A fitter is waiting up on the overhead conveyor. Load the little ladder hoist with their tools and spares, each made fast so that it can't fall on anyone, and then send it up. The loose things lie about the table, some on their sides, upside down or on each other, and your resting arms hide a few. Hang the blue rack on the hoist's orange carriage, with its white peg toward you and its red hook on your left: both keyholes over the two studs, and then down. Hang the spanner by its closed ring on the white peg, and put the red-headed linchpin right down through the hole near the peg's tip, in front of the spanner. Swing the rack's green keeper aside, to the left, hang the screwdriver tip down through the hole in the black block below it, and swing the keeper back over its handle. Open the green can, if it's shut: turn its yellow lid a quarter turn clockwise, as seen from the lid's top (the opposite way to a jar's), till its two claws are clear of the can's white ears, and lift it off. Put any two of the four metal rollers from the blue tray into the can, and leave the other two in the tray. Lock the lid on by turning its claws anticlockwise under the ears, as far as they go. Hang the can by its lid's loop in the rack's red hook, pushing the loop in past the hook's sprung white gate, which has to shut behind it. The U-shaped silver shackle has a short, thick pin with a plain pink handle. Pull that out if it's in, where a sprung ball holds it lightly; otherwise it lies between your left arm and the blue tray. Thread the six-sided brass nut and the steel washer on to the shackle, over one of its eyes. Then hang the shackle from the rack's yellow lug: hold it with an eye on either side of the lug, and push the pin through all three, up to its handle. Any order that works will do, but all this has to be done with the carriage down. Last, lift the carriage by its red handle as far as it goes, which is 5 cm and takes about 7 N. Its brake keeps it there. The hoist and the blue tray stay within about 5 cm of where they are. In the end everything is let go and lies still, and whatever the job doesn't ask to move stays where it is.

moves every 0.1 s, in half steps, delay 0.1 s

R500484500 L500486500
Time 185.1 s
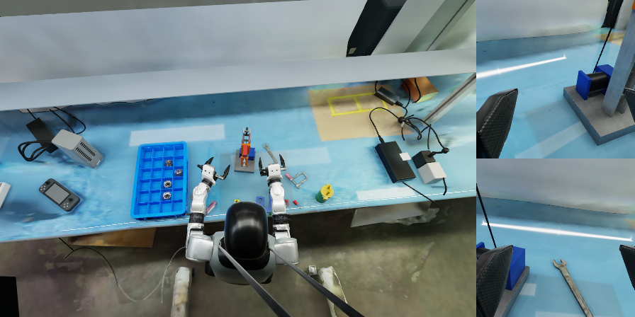C562 R539741385490503599599489510085e546747291 L482747381548506588588494453085e458746292

R500468500 L500470500
R516464495496498498500 L488458497498500502500
R532468490492496498500 L476454493496500502500
R555490479486492499500 L455466484492504506500
R565506471482486499500 L443478475488506509500
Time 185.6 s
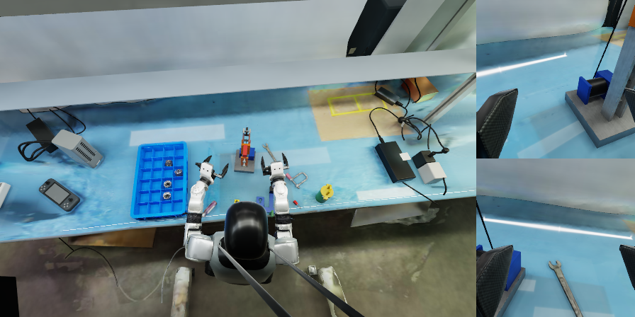C562 R542737384488507599598488512085e549747291 L480741380547509588588495453085e455745292

R563512471482488499500 L443488475488506509500
R560512467480486499500 L440490469484506509500
R562510461478484499500 L434490463483508511500
R574512454478484497500 L426488460483510515500
R571506450476484499500 L426486460483510513500
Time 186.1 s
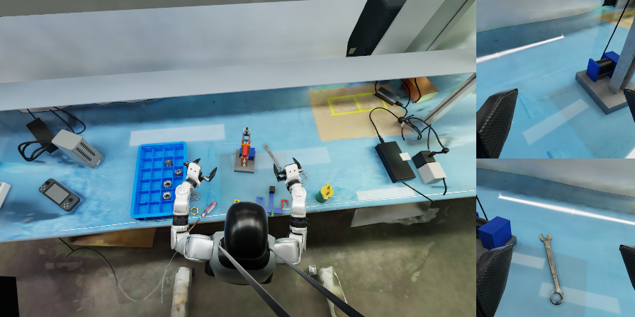C562 R555740377478522595596487526085e561743288 L467739373550523583586498449085e444741290

R573500450476484499500 L422486460483508513500
R573498450476484499500 L424484460483508513500
R571494446476484499500 L420486460483508511500
R571488444476486499500 L418486462483506511500
R571482444478486499500 L416486462483506511500
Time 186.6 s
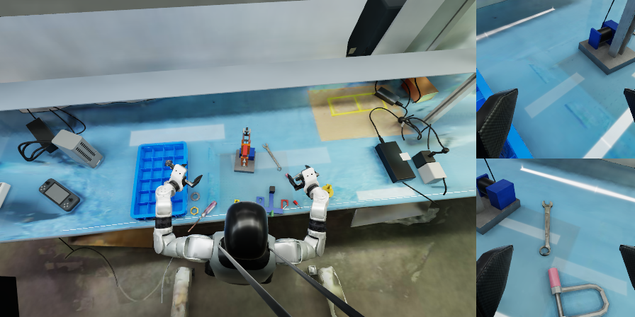C562 R570741364464542583590491543085e574734283 L450737364554542573581499441085e432730286

R567478442478488499500 L418482464485506513500
R561474445480488501500 L424482466487504511500
R554472451484490501500 L430482472489502511500
R546474460488492501500 L441484477492502508500
R538474468492496500500 L449484483494500508500
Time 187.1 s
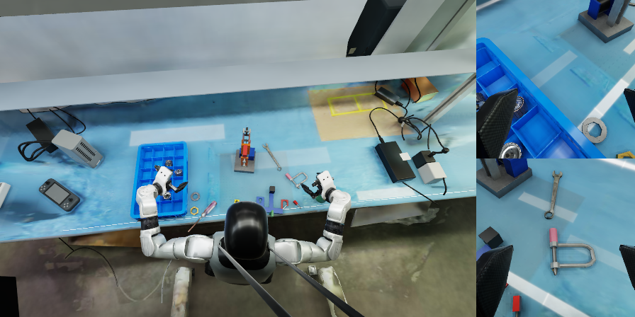C562 R579739354456555571584497554085e582725279 L439736357555553564577498436085e427722283

R533474474494498500500 L457486484496500506500
R527474481496498500500 L463484488498498506500
R525474485 L468484492498498506500
R521476487500500498500 L470484492498498506500
R521476487500500498500 L470486494498498506500
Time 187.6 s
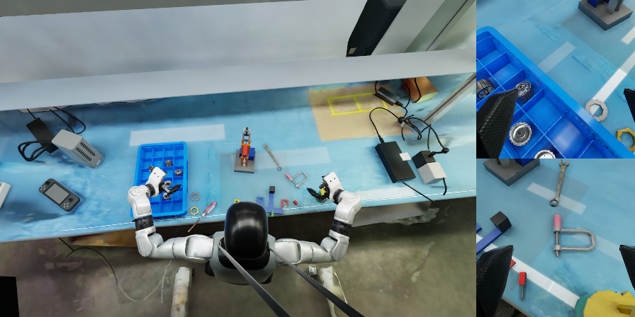C562 R583737349453559566582500558085e584720278 L433735354555557561575497434085e425718283

R521476487498500498500e511466489 L472486493500498506500
R521478487e511464487 L472486493498498506500
R516482491 L478488495
R512484497 L482488497e494480494
R512484501 L488490499e496484492
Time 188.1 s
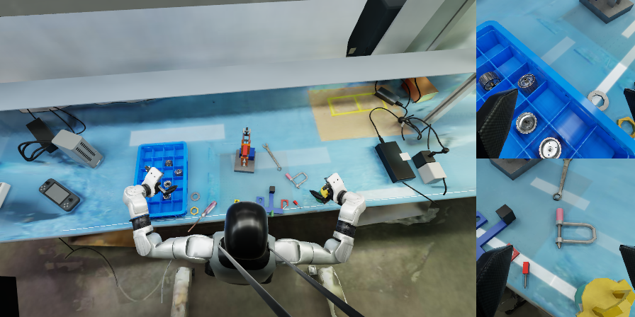C562 R584735346452561563580502560085e585715277 L430735352554561559575498434085e425715283

R512484501 L488488501
R512484501 L490486503
R512484501 L488486503
R510488501 L492488502
R506492500 L496492500
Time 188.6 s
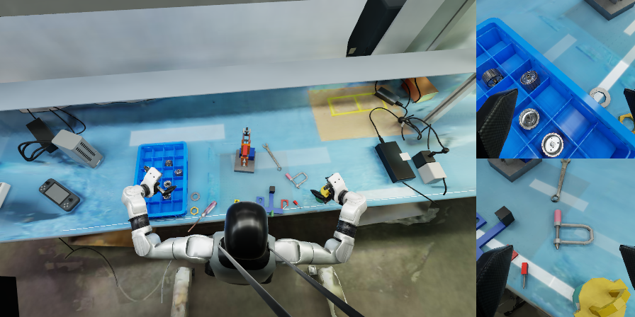C562 R585734346453561564581501559085e586715276 L429734352553561559575499434085e424714283

R504496500 L498496500
hold
hold
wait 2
R470504498494490496493
R440506497489480491493
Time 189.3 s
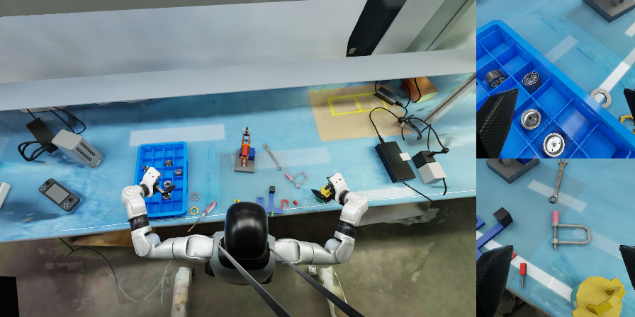C562 R586733346453560565581501558084e586714276 L428733352553560560576499435085e424713282

R442508497490482493495
R436510493491480490489
R429512490491480488489
R415514486489474485494
R413520487487476483488
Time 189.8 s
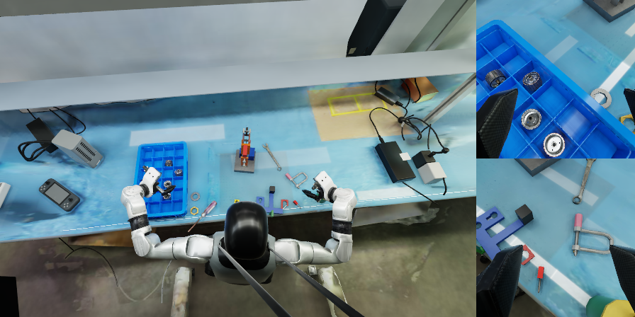C562 R570735345450569552571498571069e586713278 L428733352552560560576499435085e424713282

R413524487487476483488
R413528485487476485493
R441524487489484489500
R443528487489484491489e499492520
R437530487489482491489
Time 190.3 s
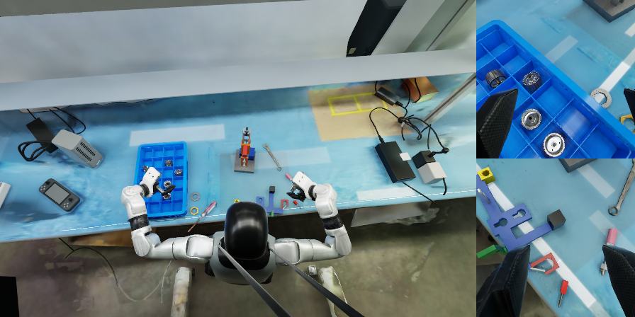C562 R555738343451577540558496581053e586712282 L428733352552561560576499435085e424713282

R421534484487478491493
R441532485490484493500
R441538483488484493500
R437538485487482491500
R423540484487478489500
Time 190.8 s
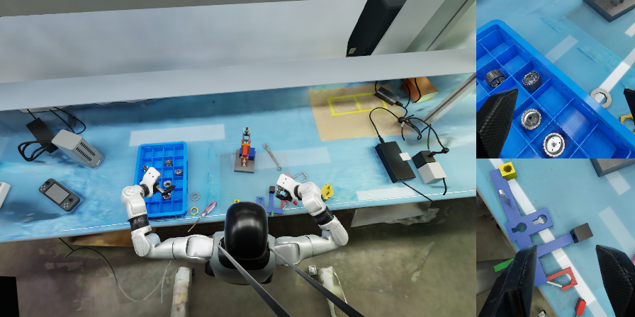C562 R542743341450582529547497588047e584712289 L428733352552561560576499435085e424713282

R447536485489486491500
R451542485489486487500
R447544485489484485500
R431548484489478481500
R457538486491486484500
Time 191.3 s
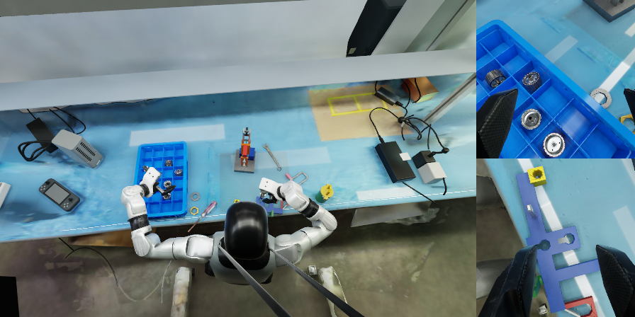C562 R526751337454588514532502595047e577715302 L428733352552561560576499435085e424713282

R459540488491484484500
R458540492493484484500
R448540493493482486500
R458536492495486486500
R476524497497492490500e475494523
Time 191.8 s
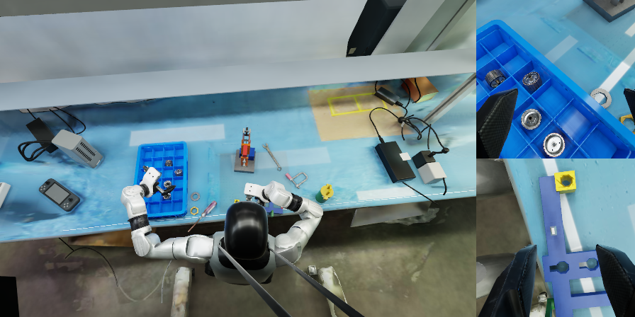C562 R517758334460592503521506598047e568718310 L428733352552560560576499435085e424713282

R480520499501492490500e477490521
R480518493499490490500
R472518491500488492500
R478516495500490492500
R484514497500492492500
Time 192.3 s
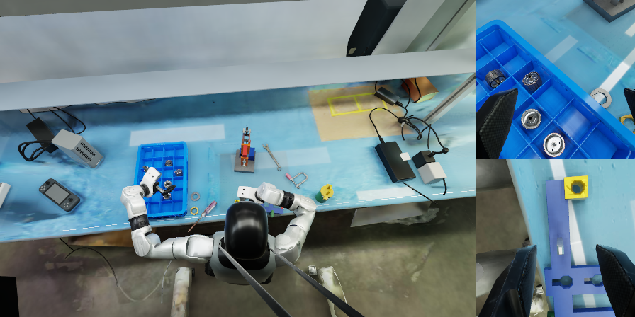C562 R512763332467594500516506599047e563717315 L428733352552560560576499435085e424713282

R484512499502492492500
R484510501504492494500
R482510503504492494500
R486506505504494494500e485486513
R488502505504496496500e489484511
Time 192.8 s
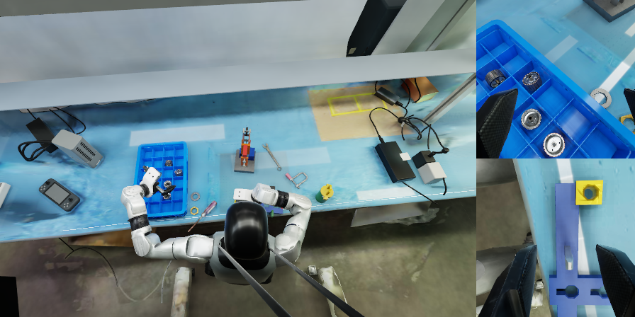C562 R510766332472596499512505599047e560717316 L428733352552561560576499435085e424713282

R492500496
R494500498
R494498502
R494498502
R494498502
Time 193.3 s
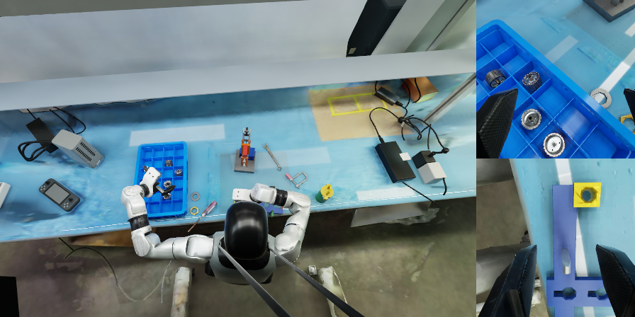C562 R510766332472596498512505599047e559716317 L428733352552561560576499435085e424713282

R496498502
hold
hold
hold
R496514500
R492528500502500502500
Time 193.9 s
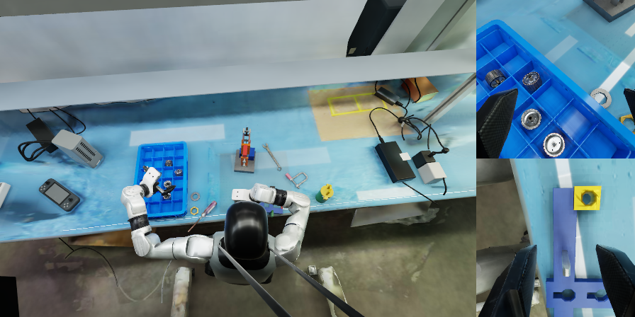C562 R509766332472596498511505599047e558716318 L428733352552561560576499435085e424713282

R490538501
R492540502502502502500
R492536502
R494534502
R496526500
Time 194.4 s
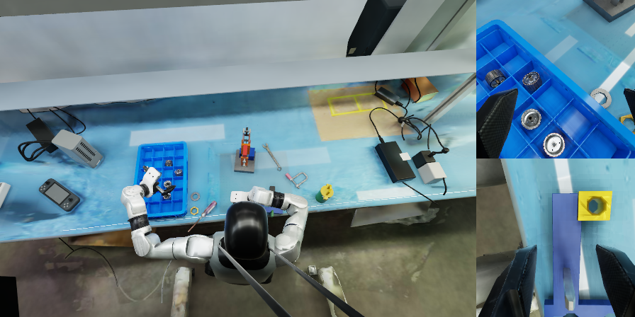C562 R507773332471596499511504599047e557720316 L428733352552561560576499435085e424713282

R498522500e498500500
R500514500500500500489e500494502
R500508494498500500489
R500504494498500500460
R502502496498500500463
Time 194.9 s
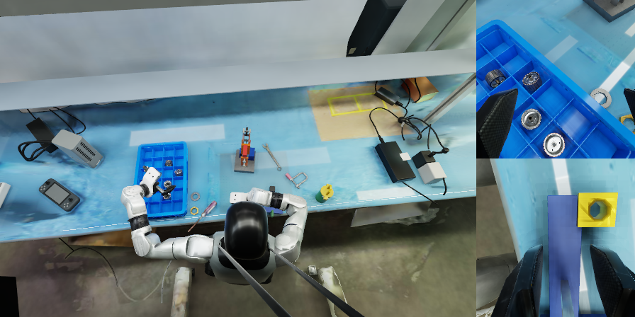C562 R506776333471596501511503599024e557720317 L428733352552561560576499435085e424713282

R502502496498500500477
R502500496498500500477
R502500498498500500477
R502486496
R500470498
R500458500
R498452504
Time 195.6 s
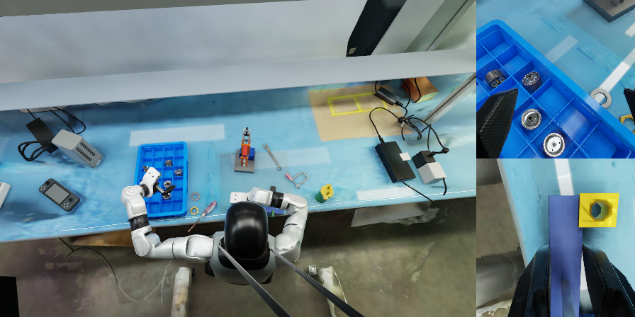C562 R507774332471596499511504599024e557719317 L428733352552561560576499435085e424713282

R500468502
R498482502
R498492502
R498494504
R498494504
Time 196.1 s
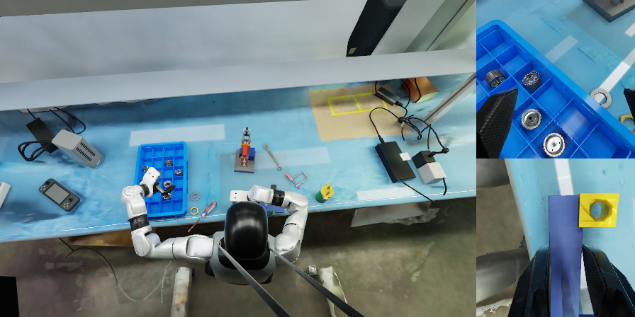C562 R507770332471596499512505599024e557717318 L428733352552561560576499435085e424713282

R498494504
R498496502
hold
Re500490504
Re500490504
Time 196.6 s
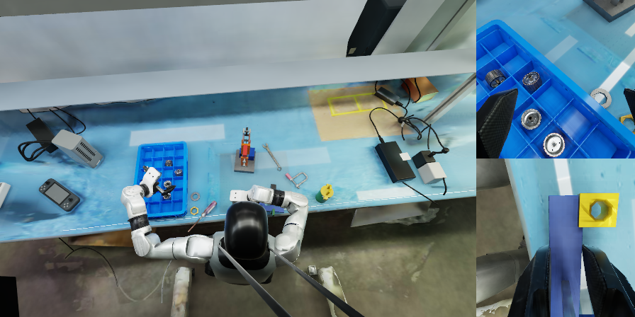C562 R507769332471596500511504599024e557717318 L428733352552561560576499435085e424713282

hold
hold
hold
hold
hold
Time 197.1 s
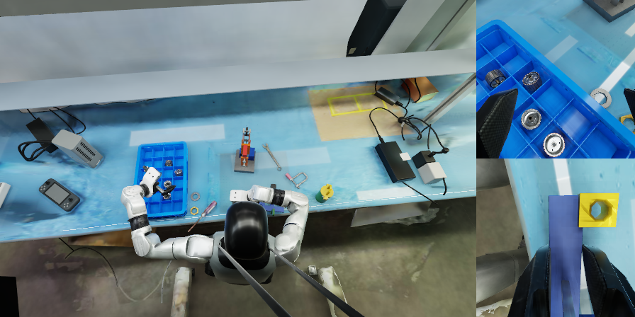C562 R507769332471596500511504599024e557716318 L428733352552561560576499435085e424713282

hold
hold
hold
hold
R492486504504502502490
R486474507506502504490
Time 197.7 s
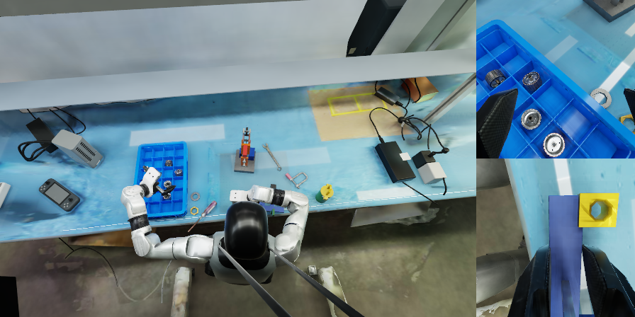C562 R506769332471596500512504599024e557716318 L428733352552561560576499435085e424713282

R467466514511504509490
R451462519513504513490
R431452528519508521490e467498512
R424446532521512525490e463498512
R411430531524514531490
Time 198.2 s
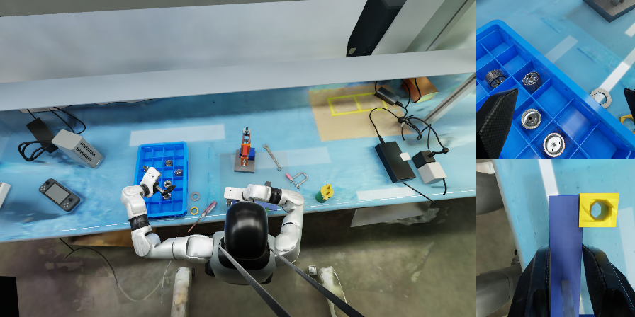C562 R496761337462592512517494598024e550717320 L428733352552561560576499435085e424713282

R401420527524516535490
R405410521522518537490
R415408516518522537490e436508501
R424408508512520539490e450502501
R428412498508516540490
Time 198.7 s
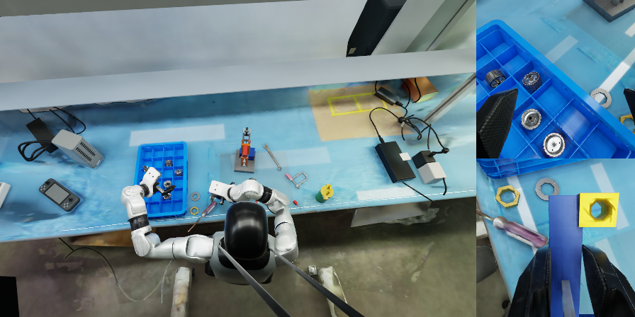C562 R477744341444577530530485594024e539720320 L428733352552561560576499435085e424713282

R433416489506514544490
R443418489506514544490
R457422490504514546490e498506498
R466424492502514546490e504506498
R473430489502514546490
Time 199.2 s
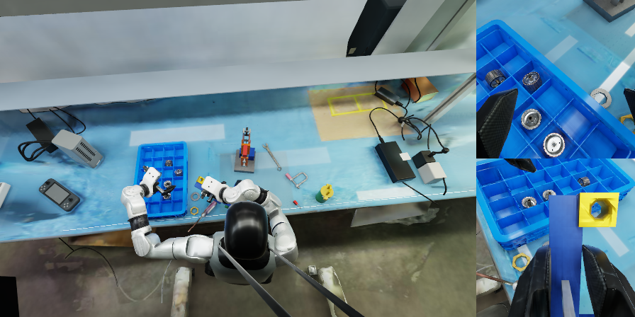C562 R465727341428555542545492589024e533722319 L428733352552561560576499435085e424713282

R477432487500512546490
R490432495502514546490
R498428506502518546490
R507432510502520546490
R513434511500522544490
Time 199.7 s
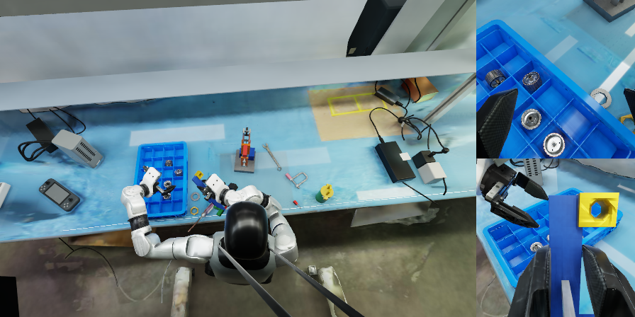C562 R463714341419531550555509583024e533727317 L428733352552561560576499435085e424713282

R521438515500524542490
R525440515500524542490
R531446516498524542490
R535448516498526542490
R522462509499516528490
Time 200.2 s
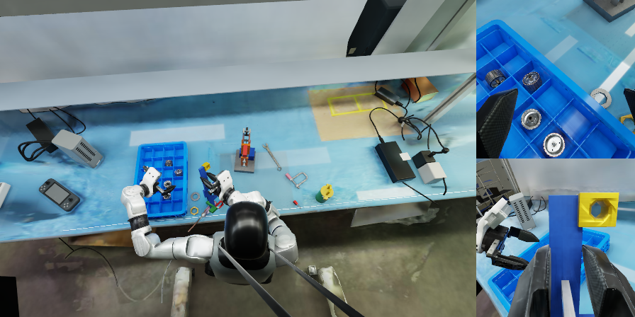C562 R469704345425509565565529571024e532732312 L428733352552561560576499435085e424713282

R510476499503508514490
R500490494
R496492492
R493494490
R493494490
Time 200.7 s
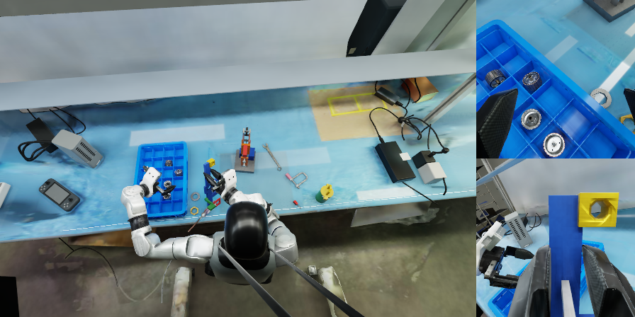C562 R472700347429503570567534566024e532734311 L428733352552561560576499435085e424713282

R495496490
R498498494
hold
hold
hold
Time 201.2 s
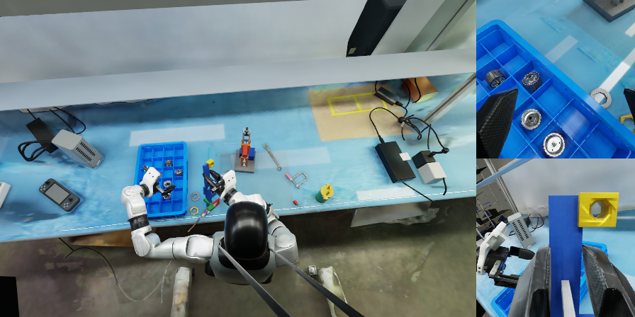C562 R471700346428502569566534567024e532734310 L428733352552561560576499435085e424713282

R517488509497508514490
R533478516495516526490
R547470522494524536490
R553468523494528536490
R557472519494528536490
R561476519494528536490
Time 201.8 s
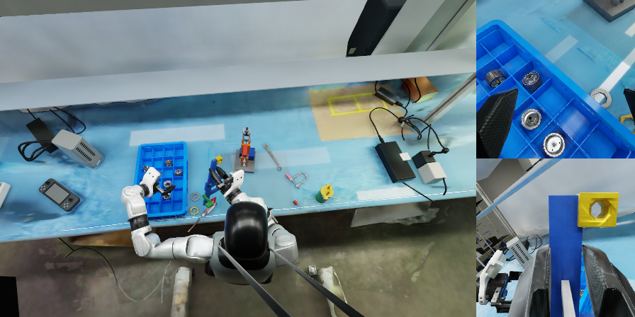C562 R480695350440491580565552555024e530738305 L428733352552561560576499435085e424713282

R563482517494526538490
R561484515494526538490
R559488513494524536490
R536490504497514524490e501508486 Le500500498
R536494504497514524490
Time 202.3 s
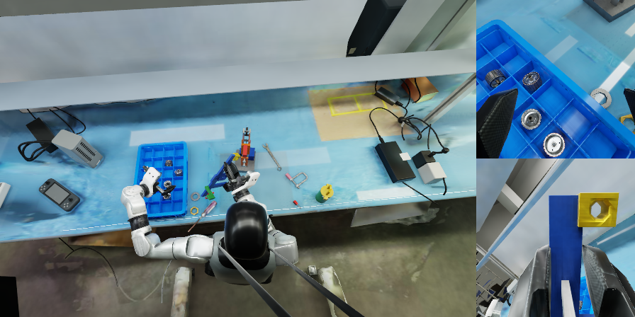C562 R493693354460483590559571539024e529742300 L428733352552561560576499435085e424713282

R520496501497508514490e508504496 Le500500498
R530502506493514522490
R518502503497508512490e508504496 Le500500498
R530506506495514520490
R516504503497508512490e510504495 Le500502498
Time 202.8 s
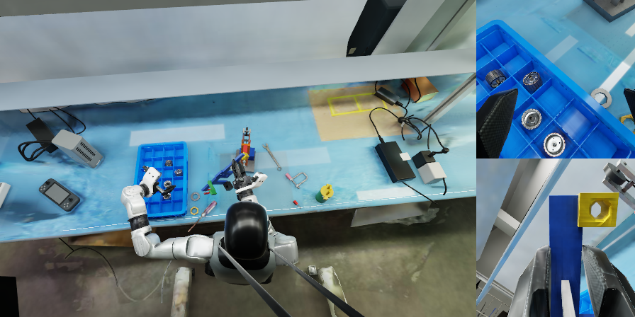C562 R500693355472482594551580531024e530744297 L428733352552561560576499435085e424713282

R508502502499504510490e510502501 Le500502498
R516510505495508512490
R512510503495506512490e508504496 Le500502498
R526516509491512520490
R516512505497508512490e508504496 Le500502498
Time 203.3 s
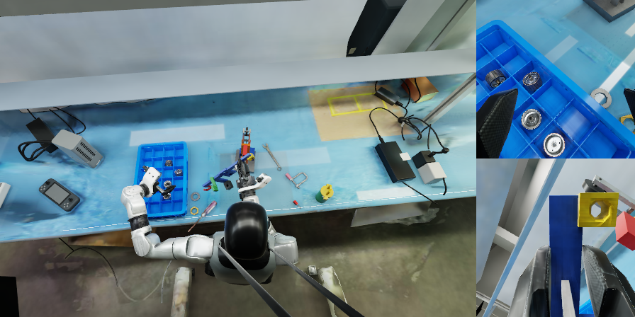C562 R506695357482482597543587524024e531745296 L428733352552560560576499435085e424713282

R508508504496504508490e510502501 Le500502498
R514514505497508510490
R510512505495506510490e504502498 Le500502498
R525522511493514518490
R514512505497510512490e504502498 Le500500498
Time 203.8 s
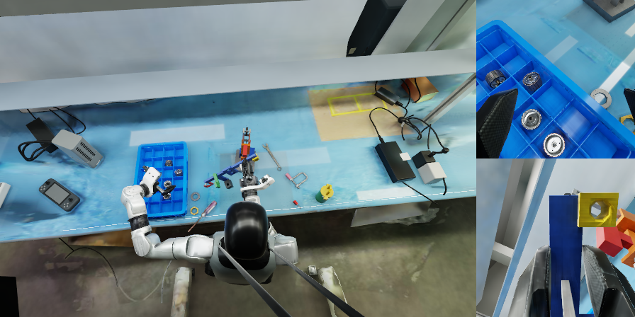C562 R511697358490484598536592518024e532745295 L428733352552560560576499435085e424713283

R508510504496506506490e508500504 Le500500498
R514518505497510510490
R512518505495508510490e504502496 Le500500498
R506512502496506506490e508500502 Le500500498
R514516505497510510490
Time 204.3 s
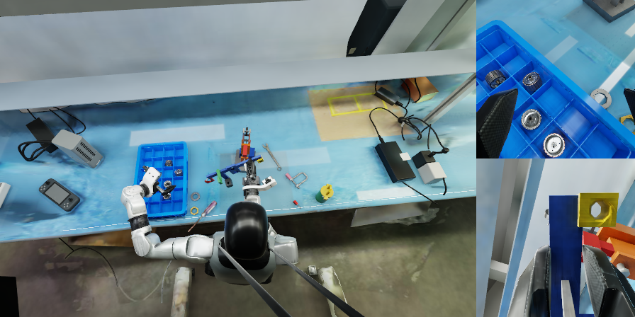C562 R516701360500487599528595512024e532746294 L428733352552560560576499435085e424713283

R510516503496508508490e504502498 Le500500498
R506512504498506506490e508500504 Le500500498
R514520503496512508490
R510522503496510508490e502502498 Le500500498
R524536507493518516490
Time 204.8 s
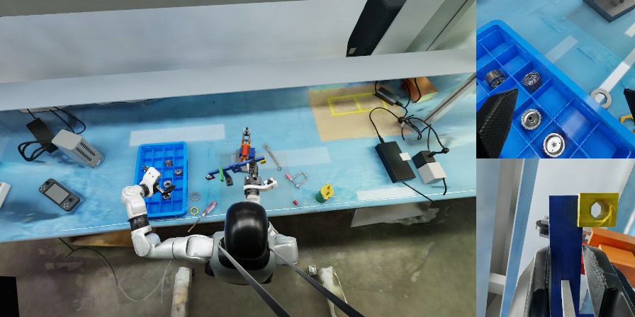C562 R519704360508490599521597508024e534746294 L428733352552560560576499435085e424713282

R514522505496512508490e500502496 Le500500500
R508514502498508506490e504498504 Le500500500
R512518499498512506490
R506516498498508506490e502500500 Le500500500
R514526499496512508490
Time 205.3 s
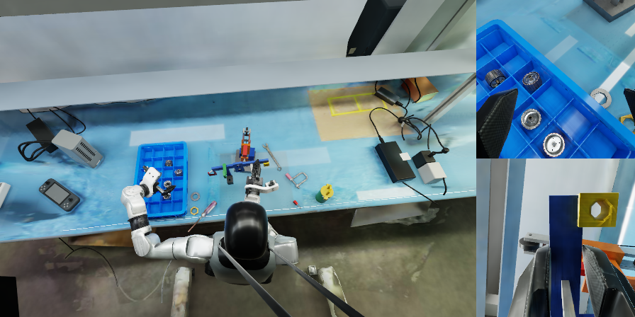C562 R523709361519495598513599503024e533746293 L428733352552560560576499435085e424713282

R508514500498508504490e504500500 Le500500500
R510520499498512506490
R504512498500508504490
R500508498e504500502 Le500502500
R502508496502504502490
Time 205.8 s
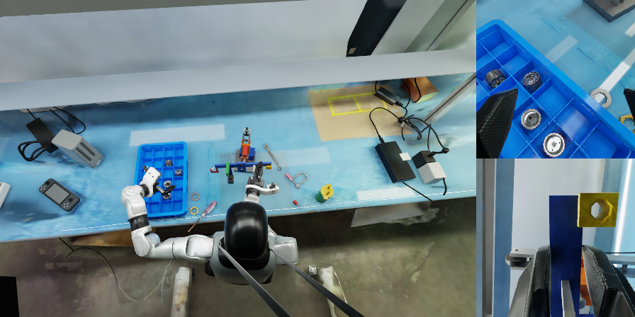C562 R527714361527498596507600500024e533747292 L428733352552560560576499435085e424713282

R500506496e508500504 Le500500500
R504510496500506502490
R504512496500506502490
R502508496e502500500 Le500500498
R500508496500504500490
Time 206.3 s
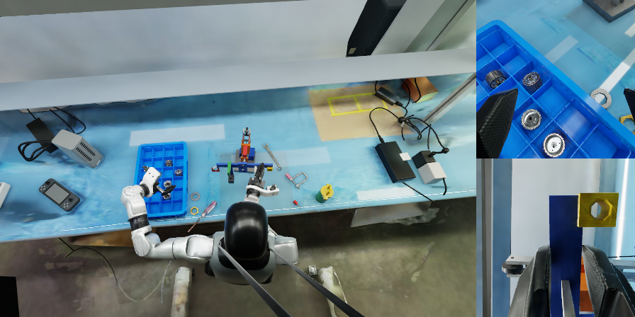C562 R528716360531500595503600499024e533747292 L428733352552560560576499435085e424713283

R502508496500504500490
R500506496e502500502 Le500500498
R500506496500504502490
R502508496500506502490
R502508496502506502490
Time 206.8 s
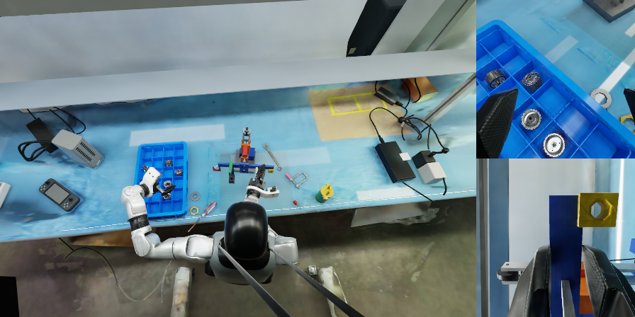C562 R530718360535501594501600498024e533747292 L428733352552560560576499435085e424713282

R500504498
hold
R494498498
R494496498
R494496498
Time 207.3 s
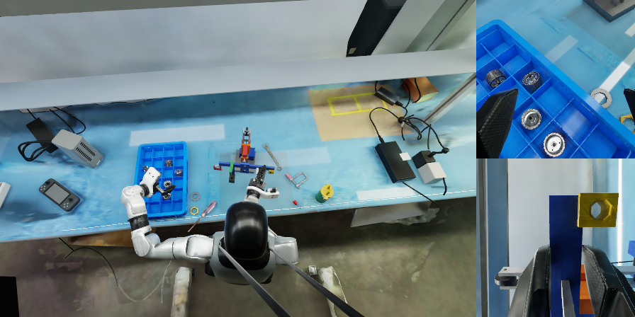C562 R531719360537501593499600499024e533747292 L428733352552561560576499435085e424713282

R496498498
R496498498
hold
hold
hold
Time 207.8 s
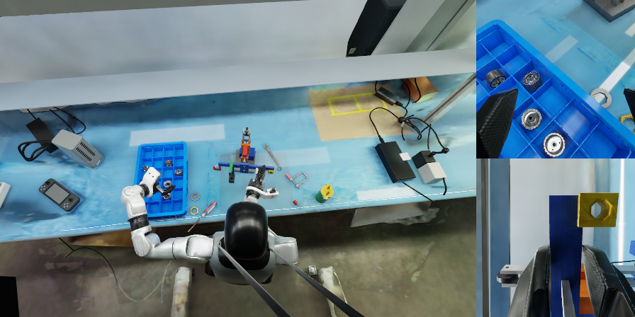C562 R530719359537500593500600500024e533747292 L428733352552561560576499435085e424713282

hold
R500500506
R499498512
R497498516
R497498518500498502490
R499500518
R501500520
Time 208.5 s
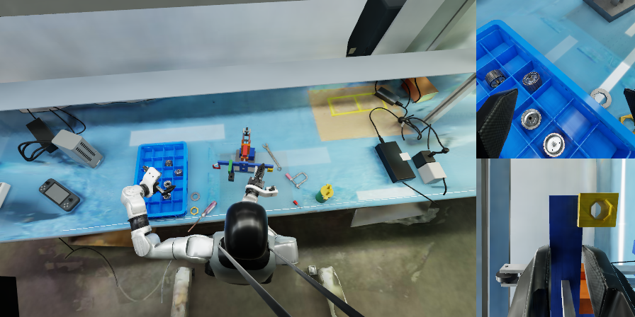C562 R529718362536500593501600500024e532746293 L428733352552560560576499435085e424713282

R503502514
R505502514
R505500516
R505500514
R503500516
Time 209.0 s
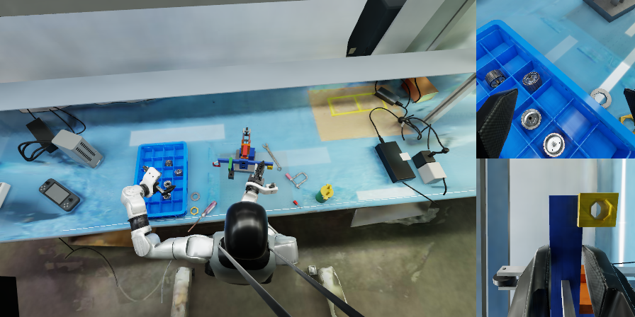C562 R530718364536500593500600500024e532745295 L428733352552560560576499435085e424713282

R503500518
R503500514
R502500508
R502500504
hold
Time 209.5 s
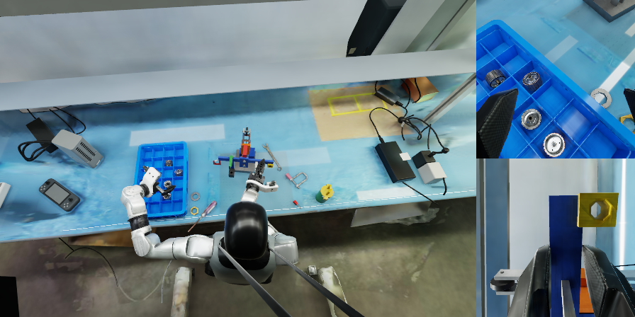C562 R530718366536500593500600500024e532745296 L428733352552560560576499435085e424713282

hold
hold
hold
hold
hold
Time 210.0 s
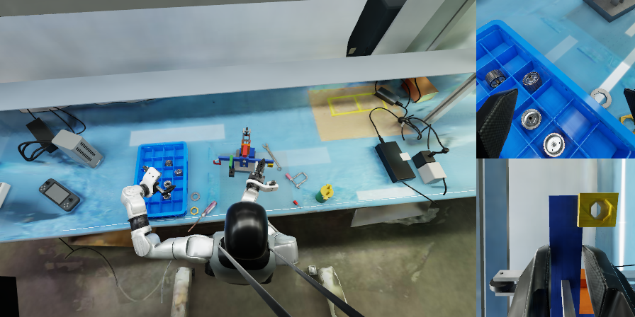C562 R530719367536500593500600500024e533745297 L428733352552560560576499435085e424713282

R500500500500500500514
R500500500500500500507
R500500500500500500505
hold
hold
hold
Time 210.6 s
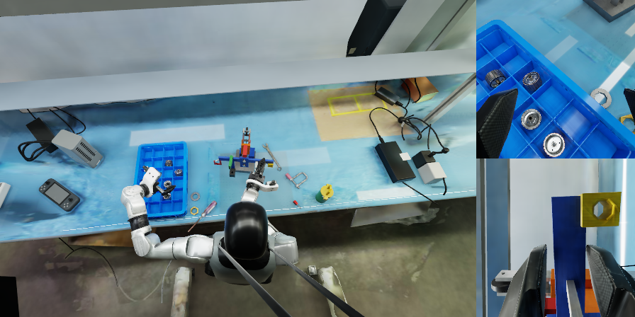C562 R530718367536500593500600500031e533745297 L428733352552560560576499435085e424713282

hold
R500506500
R500510500
R500512500
R498514500
R498512500
R498514500
R498508500
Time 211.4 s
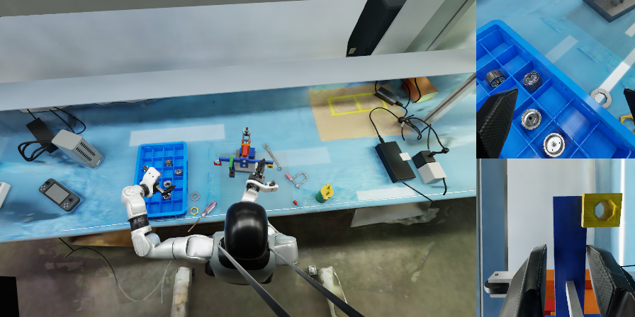C562 R530721367537500593500600500031e533745296 L428733352552560560576499435085e424713282

R498504498
R498504498
R498504500
hold
hold
hold
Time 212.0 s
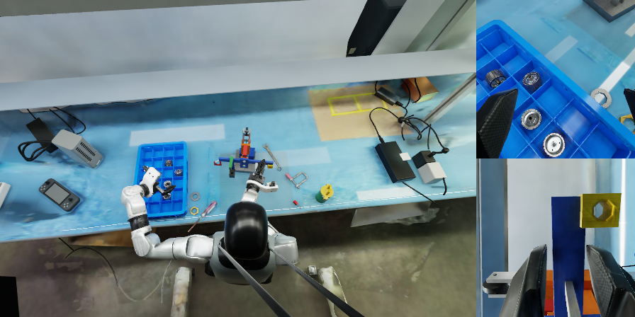C562 R530721367537500593499600500031e533745296 L428733352552560560576499435085e424713282

hold
R500502500500500500510
R500500500500500500510
R500500500500500500506
hold
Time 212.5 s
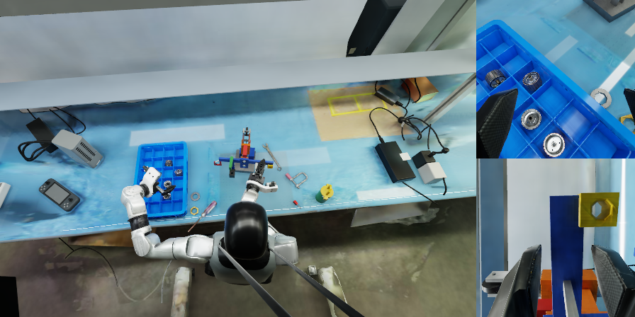C562 R530721367537500593499600500040e533745295 L428733352552560560576499435085e424713282

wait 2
R491500486 L522518495494506508493
R481500475 L546536490489514515493
R483496477e491502490 L542530492491512513487e500502496
R489492473502500496500 L546534490489514515491
R497494480e508502498 L530524492493508510495e500500498
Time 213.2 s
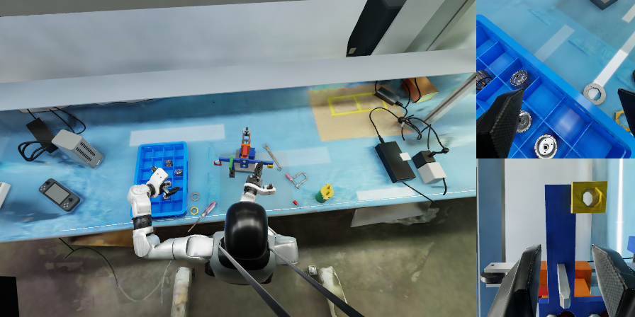C562 R528723364536501593500600499040e532746293 L434737351552567554572501430073e424713282

R496494470500500492500 L545530488491514517500
R495494474500500492500 L538526490493512514500
R514494469495496480500 L551536487491518520492
R534496470490494470500 L557544487489522527492
R531494478493496476500 L546532490491518522495
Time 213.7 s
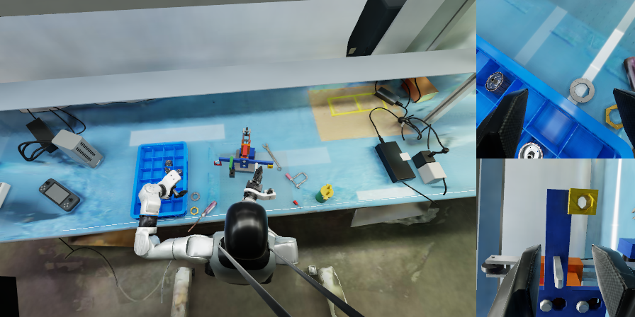C562 R529723358535501593509599495040e535747291 L444743349549575544563504423066e424713283

R529496478493494476500 L538536490489518525500
R539500478490494468500 L534542490487518527500
R549508475488492461500 L533550488486524533500
R543514480486492463500e572494458 L527556485482524535500
R541518488488492463500e566488458 L517554487482524535500
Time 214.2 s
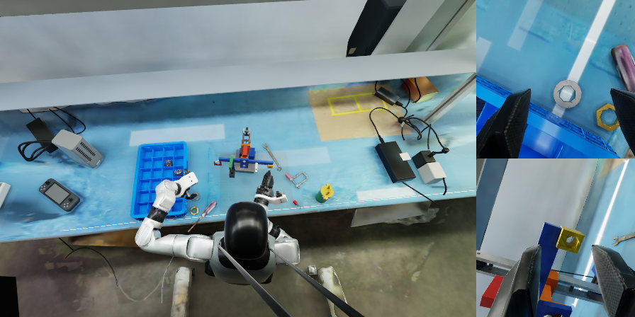C562 R538724354531500595536593488040e551748286 L454751347540587530548508413063e425711289

R544514494490494460500 L511552487482524535500
R542512502494494458500 L503548490482526535500
R538514506494494460500 L502544494482528535500
R539528512492494460500 L490540501482528535500
R543542516488496461500 L480538503482526535500
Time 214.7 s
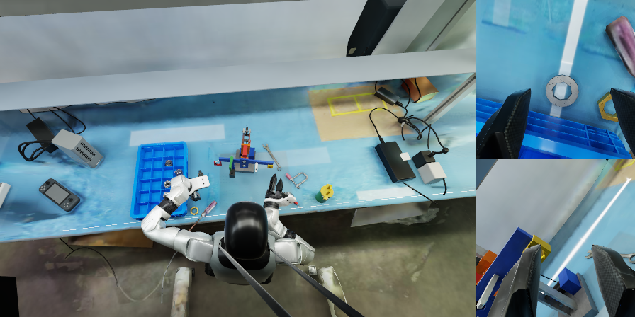C562 R546728353525498597564576485040e565743279 L457759346522597513527507404063e428710299

R543560520484496463500 L470530506484524535500
R543566522482496465500 L462524508486522535500
R535552516487498475500 L468516510491516526500
R533548518491500476500 L482508507497510514500
R531548520491500476500 L494502506500504506500
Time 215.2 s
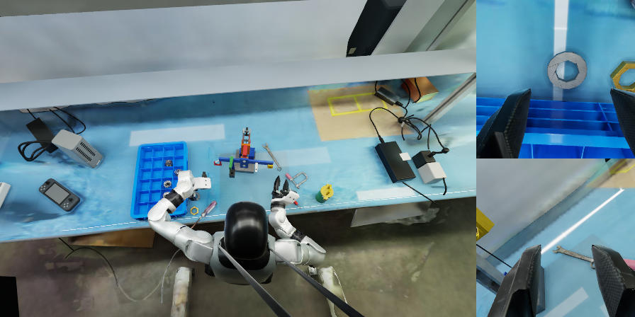C562 R552741357519504598582554482040e572738277 L451765347501600499512499401063e432710305

R533548520491500476500 L502498508e502486508
R527530517495500482500 L500496508e502484508
R523524515495500484500 L504498506
R521520513497498486500 L504502502
R519518511497498488500 L502498506
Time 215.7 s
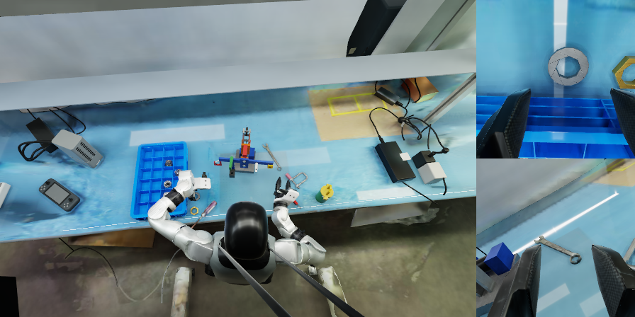C562 R555750360518508598589542481040e573737277 L451765347500600500510500401063e432709306

R518514509497500490500 L502498504
R517508509499502490500 L500498504
R517508509499502490500
R517508509500500492500
R515506509500500492500
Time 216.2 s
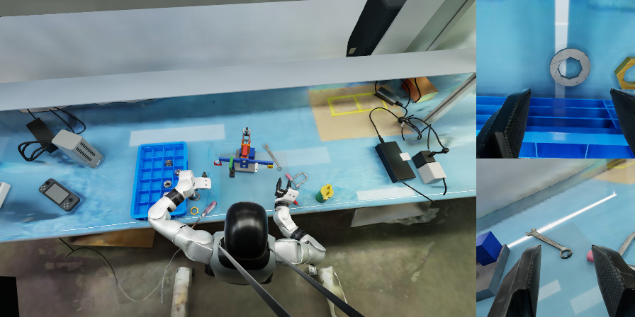C562 R557754361517510598592535481040e572737278 L451765348500600500510500401063e432709306

R512502507 Le500486504
R512498505 Le500486504
R510494505 L500502496
R510492505 L500504496
R510492503
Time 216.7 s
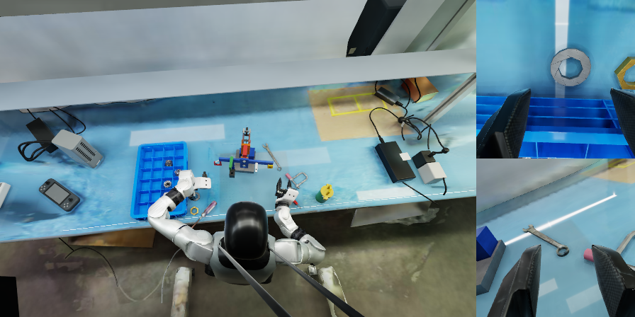C562 R557756362516510598593532482040e572737279 L451764348500600500510500401063e432707307

R510492503
R508494502
R504496502
hold
hold
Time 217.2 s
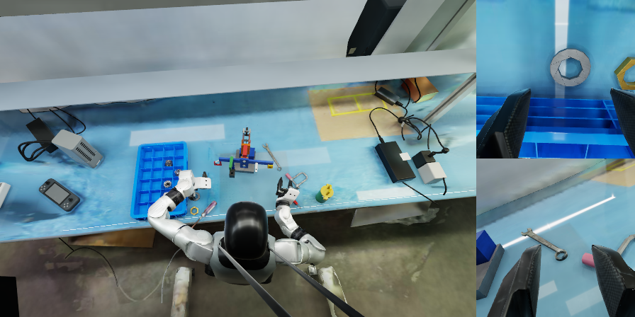C562 R558755362517509598593533481040e572737279 L451764348500600500510500401063e432707307

hold
L500516498
L500532498
L500544496498498500500
L502548496
L500542496
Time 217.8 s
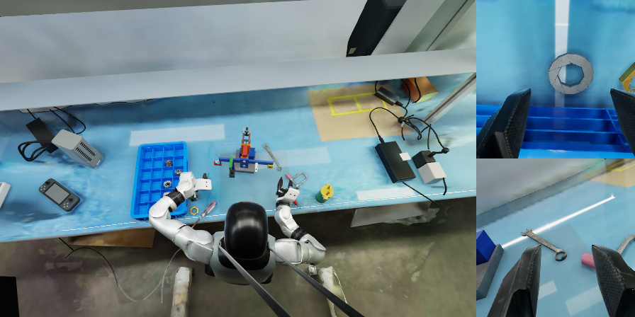C562 R559755362517509598593532481040e573737279 L451769347500600500511500401063e433709307

L500536498
L500528498
L500524498
L500518496498500500493
L500512496498500500493
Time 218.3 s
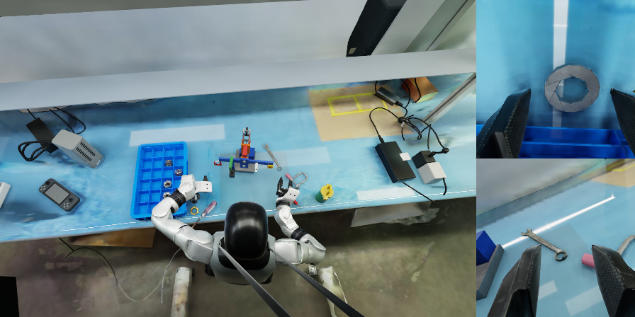C562 R558755362517509598593533481040e573737279 L451775347500600500512500401062e434712307

L500508494498500500460
L502508494498502500460
L502508492496502500460
L502508492496500500460
L502508492496502500460
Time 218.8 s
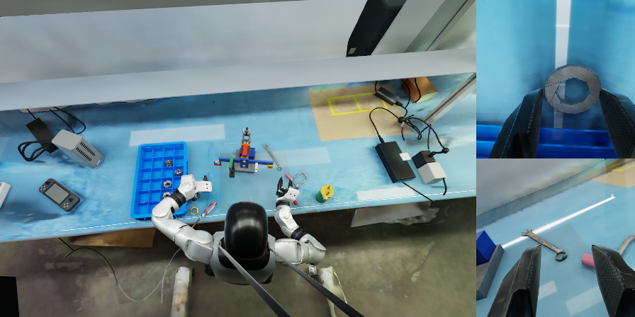C562 R558755362517509598593533481040e573737279 L451776348500600501512501401044e434713307

L504508492498502500460
L502492494
L502476494
L500462496
L498452504
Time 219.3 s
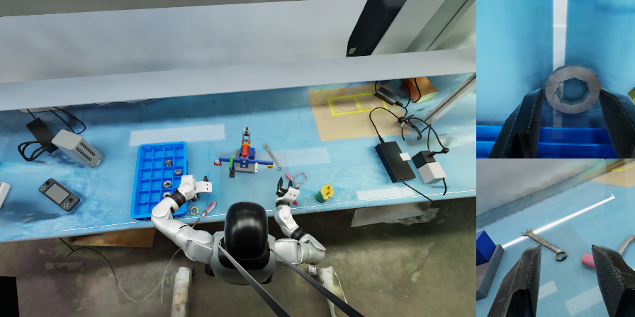C562 R558755362517509598593533481040e573737279 L451774347500600499511499401044e433712307

L502464506
L502480504
L502490504
L500492506
L500492506
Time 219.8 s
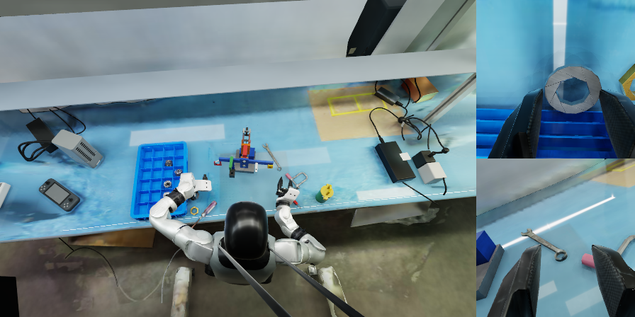C562 R558755362517509598593533481040e573737279 L451770347499600499511499401044e433710307

L500492506
L500494504
L500496502
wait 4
L506488498
L512478493500504500490
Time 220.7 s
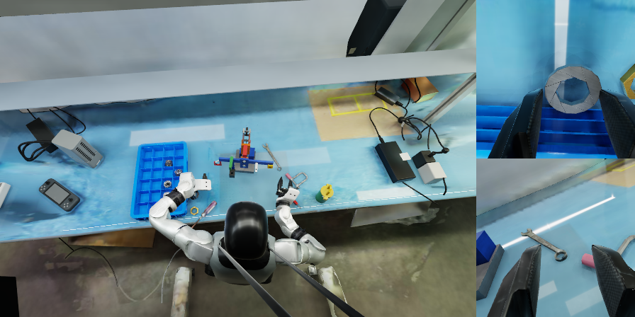C562 R558755362517509598593533481040e573737279 L451769347500600500511500401044e432709307

L527474483498510498490
L540478470496516494490
L558482459496524492490
L566484454496528492490
L554488463498522496490
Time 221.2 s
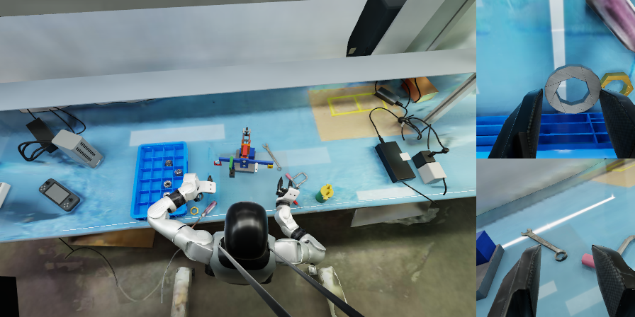C562 R558755362517509598593533481040e573737279 L459764343503600499501499400044e432707307

L556492469498522496490
L566498468498526498490
L572500468496528498490
L573504474498530500490
L575510482500530502490
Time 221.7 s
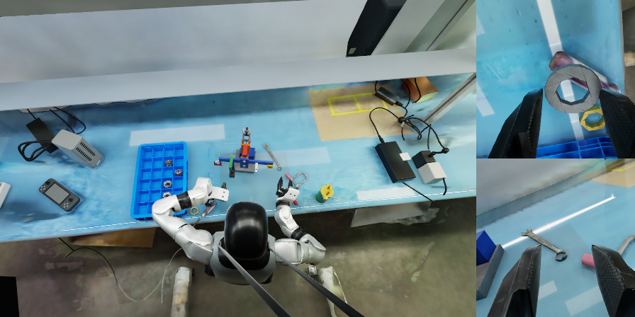C562 R558755362517509598593533481040e573737279 L475761336506600496480497402044e437708312

L573512486500530502490
L570518494502528504490e560504545
L570522502504526506490e566502543
L570526504502526506490
L566532505500524508490
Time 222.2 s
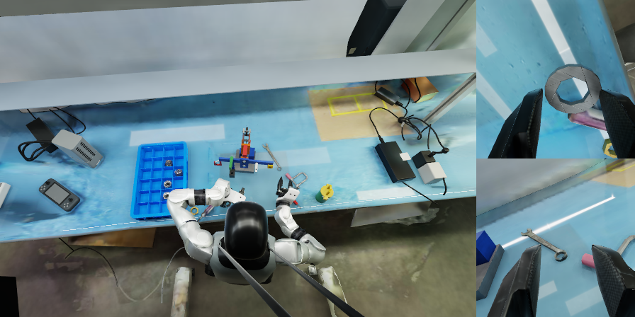C562 R558755362517509598593533481040e573737279 L491763335505600498460500408044e448710321

L559530511504522506490
L553526515506520506490
L529516515506512504490
L523518511504510504490
L520522509504510502490
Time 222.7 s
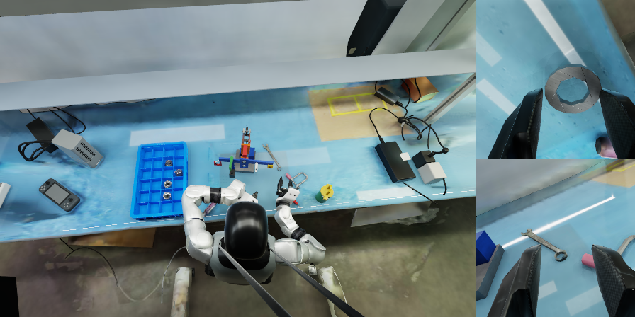C562 R558755362517509598593533481040e573737279 L502768336501600497449498414044e460712325

L524524507506510502490
L518520507506508502490
L512520503504506502490
L506520502
L504522500
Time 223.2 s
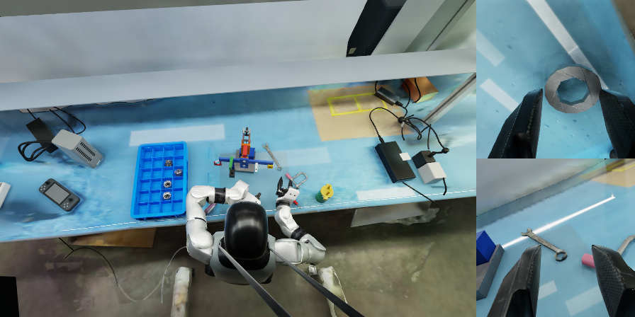C562 R558755362517509598593533481040e573737279 L506772337500600499445499416044e464714325

L504520500
L504520500
L504514500
L504510500
L504506500
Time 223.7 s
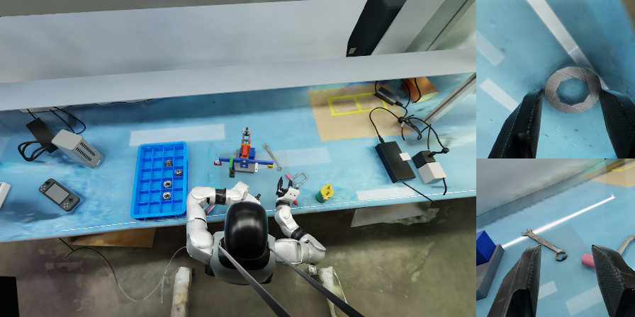C562 R558755362517509598593533481040e573737279 L506775337500600499445499416044e464716325

L504504498
L504504498
L504504498
L504504498
hold
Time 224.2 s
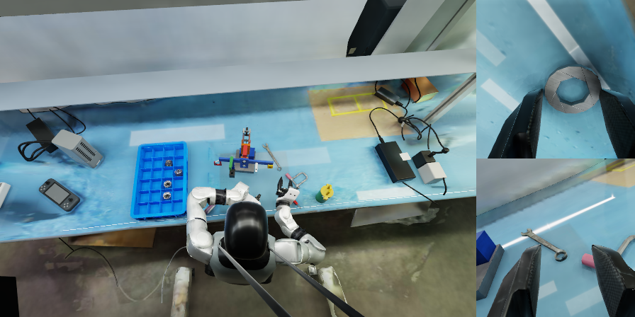C562 R558755362517509598593533481040e573737279 L506775337499600500444500417044e465716325

hold
hold
hold
L500500500500500500516
L500500500500500500516
L500500500500500500514
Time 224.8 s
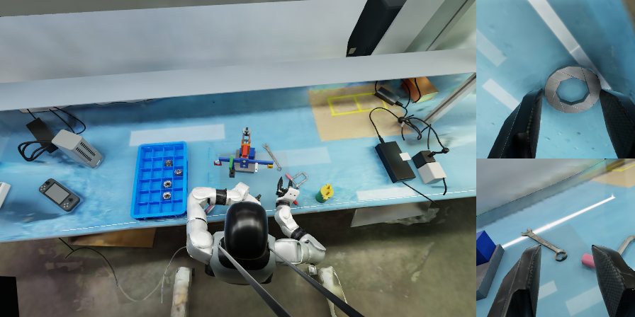C562 R558755362517509598593533481040e573737279 L506775337500600500444500417050e465716325

hold
hold
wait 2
R514508501488508503495 L500484500
R528516503478518503495 L500468500
R538520500470524506492 L494452496500494496500
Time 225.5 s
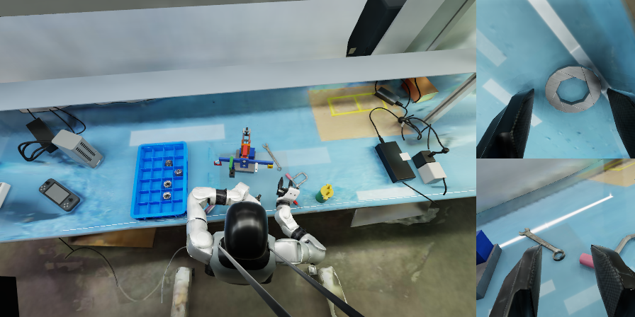C562 R561756362521515597592532475036e573737280 L506774337500600501443501418058e463716324

R538522498468528506494 L488446493497488490500
R540524498466528506492 L473460487499476484500
R540526498466528506495 L465472484501468478500
R542526496466528506500 L457482486505460474500
R540526496466528506500 L456480494507460474500
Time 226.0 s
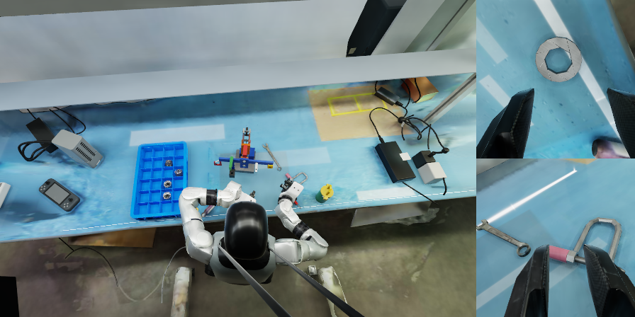C562 R568760362537535586584527453027e574734283 L500768336508600502457505410058e455714322

R540524496466528506500 L454478504509460474500
R544526496466528506500 L453478512509462476500
R544526494464528506500 L455476518509462474500
R542524494464528506500 L459472524511462473500
R528516495476518503500 L462468532511462471500
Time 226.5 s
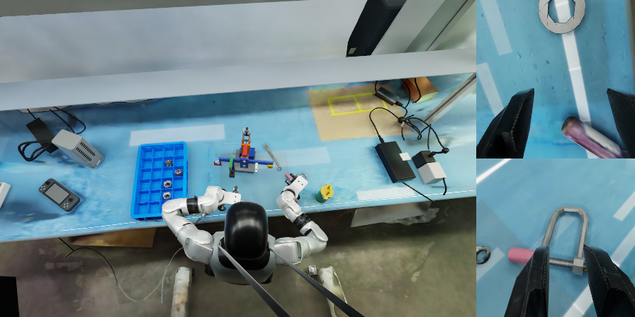C562 R576765361550555567572516433027e574732289 L488765337523597512490514402058e440718312

R516512493488510503500 L464464540513464471500
R506506496 L457464550513462473500
R504500500 L447466559513460475500
L460474542509474483500
L458476542507476486500
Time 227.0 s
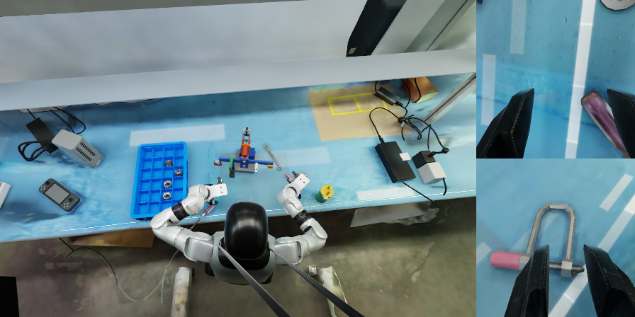C562 R578767361553561560568511428027e574731291 L477761345535590526521520404058e432720301

L450478547507474488500
L444482545505472488500
L446478549507474486500
L450478549505476486500
L454478546505476486500
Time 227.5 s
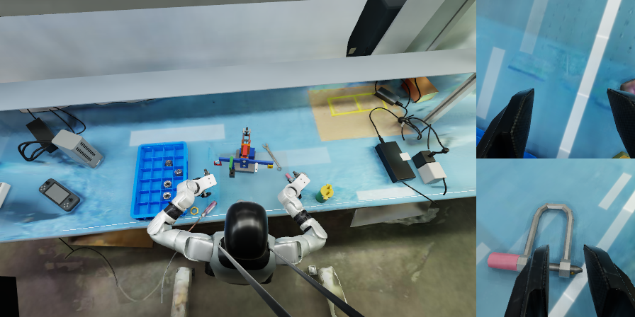C562 R579767360553561559568511427027e574732291 L467758354537585537540521411058e430721297

L468484532503482490500
L475484525503486490500
L477488521503488490500
L479486521503490490500
L485488517502492492500
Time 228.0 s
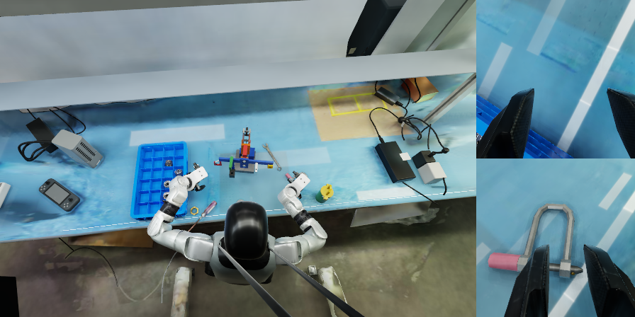C562 R579767361553561559568511427027e574732291 L459755361537581544554520418058e430721297

L487490513502494494500
L491488511502494494500
L491488511502494494500
L491490511502494492500
L493490510502496494500
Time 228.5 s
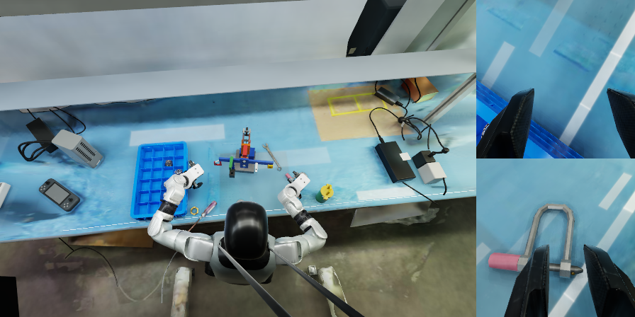C562 R579767361553561559568511427027e574732291 L456755364537580547559518421058e431721297

L498490506
L502492502
L502490500
L502492500
L502492500
L502492500
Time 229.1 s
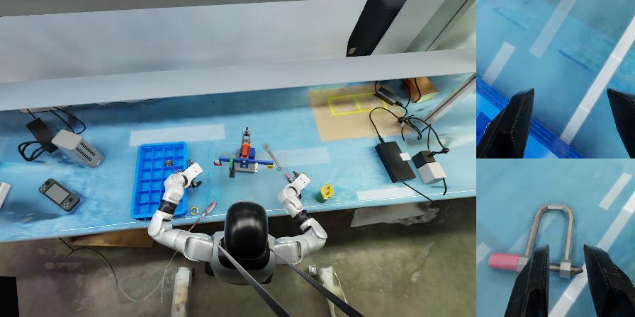C562 R579767361553561559568511427027e574732291 L456755364538580547560518422058e431721297

L500494500
L500496500
hold
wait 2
R506514506
R515526511
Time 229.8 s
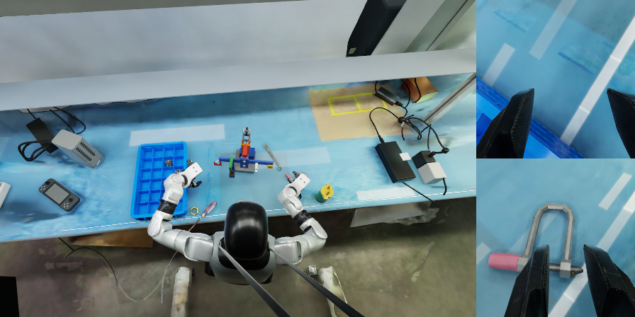C562 R579767361553561559568511427027e574732291 L456754364539579547560518422058e431721297

R521534515
R523534515500502500500
R519530515
R517526513
R515520509
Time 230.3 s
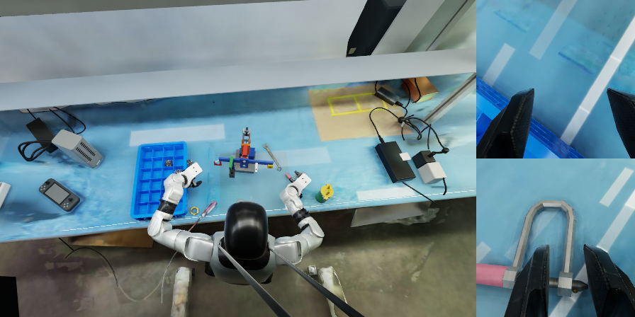C562 R582774364552562558567512426027e572733293 L456754364539579547560518422058e431721297

R510514507
R506508506502498496493
R502508502500498498493
R500508498498498498476
R498506498498498498479
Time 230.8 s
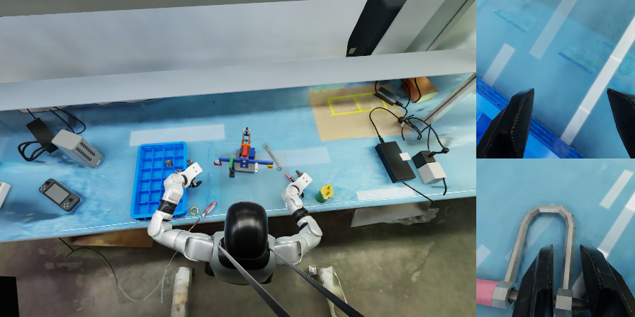C562 R584775365553561559566513426015e571734294 L456754364539579547560518422058e431721297

R496506498498498498490
R496506498498498498490
R496506498498498498490
R496490496
R498476496
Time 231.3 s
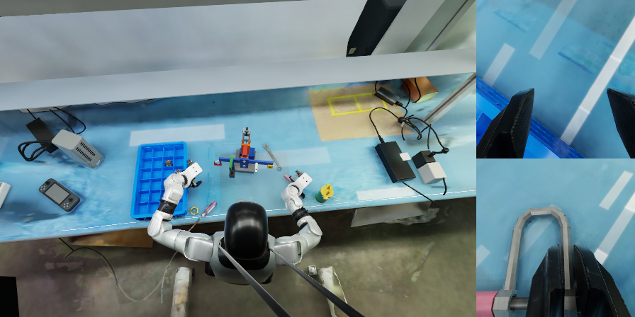C562 R584775365554561559567512426010e571733294 L456754364539579547560518422058e431721297

R496462498
R502452502
R502462504
R500474506
R500484506
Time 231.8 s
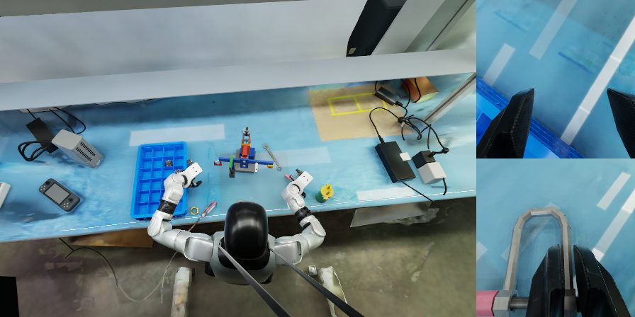C562 R583770364553562558568510427010e573731294 L456754364539579547560518422058e431721297

R504486506
R504486506
R504486506
R502490504
R502494502
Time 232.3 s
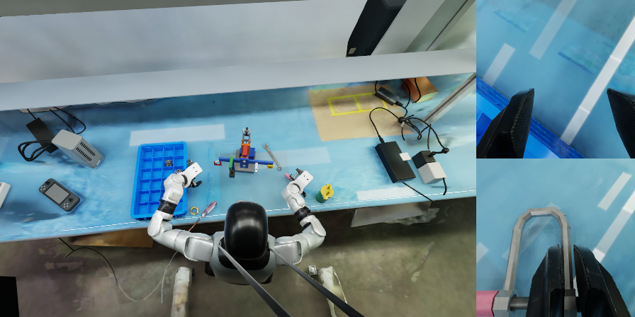C562 R583769365553562558567511427010e573731294 L456754364539579547560518422058e431721297

hold
hold
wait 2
R496490500500496500490 L512506493508512504496
R490482501502490498490 L523514489518524507500
R472484497502478496490 L535516482526534509492
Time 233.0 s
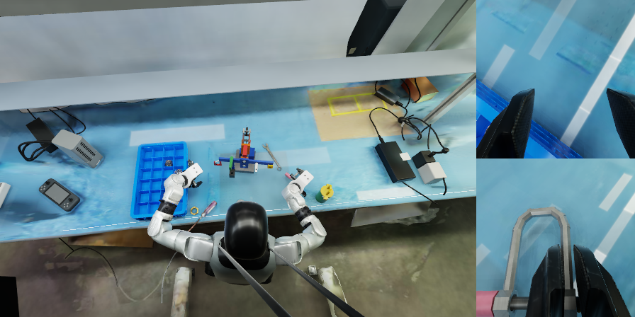C562 R583767365553561559568512427010e574731293 L457755363540579547557519420056e430721296

R456496494502468494490 L541510482530536508494
R441504489502460492490 L549504479530538506491
R435506487503456490490 L551502477530538504494
R429504484504454492490 L553502477528538505491
R425502484504452492490 L555504473528538505494
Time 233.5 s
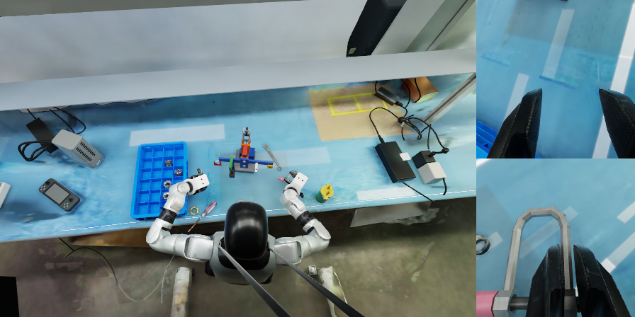C562 R574766364539557572583510446010e576729290 L466756359549571551534538414043e429724290

R425500484504452492490 L555504473526538505491
R427500484504452492490 L556506469526538505494
R431502482502454492490 L557506471526540505492
R431502482502454492490 L558506469526540505494
R431502480502454492490 L558506469526538505500
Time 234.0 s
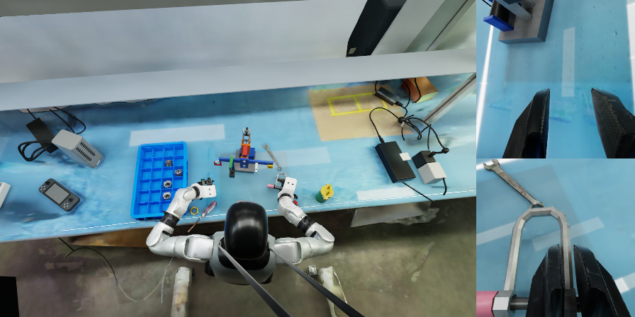C562 R559765362516553583597507477010e579727286 L477756354560563549508556418031e430726287

R433502479502454494490 L556506469524536505500
R433502479500454494490 L560504467524538505500
R433502479500454492490 L562500467524540505500
R435498479502454492490 L564498467524540505500
R437496479502454492490 L564498467524540505500
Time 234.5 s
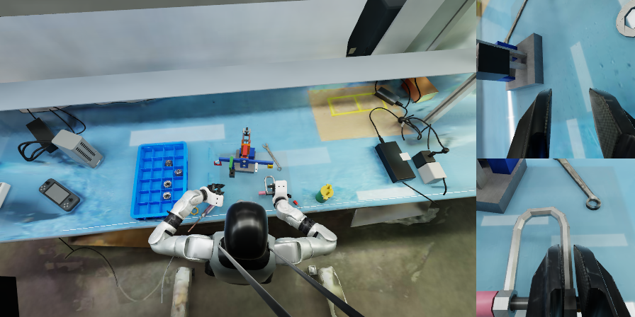C562 R544763359490551586599503510010e580725286 L489755349569557544485571431029e431727288

R437496479502454492490 L564498467524540505500
R437496479502454494490 L564498465522540505500
R439496479502454494490 L562498465522538505500
R443496479502456494490 L558500465522536505500
R461500484500468494490 L543502472514526503500
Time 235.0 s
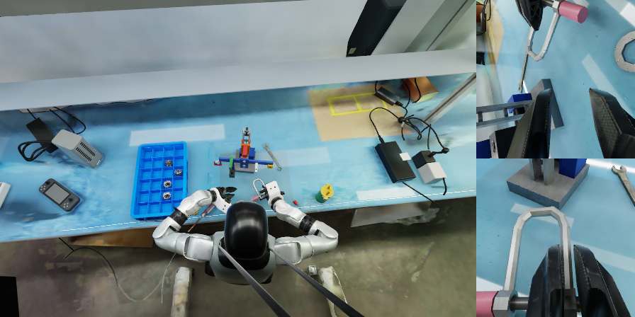C562 R529760356462549578589497546010e581722288 L502753343578553533463582456029e434729293

R467500484498472494490 L525504479506514502500
R469500486500474494490e498502504 L511504485500506498500
R467498486500474496490e496504506 L509502489
R478498491500482496490 L508502492
R482498491500484496490 L506504492
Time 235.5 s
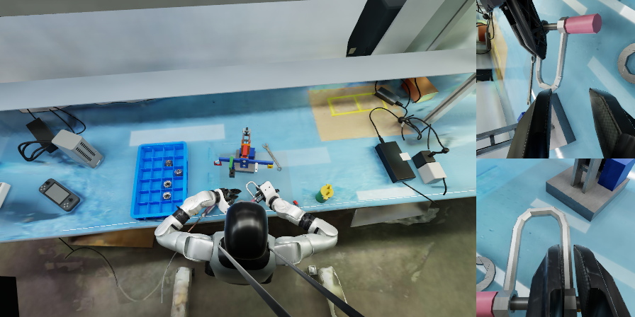C562 R523759354449550570579494561010e581721290 L505753342579553531459583462029e435729295

R482498491500484498490 L506504492
R481500489500484498490 L504504494
R483502489498484496490 L504502496
R485502489498484494490
R487502489498486496490
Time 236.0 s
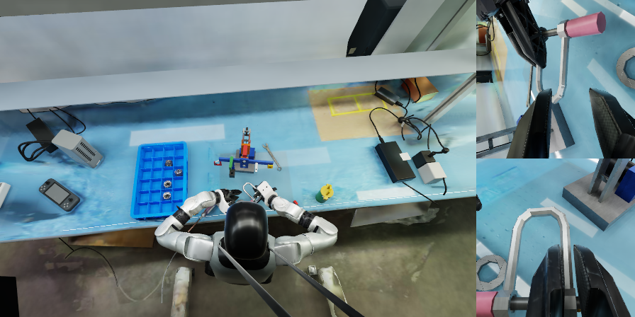C562 R519757352443550565572492569010e580720292 L505754341579553530460583461029e435730294

R491506490498492498490
R496506494
R498506496
R498504496
R498504498
R498504496
R498504498
R500504498
R500504498
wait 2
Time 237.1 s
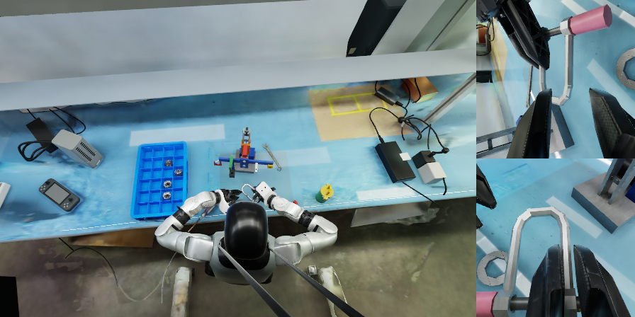C562 R518758351441552562569492572010e580720292 L505754341579553530460583461029e435730295

hold
L512508503
L524516505
L530522508
L523522513
L519518511
L515516511
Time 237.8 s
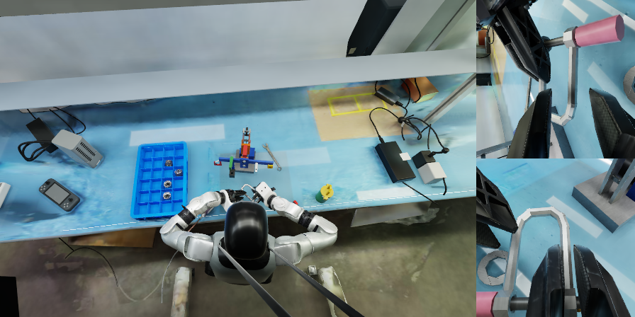C562 R518758351441552562569492572010e580720292 L511756341580552529461583460029e438733296

L513514509
L511512509
L509510510
L509508510
L511508509
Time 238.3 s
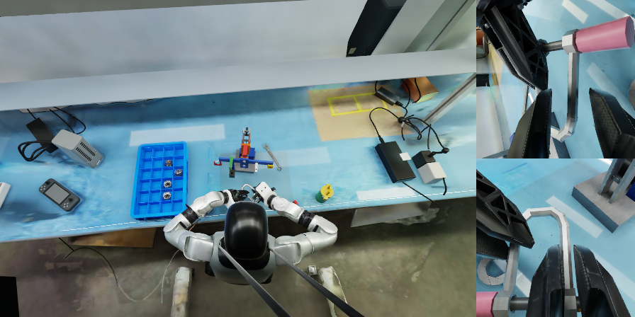C562 R518758351441552562569492572010e580720292 L514759342580552529461583459029e441735298

L506504508
L502502506
L498500504502498502472
L500500504502500502472
L500500504502500502485
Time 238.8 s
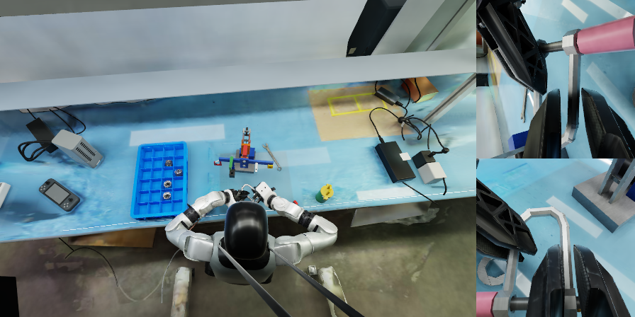C562 R518758351441552562569492572010e580720292 L515760343580553529461582459008e442735299

L500500502502500502493
L500500502502500500494
L500500502502500500494
hold
hold
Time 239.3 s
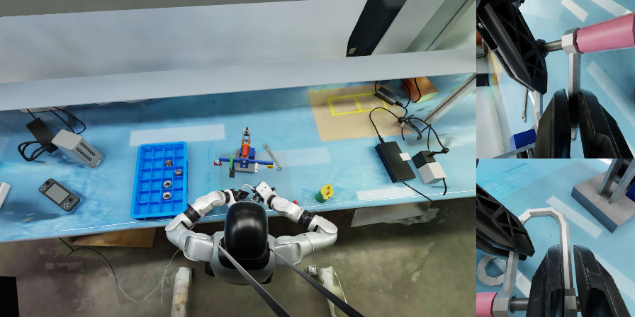C562 R518758351441552562569492572010e580720292 L515760343580553529460583460007e442735299

hold
hold
R500500500500500500518
R500500500500500500518
R500500500500500500515
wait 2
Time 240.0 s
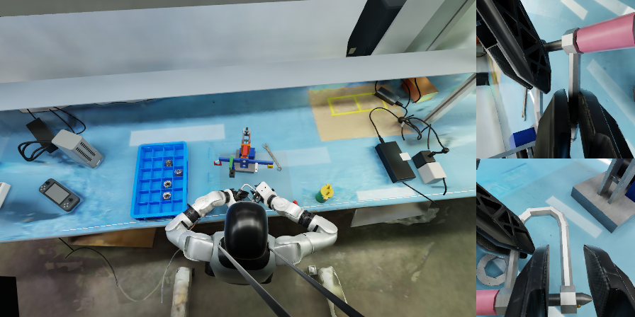C562 R518758351441552562569492572027e581719292 L515760343579553530460583460008e442735299

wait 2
R510492491
R517484481
R523476475
R523474475
R523474475
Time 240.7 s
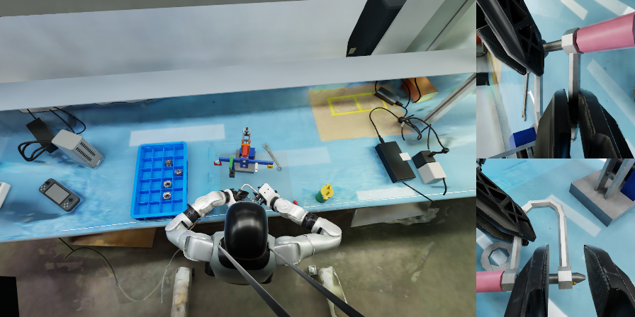C562 R521756348442552562569491572027e583716289 L515760343579553530460583461008e442735299

R521472475
R511480483
R504488492
R498496498
hold
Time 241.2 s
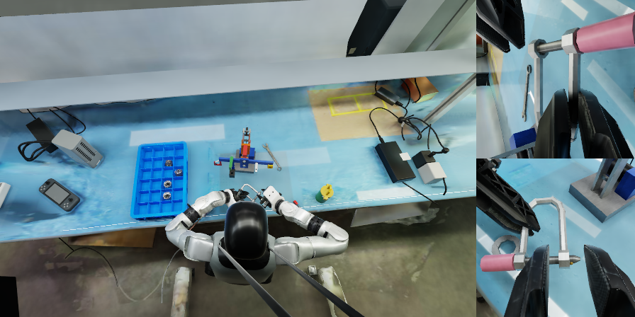C562 R524752344441551562568491572027e585711285 L515760343579553530460583461008e442735299

hold
hold
hold
hold
R498506492497498510500 L472496499500494492494
R491512486493498520500 L442492499501490484494
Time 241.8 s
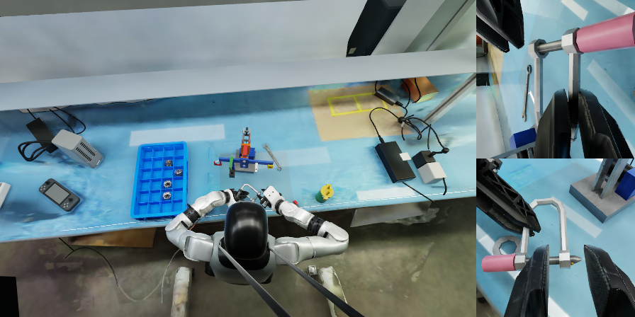C562 R524752344440551562568492573027e585711284 L514760343580552530461583460008e441735298

R491516480493500528500 L422484496503486480494
R493518478494500530500 L422472496505486476494
R495518476495500528500 L426470496505488478494
R484508469494500530505 L429460490507490478494
R472500457490500535505 L427458488509490478494
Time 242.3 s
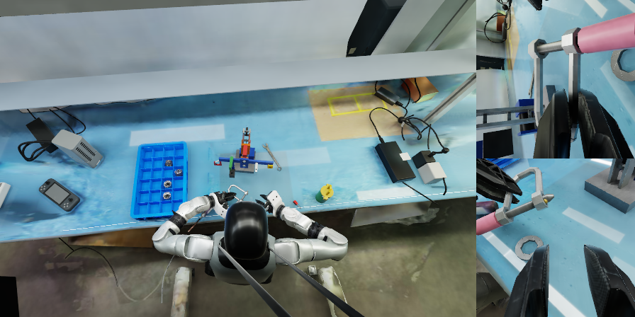C562 R523756339431542559569512572028e585715280 L499756341583540538476588459008e432729289

R474496463491500528500 L445466491507492484494
R469486476489502525500 L448460493509492482494
R463478486487502521500 L442456493511490479494
R457474486481504521500 L427450488511488477494
R467484488485502515500 L448460495509490483494
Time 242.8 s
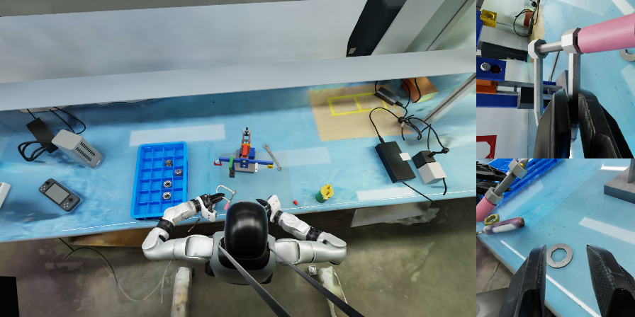C562 R516753334425532558566531568031e584718279 L485746338586522546495594465008e427722280

R458476498485500519500 L440458497511486477494e496492470
R446464509483498525500 L428454500514480469494e500500466
R441458511483496527500 L424452506514476465494
R448462507485494523500 L437456513514478465494
R452466503491492520500 L459462526514478463494
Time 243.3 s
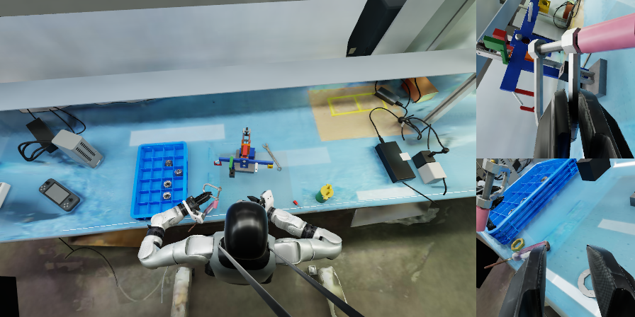C562 R507746335420526555560546565031e582722283 L473737338582500557518595475008e426721275

R452466501493490520500 L474470535510478463494
R446462499495490524500 L492484536506476470494
R446464499495492524500 L498496534503476476494
R450470501497492524500 L502500530501476482494
R466482498497494514500 L501502520499484490494
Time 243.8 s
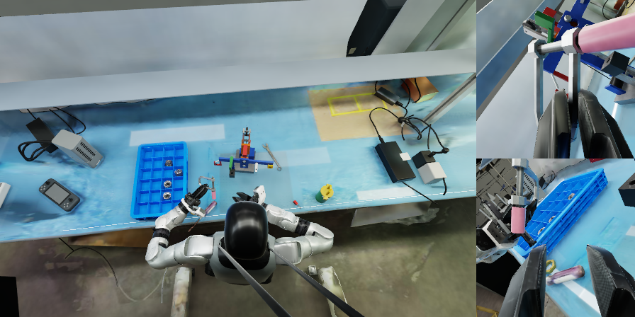C562 R496737336414512549546558567031e578727289 L471731344569474567545589488008e430728275

R472486499497496512500 L501504514498488494494
R476484497499496512500 L501504510498490496494
R474484497499496514500 L502504508498490496494
R480486499499496510500 L502504506498490498494
R480486499499496510500 L500508506498492498494
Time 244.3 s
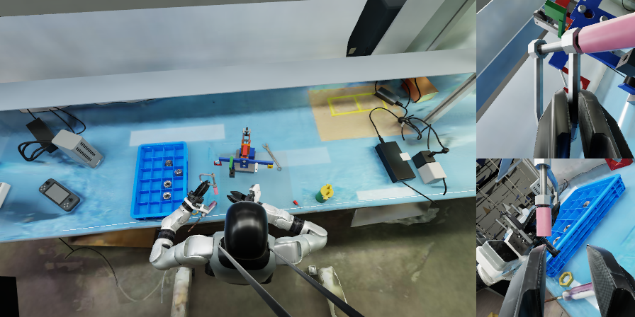C562 R491733336412505547539563567031e574731291 L472729347562469572551586493008e433732274

R482488497498496508500e484516505 L500508504498494498494
R480490497499498510500 L502510504496494500494
R482488499500498508500 L502510504496494500494
R486492499 L502510502
R492496498 L502514500
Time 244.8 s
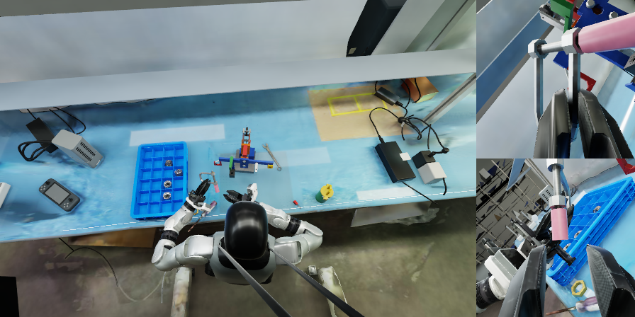C562 R487731337411499546534567566031e571734292 L472728349557467575554584496008e434733274

R494498496 L502512498
R496498496 L502512498
R494498496 L500512498
R496498496 L500510498
R496500498 L500508498
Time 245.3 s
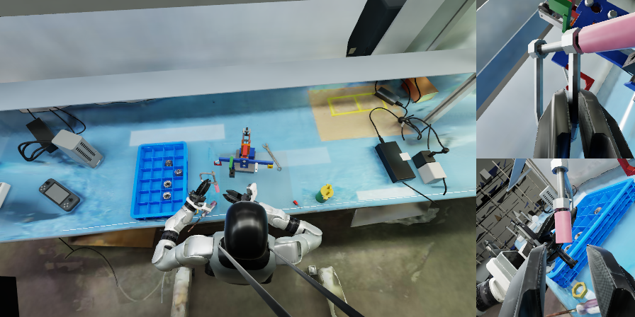C562 R487730337411499546534566567031e571735292 L472729349557467576554584496008e434734273

L498506498
hold
hold
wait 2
R488502507500498500500
R477504513500496500500
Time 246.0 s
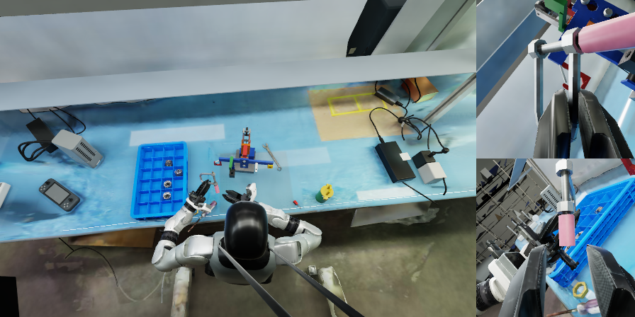C562 R486731337411499545533566567031e570735294 L472730348557469576553585495008e434733273

R469506520500494498500
R469510520498494496500
R471508518
R473506515
R481504513
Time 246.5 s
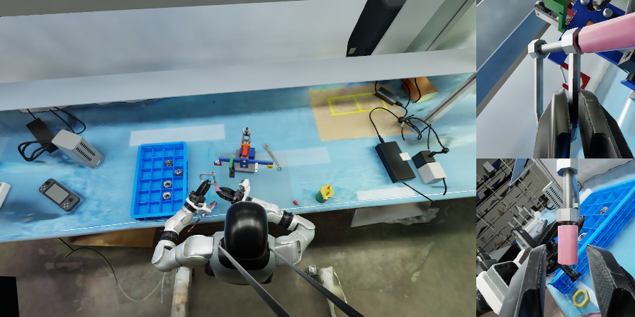C562 R479731340409499542531565569031e565736299 L472730348557469576553585495008e434733273

R484502509
R492502504
R496500502
R500498500500500502468
R500498502500500502468
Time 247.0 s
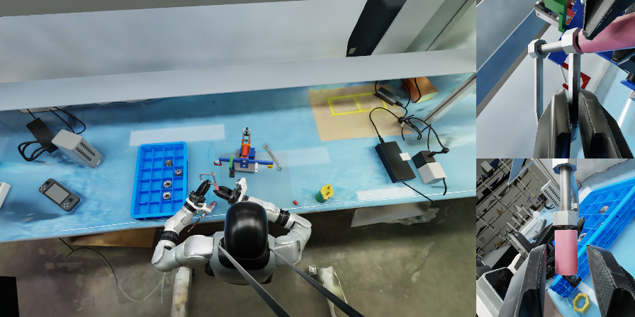C562 R477732341409500542532565569025e562736300 L472730348557469576553585495008e434733273

R500498502500500502482
R500498502500500502484
R500498502500500500484
R500498502500500500484
R502502496
R504506492
R503510488
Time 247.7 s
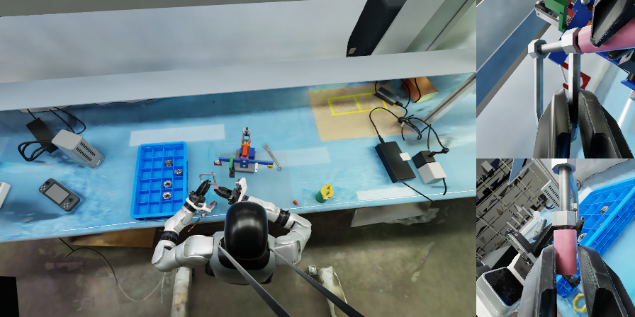C562 R477732341409500542532566569017e563736300 L472730348557469576553585495008e434733273

R503512484
R505518480
R507524474
R507526472
R506524470
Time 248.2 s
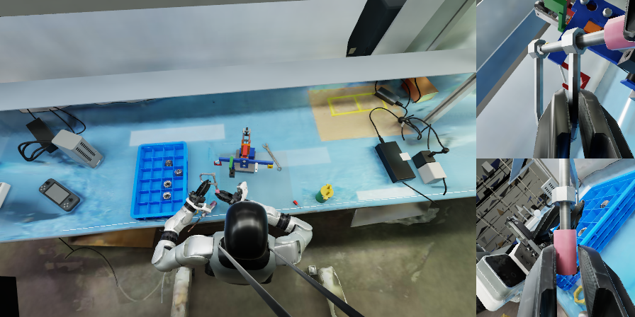C562 R478736337409500542531566568017e564738296 L472730348557469576553585495008e434733273

R506524470
R508524470
R507522472
R507520476
R505518478
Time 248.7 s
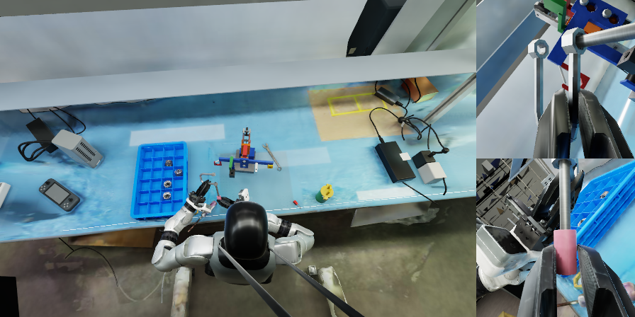C562 R479740332409499542531566568017e565740291 L472730348558469576553585495008e434733273

R503512484
R501510486
R501510484
R503512480
R503514482
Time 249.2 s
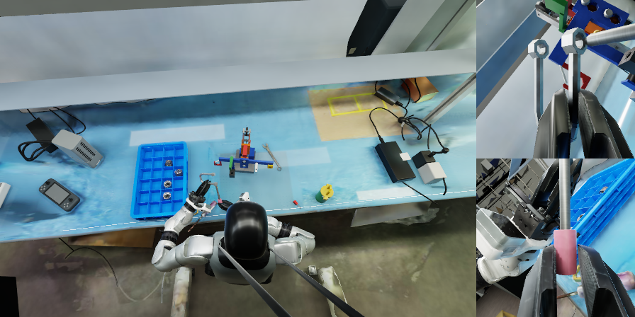C562 R480743330409500542532566568017e566741288 L472730348557469576553585495008e434733273

R501510484
R499506488
R499504490
R500504492
R500504492
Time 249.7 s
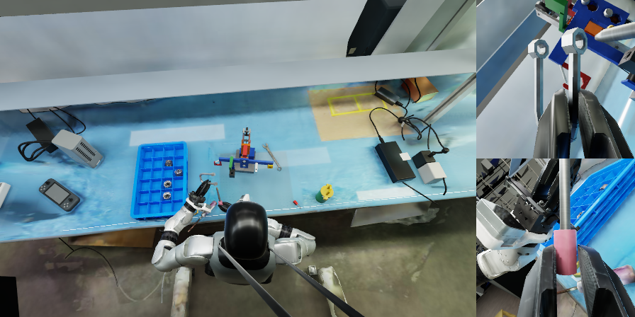C562 R481744328409500542532565569017e566741287 L472730348557469576553585495008e434733273

R500502494
hold
hold
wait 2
R506508492
R511520483498502500490
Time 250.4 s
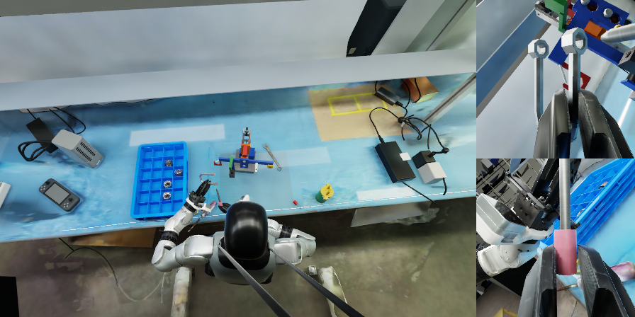C562 R481745327409500542532566569017e567740286 L472730348557469576553585495008e434733273

R528528495494506496490
R540530508492510492490
R557530521487514487490
R568528529483518487490
R551516523488514493490
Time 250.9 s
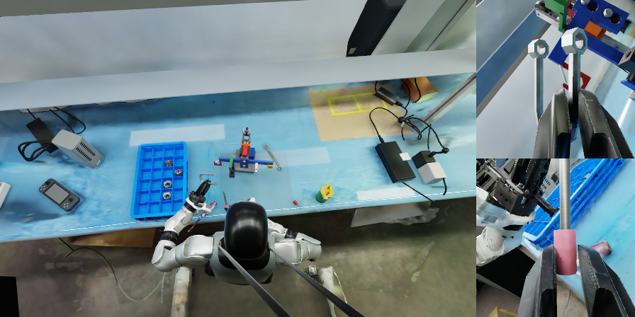C562 R491752328413510548541567562017e572737282 L472730348557469576553585495008e434733273

R555514521488514493490
R563514521487516489490
R579518524485520485490
R579516526485520485490
R581516526485520483490
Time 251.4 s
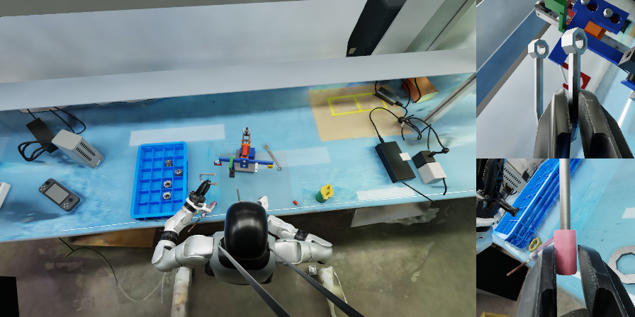C562 R505757332420523556555567550017e579729279 L472730348557469576553585495008e434733273

R582514528485520483490
R582514528483520483490
R582518530483522481490
R576518528485520481490
R576516532485522481490
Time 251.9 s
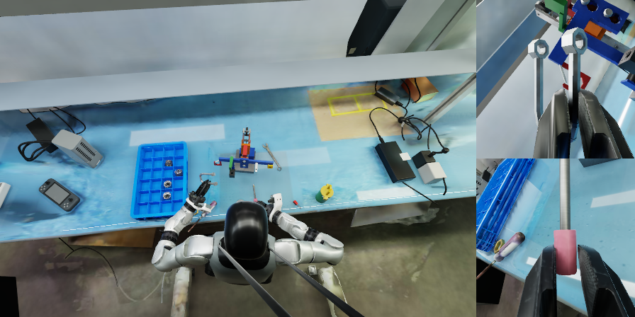C562 R522760337433540562570563534017e584719278 L472730348557469576553585495008e434733273

R582518536483522479490
R580516536485522481490
R580516538485524481490e504484500
R584516542485526479490e502490500
R578512540487524481490
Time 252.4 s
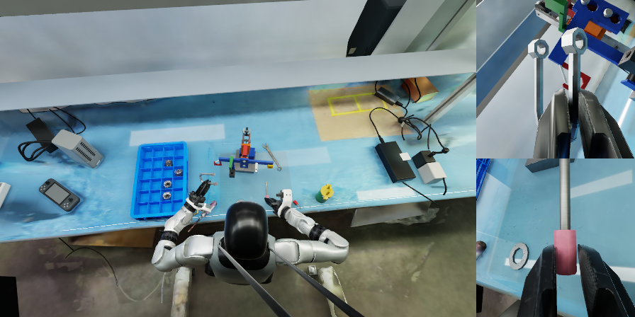C562 R536764342447555565580557518017e585714279 L472730348557469576553585495008e434733273

R578510542485524481490
R585510546485526479490
R574508540487524481490
R576508540485526479490
R579508546483528477490e493518520
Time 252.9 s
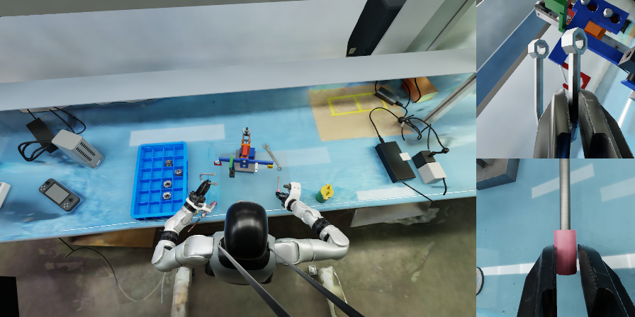C562 R550767349465568565589546500017e585713281 L472730348557469576553585495008e434733273

R566506539487524483490e491524517
R568504538487526483490
R583496550489530477490
R568498544491526482490
R570504540485528483490e482522537
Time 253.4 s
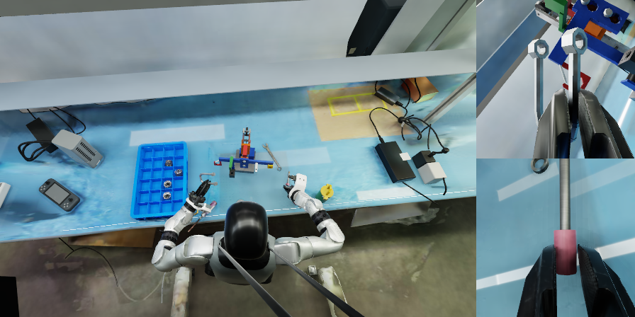C562 R562769358485577562593532482017e583717287 L472730348557469576553585495008e434733273

R570506540483530481490e474526545
R560496539489526483490
R564494535487526479490
R554496533485524481490
R544498532485522483490
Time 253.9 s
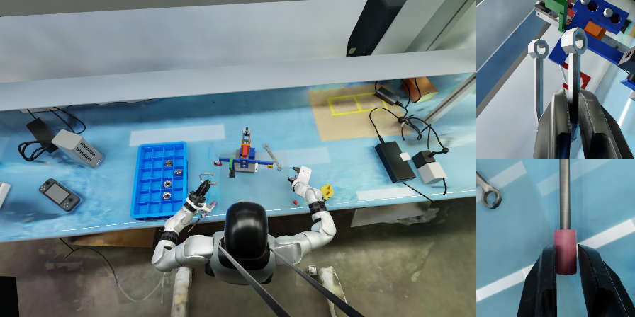C562 R572771366506584553592517464017e577721297 L472730348557469576553585495008e434733273

R541510518481520481490e464508548
R533512514481516483490e460508546
R525508515485512487490
R530502506493510490490
R518506503498506496490
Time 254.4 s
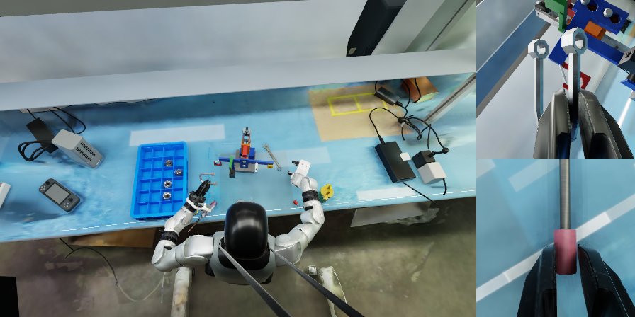C562 R577774369520589542589502455017e571722306 L472730348557469576553585495008e434733273

R510508503
R508510504
R508508506
R506504504
R506504500
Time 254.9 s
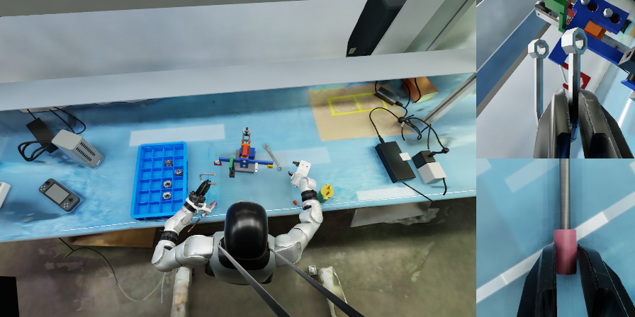C562 R578776370520588543589502454017e570722307 L472730348557469576553585495008e434733273

R504502498
R504502496
R504504496
R504502498
R504502496
R502504496
R502502496
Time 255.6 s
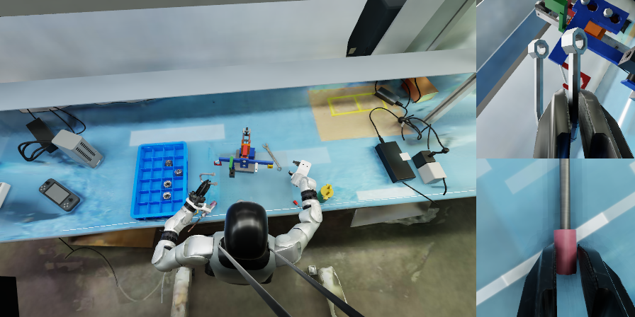C562 R578776370520588543589502454017e569722307 L472730348557469576553585495008e434733273

R502502496
R502502496
R502502498
R502502498
R502502498
hold
R502502498498500498516
R502502498498500498516
R502502498500500500513
hold
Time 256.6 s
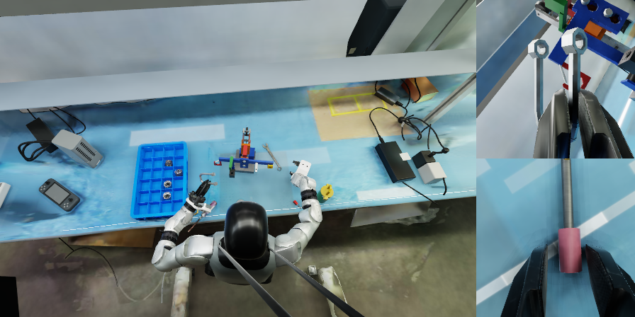C562 R578776370521588542589502454031e569722307 L472730348557469576553585495008e434733273

hold
hold
hold
R500486494 L481492519498490498493
R500470492500502500500 L462484536496480496493
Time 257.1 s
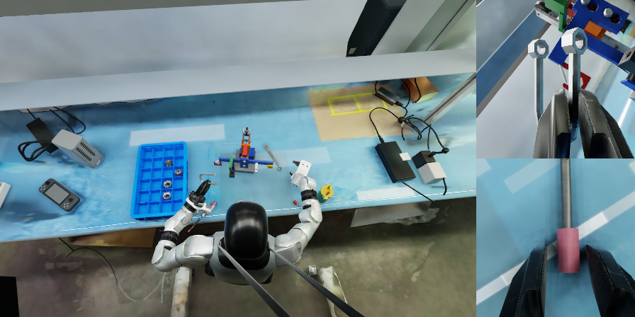C562 R578776370521588542589501454031e570722307 L472730349557469576553585495008e434733273

R489458489504498500500 L442474549494472494493
R476448495510492501500 L435472551492472494493
R472444499514490503500 L438474549492474494493
R458452496514482503505e507522474 L436474549492474492493
R447464487516474503505e504532468 L435474551492472492493
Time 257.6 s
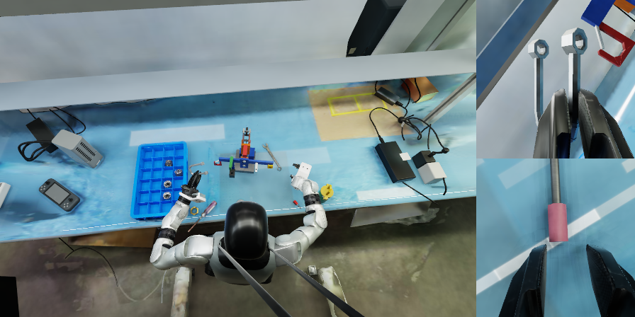C562 R577772363522589540590498456032e573723302 L460726358541471587556583501008e433732275

R443466485518470501500 L431472554490470493493
R468462500518480499500 L452480537494480496493
R456466496516478501500 L452480537494480496493
R441476483514472503500 L446476543494476496493
R435478477512470503500e493528474 L438476547492472496493
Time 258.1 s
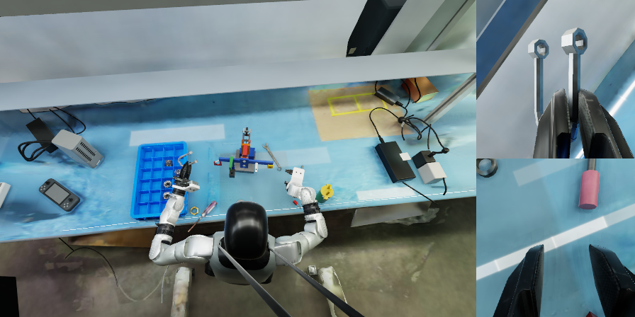C562 R566771357513587547597499475035e574729295 L448720369523475594560580507008e432731279

R427476480512468503508e487530481 L442480539492476496493
R425478480512468505508 L450482535494480496493
R431480480512470501505 L454482530494480496493
R421482480512470505505 L467488520496486498493
R413484479510468505505 L480494509498492500493
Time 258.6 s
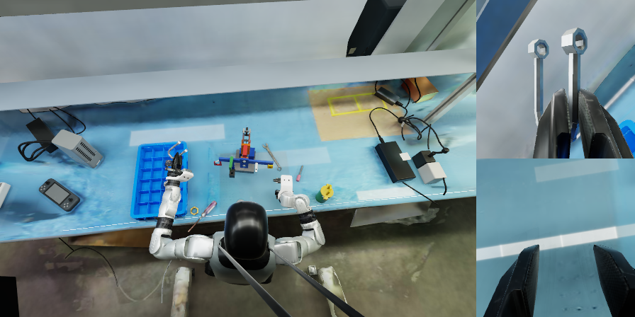C562 R553770351503586552600500494044e572734290 L439717375509480597561578511008e431730283

R411486477508466508500 L494492502
R411486477508466508505 L494492502
R409488477509468510500e474524501 L494492500
R407490477509468510500e468524502 L496492500
R437490487508478508500 L496494500
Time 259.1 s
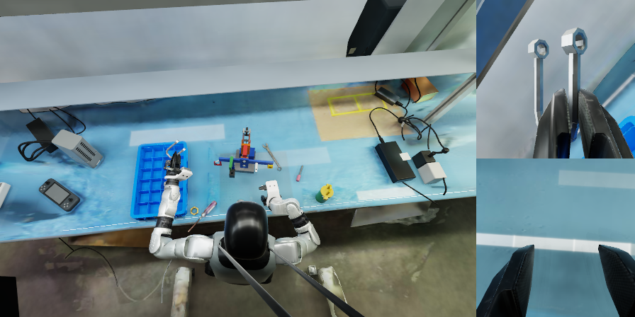C562 R535769345487584553598504518051e568738290 L438717376507480598561578511008e431729284

R441490487508480506500 L498496500
R429490486509476510500 L498498500
R409490481509470512500
R435488489506478508500
R431486490506478508505
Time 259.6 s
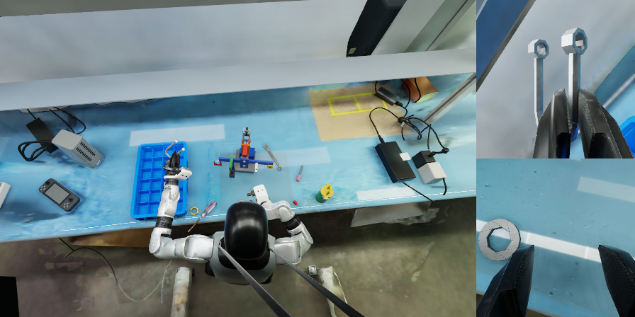C562 R519769341474581552593508536051e562742291 L437717376507480598561578512008e431729284

R423486488508476508505
R407488483509472510500
R431488488506478508500
R431488488507478510500
R425488486505476510500
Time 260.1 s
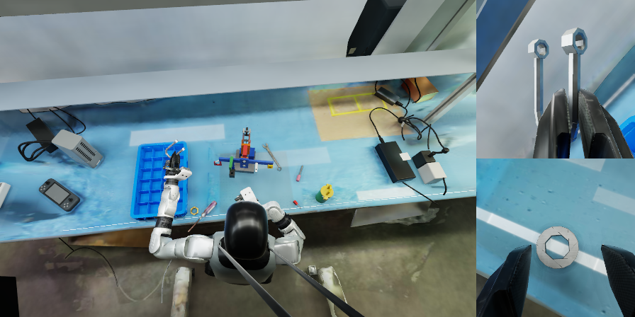C562 R507769338464579550587509549055e556743294 L437716376507480598561578512008e431729284

R409486485507472512500
R431488490504478508500
R433488487505478510500
R425486486505476510500
R407482483505472514500
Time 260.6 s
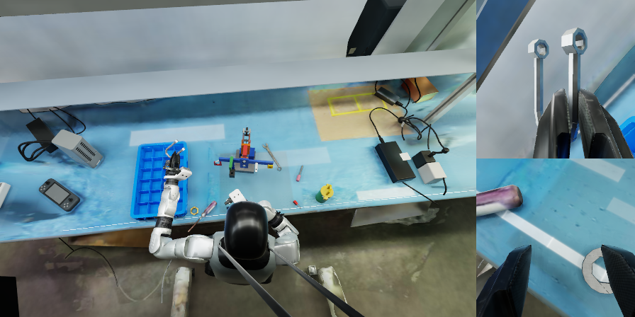C562 R491768335452576544576511564055e549743298 L437716376507480598561578512008e431729284

R431484488503480510500
R431488488503480510500
R423486486503476512500
R405484483505472514500
R433488487505480510500
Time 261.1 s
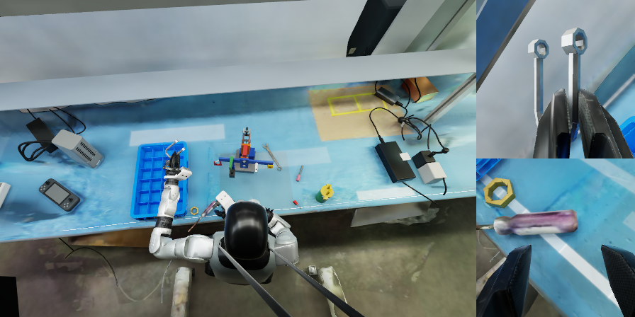C562 R477767332443574536565513575055e543742302 L437716376507480598561578512008e431729284

R437488487507480510500
R437488489507478510500
R431484488509476510500
R443488489506480508500
R453488490506482508500
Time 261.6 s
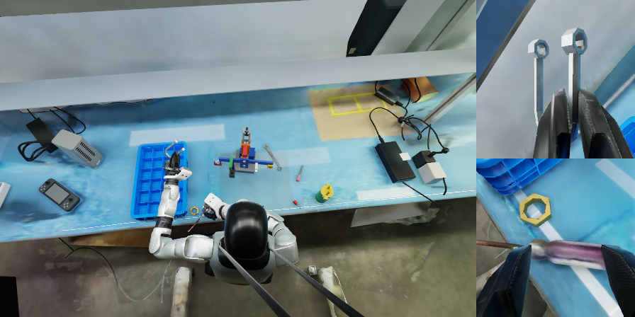C562 R465767330436571529553512584055e537739306 L437716376507480598561578512008e431729284

R458486492506484508500
R460484492508484508500
R464484492508486508500
R468484494506488508500
R468482492506488508500
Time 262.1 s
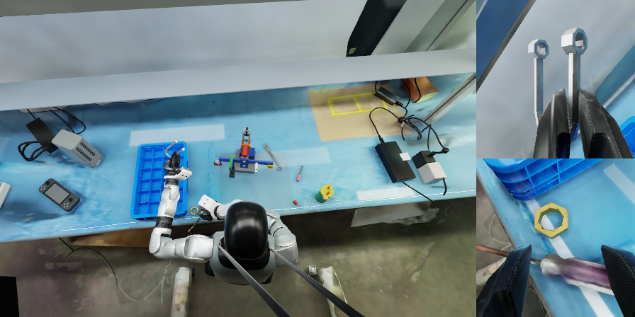C562 R460768329434571526545509589055e533737308 L437716376507480598561578512008e431729284

R468480492506488508500
R468482492506488508500
R474482495504490508500
R480480495502494508500
R484480497502496508500
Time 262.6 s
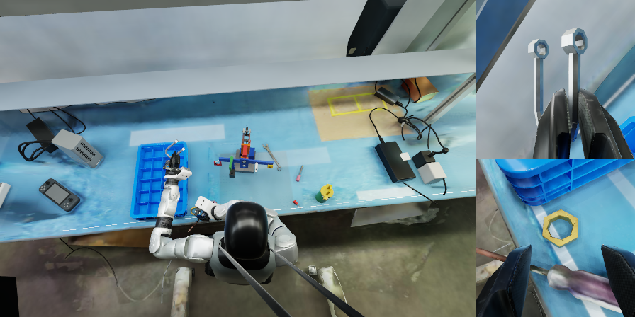C562 R456769328433570524539507592055e531735309 L437716376507480598561578512008e431729284

R484478497502496508500
R484478495502496508500
R484478497502496508500
R488482497500498508500
R490486499500498506500
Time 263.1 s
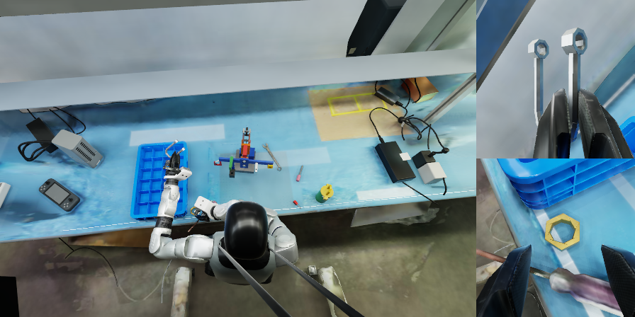C562 R455767328432569523538507592055e531735309 L437716376507480598561578512008e431729284

R494492498
hold
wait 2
R490512503
R482524507502502502500
R478538509
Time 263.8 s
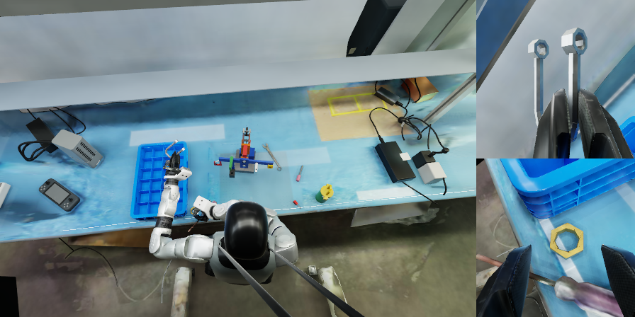C562 R453766328429567523537508592055e530735309 L437716376507480598561578512008e431729284

R481544511
R484540509
R488536509
R492530506
R492524504
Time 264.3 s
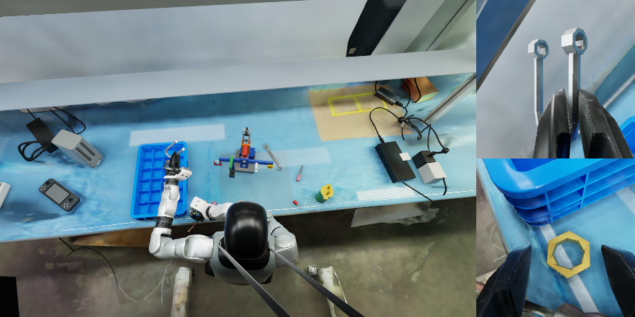C562 R448773329429566524538508592055e526735308 L437716376507480598561578512008e431729284

R498518504500500498492
R502512502500500498492
R502508500500500498460
R504506500500500498460
R504508500500500498464
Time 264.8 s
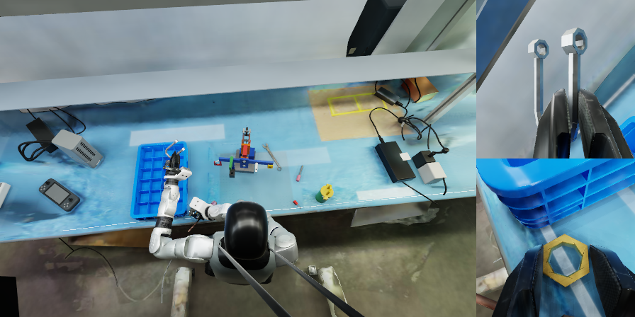C562 R447775330429566524538508592036e525735307 L437716376507480598561578512008e431729284

R504508500500500498464
R504508500500500498464
R506492500
R506478500
R504462500
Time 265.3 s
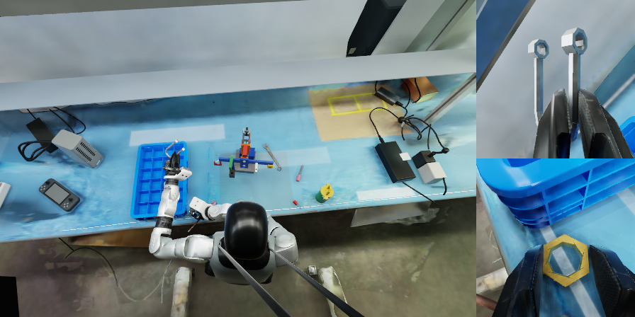C562 R448774330429567524538507592036e525735308 L437716376507480598561578512008e431729284

R496450498
R494462496
R496480498
R496490500
R496490500
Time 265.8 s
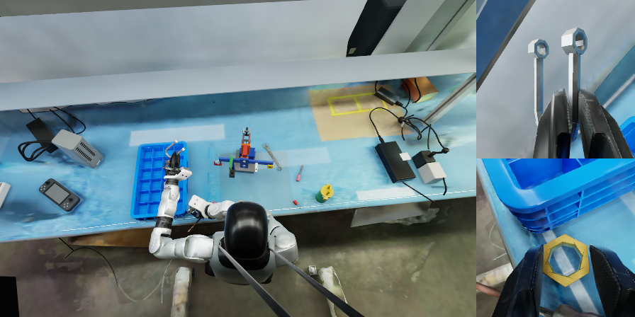C562 R448769330430567524538507592036e525733309 L437716376507480598561578512008e431729284

R496490500
R496490500
R498492500
R498496500
hold
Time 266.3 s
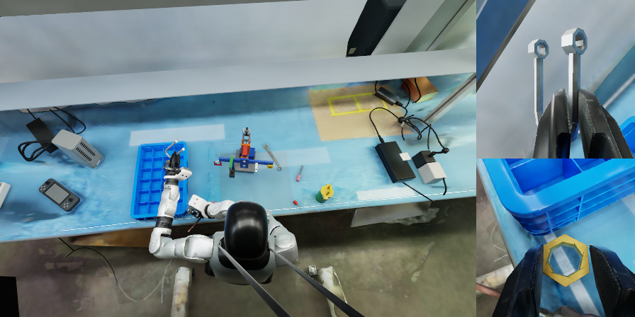C562 R448768330429567524538507592036e525733309 L437716376507480598561578512008e431729284

hold
hold
R502486494500498502490 L498502500
R503472488498494502490 L498502500502502500493
R519460477500488508490 L494506498502506498493
R535456472501484510490 L490510497504508496493
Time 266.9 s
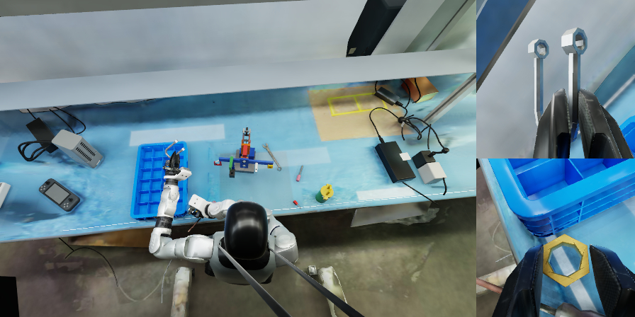C562 R448765329428566523536508593036e527733310 L437717376507479598561578512008e431729284

R549452485503490510490 L490510495504508494493
R554448499502496508490 L490508493504506494493
R551454511502502506490 L492506492504506492493
R549448515504504504490 L493506490505504488493
R547442518504504502490 L495510486505504484493
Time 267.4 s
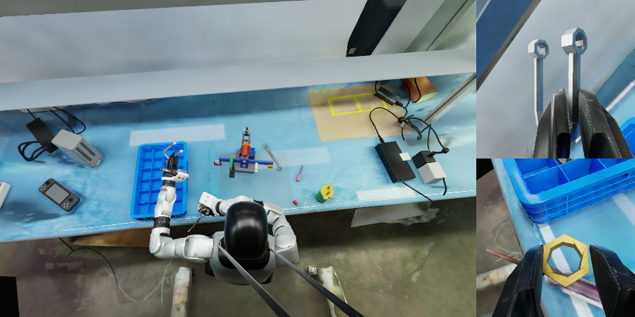C562 R459756329424562522533507594036e537733312 L435718375512476596563577511008e431730284

R549434521504504502490 L499508484507504482493
R535452516 L497506488505502486493
R527448515504502502490 L505504488507500486493
R525440517506504502490 L513504487507498482493
R529424521508504504490 L521504485509498480493
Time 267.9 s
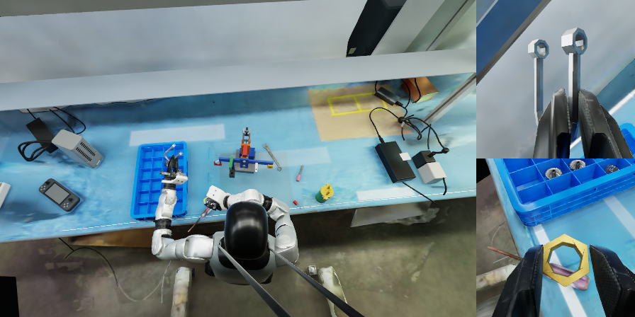C562 R467743333424559526535503594036e542729315 L436719372511471595570570513008e433732283

R523446515504504504490 L519502489507500484493
R513446521500506506490 L520506491505502488493
R508440534499512510490e509460520 L524506491505502488493
R506428542499514512490e509452522 L529504488505504486493
R506450534497514510490 L525504489503504490493
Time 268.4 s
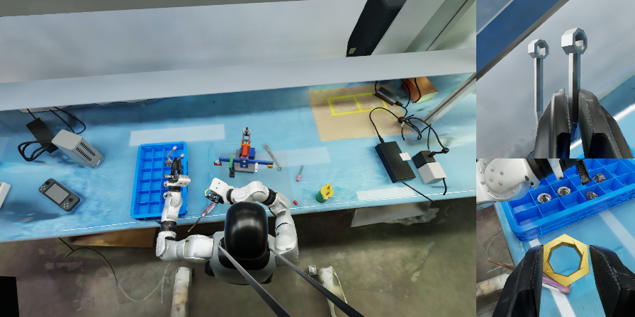C562 R470727339422554533539501592036e542721320 L440719370506463593579559518008e436736281

R496454538495512512490 L524506491503502490493
R491450551497514512490 L526506493505502488493
R487438565497516514490 L530506492505502488493
R495454554499514510490 L526504495504502492493
R493458556497512510490 L532504494505502490493
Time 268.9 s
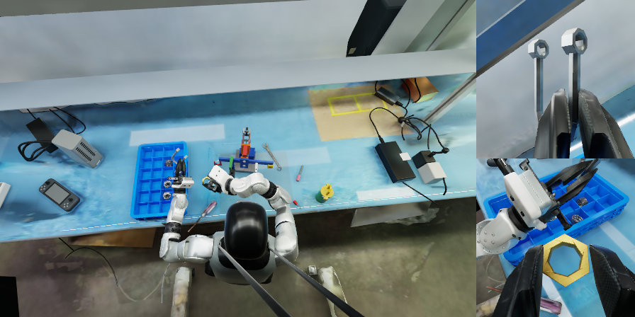C562 R468717345420548536544505590036e541714322 L443719368504459591583553520008e439738281

R491454563499512510490 L540506494505502488493
R490448571501514510490 L546506494507504486493
R492450573498512508490 L556504495507504484493
R492452575498512506490 L562504495509504482493
R493460566498510504490 L560502495509504485493
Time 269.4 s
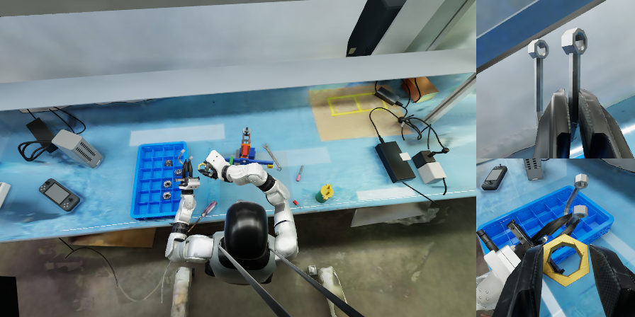C562 R464706356419543540548509587036e538705324 L450719368499454589587543523008e443742281

R497474556498508500490 L560500493509504487493
R500480546498506498490 L558496493507504488493
R502484540498506496490 L556496493507504488493
R504488534498506498490 L550494493507504490493
R505490528 L542498494506504492493
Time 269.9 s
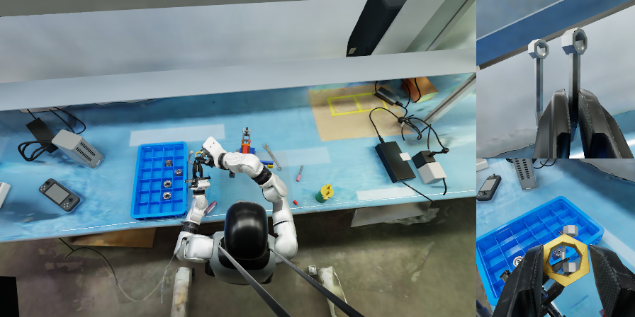C562 R462700365420544541550510586036e533695324 L460718367494448585591532525008e450745283

R505498524498504498490 L538498494504506494493
R503502518 L534496494504506496493
R503506516 L534494494504506494493
R505504516 L534494492504504494493
R505504516502502498490 L534494492504504494493
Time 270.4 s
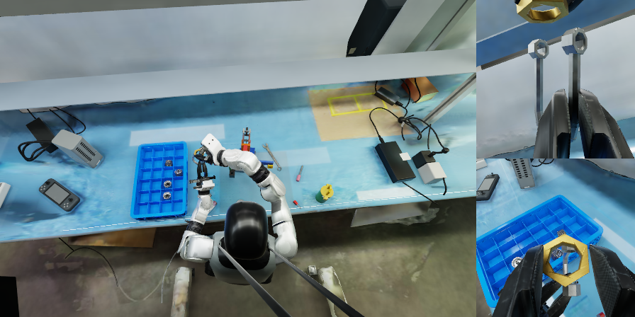C562 R461701367420545540550511586036e532693323 L464718366493446584593528526008e453747284

R505504514 L530496492504504496493
R505502512 L524496495502506498493
R507496510 L520498497
R507496510 L518498497
R507496510 L518500497
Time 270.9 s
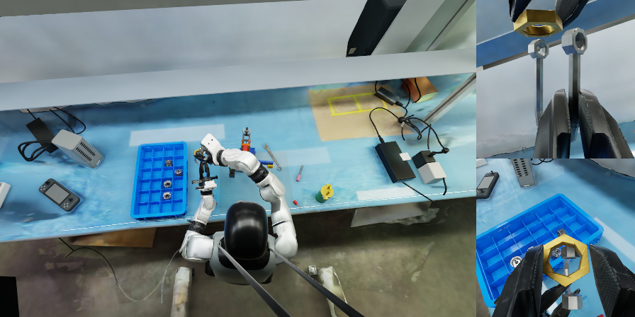C562 R461702367421546540549511586036e531693323 L465717366492445583593526526008e454747284

R509496512 L518500497
R506496508 L514500497
R504496506 L508500498
R504496504 L506500500
R502498504
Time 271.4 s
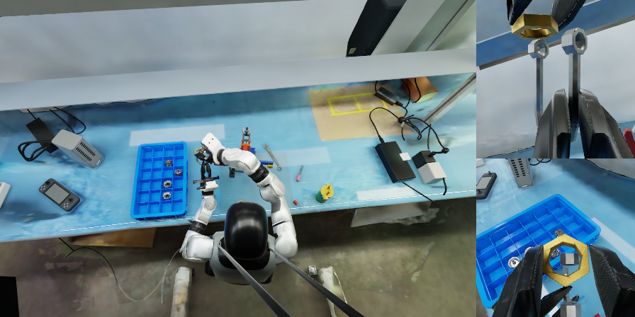C562 R462702369421546541551510586036e531693323 L467717365494445583594526524008e454747284

hold
hold
hold
hold
R500504502498500506490
R500506504499500514490
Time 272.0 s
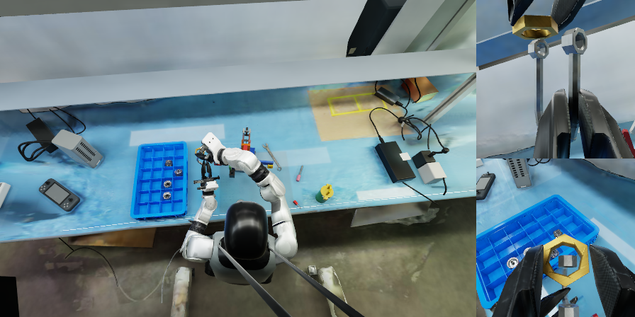C562 R462702369421546541551510585036e532693323 L468717365494445583594526524008e455747284

R500508502499498514490
R496504500500498508490
R494502498
R494508498
R494512498
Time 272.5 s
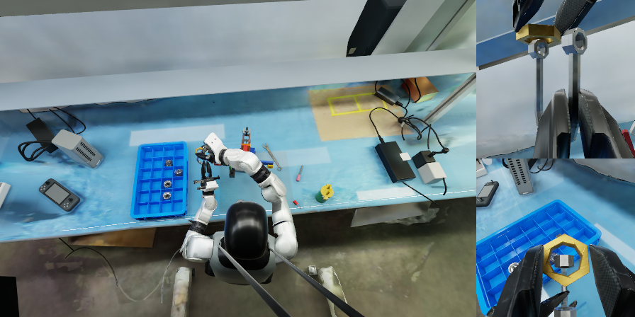C562 R462703370419541541550513585036e533696324 L468717365494445583594526524008e455747284

R496516498
R496514498
R494514498
R492516498
R490524499
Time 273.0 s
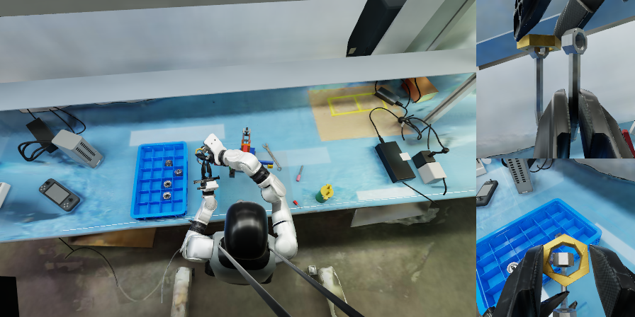C562 R461705370419541541550513585036e533698324 L468717365494445583594526524008e455747284

R490526499
R490524499
R492516496
R492514498
R492516496
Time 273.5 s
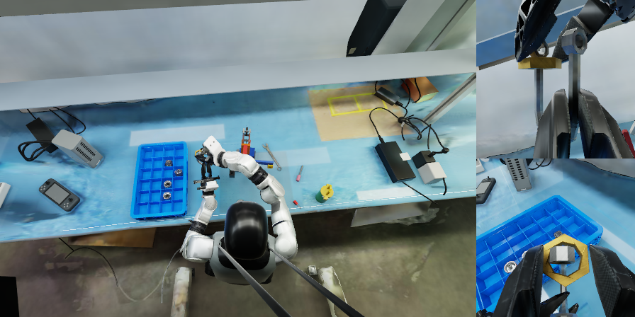C562 R460709371419541542551513585036e532700324 L468717365494445583594526524008e455747284

R492518496
R494520498
R492518498
R492518498
R494512498
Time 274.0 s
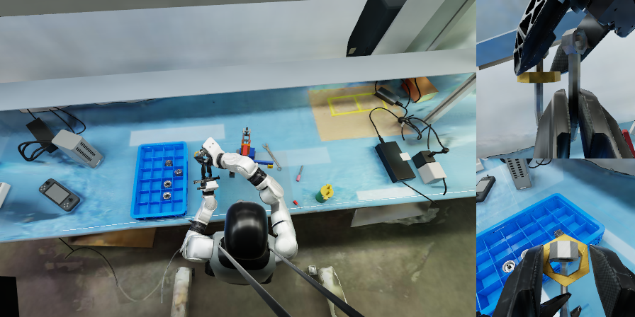C562 R459712371419541541550513585036e532702324 L468717365494445583594526524008e455747284

R496508498
R496506496
R496506496
R498504496
R498504496
R498504498
hold
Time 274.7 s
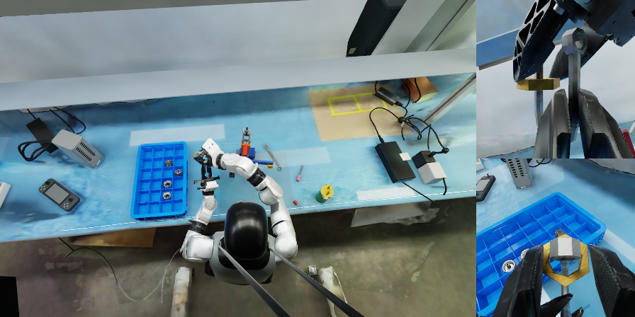C562 R459713371419541541550514585036e531703324 L468717365494445583594526524008e455747284

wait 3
R500500500500500500514
R500500500500500500512
R500500500500500500511
hold
hold
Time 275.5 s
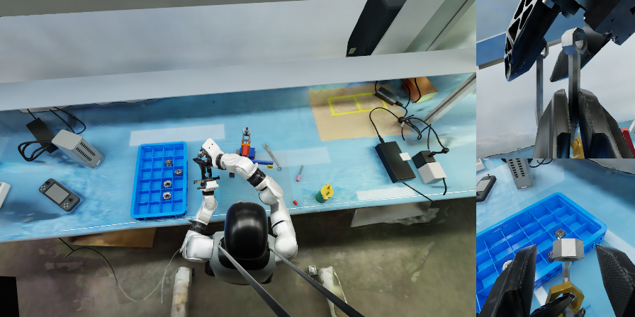C562 R458713371418541541550514586047e531703324 L468717365494446584593526524008e454747284

hold
R508488496 L472508509496502500493
R518474491 L447518521492502500493
R516476491 L449516519492502500493
R521464487 L480528499490502499493
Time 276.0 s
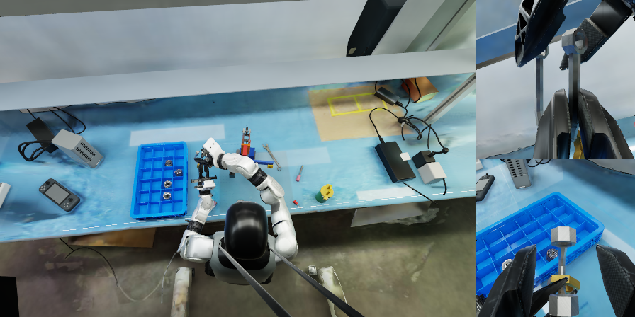C562 R460712371419541542551513585047e533702324 L464719367496447585593529522008e452746284

R529452484500498504500 L511538479488506499493
R542446466506496508500 L513532481490504499493
R543450448513492511500 L510512491
R535460444515490511500
R529482436514488505506
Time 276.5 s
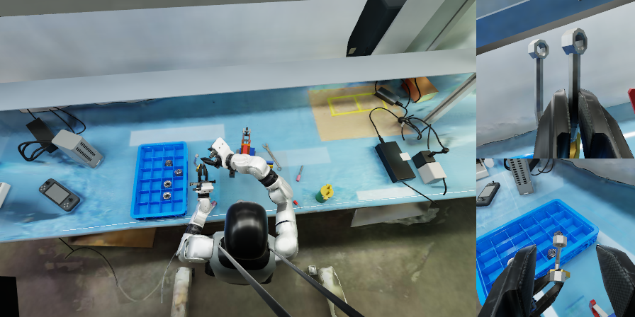C562 R468704366417536542549511586047e541704324 L463724365497453588594529518008e451746281

R528504428514488499506
R532518420514488495500
R521510441510490495500
R515520447508492494500
R517538449506496492500
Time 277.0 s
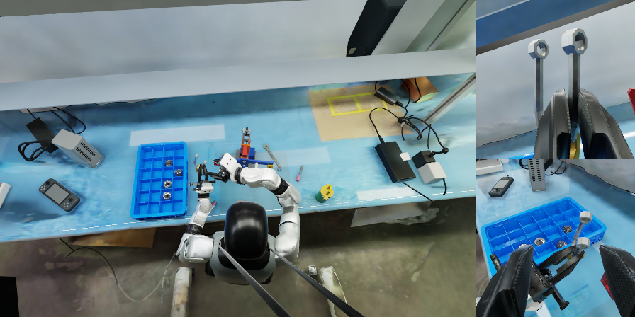C562 R474705352414534539542502591052e550712322 L464724365497453588594529518008e451746281

R523554439507496490500
R516536453506496492500
R514538455504498492508
R514552455502500492508e507542482
R519568447499500490500e511554471
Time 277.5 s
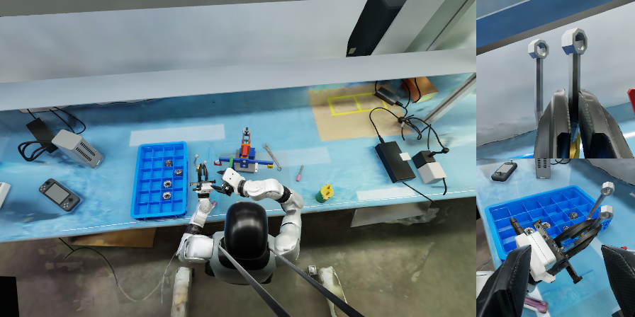C562 R478715341416537539541497591059e553719318 L464724365497453588594529518008e451746281

R512546459502498492500
R514550469498496494500
R517564473494496496500
R523580475492498494500
R515552485
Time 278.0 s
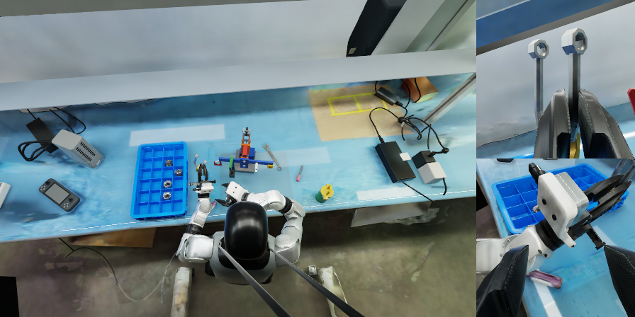C562 R481727334416541537539499592060e556728312 L464724365497453588594529518008e451746281

R518552497496498494500
R524560505492498494500
R535578512487500491500
R522554509492498494500
R528554509492500492500
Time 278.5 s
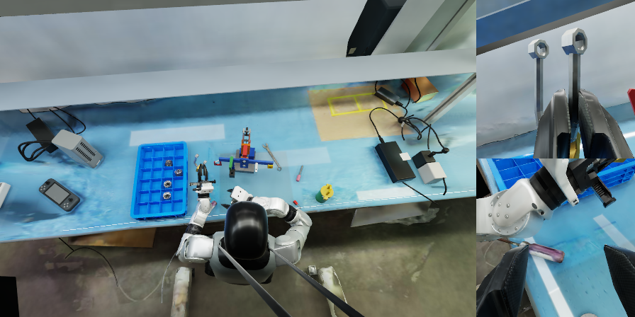C562 R487740334418547533538502592060e563733304 L464724365497453588594529518008e451746281

R536560506489500491500
R548574507487502487500
R532552504491500490500
R538550502495498488500
R542550502497496486500
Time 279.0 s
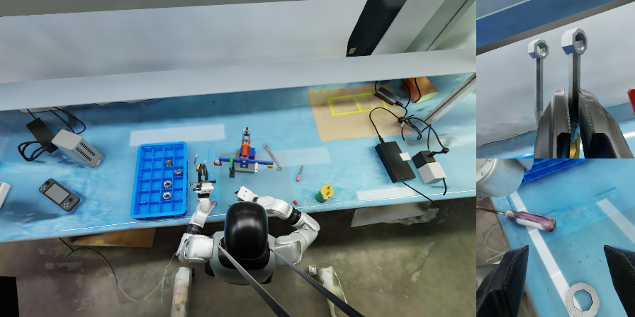C562 R494753335422555529538505592060e569732299 L464724365497453588594529518008e451746281

R550554503497498484500
R540544502497498488500
R526528499498498492500
R522524497498498492500
R520522495498498492500
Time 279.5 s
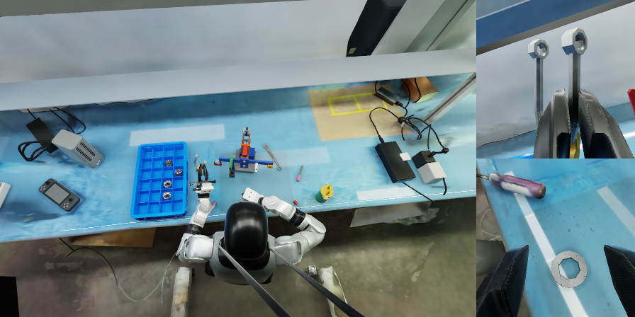C562 R502760336426562527537503593060e573730296 L464724365497453588594529518008e451746281

R524524497497498490500
R522522495498498492500
R520520495498498494500
R518518495498498494500
R518518495498500494500
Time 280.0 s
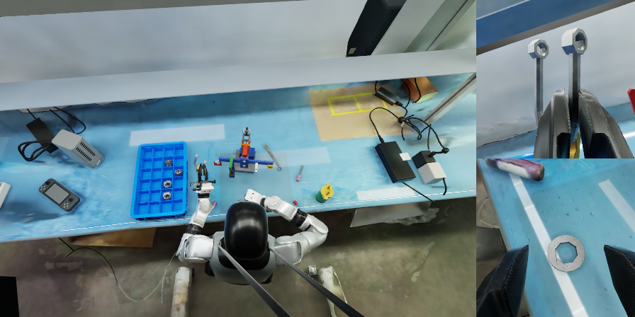C562 R506764336429565526535501594060e575728295 L464724365497453588594529518008e451746281

R518518495498500494500
R514514497
R510510497
R506508498
R506506498
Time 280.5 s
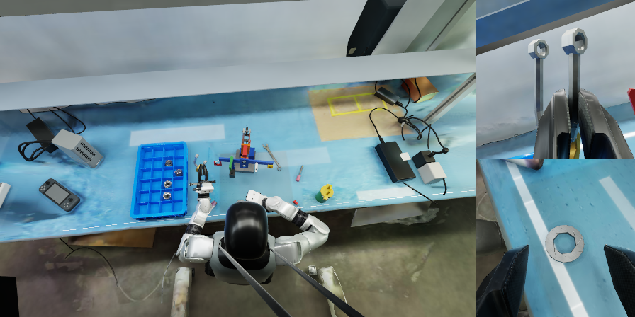C562 R507765335430567525534500594060e575728294 L464724365497453588594529518008e451746281

R506506498
R504506496
R504504498
R502504498
hold
hold
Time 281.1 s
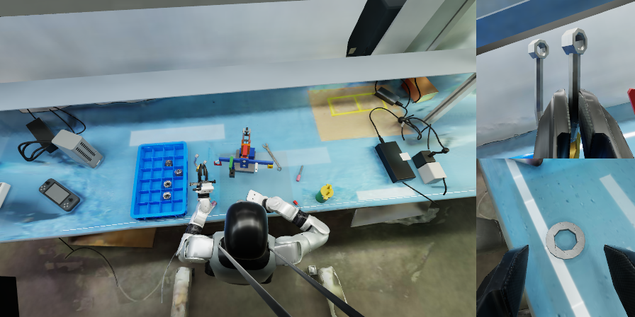C562 R508766335430567524534501594060e575728294 L464724365497453588594529518008e451746281

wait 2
R492512504500498498500
R486526509
R481534511500496500500
R481536511500494500500
R481530511
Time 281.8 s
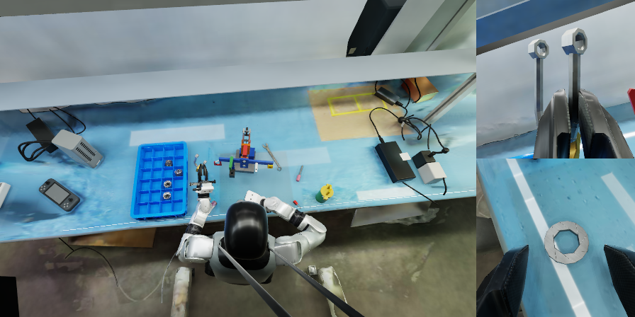C562 R506771336431568523533502594060e573730295 L464724365497453588594529518008e451746281

R482526509
R486520505
R488516505
R492508502502500502495
R496506500500500500495
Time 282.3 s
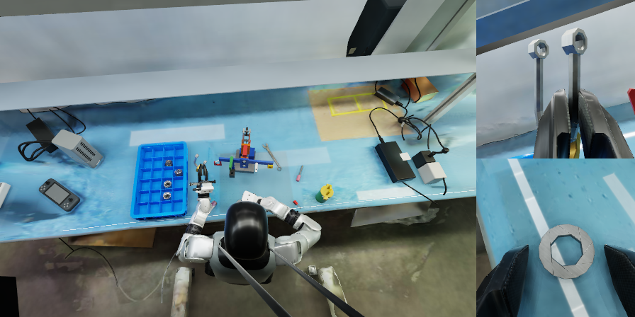C562 R503776337430568523532501595059e570733297 L464724365497453588594529518008e451746281

R500504496500500500460
R500506496498500498460
R500506496498500498460
R500506496498500498460
R500504496498500498460
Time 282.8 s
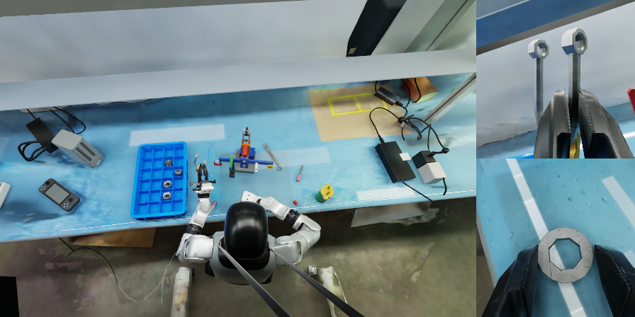C562 R502776338430567523532501595044e570733297 L464724365497453588594529518008e451746281

R500488498
R500472498
R500458498
R496446504
R490454507504498506490
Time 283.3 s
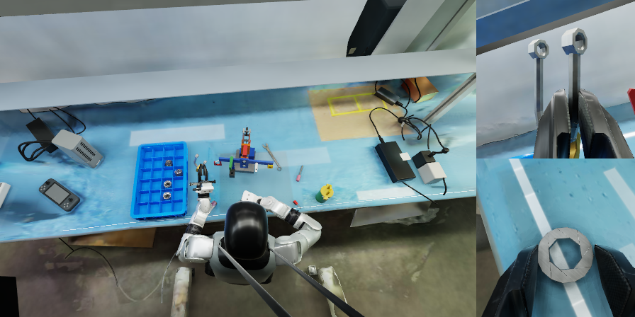C562 R504773337432570522532502595044e570732297 L464724365497453588594529518008e451746281

R492470504504498506490
R492482504504498506490
R492482506504500506490
R492484506504500506490
R492484506504500506490
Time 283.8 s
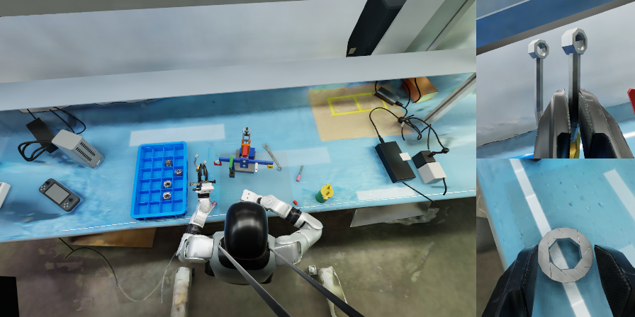C562 R503771337432570522532501595044e571730298 L464724365497453588594529518008e451746281

R494488504
R496490504
R498494502
hold
hold
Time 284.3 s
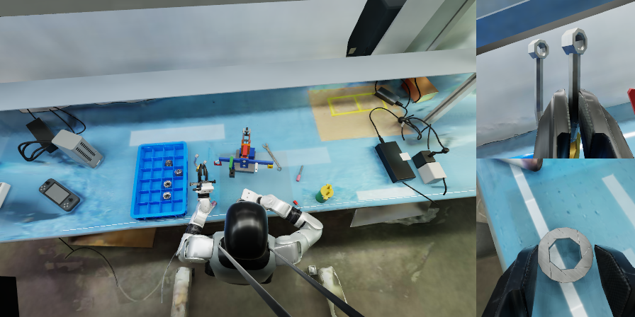C562 R503769337430568523532501595044e571730298 L463724365497453588594529518008e451746281

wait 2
R498486504
R496472506500500502490
R493458510500502506490
R489452513500506508490
R481438515501506510490
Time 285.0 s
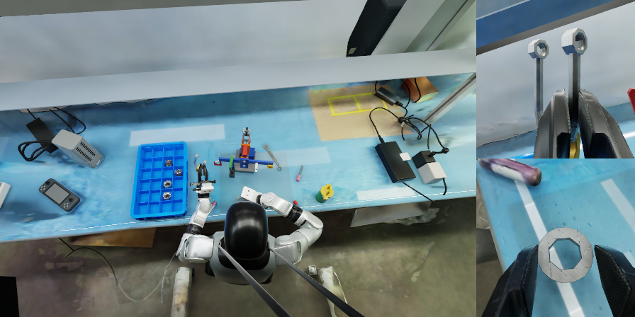C562 R501762339429565525533500594044e571729301 L463724365497453588594529518008e451746281

R477428513501506512490
R482446507498504508490
R484444501498504506490
R484436499
R480424497500500504490
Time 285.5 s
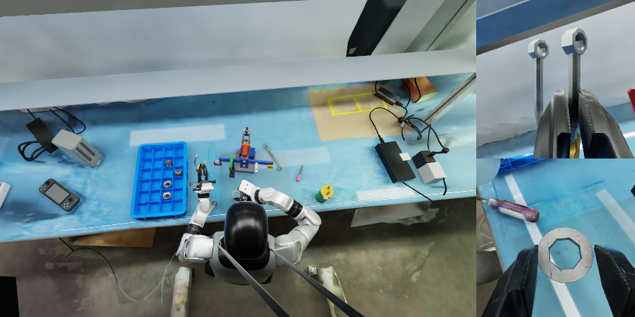C562 R497749342426561528536501593044e568726305 L463724365497453588594529518008e451746281

R480424499
R480426503498502502490
R480426505498502502490
R481432513498504504490
R477432519498504506490
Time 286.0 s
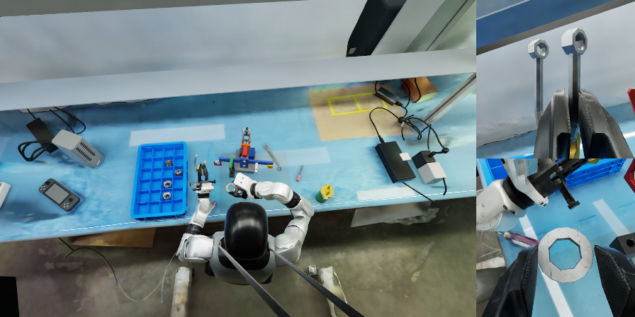C562 R491729343424557530535498594044e561719315 L463724365497453588594529518008e452746281

R473434523496504508490e485442527
R471436528496504508490e487438525 L506488492504498500493
R468438532497504510490 L511478485506496500493
R464442532497504510490 L517470481508494502493
R466442540499506510490 L524464493510492501493
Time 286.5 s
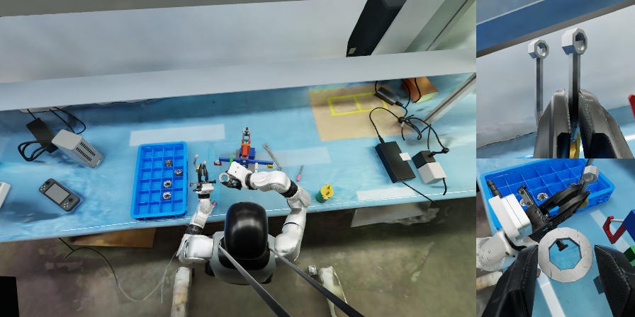C562 R484714348420552532536499593044e556708320 L464722364495451587594528521008e453747281

R466442548501506512490 L524460505510490499493
R469446552501508512490 L525460513510490499493
R471446556503508512490 L521466517510492501493
R471444558505508512490e472458505 L519470521508492502493
R473444559507510514490 L517476525506494502493
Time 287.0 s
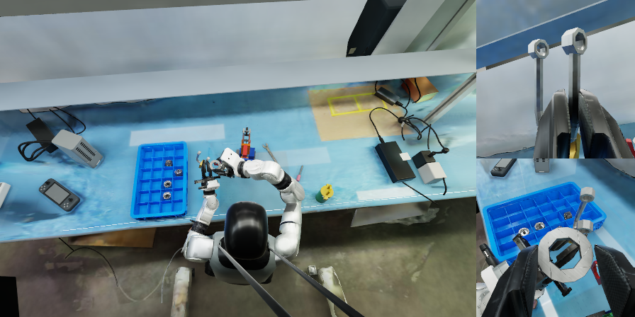C562 R476700356417543534538500593044e549699323 L468713366489444582592525529008e456748285

R471450562505510512490 L513488517
R473458559505508512490 L508496508
R479466557504508508490 L506500502
R480488547500506502490 L506498502
R480502535498502496490 L506498502
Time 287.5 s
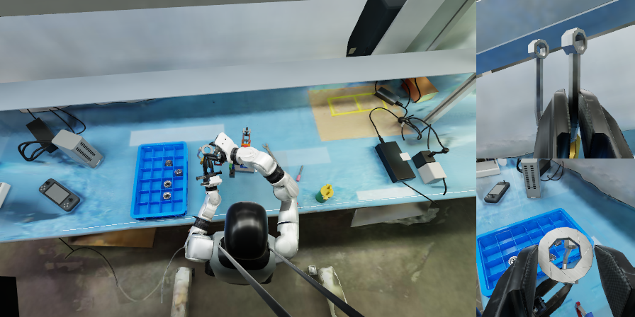C562 R470691366415536538541501591044e542692323 L469712368488443582592525531008e458747288

R481512529496502494490 L506498502
R489512527496502494490 L506498500
R493514518498502496490 L504500500
R497514514
R496516508500502496490
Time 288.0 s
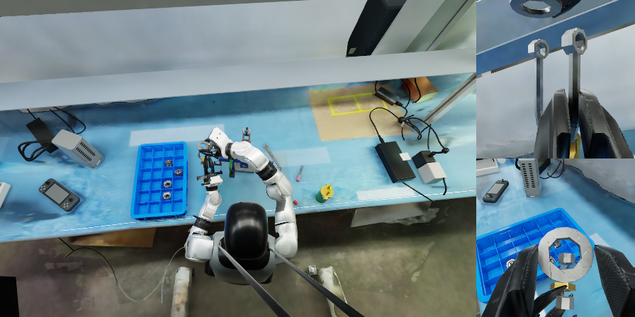C562 R466693369415538536540503592044e536690323 L470712368488443582591526531008e458747288

R496520508
R496520508
R498514508
R502508508
R504506508
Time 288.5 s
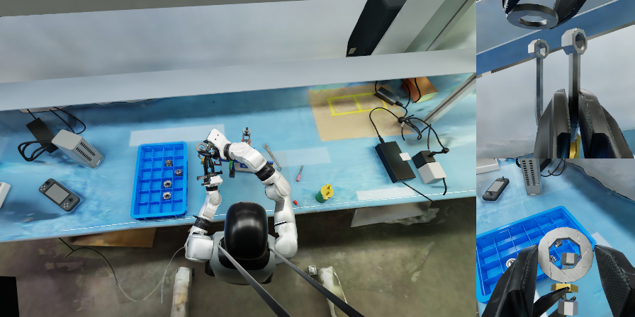C562 R465695370415539536540503592044e535690323 L470712368488443582592526531008e458747288

R504506506
R504504506
R502504506
R502502506
R502502504
hold
R498498498
R498498498
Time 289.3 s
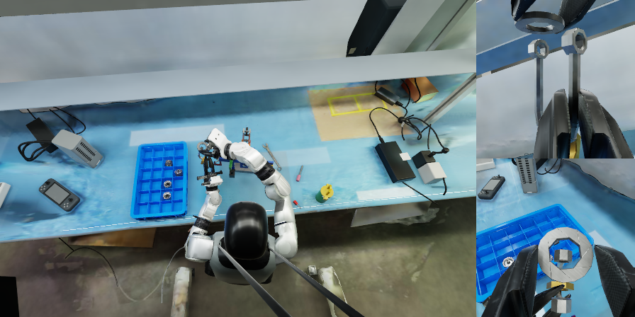C562 R466696371416540537541503591044e535691323 L470712368488443581592526531008e458747288

R498498498
hold
R498502500
R496506500
R496508502
R496510504
R498514506
R500516506
R502516508
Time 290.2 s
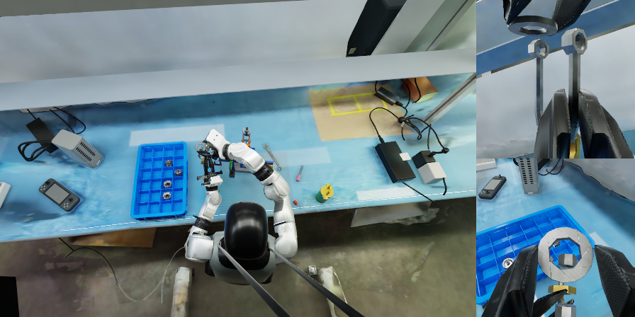C562 R464697371416540537540502591044e535691323 L470712368488443581592526531008e458747288

R500516506
R498516504
R500518506
R500516506
R498516504
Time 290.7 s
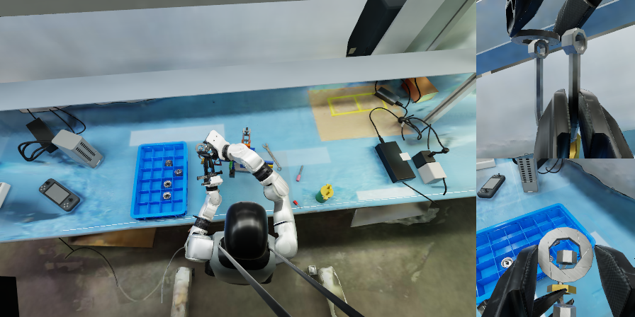C562 R464699371416540537541502591044e534693323 L470712368488443581592526531008e458747288

R496522504
R494528504
R492530502
R492528504
R494526504
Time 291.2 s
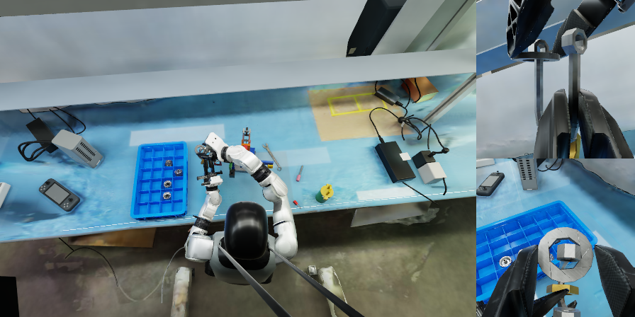C562 R462704371416540536541502591044e534696324 L470712368488443581592525531008e458747288

R496524504
R498522506
R496520504
R496520502
R498522504
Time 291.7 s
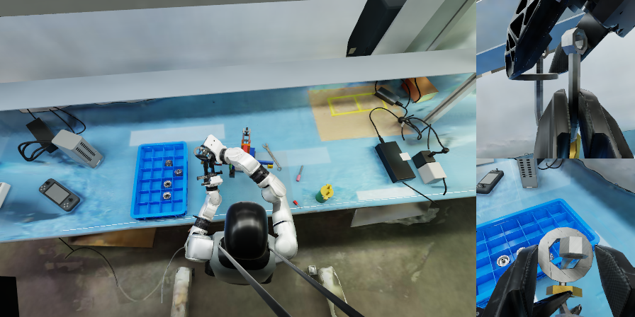C562 R461708372416540536540502592044e533698324 L470712368488443581592525531008e458747288

R500518506
R498510502
R502506504
R504506504
R504506504
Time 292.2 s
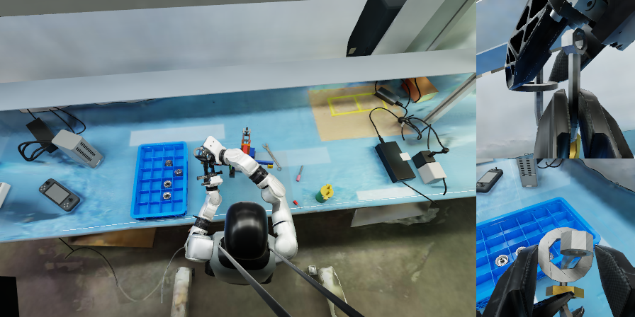C562 R460709372416540537541502591044e533699324 L470712368488443581592526531008e458747288

R502506504
R502506502
R502504502
hold
hold
hold
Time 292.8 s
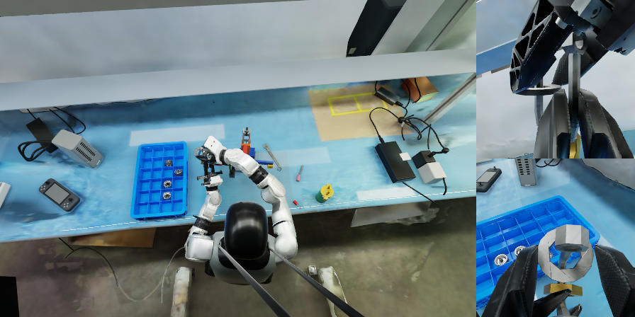C562 R461710373416540537541503591044e533699324 L470712368488443581592526531008e458747288

R500498500500498500514
R500500500500498500512
R500500500500500500511
hold
hold
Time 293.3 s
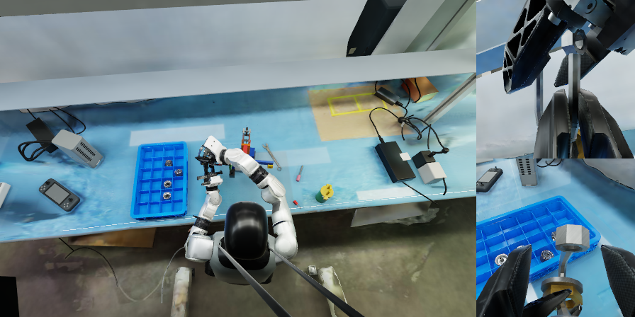C562 R461710373416540536541503591055e533699324 L470712368488443582592526531008e458747288

hold
R514494491
R525486483498498498500
R543478478500498500500
R549474475
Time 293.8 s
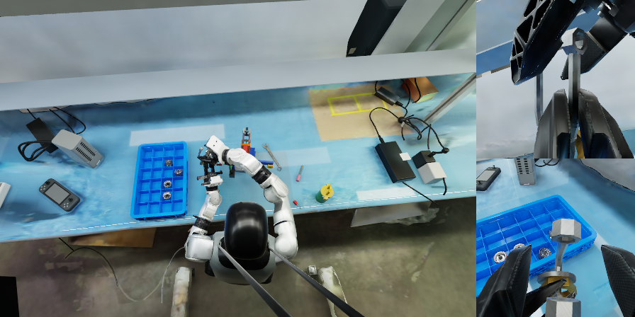C562 R464709372416540537541501591055e536699324 L470712368488443582592526531008e458747288

R553464483510500499500
R550454489518498495500
R554450495528498491500
R558446499531498486500
R562446495537498480495
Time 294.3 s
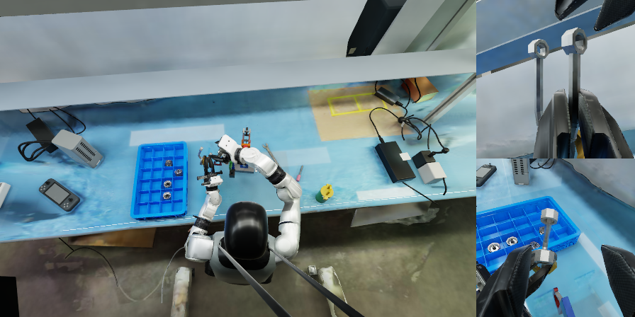C562 R477699370418539542541489590055e548696323 L470712368488443582592526531008e458747288

R564448491539498476495
R567456486539498474495
R567460486537498472500
R573472488537498472500
R575478488537498472500
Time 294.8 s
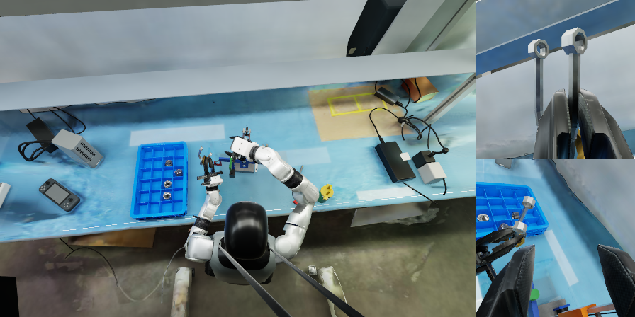C562 R492688368424540552535457583050e559689318 L470712368488443582592526531008e458747288

R552490493525500481500
R550508495523498483495
R560520499523498481495
R562518501523498483500
R552528495523494485500
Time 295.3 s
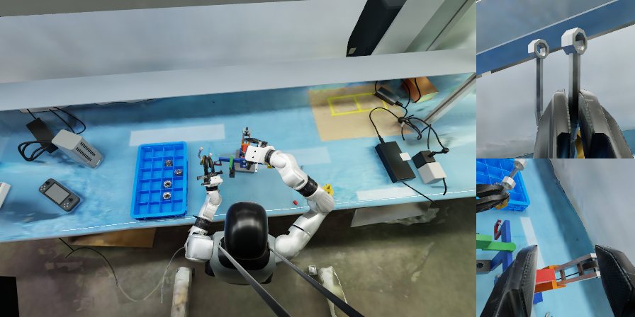C562 R508688366431540560525434571045e571690309 L470712368488443582592526531008e458747288

R552542495523492487500
R562548495525490487500
R536524494522490491500
R527526489520488491493
R527542483517488487493e522526465
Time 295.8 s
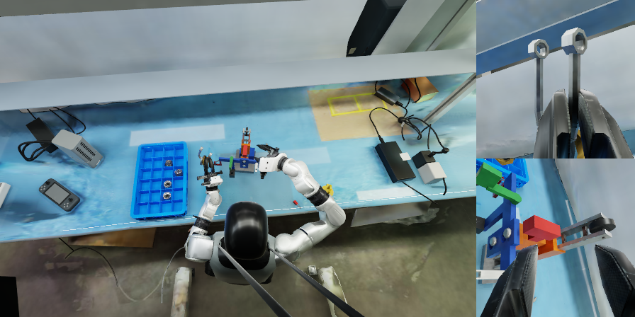C562 R517698365431538561515425564044e579695301 L470712368488443582592526531008e458747288

R543560480519488483500
R525534485517488489500
R519532481513486485500
R519546479509486482500
R529564476505486476500
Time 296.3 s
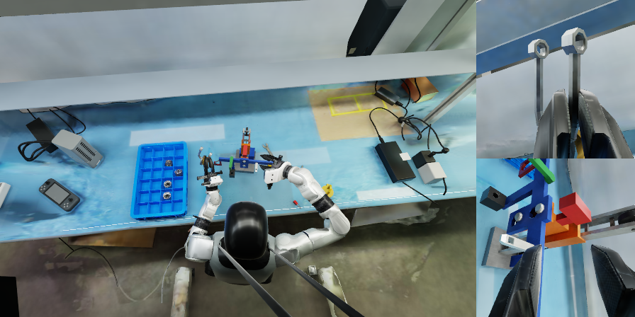C562 R523709360429541558500418558039e583698294 L470712368488443582592526531008e458747288

R525570475503484474500
R525574477499484472500
R525572479497486474500
R527574481493486472500
R531578478490486470500
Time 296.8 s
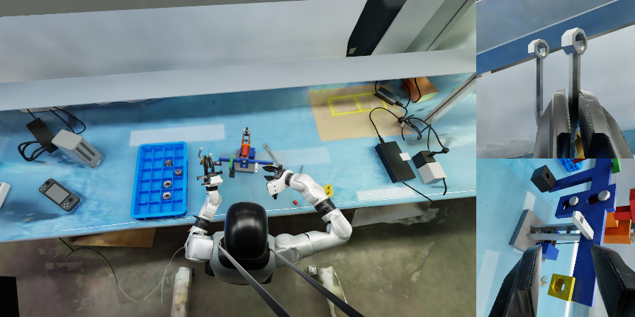C562 R527725353432555548475421555039e584700291 L470712368488443582592526531008e458747288

R529570482491490474500
R531572482491490472500
R535576484490490470500
R533568486491490474500
R542570490492492470500
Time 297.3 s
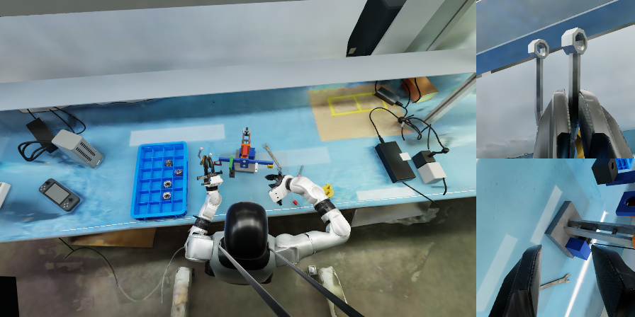C562 R532739350440570539455430556039e584701291 L470712368488443582592526531008e458747288

R548572493492494466500
R544562496494496470500
R548562501496496468500
R556564505498496464500
R548552505496498470500
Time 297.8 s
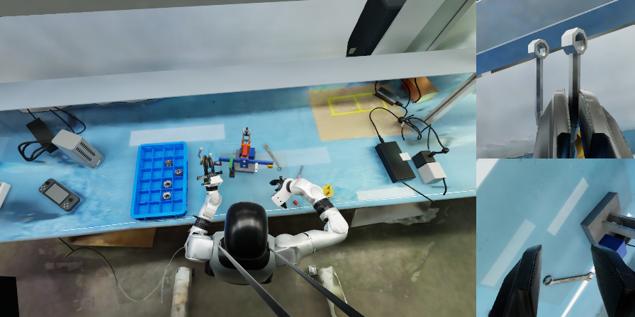C562 R540752349455583534437444554039e583704293 L470712368488443582592526531008e458747288

R555546513500500468500
R561546521504500464500
R549538517502500470500
R553532523504502468500
R562528533506502464500
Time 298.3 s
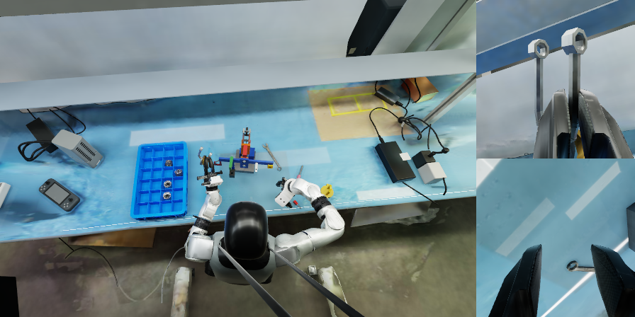C562 R550761352475590535424459551039e582706296 L470712368488443582592526531008e458747288

R574528542510502455500
R578524544510504453500
R557516527506504468500
R553512523505502472500
R551508521505502472500
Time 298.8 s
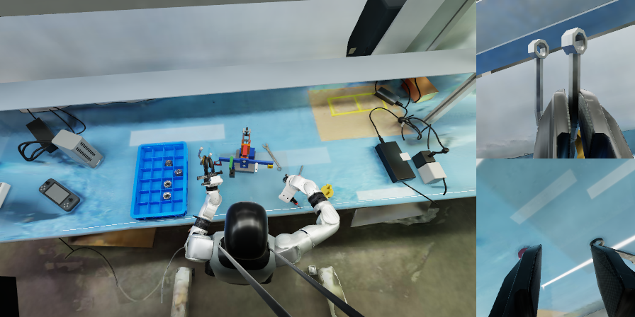C562 R561765360499591541415478548039e580708301 L470712368488443582592526531008e458747288

R551506523504500470500
R539506514503502480500
R535504510501502482500
R530504508501502484500
R528502509501500484500
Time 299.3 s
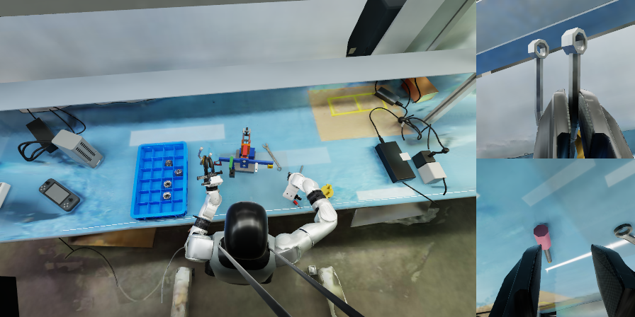C562 R569766364513589544412490547039e578708303 L470712368488443582592526531008e458747288

R526502507499502486500
R524502507499502488500
R524502507499502488500
R526502507501502488500
R520502505499502490500
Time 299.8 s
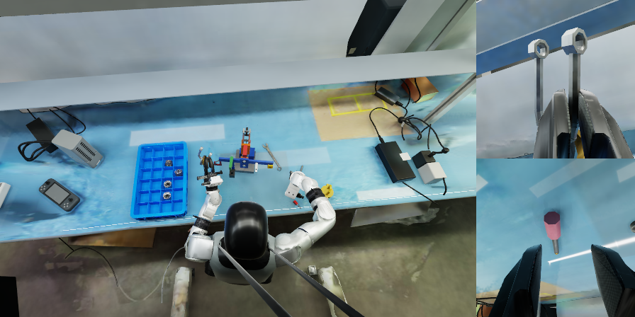C562 R573766366521587544411498546039e577708304 L470712368488443582592526531008e458747288

R514502501500502494500
R510502499
R510502499
R510502499
R510502497
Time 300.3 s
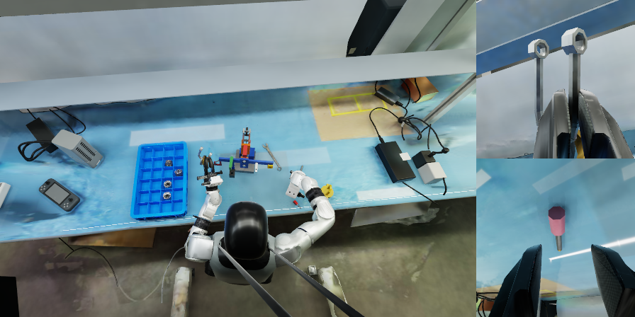C562 R574766366523586545411500546039e577708305 L470712368488443582592526531008e458747288

R506502498
R504502498
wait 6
R504512506500496500500
R509526510500494500500
R513538511498490500500
R511542511496490500500
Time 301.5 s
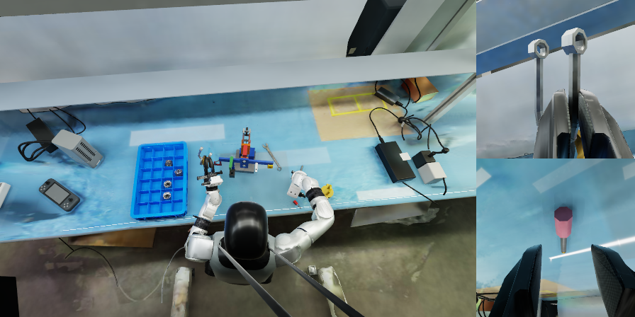C562 R576769368522586546410500544039e576710306 L470712368488443582592526531008e458747288

R511538509496494498500
R508532508
R504522508
R502518508
R502510504500498500489
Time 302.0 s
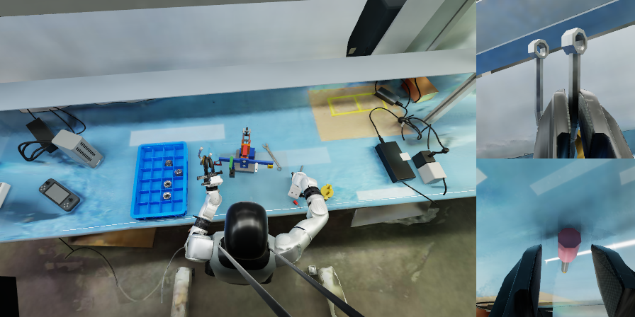C562 R578776369521587545409501542039e573712308 L470712368488443582592526531008e458747288

R500506502500498500489
R500500500500498500493
hold
hold
hold
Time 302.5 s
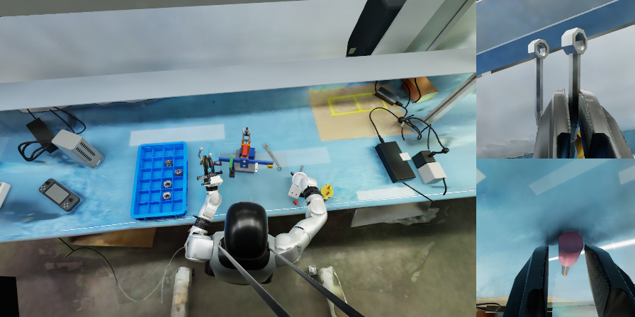C562 R578777370521587545409500542028e572713309 L470712368488443582592526531008e458747288

R498500500500500498472
R498500502500500498472
R498500502500500500484
R498500502500500500485
R496500502500500500485
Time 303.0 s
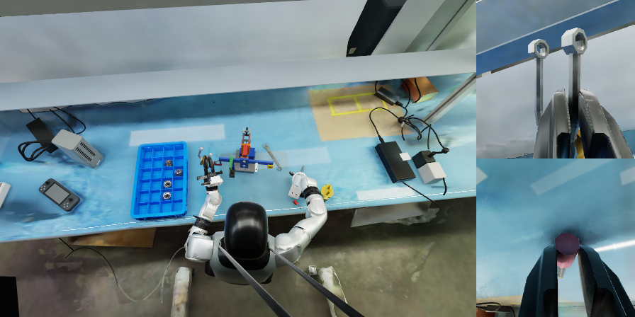C562 R578777369522587545409501542016e572713309 L470712368488443582592526531008e458747288

R496484502
R498470500
R498458500
R496456500
R494472500
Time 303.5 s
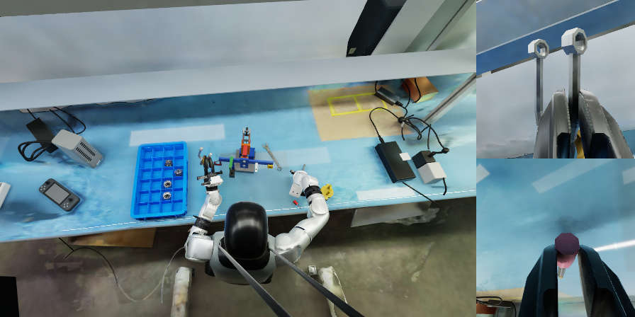C562 R579772370523586545409503542016e573711309 L470712368488443582592526531008e458747288

R496488498
R494496500
R498496500
hold
R498496502
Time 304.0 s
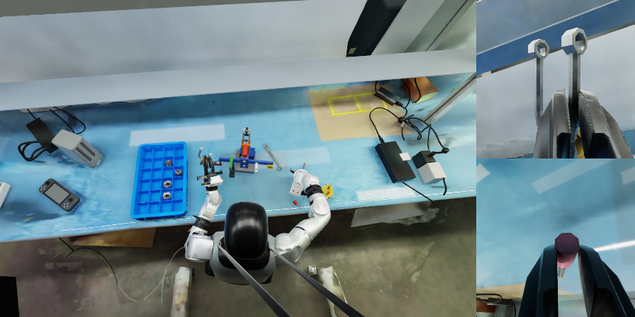C562 R578770370523587545409502542016e574709308 L470712368488443582592526531008e458747288

hold
hold
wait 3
R494494496502498506490
R488490493503498512490
R467500484507496524490
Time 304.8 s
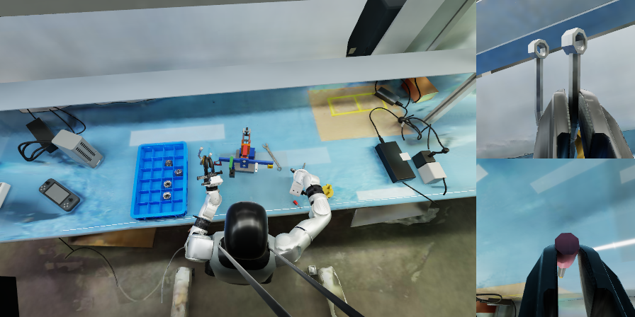C562 R578768370521587545409500542016e575709307 L470712368488443582592526531008e458747288

R449514475510494536490
R438514467514494541490
R430504468518494545490
R426496464516494547490
R424490462516492547490
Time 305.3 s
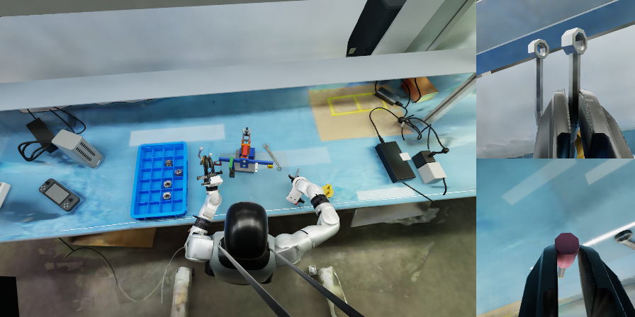C562 R568771362498586552411474539016e581709298 L470712368488443582592526531008e458747288

R426484462514492547490
R428482460514492547490
R430480462515494549490
R434478463515494549490
R440474467515496549490
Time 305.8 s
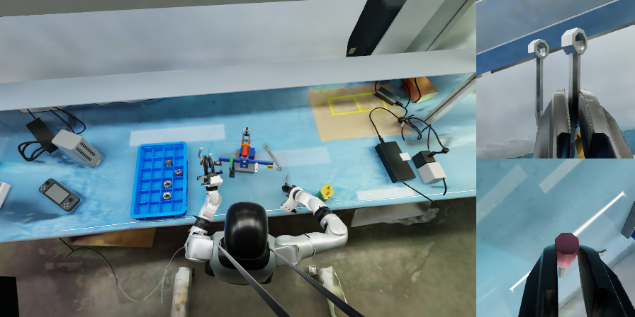C562 R554768353467574558424443531016e585708289 L470712368488443582592526531008e458747288

R444472469514496547490
R448470469514496547490 L499522480496508502493
R450468471514494545490 L498544460492518504493
R469476480510496532490 L498536464494516504493
R475478481507498528490 L504528456496520502493
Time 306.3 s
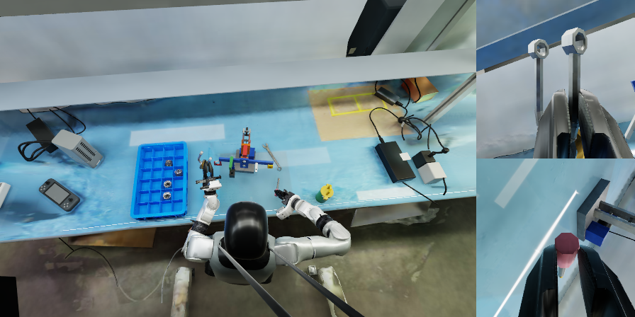C562 R543761347444553563446418521016e586707284 L469717364494446584592529526008e455747283

R477478481505498528490 L507530446494522504493
R473478477506498530490 L507542434490526507493
R473474477508498532490 L523532433492530504493
R473470475508496534490 L536528432494532504493
R477472479508498532490 L539522440494530504493
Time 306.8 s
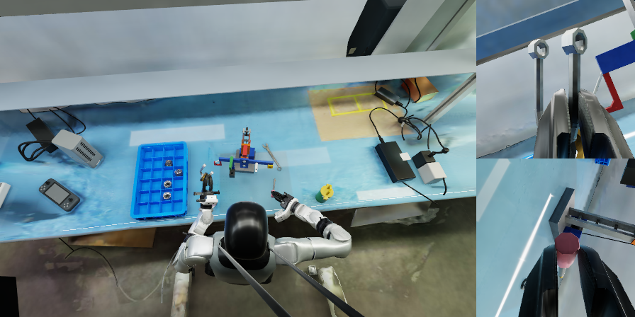C562 R538755344434537565464408515016e586707282 L471725352511451586593535508008e449745272

R479470479506498532490 L549518445494530504493
R479470477506498534490 L561516449496530504493
R479470479506496534490 L564514451496530504493
R481468481506496532490 L570516456496530506493
R483466481504498534490 L576518462494530508493
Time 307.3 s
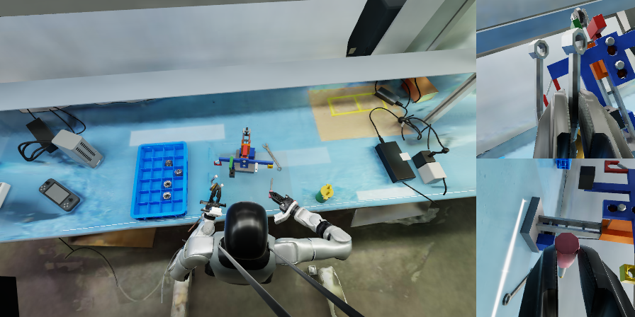C562 R534748341426516566485401507016e586708281 L483728342530454583592537487008e447743266

R485468483504500532490 L578520466494530508493
R483462483506498536490 L581524474493530510493
R483458483506496536490 L583530484489530511493
R487462483504496534490 L576534490487526511493
R489460483504498534490e499514488 L574542496485526515493
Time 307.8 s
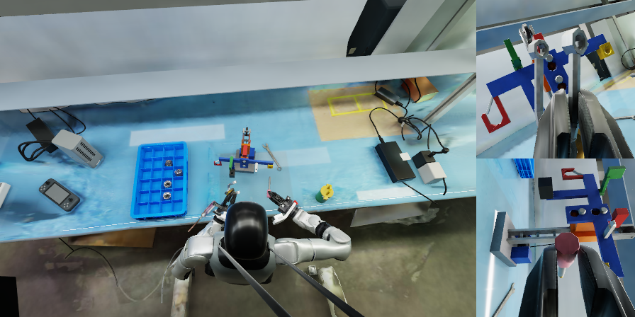C562 R531738338424493564509400500016e586709280 L502732337553460575583542464008e449744269

R489456483506498538490e499518488 L576546502483526517493
R489456485508498534490 L566542505483524515493
R493452484510496534490 L565544509479522517493
R497452480508496538490 L567548513477524517493
R499460482504496534490 L557540511479520513493
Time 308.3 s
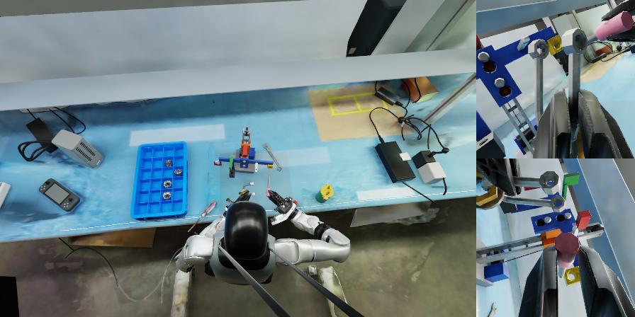C562 R530728336427471561532405493016e586711279 L517739339571474566568549445008e452746276

R499478488501498520490 L557544513477522515493
R500494492499500510490 L561544519475524517493
R498500494496500506490 L551536517479520513493
R498502494496500504490 L536528536478512509493
R498502494496500504490 L525516557480510505493
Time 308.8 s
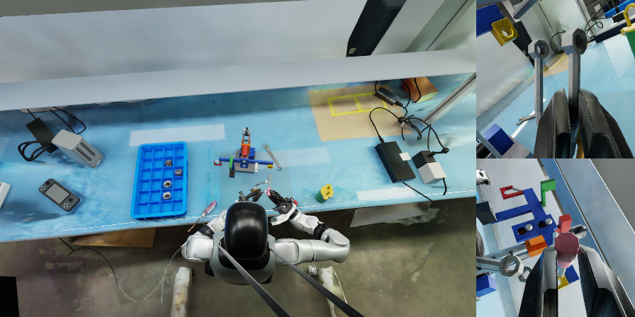C562 R530724335428464560538408491016e586712279 L528744343582489556554549431008e456747285

R500504494 L524508567480508503493
R500502496 L505502564484500497493
L493496552486494493493
L488490547491492490493
L490486537493494490493
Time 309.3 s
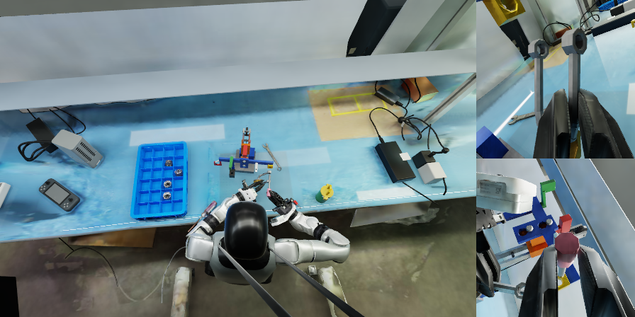C562 R530725334429464561540409493016e586712279 L531745355584495555551543425008e461746295

L492488530496496492493
L493486524496496492493
L495486522498498492493
L495486520498498492493
L495488520498498492493
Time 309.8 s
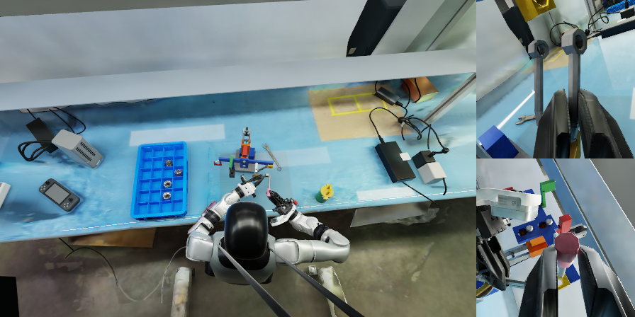C562 R530725334429464561540409493016e586712279 L530743360582494557554539426008e462745298

L495486518498498492493
L497486516498498494493
L497488512498498494493
L498492508
L498496506
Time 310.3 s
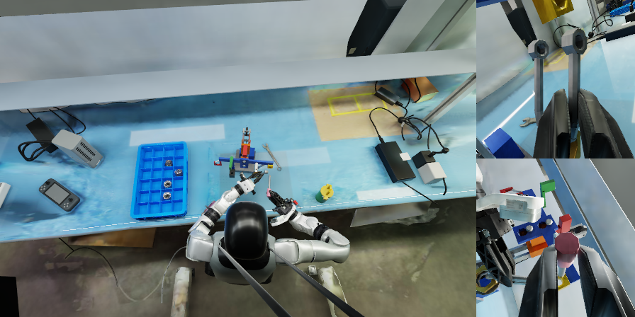C562 R530725334429464561540409493016e586712279 L529741363581492558556538426008e463745299

L498496504
L498494504
L500492504
L500494502
hold
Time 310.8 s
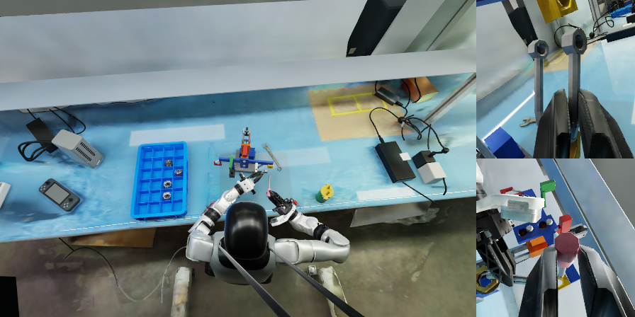C562 R530725334429464561540409493016e586712279 L529741363581491558557536426008e463745299

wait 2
R500500504 L502496498
R500500508 L504490498498502502493
R501500512 L506486496
R503502514498500496490 L506484494
R503502514 L506484496
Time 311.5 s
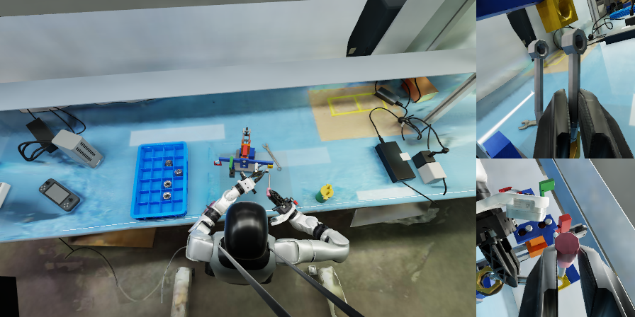C562 R530725336429464561541409493016e586713279 L530739363581492558556535425008e463744299

R503502514 L508482498
R505500512 L504490500
R502500508 L506490500
R502500504 L506488498
L506488498
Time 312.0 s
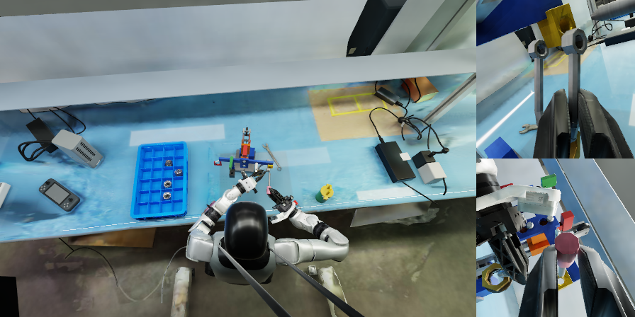C562 R530725337429465561540408494016e586713280 L531737363581492558556536425008e463744300

L508486498
L510484497
L510486497
L506492498
L504496498
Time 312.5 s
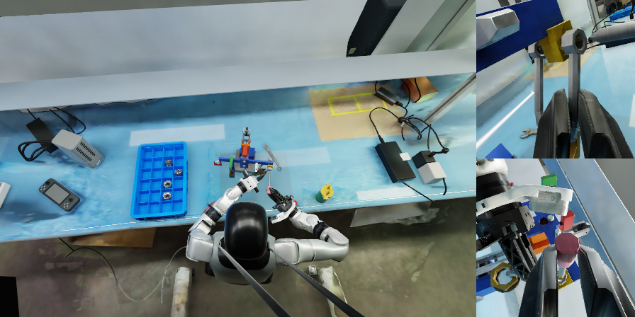C562 R531725337429465561539408494016e586713280 L532734363581492558556536425008e463744300

hold
hold
hold
hold
hold
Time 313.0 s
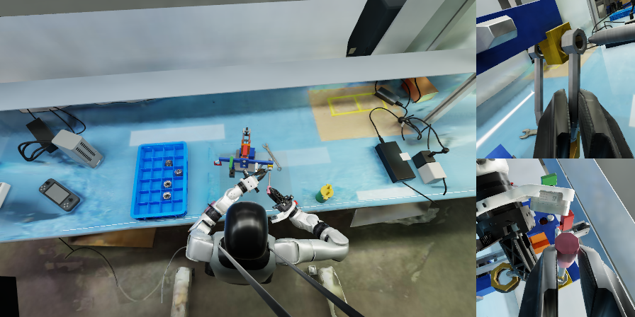C562 R531725337429465561539408494016e586713280 L532734362581492558556536425008e464744301

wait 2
R500500502
R502498504
R502498506
R502498506
R502498506
R502500508
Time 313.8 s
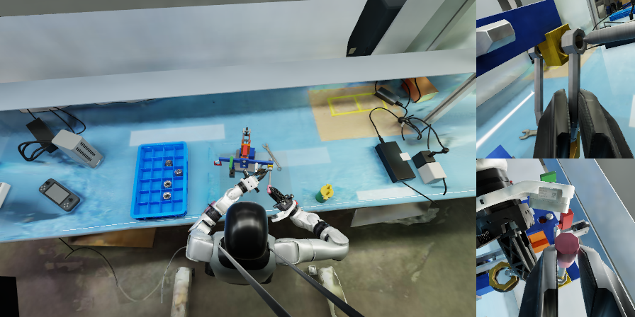C562 R531724338429466561539408494016e585713281 L533733362581492558556536425008e464744301

R500500508
R500500508
R500500508
R500500508
R501500514
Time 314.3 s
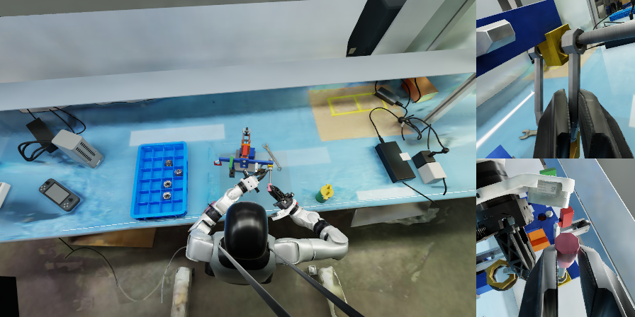C562 R531724340429466561539408494016e585713282 L533733362581492558556536425008e464744301

R499500516
R501500520
R501500520
R503500514
R501500514
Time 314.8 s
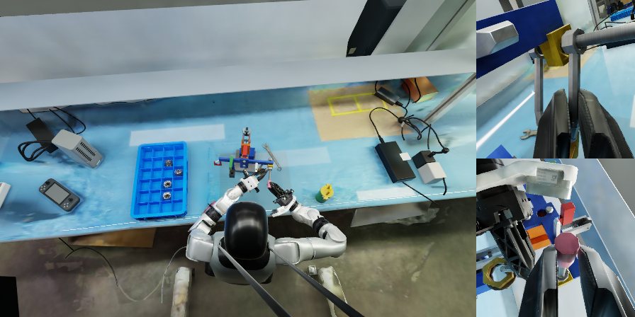C562 R531724344428466561539408494016e585715283 L533733363581492558557536426008e464744301

R501500514
R501500514
R501500514
R501498516
R501498514
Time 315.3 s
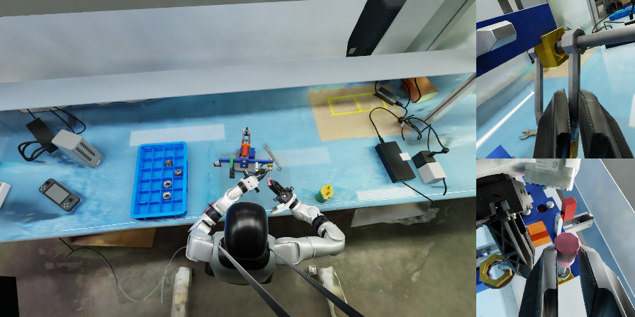C562 R532724346428466561539408494016e584716285 L533733362581492558556536425008e464744301

R500498508
hold
hold
hold
hold
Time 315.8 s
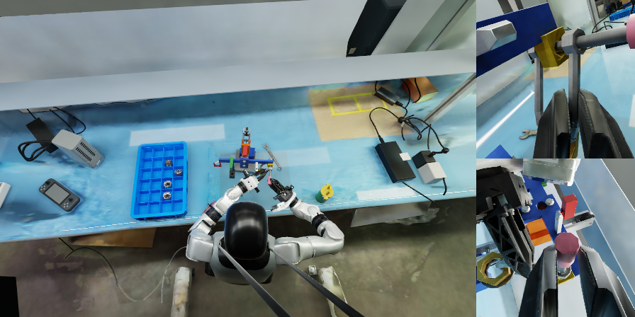C562 R532724348428466561539408494016e584716286 L533733362581493558556536425008e464744301

R500498504500498502490
R500498508
R501498512
R503498512498498500490
R503498512
R503498512
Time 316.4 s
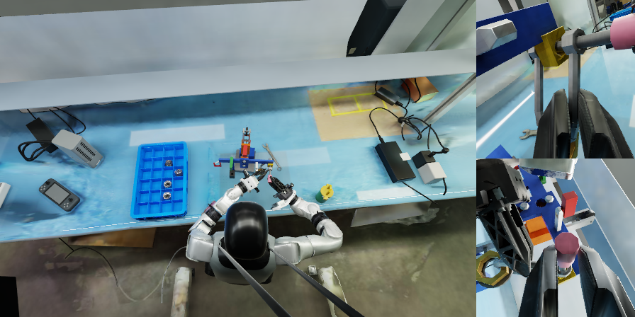C562 R532724350428466560539408495016e583717288 L533733362581492558556536426008e464744301

R503498512
R503500512
R503500512
R503500512
R501498512
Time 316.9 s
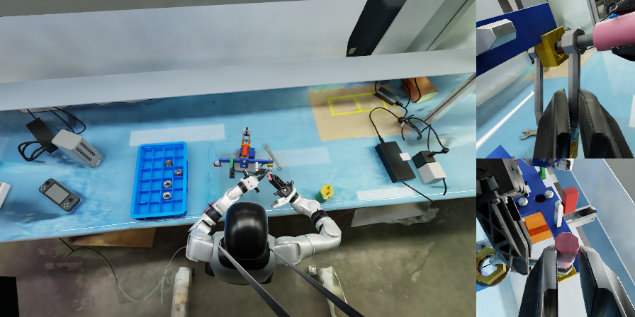C562 R532724352427466560540408496016e582718290 L533733362581492558556536426008e464744301

R503500514
R503500514
R503500514
R503500514
R503500514
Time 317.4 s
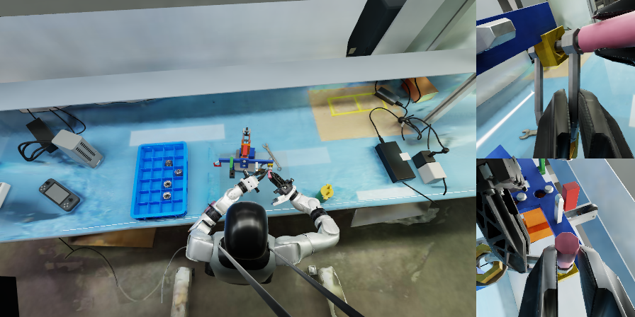C562 R533724355428466560539408496016e581718291 L533733362581492558556536425008e464744301

R500500508
R500500504
hold
hold
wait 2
R500500502500498498521 L500500500500502500519
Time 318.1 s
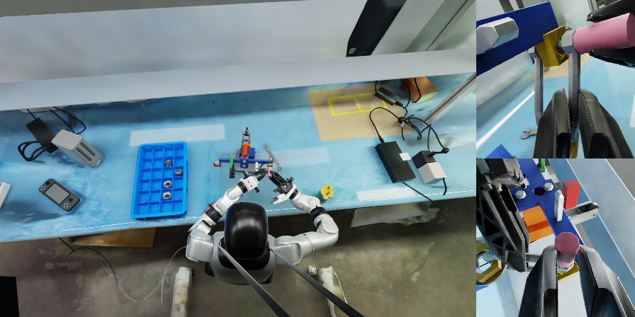C562 R533724356427466560540408496016e581719292 L532733363581492558557536426008e464744301

R500500502500498498521 L500500500500502500519
R502500502500500500517 L498502502500500500515
L496508506
L494508506
L496506504
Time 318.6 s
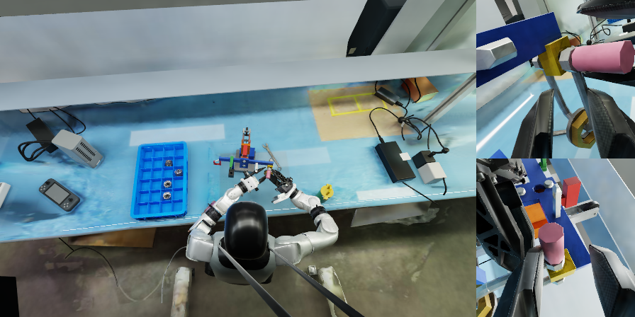C562 R533724356427467560539408496035e581718293 L533733362582491556555536425025e463744301

L498504502
R511506489 L486502493
R523510481 L475498483
R535520474496502498500 L462494472498498500500
R543526474492508498500 L460490466
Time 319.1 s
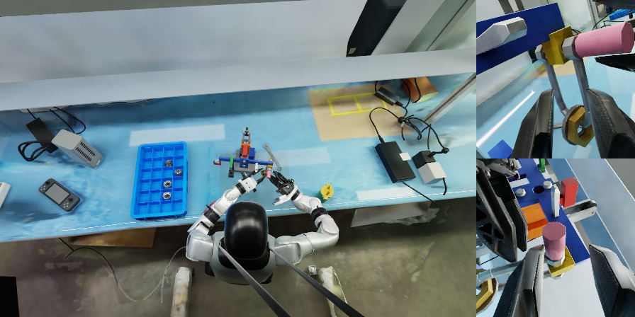C562 R535725354428466560540409496035e581718291 L530734361581493558556536426025e461745298

R537528482482514505500 L448502463492494500500
R530528492474520509500 L438512465488488501500
R518514501480516509500 L457508476490490501500
R514514503478514507500 L455508476490490503500
R514518503478512507500 L447516473484486505500
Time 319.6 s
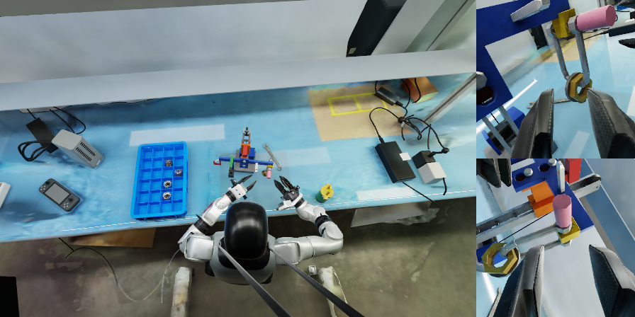C562 R542730352436471571545411504035e584717286 L519737355577498563561532427025e452745288

R516522501474512507500 L436524467482484505500
R516524501474512507500 L434520471482484505500
R516524501472512509500 L429520476482482507500
R514524501472512509500 L427518480480482507500
R516524503470514510500 L427520488480482507500
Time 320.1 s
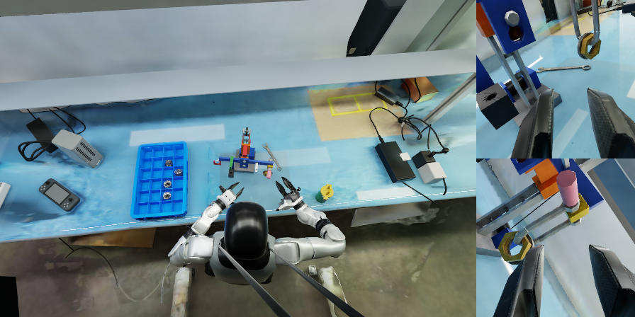C562 R545735352445482582553417517035e585715283 L502743348567514573569525432025e444743277

R516526505470514510500 L424522494478482509500
R514524505472512509500 L432522498480484509500
R514524505472512509500 L430522504480484509500
R514526505472512509500 L426524508480482507500
R514526505472512509500 L424524510480482509500
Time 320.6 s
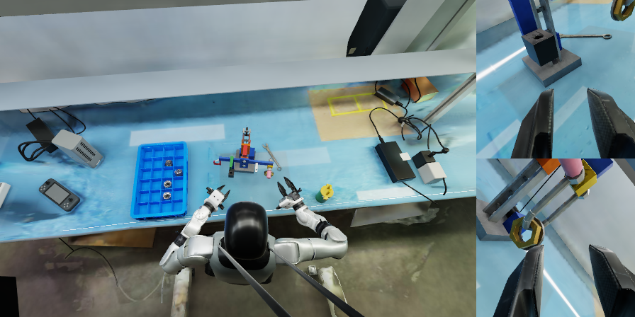C562 R548739354453493588560425526035e585713282 L488748348557527578576520438025e439739271

R514528507472512509500 L423524516480484509500
R515528509472512509500 L421524522481484511500
R513528509472512509500 L417526526481484513500
R513526511472512509500 L417522530481484511500
R513526513470512510500 L416522532481482511500
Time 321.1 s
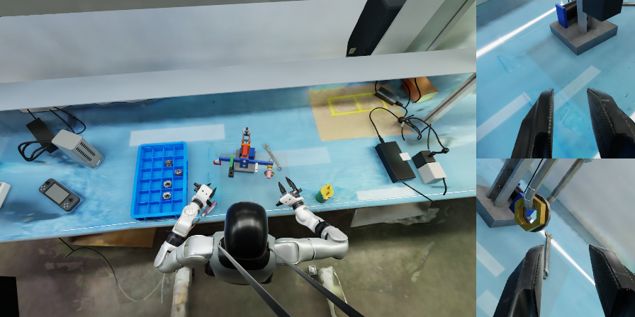C562 R551744357461507592569436534035e585712282 L472752353545541579581518444025e436735272

R513524513472510509500 L421520530482482509500
R513528515468512510500 L421520526480482503500
R515534519465516512500 L419516526478480499500
R515536525461518514500 L441512517484484499500
R517536527459518514500 L464506506490490501500
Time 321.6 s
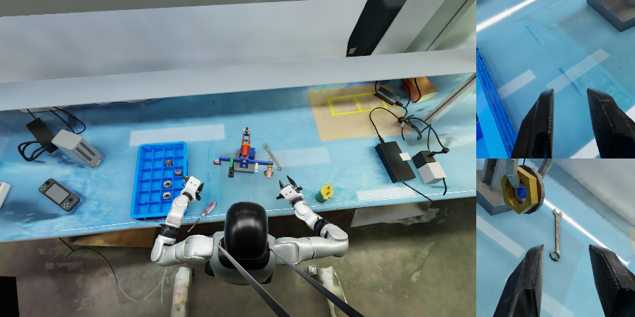C562 R553750361469525592578452539035e585711284 L457755359534552578587514452025e433732277

R516538531459518514500 L484504499
R516538533459518514500 L488500499e504504498
R520540537459518514500 L490498501
R524540541459520512500 L490498501
R524538545461520512500 L492496500
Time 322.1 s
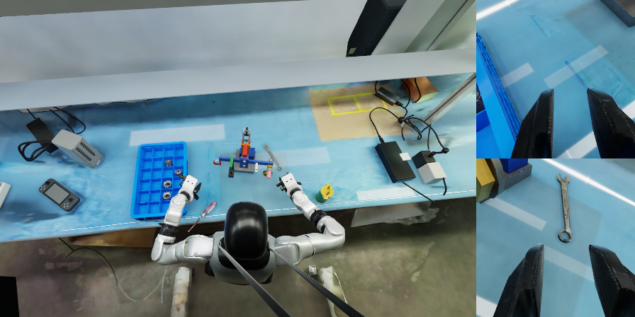C562 R555758368475548584588474541035e583712290 L455756359533555577588511454025e433732278

R524534543463518512500 L496498500
R524522529472514507500
R519514527476514507500
R511508525478512507500
R505506528480510509500
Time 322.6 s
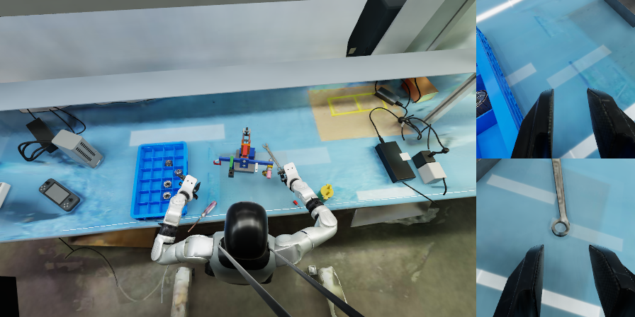C562 R558765375479565573593491535035e579714299 L454756360532555577588512455025e433732278

R511504521484510505500
R507502518484508505500
R501498516484506505500
R499496516482506507500
R499498512482506507500
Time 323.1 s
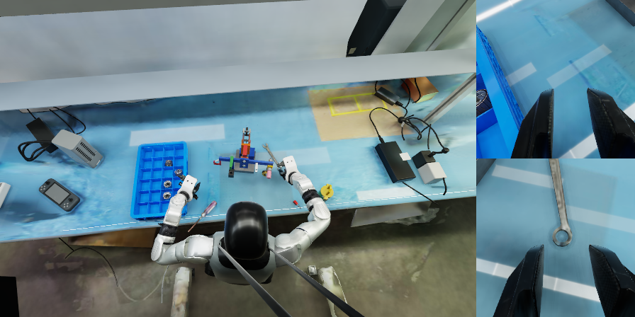C562 R557766380478573565595501531035e574714306 L454756359532555577588512455025e433732278

R501498510484506505500
R502498506492504502500
R506496504
R504494504
R504494504
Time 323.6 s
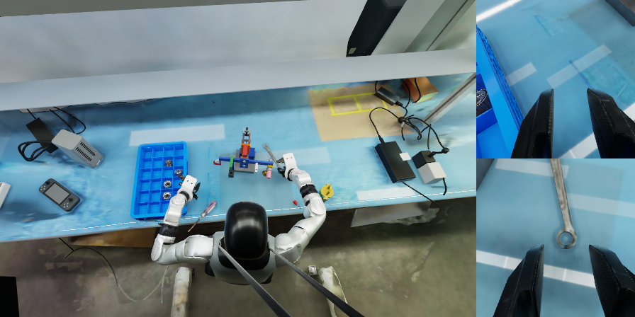C562 R556767380477577559596507528035e571713310 L454756359532555577588512455025e433732278

R506494506
R506494506
R504494504
R502494504
R500494502
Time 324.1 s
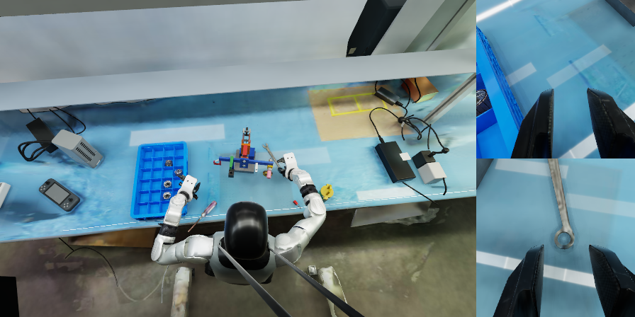C562 R556766381477577560596507528035e571713310 L454756359532555577588512455025e433732278

R500496502
hold
hold
hold
hold
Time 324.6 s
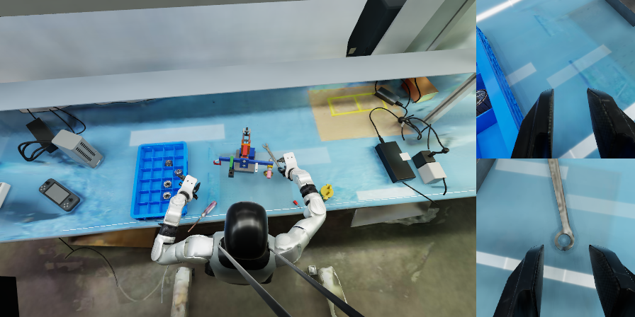C562 R556766381477577560596506528035e571713310 L454756359532555577588512455025e433732278

hold
hold
hold
hold
hold
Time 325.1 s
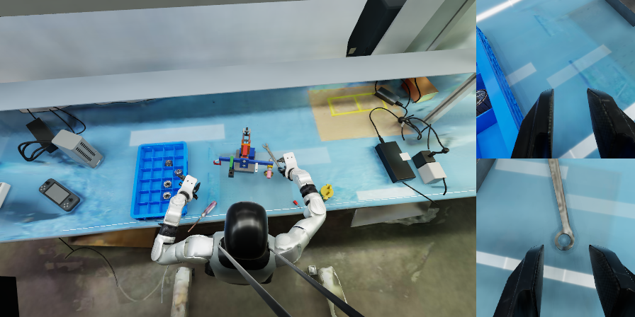C562 R556766381478577560596506528035e571713310 L454756359532555577588512455025e433732278

hold
R498512506
R497526510498502500500
R499536514
R501540514
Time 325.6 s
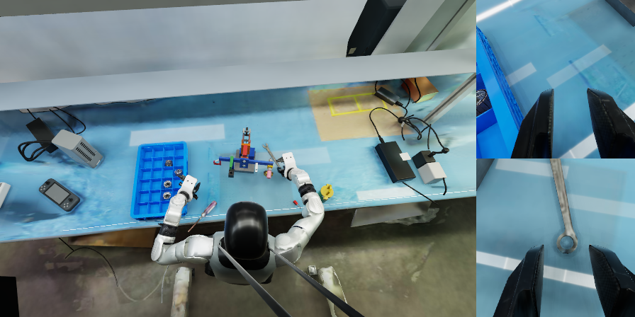C562 R555768382477577559596507528035e569714311 L454756359532555577588512455025e433732278

R503534514
R503530514
R505524510
R502520508
R504516502
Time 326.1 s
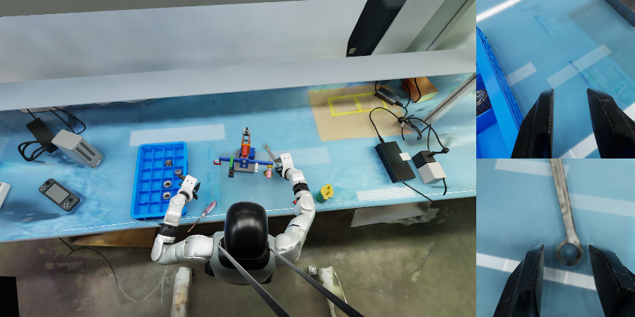C562 R554775385478577560596507527035e563718314 L454756359532555577588512455025e433732278

R502514498
R504510496500500498464
R502510494498500498464
R500510494498500498478
R500510494498500500479
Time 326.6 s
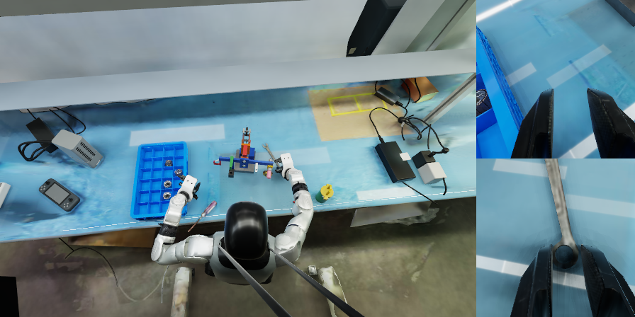C562 R555775385478577560596506526022e562718315 L454756359532555577588512455025e433732278

R500510494498500500479
R500492496
R502474498
R500460498
R494450502
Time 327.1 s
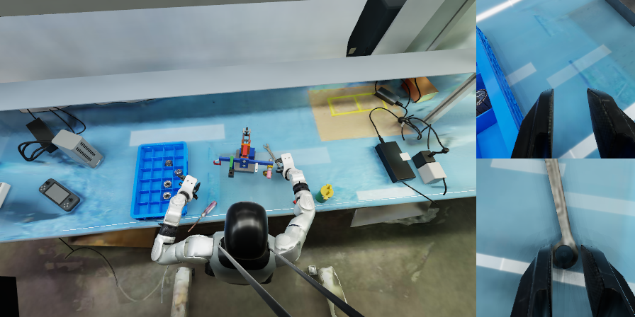C562 R556774384480578559596505526022e563717314 L454756359532555577588512455025e433732278

R490462507
R488478507
R490488507
R492488508
R492488508
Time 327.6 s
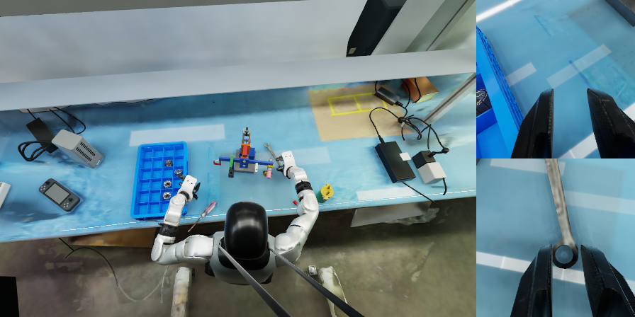C562 R556770384480579558596505526022e566715314 L454756359532555577588512455025e433732278

R494488508
R494492506
R496496504
R498496502
hold
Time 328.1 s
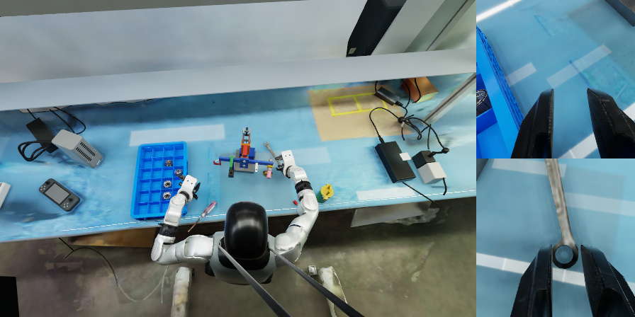C562 R555769385479578559596506526022e566714314 L454756359532555577588512455025e433732278

hold
hold
hold
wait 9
R502486502
R506472502502500500490
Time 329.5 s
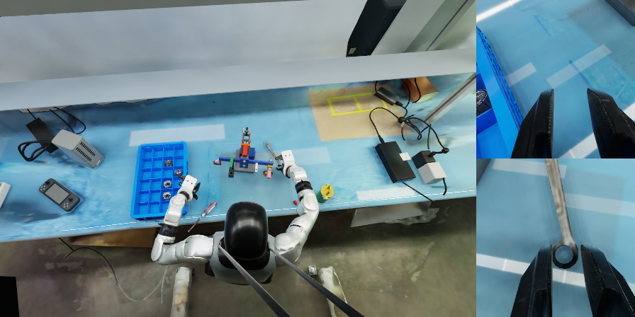C562 R555768385479577560596506526022e566714314 L454756359532555577588512455025e433732278

R514460503506500502490
R520456505510498501490
R526442509514498501490
R530428508518496501490
R536406506524492501490
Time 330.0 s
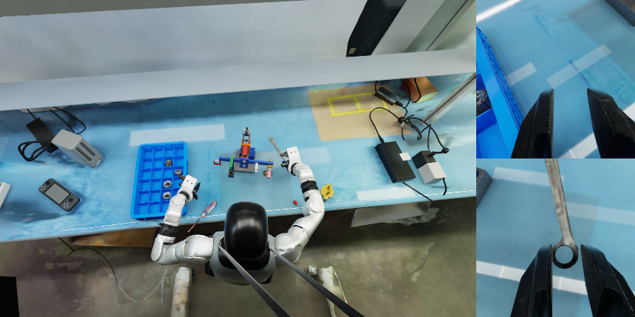C562 R561756387479572566596504526022e571709311 L454756359532555577588512455025e433732278

R538394504530488498490
R526398501536482496490
R514408495540478496490
R495428490542474496490
R489442487542472496490
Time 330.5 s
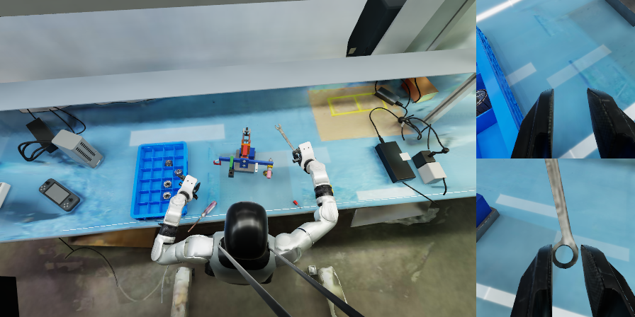C562 R568736386472554579593494537022e579704302 L454756359532555577588512455025e433732278

R479450483542472496490
R477450481544474498490
R477452473544476498490
R476452469546476498490
R476450461548476495490
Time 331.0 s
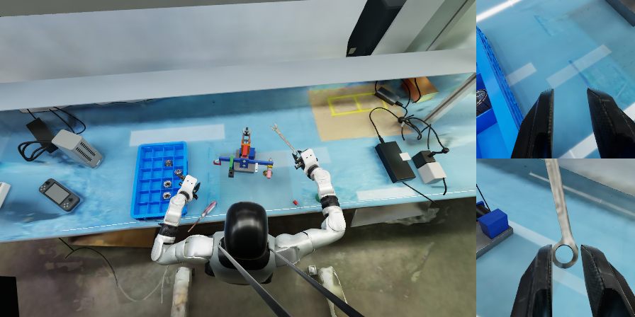C562 R564728382458533585585482549022e583705294 L454756359532555577588512455025e433732278

R474448457548474495490
R471448449546474494490
R471450445544474494490
R469456442542472492490
R467460440542470490490
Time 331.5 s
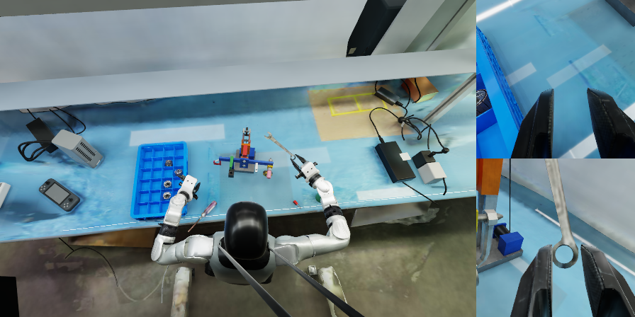C562 R558719370442507581573460556022e585706287 L454756359532555577588512455025e433732278

R465470438539470486490
R465478436535470484490
R461492438531468480490
R461502440527468477490
R457520444523470473490
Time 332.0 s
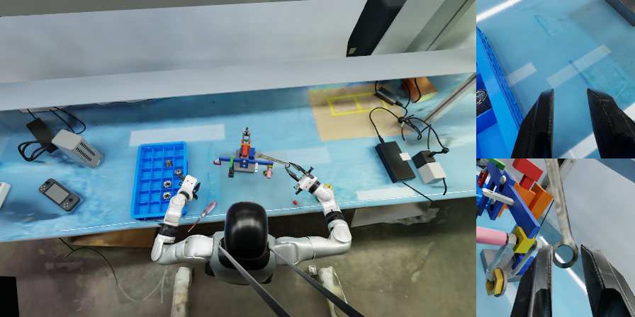C562 R549714358426496567555440558022e586707284 L454756359532555577588512455025e433732278

R453534448518472469490
R448542457516476467490
R444548459514476465490
R444550465512480465490
R446548471510484465490
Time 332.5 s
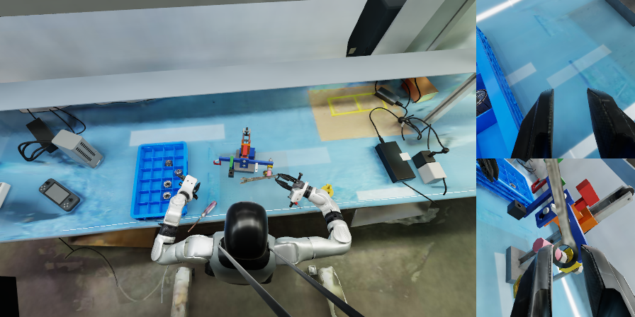C562 R536721346413508548523420556022e586707284 L454756359532555577588512455025e433732278

R449548479510488465490e500510496
R451548483512490463490e500510498
R452544493518494461490
R454542496520498459490
R458534504524504461490
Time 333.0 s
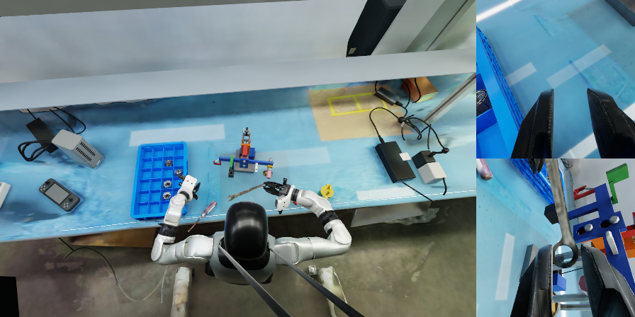C562 R525730342413526542497413549022e586708284 L454756359532555577588512455025e433732278

R464526510526508465490
R471512520530514468490
R477502523532516470490
R485488525535520474490
R491482526537522476490
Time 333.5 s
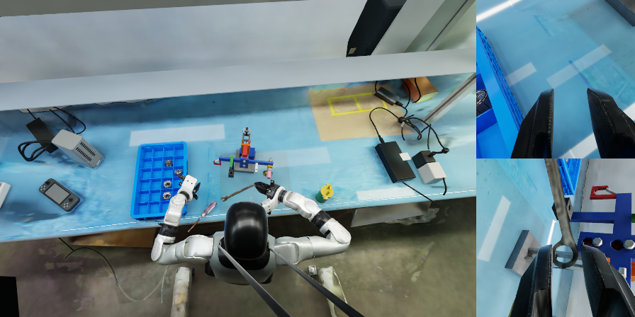C562 R517732345425537555474407528022e585709285 L454756359532555577588512455025e433732278

R495472526537524480490
R497462526539526484490
R505458522537528488490
R509452518538528490490
R511466511524520495490
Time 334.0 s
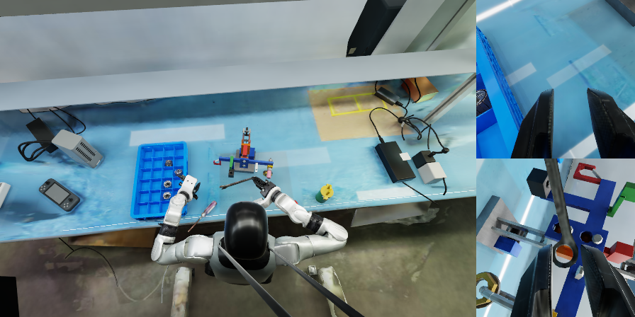C562 R516725349439530573466406509022e584711288 L454756359532555577588512455025e433732278

R508482506512510499490
R506500504
R504502502
R504502502
R504502502
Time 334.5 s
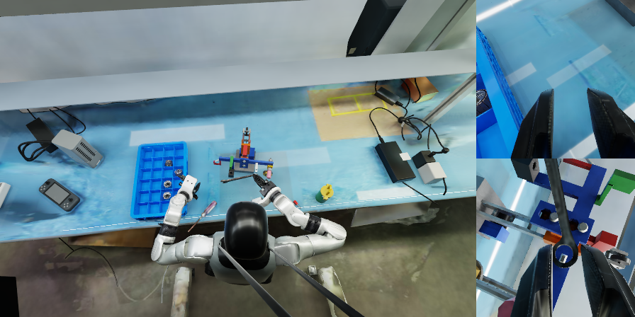C562 R517722350443525578465407504022e584712288 L454756359532555577588512455025e433732278

hold
hold
hold
hold
hold
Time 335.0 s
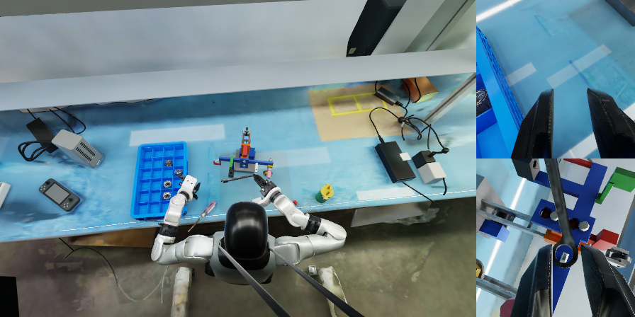C562 R517722350444524579465406504022e584713288 L454756359532555577588512455025e433732278

hold
R500500504
R502500508
R503498512498502500490
R503498510
R500498508
R500502508
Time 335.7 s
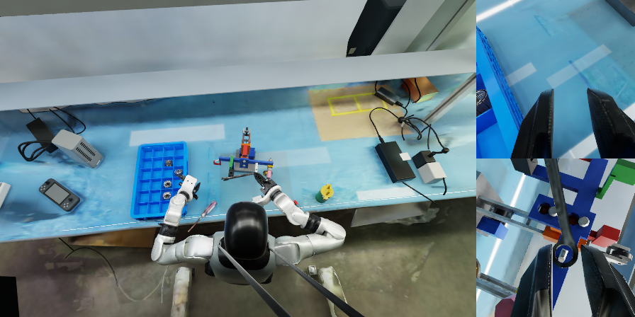C562 R518722352445524580465406504022e584713289 L454756359532555577588512455025e433732278

R498502508
R498502506
R500504506
R498504506
R498502508e496512504
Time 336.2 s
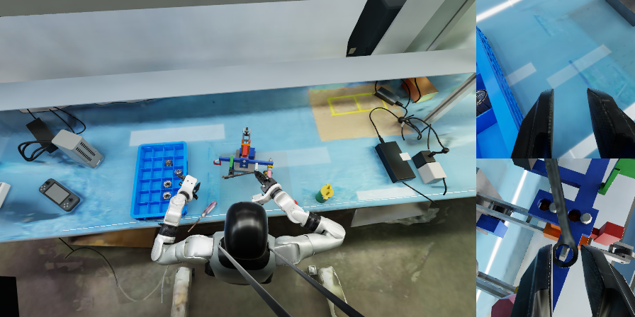C562 R518722354445524580465406504022e583713290 L454756359532555577588512455025e433732278

R501502510e496512504
R501498510
R503498512
R500500508
hold
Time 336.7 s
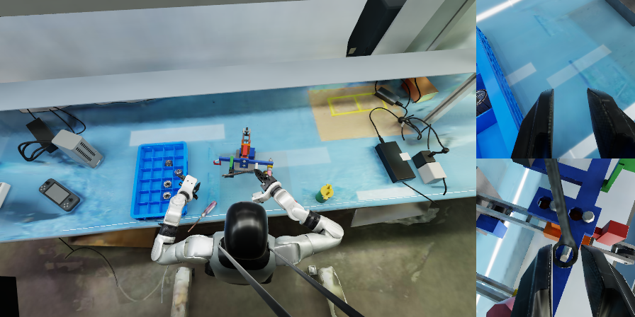C562 R518722356445525579465406505022e583715291 L454756359532555577588512455025e433732278

hold
hold
R500498502494496500490
R498498504490494499490
R500500508489496485490
R500502508492498470490
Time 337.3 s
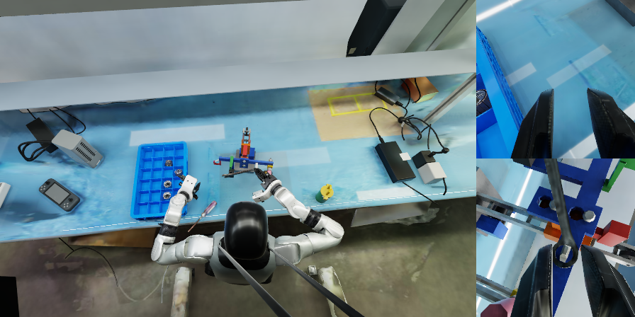C562 R518722357443528578464407507022e583714292 L454756359532555577588512455025e433732278

R502506508492500460490
R502508508494500458490
R505508510494502456490
R505508510494502456490
R507506510494502456490
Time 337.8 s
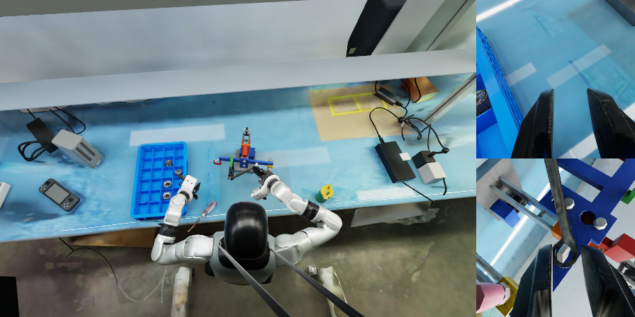C562 R518723359454546576439422511022e580709299 L454756359532555577588512455025e433732278

R507506510496500458490
R504506508497500472490
R504504506499502486490
R502504502
hold
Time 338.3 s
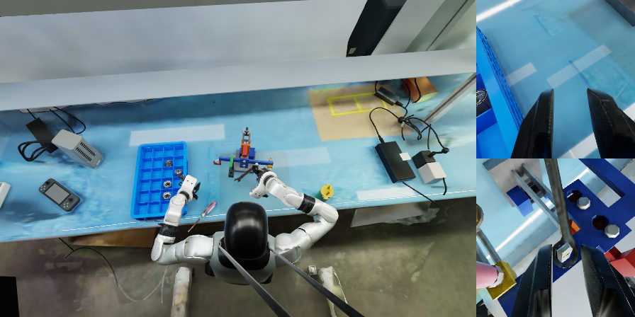C562 R519723360465557575424437512022e577706304 L454756359532555577588512455025e433732278

hold
hold
hold
R500500500500500500522
R500500500500500500522
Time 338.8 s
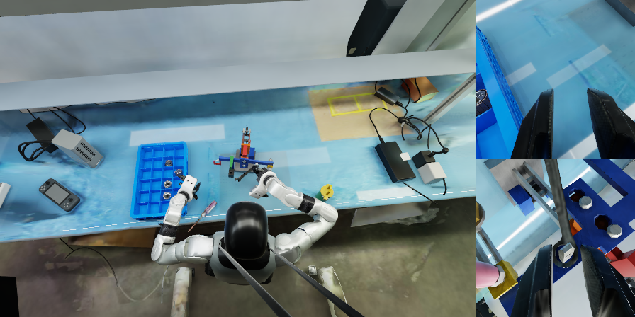C562 R519724360466557575423437512023e577706304 L454756359532555577588512455025e433732278

R500500500500500500518
hold
hold
hold
hold
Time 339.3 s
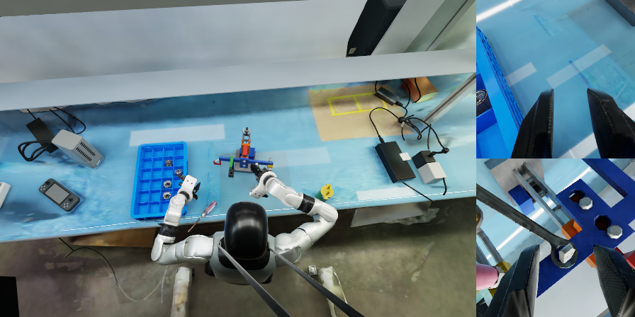C562 R519724360466557575423437512042e577706304 L454756359532555577588512455025e433732278

R507490488
R513480477
R518470463494502506500
R520470457489504511500
R522476463479510519500
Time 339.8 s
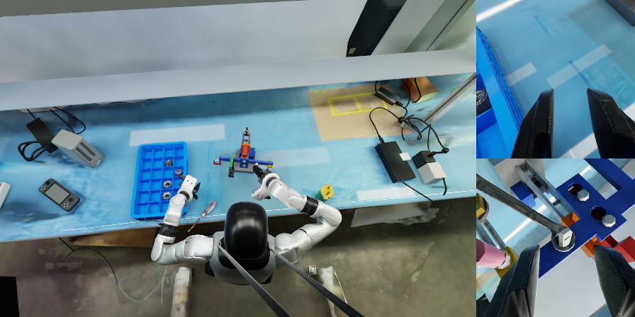C562 R522719356466557575424436514042e580703301 L454756359532555577588512455025e433732278

R519480471471514526500
R519486477468520530500
R523490481466522530500
R527496487466528530500
R530498490468528530500
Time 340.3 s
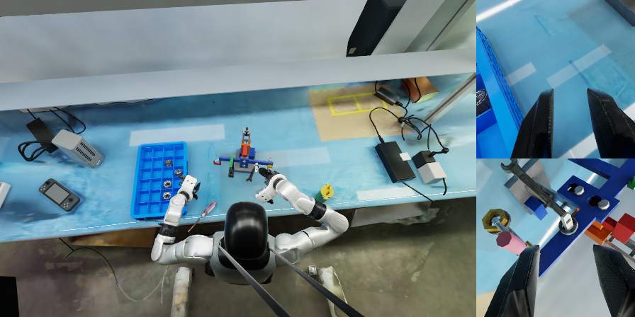C562 R526716351464564567438429534042e582700296 L454756359532555577588512455025e433732278

R532502492467532528500
R534506492467532526500
R532508494469532526500
R536512494469534524500
R536514494471536524495
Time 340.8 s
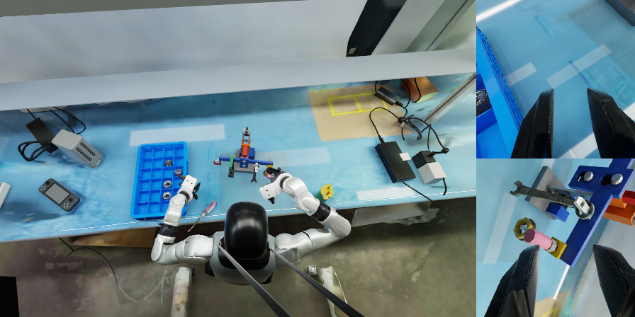C562 R532716349465572560462430561042e583699294 L454756359532555577588512455025e433732278

R538516494471536522495
R538520496469536522495
R540522496469536522500
R542526498469536522500
R542528498469536522500
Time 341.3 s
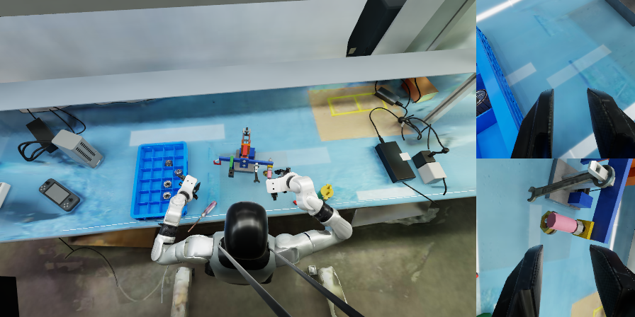C562 R540721348468579552493443582036e584699292 L454756359532555577588512455025e433732278

R542528500471536522500
R544532500471536520500
R544536500471536520495
R544538500471536520495
R544546500473536521500
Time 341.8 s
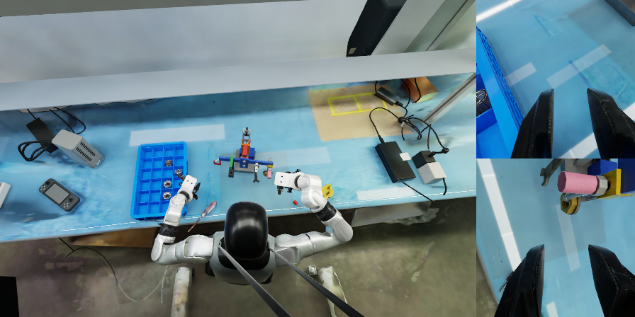C562 R548727348468584543518461590033e584701290 L454756359532555577588512455025e433732278

R542554500475536521500
R542562496477536523500
R540566494479536521500
R528544497487526515500
R526544495491524513500
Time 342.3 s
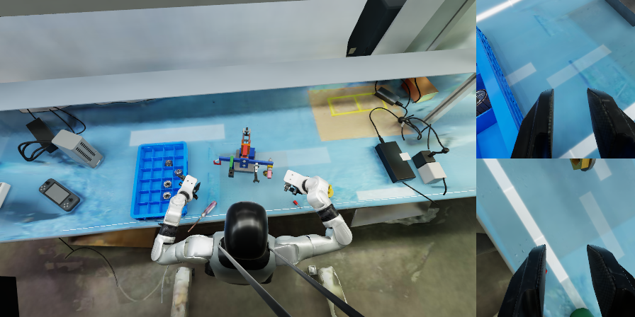C562 R557741347465587535546483587032e585705287 L454756359532555577588512455025e433732278

R530554490493524512500
R531562484491526513500
R531554484495526510500
R533550482494526508500
R531546482496524508500
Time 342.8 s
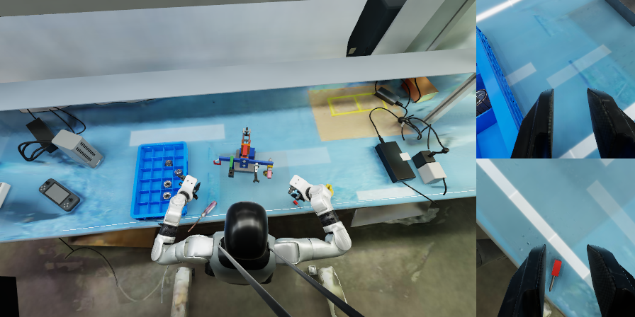C562 R563755343465587534562494578032e586711282 L454756359532555577588512455025e433732278

R525532489498518506500
R521524489498514504500
R517520487498512502500
R513518487498510502500
R511514489498508502500
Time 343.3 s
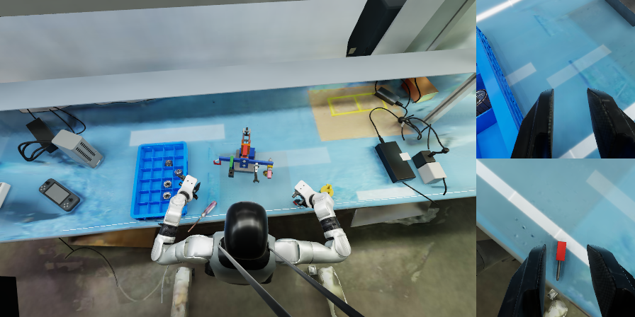C562 R569762339467587536572499569032e586714278 L454756359532555577588512455025e433732278

R510510491500508502500
R510510491498508502500
R508510492498506502500
R508510492498506500500
R508510492
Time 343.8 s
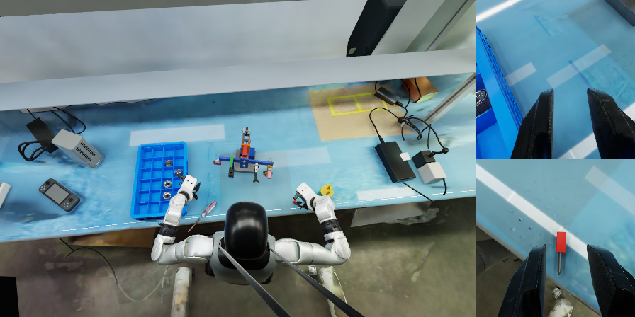C562 R571765337469588536576500565032e585715276 L454756359532555577588512455025e433732278

R504504494
R502500496
hold
hold
hold
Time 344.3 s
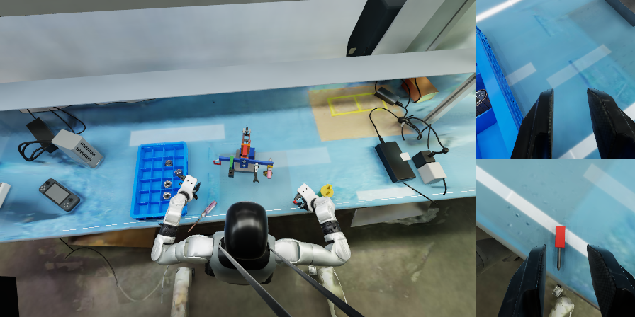C562 R572766337470588537577500564032e585716275 L454756359532555577588512455025e433732278

R494514500498502502500
R490528505
R488540507498506502500
R492546504498506500500
R496540506
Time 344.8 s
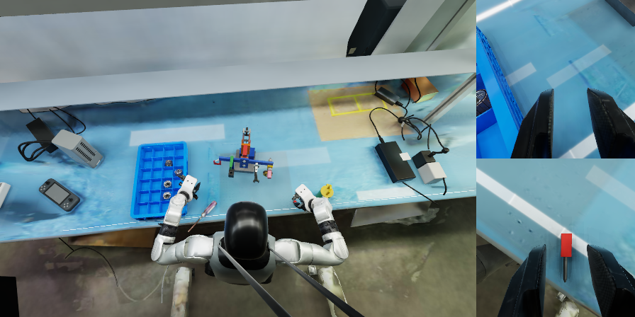C562 R569770338468587537578502563032e585718276 L454756359532555577588512455025e433732278

R498534506
R500526504
R498524502
R500514502498500498490
R500508502500500498490
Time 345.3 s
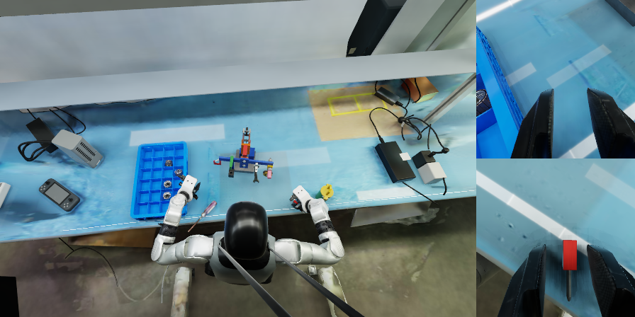C562 R568776339468587537579502562030e583722277 L454756359532555577588512455025e433732278

R502504500500500498472
R502504500500500498477
R500504498498500498490
R500504498498500498491
R500504498498500498491
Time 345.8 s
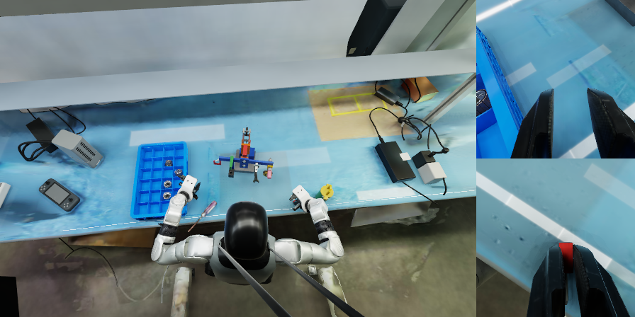C562 R568776340469587538579501561009e583722278 L454756359532555577588512455025e433732278

R500502498498500500491
R500488498
R500472498
R498458498
R496450504
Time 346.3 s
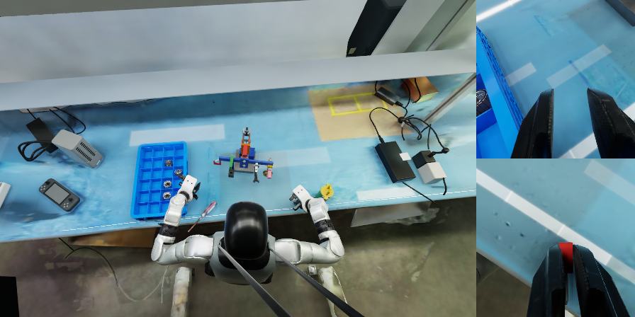C562 R569774339471588536579501561009e583721278 L454756359532555577588512455025e433732278

R496464502
R498480502
R498488504
R498492502
R500492502
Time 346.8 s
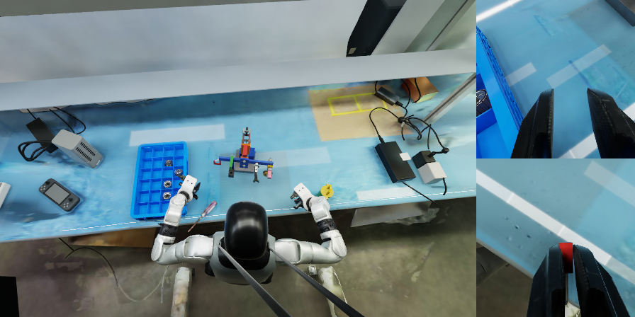C562 R569770339470588536579502561009e584719278 L454756359532555577588512455025e433732278

R500492502
R500496502
hold
hold
R496484504504500502491 L524484491506508492500
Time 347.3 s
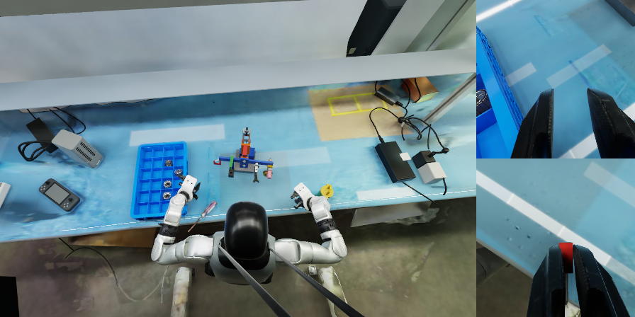C562 R569769339470588537579502561009e584719278 L454756359532555577588512455025e433733278

R492468506506500504491 L547466482511516483500
R485452513515502509491 L573446474517524473500
R479444517521504515491 L587434471518528469500
R475428521531506518491 L593432473518528467500
R475414525537508520491 L595434473518530465500
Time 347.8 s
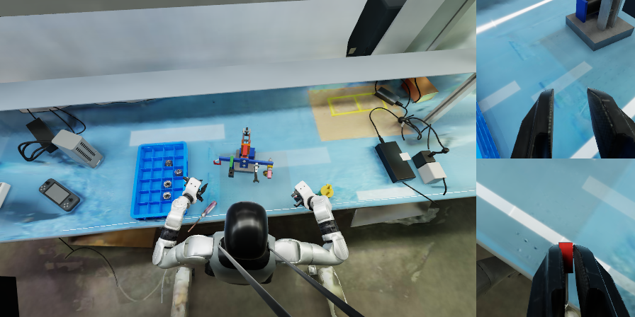C562 R565760341464581546580501560009e584718275 L468747355551541576582503443025e435734276

R477410521541508518491 L589440479518528467500
R481414519541506516491 L587446485516528469500
R487436513531504510491 L566462491511522477500
R483438513532504508491 L566466495511522475500
R477438513534504508491 L572464496513522473500
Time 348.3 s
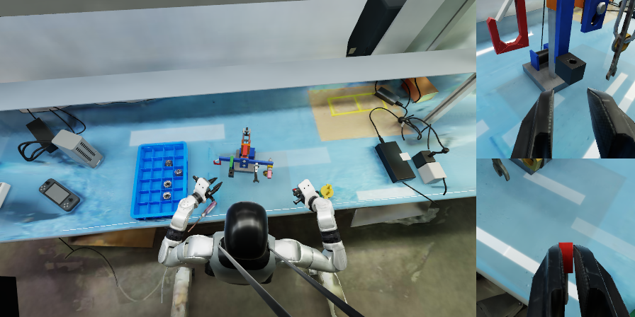C562 R562745345459564565582495556010e583721270 L483737353569522569572496430025e438738278

R480452509528502507491 L560472499511518477500
R477448511529504511491 L560476499509520480500
R469444514533504514491 L566472501511522479500
R457434520539506520491 L552478501509516483500
R457434524539508520491 L528494499504508494500
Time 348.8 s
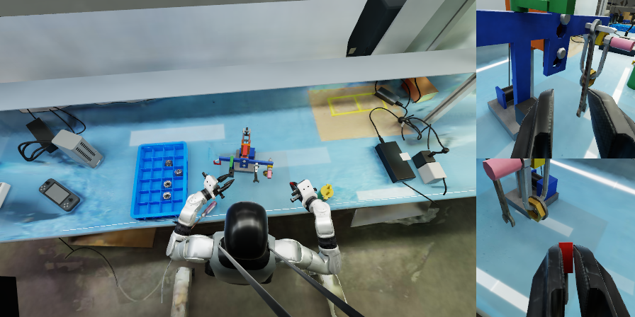C562 R556732348457542580585489552010e580728269 L496729354580502560560491420026e443742283

R453438526539510520491 L510502497
R453444526539510520491 L508500498
R447452523537508520491 L508500498
R445456519537508520491 L508500498
R453462514537508522491 L504500498
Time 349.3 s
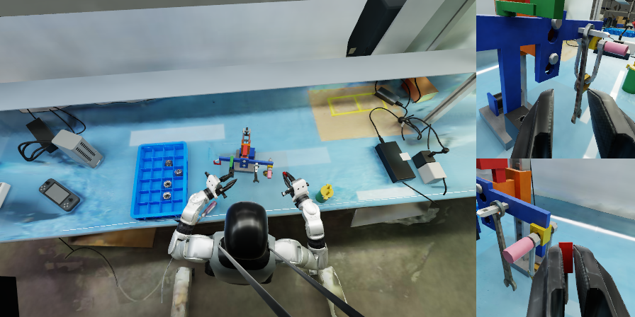C562 R547718353460509591590489541010e573737273 L498729354581501558558490419026e444742284

R460464510535508522491e458534496
R466468506535508524491e455530490
R466474504535506524491
R458482508537506524491
R448484511539506522491
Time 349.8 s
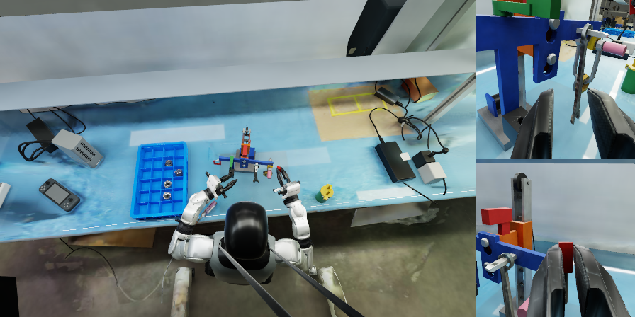C562 R541710356468478592595496532010e562745273 L499729353582501558558491419026e445742284

R428486510535504518491
R420484508529502513491
R422486506522500509491
R432486504516498505491
R440488501512496505491
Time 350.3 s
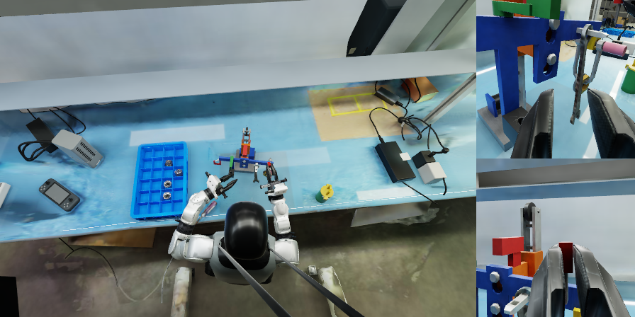C562 R531707358478455587597501525010e549750276 L499729353582501558558491419026e445742284

R448486499508494504491
R454488496506494504491
R460488496506494504491
R466496496506494504491
R470502494504494504491
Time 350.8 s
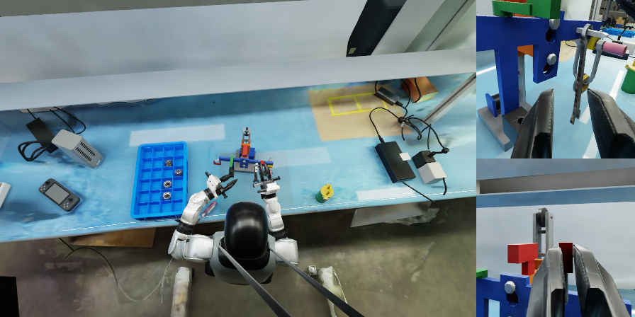C562 R525706359479451585597501525010e545750278 L499729353582501558558491419026e445742284

R470506494504494504491
R472506493504494504491
R474504493502494502491
R478498491502494502491
R478494491502494502491
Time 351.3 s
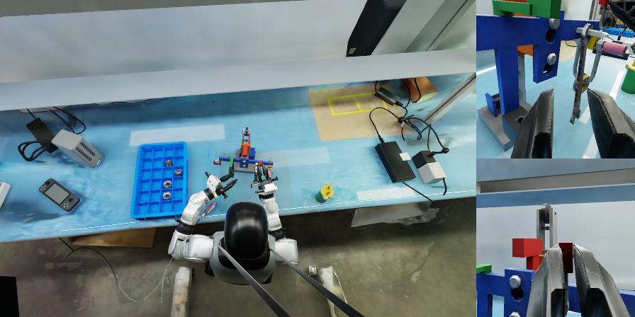C562 R524708360479450584597501525010e544750278 L499729353581501558558491419026e445742284

R480494493502494502491
R480494493502494502491
R480492493502494502491
R484494493
R490494495
R496496496
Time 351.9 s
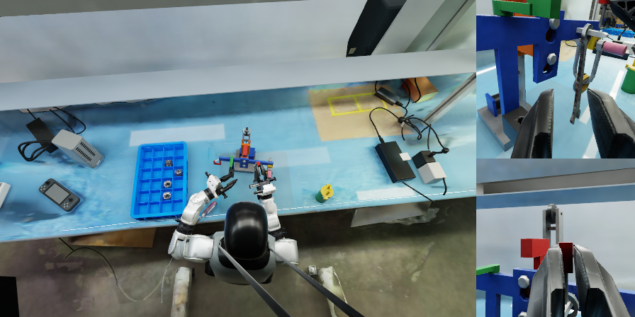C562 R522707359477450583596501527010e543750278 L499729353581501558558491419026e445742284

hold
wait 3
R498502500504502504491
R496504498508504506491
R498506498506504504491
R500506500
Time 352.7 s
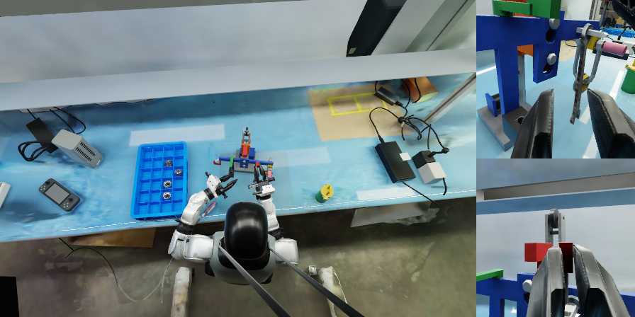C562 R521707358479447582596503527010e542751278 L499729353581501558558491419026e445742284

hold
hold
hold
hold
R500502502
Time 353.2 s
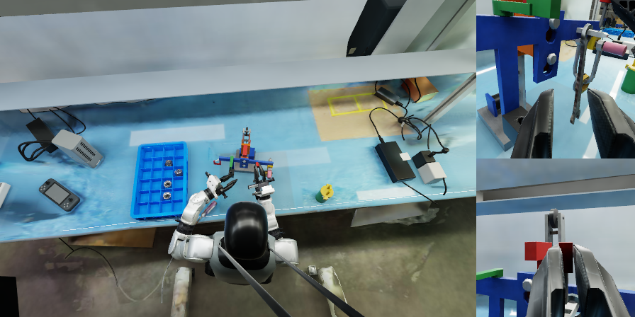C562 R521707358480446582597503526010e542751277 L499729353581501558558491419026e445742284

R498504500
R498504500
R498504500
R500506500
R500508500
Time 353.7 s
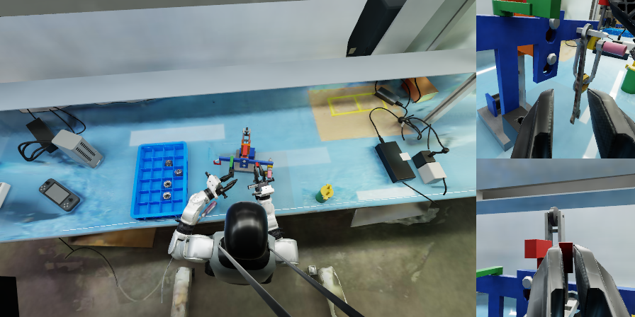C562 R521708358480446582597502526010e542751277 L499729353581501558558491419026e445742284

R500508500
R500508500
R498510500
R498514502
R498514502
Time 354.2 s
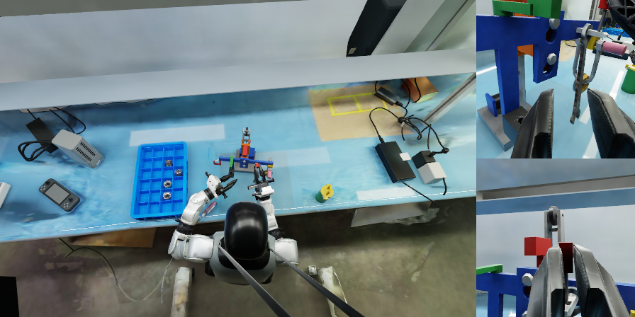C562 R521709358480445581597503526010e542751277 L499729353581501558558491419026e445742284

R498512502
R498512504
R498510504
R498510504
R498510504
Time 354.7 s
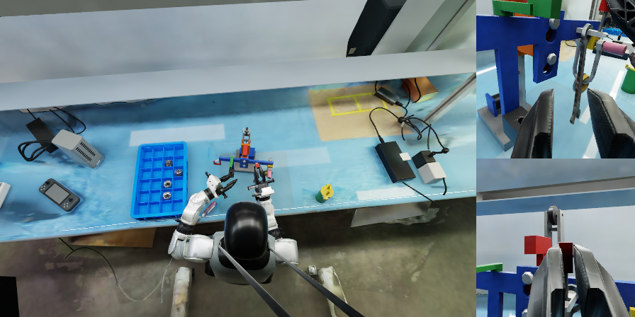C562 R521709358480444581597503526010e542751277 L499729353581501558558491419026e445742284

R498510504
R498510504
R498508504
R498508504
R498506502
R498506502
R498506502
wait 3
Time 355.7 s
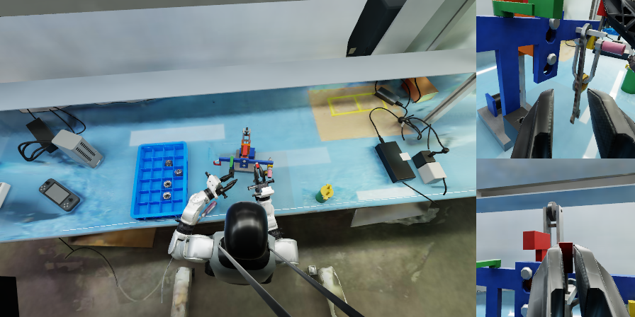C562 R521711358480446582597503525010e542751277 L499729353581501558558491419026e445742284

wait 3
R498502500500498500491
R498506500498498498491
R498510500496498498491
R498514500494496498491
R498514500494496498491
R498512498496496498491
R500510498496498498491
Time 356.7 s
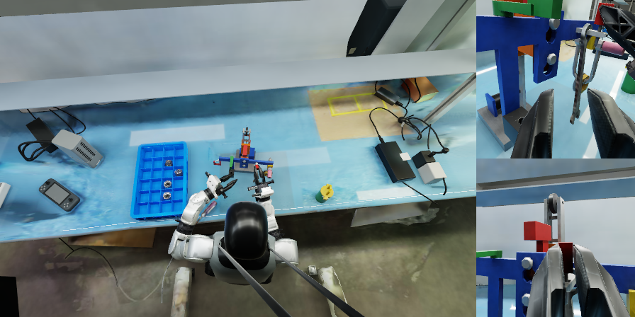C562 R521713359479449583597502526010e542751276 L499729353581501558558491419026e445742284

R500510498496498500491
R500508498
R500504498
R500502498
hold
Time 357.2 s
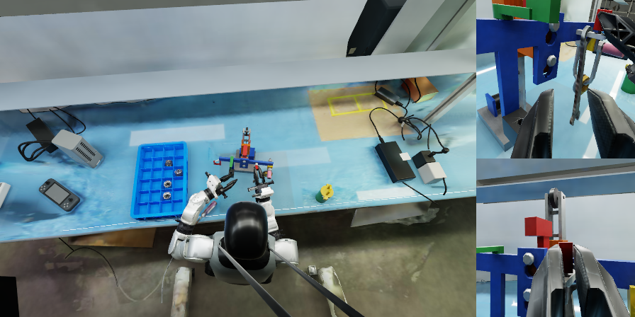C562 R521714359478450584596502527010e542751275 L499729353582501558558491419026e445742284

R500502500498498500518
R500502500498498500518
R502500498500500500514
R510484493506502504500
R508484496508502504500
R506488498
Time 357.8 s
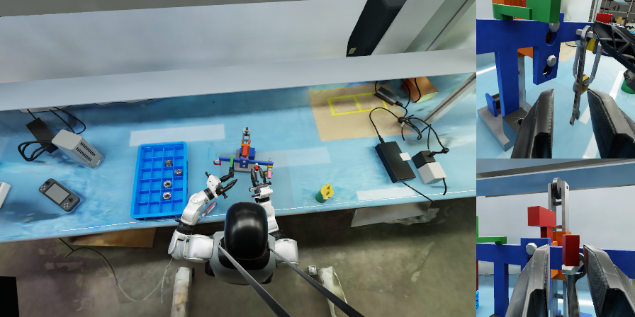C562 R520717359476453585596502528026e543751275 L499729353582501558558491419026e445742284

R504492500
R507496488 L486496497510492493500
R511492473 L470494494517482489500
R522488461498502498500 L464482494525476487500
R528486456496500498500 L464470496529474486500
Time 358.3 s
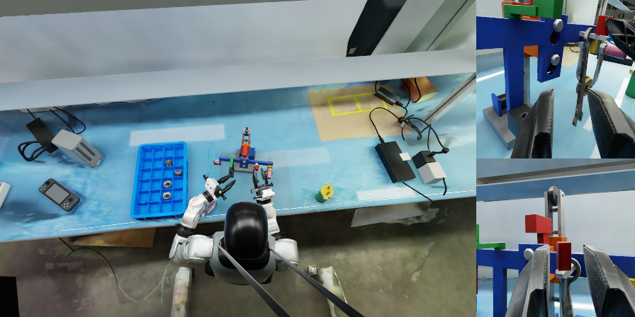C562 R522715356478452585596503527026e544750272 L496729352578494563562491422026e446744280

R549492471490500497500 L474460497529474486500
R567498488486502495500 L480454499527476489500
R566500501486502495500 L488460499522482491500
R570506504480500493500 L494458498520484491500
R576510506473498489500 L496454500519482489500
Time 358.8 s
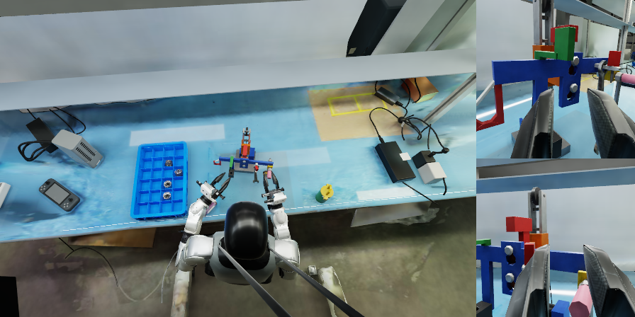C562 R534715352476461589596502526026e553748265 L490721352563474573575499434026e452746274

R572512504475498487500 L500456500518484491500
R570526504475498489500 L502472500510490495500
R570540504474500491500 L504488498
R576550504469500490500 L506496498
R569562508469502490500 L506500498
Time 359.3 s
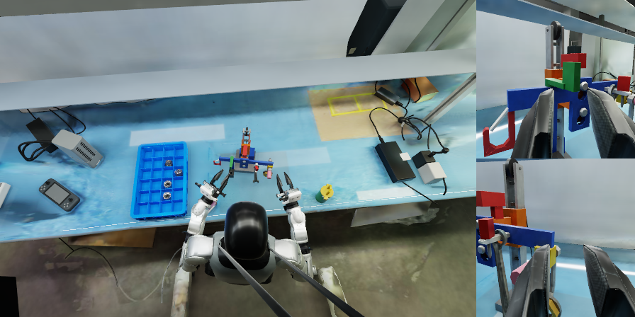C562 R546720353471479593596498529026e562744263 L489715352556466575580500440026e454747273

R563570509471502489500 L506502498
R557578511473504489500 L506500498
R542554506482504493500 L504502500
R534556506484504493500
R528556507485504491500
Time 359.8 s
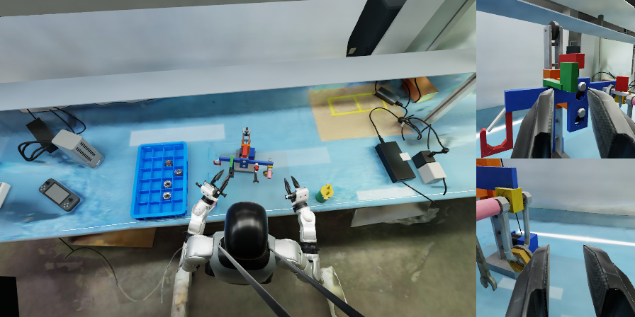C562 R556735355470499595595500530026e566741263 L490715352557466575580500440026e454747273

R528562509483504489500
R524554507487502491500
R520532505492502492500
R518526503494502492500
R514524501494502494500
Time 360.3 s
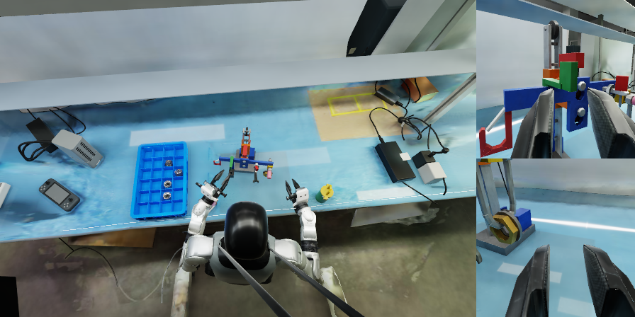C562 R558745356470508595595499530026e567741264 L490715352557466575580500440026e454747273

R514526501494502494500
R514520501496500494500
R514518501496500494500
R514518501496502494500
R514516501496502494500
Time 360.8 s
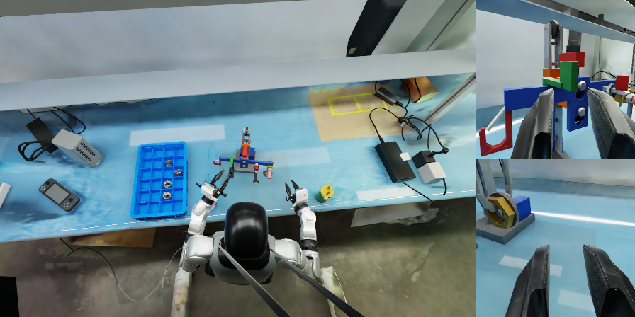C562 R559750356469513594595499531026e567741264 L490715352557467575580500440026e454747273

R512516501496502494500
R512510501
R512504501
R512500501
R512498501
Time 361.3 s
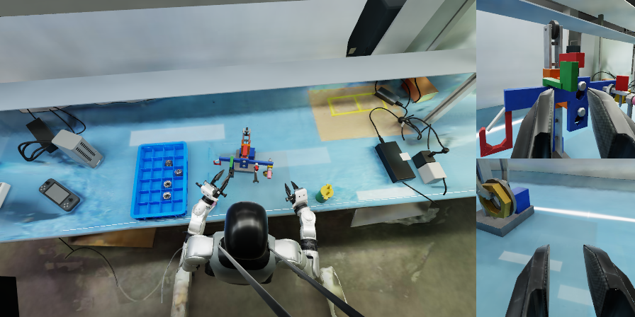C562 R559752356469516594595498531026e567741265 L490715352557466575580500440026e454747273

R512498501
R512496501
R508496502
R504498500
hold
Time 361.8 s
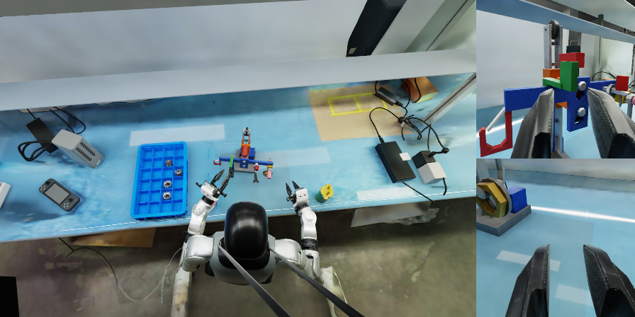C562 R560752356470516594595497530026e567741265 L490715352557466575580500440026e454747274

hold
L506496508
L515492515
L519492523
L519496525498500502500
L517496525
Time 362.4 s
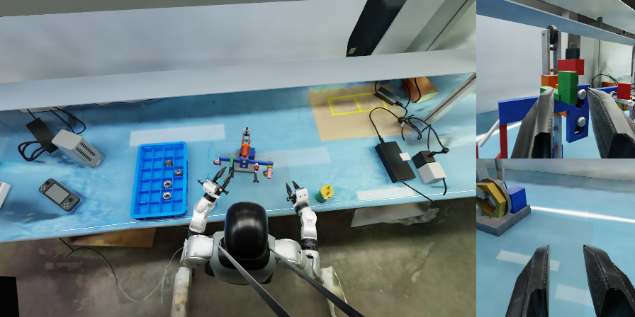C562 R560752356470516594595497530026e567741265 L492713355557465574580501439026e455748277

L517496525
L507500522
L497502516
L477504513498504500500
L465502512500506500500
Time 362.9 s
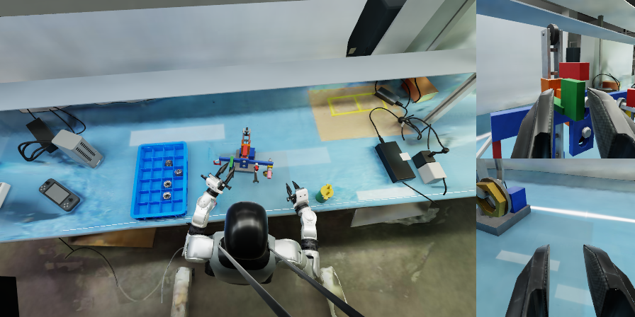C562 R560752356470516594595497530026e567741265 L494712359557466575580502440026e456748283

L457500514500510500500
L453496520500508498500
L457496526498508498500
L461496528498508498500
L469496528500508498500
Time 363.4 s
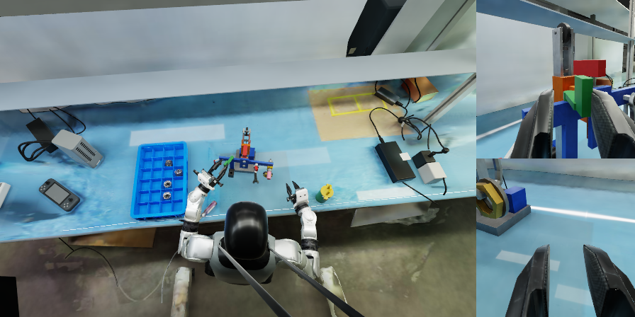C562 R560752356470516594595497530026e567741265 L487712363564467569574502433026e452746286

L473498527
L477498525500504498500
L483498517
L485498515
L487496515500500498500
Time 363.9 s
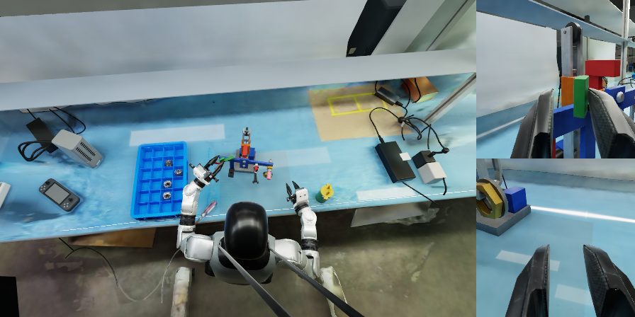C562 R560752356470516594595497530026e567741265 L484712367567466566571502430026e450744291

L487496519498502498500
L489496521
L489496517500502498500
L491496511
L490494505
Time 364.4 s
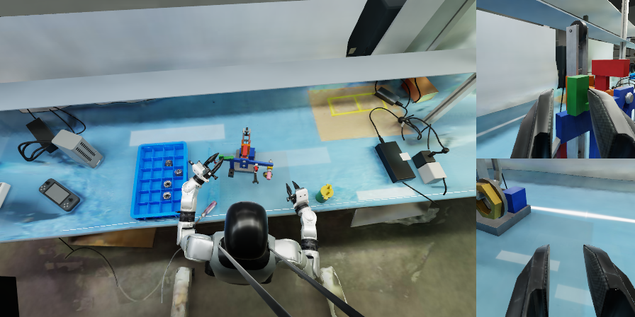C562 R560752356470516594595497530026e567741265 L484713370568466565569502428026e450743294

L492494504
L492494504
L492494502
L494494502
L498496500
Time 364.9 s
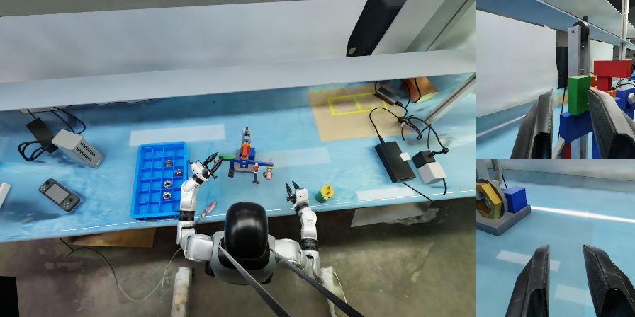C562 R560752356470516594595497530026e567741265 L483712370568466565570501428026e450743294

hold
hold
L491504488
L483510477
L476524463498500504500
L478532455494500508500
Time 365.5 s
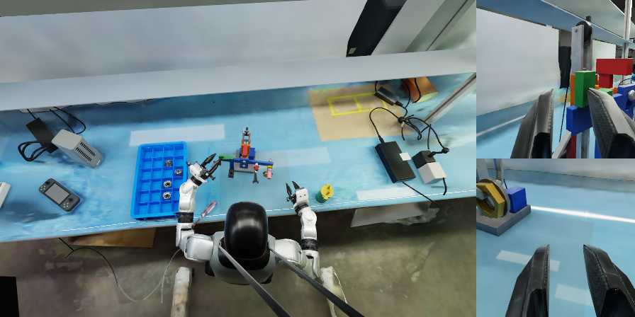C562 R560752356470516594595497530026e567741265 L480715368567467567571500429026e449743290

L488552457485500517506
L498566464477500523506
L505550478481502519500
L507556480477500521506
L505568476471500526506
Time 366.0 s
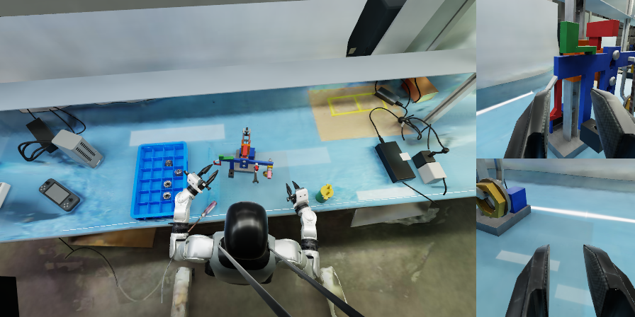C562 R560752356470516594595497530026e567741265 L478724361569482570571500429032e444743282

L504584468466498532509
L504580466464500534506
L500578464464498534508
L496576462464498534505
L492572460464496532500
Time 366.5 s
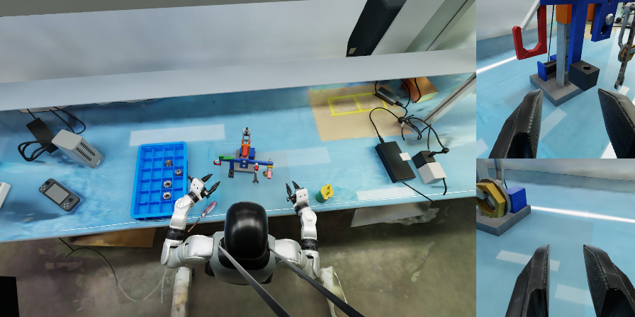C562 R560752356470516594595497530026e567741265 L478739355569515571572498431044e439739276

L490568458464496532500
L488566457462496532500
L488564453462496532500
L487560449462498530500
L485560445460498530500
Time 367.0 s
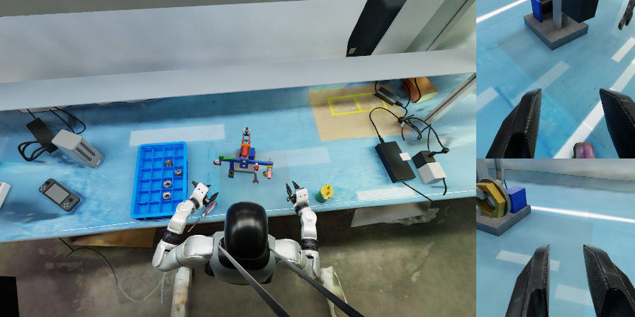C562 R560752356470516594595497530026e567741265 L475752347559548565574499433046e434734273

L483554447461498528500
L481546451465498526500
L482536459473498521500
L480530465479496517500
L482522471483496515500
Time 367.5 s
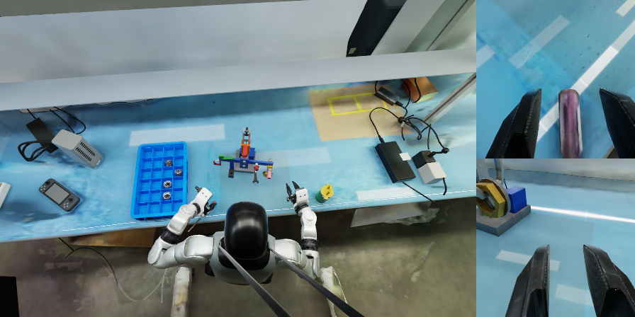C562 R560752356470516594595497530026e567741265 L472760338548571552575498434046e431730275

L483516477487496513500
L483516481487498511500
L483514483489496511500e488482503
L483514483489496511500e486480503
L485516481488496509500
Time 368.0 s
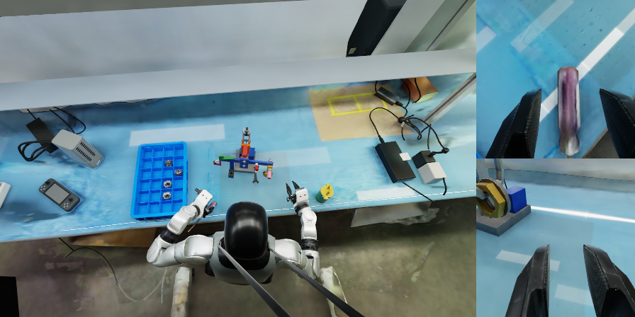C562 R560752356470516594595497530026e567741265 L469763334539579546576500435046e430729277

L491514484490498505500
L491510490494498502500
L494508492
L494508494
L494506496
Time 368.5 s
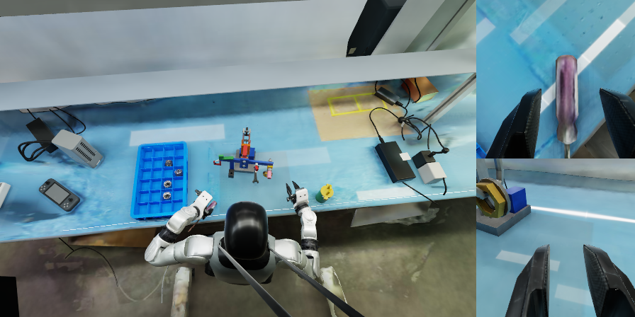C562 R560752356470516594595497530026e567741265 L469764332538581544576500435046e429727277

L494506496
L494506498
L496504498
hold
hold
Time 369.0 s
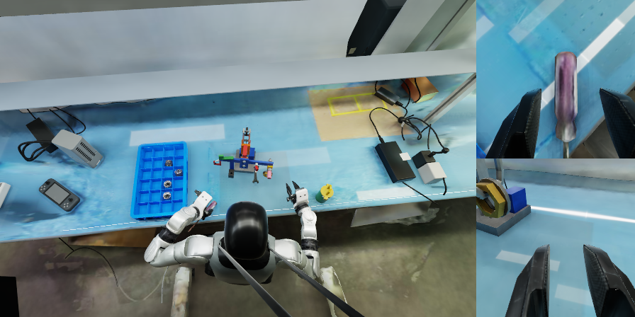C562 R560752356470516594595497530026e567741265 L469764332538582543576499435046e429727276

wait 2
L502514506
L507528510
L509538514498500502500
L513538515
L511534513
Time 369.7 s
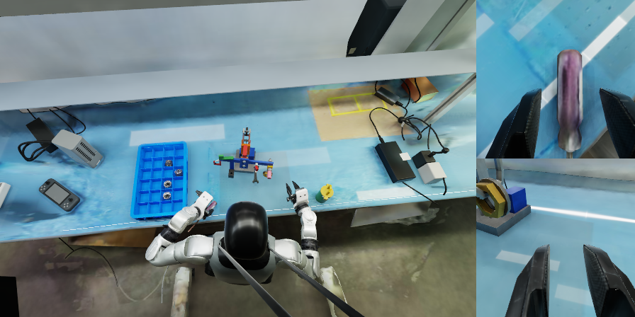C562 R560752356470516594595497530026e567741265 L469769333537583543577499436046e430728277

L511532509
L509524510
L511518509
L508508506502500500491
L506502504502500498491
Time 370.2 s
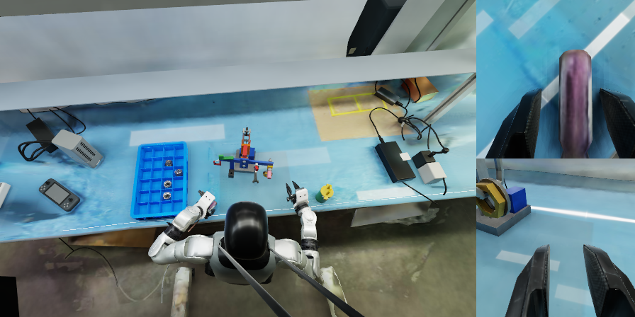C562 R560752356470516594595497530026e567741265 L470775335536583542577499436043e431730279

L506498502502500498494
L504498502
L504498502
L504498502
L504500500500500500463
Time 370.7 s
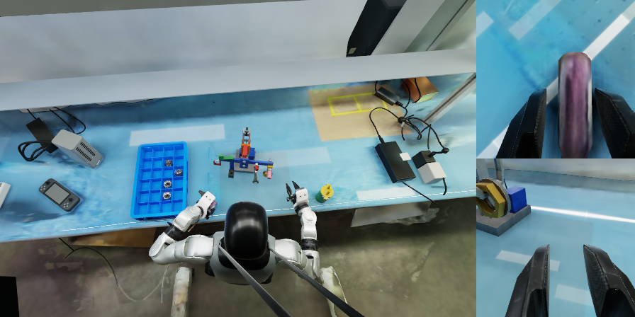C562 R560752356470516594595497530026e567741265 L471775335537583543577499436037e432731279

L504498500500500500463
L502500500500500500477
L502500500500500500477
L502500500500500500477
L502484500
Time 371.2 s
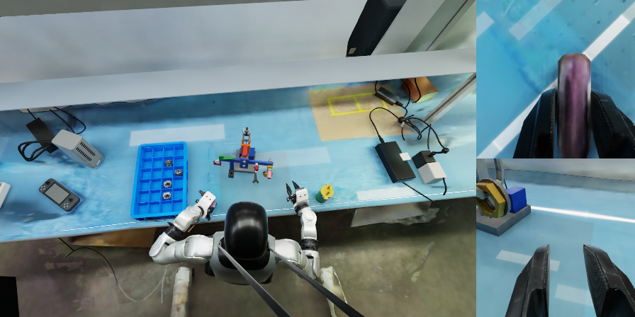C562 R560752356470516594595497530026e567741265 L471775335536583543577499436024e432731279

L500470498
L500456500
L498452502
L498468502e489484511
L498484500e490484505
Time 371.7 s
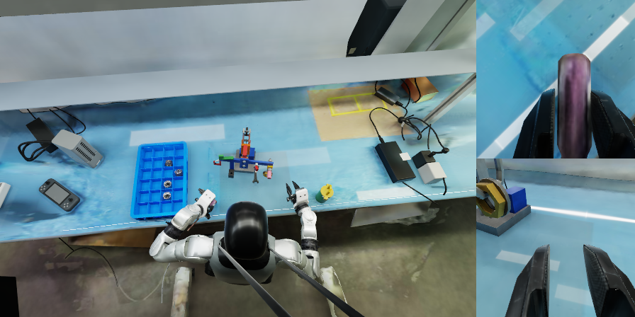C562 R560752356470516594595497530026e567741265 L471769335536583543577500436024e432731281

L500496500
hold
hold
hold
hold
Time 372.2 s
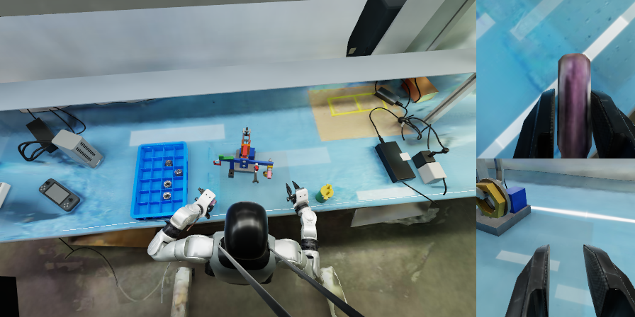C562 R560752356470516594595497530026e566742265 L471768335536583543577500436024e431729281

R476508495498496508500 L500484506506500498490
R451514491497492518500 L503470512510500497490
R425518486495486526500 L509454522522496493490
R415516484496484530500 L515450527530494490490
R431510488497488524500 L513460523526494491490e497498486
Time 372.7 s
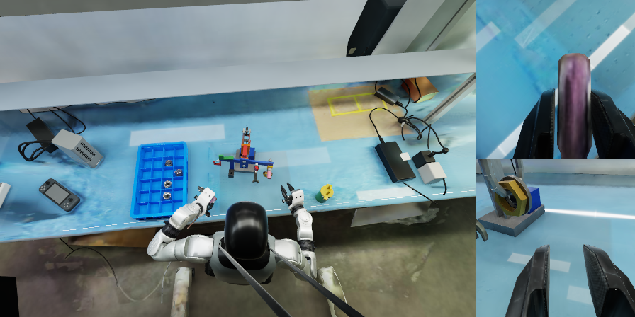C562 R553754355465515592594506535026e564743264 L472763337538579549578502437024e431729281

R429508488495486526500 L515452527532494490490e497496486
R421504488496484530500 L519444527533492486490
R435504489495486526500 L521454519527494487490
R431500490495486528500 L517446525531492486490
R423496490496484532500 L517440527533488484490
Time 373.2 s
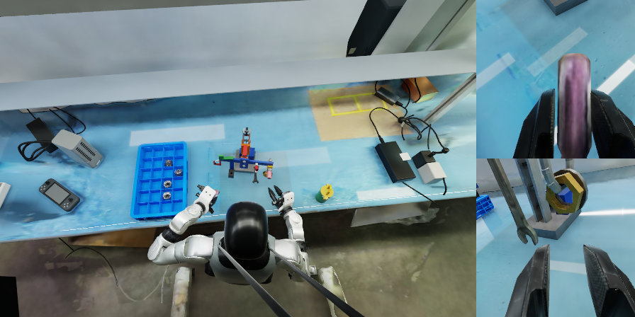C562 R539756353455510589588524542026e559746264 L476753342541563565581507442024e431730278

R409488491494480538500 L520428533541486480490
R409482491494478538500 L518426533543486482490e512514491
R413478491494478538500 L518426533545486482490e510512495
R417474490494480540500 L524428531543490482490
R444480493497486526500 L528426529543490480490
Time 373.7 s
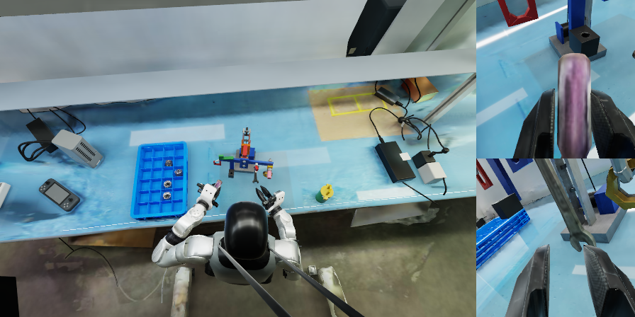C562 R522753351443499582572548551026e554748265 L480738350541533585588511454024e435735277

R466488494499490514500 L527424527543492480490
R482494495500494506500 L527426525545492480490
R484494497500496506500 L525426525545492480490
R486494497500496504500 L523428525543490482490e527520527
R486496497500496504500 L523426525543490482490e528518533
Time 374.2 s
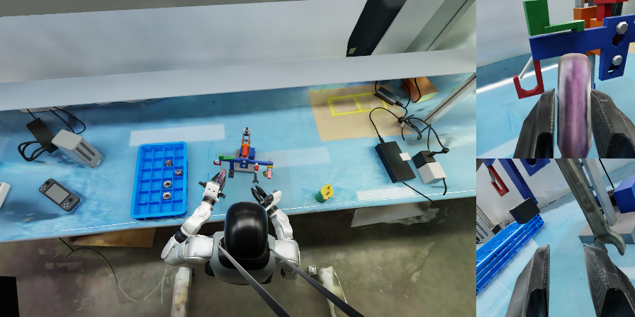C562 R519752351441496580568551552026e552748266 L485724355538502592592510462024e441740279

R490496499 L519428523543488480490
R494498500 L515428521543488478490
L513426519543488478490
L511426517543488480490
L515430517541488482490
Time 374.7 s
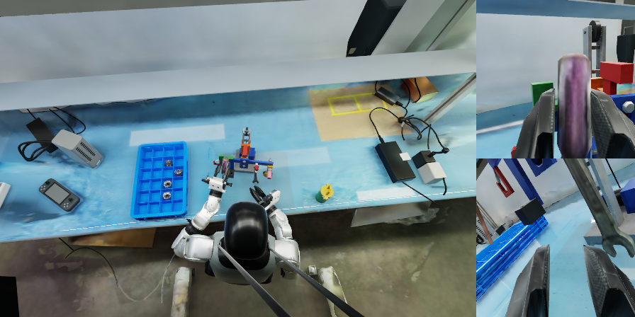C562 R517751351440495579567552554026e552749266 L489709361527469591596504473024e449744287

L517440515537488484490
L514458507527492489490
L520474505522494495490
L526480505518494497490
L530480506516496497490
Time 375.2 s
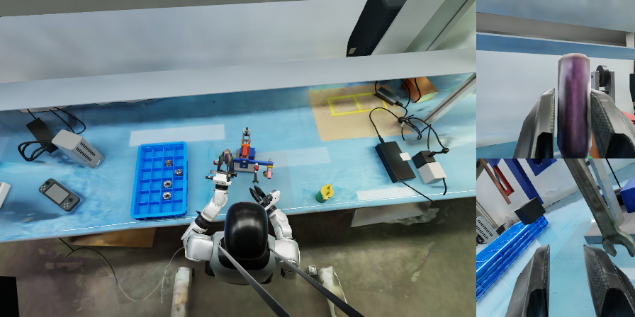C562 R517752351439495579566552554026e552749266 L491699365516447583598500482024e457745294

L522486501510498499490
L514496497506500500490
L512504493
L510506493
L510510491
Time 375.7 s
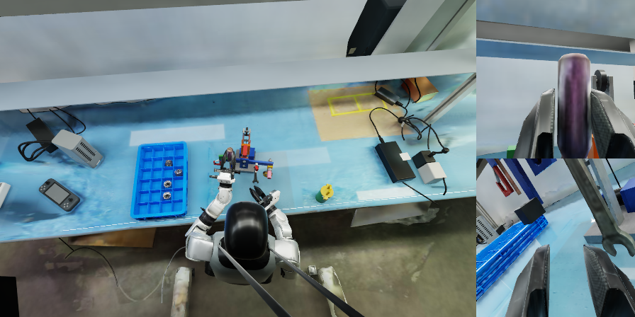C562 R517752351439495579566552554026e552749266 L493699366514444582599500483024e460745296

L510512493
L510512495
L510510497
L510500493
L510498493
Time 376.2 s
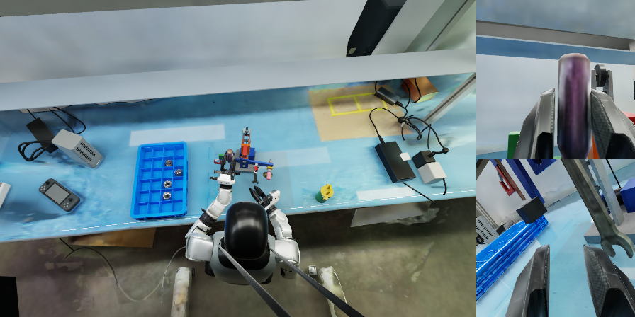C562 R517752351439495579566552554026e552749266 L493701366514444581599500483024e460746296

L510496495
L510496495
L510496495
L508496496
L504496498
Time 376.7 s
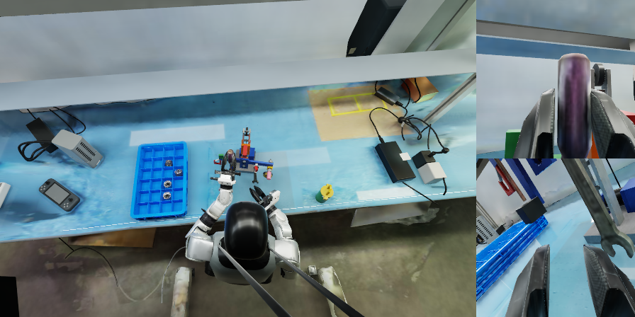C562 R517752351439495579566552554026e552749266 L494702366514444582599500483024e460746295

L502496498
L502496498
L502496498
hold
hold
hold
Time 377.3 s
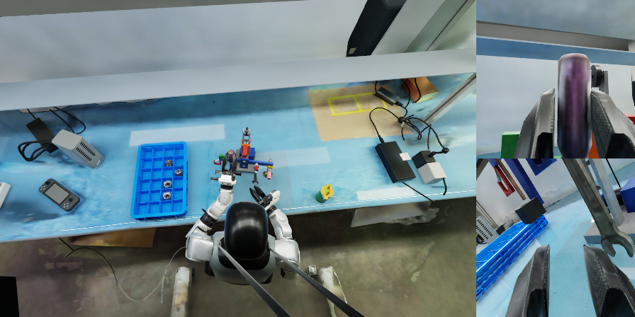C562 R517752351439495579566552554026e552749266 L494701366514443581599500483024e460746295

hold
L498502498498498500490
L500504494496496502490
L500504494
L498506498
L498506500
L498506500
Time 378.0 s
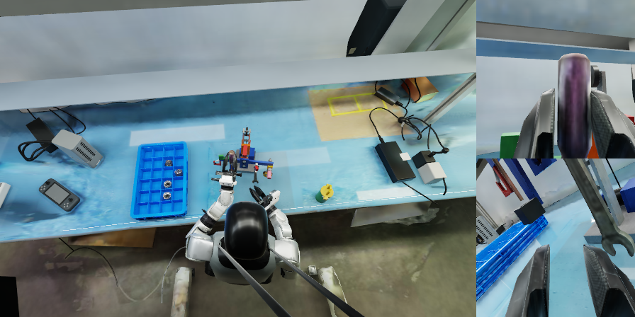C562 R517752351439495579566552554026e552749266 L494701365514444582599501484024e460746295

L498506500
L496506500
L498504502
hold
hold
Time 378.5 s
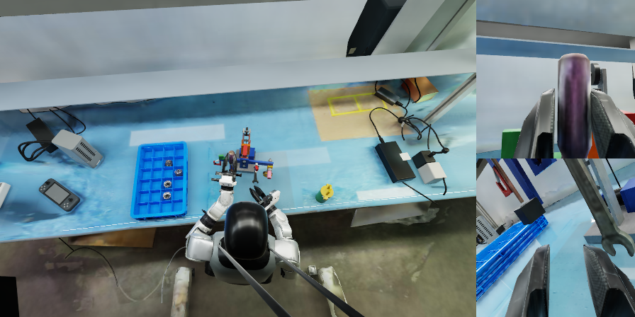C562 R517752351439495579566552554026e552749266 L494702365514445582599501484024e460746295

hold
L498500500
L496502500500496500490
L496504500
L498506500
L500510500
L502510498
L502510498
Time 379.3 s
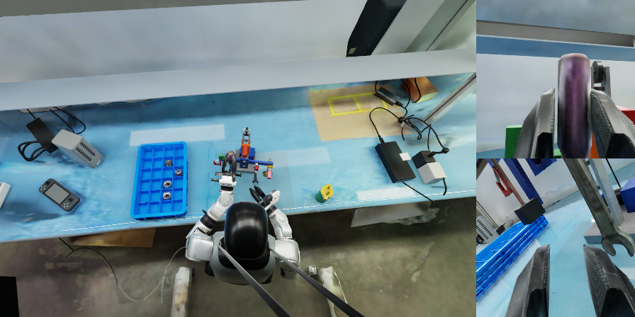C562 R517752351439495579566552554026e552749266 L494702365512445582599501486024e460746294

L502510500
L500512500
L500512500
L500508500
L500504500
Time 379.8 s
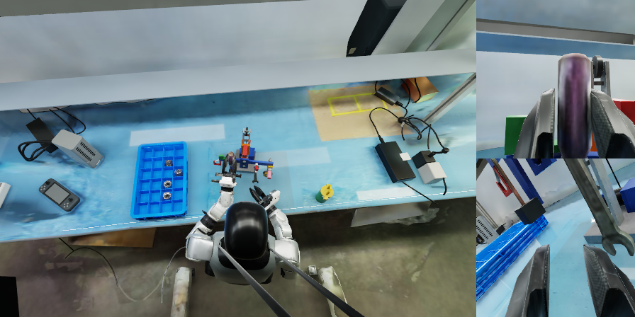C562 R517752351439495579566552554026e552749266 L494704365512445582599501486024e460746294

hold
hold
L502520500
L502536500
L502548500
L502548498
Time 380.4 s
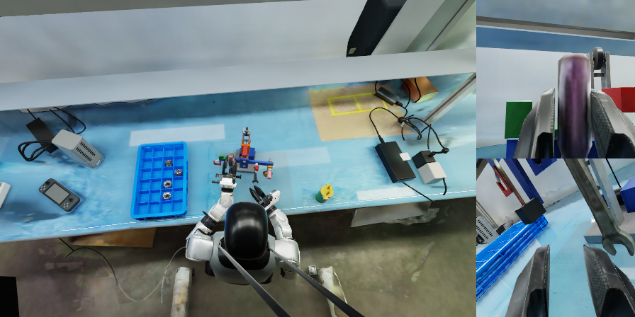C562 R517752351439495579566552554026e552749266 L494709365512445583599501486024e460747293

L502548498
L502546498
L502532498
L502530498
L502526498
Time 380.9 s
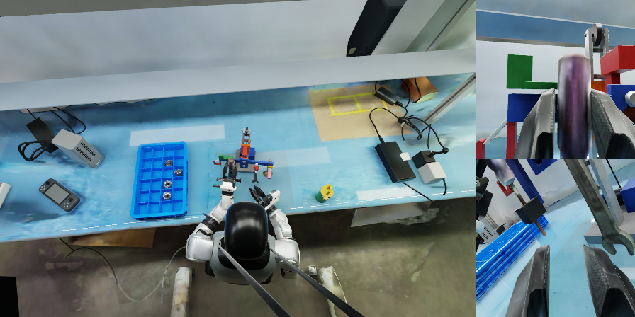C562 R517752351439495579566552554026e552749266 L494717365512445582599501486024e461747292

L502526498
L502522498
L502518498
L502516498
L502510500
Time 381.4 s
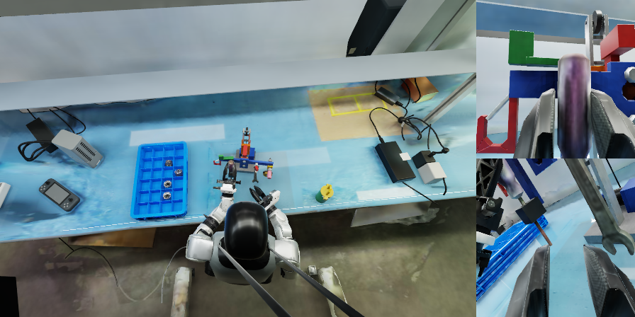C562 R517752351439495579566552554026e552749266 L493723365512445583599501487024e462747291

L502510500
L504510500
L504510500
L502504498
hold
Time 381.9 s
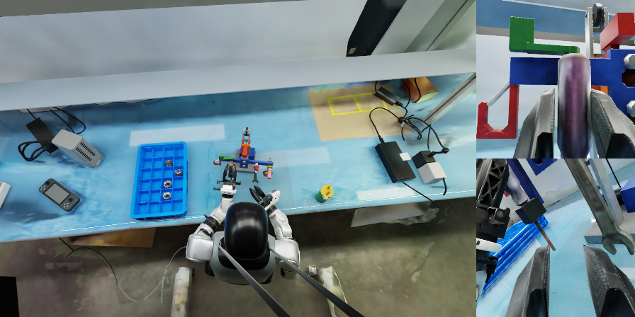C562 R517752351439495579566552554026e552749266 L493725365512445582599501486024e463747292

hold
hold
L502500500500500500522
L502500500500500500522
L502500500500500500518
hold
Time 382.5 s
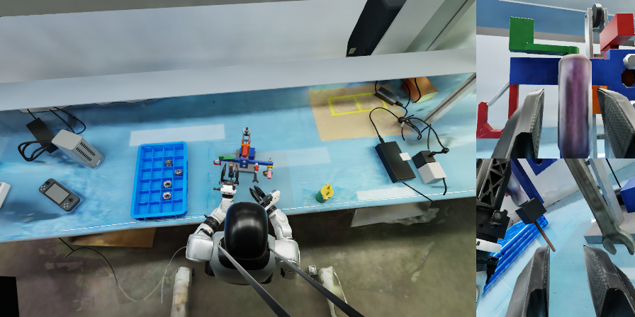C562 R517752351439495579566552554026e552749266 L494725365512445582599501486042e463747292

hold
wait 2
L499512490
L497522482
L490534470498500502500
L484536465496502504500
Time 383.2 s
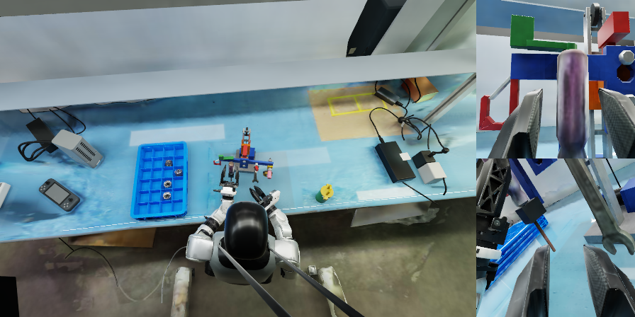C562 R517752351439495579566552554026e552749266 L493728362512445583599501487044e460747289

L472516459490510509494
L460494460487516511494
L460472460480526509491
L466462460476532505494
L470456466476534505492
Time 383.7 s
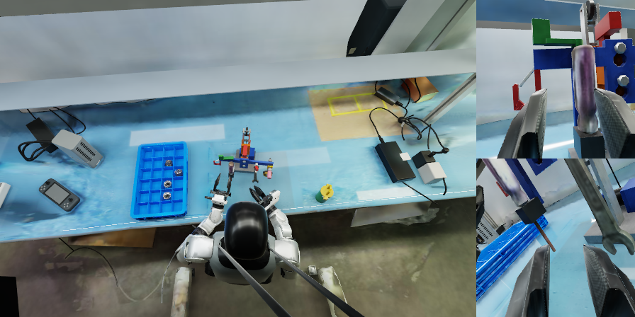C562 R517752351439495579566552554026e552749266 L486728354525454585597509476035e449745280

L471454474476534505495
L475460489476532507495
L482468497476532509500
L484474509477532511500
L483478515477532511500
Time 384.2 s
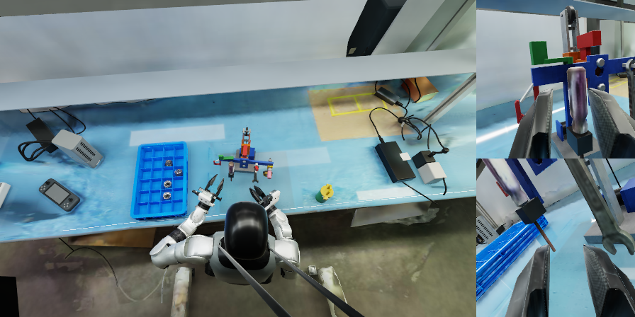C562 R517752351439495579566552554026e552749266 L483721350551472581586511450027e432730277

L483478527477532511500
L484474533479532511500
L480478547479530511500
L479482549481524511500
L478486545484518507500
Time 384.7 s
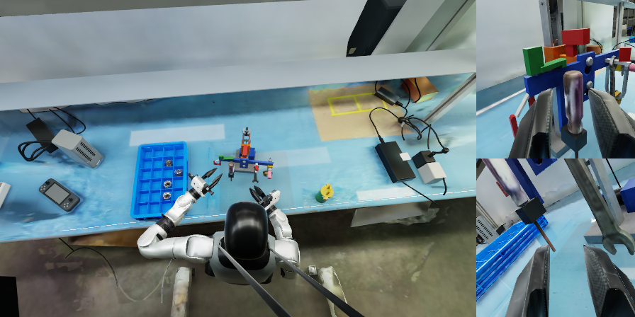C562 R517752351439495579566552554026e552749266 L482717355574490567568509427027e425716284

L472478548482518507500
L469466556480520507500
L470474544484512505500
L473490525488502501500
L480498509494496498500
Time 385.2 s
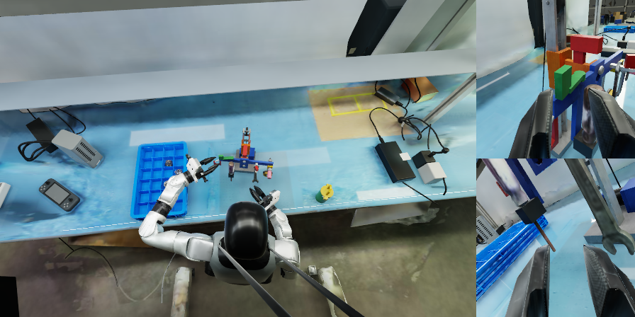C562 R517752351439495579566552554026e552749266 L481713364584501555555503416027e426711293

L484488507
L486484507
L486484507
L488486507
L492492504
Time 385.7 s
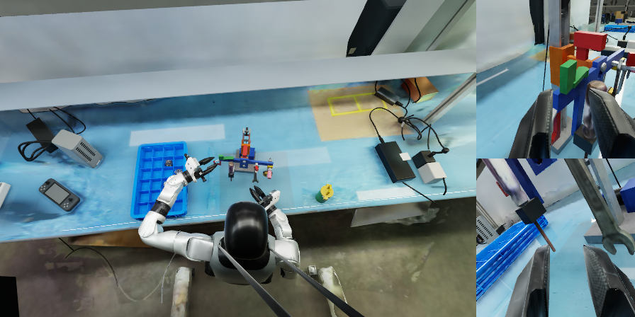C562 R517752351439495579566552554026e552749266 L479713365583502555555501417027e426711293

L496496502
hold
hold
hold
L510500505
L519500511
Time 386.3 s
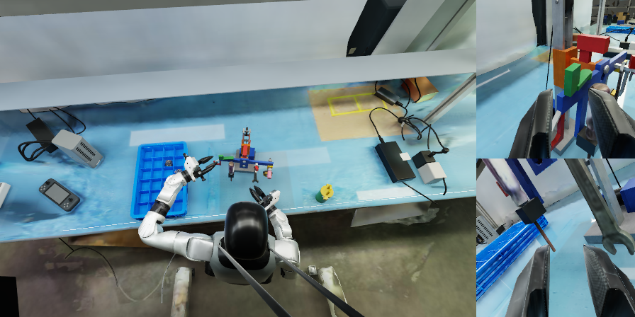C562 R517752351439495579566552554026e552749266 L479712365583501556556501417027e426711294

L527502515
L529510517
L529512517500498502500
L529510517
L522510505
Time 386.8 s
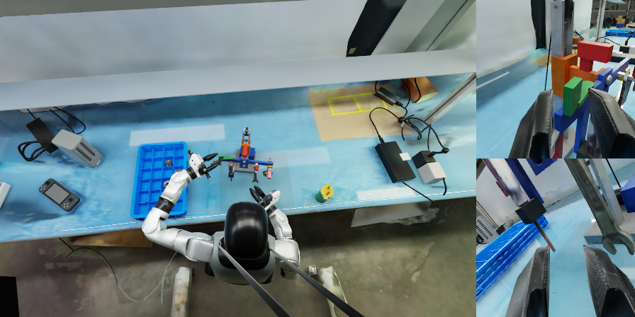C562 R517752351439495579566552554026e552749266 L484711368583499556556500417027e428713297

L518508495
L515506475500496502500
L514504463500494502500
L518496455502492500500
L526488455504494498500
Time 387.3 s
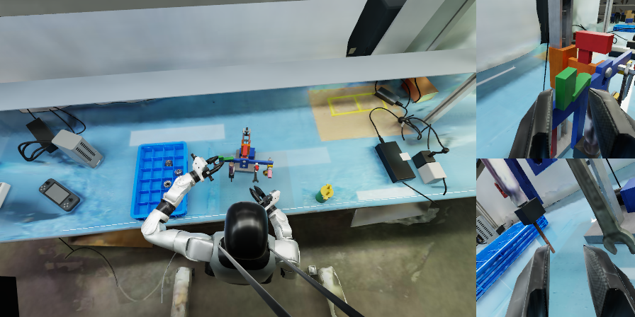C562 R517752351439495579566552554026e552749266 L485714366579503561561501421027e427713295

L534488456504496496500
L536488460506496496500
L534490470506494498500
L531492476506494500500
L529494480
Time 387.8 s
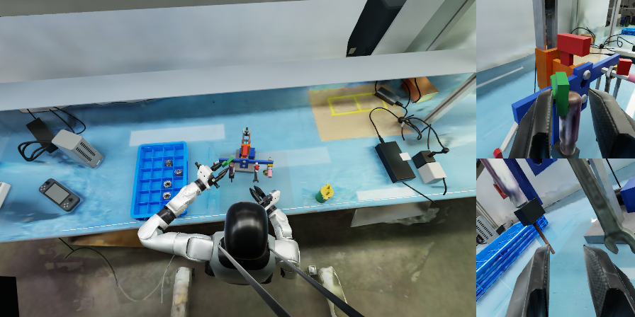C562 R517752351439495579566552554026e552749266 L490713359575501566566500425027e426712291

L523498483
L521500487502500500500
L521500489
L525500489502500500500
L525500489502500500500
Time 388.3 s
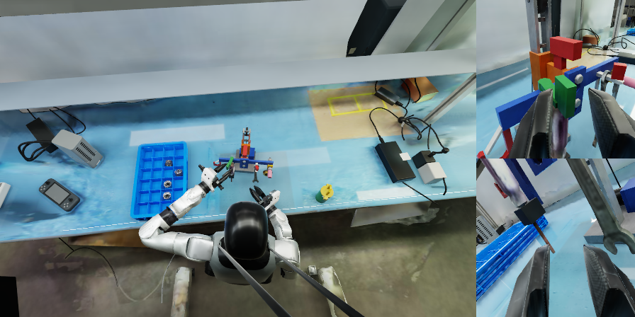C562 R517752351439495579566552554026e552749266 L493713357573501569569500427027e426713292

L523502489
L518502491
L512502491
L510502491
L510502491
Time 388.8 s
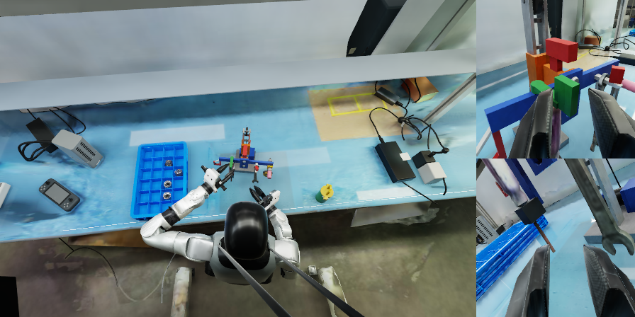C562 R517752351439495579566552554026e552749266 L495712357571500570570501429027e427715293

L510502491
L510502491
L508502494
L506500496
hold
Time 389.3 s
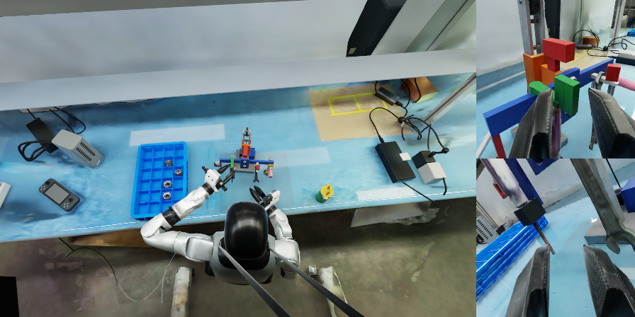C562 R517752351439495579566552554026e552748265 L496712356572500569569501428027e427715293

hold
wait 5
R527506489498508500508 L488502493500498500500
R555514479498514498508 L475502485
R577512470498520496516 L463502484
R581506470502520494512 L455490490504492500500
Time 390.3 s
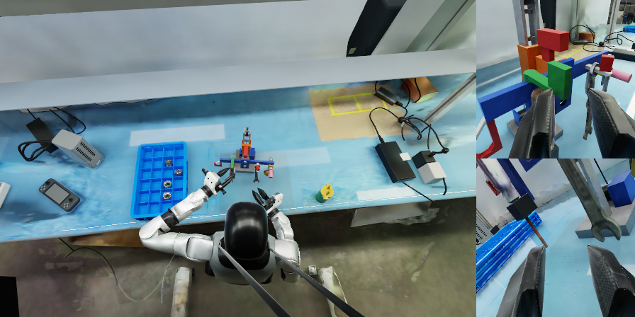C562 R523754348444498582570553549036e552747262 L495715353574503568568500426027e426713290

R576504468502520494506 L458488492504492500500
R576502466502518494513 L458504504502488506500
R576500464502518492512 L459518518500484508500
R580500462501520490507 L455532526497480512500
R555498475502514492500 L463526524499482510500
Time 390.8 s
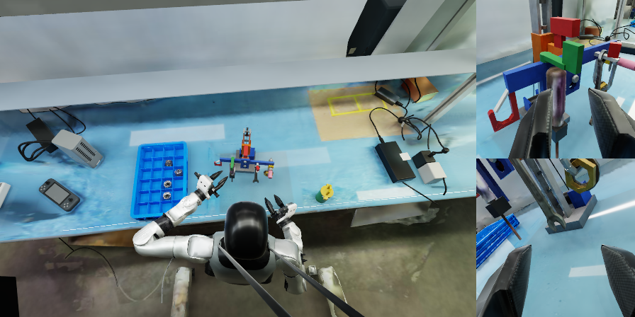C562 R539757340455502589578549538055e554743253 L488718352571506571571501429027e424708284

R557496475501514490513 L459532526497480512500
R565498471501516488512 L453542528495478516500
R580500460499520486507 L444558533491474518500
R559498473501516490500 L455544526495480514500
R565504477499516488507 L455542526495478514500
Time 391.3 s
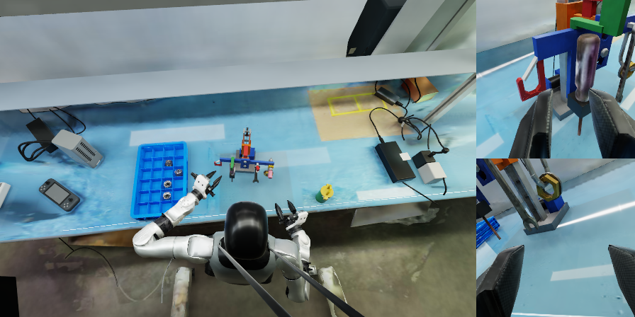C562 R553756334467504594586542528067e555739246 L480727356561516578578505438027e424709284

R573506474499520488506 L449546529493476516500
R590512467497526486500 L442552531491472518500
R567506476497520490500 L453538524495478514500
R569508478497520488500 L453542524495478514500
R577508478497524486500 L447548529493476516500
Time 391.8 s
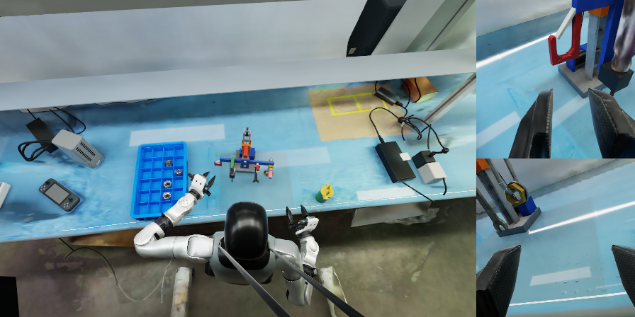C562 R565757330478506597591536518073e555738244 L473735359550525583584508447027e424711284

R589510475497528482500 L440556531491474518500
R591510481499530482500 L436562531487472521500
R591510487499532480500 L434566532487470523500
R582510490497530480500 L439558527489472521500
R582510500497534478500 L437560525489472523500
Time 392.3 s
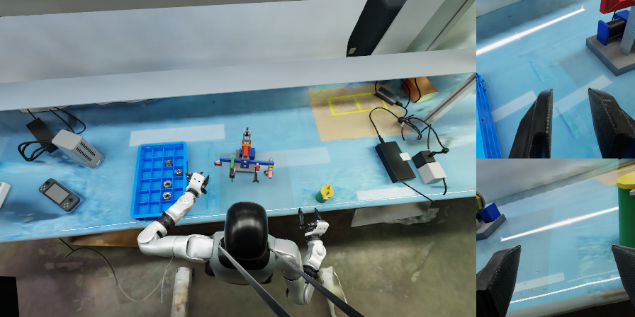C562 R581758328497506600596526501073e556739246 L464747364534537586590513459027e425715286

R585510512497538476500 L435560525489474523500
R565510509497528482500 L449542519493480518500
R553510513497526482500 L462522510497486512500
R547510520497526484500 L476504505502492508500
R545508526497526482500 L482498507504494504500
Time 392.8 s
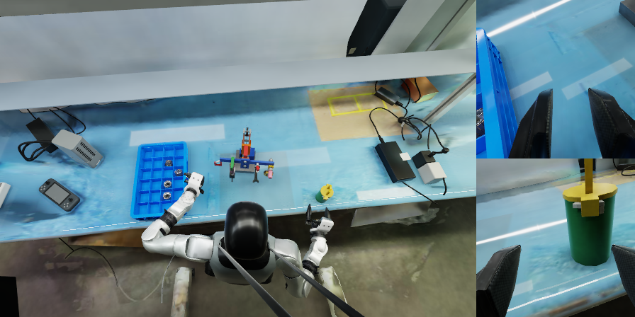C562 R594760333520505598597514479073e556742252 L457756367521547586593519467027e427719288

R535508512495518488500 L482494507504494504500
R528504509497516488500 L484494507504494504500
R523500511499514490500 L486494505502496504500
R521498513499514490500 L490496505
R518500509497512490500 L494496502
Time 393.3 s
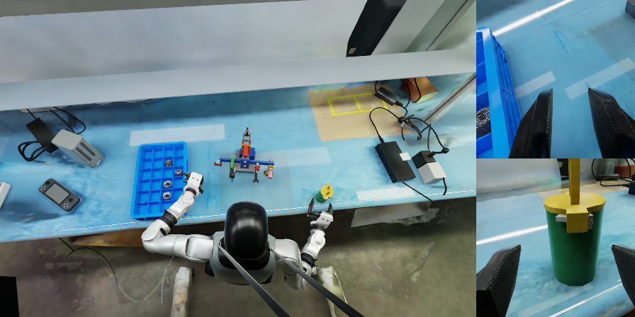C562 R598760338530503595595508470073e556745257 L456756368519546587593521469027e427719288

R516502507498510492500 L496498502
R514502507500510492500
R515502509500510492500
R514500507498510492500
R510502503498506494500
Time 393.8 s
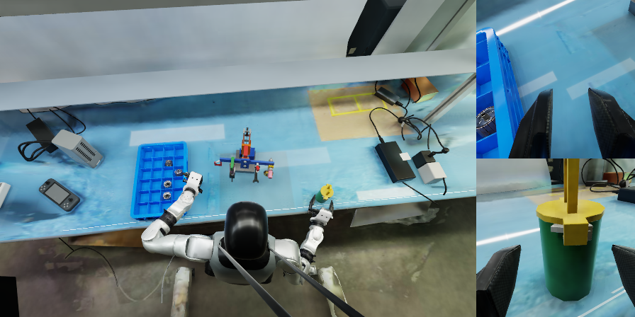C562 R600760341536501593593504464073e556746261 L455756368518546587593521470027e427718288

R506502498
R506502498
R506500496
R506502496
R506502496
R506500496
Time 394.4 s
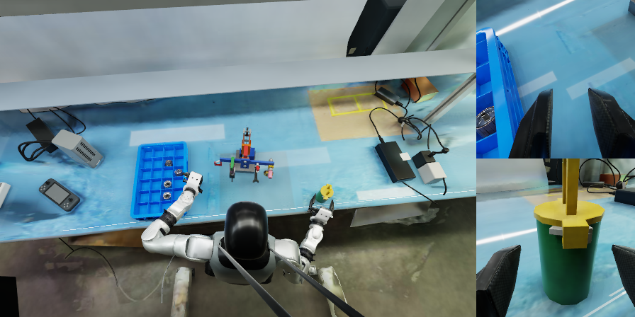C562 R601760341538501593593503462073e556746262 L455756368518546587593521469027e427718288

R504498498
R504498498
hold
hold
hold
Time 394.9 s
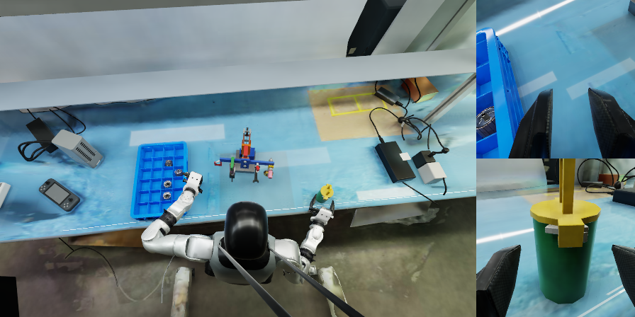C562 R602760341538501592592502462073e556746262 L455756368518546587593521469027e427718288

hold
R505506512
R509512526
R514518533
R516522531
R513522525
R511520523
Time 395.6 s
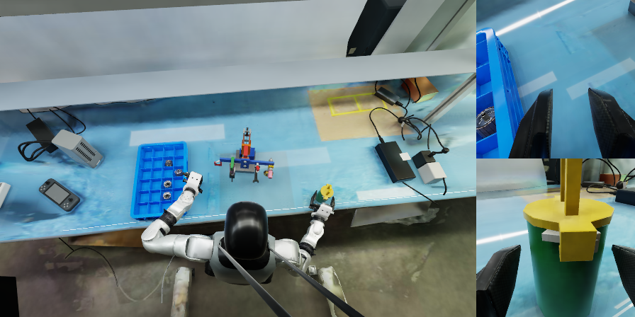C562 R604762346538500592592502462073e558747268 L455756368518546587593521469027e427718288

R507516520
R505512518
R503508510500498500492
R500504506500498500492
R498500504500498500460
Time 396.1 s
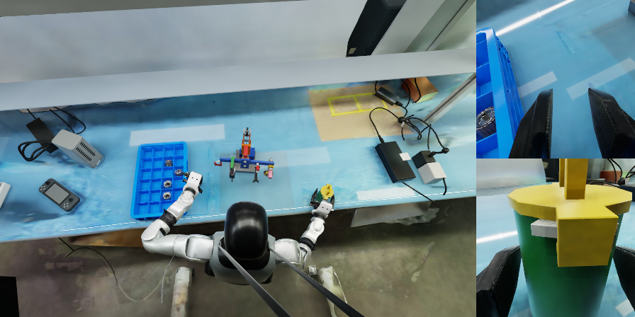C562 R606765349538501592592502462068e559747274 L455756368518546587593521469027e427718288

R496498504500498500460
R498498504500498500460
R498498504502498500460
R498498504502498500460
R498484504
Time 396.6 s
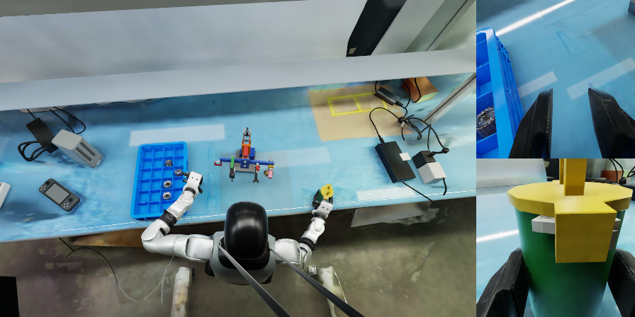C562 R606765350538501593593501462053e559747274 L455756368518546587593521469027e427718288

R498468502
R498454502
R498448504
R500464504
R500480502
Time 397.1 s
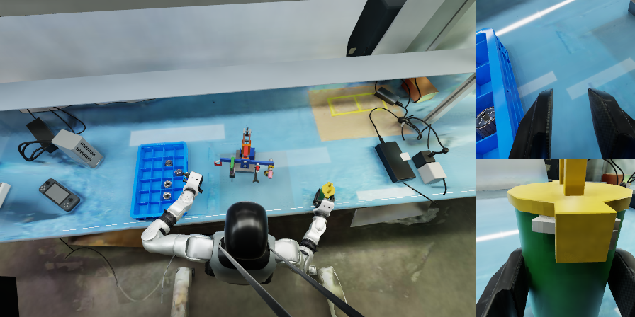C562 R605759350537502593593500463053e560746270 L455756368518546587593521469027e427718288

R502494500
R502496500
R502496500
hold
hold
hold
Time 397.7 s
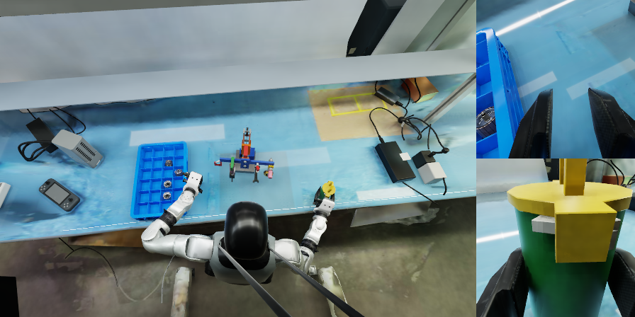C562 R605757350537501593593501463053e560746269 L455756368518546587593521469027e427718287

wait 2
R496486498500500498490 L521500477504510494509
R490476499500498496490 L542502454507520486509
R490478501 L540498460507518488506
R478482501500492494490 L548486461509520485513
R470486498500490492490 L554486453509524483512
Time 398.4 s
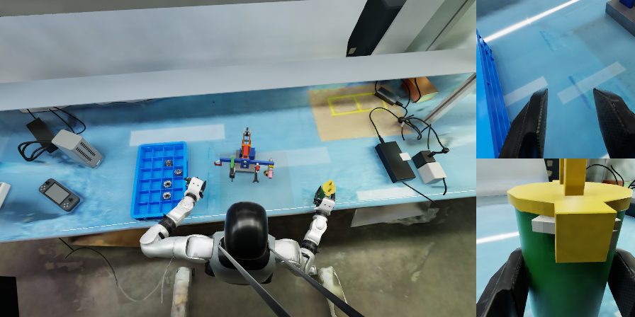C562 R604754350536500593593500464053e560746267 L460757362527543586591517463038e426718284

R466484498499488490490 L557490445507526484507
R454480498501486486490 L561482447509528482513
R444478497501482484490 L565478445509528482513
R442476495501482484490 L563480443507526482508
R432472494503480484490 L567478442507526482500
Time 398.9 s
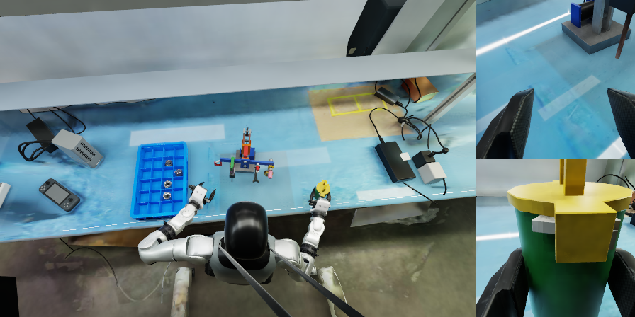C562 R595749349526497597596491474053e560745262 L472753351548532582584510447059e425718279

R422474494503476482490 L571476440507528480500
R419474492503476480490 L573476440507528480500
R418476494503476480490 L573474442507528480500
R414480495503476480490 L575472444505526482500
R416486494503476482490 L573472444505526482500
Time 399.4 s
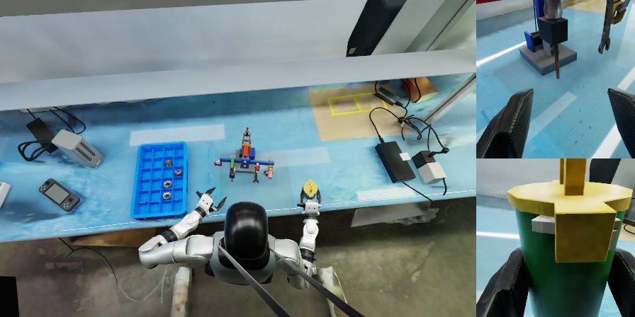C562 R578744347508493599597478490053e558744257 L486747341566520573573505432059e426720276

R414490495503476480490 L567474444501524482500
R412494495503474480490 L559476447499522482500
R414498497503476482490 L552476451497518482500
R414502497503474482490 L536486464497512486500
R412508497503474482490 L521494477496506492500
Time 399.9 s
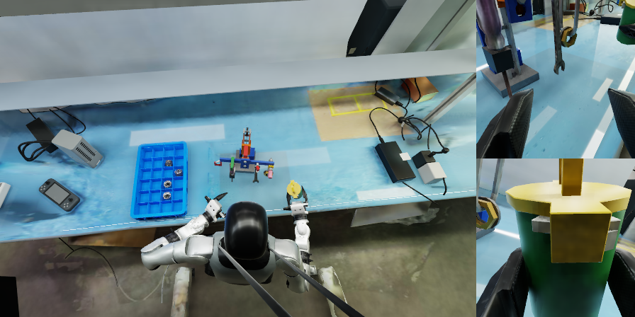C562 R562742347491491599594466505053e557743254 L496743334576512564565501424059e427722275

R414510497501476482490 L511498485496504494500
R412514497501476482490 L509500487496502496500
R410516499503474482490 L507502490494502496500
R414518499503476482490 L507502490494502496500
R414526501503476482490 L506502492496502496500
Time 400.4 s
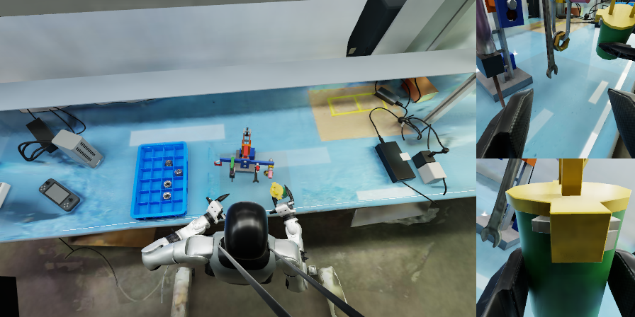C562 R544744347472492596586453521053e556744255 L497742332577511563563500422059e427723275

R414532501501478482490 L502502494
R410536503501476484490
R412538501501476484490
R418536500501478486490
R430532500499480488490
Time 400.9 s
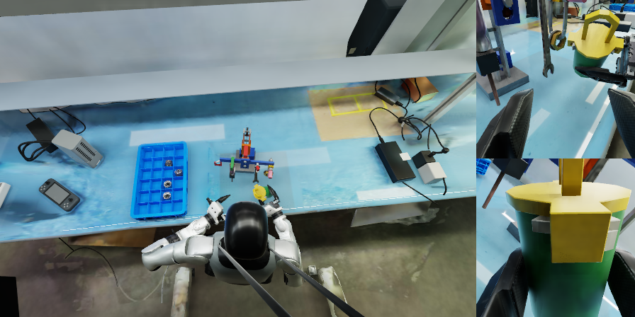C562 R527749348456495589573441533053e554746260 L498742331578511562563498422059e427723275

R440528499499484490490
R460518498500490494490
R466514496500492496490
R468510498502492498490
R466510498502492498490
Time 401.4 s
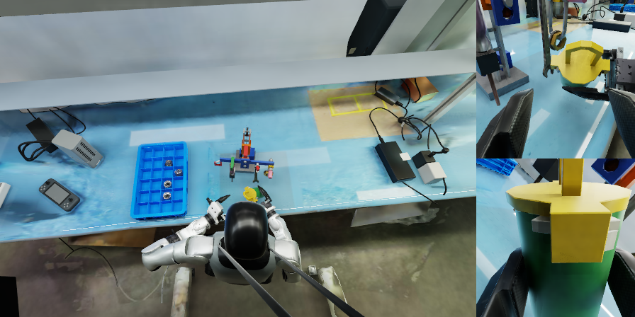C562 R517754348447498585565435539053e553748263 L498742331578511562563498422059e427723275

R468510498500492498490
R470508496500492498490
R472508497500492498490
R472508497500494498490
R474506497500494498490
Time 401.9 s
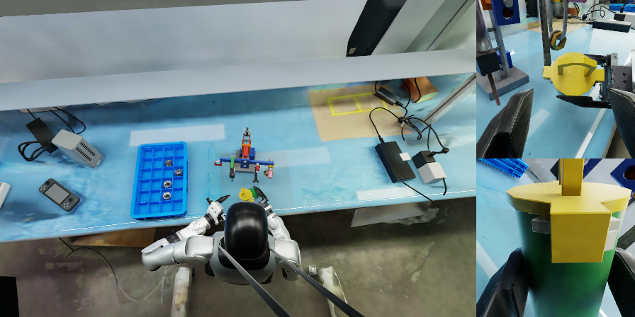C562 R514755348444499583561432541053e553748265 L498742331578511562563498422059e427723275

R480504497
R486504499
R488504499
R490502499
R490502499
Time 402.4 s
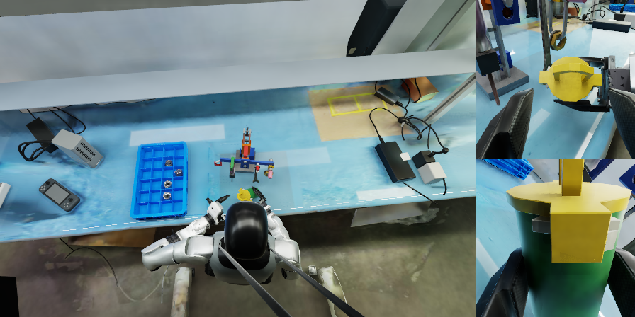C562 R512756348442500582559431542053e553748266 L498742331578511562563498422059e427723275

R490500499
R492502498
R494500498
hold
hold
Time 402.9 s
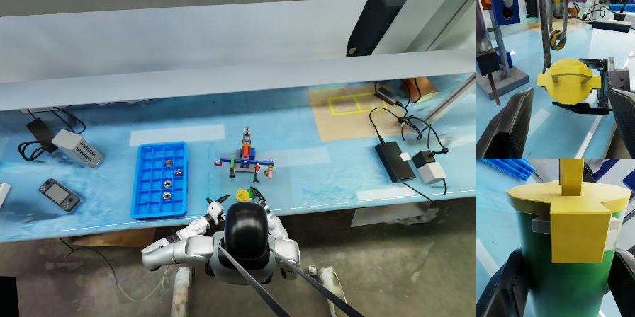C562 R511756348442500581560432543053e552748266 L498742331578511562563498422059e428723275

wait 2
L513502509
L525504519500502500500
L531508522500504502500
L527514519
L521514515
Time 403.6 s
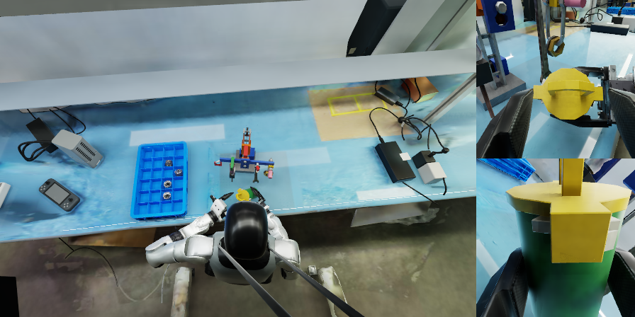C562 R511756348442500581560432543053e552748266 L502742334579509561561499421059e429727278

L517510513
L515508511
L513506511
L511506509
L511504509
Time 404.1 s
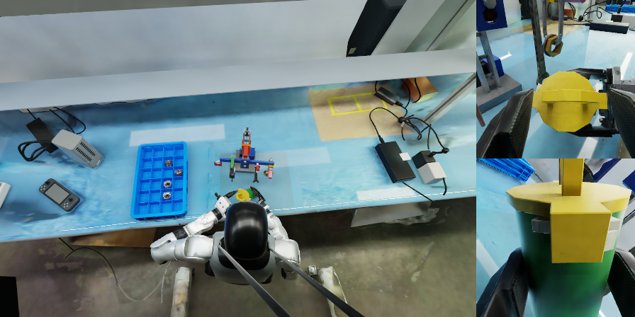C562 R511756348442500581560432543053e552748266 L506743336579510560560499420059e432731281

L511502511
L507502510
L502502506
L500502502500500502460
L500500502500500500460
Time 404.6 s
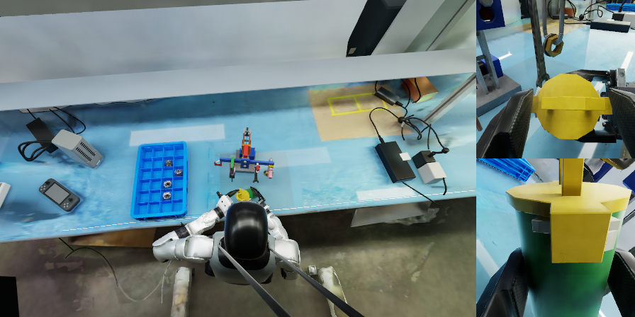C562 R511756347442500581560432543053e552748266 L507744338579510560561499420053e433732282

L500498502500500500460
L502498502502502500463
L502498502500500500463
L500500502500500500463
hold
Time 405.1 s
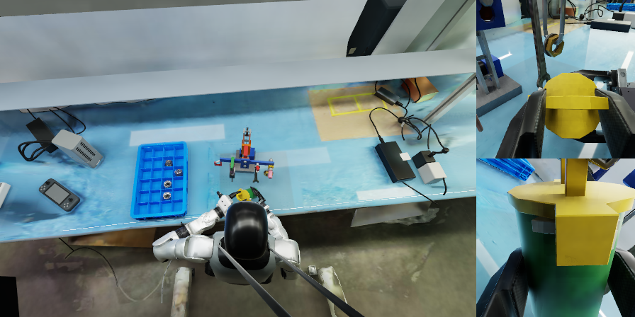C562 R511756348442500581560432543053e552748266 L507744338579511560561499420038e433732283

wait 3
L500500500510510507490
L502498498519522513490
L502500496525530519490
L500500496527532521490
L500500496529532521490
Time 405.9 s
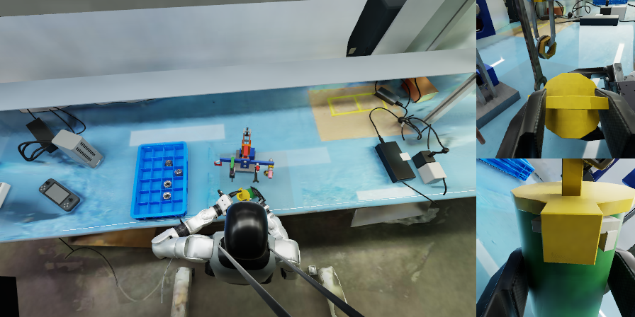C562 R511756348442500582560432542053e552748266 L508744338585511551550510414038e432730285

L500500496529532521490
L500500496529532521490
L500500496529532521490
L498500496529532519490
L498502496529532519490
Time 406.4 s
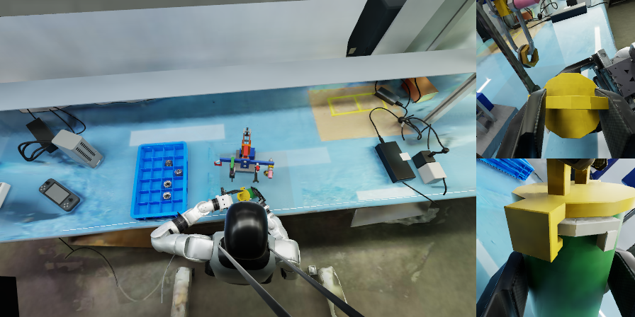C562 R511756348442500582560432542053e552748266 L509743337593516532526532409038e432727291

L498502496529534519490
L498502496529534521490
L498502496529532519490
L498500498527532519490
L498500498527532519490
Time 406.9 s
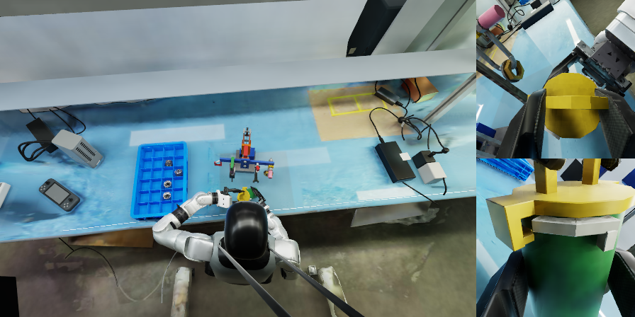C562 R511756348442500581560432542053e552748266 L509744336596526512497552414038e433726297

L498502498527532519490
L498502498529532517490
L498502500529532519490
L496498500519520511490
L496494498510508505490
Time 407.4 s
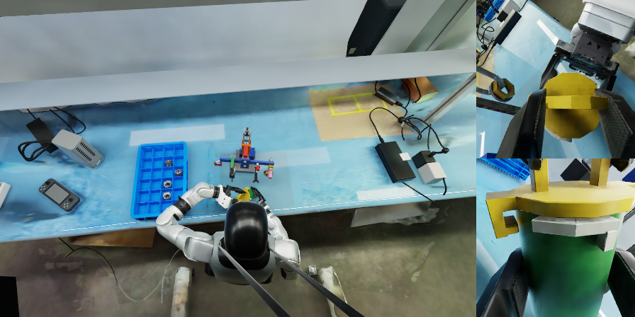C562 R511756348442500582560432542053e552748266 L509744335592538495470564430038e435724303

L492488496
L490482495
R504502504 L488476495
R506502506 L486470493
R506502504 L482468495
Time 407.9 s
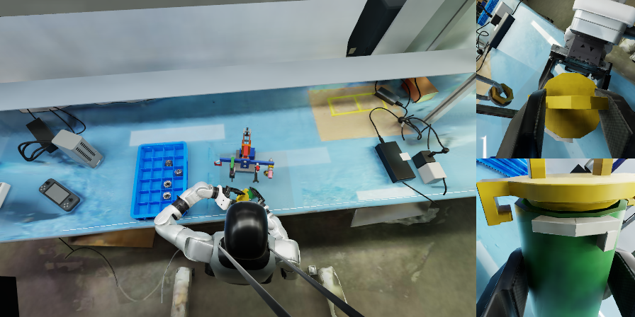C562 R510756347441499580559432543053e552748266 L508743333591541494466565432038e434722302

R506502504 L480468493
R504502502 L488474497
L494482502
L498488506
L496492508
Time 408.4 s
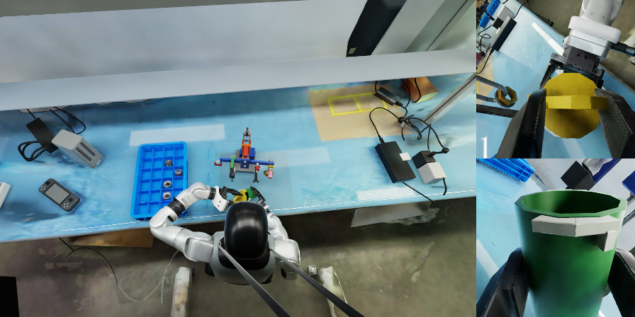C562 R510756348442499581560432542053e552748266 L505739331591540493466565432038e432719300

L496492508
L496492508
L496494506
L496496504
L498498504
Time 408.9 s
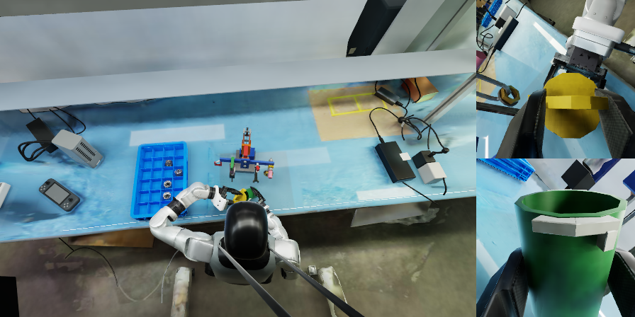C562 R511756348442500581560432543053e552748266 L505738331592540494467566432038e431719300

hold
hold
hold
hold
L480504509492490500490
L459508520482476503490
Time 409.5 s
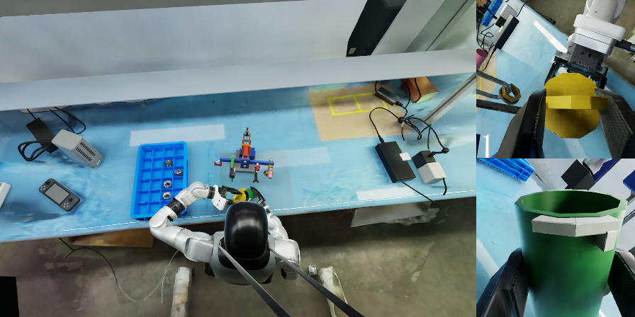C562 R511756348442500581560432543053e552748266 L505738332592540495468566432038e431718300

L437512529476466505490
L432510534474460503490
L432510534476460505490
L434510534476458505490
L438512535476458505490
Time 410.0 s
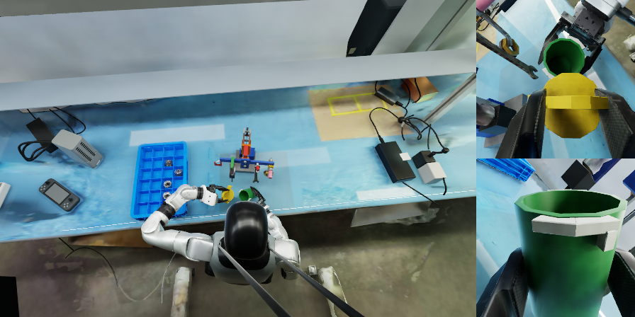C562 R511756348442500581560432543053e552748266 L491741337589544510484552416038e427713294

L442516537474458505490
L446520539474458505490
L446524539474458507490
L448526537474458507490
L450528539472458507490
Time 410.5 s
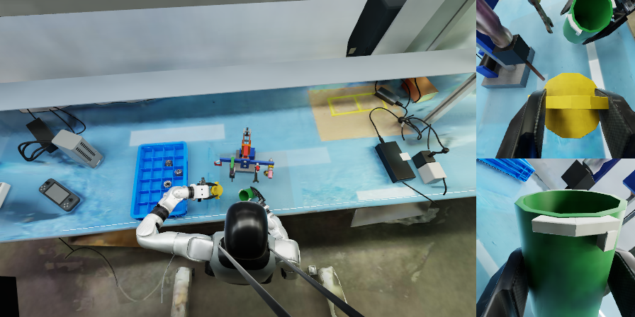C562 R511756348442500581560432543053e552748266 L479745345582550527509535407038e425708291

L456532538472458507490
L458534538470456508490
L462538538472458507490
L464540538472458507490
L468542540472458507490
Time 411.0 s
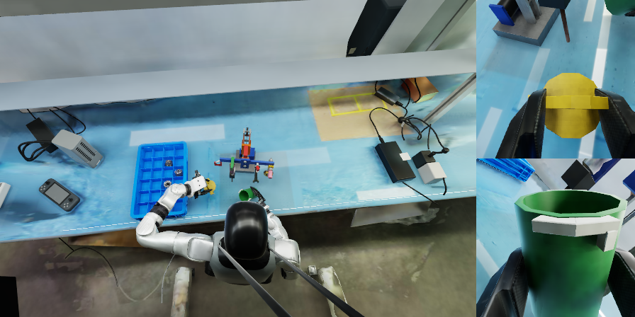C562 R511756348442500581560432543053e552748266 L471750353570559539536518408038e425707292

L468544540470456510490
L474548537470456510490
L476550535470458510490
L481538521478472509490
L483536513482478509490
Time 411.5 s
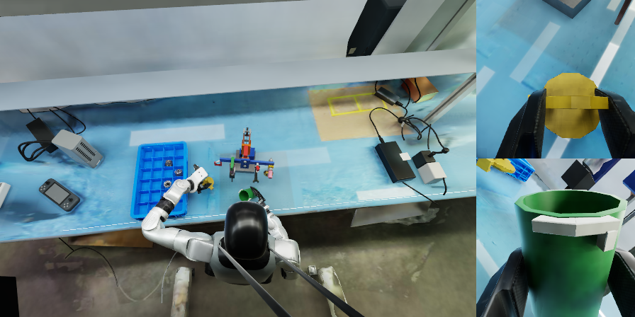C562 R511756348442500581560432543053e552748266 L468758361556569545560504420038e428711297

L485536511484482509490
L491536513486482509490
L488528509488486509490
L488524503494492506490
L490522503496496504490
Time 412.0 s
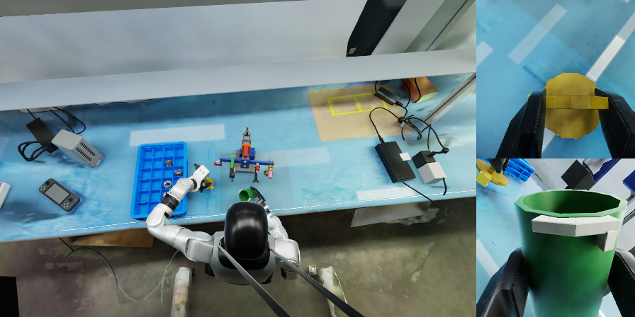C562 R511756348442500581560432543053e552748266 L467764363548576544569498428038e430714301

L492520502
L492522502
L492520502
L492518500
L490512501
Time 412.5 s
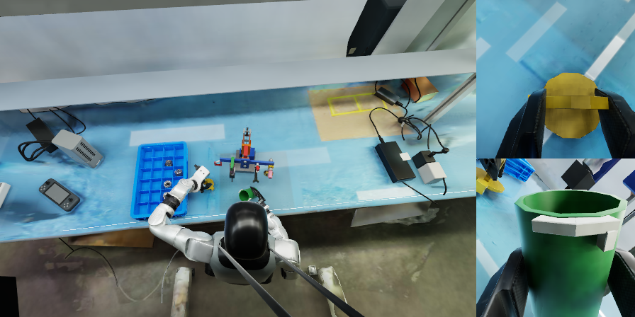C562 R511756348442500581560432543053e552748266 L467768364548576544570496429038e431716302

L492506500
L492506500
L494506500
L494506500
L494504500
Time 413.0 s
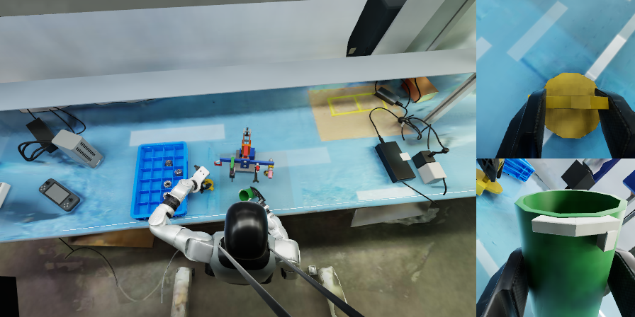C562 R511756348442500581560432543053e552748266 L466768364547576544571497429038e431716302

L496502500
hold
hold
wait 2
L500500500500500500516
L500500500500500500516
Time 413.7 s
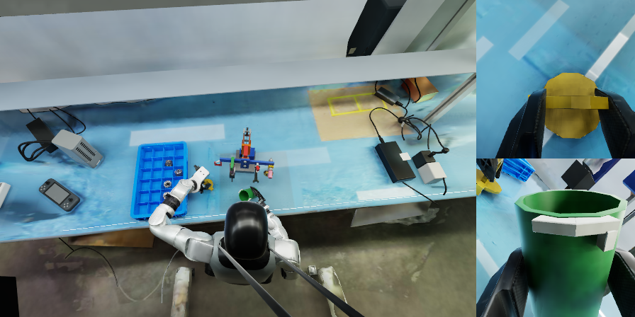C562 R511756348442500581560432543053e552748266 L466769364546577544570498429038e431716302

L500500500500500500514
hold
hold
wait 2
L496488496
L490476493
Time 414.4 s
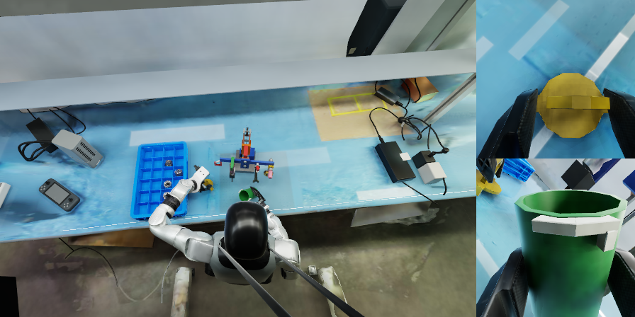C562 R511756348442500581560432543053e552748266 L466769364546577544570499429052e431716301

L489466487
L491462486
L487464487498498498500
L480466491496496500500
L464464494492490502488
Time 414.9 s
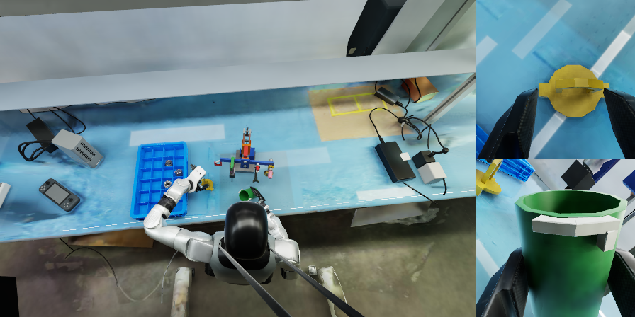C562 R511756348442500581560432543053e552748266 L462763362544578545571501429052e428711299

L450462497490486505488
L434458501488480507476
L426462502486476509482
L422466502484476509490
L418478500484476509492
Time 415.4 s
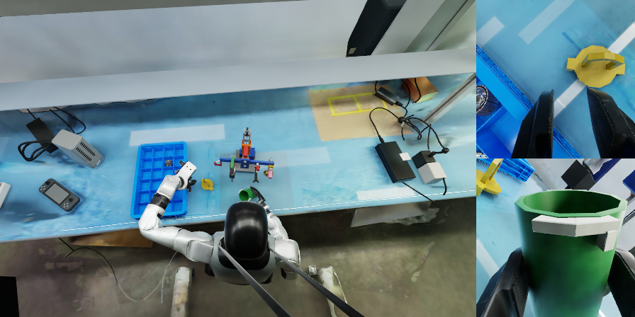C562 R511756348442500581560432543053e552748266 L450755361535583543578500437025e427705298

L412486501485474511493
L408494499485474515500
L410502499487474515500
L416510498487476513500
L428514498489478511500
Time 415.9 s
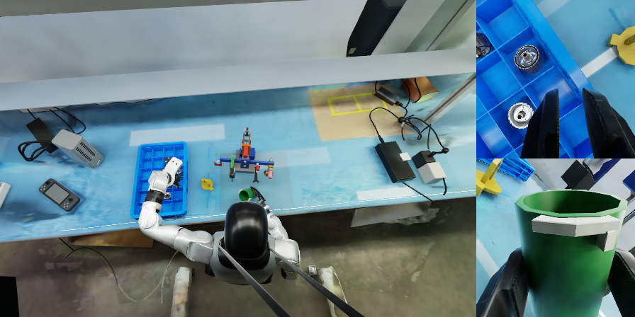C562 R511756348442500581560432543053e552748266 L433752362522589540587500451018e428702300

L440512499490482509500
L450514495490486509500
L460514494492488506500
L468512494494492506500
L474508495494494504500
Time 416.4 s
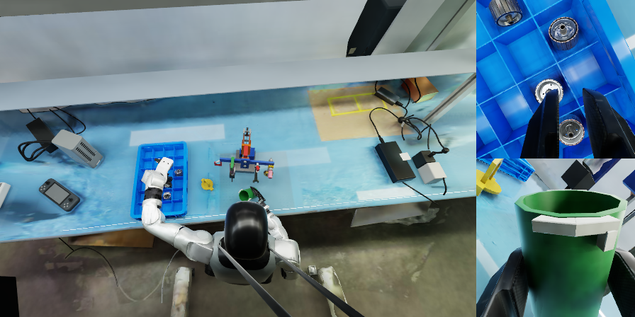C562 R511756348442500581560432543053e552748266 L422755361513592536592502462018e429703303

L478506497494494504500
L480508497496494504500
L480510495496494504500
L482508497496494502500
L486508497496496502500
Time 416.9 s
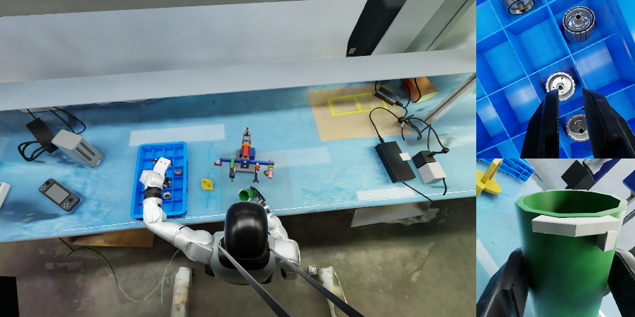C562 R511756348442500581560432543053e552748266 L419756361510593534593503464018e430704304

L490502499
L494500496
L496500498
hold
L494500498
hold
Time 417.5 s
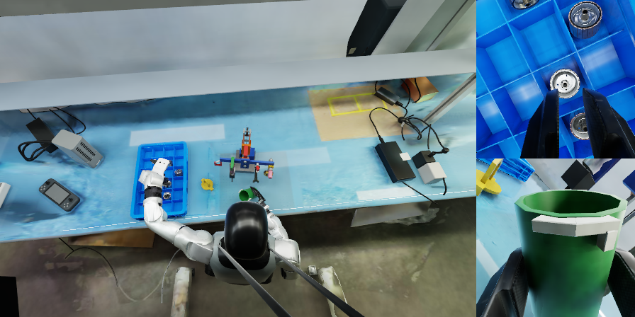C562 R511756348442500581560432543053e552748266 L418757361509594534594503465018e430704304

hold
hold
hold
L498510500
L498518500
L496526500500500498500
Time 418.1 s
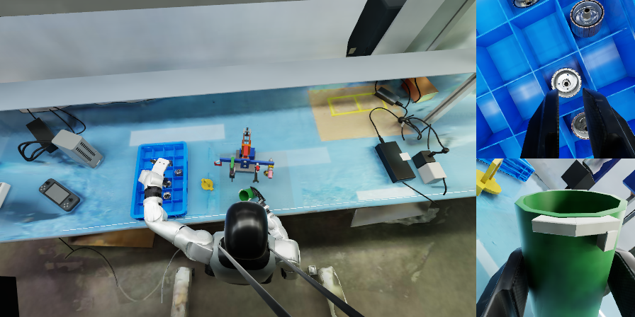C562 R511756348442500581560432543053e552748266 L417758361509594533594503465018e431705305

L494528500
L494528500
L496526498
L498526498
L498526500
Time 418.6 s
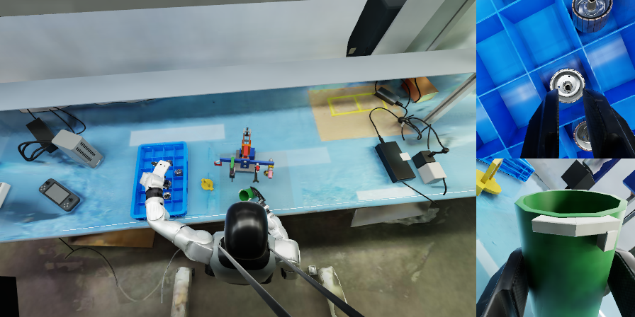C562 R511756348442500581560432543053e552748266 L417763361510594533594502465018e432707306

L498526500
L498524500
L496520500
L496518498
L496514498
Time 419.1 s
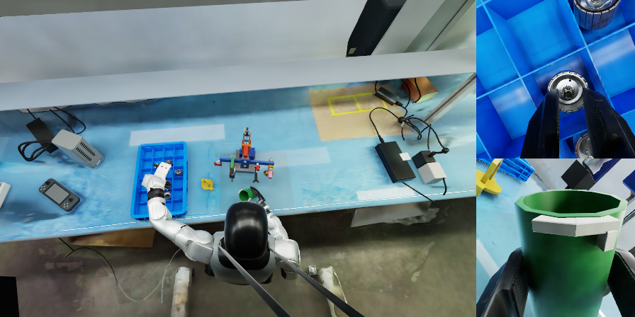C562 R511756348442500581560432543053e552748266 L417768361511594533594502465018e433710307

L496510498
L498508496500498500483
L500508494498498500483
L504508494498500498493
L502510492496500498495
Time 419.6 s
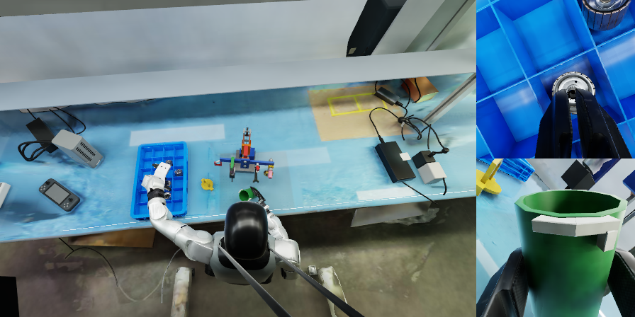C562 R511756348442500581560432543053e552748266 L416768362509593535594504466006e433711307

L502510492496500498495
L502508494498500498495
L504498494
L504488494
L500472494
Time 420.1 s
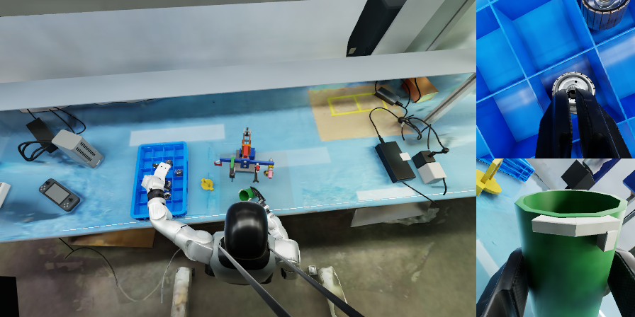C562 R511756348442500581560432543053e552748266 L416768361509594534594503465006e432710306

L498456500
L496436506
L499426510
L498446506
L498470506
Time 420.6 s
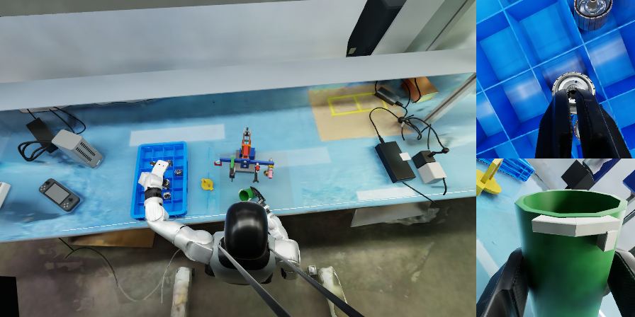C562 R511756348442500581560432543053e552748266 L416760360510594533594502466006e431706305

L496486506
L494486508
L494486508
L496486508
L496490508
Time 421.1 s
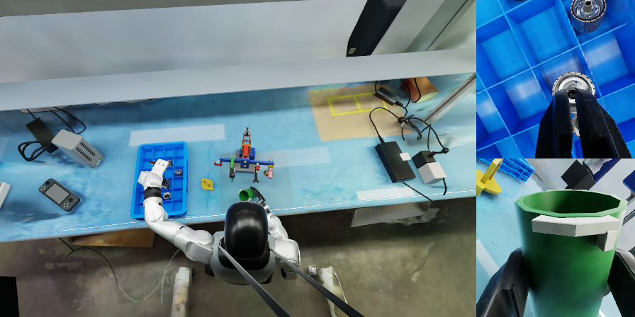C562 R511756348442500581560432543053e552748266 L417758360511594532594501466006e431705305

L496490506
L498494504
hold
hold
hold
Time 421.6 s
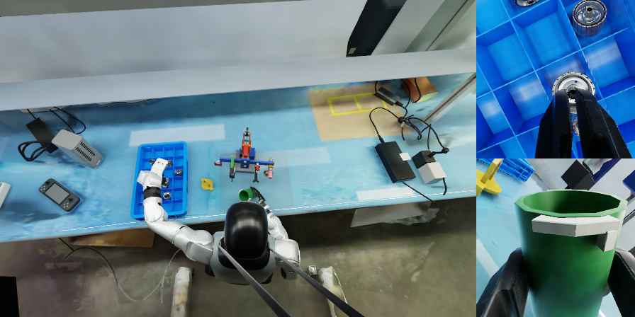C562 R511756348442500581560432543053e552748265 L416757361510593534594502466006e431704305

hold
R530498496486506495490 L502486502
R558496493473510489490 L506472502502500498495
R580488492463516488490 L526470509510504495495
R584484492461516488490 L547478512516510491495
R580486490461516488490 L577480514519514485495
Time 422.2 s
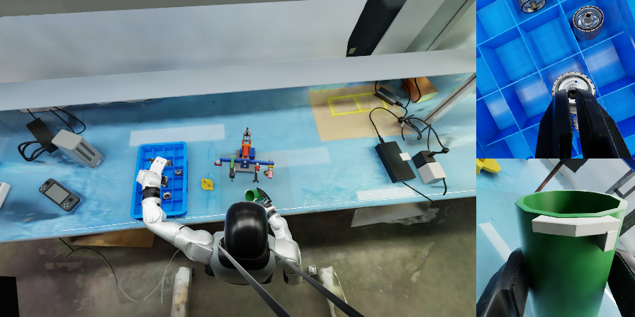C562 R521756346448520583558437551053e555746261 L418753362511592538593504464006e429703303

R575490488463514488490 L591478509519518483495
R560492491471512489490 L582478504517514485495
R538496494484508493490 L584480496513516485495
R518498497494504496490 L585482488509518485495
R508498500 L591484479507520486495
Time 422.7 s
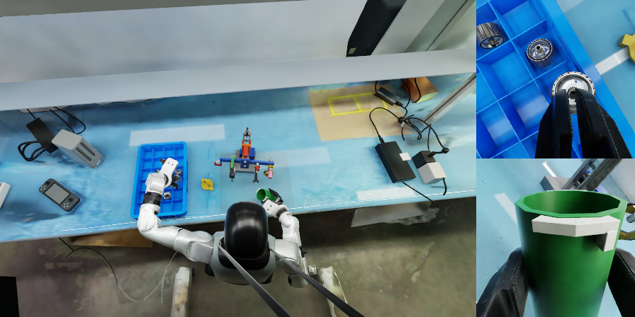C562 R532755344455537581558444558053e558744259 L434751361523587544589500454006e427702297

R504498500 L567488484505514490495
R504498500 L567490482503516490495
R504500500 L573490478503518490495
L584494468501520490495
L567492476502516492495
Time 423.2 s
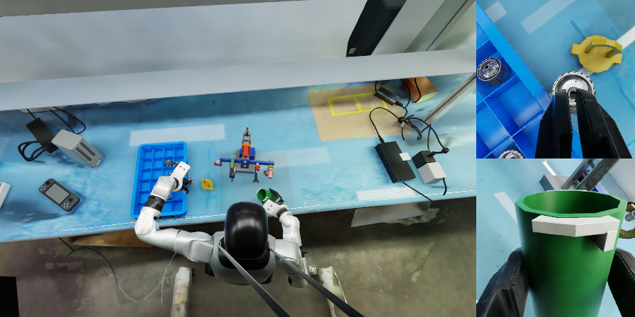C562 R532755344455538581558443558053e558744259 L447750357533585542583496444006e426701294

L569490478503516490495
L571492474505518490495
L585490470505522486495
L565488481505518488495
L567486484507516488495
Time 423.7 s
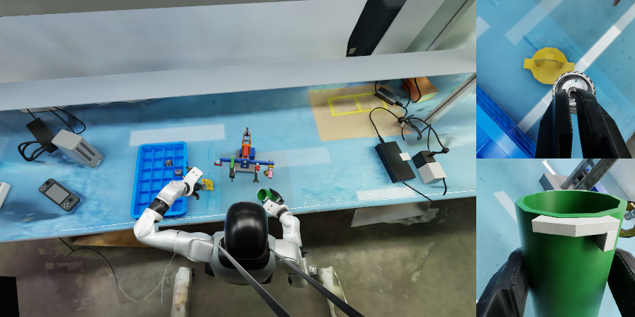C562 R532755344456538581558443558053e558744259 L462750351543582539574493433006e425701293

L577488482509518485495
L593484477511524481495
L567488482509518485495
L567486484509518485495
L573484484511520483495
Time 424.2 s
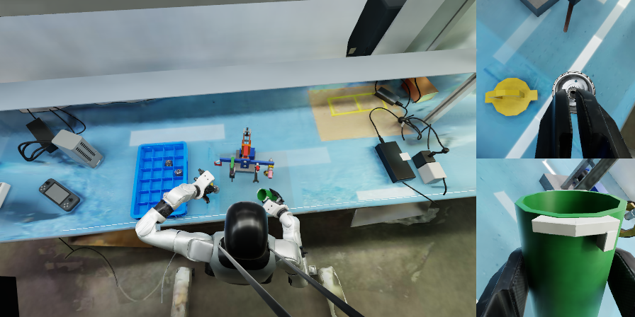C562 R532755344456538581558443558053e558744259 L477748348554575538564493423006e426706295

L585484480511524481495
L585484480513526481495
L587484481515528481495
L577486486513524483495
L575484486513526481495
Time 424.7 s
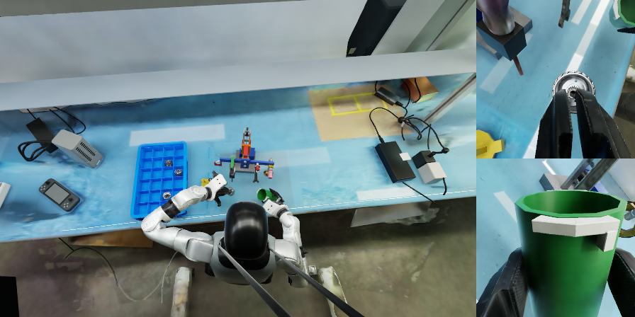C562 R532755344456538581558443558053e558744259 L494745344570564532549491413006e428711298

L579480486515528479495
L569482488513524481495
L563482489513524483495
L558486491511522485495
L558484491511522483495
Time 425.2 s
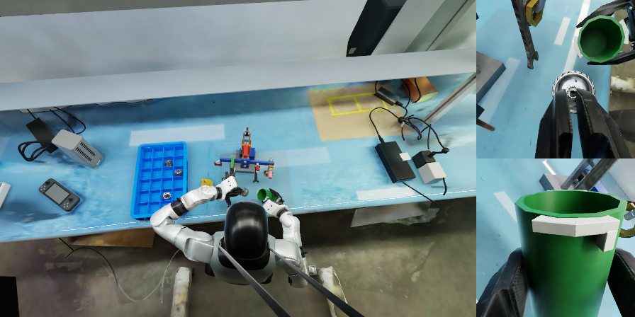C562 R532755344456538581558443558053e558744259 L508741342582552525532495405006e433718304

L542488494509516487495
L534490492507514490495
L531490488508514492495
L531490488508514492495
L527492489508514494495
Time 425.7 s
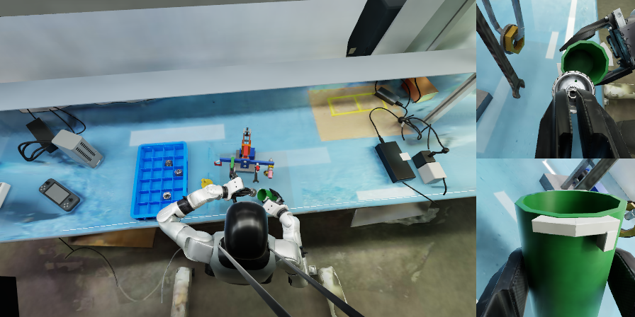C562 R532755344456538581558443558053e558744259 L516740341587545519522499402006e437722307

L526490491506512494495
L525490489506512494495
L525490489506512494495
L523490489506510494495
L518492491504508496495
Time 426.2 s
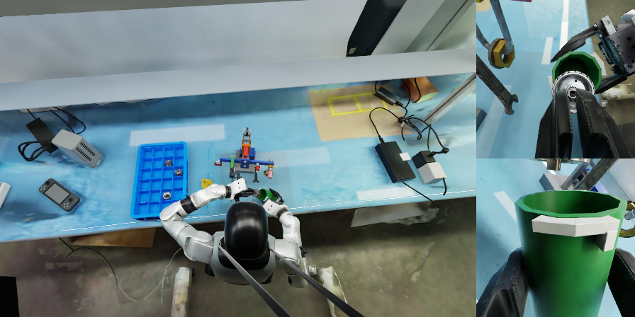C562 R532755344456538581558443558053e558744259 L520740340589543515515502401006e439723308

L512492493502506496495
L510492493
L510492493
L510492493
L510492493
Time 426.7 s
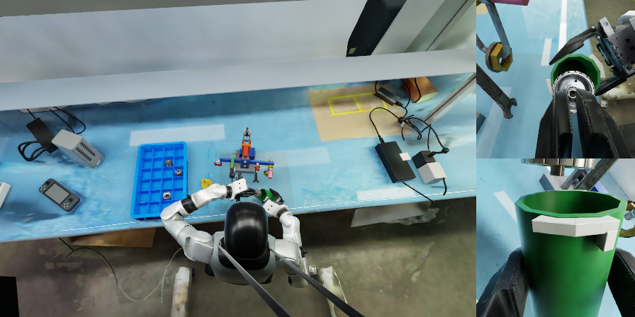C562 R532755344456538581558443558053e558744259 L521739339590542513514502401006e440723309

L508494496
L504494498
L502496498
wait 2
L506502500504496496495
L512504499506494492495
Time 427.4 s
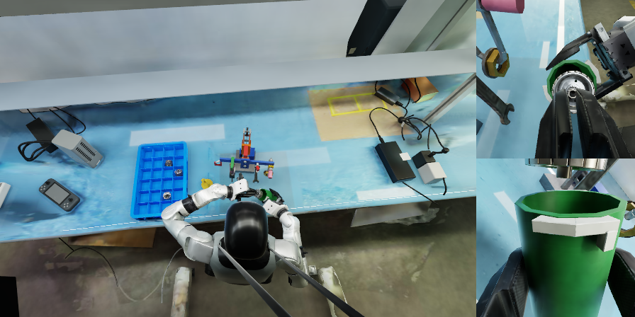C562 R532755344456538581558443558053e558744259 L522739339591540512512503401006e441724309

L516512501506494492495
L516516501
L514520501
L512524503
L514524501
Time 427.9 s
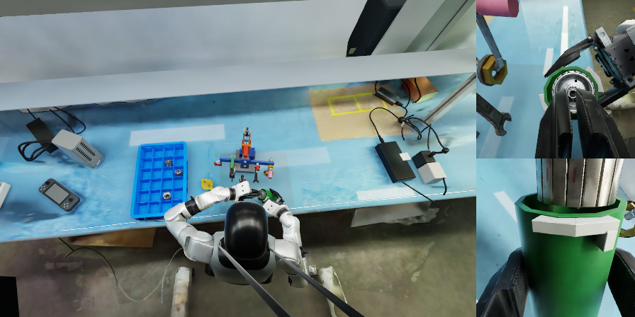C562 R532755344456538581558443558053e558744259 L525740339592536515514505401006e442727308

L514524503
L510518501
L508516502
L508516502
L510516501
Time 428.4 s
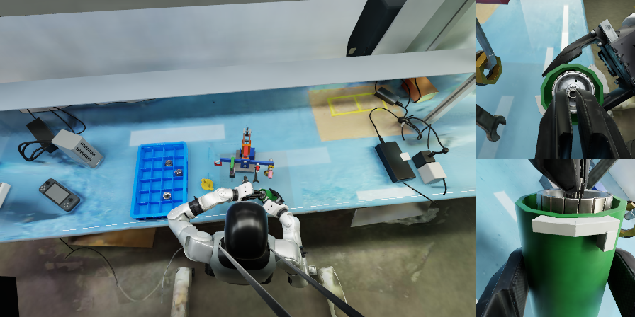C562 R532755344456538581558443558053e558744259 L528743339592536515515505401006e445729309

L510516501
L510516499
L510516499
L506512500
L502508500
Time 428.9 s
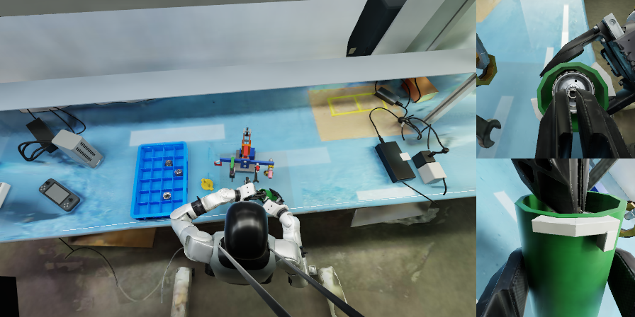C562 R532755344456538581558443558053e558744259 L530746339592536515515505401006e446730309

L500506500
L500504498
L500504498
L502504498
L502504498
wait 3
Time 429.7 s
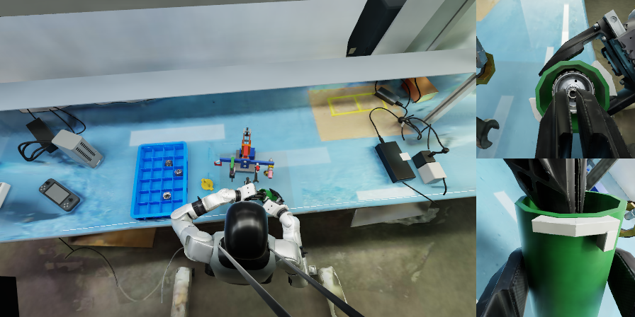C562 R532755344456538581558443558053e558744259 L530746339592537516515505401006e447731309

hold
L500502500500500500514
L500500500500500500508
L500500500500500500505
hold
hold
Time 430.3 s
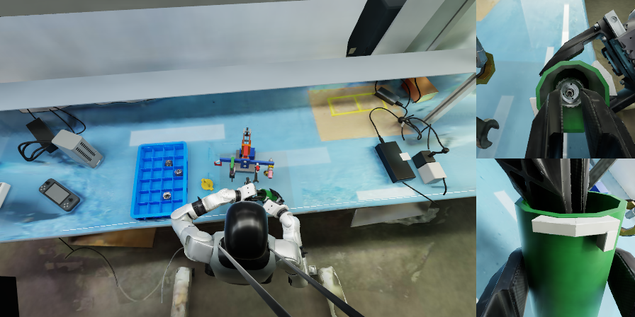C562 R532755344456538581558443558053e558744259 L531747339592537516515505401014e447731309

hold
hold
L488490501
L478480501
L466464498
L462454492
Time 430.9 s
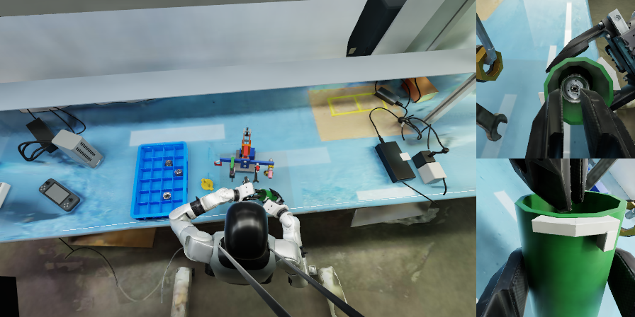C562 R532755344456538581558443558053e558744259 L528745340591537517516507402014e445729308

L444468499494498508500
L430488508489494517500
L444500509489496515500
L444502509489494517500
L435508511487492521500
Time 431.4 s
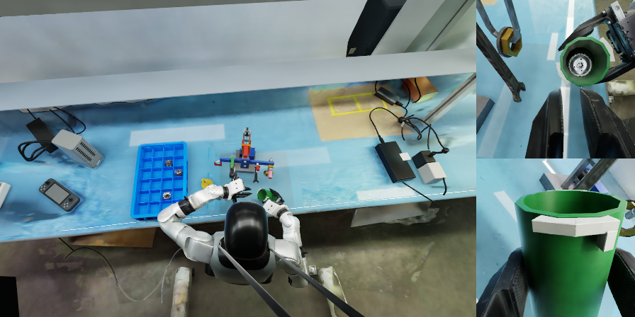C562 R532755344456538581558443558053e558744259 L516742341587546518518503402014e437722306

L431512516487490523500
L433508514485490521500
L427508516485486523500
L427508516487486523500
L427508516487486521500
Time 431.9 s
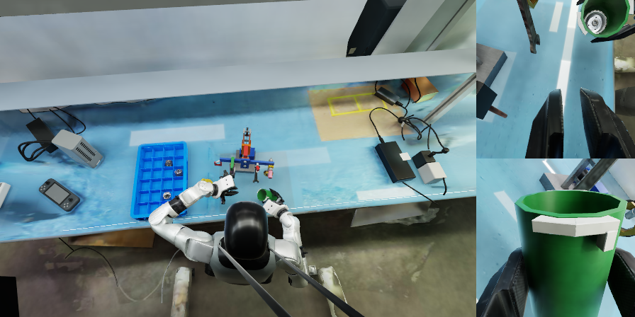C562 R532755344456538581558443558053e558744259 L501745344576562519526498403014e432714303

L421508516485484521500
L419508518487482521500
L419508516487482519500
L417508516487482519500
L413508517487480519500
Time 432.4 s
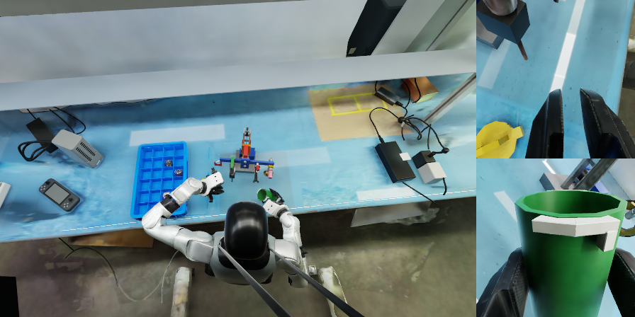C562 R532755344456538581558443558053e558744259 L485747345564574519535493407014e428708300

L409510517487478521504
L409510515487478521500
L409510515487476519500
L409508515489476519500
L405508513489474519500
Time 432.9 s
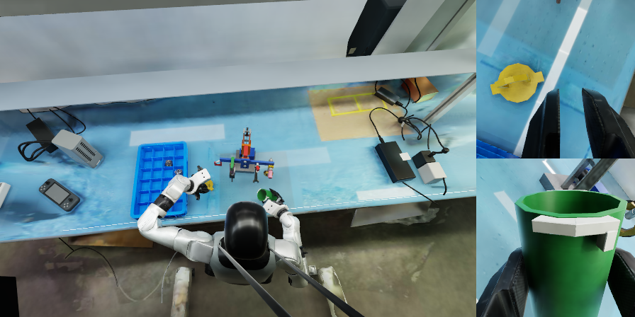C562 R532755344456538581558443558053e558744259 L466750348550585518550489414017e427703297

L406508511489474519500
L406508509489474519500
L404508507489472519500
L408508505491472518500
L406508503491470518500
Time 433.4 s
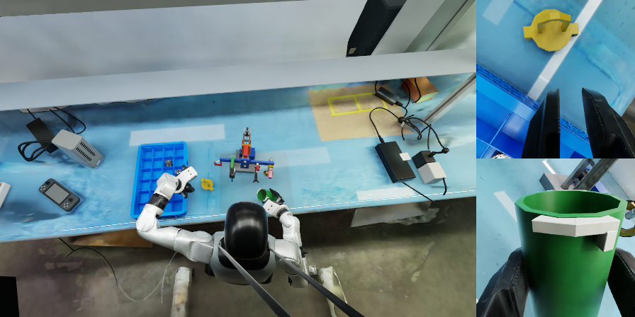C562 R532755344456538581558443558053e558744259 L450752348538591518563489424017e426701296

L404508501489468519500
L414506501491472515500
L416506498493470514500
L424506496493472512500
L430506496495474512500
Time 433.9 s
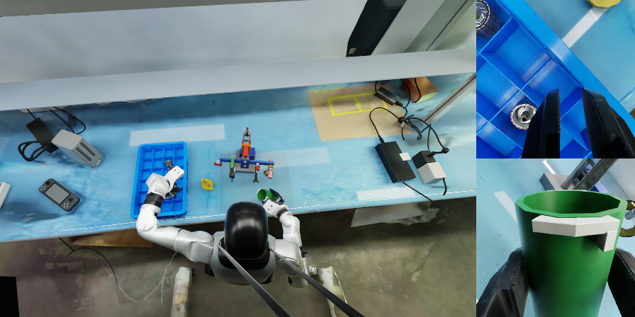C562 R532755344456538581558443558053e558744259 L434755348525595517577491437017e427700296

L444504495495478510500
L454502494497482510500
L458502494496484508500
L460500494498486508500
L464498496498486506500
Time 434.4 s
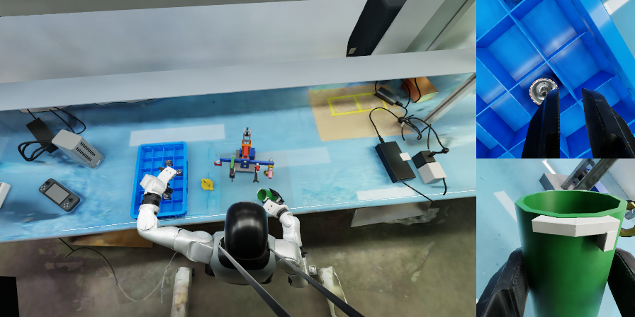C562 R532755344456538581558443558053e558744259 L425756347518597517585494447017e427701297

L468498496498488506500
L468498494498488506500
L470498494498490506500
L472498493498490506500
L474498495498490504500
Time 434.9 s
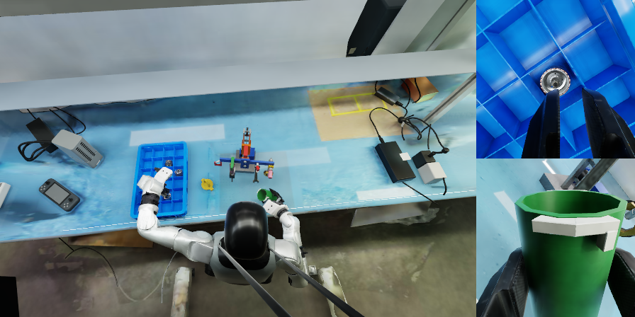C562 R532755344456538581558443558053e558744259 L421757347514598517588495452017e427701297

L482496497498494504500
L484496497500494502500
L486496497
L488496497
L488494499
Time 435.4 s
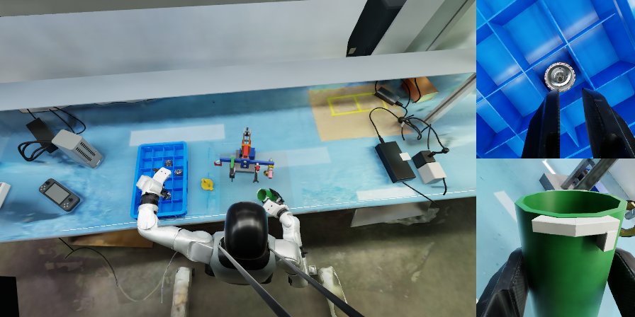C562 R532755344456538581558443558053e558744259 L419757346513598516589496454017e427701297

L492494498
L494496498
L496498498
hold
hold
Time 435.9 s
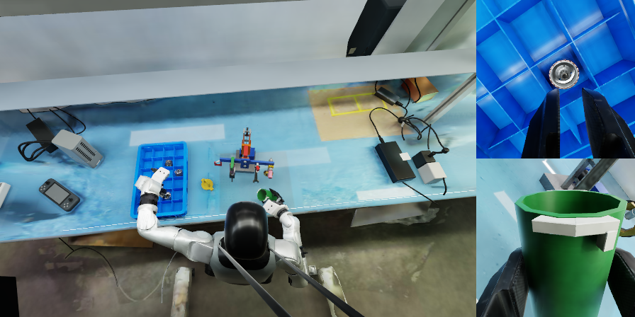C562 R532755344456538581558443558053e558744259 L418756346512598517589497455017e427701297

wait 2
L500512500
L498522502
L500528504
L504530506502502500500
L504530506
L504528506
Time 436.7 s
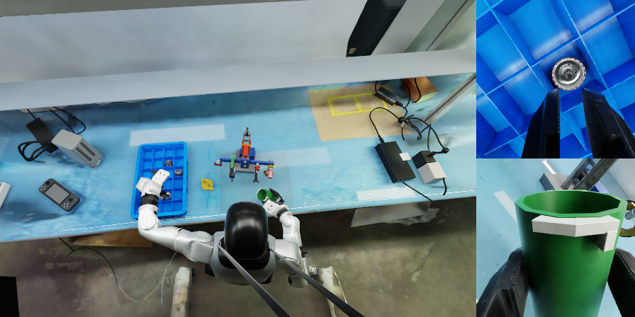C562 R532755344456538581558443558053e558744259 L417761346511598516590497456017e427703297

L506528506
L504526504
L506526504
L504524504
L506522502
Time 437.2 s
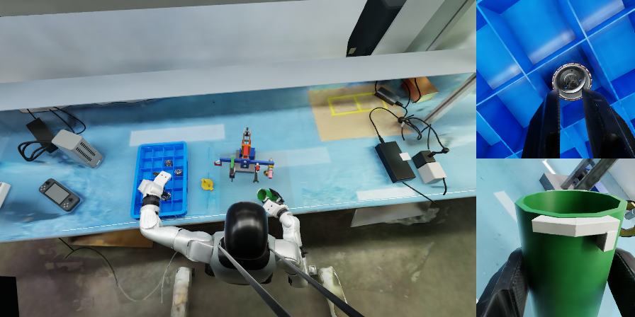C562 R532755344456538581558443558053e558744259 L417766346511598517590498456017e427706298

L504520502
L504514502
L506512504
L508510502500502498483
L508510500500502498483
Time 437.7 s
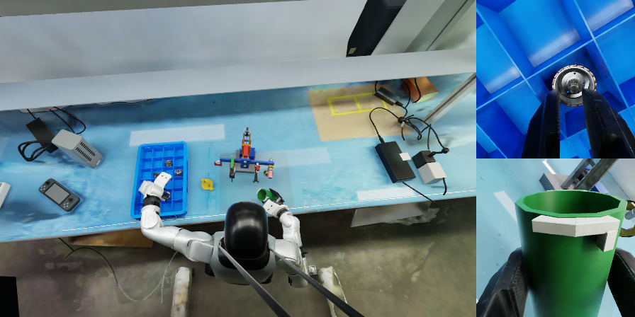C562 R532755344456538581558443558053e558744259 L416768347510598518590499456007e427707298

L510510497498502498493
L510510497498502498494
L508510496498502498494
L508500496
L508490498
L506472496
L502458498
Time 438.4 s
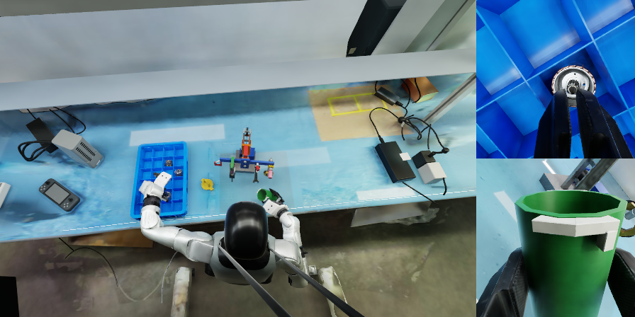C562 R532755344456538581558443558053e558744259 L417768346511598518590498456007e427707298

L498440502
L500434502
L500452500
L500476500
L498490500
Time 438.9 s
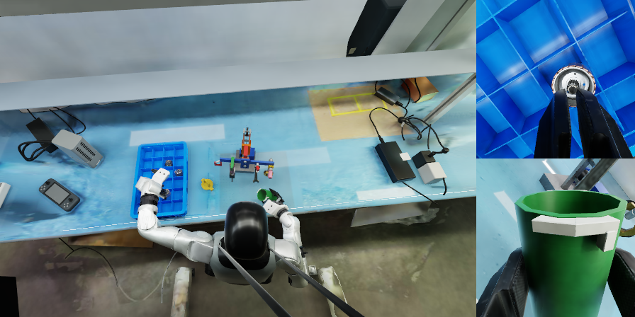C562 R532755344456538581558443558053e558744259 L418759346513598517590496456007e427702297

L494490502
L494490502
L494490504
L496494502
L496496502
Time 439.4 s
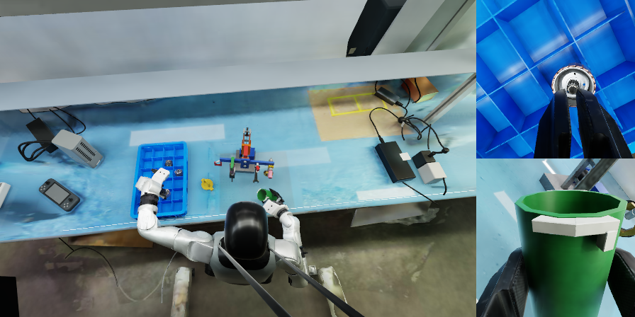C562 R532755344456538581558443558053e558744259 L418758346512598517590497456007e427702297

hold
hold
hold
hold
L506486502
L508472504
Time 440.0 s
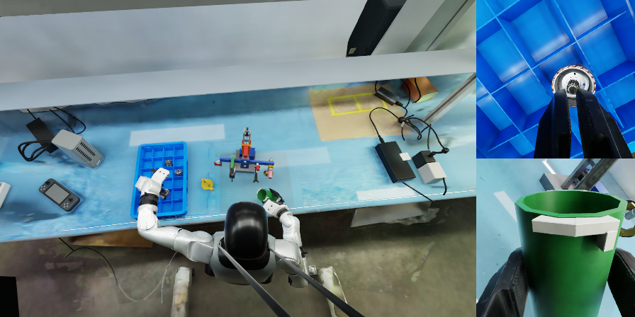C562 R532755344456538581558443558053e558744259 L418757347512598518589497455007e427701297

L529470511504504494494
L545478516505508488494
L567482521507512484494
L582480528509514480494
L575484522507514482494
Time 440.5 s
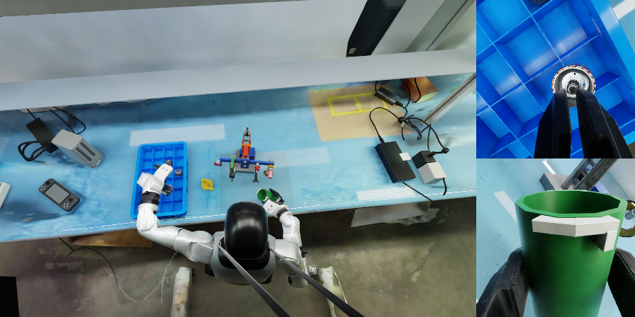C562 R532755344456538581558443558053e558744259 L425752350517596520587495451007e427700297

L577486518507514482494
L581486516509516482494
L595486517511520477494
L571488512507514484494
L566494507507514484494
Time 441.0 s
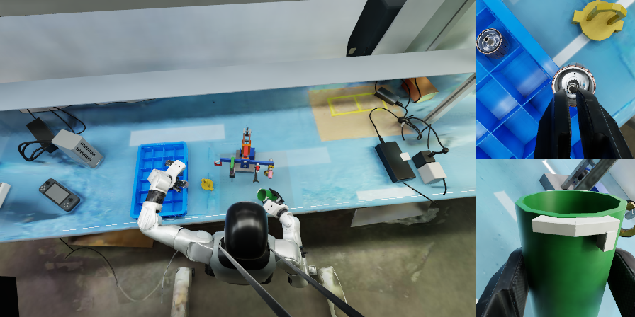C562 R532755344456538581558443558053e558744259 L442749354533592523579487439007e428702299

L566498503507514484494
L578498502511518481494
L582496502513520481494
L588494497515520479494
L596492493517520475494
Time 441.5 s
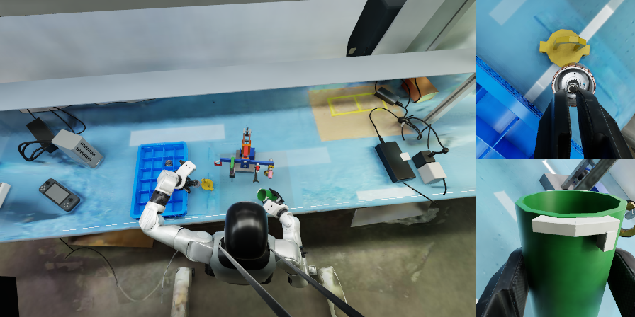C562 R532755344456538581558443558053e558744259 L454749354542587525571485432007e428704299

L598490491519520475494
L599484487521520475494
L597480483521520475494
L597478479519520475494
L571480484513514481494
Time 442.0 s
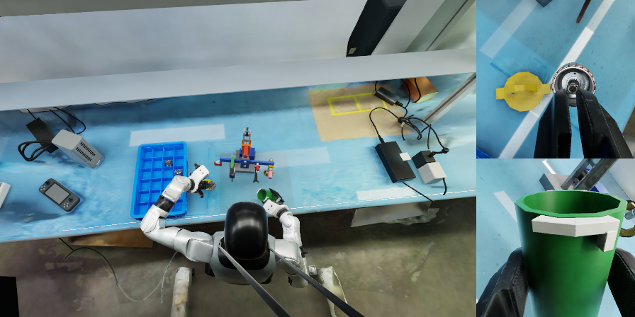C562 R532755344456538581558443558053e558744259 L474749351559576528558485420007e428710298

L569480480511516483494
L573480474511518483494
L590480465513524479494
L569482472509518483494
L569482474509518483494
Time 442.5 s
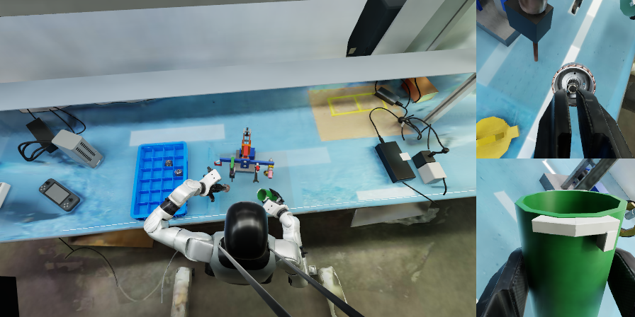C562 R532755344456538581558443558053e558744259 L489746347570567526546487412007e430715299

L575482476511518483494
L591480471513524479494
L567486476509518485494
L565488481509518487494
L567488484511516489494
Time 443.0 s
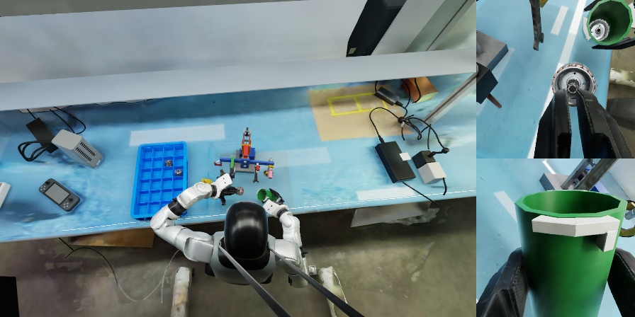C562 R532755344456538581558443558053e558744259 L502743343578558522534489407007e433720303

L573484484511518487494
L559488485510516491494
L537492488506510494494
L531492488506508494494
L531492488506508494494
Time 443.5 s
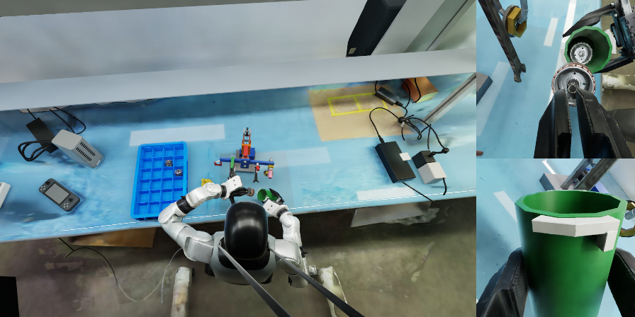C562 R532755344456538581558443558053e558744259 L513741341583553518525494403007e438723307

L535488486506510494494
L531488488504510494494
L527490489504508494494
L525492489504508494494
L525490489504506494494
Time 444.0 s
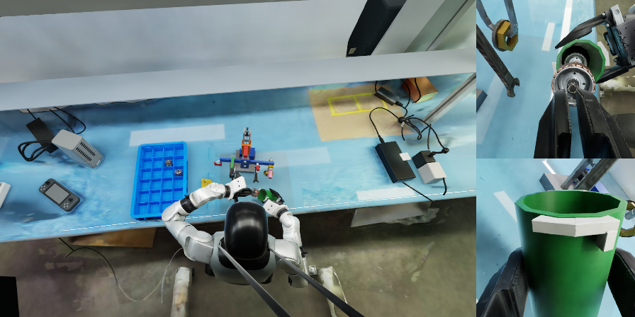C562 R532755344456538581558443558053e558744259 L517740340585551516521496402007e441724309

L525488489504508494494
L522490491502506496494
L516492491
L512494493
L510496491
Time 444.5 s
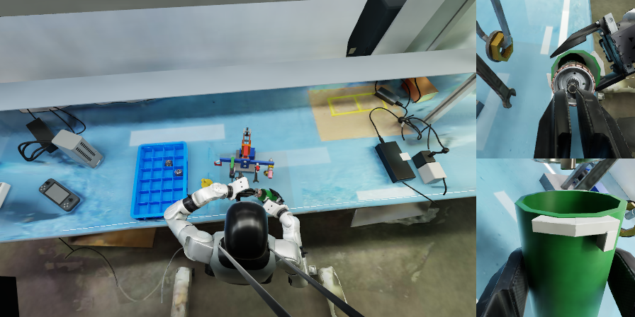C562 R532755344456538581558443558053e558744259 L520740340585550515518498402007e442725310

L510494491
L510494491
L506496494
L504496496
L502498496
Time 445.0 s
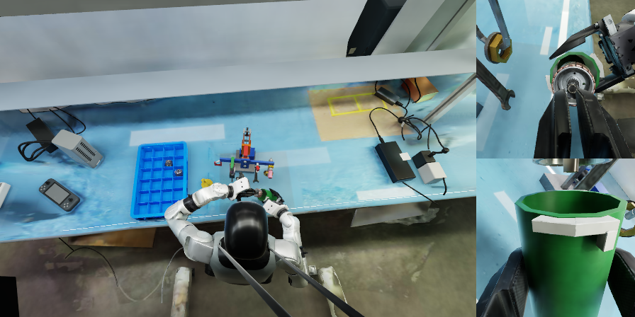C562 R532755344456538581558443558053e558744259 L521739339586549515518498402007e443725310

hold
hold
hold
hold
L506504500502496500494
L512508499506494502494
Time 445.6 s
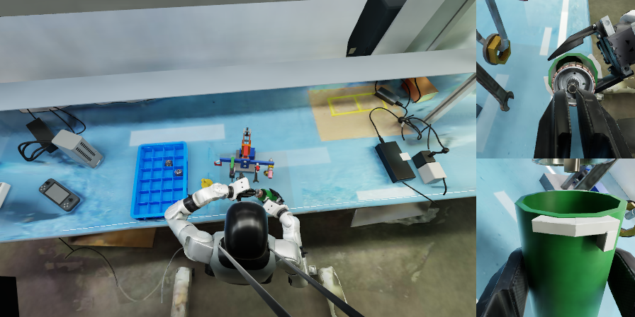C562 R532755344456538581558443558053e558744259 L521739339586549515518498402007e443725310

L516514499504496502494
L514522499
L514524501
L514522505
L514522505
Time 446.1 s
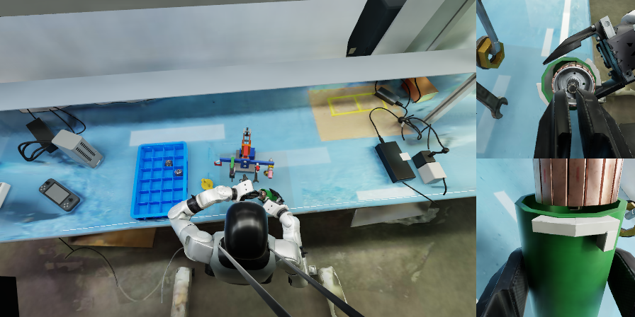C562 R532755344456538581558443558053e558744259 L525741338586549516519499402007e445727311

L514522505
R492494498 L508520504
R488490499504494502490 L508520504
R484488499504494502490 L508522502
R484486499504492504490 L510524501
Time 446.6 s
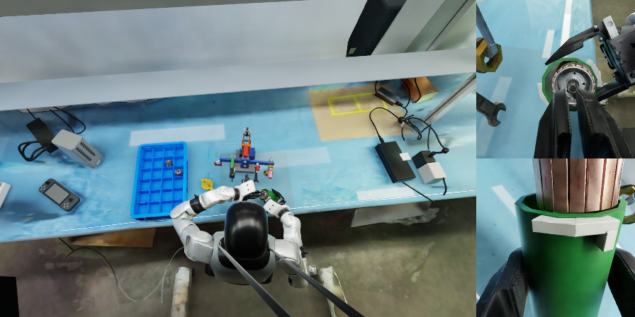C562 R535757344460541582560444557053e558744258 L527743339586548517519500402007e447729311

R480484499506492504490 L510524501
R476480499508490504490 L510526499
R472478499508488506490 L510526499
L506512500
R508508500 L502506502
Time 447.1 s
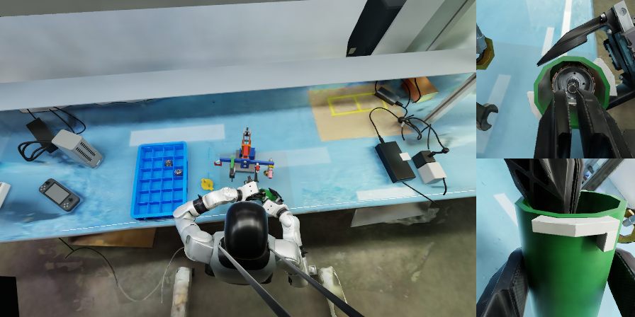C562 R531754344454536581557443558053e558744259 L529747339586549517519499402007e449730311

R508508500
R504506500
R504504500
hold
hold
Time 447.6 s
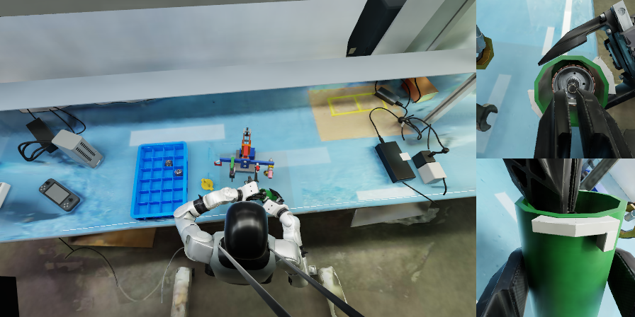C562 R532755344455538581558444559053e558744259 L530747339586549517519500402007e450730311

hold
hold
hold
L500500500500498500514
L500500500500500500508
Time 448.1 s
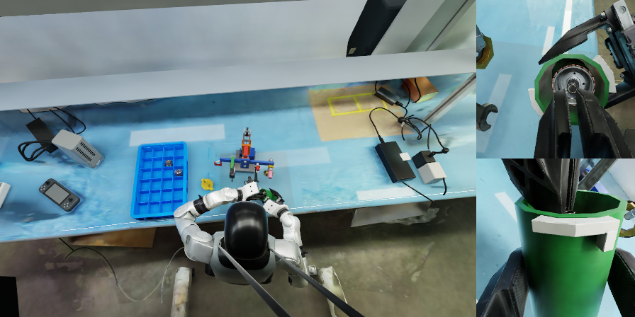C562 R532755344455538581558444559053e558744259 L530747339585549517519500402009e450730311

L500500500500500500505
hold
hold
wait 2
R504496504500504504490 L488490501
R508494508499506510490 L478480501
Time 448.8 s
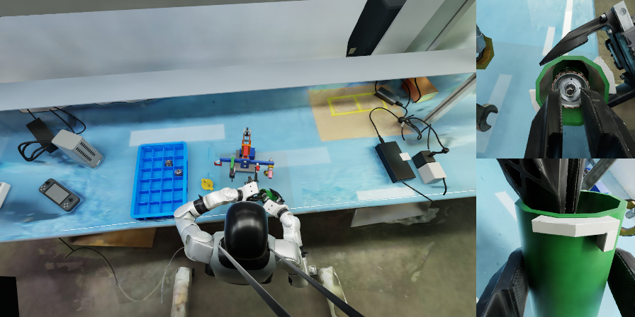C562 R532755344455538581559444559053e558744259 L529747339585549517520500402015e449730311

R508494506499506510490 L468464498
R504498504498502506490 L464456494
L446468499500494500507
L430482504502488500507
L448492503502490498505
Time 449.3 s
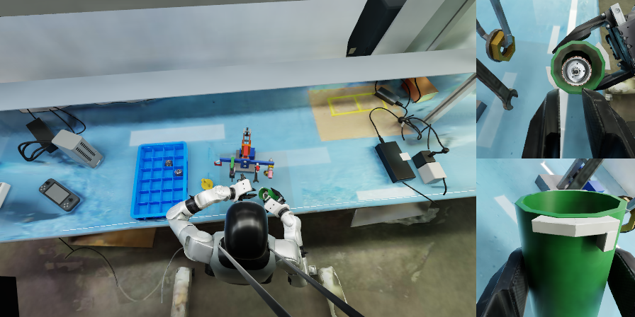C562 R533755345456537582562447558053e558745259 L520742340584550521523502403019e443727309

L450494505502486496516
L442502509500480496516
L429510512500474498509
L431506518504474496517
L429506522506474498516
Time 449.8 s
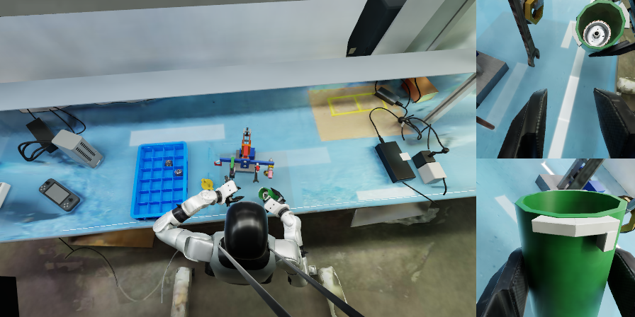C562 R533755345455537582562447558053e558745259 L504745341580550534539500408042e433725297

L429506526506474500509
L428508532508474500510
L424514536508474500509
L422516538508474502505
L422518540506474504500
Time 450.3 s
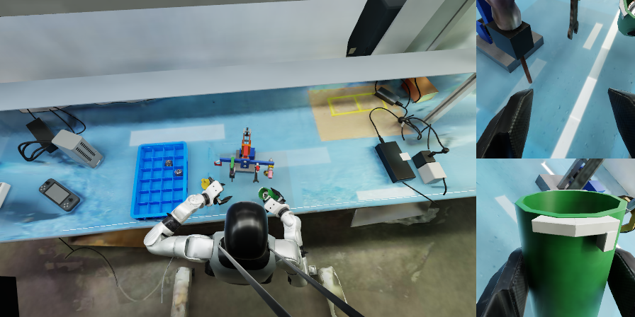C562 R533755345455537582562447558053e558745259 L488749346571549550556502417060e428723286

L422522540504474504500
L422526538502474504500
L426526536502476502500
L434524532502478502500
L441522527502480502500
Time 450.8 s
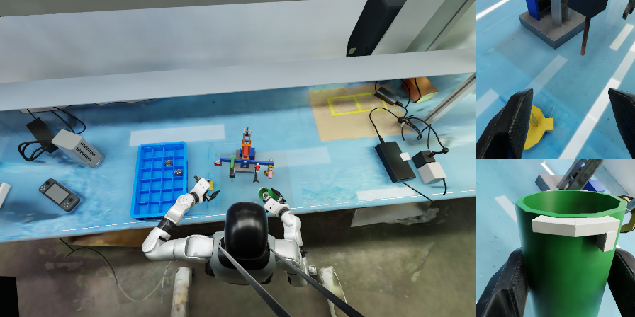C562 R533755345455537582562447558053e558745259 L473754354561549563570505428060e428723282

L451520523500484502500
L467514514500490502500
L472512509500492502500
L476508509500492502500
L474510509500492500500
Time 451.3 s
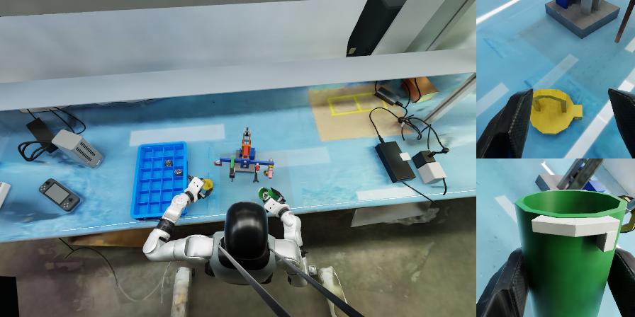C562 R533755345455537582562447558053e558745259 L467756357556549567575506434060e428724281

L476510507500492500500
L478508507500494502500
L478508507500494502500
L478510505498494502500
L482506505
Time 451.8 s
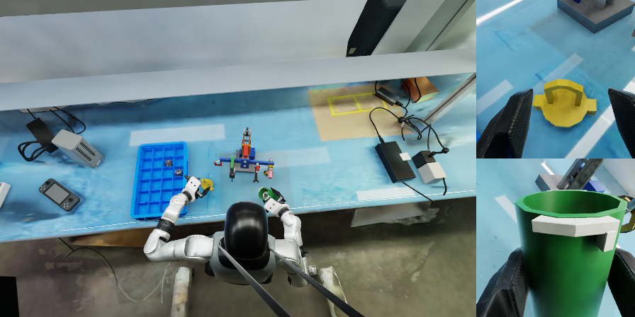C562 R533755345455537582562447558053e558745259 L463758358553549569578506437060e428725281

L488504503
L492500502
L494500502
L496500500
L494500500
L496500500
hold
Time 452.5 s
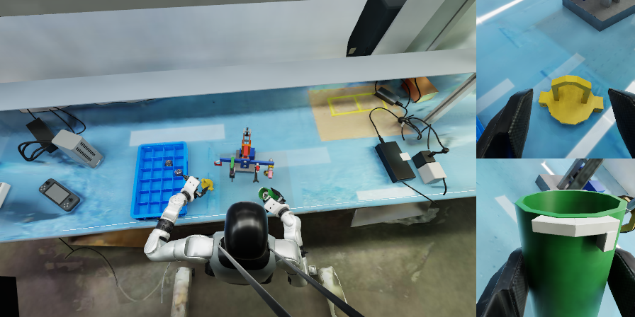C562 R533755345455537582562447558053e558745259 L462758359552549570578506438060e429726281

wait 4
L506512508
L513522515
L519532519
L521538517500500500500
L519536515
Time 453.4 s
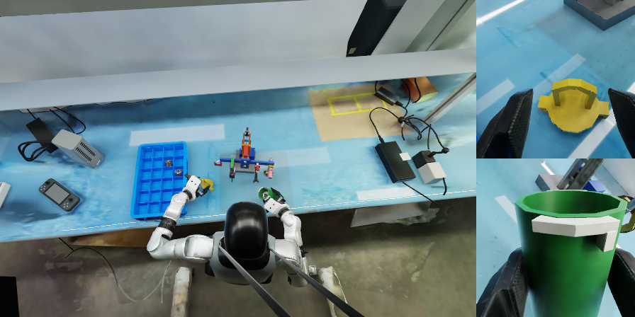C562 R533755345455537582562447558053e558745259 L463762362551549570579506438060e430728283

L517530515
L513522513
L511516509
L508510506500502500491
L508506502500502498491
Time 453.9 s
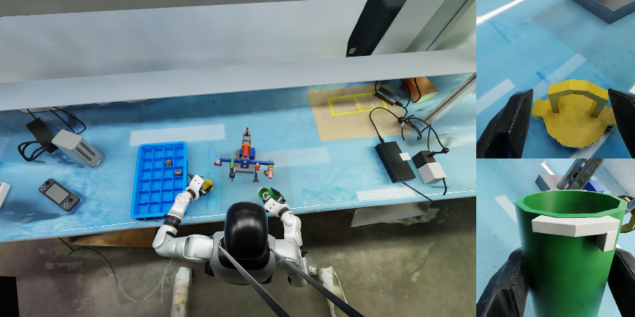C562 R533755345455537582562447558053e558745259 L465767364551549571579506439058e433732286

L508502502500502498460
L510500499500502498460
L508500500500502500461
L508500500500502500462
L508500500500502500462
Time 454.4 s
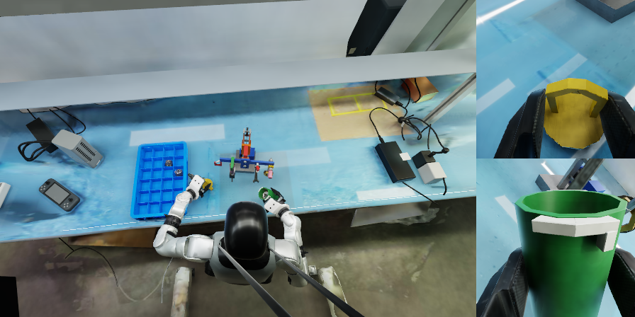C562 R533755345455537582562447558053e558745259 L465767365551549571579506439039e433732287

L506484500
L504470500
L500456500
L496450502
L496468502
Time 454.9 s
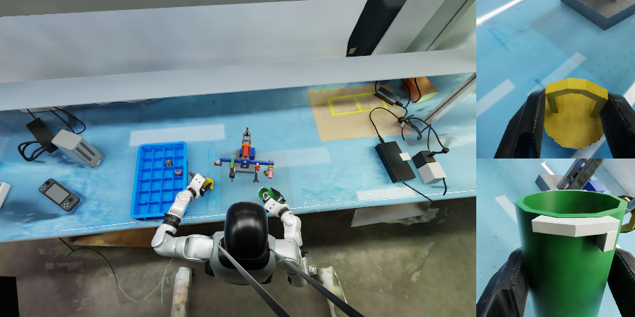C562 R533755345455537582562447558053e558745259 L466763364552550570577508437039e432730287

L496482502
L496494502
L496494502
L494494502
L496494502
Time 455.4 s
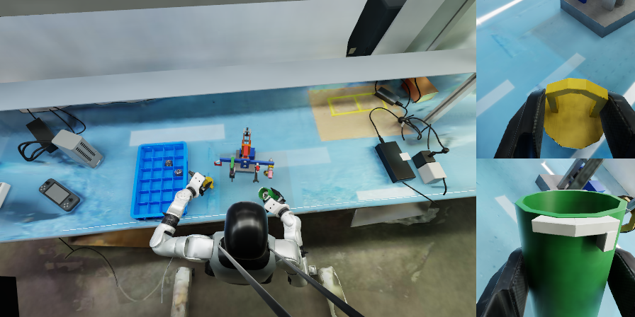C562 R533755345455537582562447558053e558745259 L466761364552550570578507437039e431729287

L496496502
hold
hold
hold
R522498507507502512490 L506490496500502498490
R545498514513504525490 L514480491500506498490
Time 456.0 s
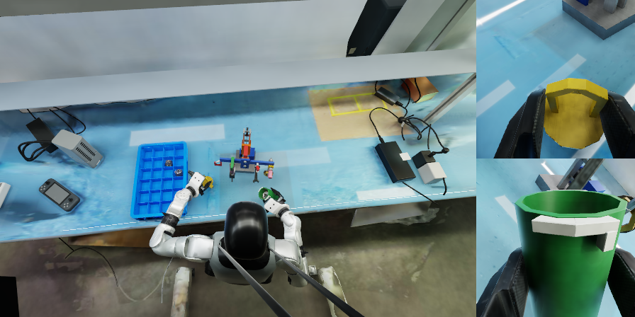C562 R534755345455536582563448558053e558745259 L466760365552549570578507438039e431728286

R565488517520508535490 L535476478504516498490
R571480514524510537490 L552478467506524496490
R563466515526512533490 L566478456508530494490
R553460515524512531490 L574478452508534496490
R539464512519508525490 L564482457508530496490
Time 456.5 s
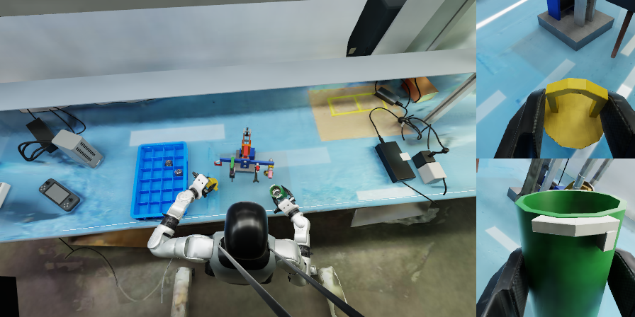C562 R546751348455512588578457546053e559745260 L476755358563545563568506427039e430727285

R529462515517508525490 L564480457508530496490
R523458515517508525490 L566476456510532497490
R521456515517508525490 L568474456510532497490
R517450517517508523490 L568470458512534497490
R511446519519508525490 L570466456514534497490
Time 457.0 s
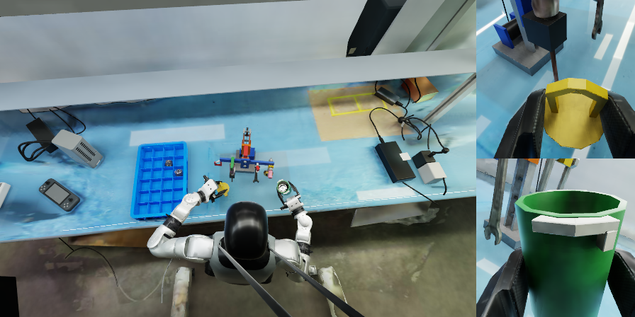C562 R551744351458496591586466538053e558746263 L488750351576540552553509416039e430727285

R507446520517506523490 L566468458514532497490
R501442520517506523490 L566468456514532497490
R499438518515506523490 L568466454514532497490
R495442516515504521490 L564470457514530497490
R497462510511502513490 L564470455512532499490
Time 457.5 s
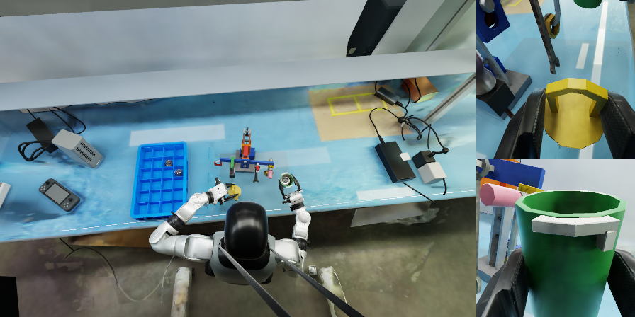C562 R552732356466478591593478530053e556748267 L502742343587533537533517407039e431727289

R496482504504500506490 L566468454512534501490
R496494500 L554474461510530501490
R496494498 L556474467510532503490
R498494498 L561468473512536505490
R498494498 L549476479510530503490
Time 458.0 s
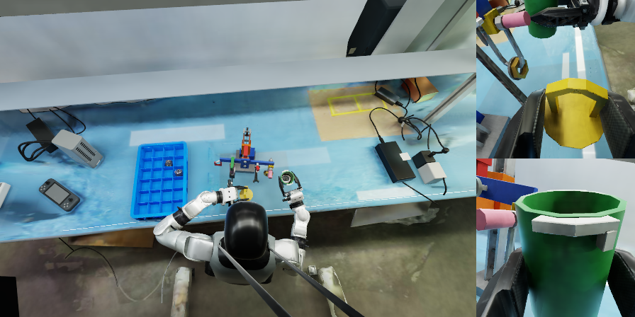C562 R552729357467475591594481528053e555748268 L515733336593531520511527404039e435727297

R498496500 L545480488508528508490
L552472493509530510490
L550468495508526508490
L548474495503526510490
L552470495503528512490
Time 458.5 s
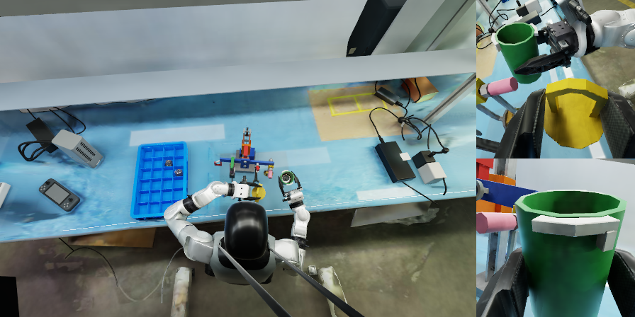C562 R551729357467474591594481529053e555748268 L527725334594534501488536407039e445723313

L554462495505528510490
L554468499501526512490
L560466503499528512490
L564462507501528512490
L563466521503524512490
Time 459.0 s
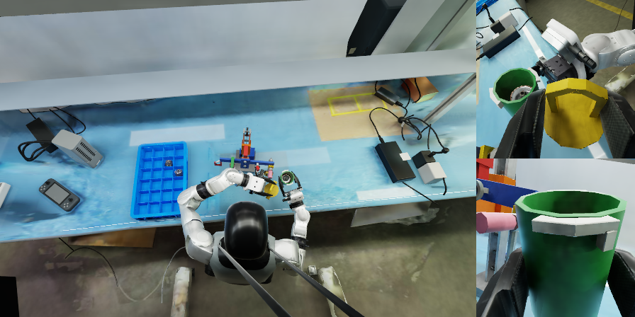C562 R551729357467474591594481529053e555748268 L540714333589540480464537414039e459714323

L560472531507518512490
L554478539509514512490
L532490528506508508490
L523494527508504508490
L521492525511504509490
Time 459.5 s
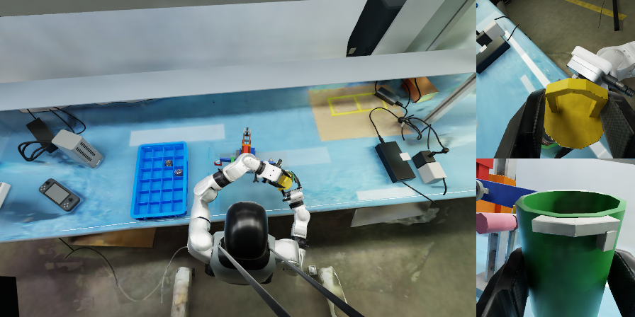C562 R551729357467474591594481529053e555748268 L549709338585545472454537419039e472705327

L527490523513504509490
L523494523510504507490
L515498513508502506490
L508506508506502504490
L504512504504502504490
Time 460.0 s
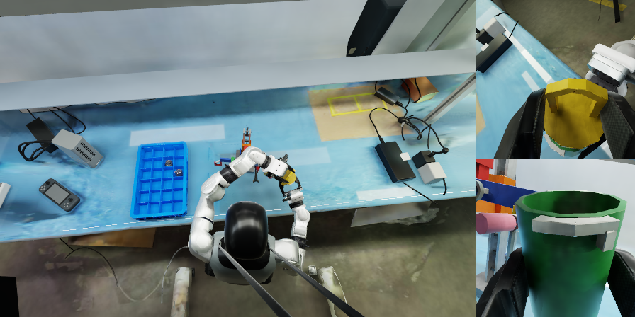C562 R551729357467474591594481529053e555748268 L553708342582550473451539422039e479701327

L506516504
L506520502
L506520502
L506514500
L506508498
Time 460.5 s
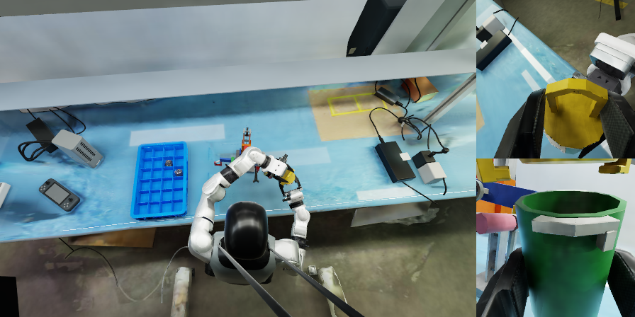C562 R551729357467474591594481529053e555748268 L554711343582550473451539422039e480702327

L504504498
L506504498
L506504498
L504504496
L502500496
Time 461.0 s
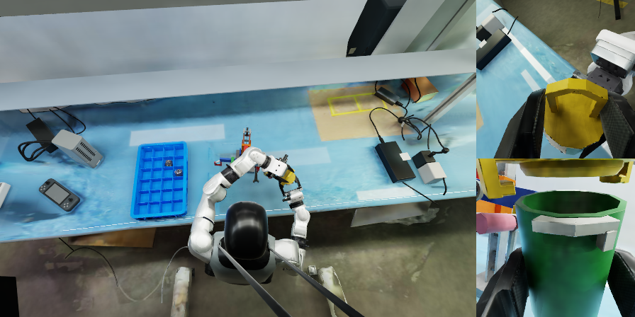C562 R551729357467474591594481529053e555748268 L554712344582550473451539422039e480702327

L502498496
hold
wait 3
L500504502
L500508504
L500510506
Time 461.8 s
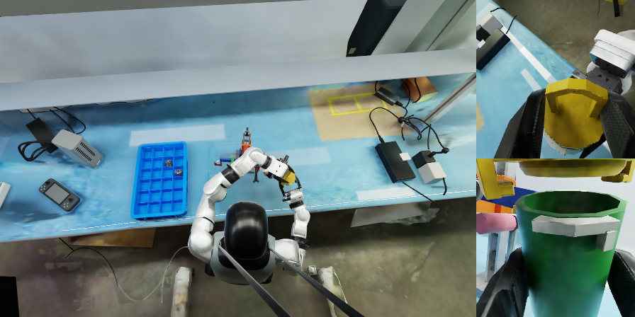C562 R551729357467474591594481529053e555748268 L554712343581551473450539423039e481702327

L500512506
L500514506
L500514506
L500514506
L500514504
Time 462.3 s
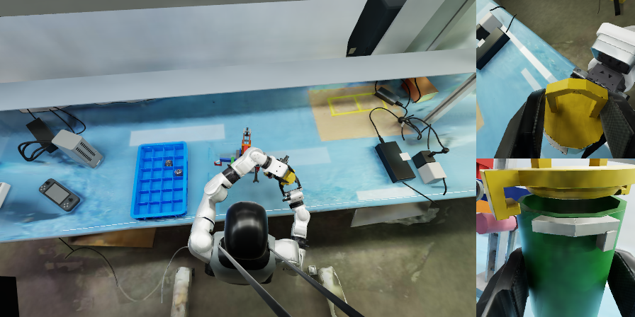C562 R551729357467474591594481529053e555748268 L555714344581552473450540423039e481702326

L500512504
L500512504
L500510504
L500508502
L500506502
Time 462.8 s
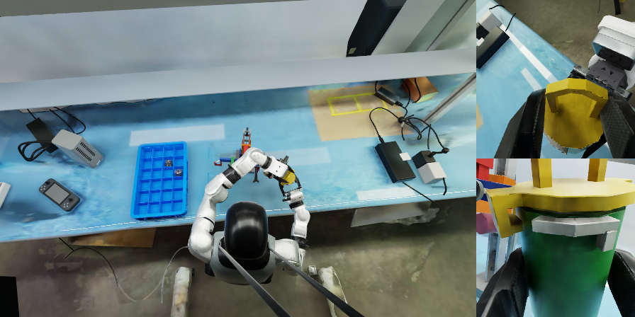C562 R551729357467474591594481529053e555748268 L555715344581552473450540423039e482703326

L500504502
L500504502
hold
hold
hold
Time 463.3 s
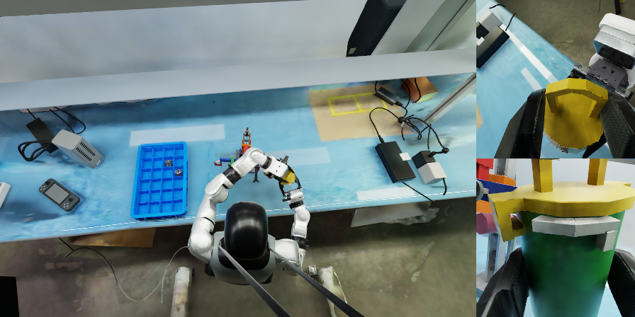C562 R551729357467474591594481529053e555748268 L555715345581552473450540423039e481704326

hold
L500502500498486496490
L500500502496474492490
L502498502495466490490
R500496498 L502498502493464490490
R500496498 L502498502493462488490
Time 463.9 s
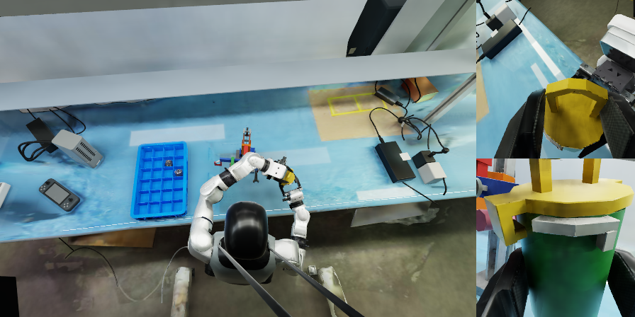C562 R552730357467475591594481529053e555748268 L555716346587548485463541417039e477707327

R498496498 L502496502493462486490
R498496498 L500496504493462488490
R498496498 L498498506493462488490
L498498504493462488490
L500498504493462488490
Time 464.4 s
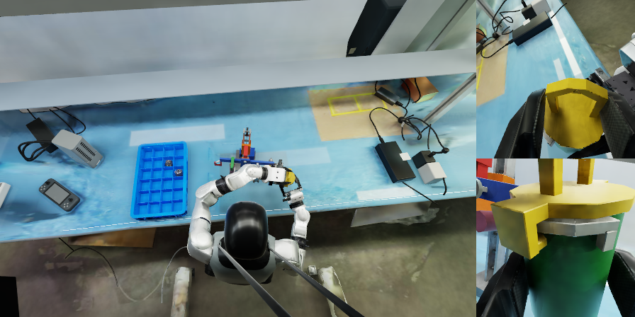C562 R552729357467475591594481528053e555748268 L555715346592539507490540409039e473714326

L500498504493462488490
L498498504493464488490
L498498504493464488490
L498500504493464488490
L496500502493462488490
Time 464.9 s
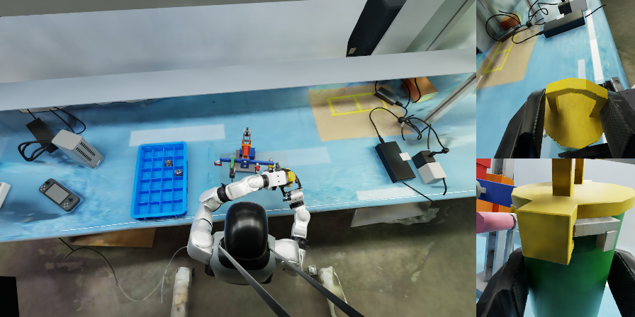C562 R552729357468474591594481528053e555748268 L555715347590531531520536409039e476721323

L496502502493462488490
L496502502495464488490
L496502502495464490490
L498502498496470492490
L496504500496476494490
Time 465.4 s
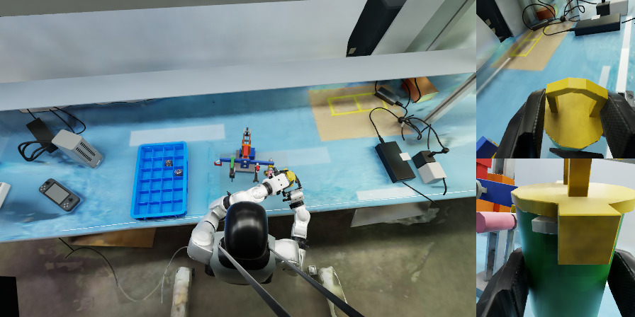C562 R552729357468475591594481528053e555748268 L554715348579524556550528418039e484728316

L498504498498486496490
L502504496
L502504496
L502504496
L502504496
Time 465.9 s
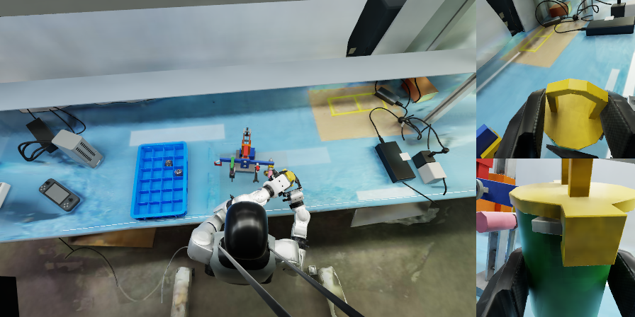C562 R552729357467475591594481528053e555748268 L553715348576523560555526420039e487730314

L502504496
L502504496
L502504496
L502504496
L502504496
L502504498
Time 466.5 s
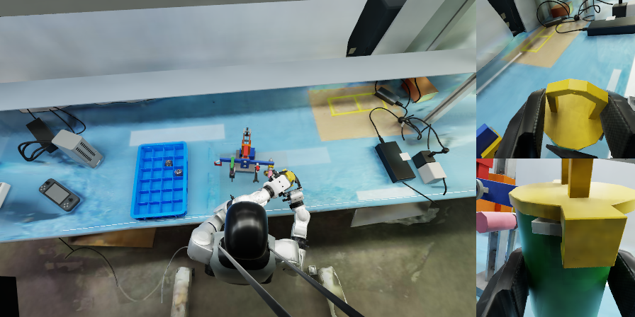C562 R552729357467475591594481528053e555748268 L553715348576523561556526421039e487730313

hold
R500500500502500500523
R500500500500500500523
R502502502500500500520
R508522504490502503500 L500480502504500494490
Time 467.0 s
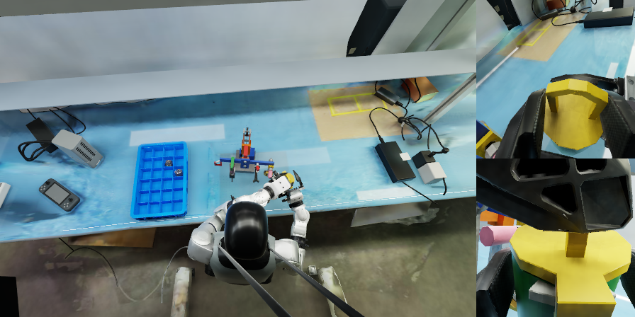C562 R550726356466471589593479529075e555748269 L554718347576527559553526420038e487730313

R508518504492502502500 L500480502506500494490
R508514502494502500500 L498484502504500496490
R506508500 L498490502
R509510485 L498496502
R513512473
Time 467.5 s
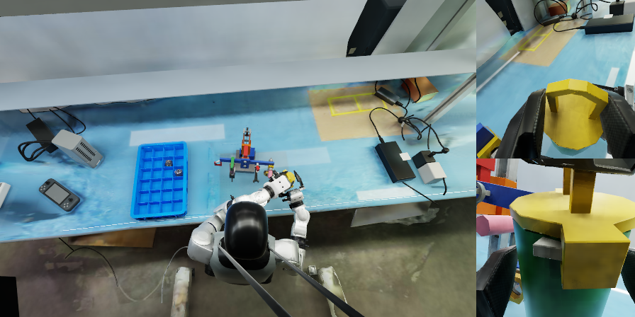C562 R551729356467474591594480529075e555748268 L554715347577524560554526420038e487730313

R520512455
R523508447
R542504454499508488500
R556498465497516476500
R565490481494522466500
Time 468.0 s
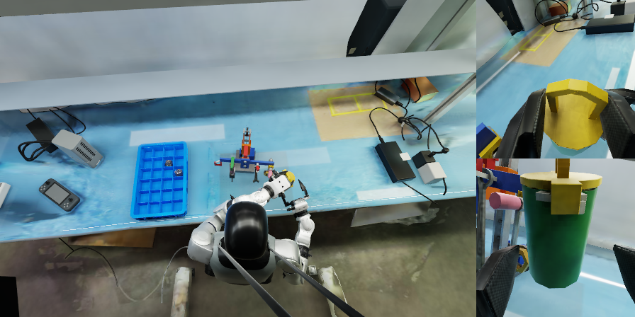C562 R557733347468478592594478527075e556746260 L553715348576524560554526420038e487730314

R566486491494524462500
R570482496494524460500
R576480498494522458500
R582476500496514464500 L496506496498504500490
R586474501498508470500 L492512494494506500490
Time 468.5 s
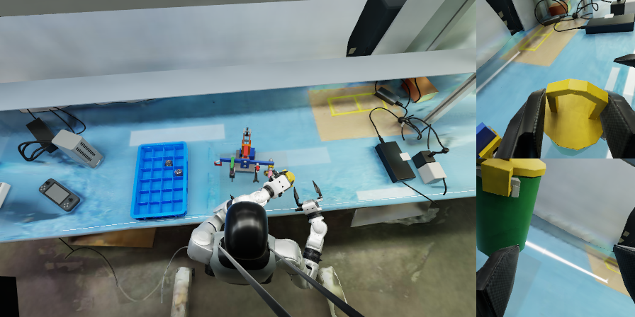C562 R571730346478490597587453515075e563742258 L553715348577524560554526420038e487730314

R574478502499504480500 L492514494492508500490e478500509
R562470503505498490500 L479528483484516501490e458508510
R552464505508490496500 L468542472476526501490
R529448519510488499500 L460546454472534499490
R504440530508488502500 L457542444472538499490
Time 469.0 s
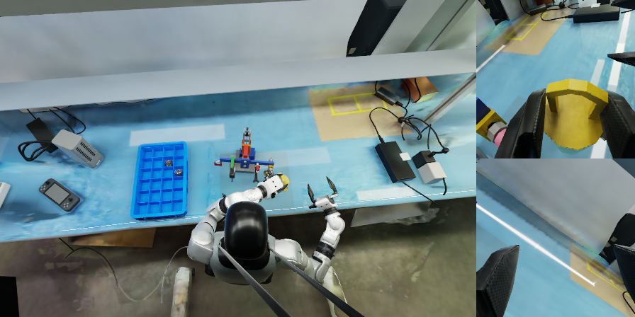C562 R583724348474492596580443517075e571738264 L548722346581532549545519413038e479732315

R493456522504492502500 L472524457482526497490
R479466521 L466518460482524495490
R467468522500496498500 L456520460478524495490
R463464524 L448524465478520499490
R461468524504496494500 L445516475480516495490
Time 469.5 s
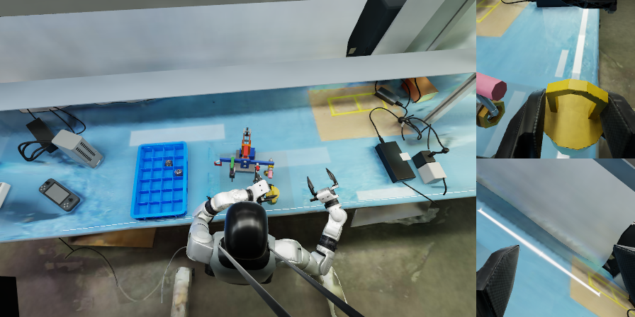C562 R579717353468490594580443521075e575735268 L539730337588538527528505404038e465735313

R459472522505496490500 L437512483482512493490e420498472
R453468524505496486500 L422516494482508493490e408494463
R469476516503498488500 L450504495487506491490
R471480514505498488500 L452496501491502490490
R471480514509500487500 L442498511496498492490
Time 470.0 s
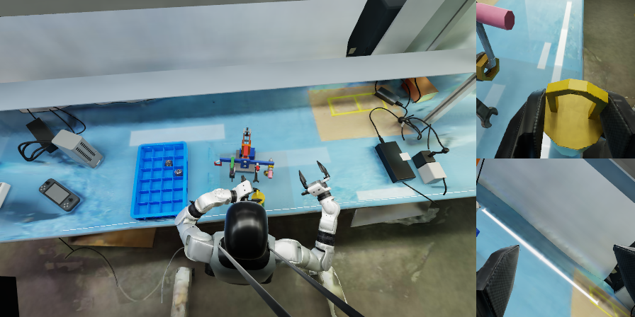C562 R570712358464491593575438523075e576734272 L525734334591539516521492402038e449734307

R463474516511498483500 L421506522496494496490
R474480509507500488500 L447500517498496496490
R480482507507500488500 L445496523504494500490
R478480507509500487500 L435500523504494502490
R474476509511500485500 L413508529504492506490
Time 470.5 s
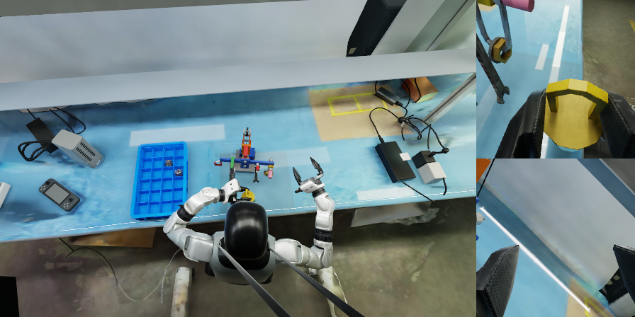C562 R563709360461489591569431521075e576734274 L511735336591539517522490403038e439731300

R482482505509500489500 L441502523504494502490
R484484505509500489500 L441498521506498506490
R482480505509500489500 L431500522505502510490
R476476505513500489500 L411506527505502516490
R484480503510500491500 L437504521503500510490
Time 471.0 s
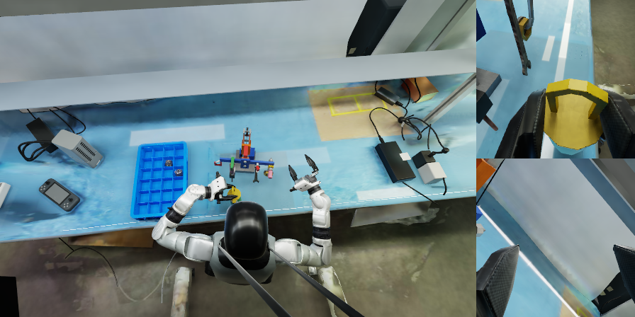C562 R558706361459487590565426519075e576734276 L499736340589543517521494402038e433727295

R490484503508502494500 L439496527502502506490
R490484501508500494500 L432494536500502506490
R488480501510500491500 L416492546501502510490
R494484502508500494500 L438494535500500508490
R498486500506502496500 L442490537502496506490
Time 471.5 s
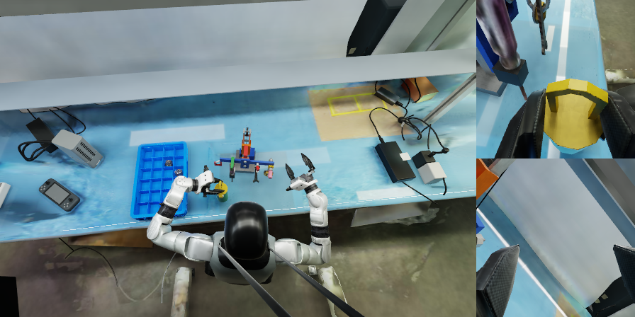C562 R555705362458486590561423516075e576734277 L486735346587548514518498402038e430721295

R502488500504502498500 L440486541502494504490
R504490500 L425480556504490504490
R506492502 L442488541502490502490
R504492500 L440486537504488504490
R504492500 L436480539506486506490
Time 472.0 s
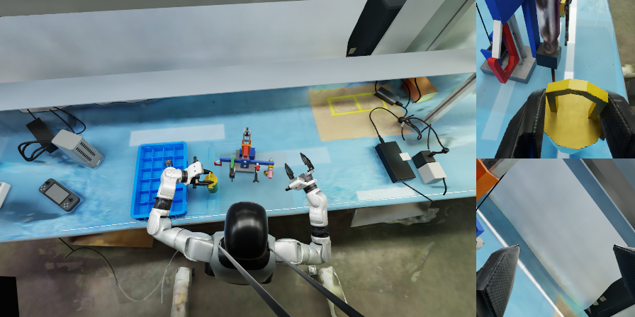C562 R554704362458485589561422516075e576733278 L475732354585549517519501402038e430718299

R504494500 L423472552510482507490
R502496500 L442482537506484504490e494470506
L456496542504482504490e499476510
L470500546504482502490
L475498555506480500490
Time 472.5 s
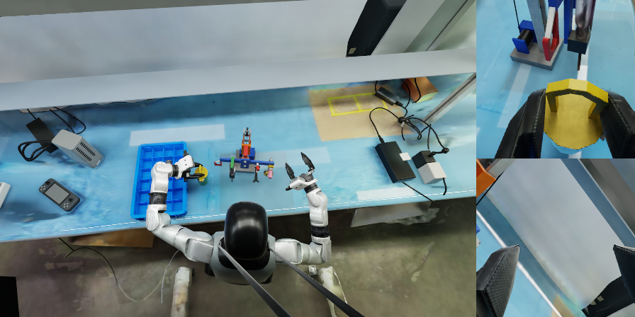C562 R555703362458485590560422515075e576733278 L466729362581552526527507404038e431713302

L476504539504484502490
L487510529500486500490
L499510520500488500490
L505508520498490498490
L503504516498490498490
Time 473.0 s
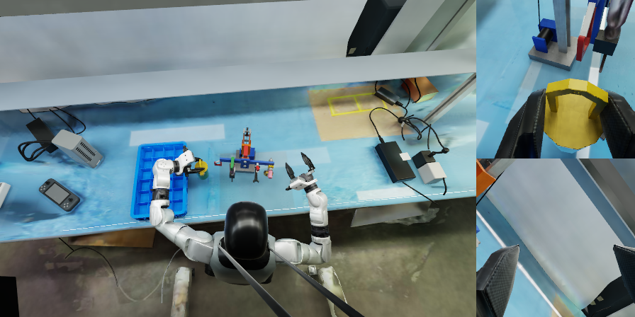C562 R555703362458484590560422515075e576733278 L465731369579551533534509406038e433714306

L503504514498492498490
L499504514500490498490
L503506514500492498490
L503504514500492498490
L499502510498494498490e498492500
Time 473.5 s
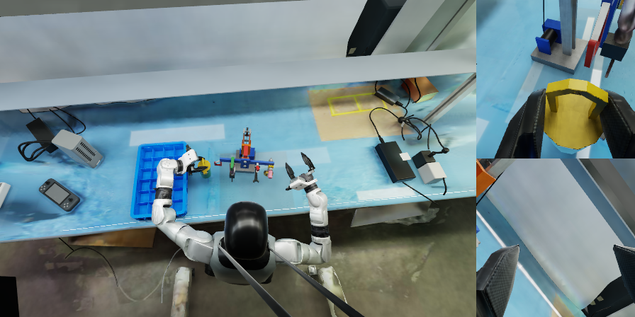C562 R555703362458484590560422515075e576733278 L468733371578551535537508407038e434715307

L494496506e496488498
L492492504
L490492505
L488490505502494498490
L488490505502494498490
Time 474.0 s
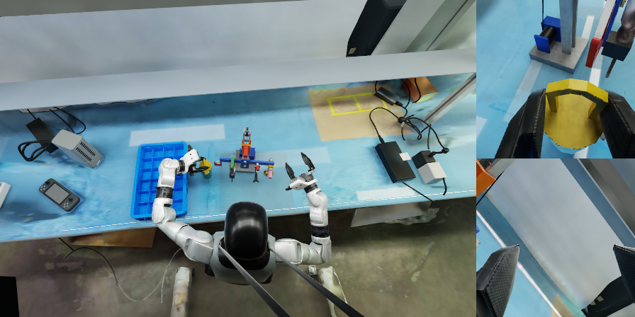C562 R555703362458484590560422514075e576733278 L468734372578552535537507407038e434714307

L492490504
L494496502
L496498500
hold
hold
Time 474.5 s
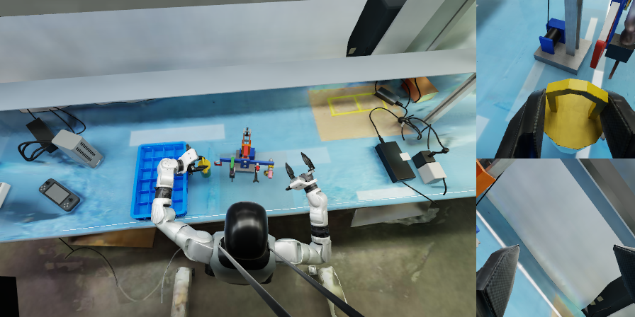C562 R555703362458484590560422514075e576733278 L467732372578551537539507408038e434714307

hold
hold
L512500499500502500490
L526500499500504502490
L538502498498506502490
L544502496498508500490
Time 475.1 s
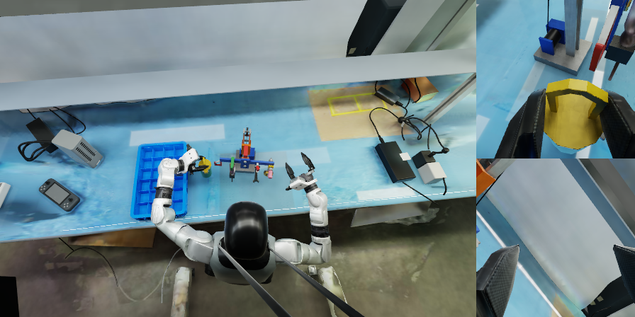C562 R555703362458484590560422514075e576733278 L469732372578551537539507408038e434714307

L540502496498506500490
L534502496
L532500498
L532500498
L530500498
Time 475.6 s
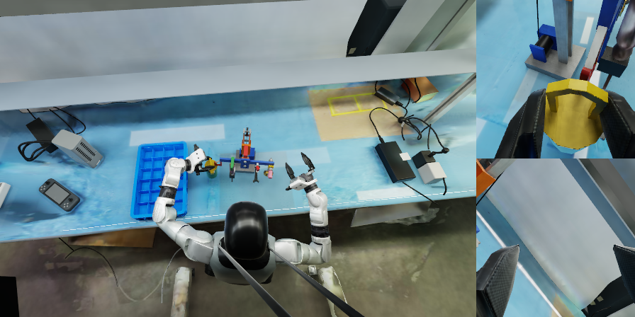C562 R555703362458484590560422514075e576733278 L476733372578552535537507407038e435714308

L530500496
L530500496
L532500496
L526506499
L520510499
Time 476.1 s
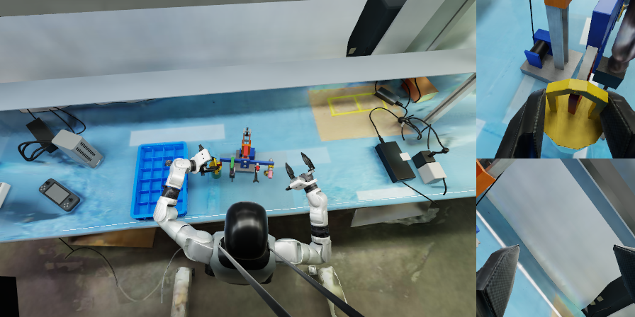C562 R555703362458484590560422514075e576733278 L481733371578552535537507407038e436715309

L514512499
L512514499
L510518499
L508520500
L504516500
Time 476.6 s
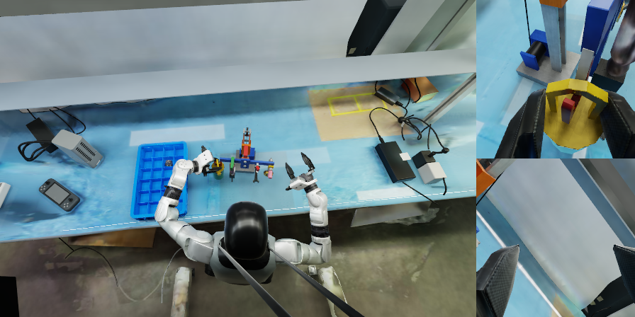C562 R555703362458484590560422514075e576733278 L483735371579551534537506407038e436717309

L502516502
L502518502
L502516502
L502518500
L502518502
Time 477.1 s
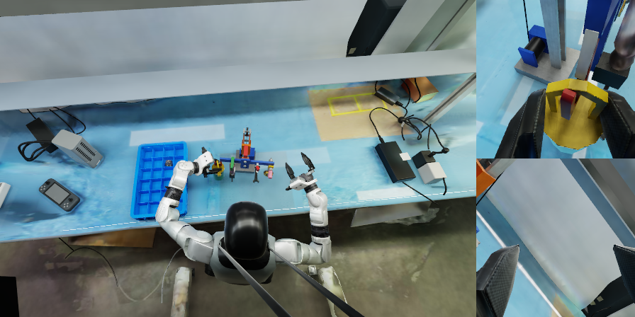C562 R555703362458484590560422514075e576733278 L482738371579551534537506407038e437718308

L502516502
L502510502
L502506500
L504506500
L504506500
L504506500
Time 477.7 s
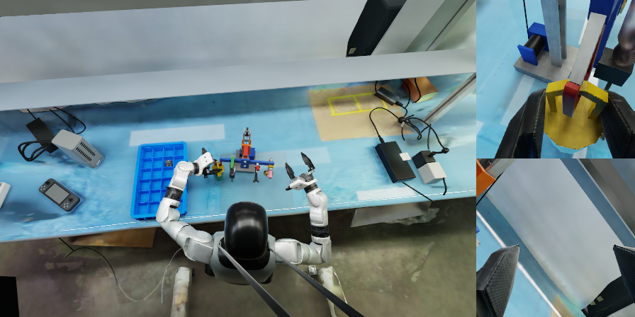C562 R555703362458484590560422514075e576733278 L483739371579551534536506407038e437719308

L502504500
hold
hold
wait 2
L500500500500500500518
L500500500500500500518
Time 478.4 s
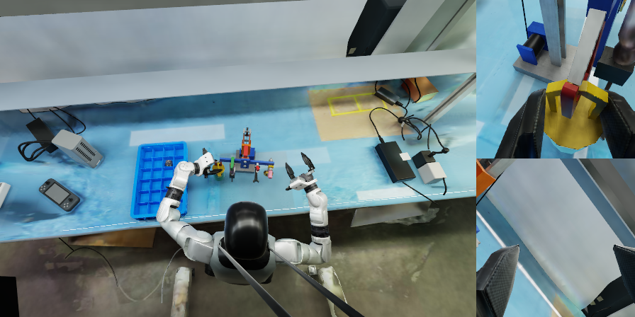C562 R555703362458484590560422514075e576733278 L483740371578552534536507407039e437719308

L500500500500500500516
hold
hold
hold
hold
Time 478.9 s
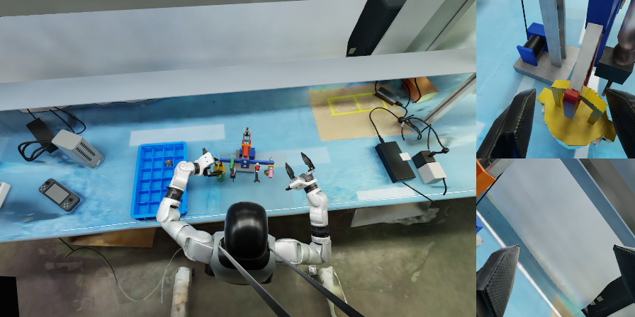C562 R555703362458484590560422514075e577733278 L483740371579552534536507407055e437719308

R484480499501504488488 L486502495
R468460496503506478488 L471502489
R449452491506506468481 L455500482
R443462485506506466487 L445492479
R443476489506508466481 L459462478501494486500
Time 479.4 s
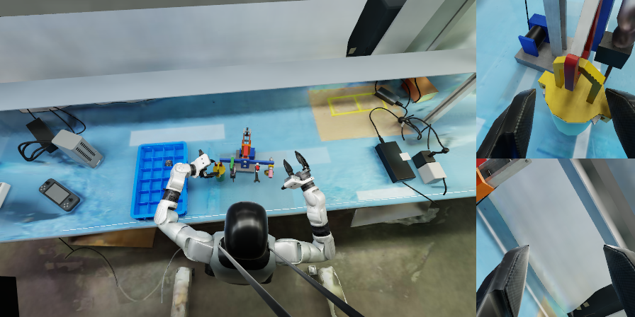C562 R548696360458487590549413511056e579729280 L477741369578553535537507407055e435719306

R446486495506512468487 L475432479501488474500
R464496500505510478493 L493432484501490474500
R462514504499514482486 L503430476499492474500
R454526510495518482487 L508430466497492474500
R444532511493520480492 L510424457495492474500
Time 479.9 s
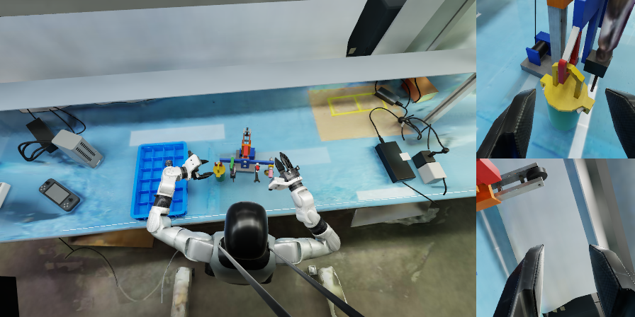C562 R534692359461492592529404503029e580721289 L473729364582540540544499410055e429716298

R447544513491520480500 L519434445493498480500
R447554515491518480500 L525448433489502489500
R443556515491514480500 L530460422488504495500
R462540508495508486500 L523470447492504496500
R466542506497508486500 L521498451500502506500
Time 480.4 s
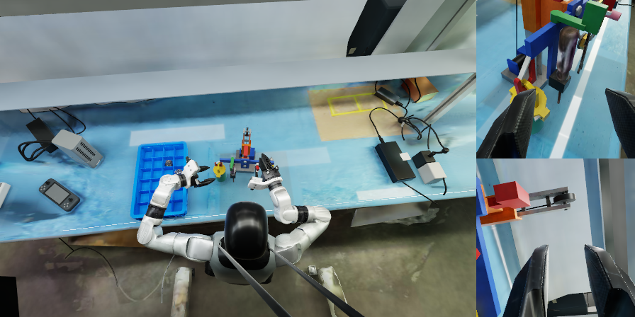C562 R520699361467499594515401504028e572715307 L477720351585537538544489411055e425712289

R462544508499510486500 L517526449507498514500
R456538506501510486500 L517534445509498518500
R468546504503512484500e440534531 L516524465527496511500
R472538497511512483500 L509524485538492506500
R480516495515508487500 L499524490546488498500
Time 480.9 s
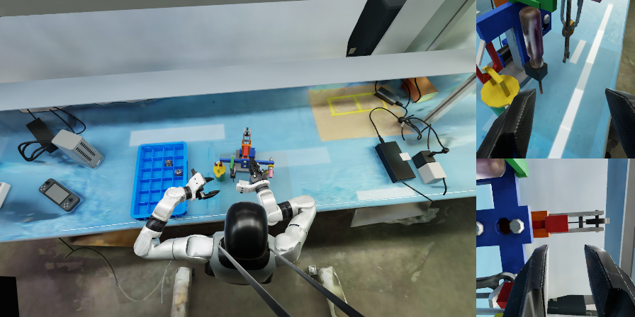C562 R511710362472505596504400506028e563716315 L480726342581538544548500412055e425716279

R492500496512506493500 L495518490548488495500
R500494500506504500500e497526490 L485516483546486494500
R498494500e499530486 L481516477544484494500
R498490500 L474534463540482496500
R498484500506500502500 L472548455538480500500
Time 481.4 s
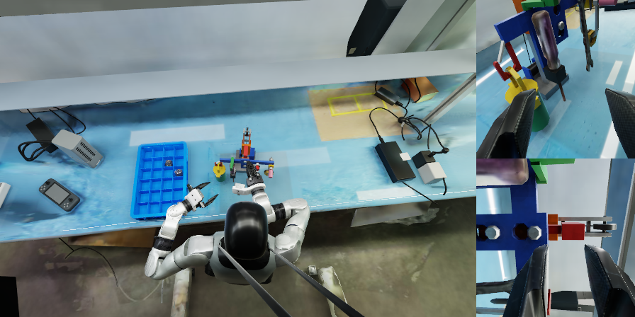C562 R511711361474503597501400503028e559722314 L477729340576517563560521423055e432728265

R498492500 L482542465524486503500
Re501530484 L499554480509496512500
Re501536480 L508570494497502516500
L506582498491500517500
R500492502 L501564522483502515500
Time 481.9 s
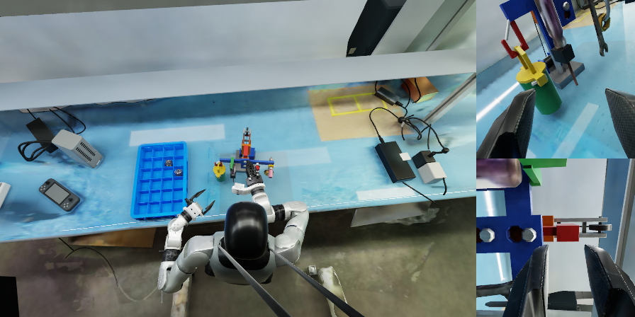C562 R510710361474501597502400501028e559726313 L472740337568512572565535433055e441734257

L494546546473504515500
R500506500e501524484 L491536553471504514500
R502506500e499528482 L487522549464502510500
L488510543464502506500
R500494500 L490500539466502506500
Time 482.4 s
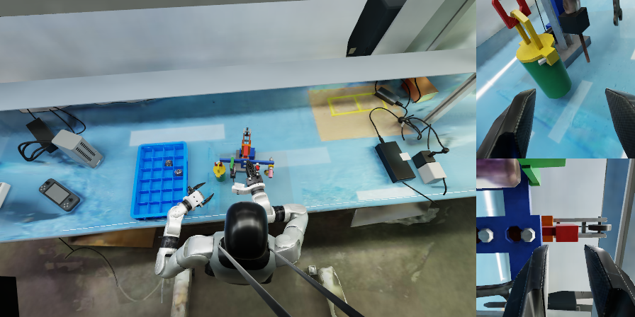C562 R510710361475501597502400501028e558728311 L470745348567530568559534427055e436735268

L491504524472500501500
L493502514476500501500
L496496506478500501500
R502504500 L498492504482502501500
L498492502484502499500
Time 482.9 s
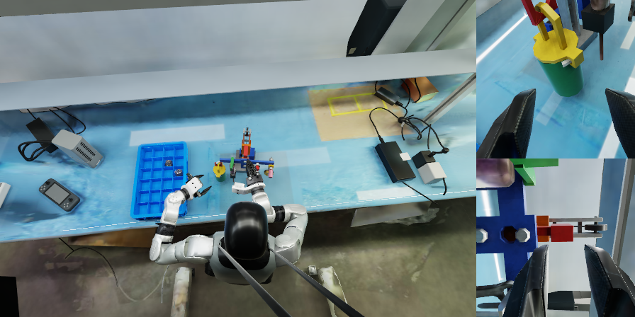C562 R510709361475500597502400501028e558729311 L468743355566542563559524422055e432731279

L498492502488502499500
Re500510492 L496494502488500501500
Re500510492 L496494502488500501500
L496492504488500501500
R498496500 L498498500492500500500
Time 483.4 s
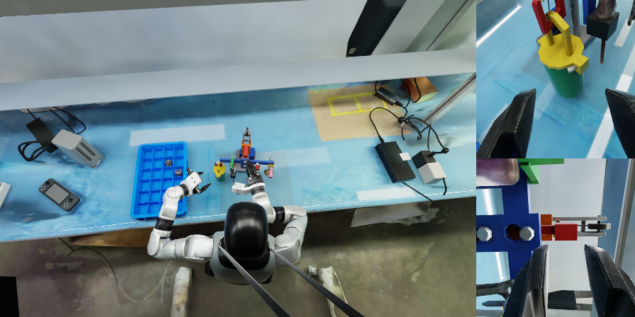C562 R510710361475501597502400501028e558730310 L468740357566546559558519421055e430728283

L498504496494500500500
L500506494
L500506494
L500506494
L500506494
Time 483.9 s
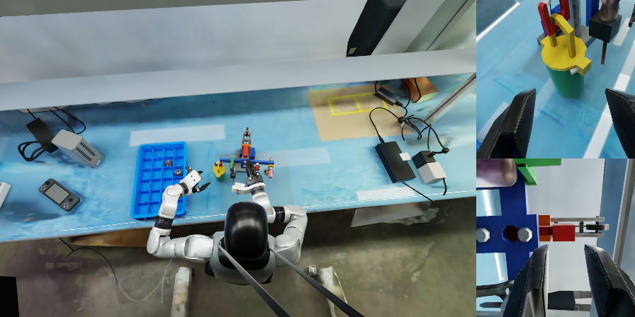C562 R510710361474500597502400501028e558730310 L468739357566547559558517421055e430727284

L500504496
hold
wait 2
R499502512
R497502524
R494506532500500498500
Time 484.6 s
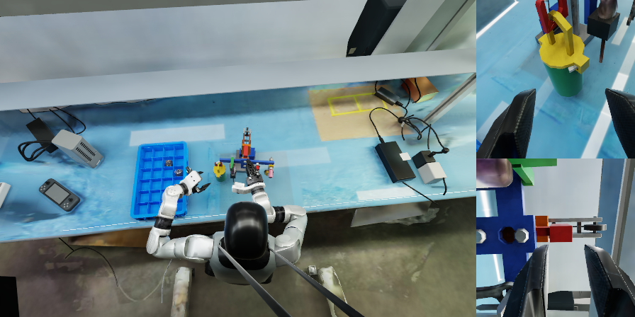C562 R510709362474499597502400500028e558730310 L468740357566548558558516420055e430727284

R494504534
R492502534
R492500534
R493500528
R495500522
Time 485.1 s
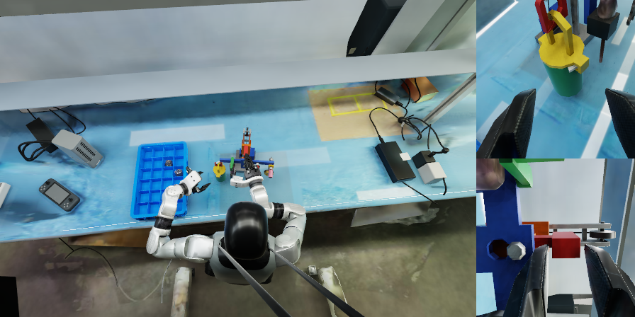C562 R509710369475499597502400500028e557729311 L468740357566548558558516420055e430727284

R499500512
R498502506
R500504504498500498472
R502504504498500498472
R500502502498500498479
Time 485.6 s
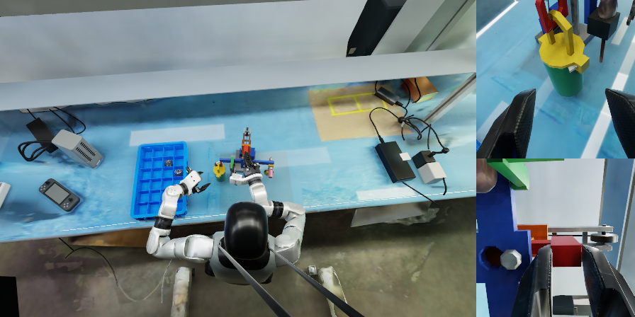C562 R508709371474499597502400499022e556729312 L468740357566548558558516420055e430727284

R500502502498500500478
R502502502498500500478
R500492502
R502482502
R502474502
R500466502
R500456500
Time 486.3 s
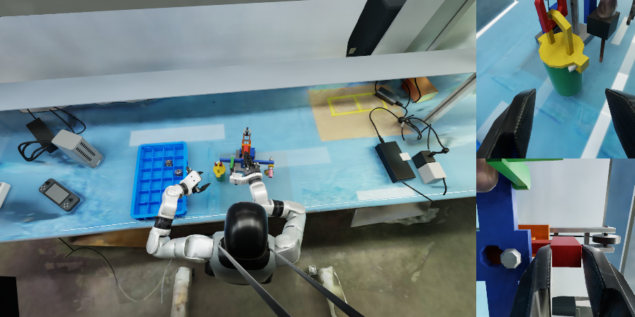C562 R508709371474503597501400503023e556727313 L468740357566548558558516420055e430727284

R502450500506500502490
R502450500508500502490
R502450500508502502490
R502450500508502502490
R502448500508502502490
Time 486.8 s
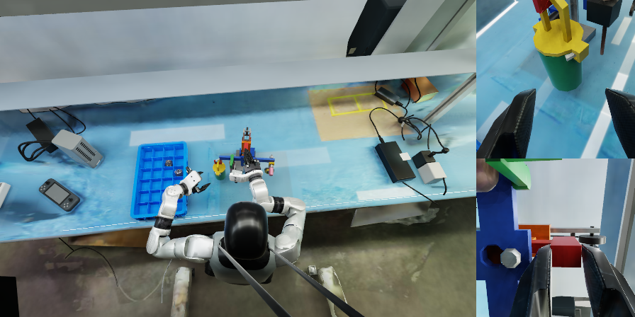C562 R508703371474504597501400504023e556723316 L468740357566548558558516420055e430727284

R502454500508500502490
R502458500508500502490
R502464500508500502490
R502466500508500502490
R502470500508500502490
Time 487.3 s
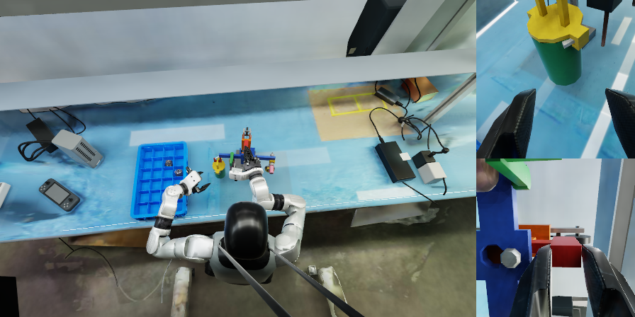C562 R508700371474504597501400504023e555720317 L468740357566548558558516420055e430727284

R502474500508500502490
R502474500508500502490
R502474498508500502490
R502476498508502502490
R502478500508502502490
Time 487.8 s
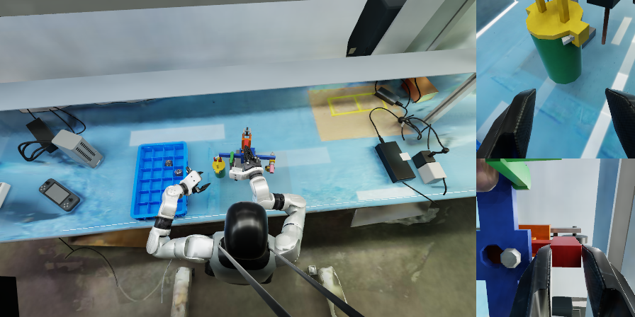C562 R508699371474504596501400504023e555719318 L468740357566548558558516420055e430727284

R502482500508502502490
R502486500508500502490
R502486500506502502490
R502488500
R502496500
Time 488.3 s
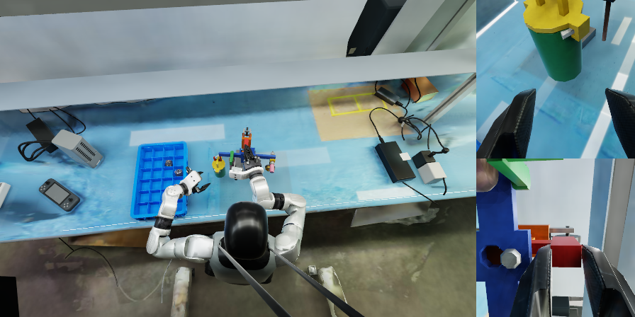C562 R508697371474502597501400502022e555719318 L468740357566548558558516420055e430727284

hold
hold
R500496500
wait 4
R500498500502500500514
R500498500502500500506
hold
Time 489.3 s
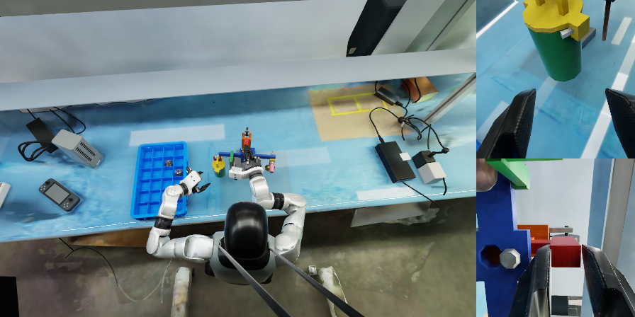C562 R508696371475501597501400501028e555719318 L468740357566548558558516420055e430727284

R500506500
R500504500
R500504500
R500504500
R501502488
R501502474
R500502458
R493502448500496500500
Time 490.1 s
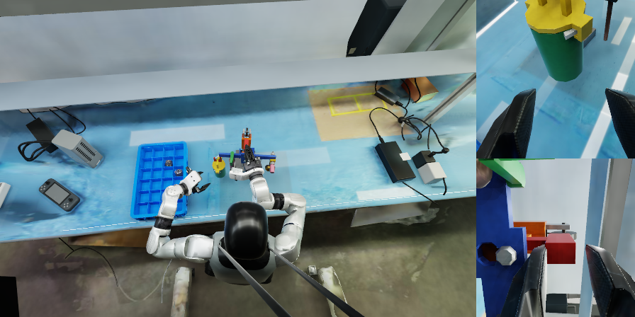C562 R509696369476501597501400501030e556718318 L468740357566548558558516420055e430727284

R501486448502488500500
R513470451504480500500
R541498480482482491500
R552506499473482489500
R553514511469484488500e569500450
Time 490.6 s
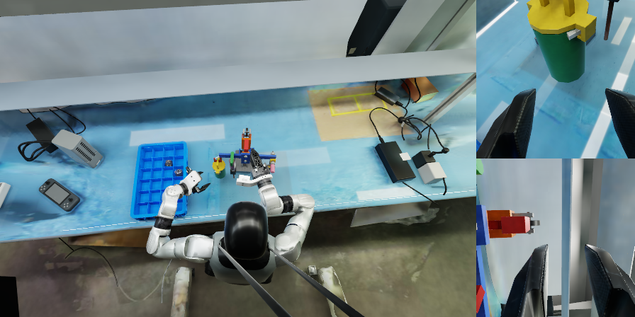C562 R515685361470491595502400491028e563714315 L468740357566548558558516420055e430727284

R551518509473478489500
R548514505479476489500
R550516505482478491500
R536514504482480493500
R532520504482484495500
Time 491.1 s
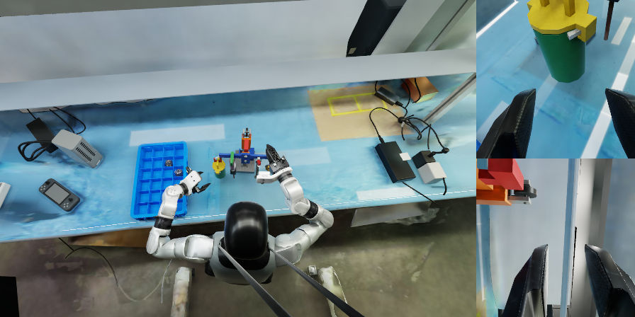C562 R527682362459498591496400496028e576715303 L468740357566548558558516420055e430727284

R528526505482486497500
R524532505482490497500
R518534503482492497500
R516534503480492497500
R516538505480492497500
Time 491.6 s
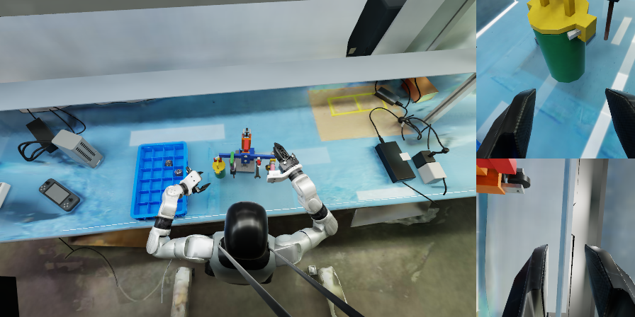C562 R533679362453498588495400495028e579715298 L468740357566548558558516420055e430727284

R516538505480492497500
R514538505480494497500
R508538504480494497500
R504540504480496497500
R500544506480498497500
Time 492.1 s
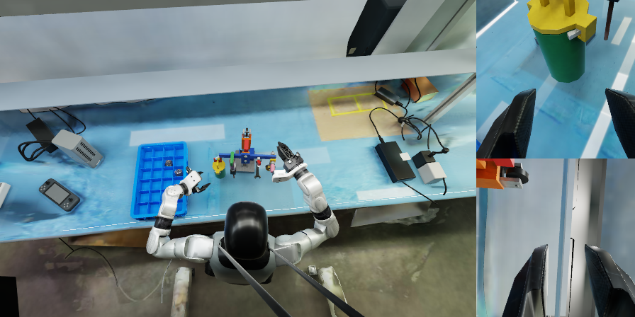C562 R536678361450498586495400495028e580715297 L468740357566548558558516420055e430727284

R500544506480498497500
R500544506480498497500
R500544506480498497500
R498534504484498499500
R498520502490498499500
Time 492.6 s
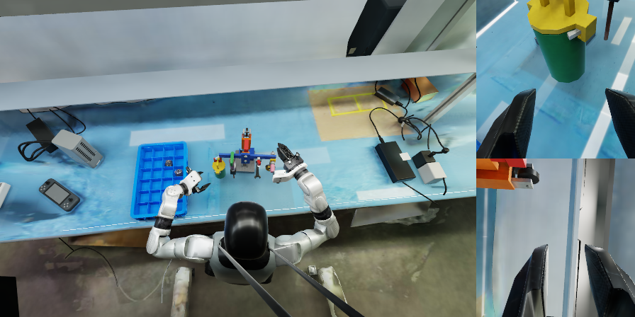C562 R536682362449503586495400501028e580716296 L468740357566548558558516420055e430727284

R500510500
R502506500
hold
hold
hold
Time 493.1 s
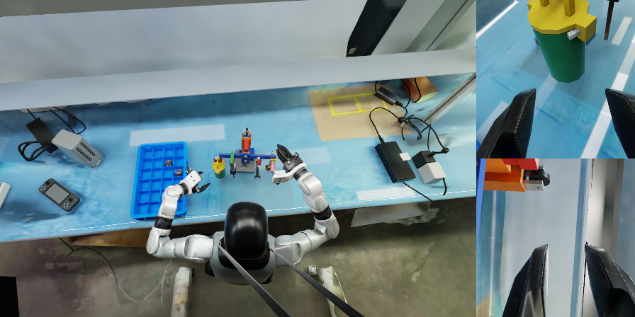C562 R536684362449507586494400505028e580716296 L468740357566548558558516420055e430727284

hold
hold
hold
hold
hold
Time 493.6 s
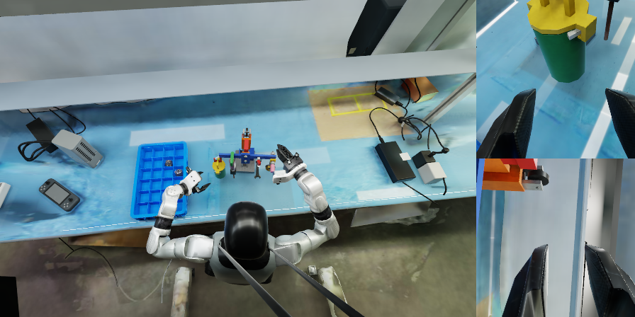C562 R536684362449507586494400504028e580716296 L468740357566548558558516420055e430727284

hold
hold
hold
hold
hold
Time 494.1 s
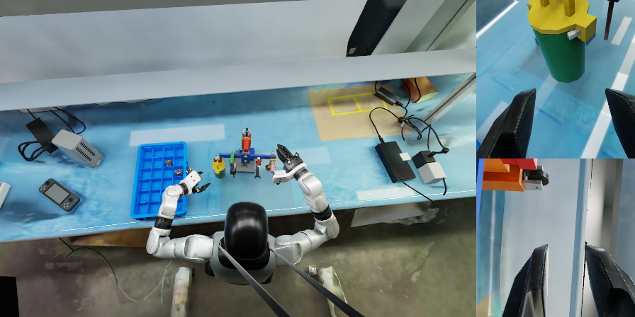C562 R536684362449507586494400504028e580716296 L468740357566548558558516420055e430727284

hold
hold
hold
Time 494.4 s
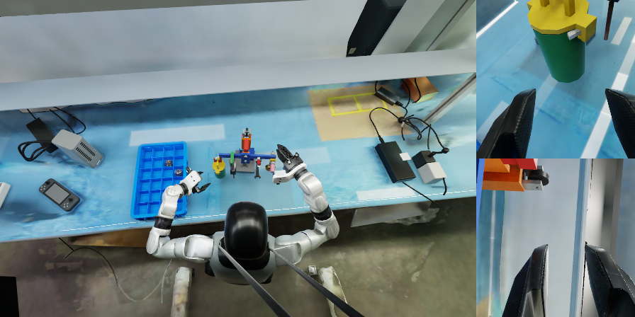C562 R536684362449507586494400504028e580716296 L468740357566548558558516420055e430727284

hold
hold
hold
hold
hold
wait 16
done
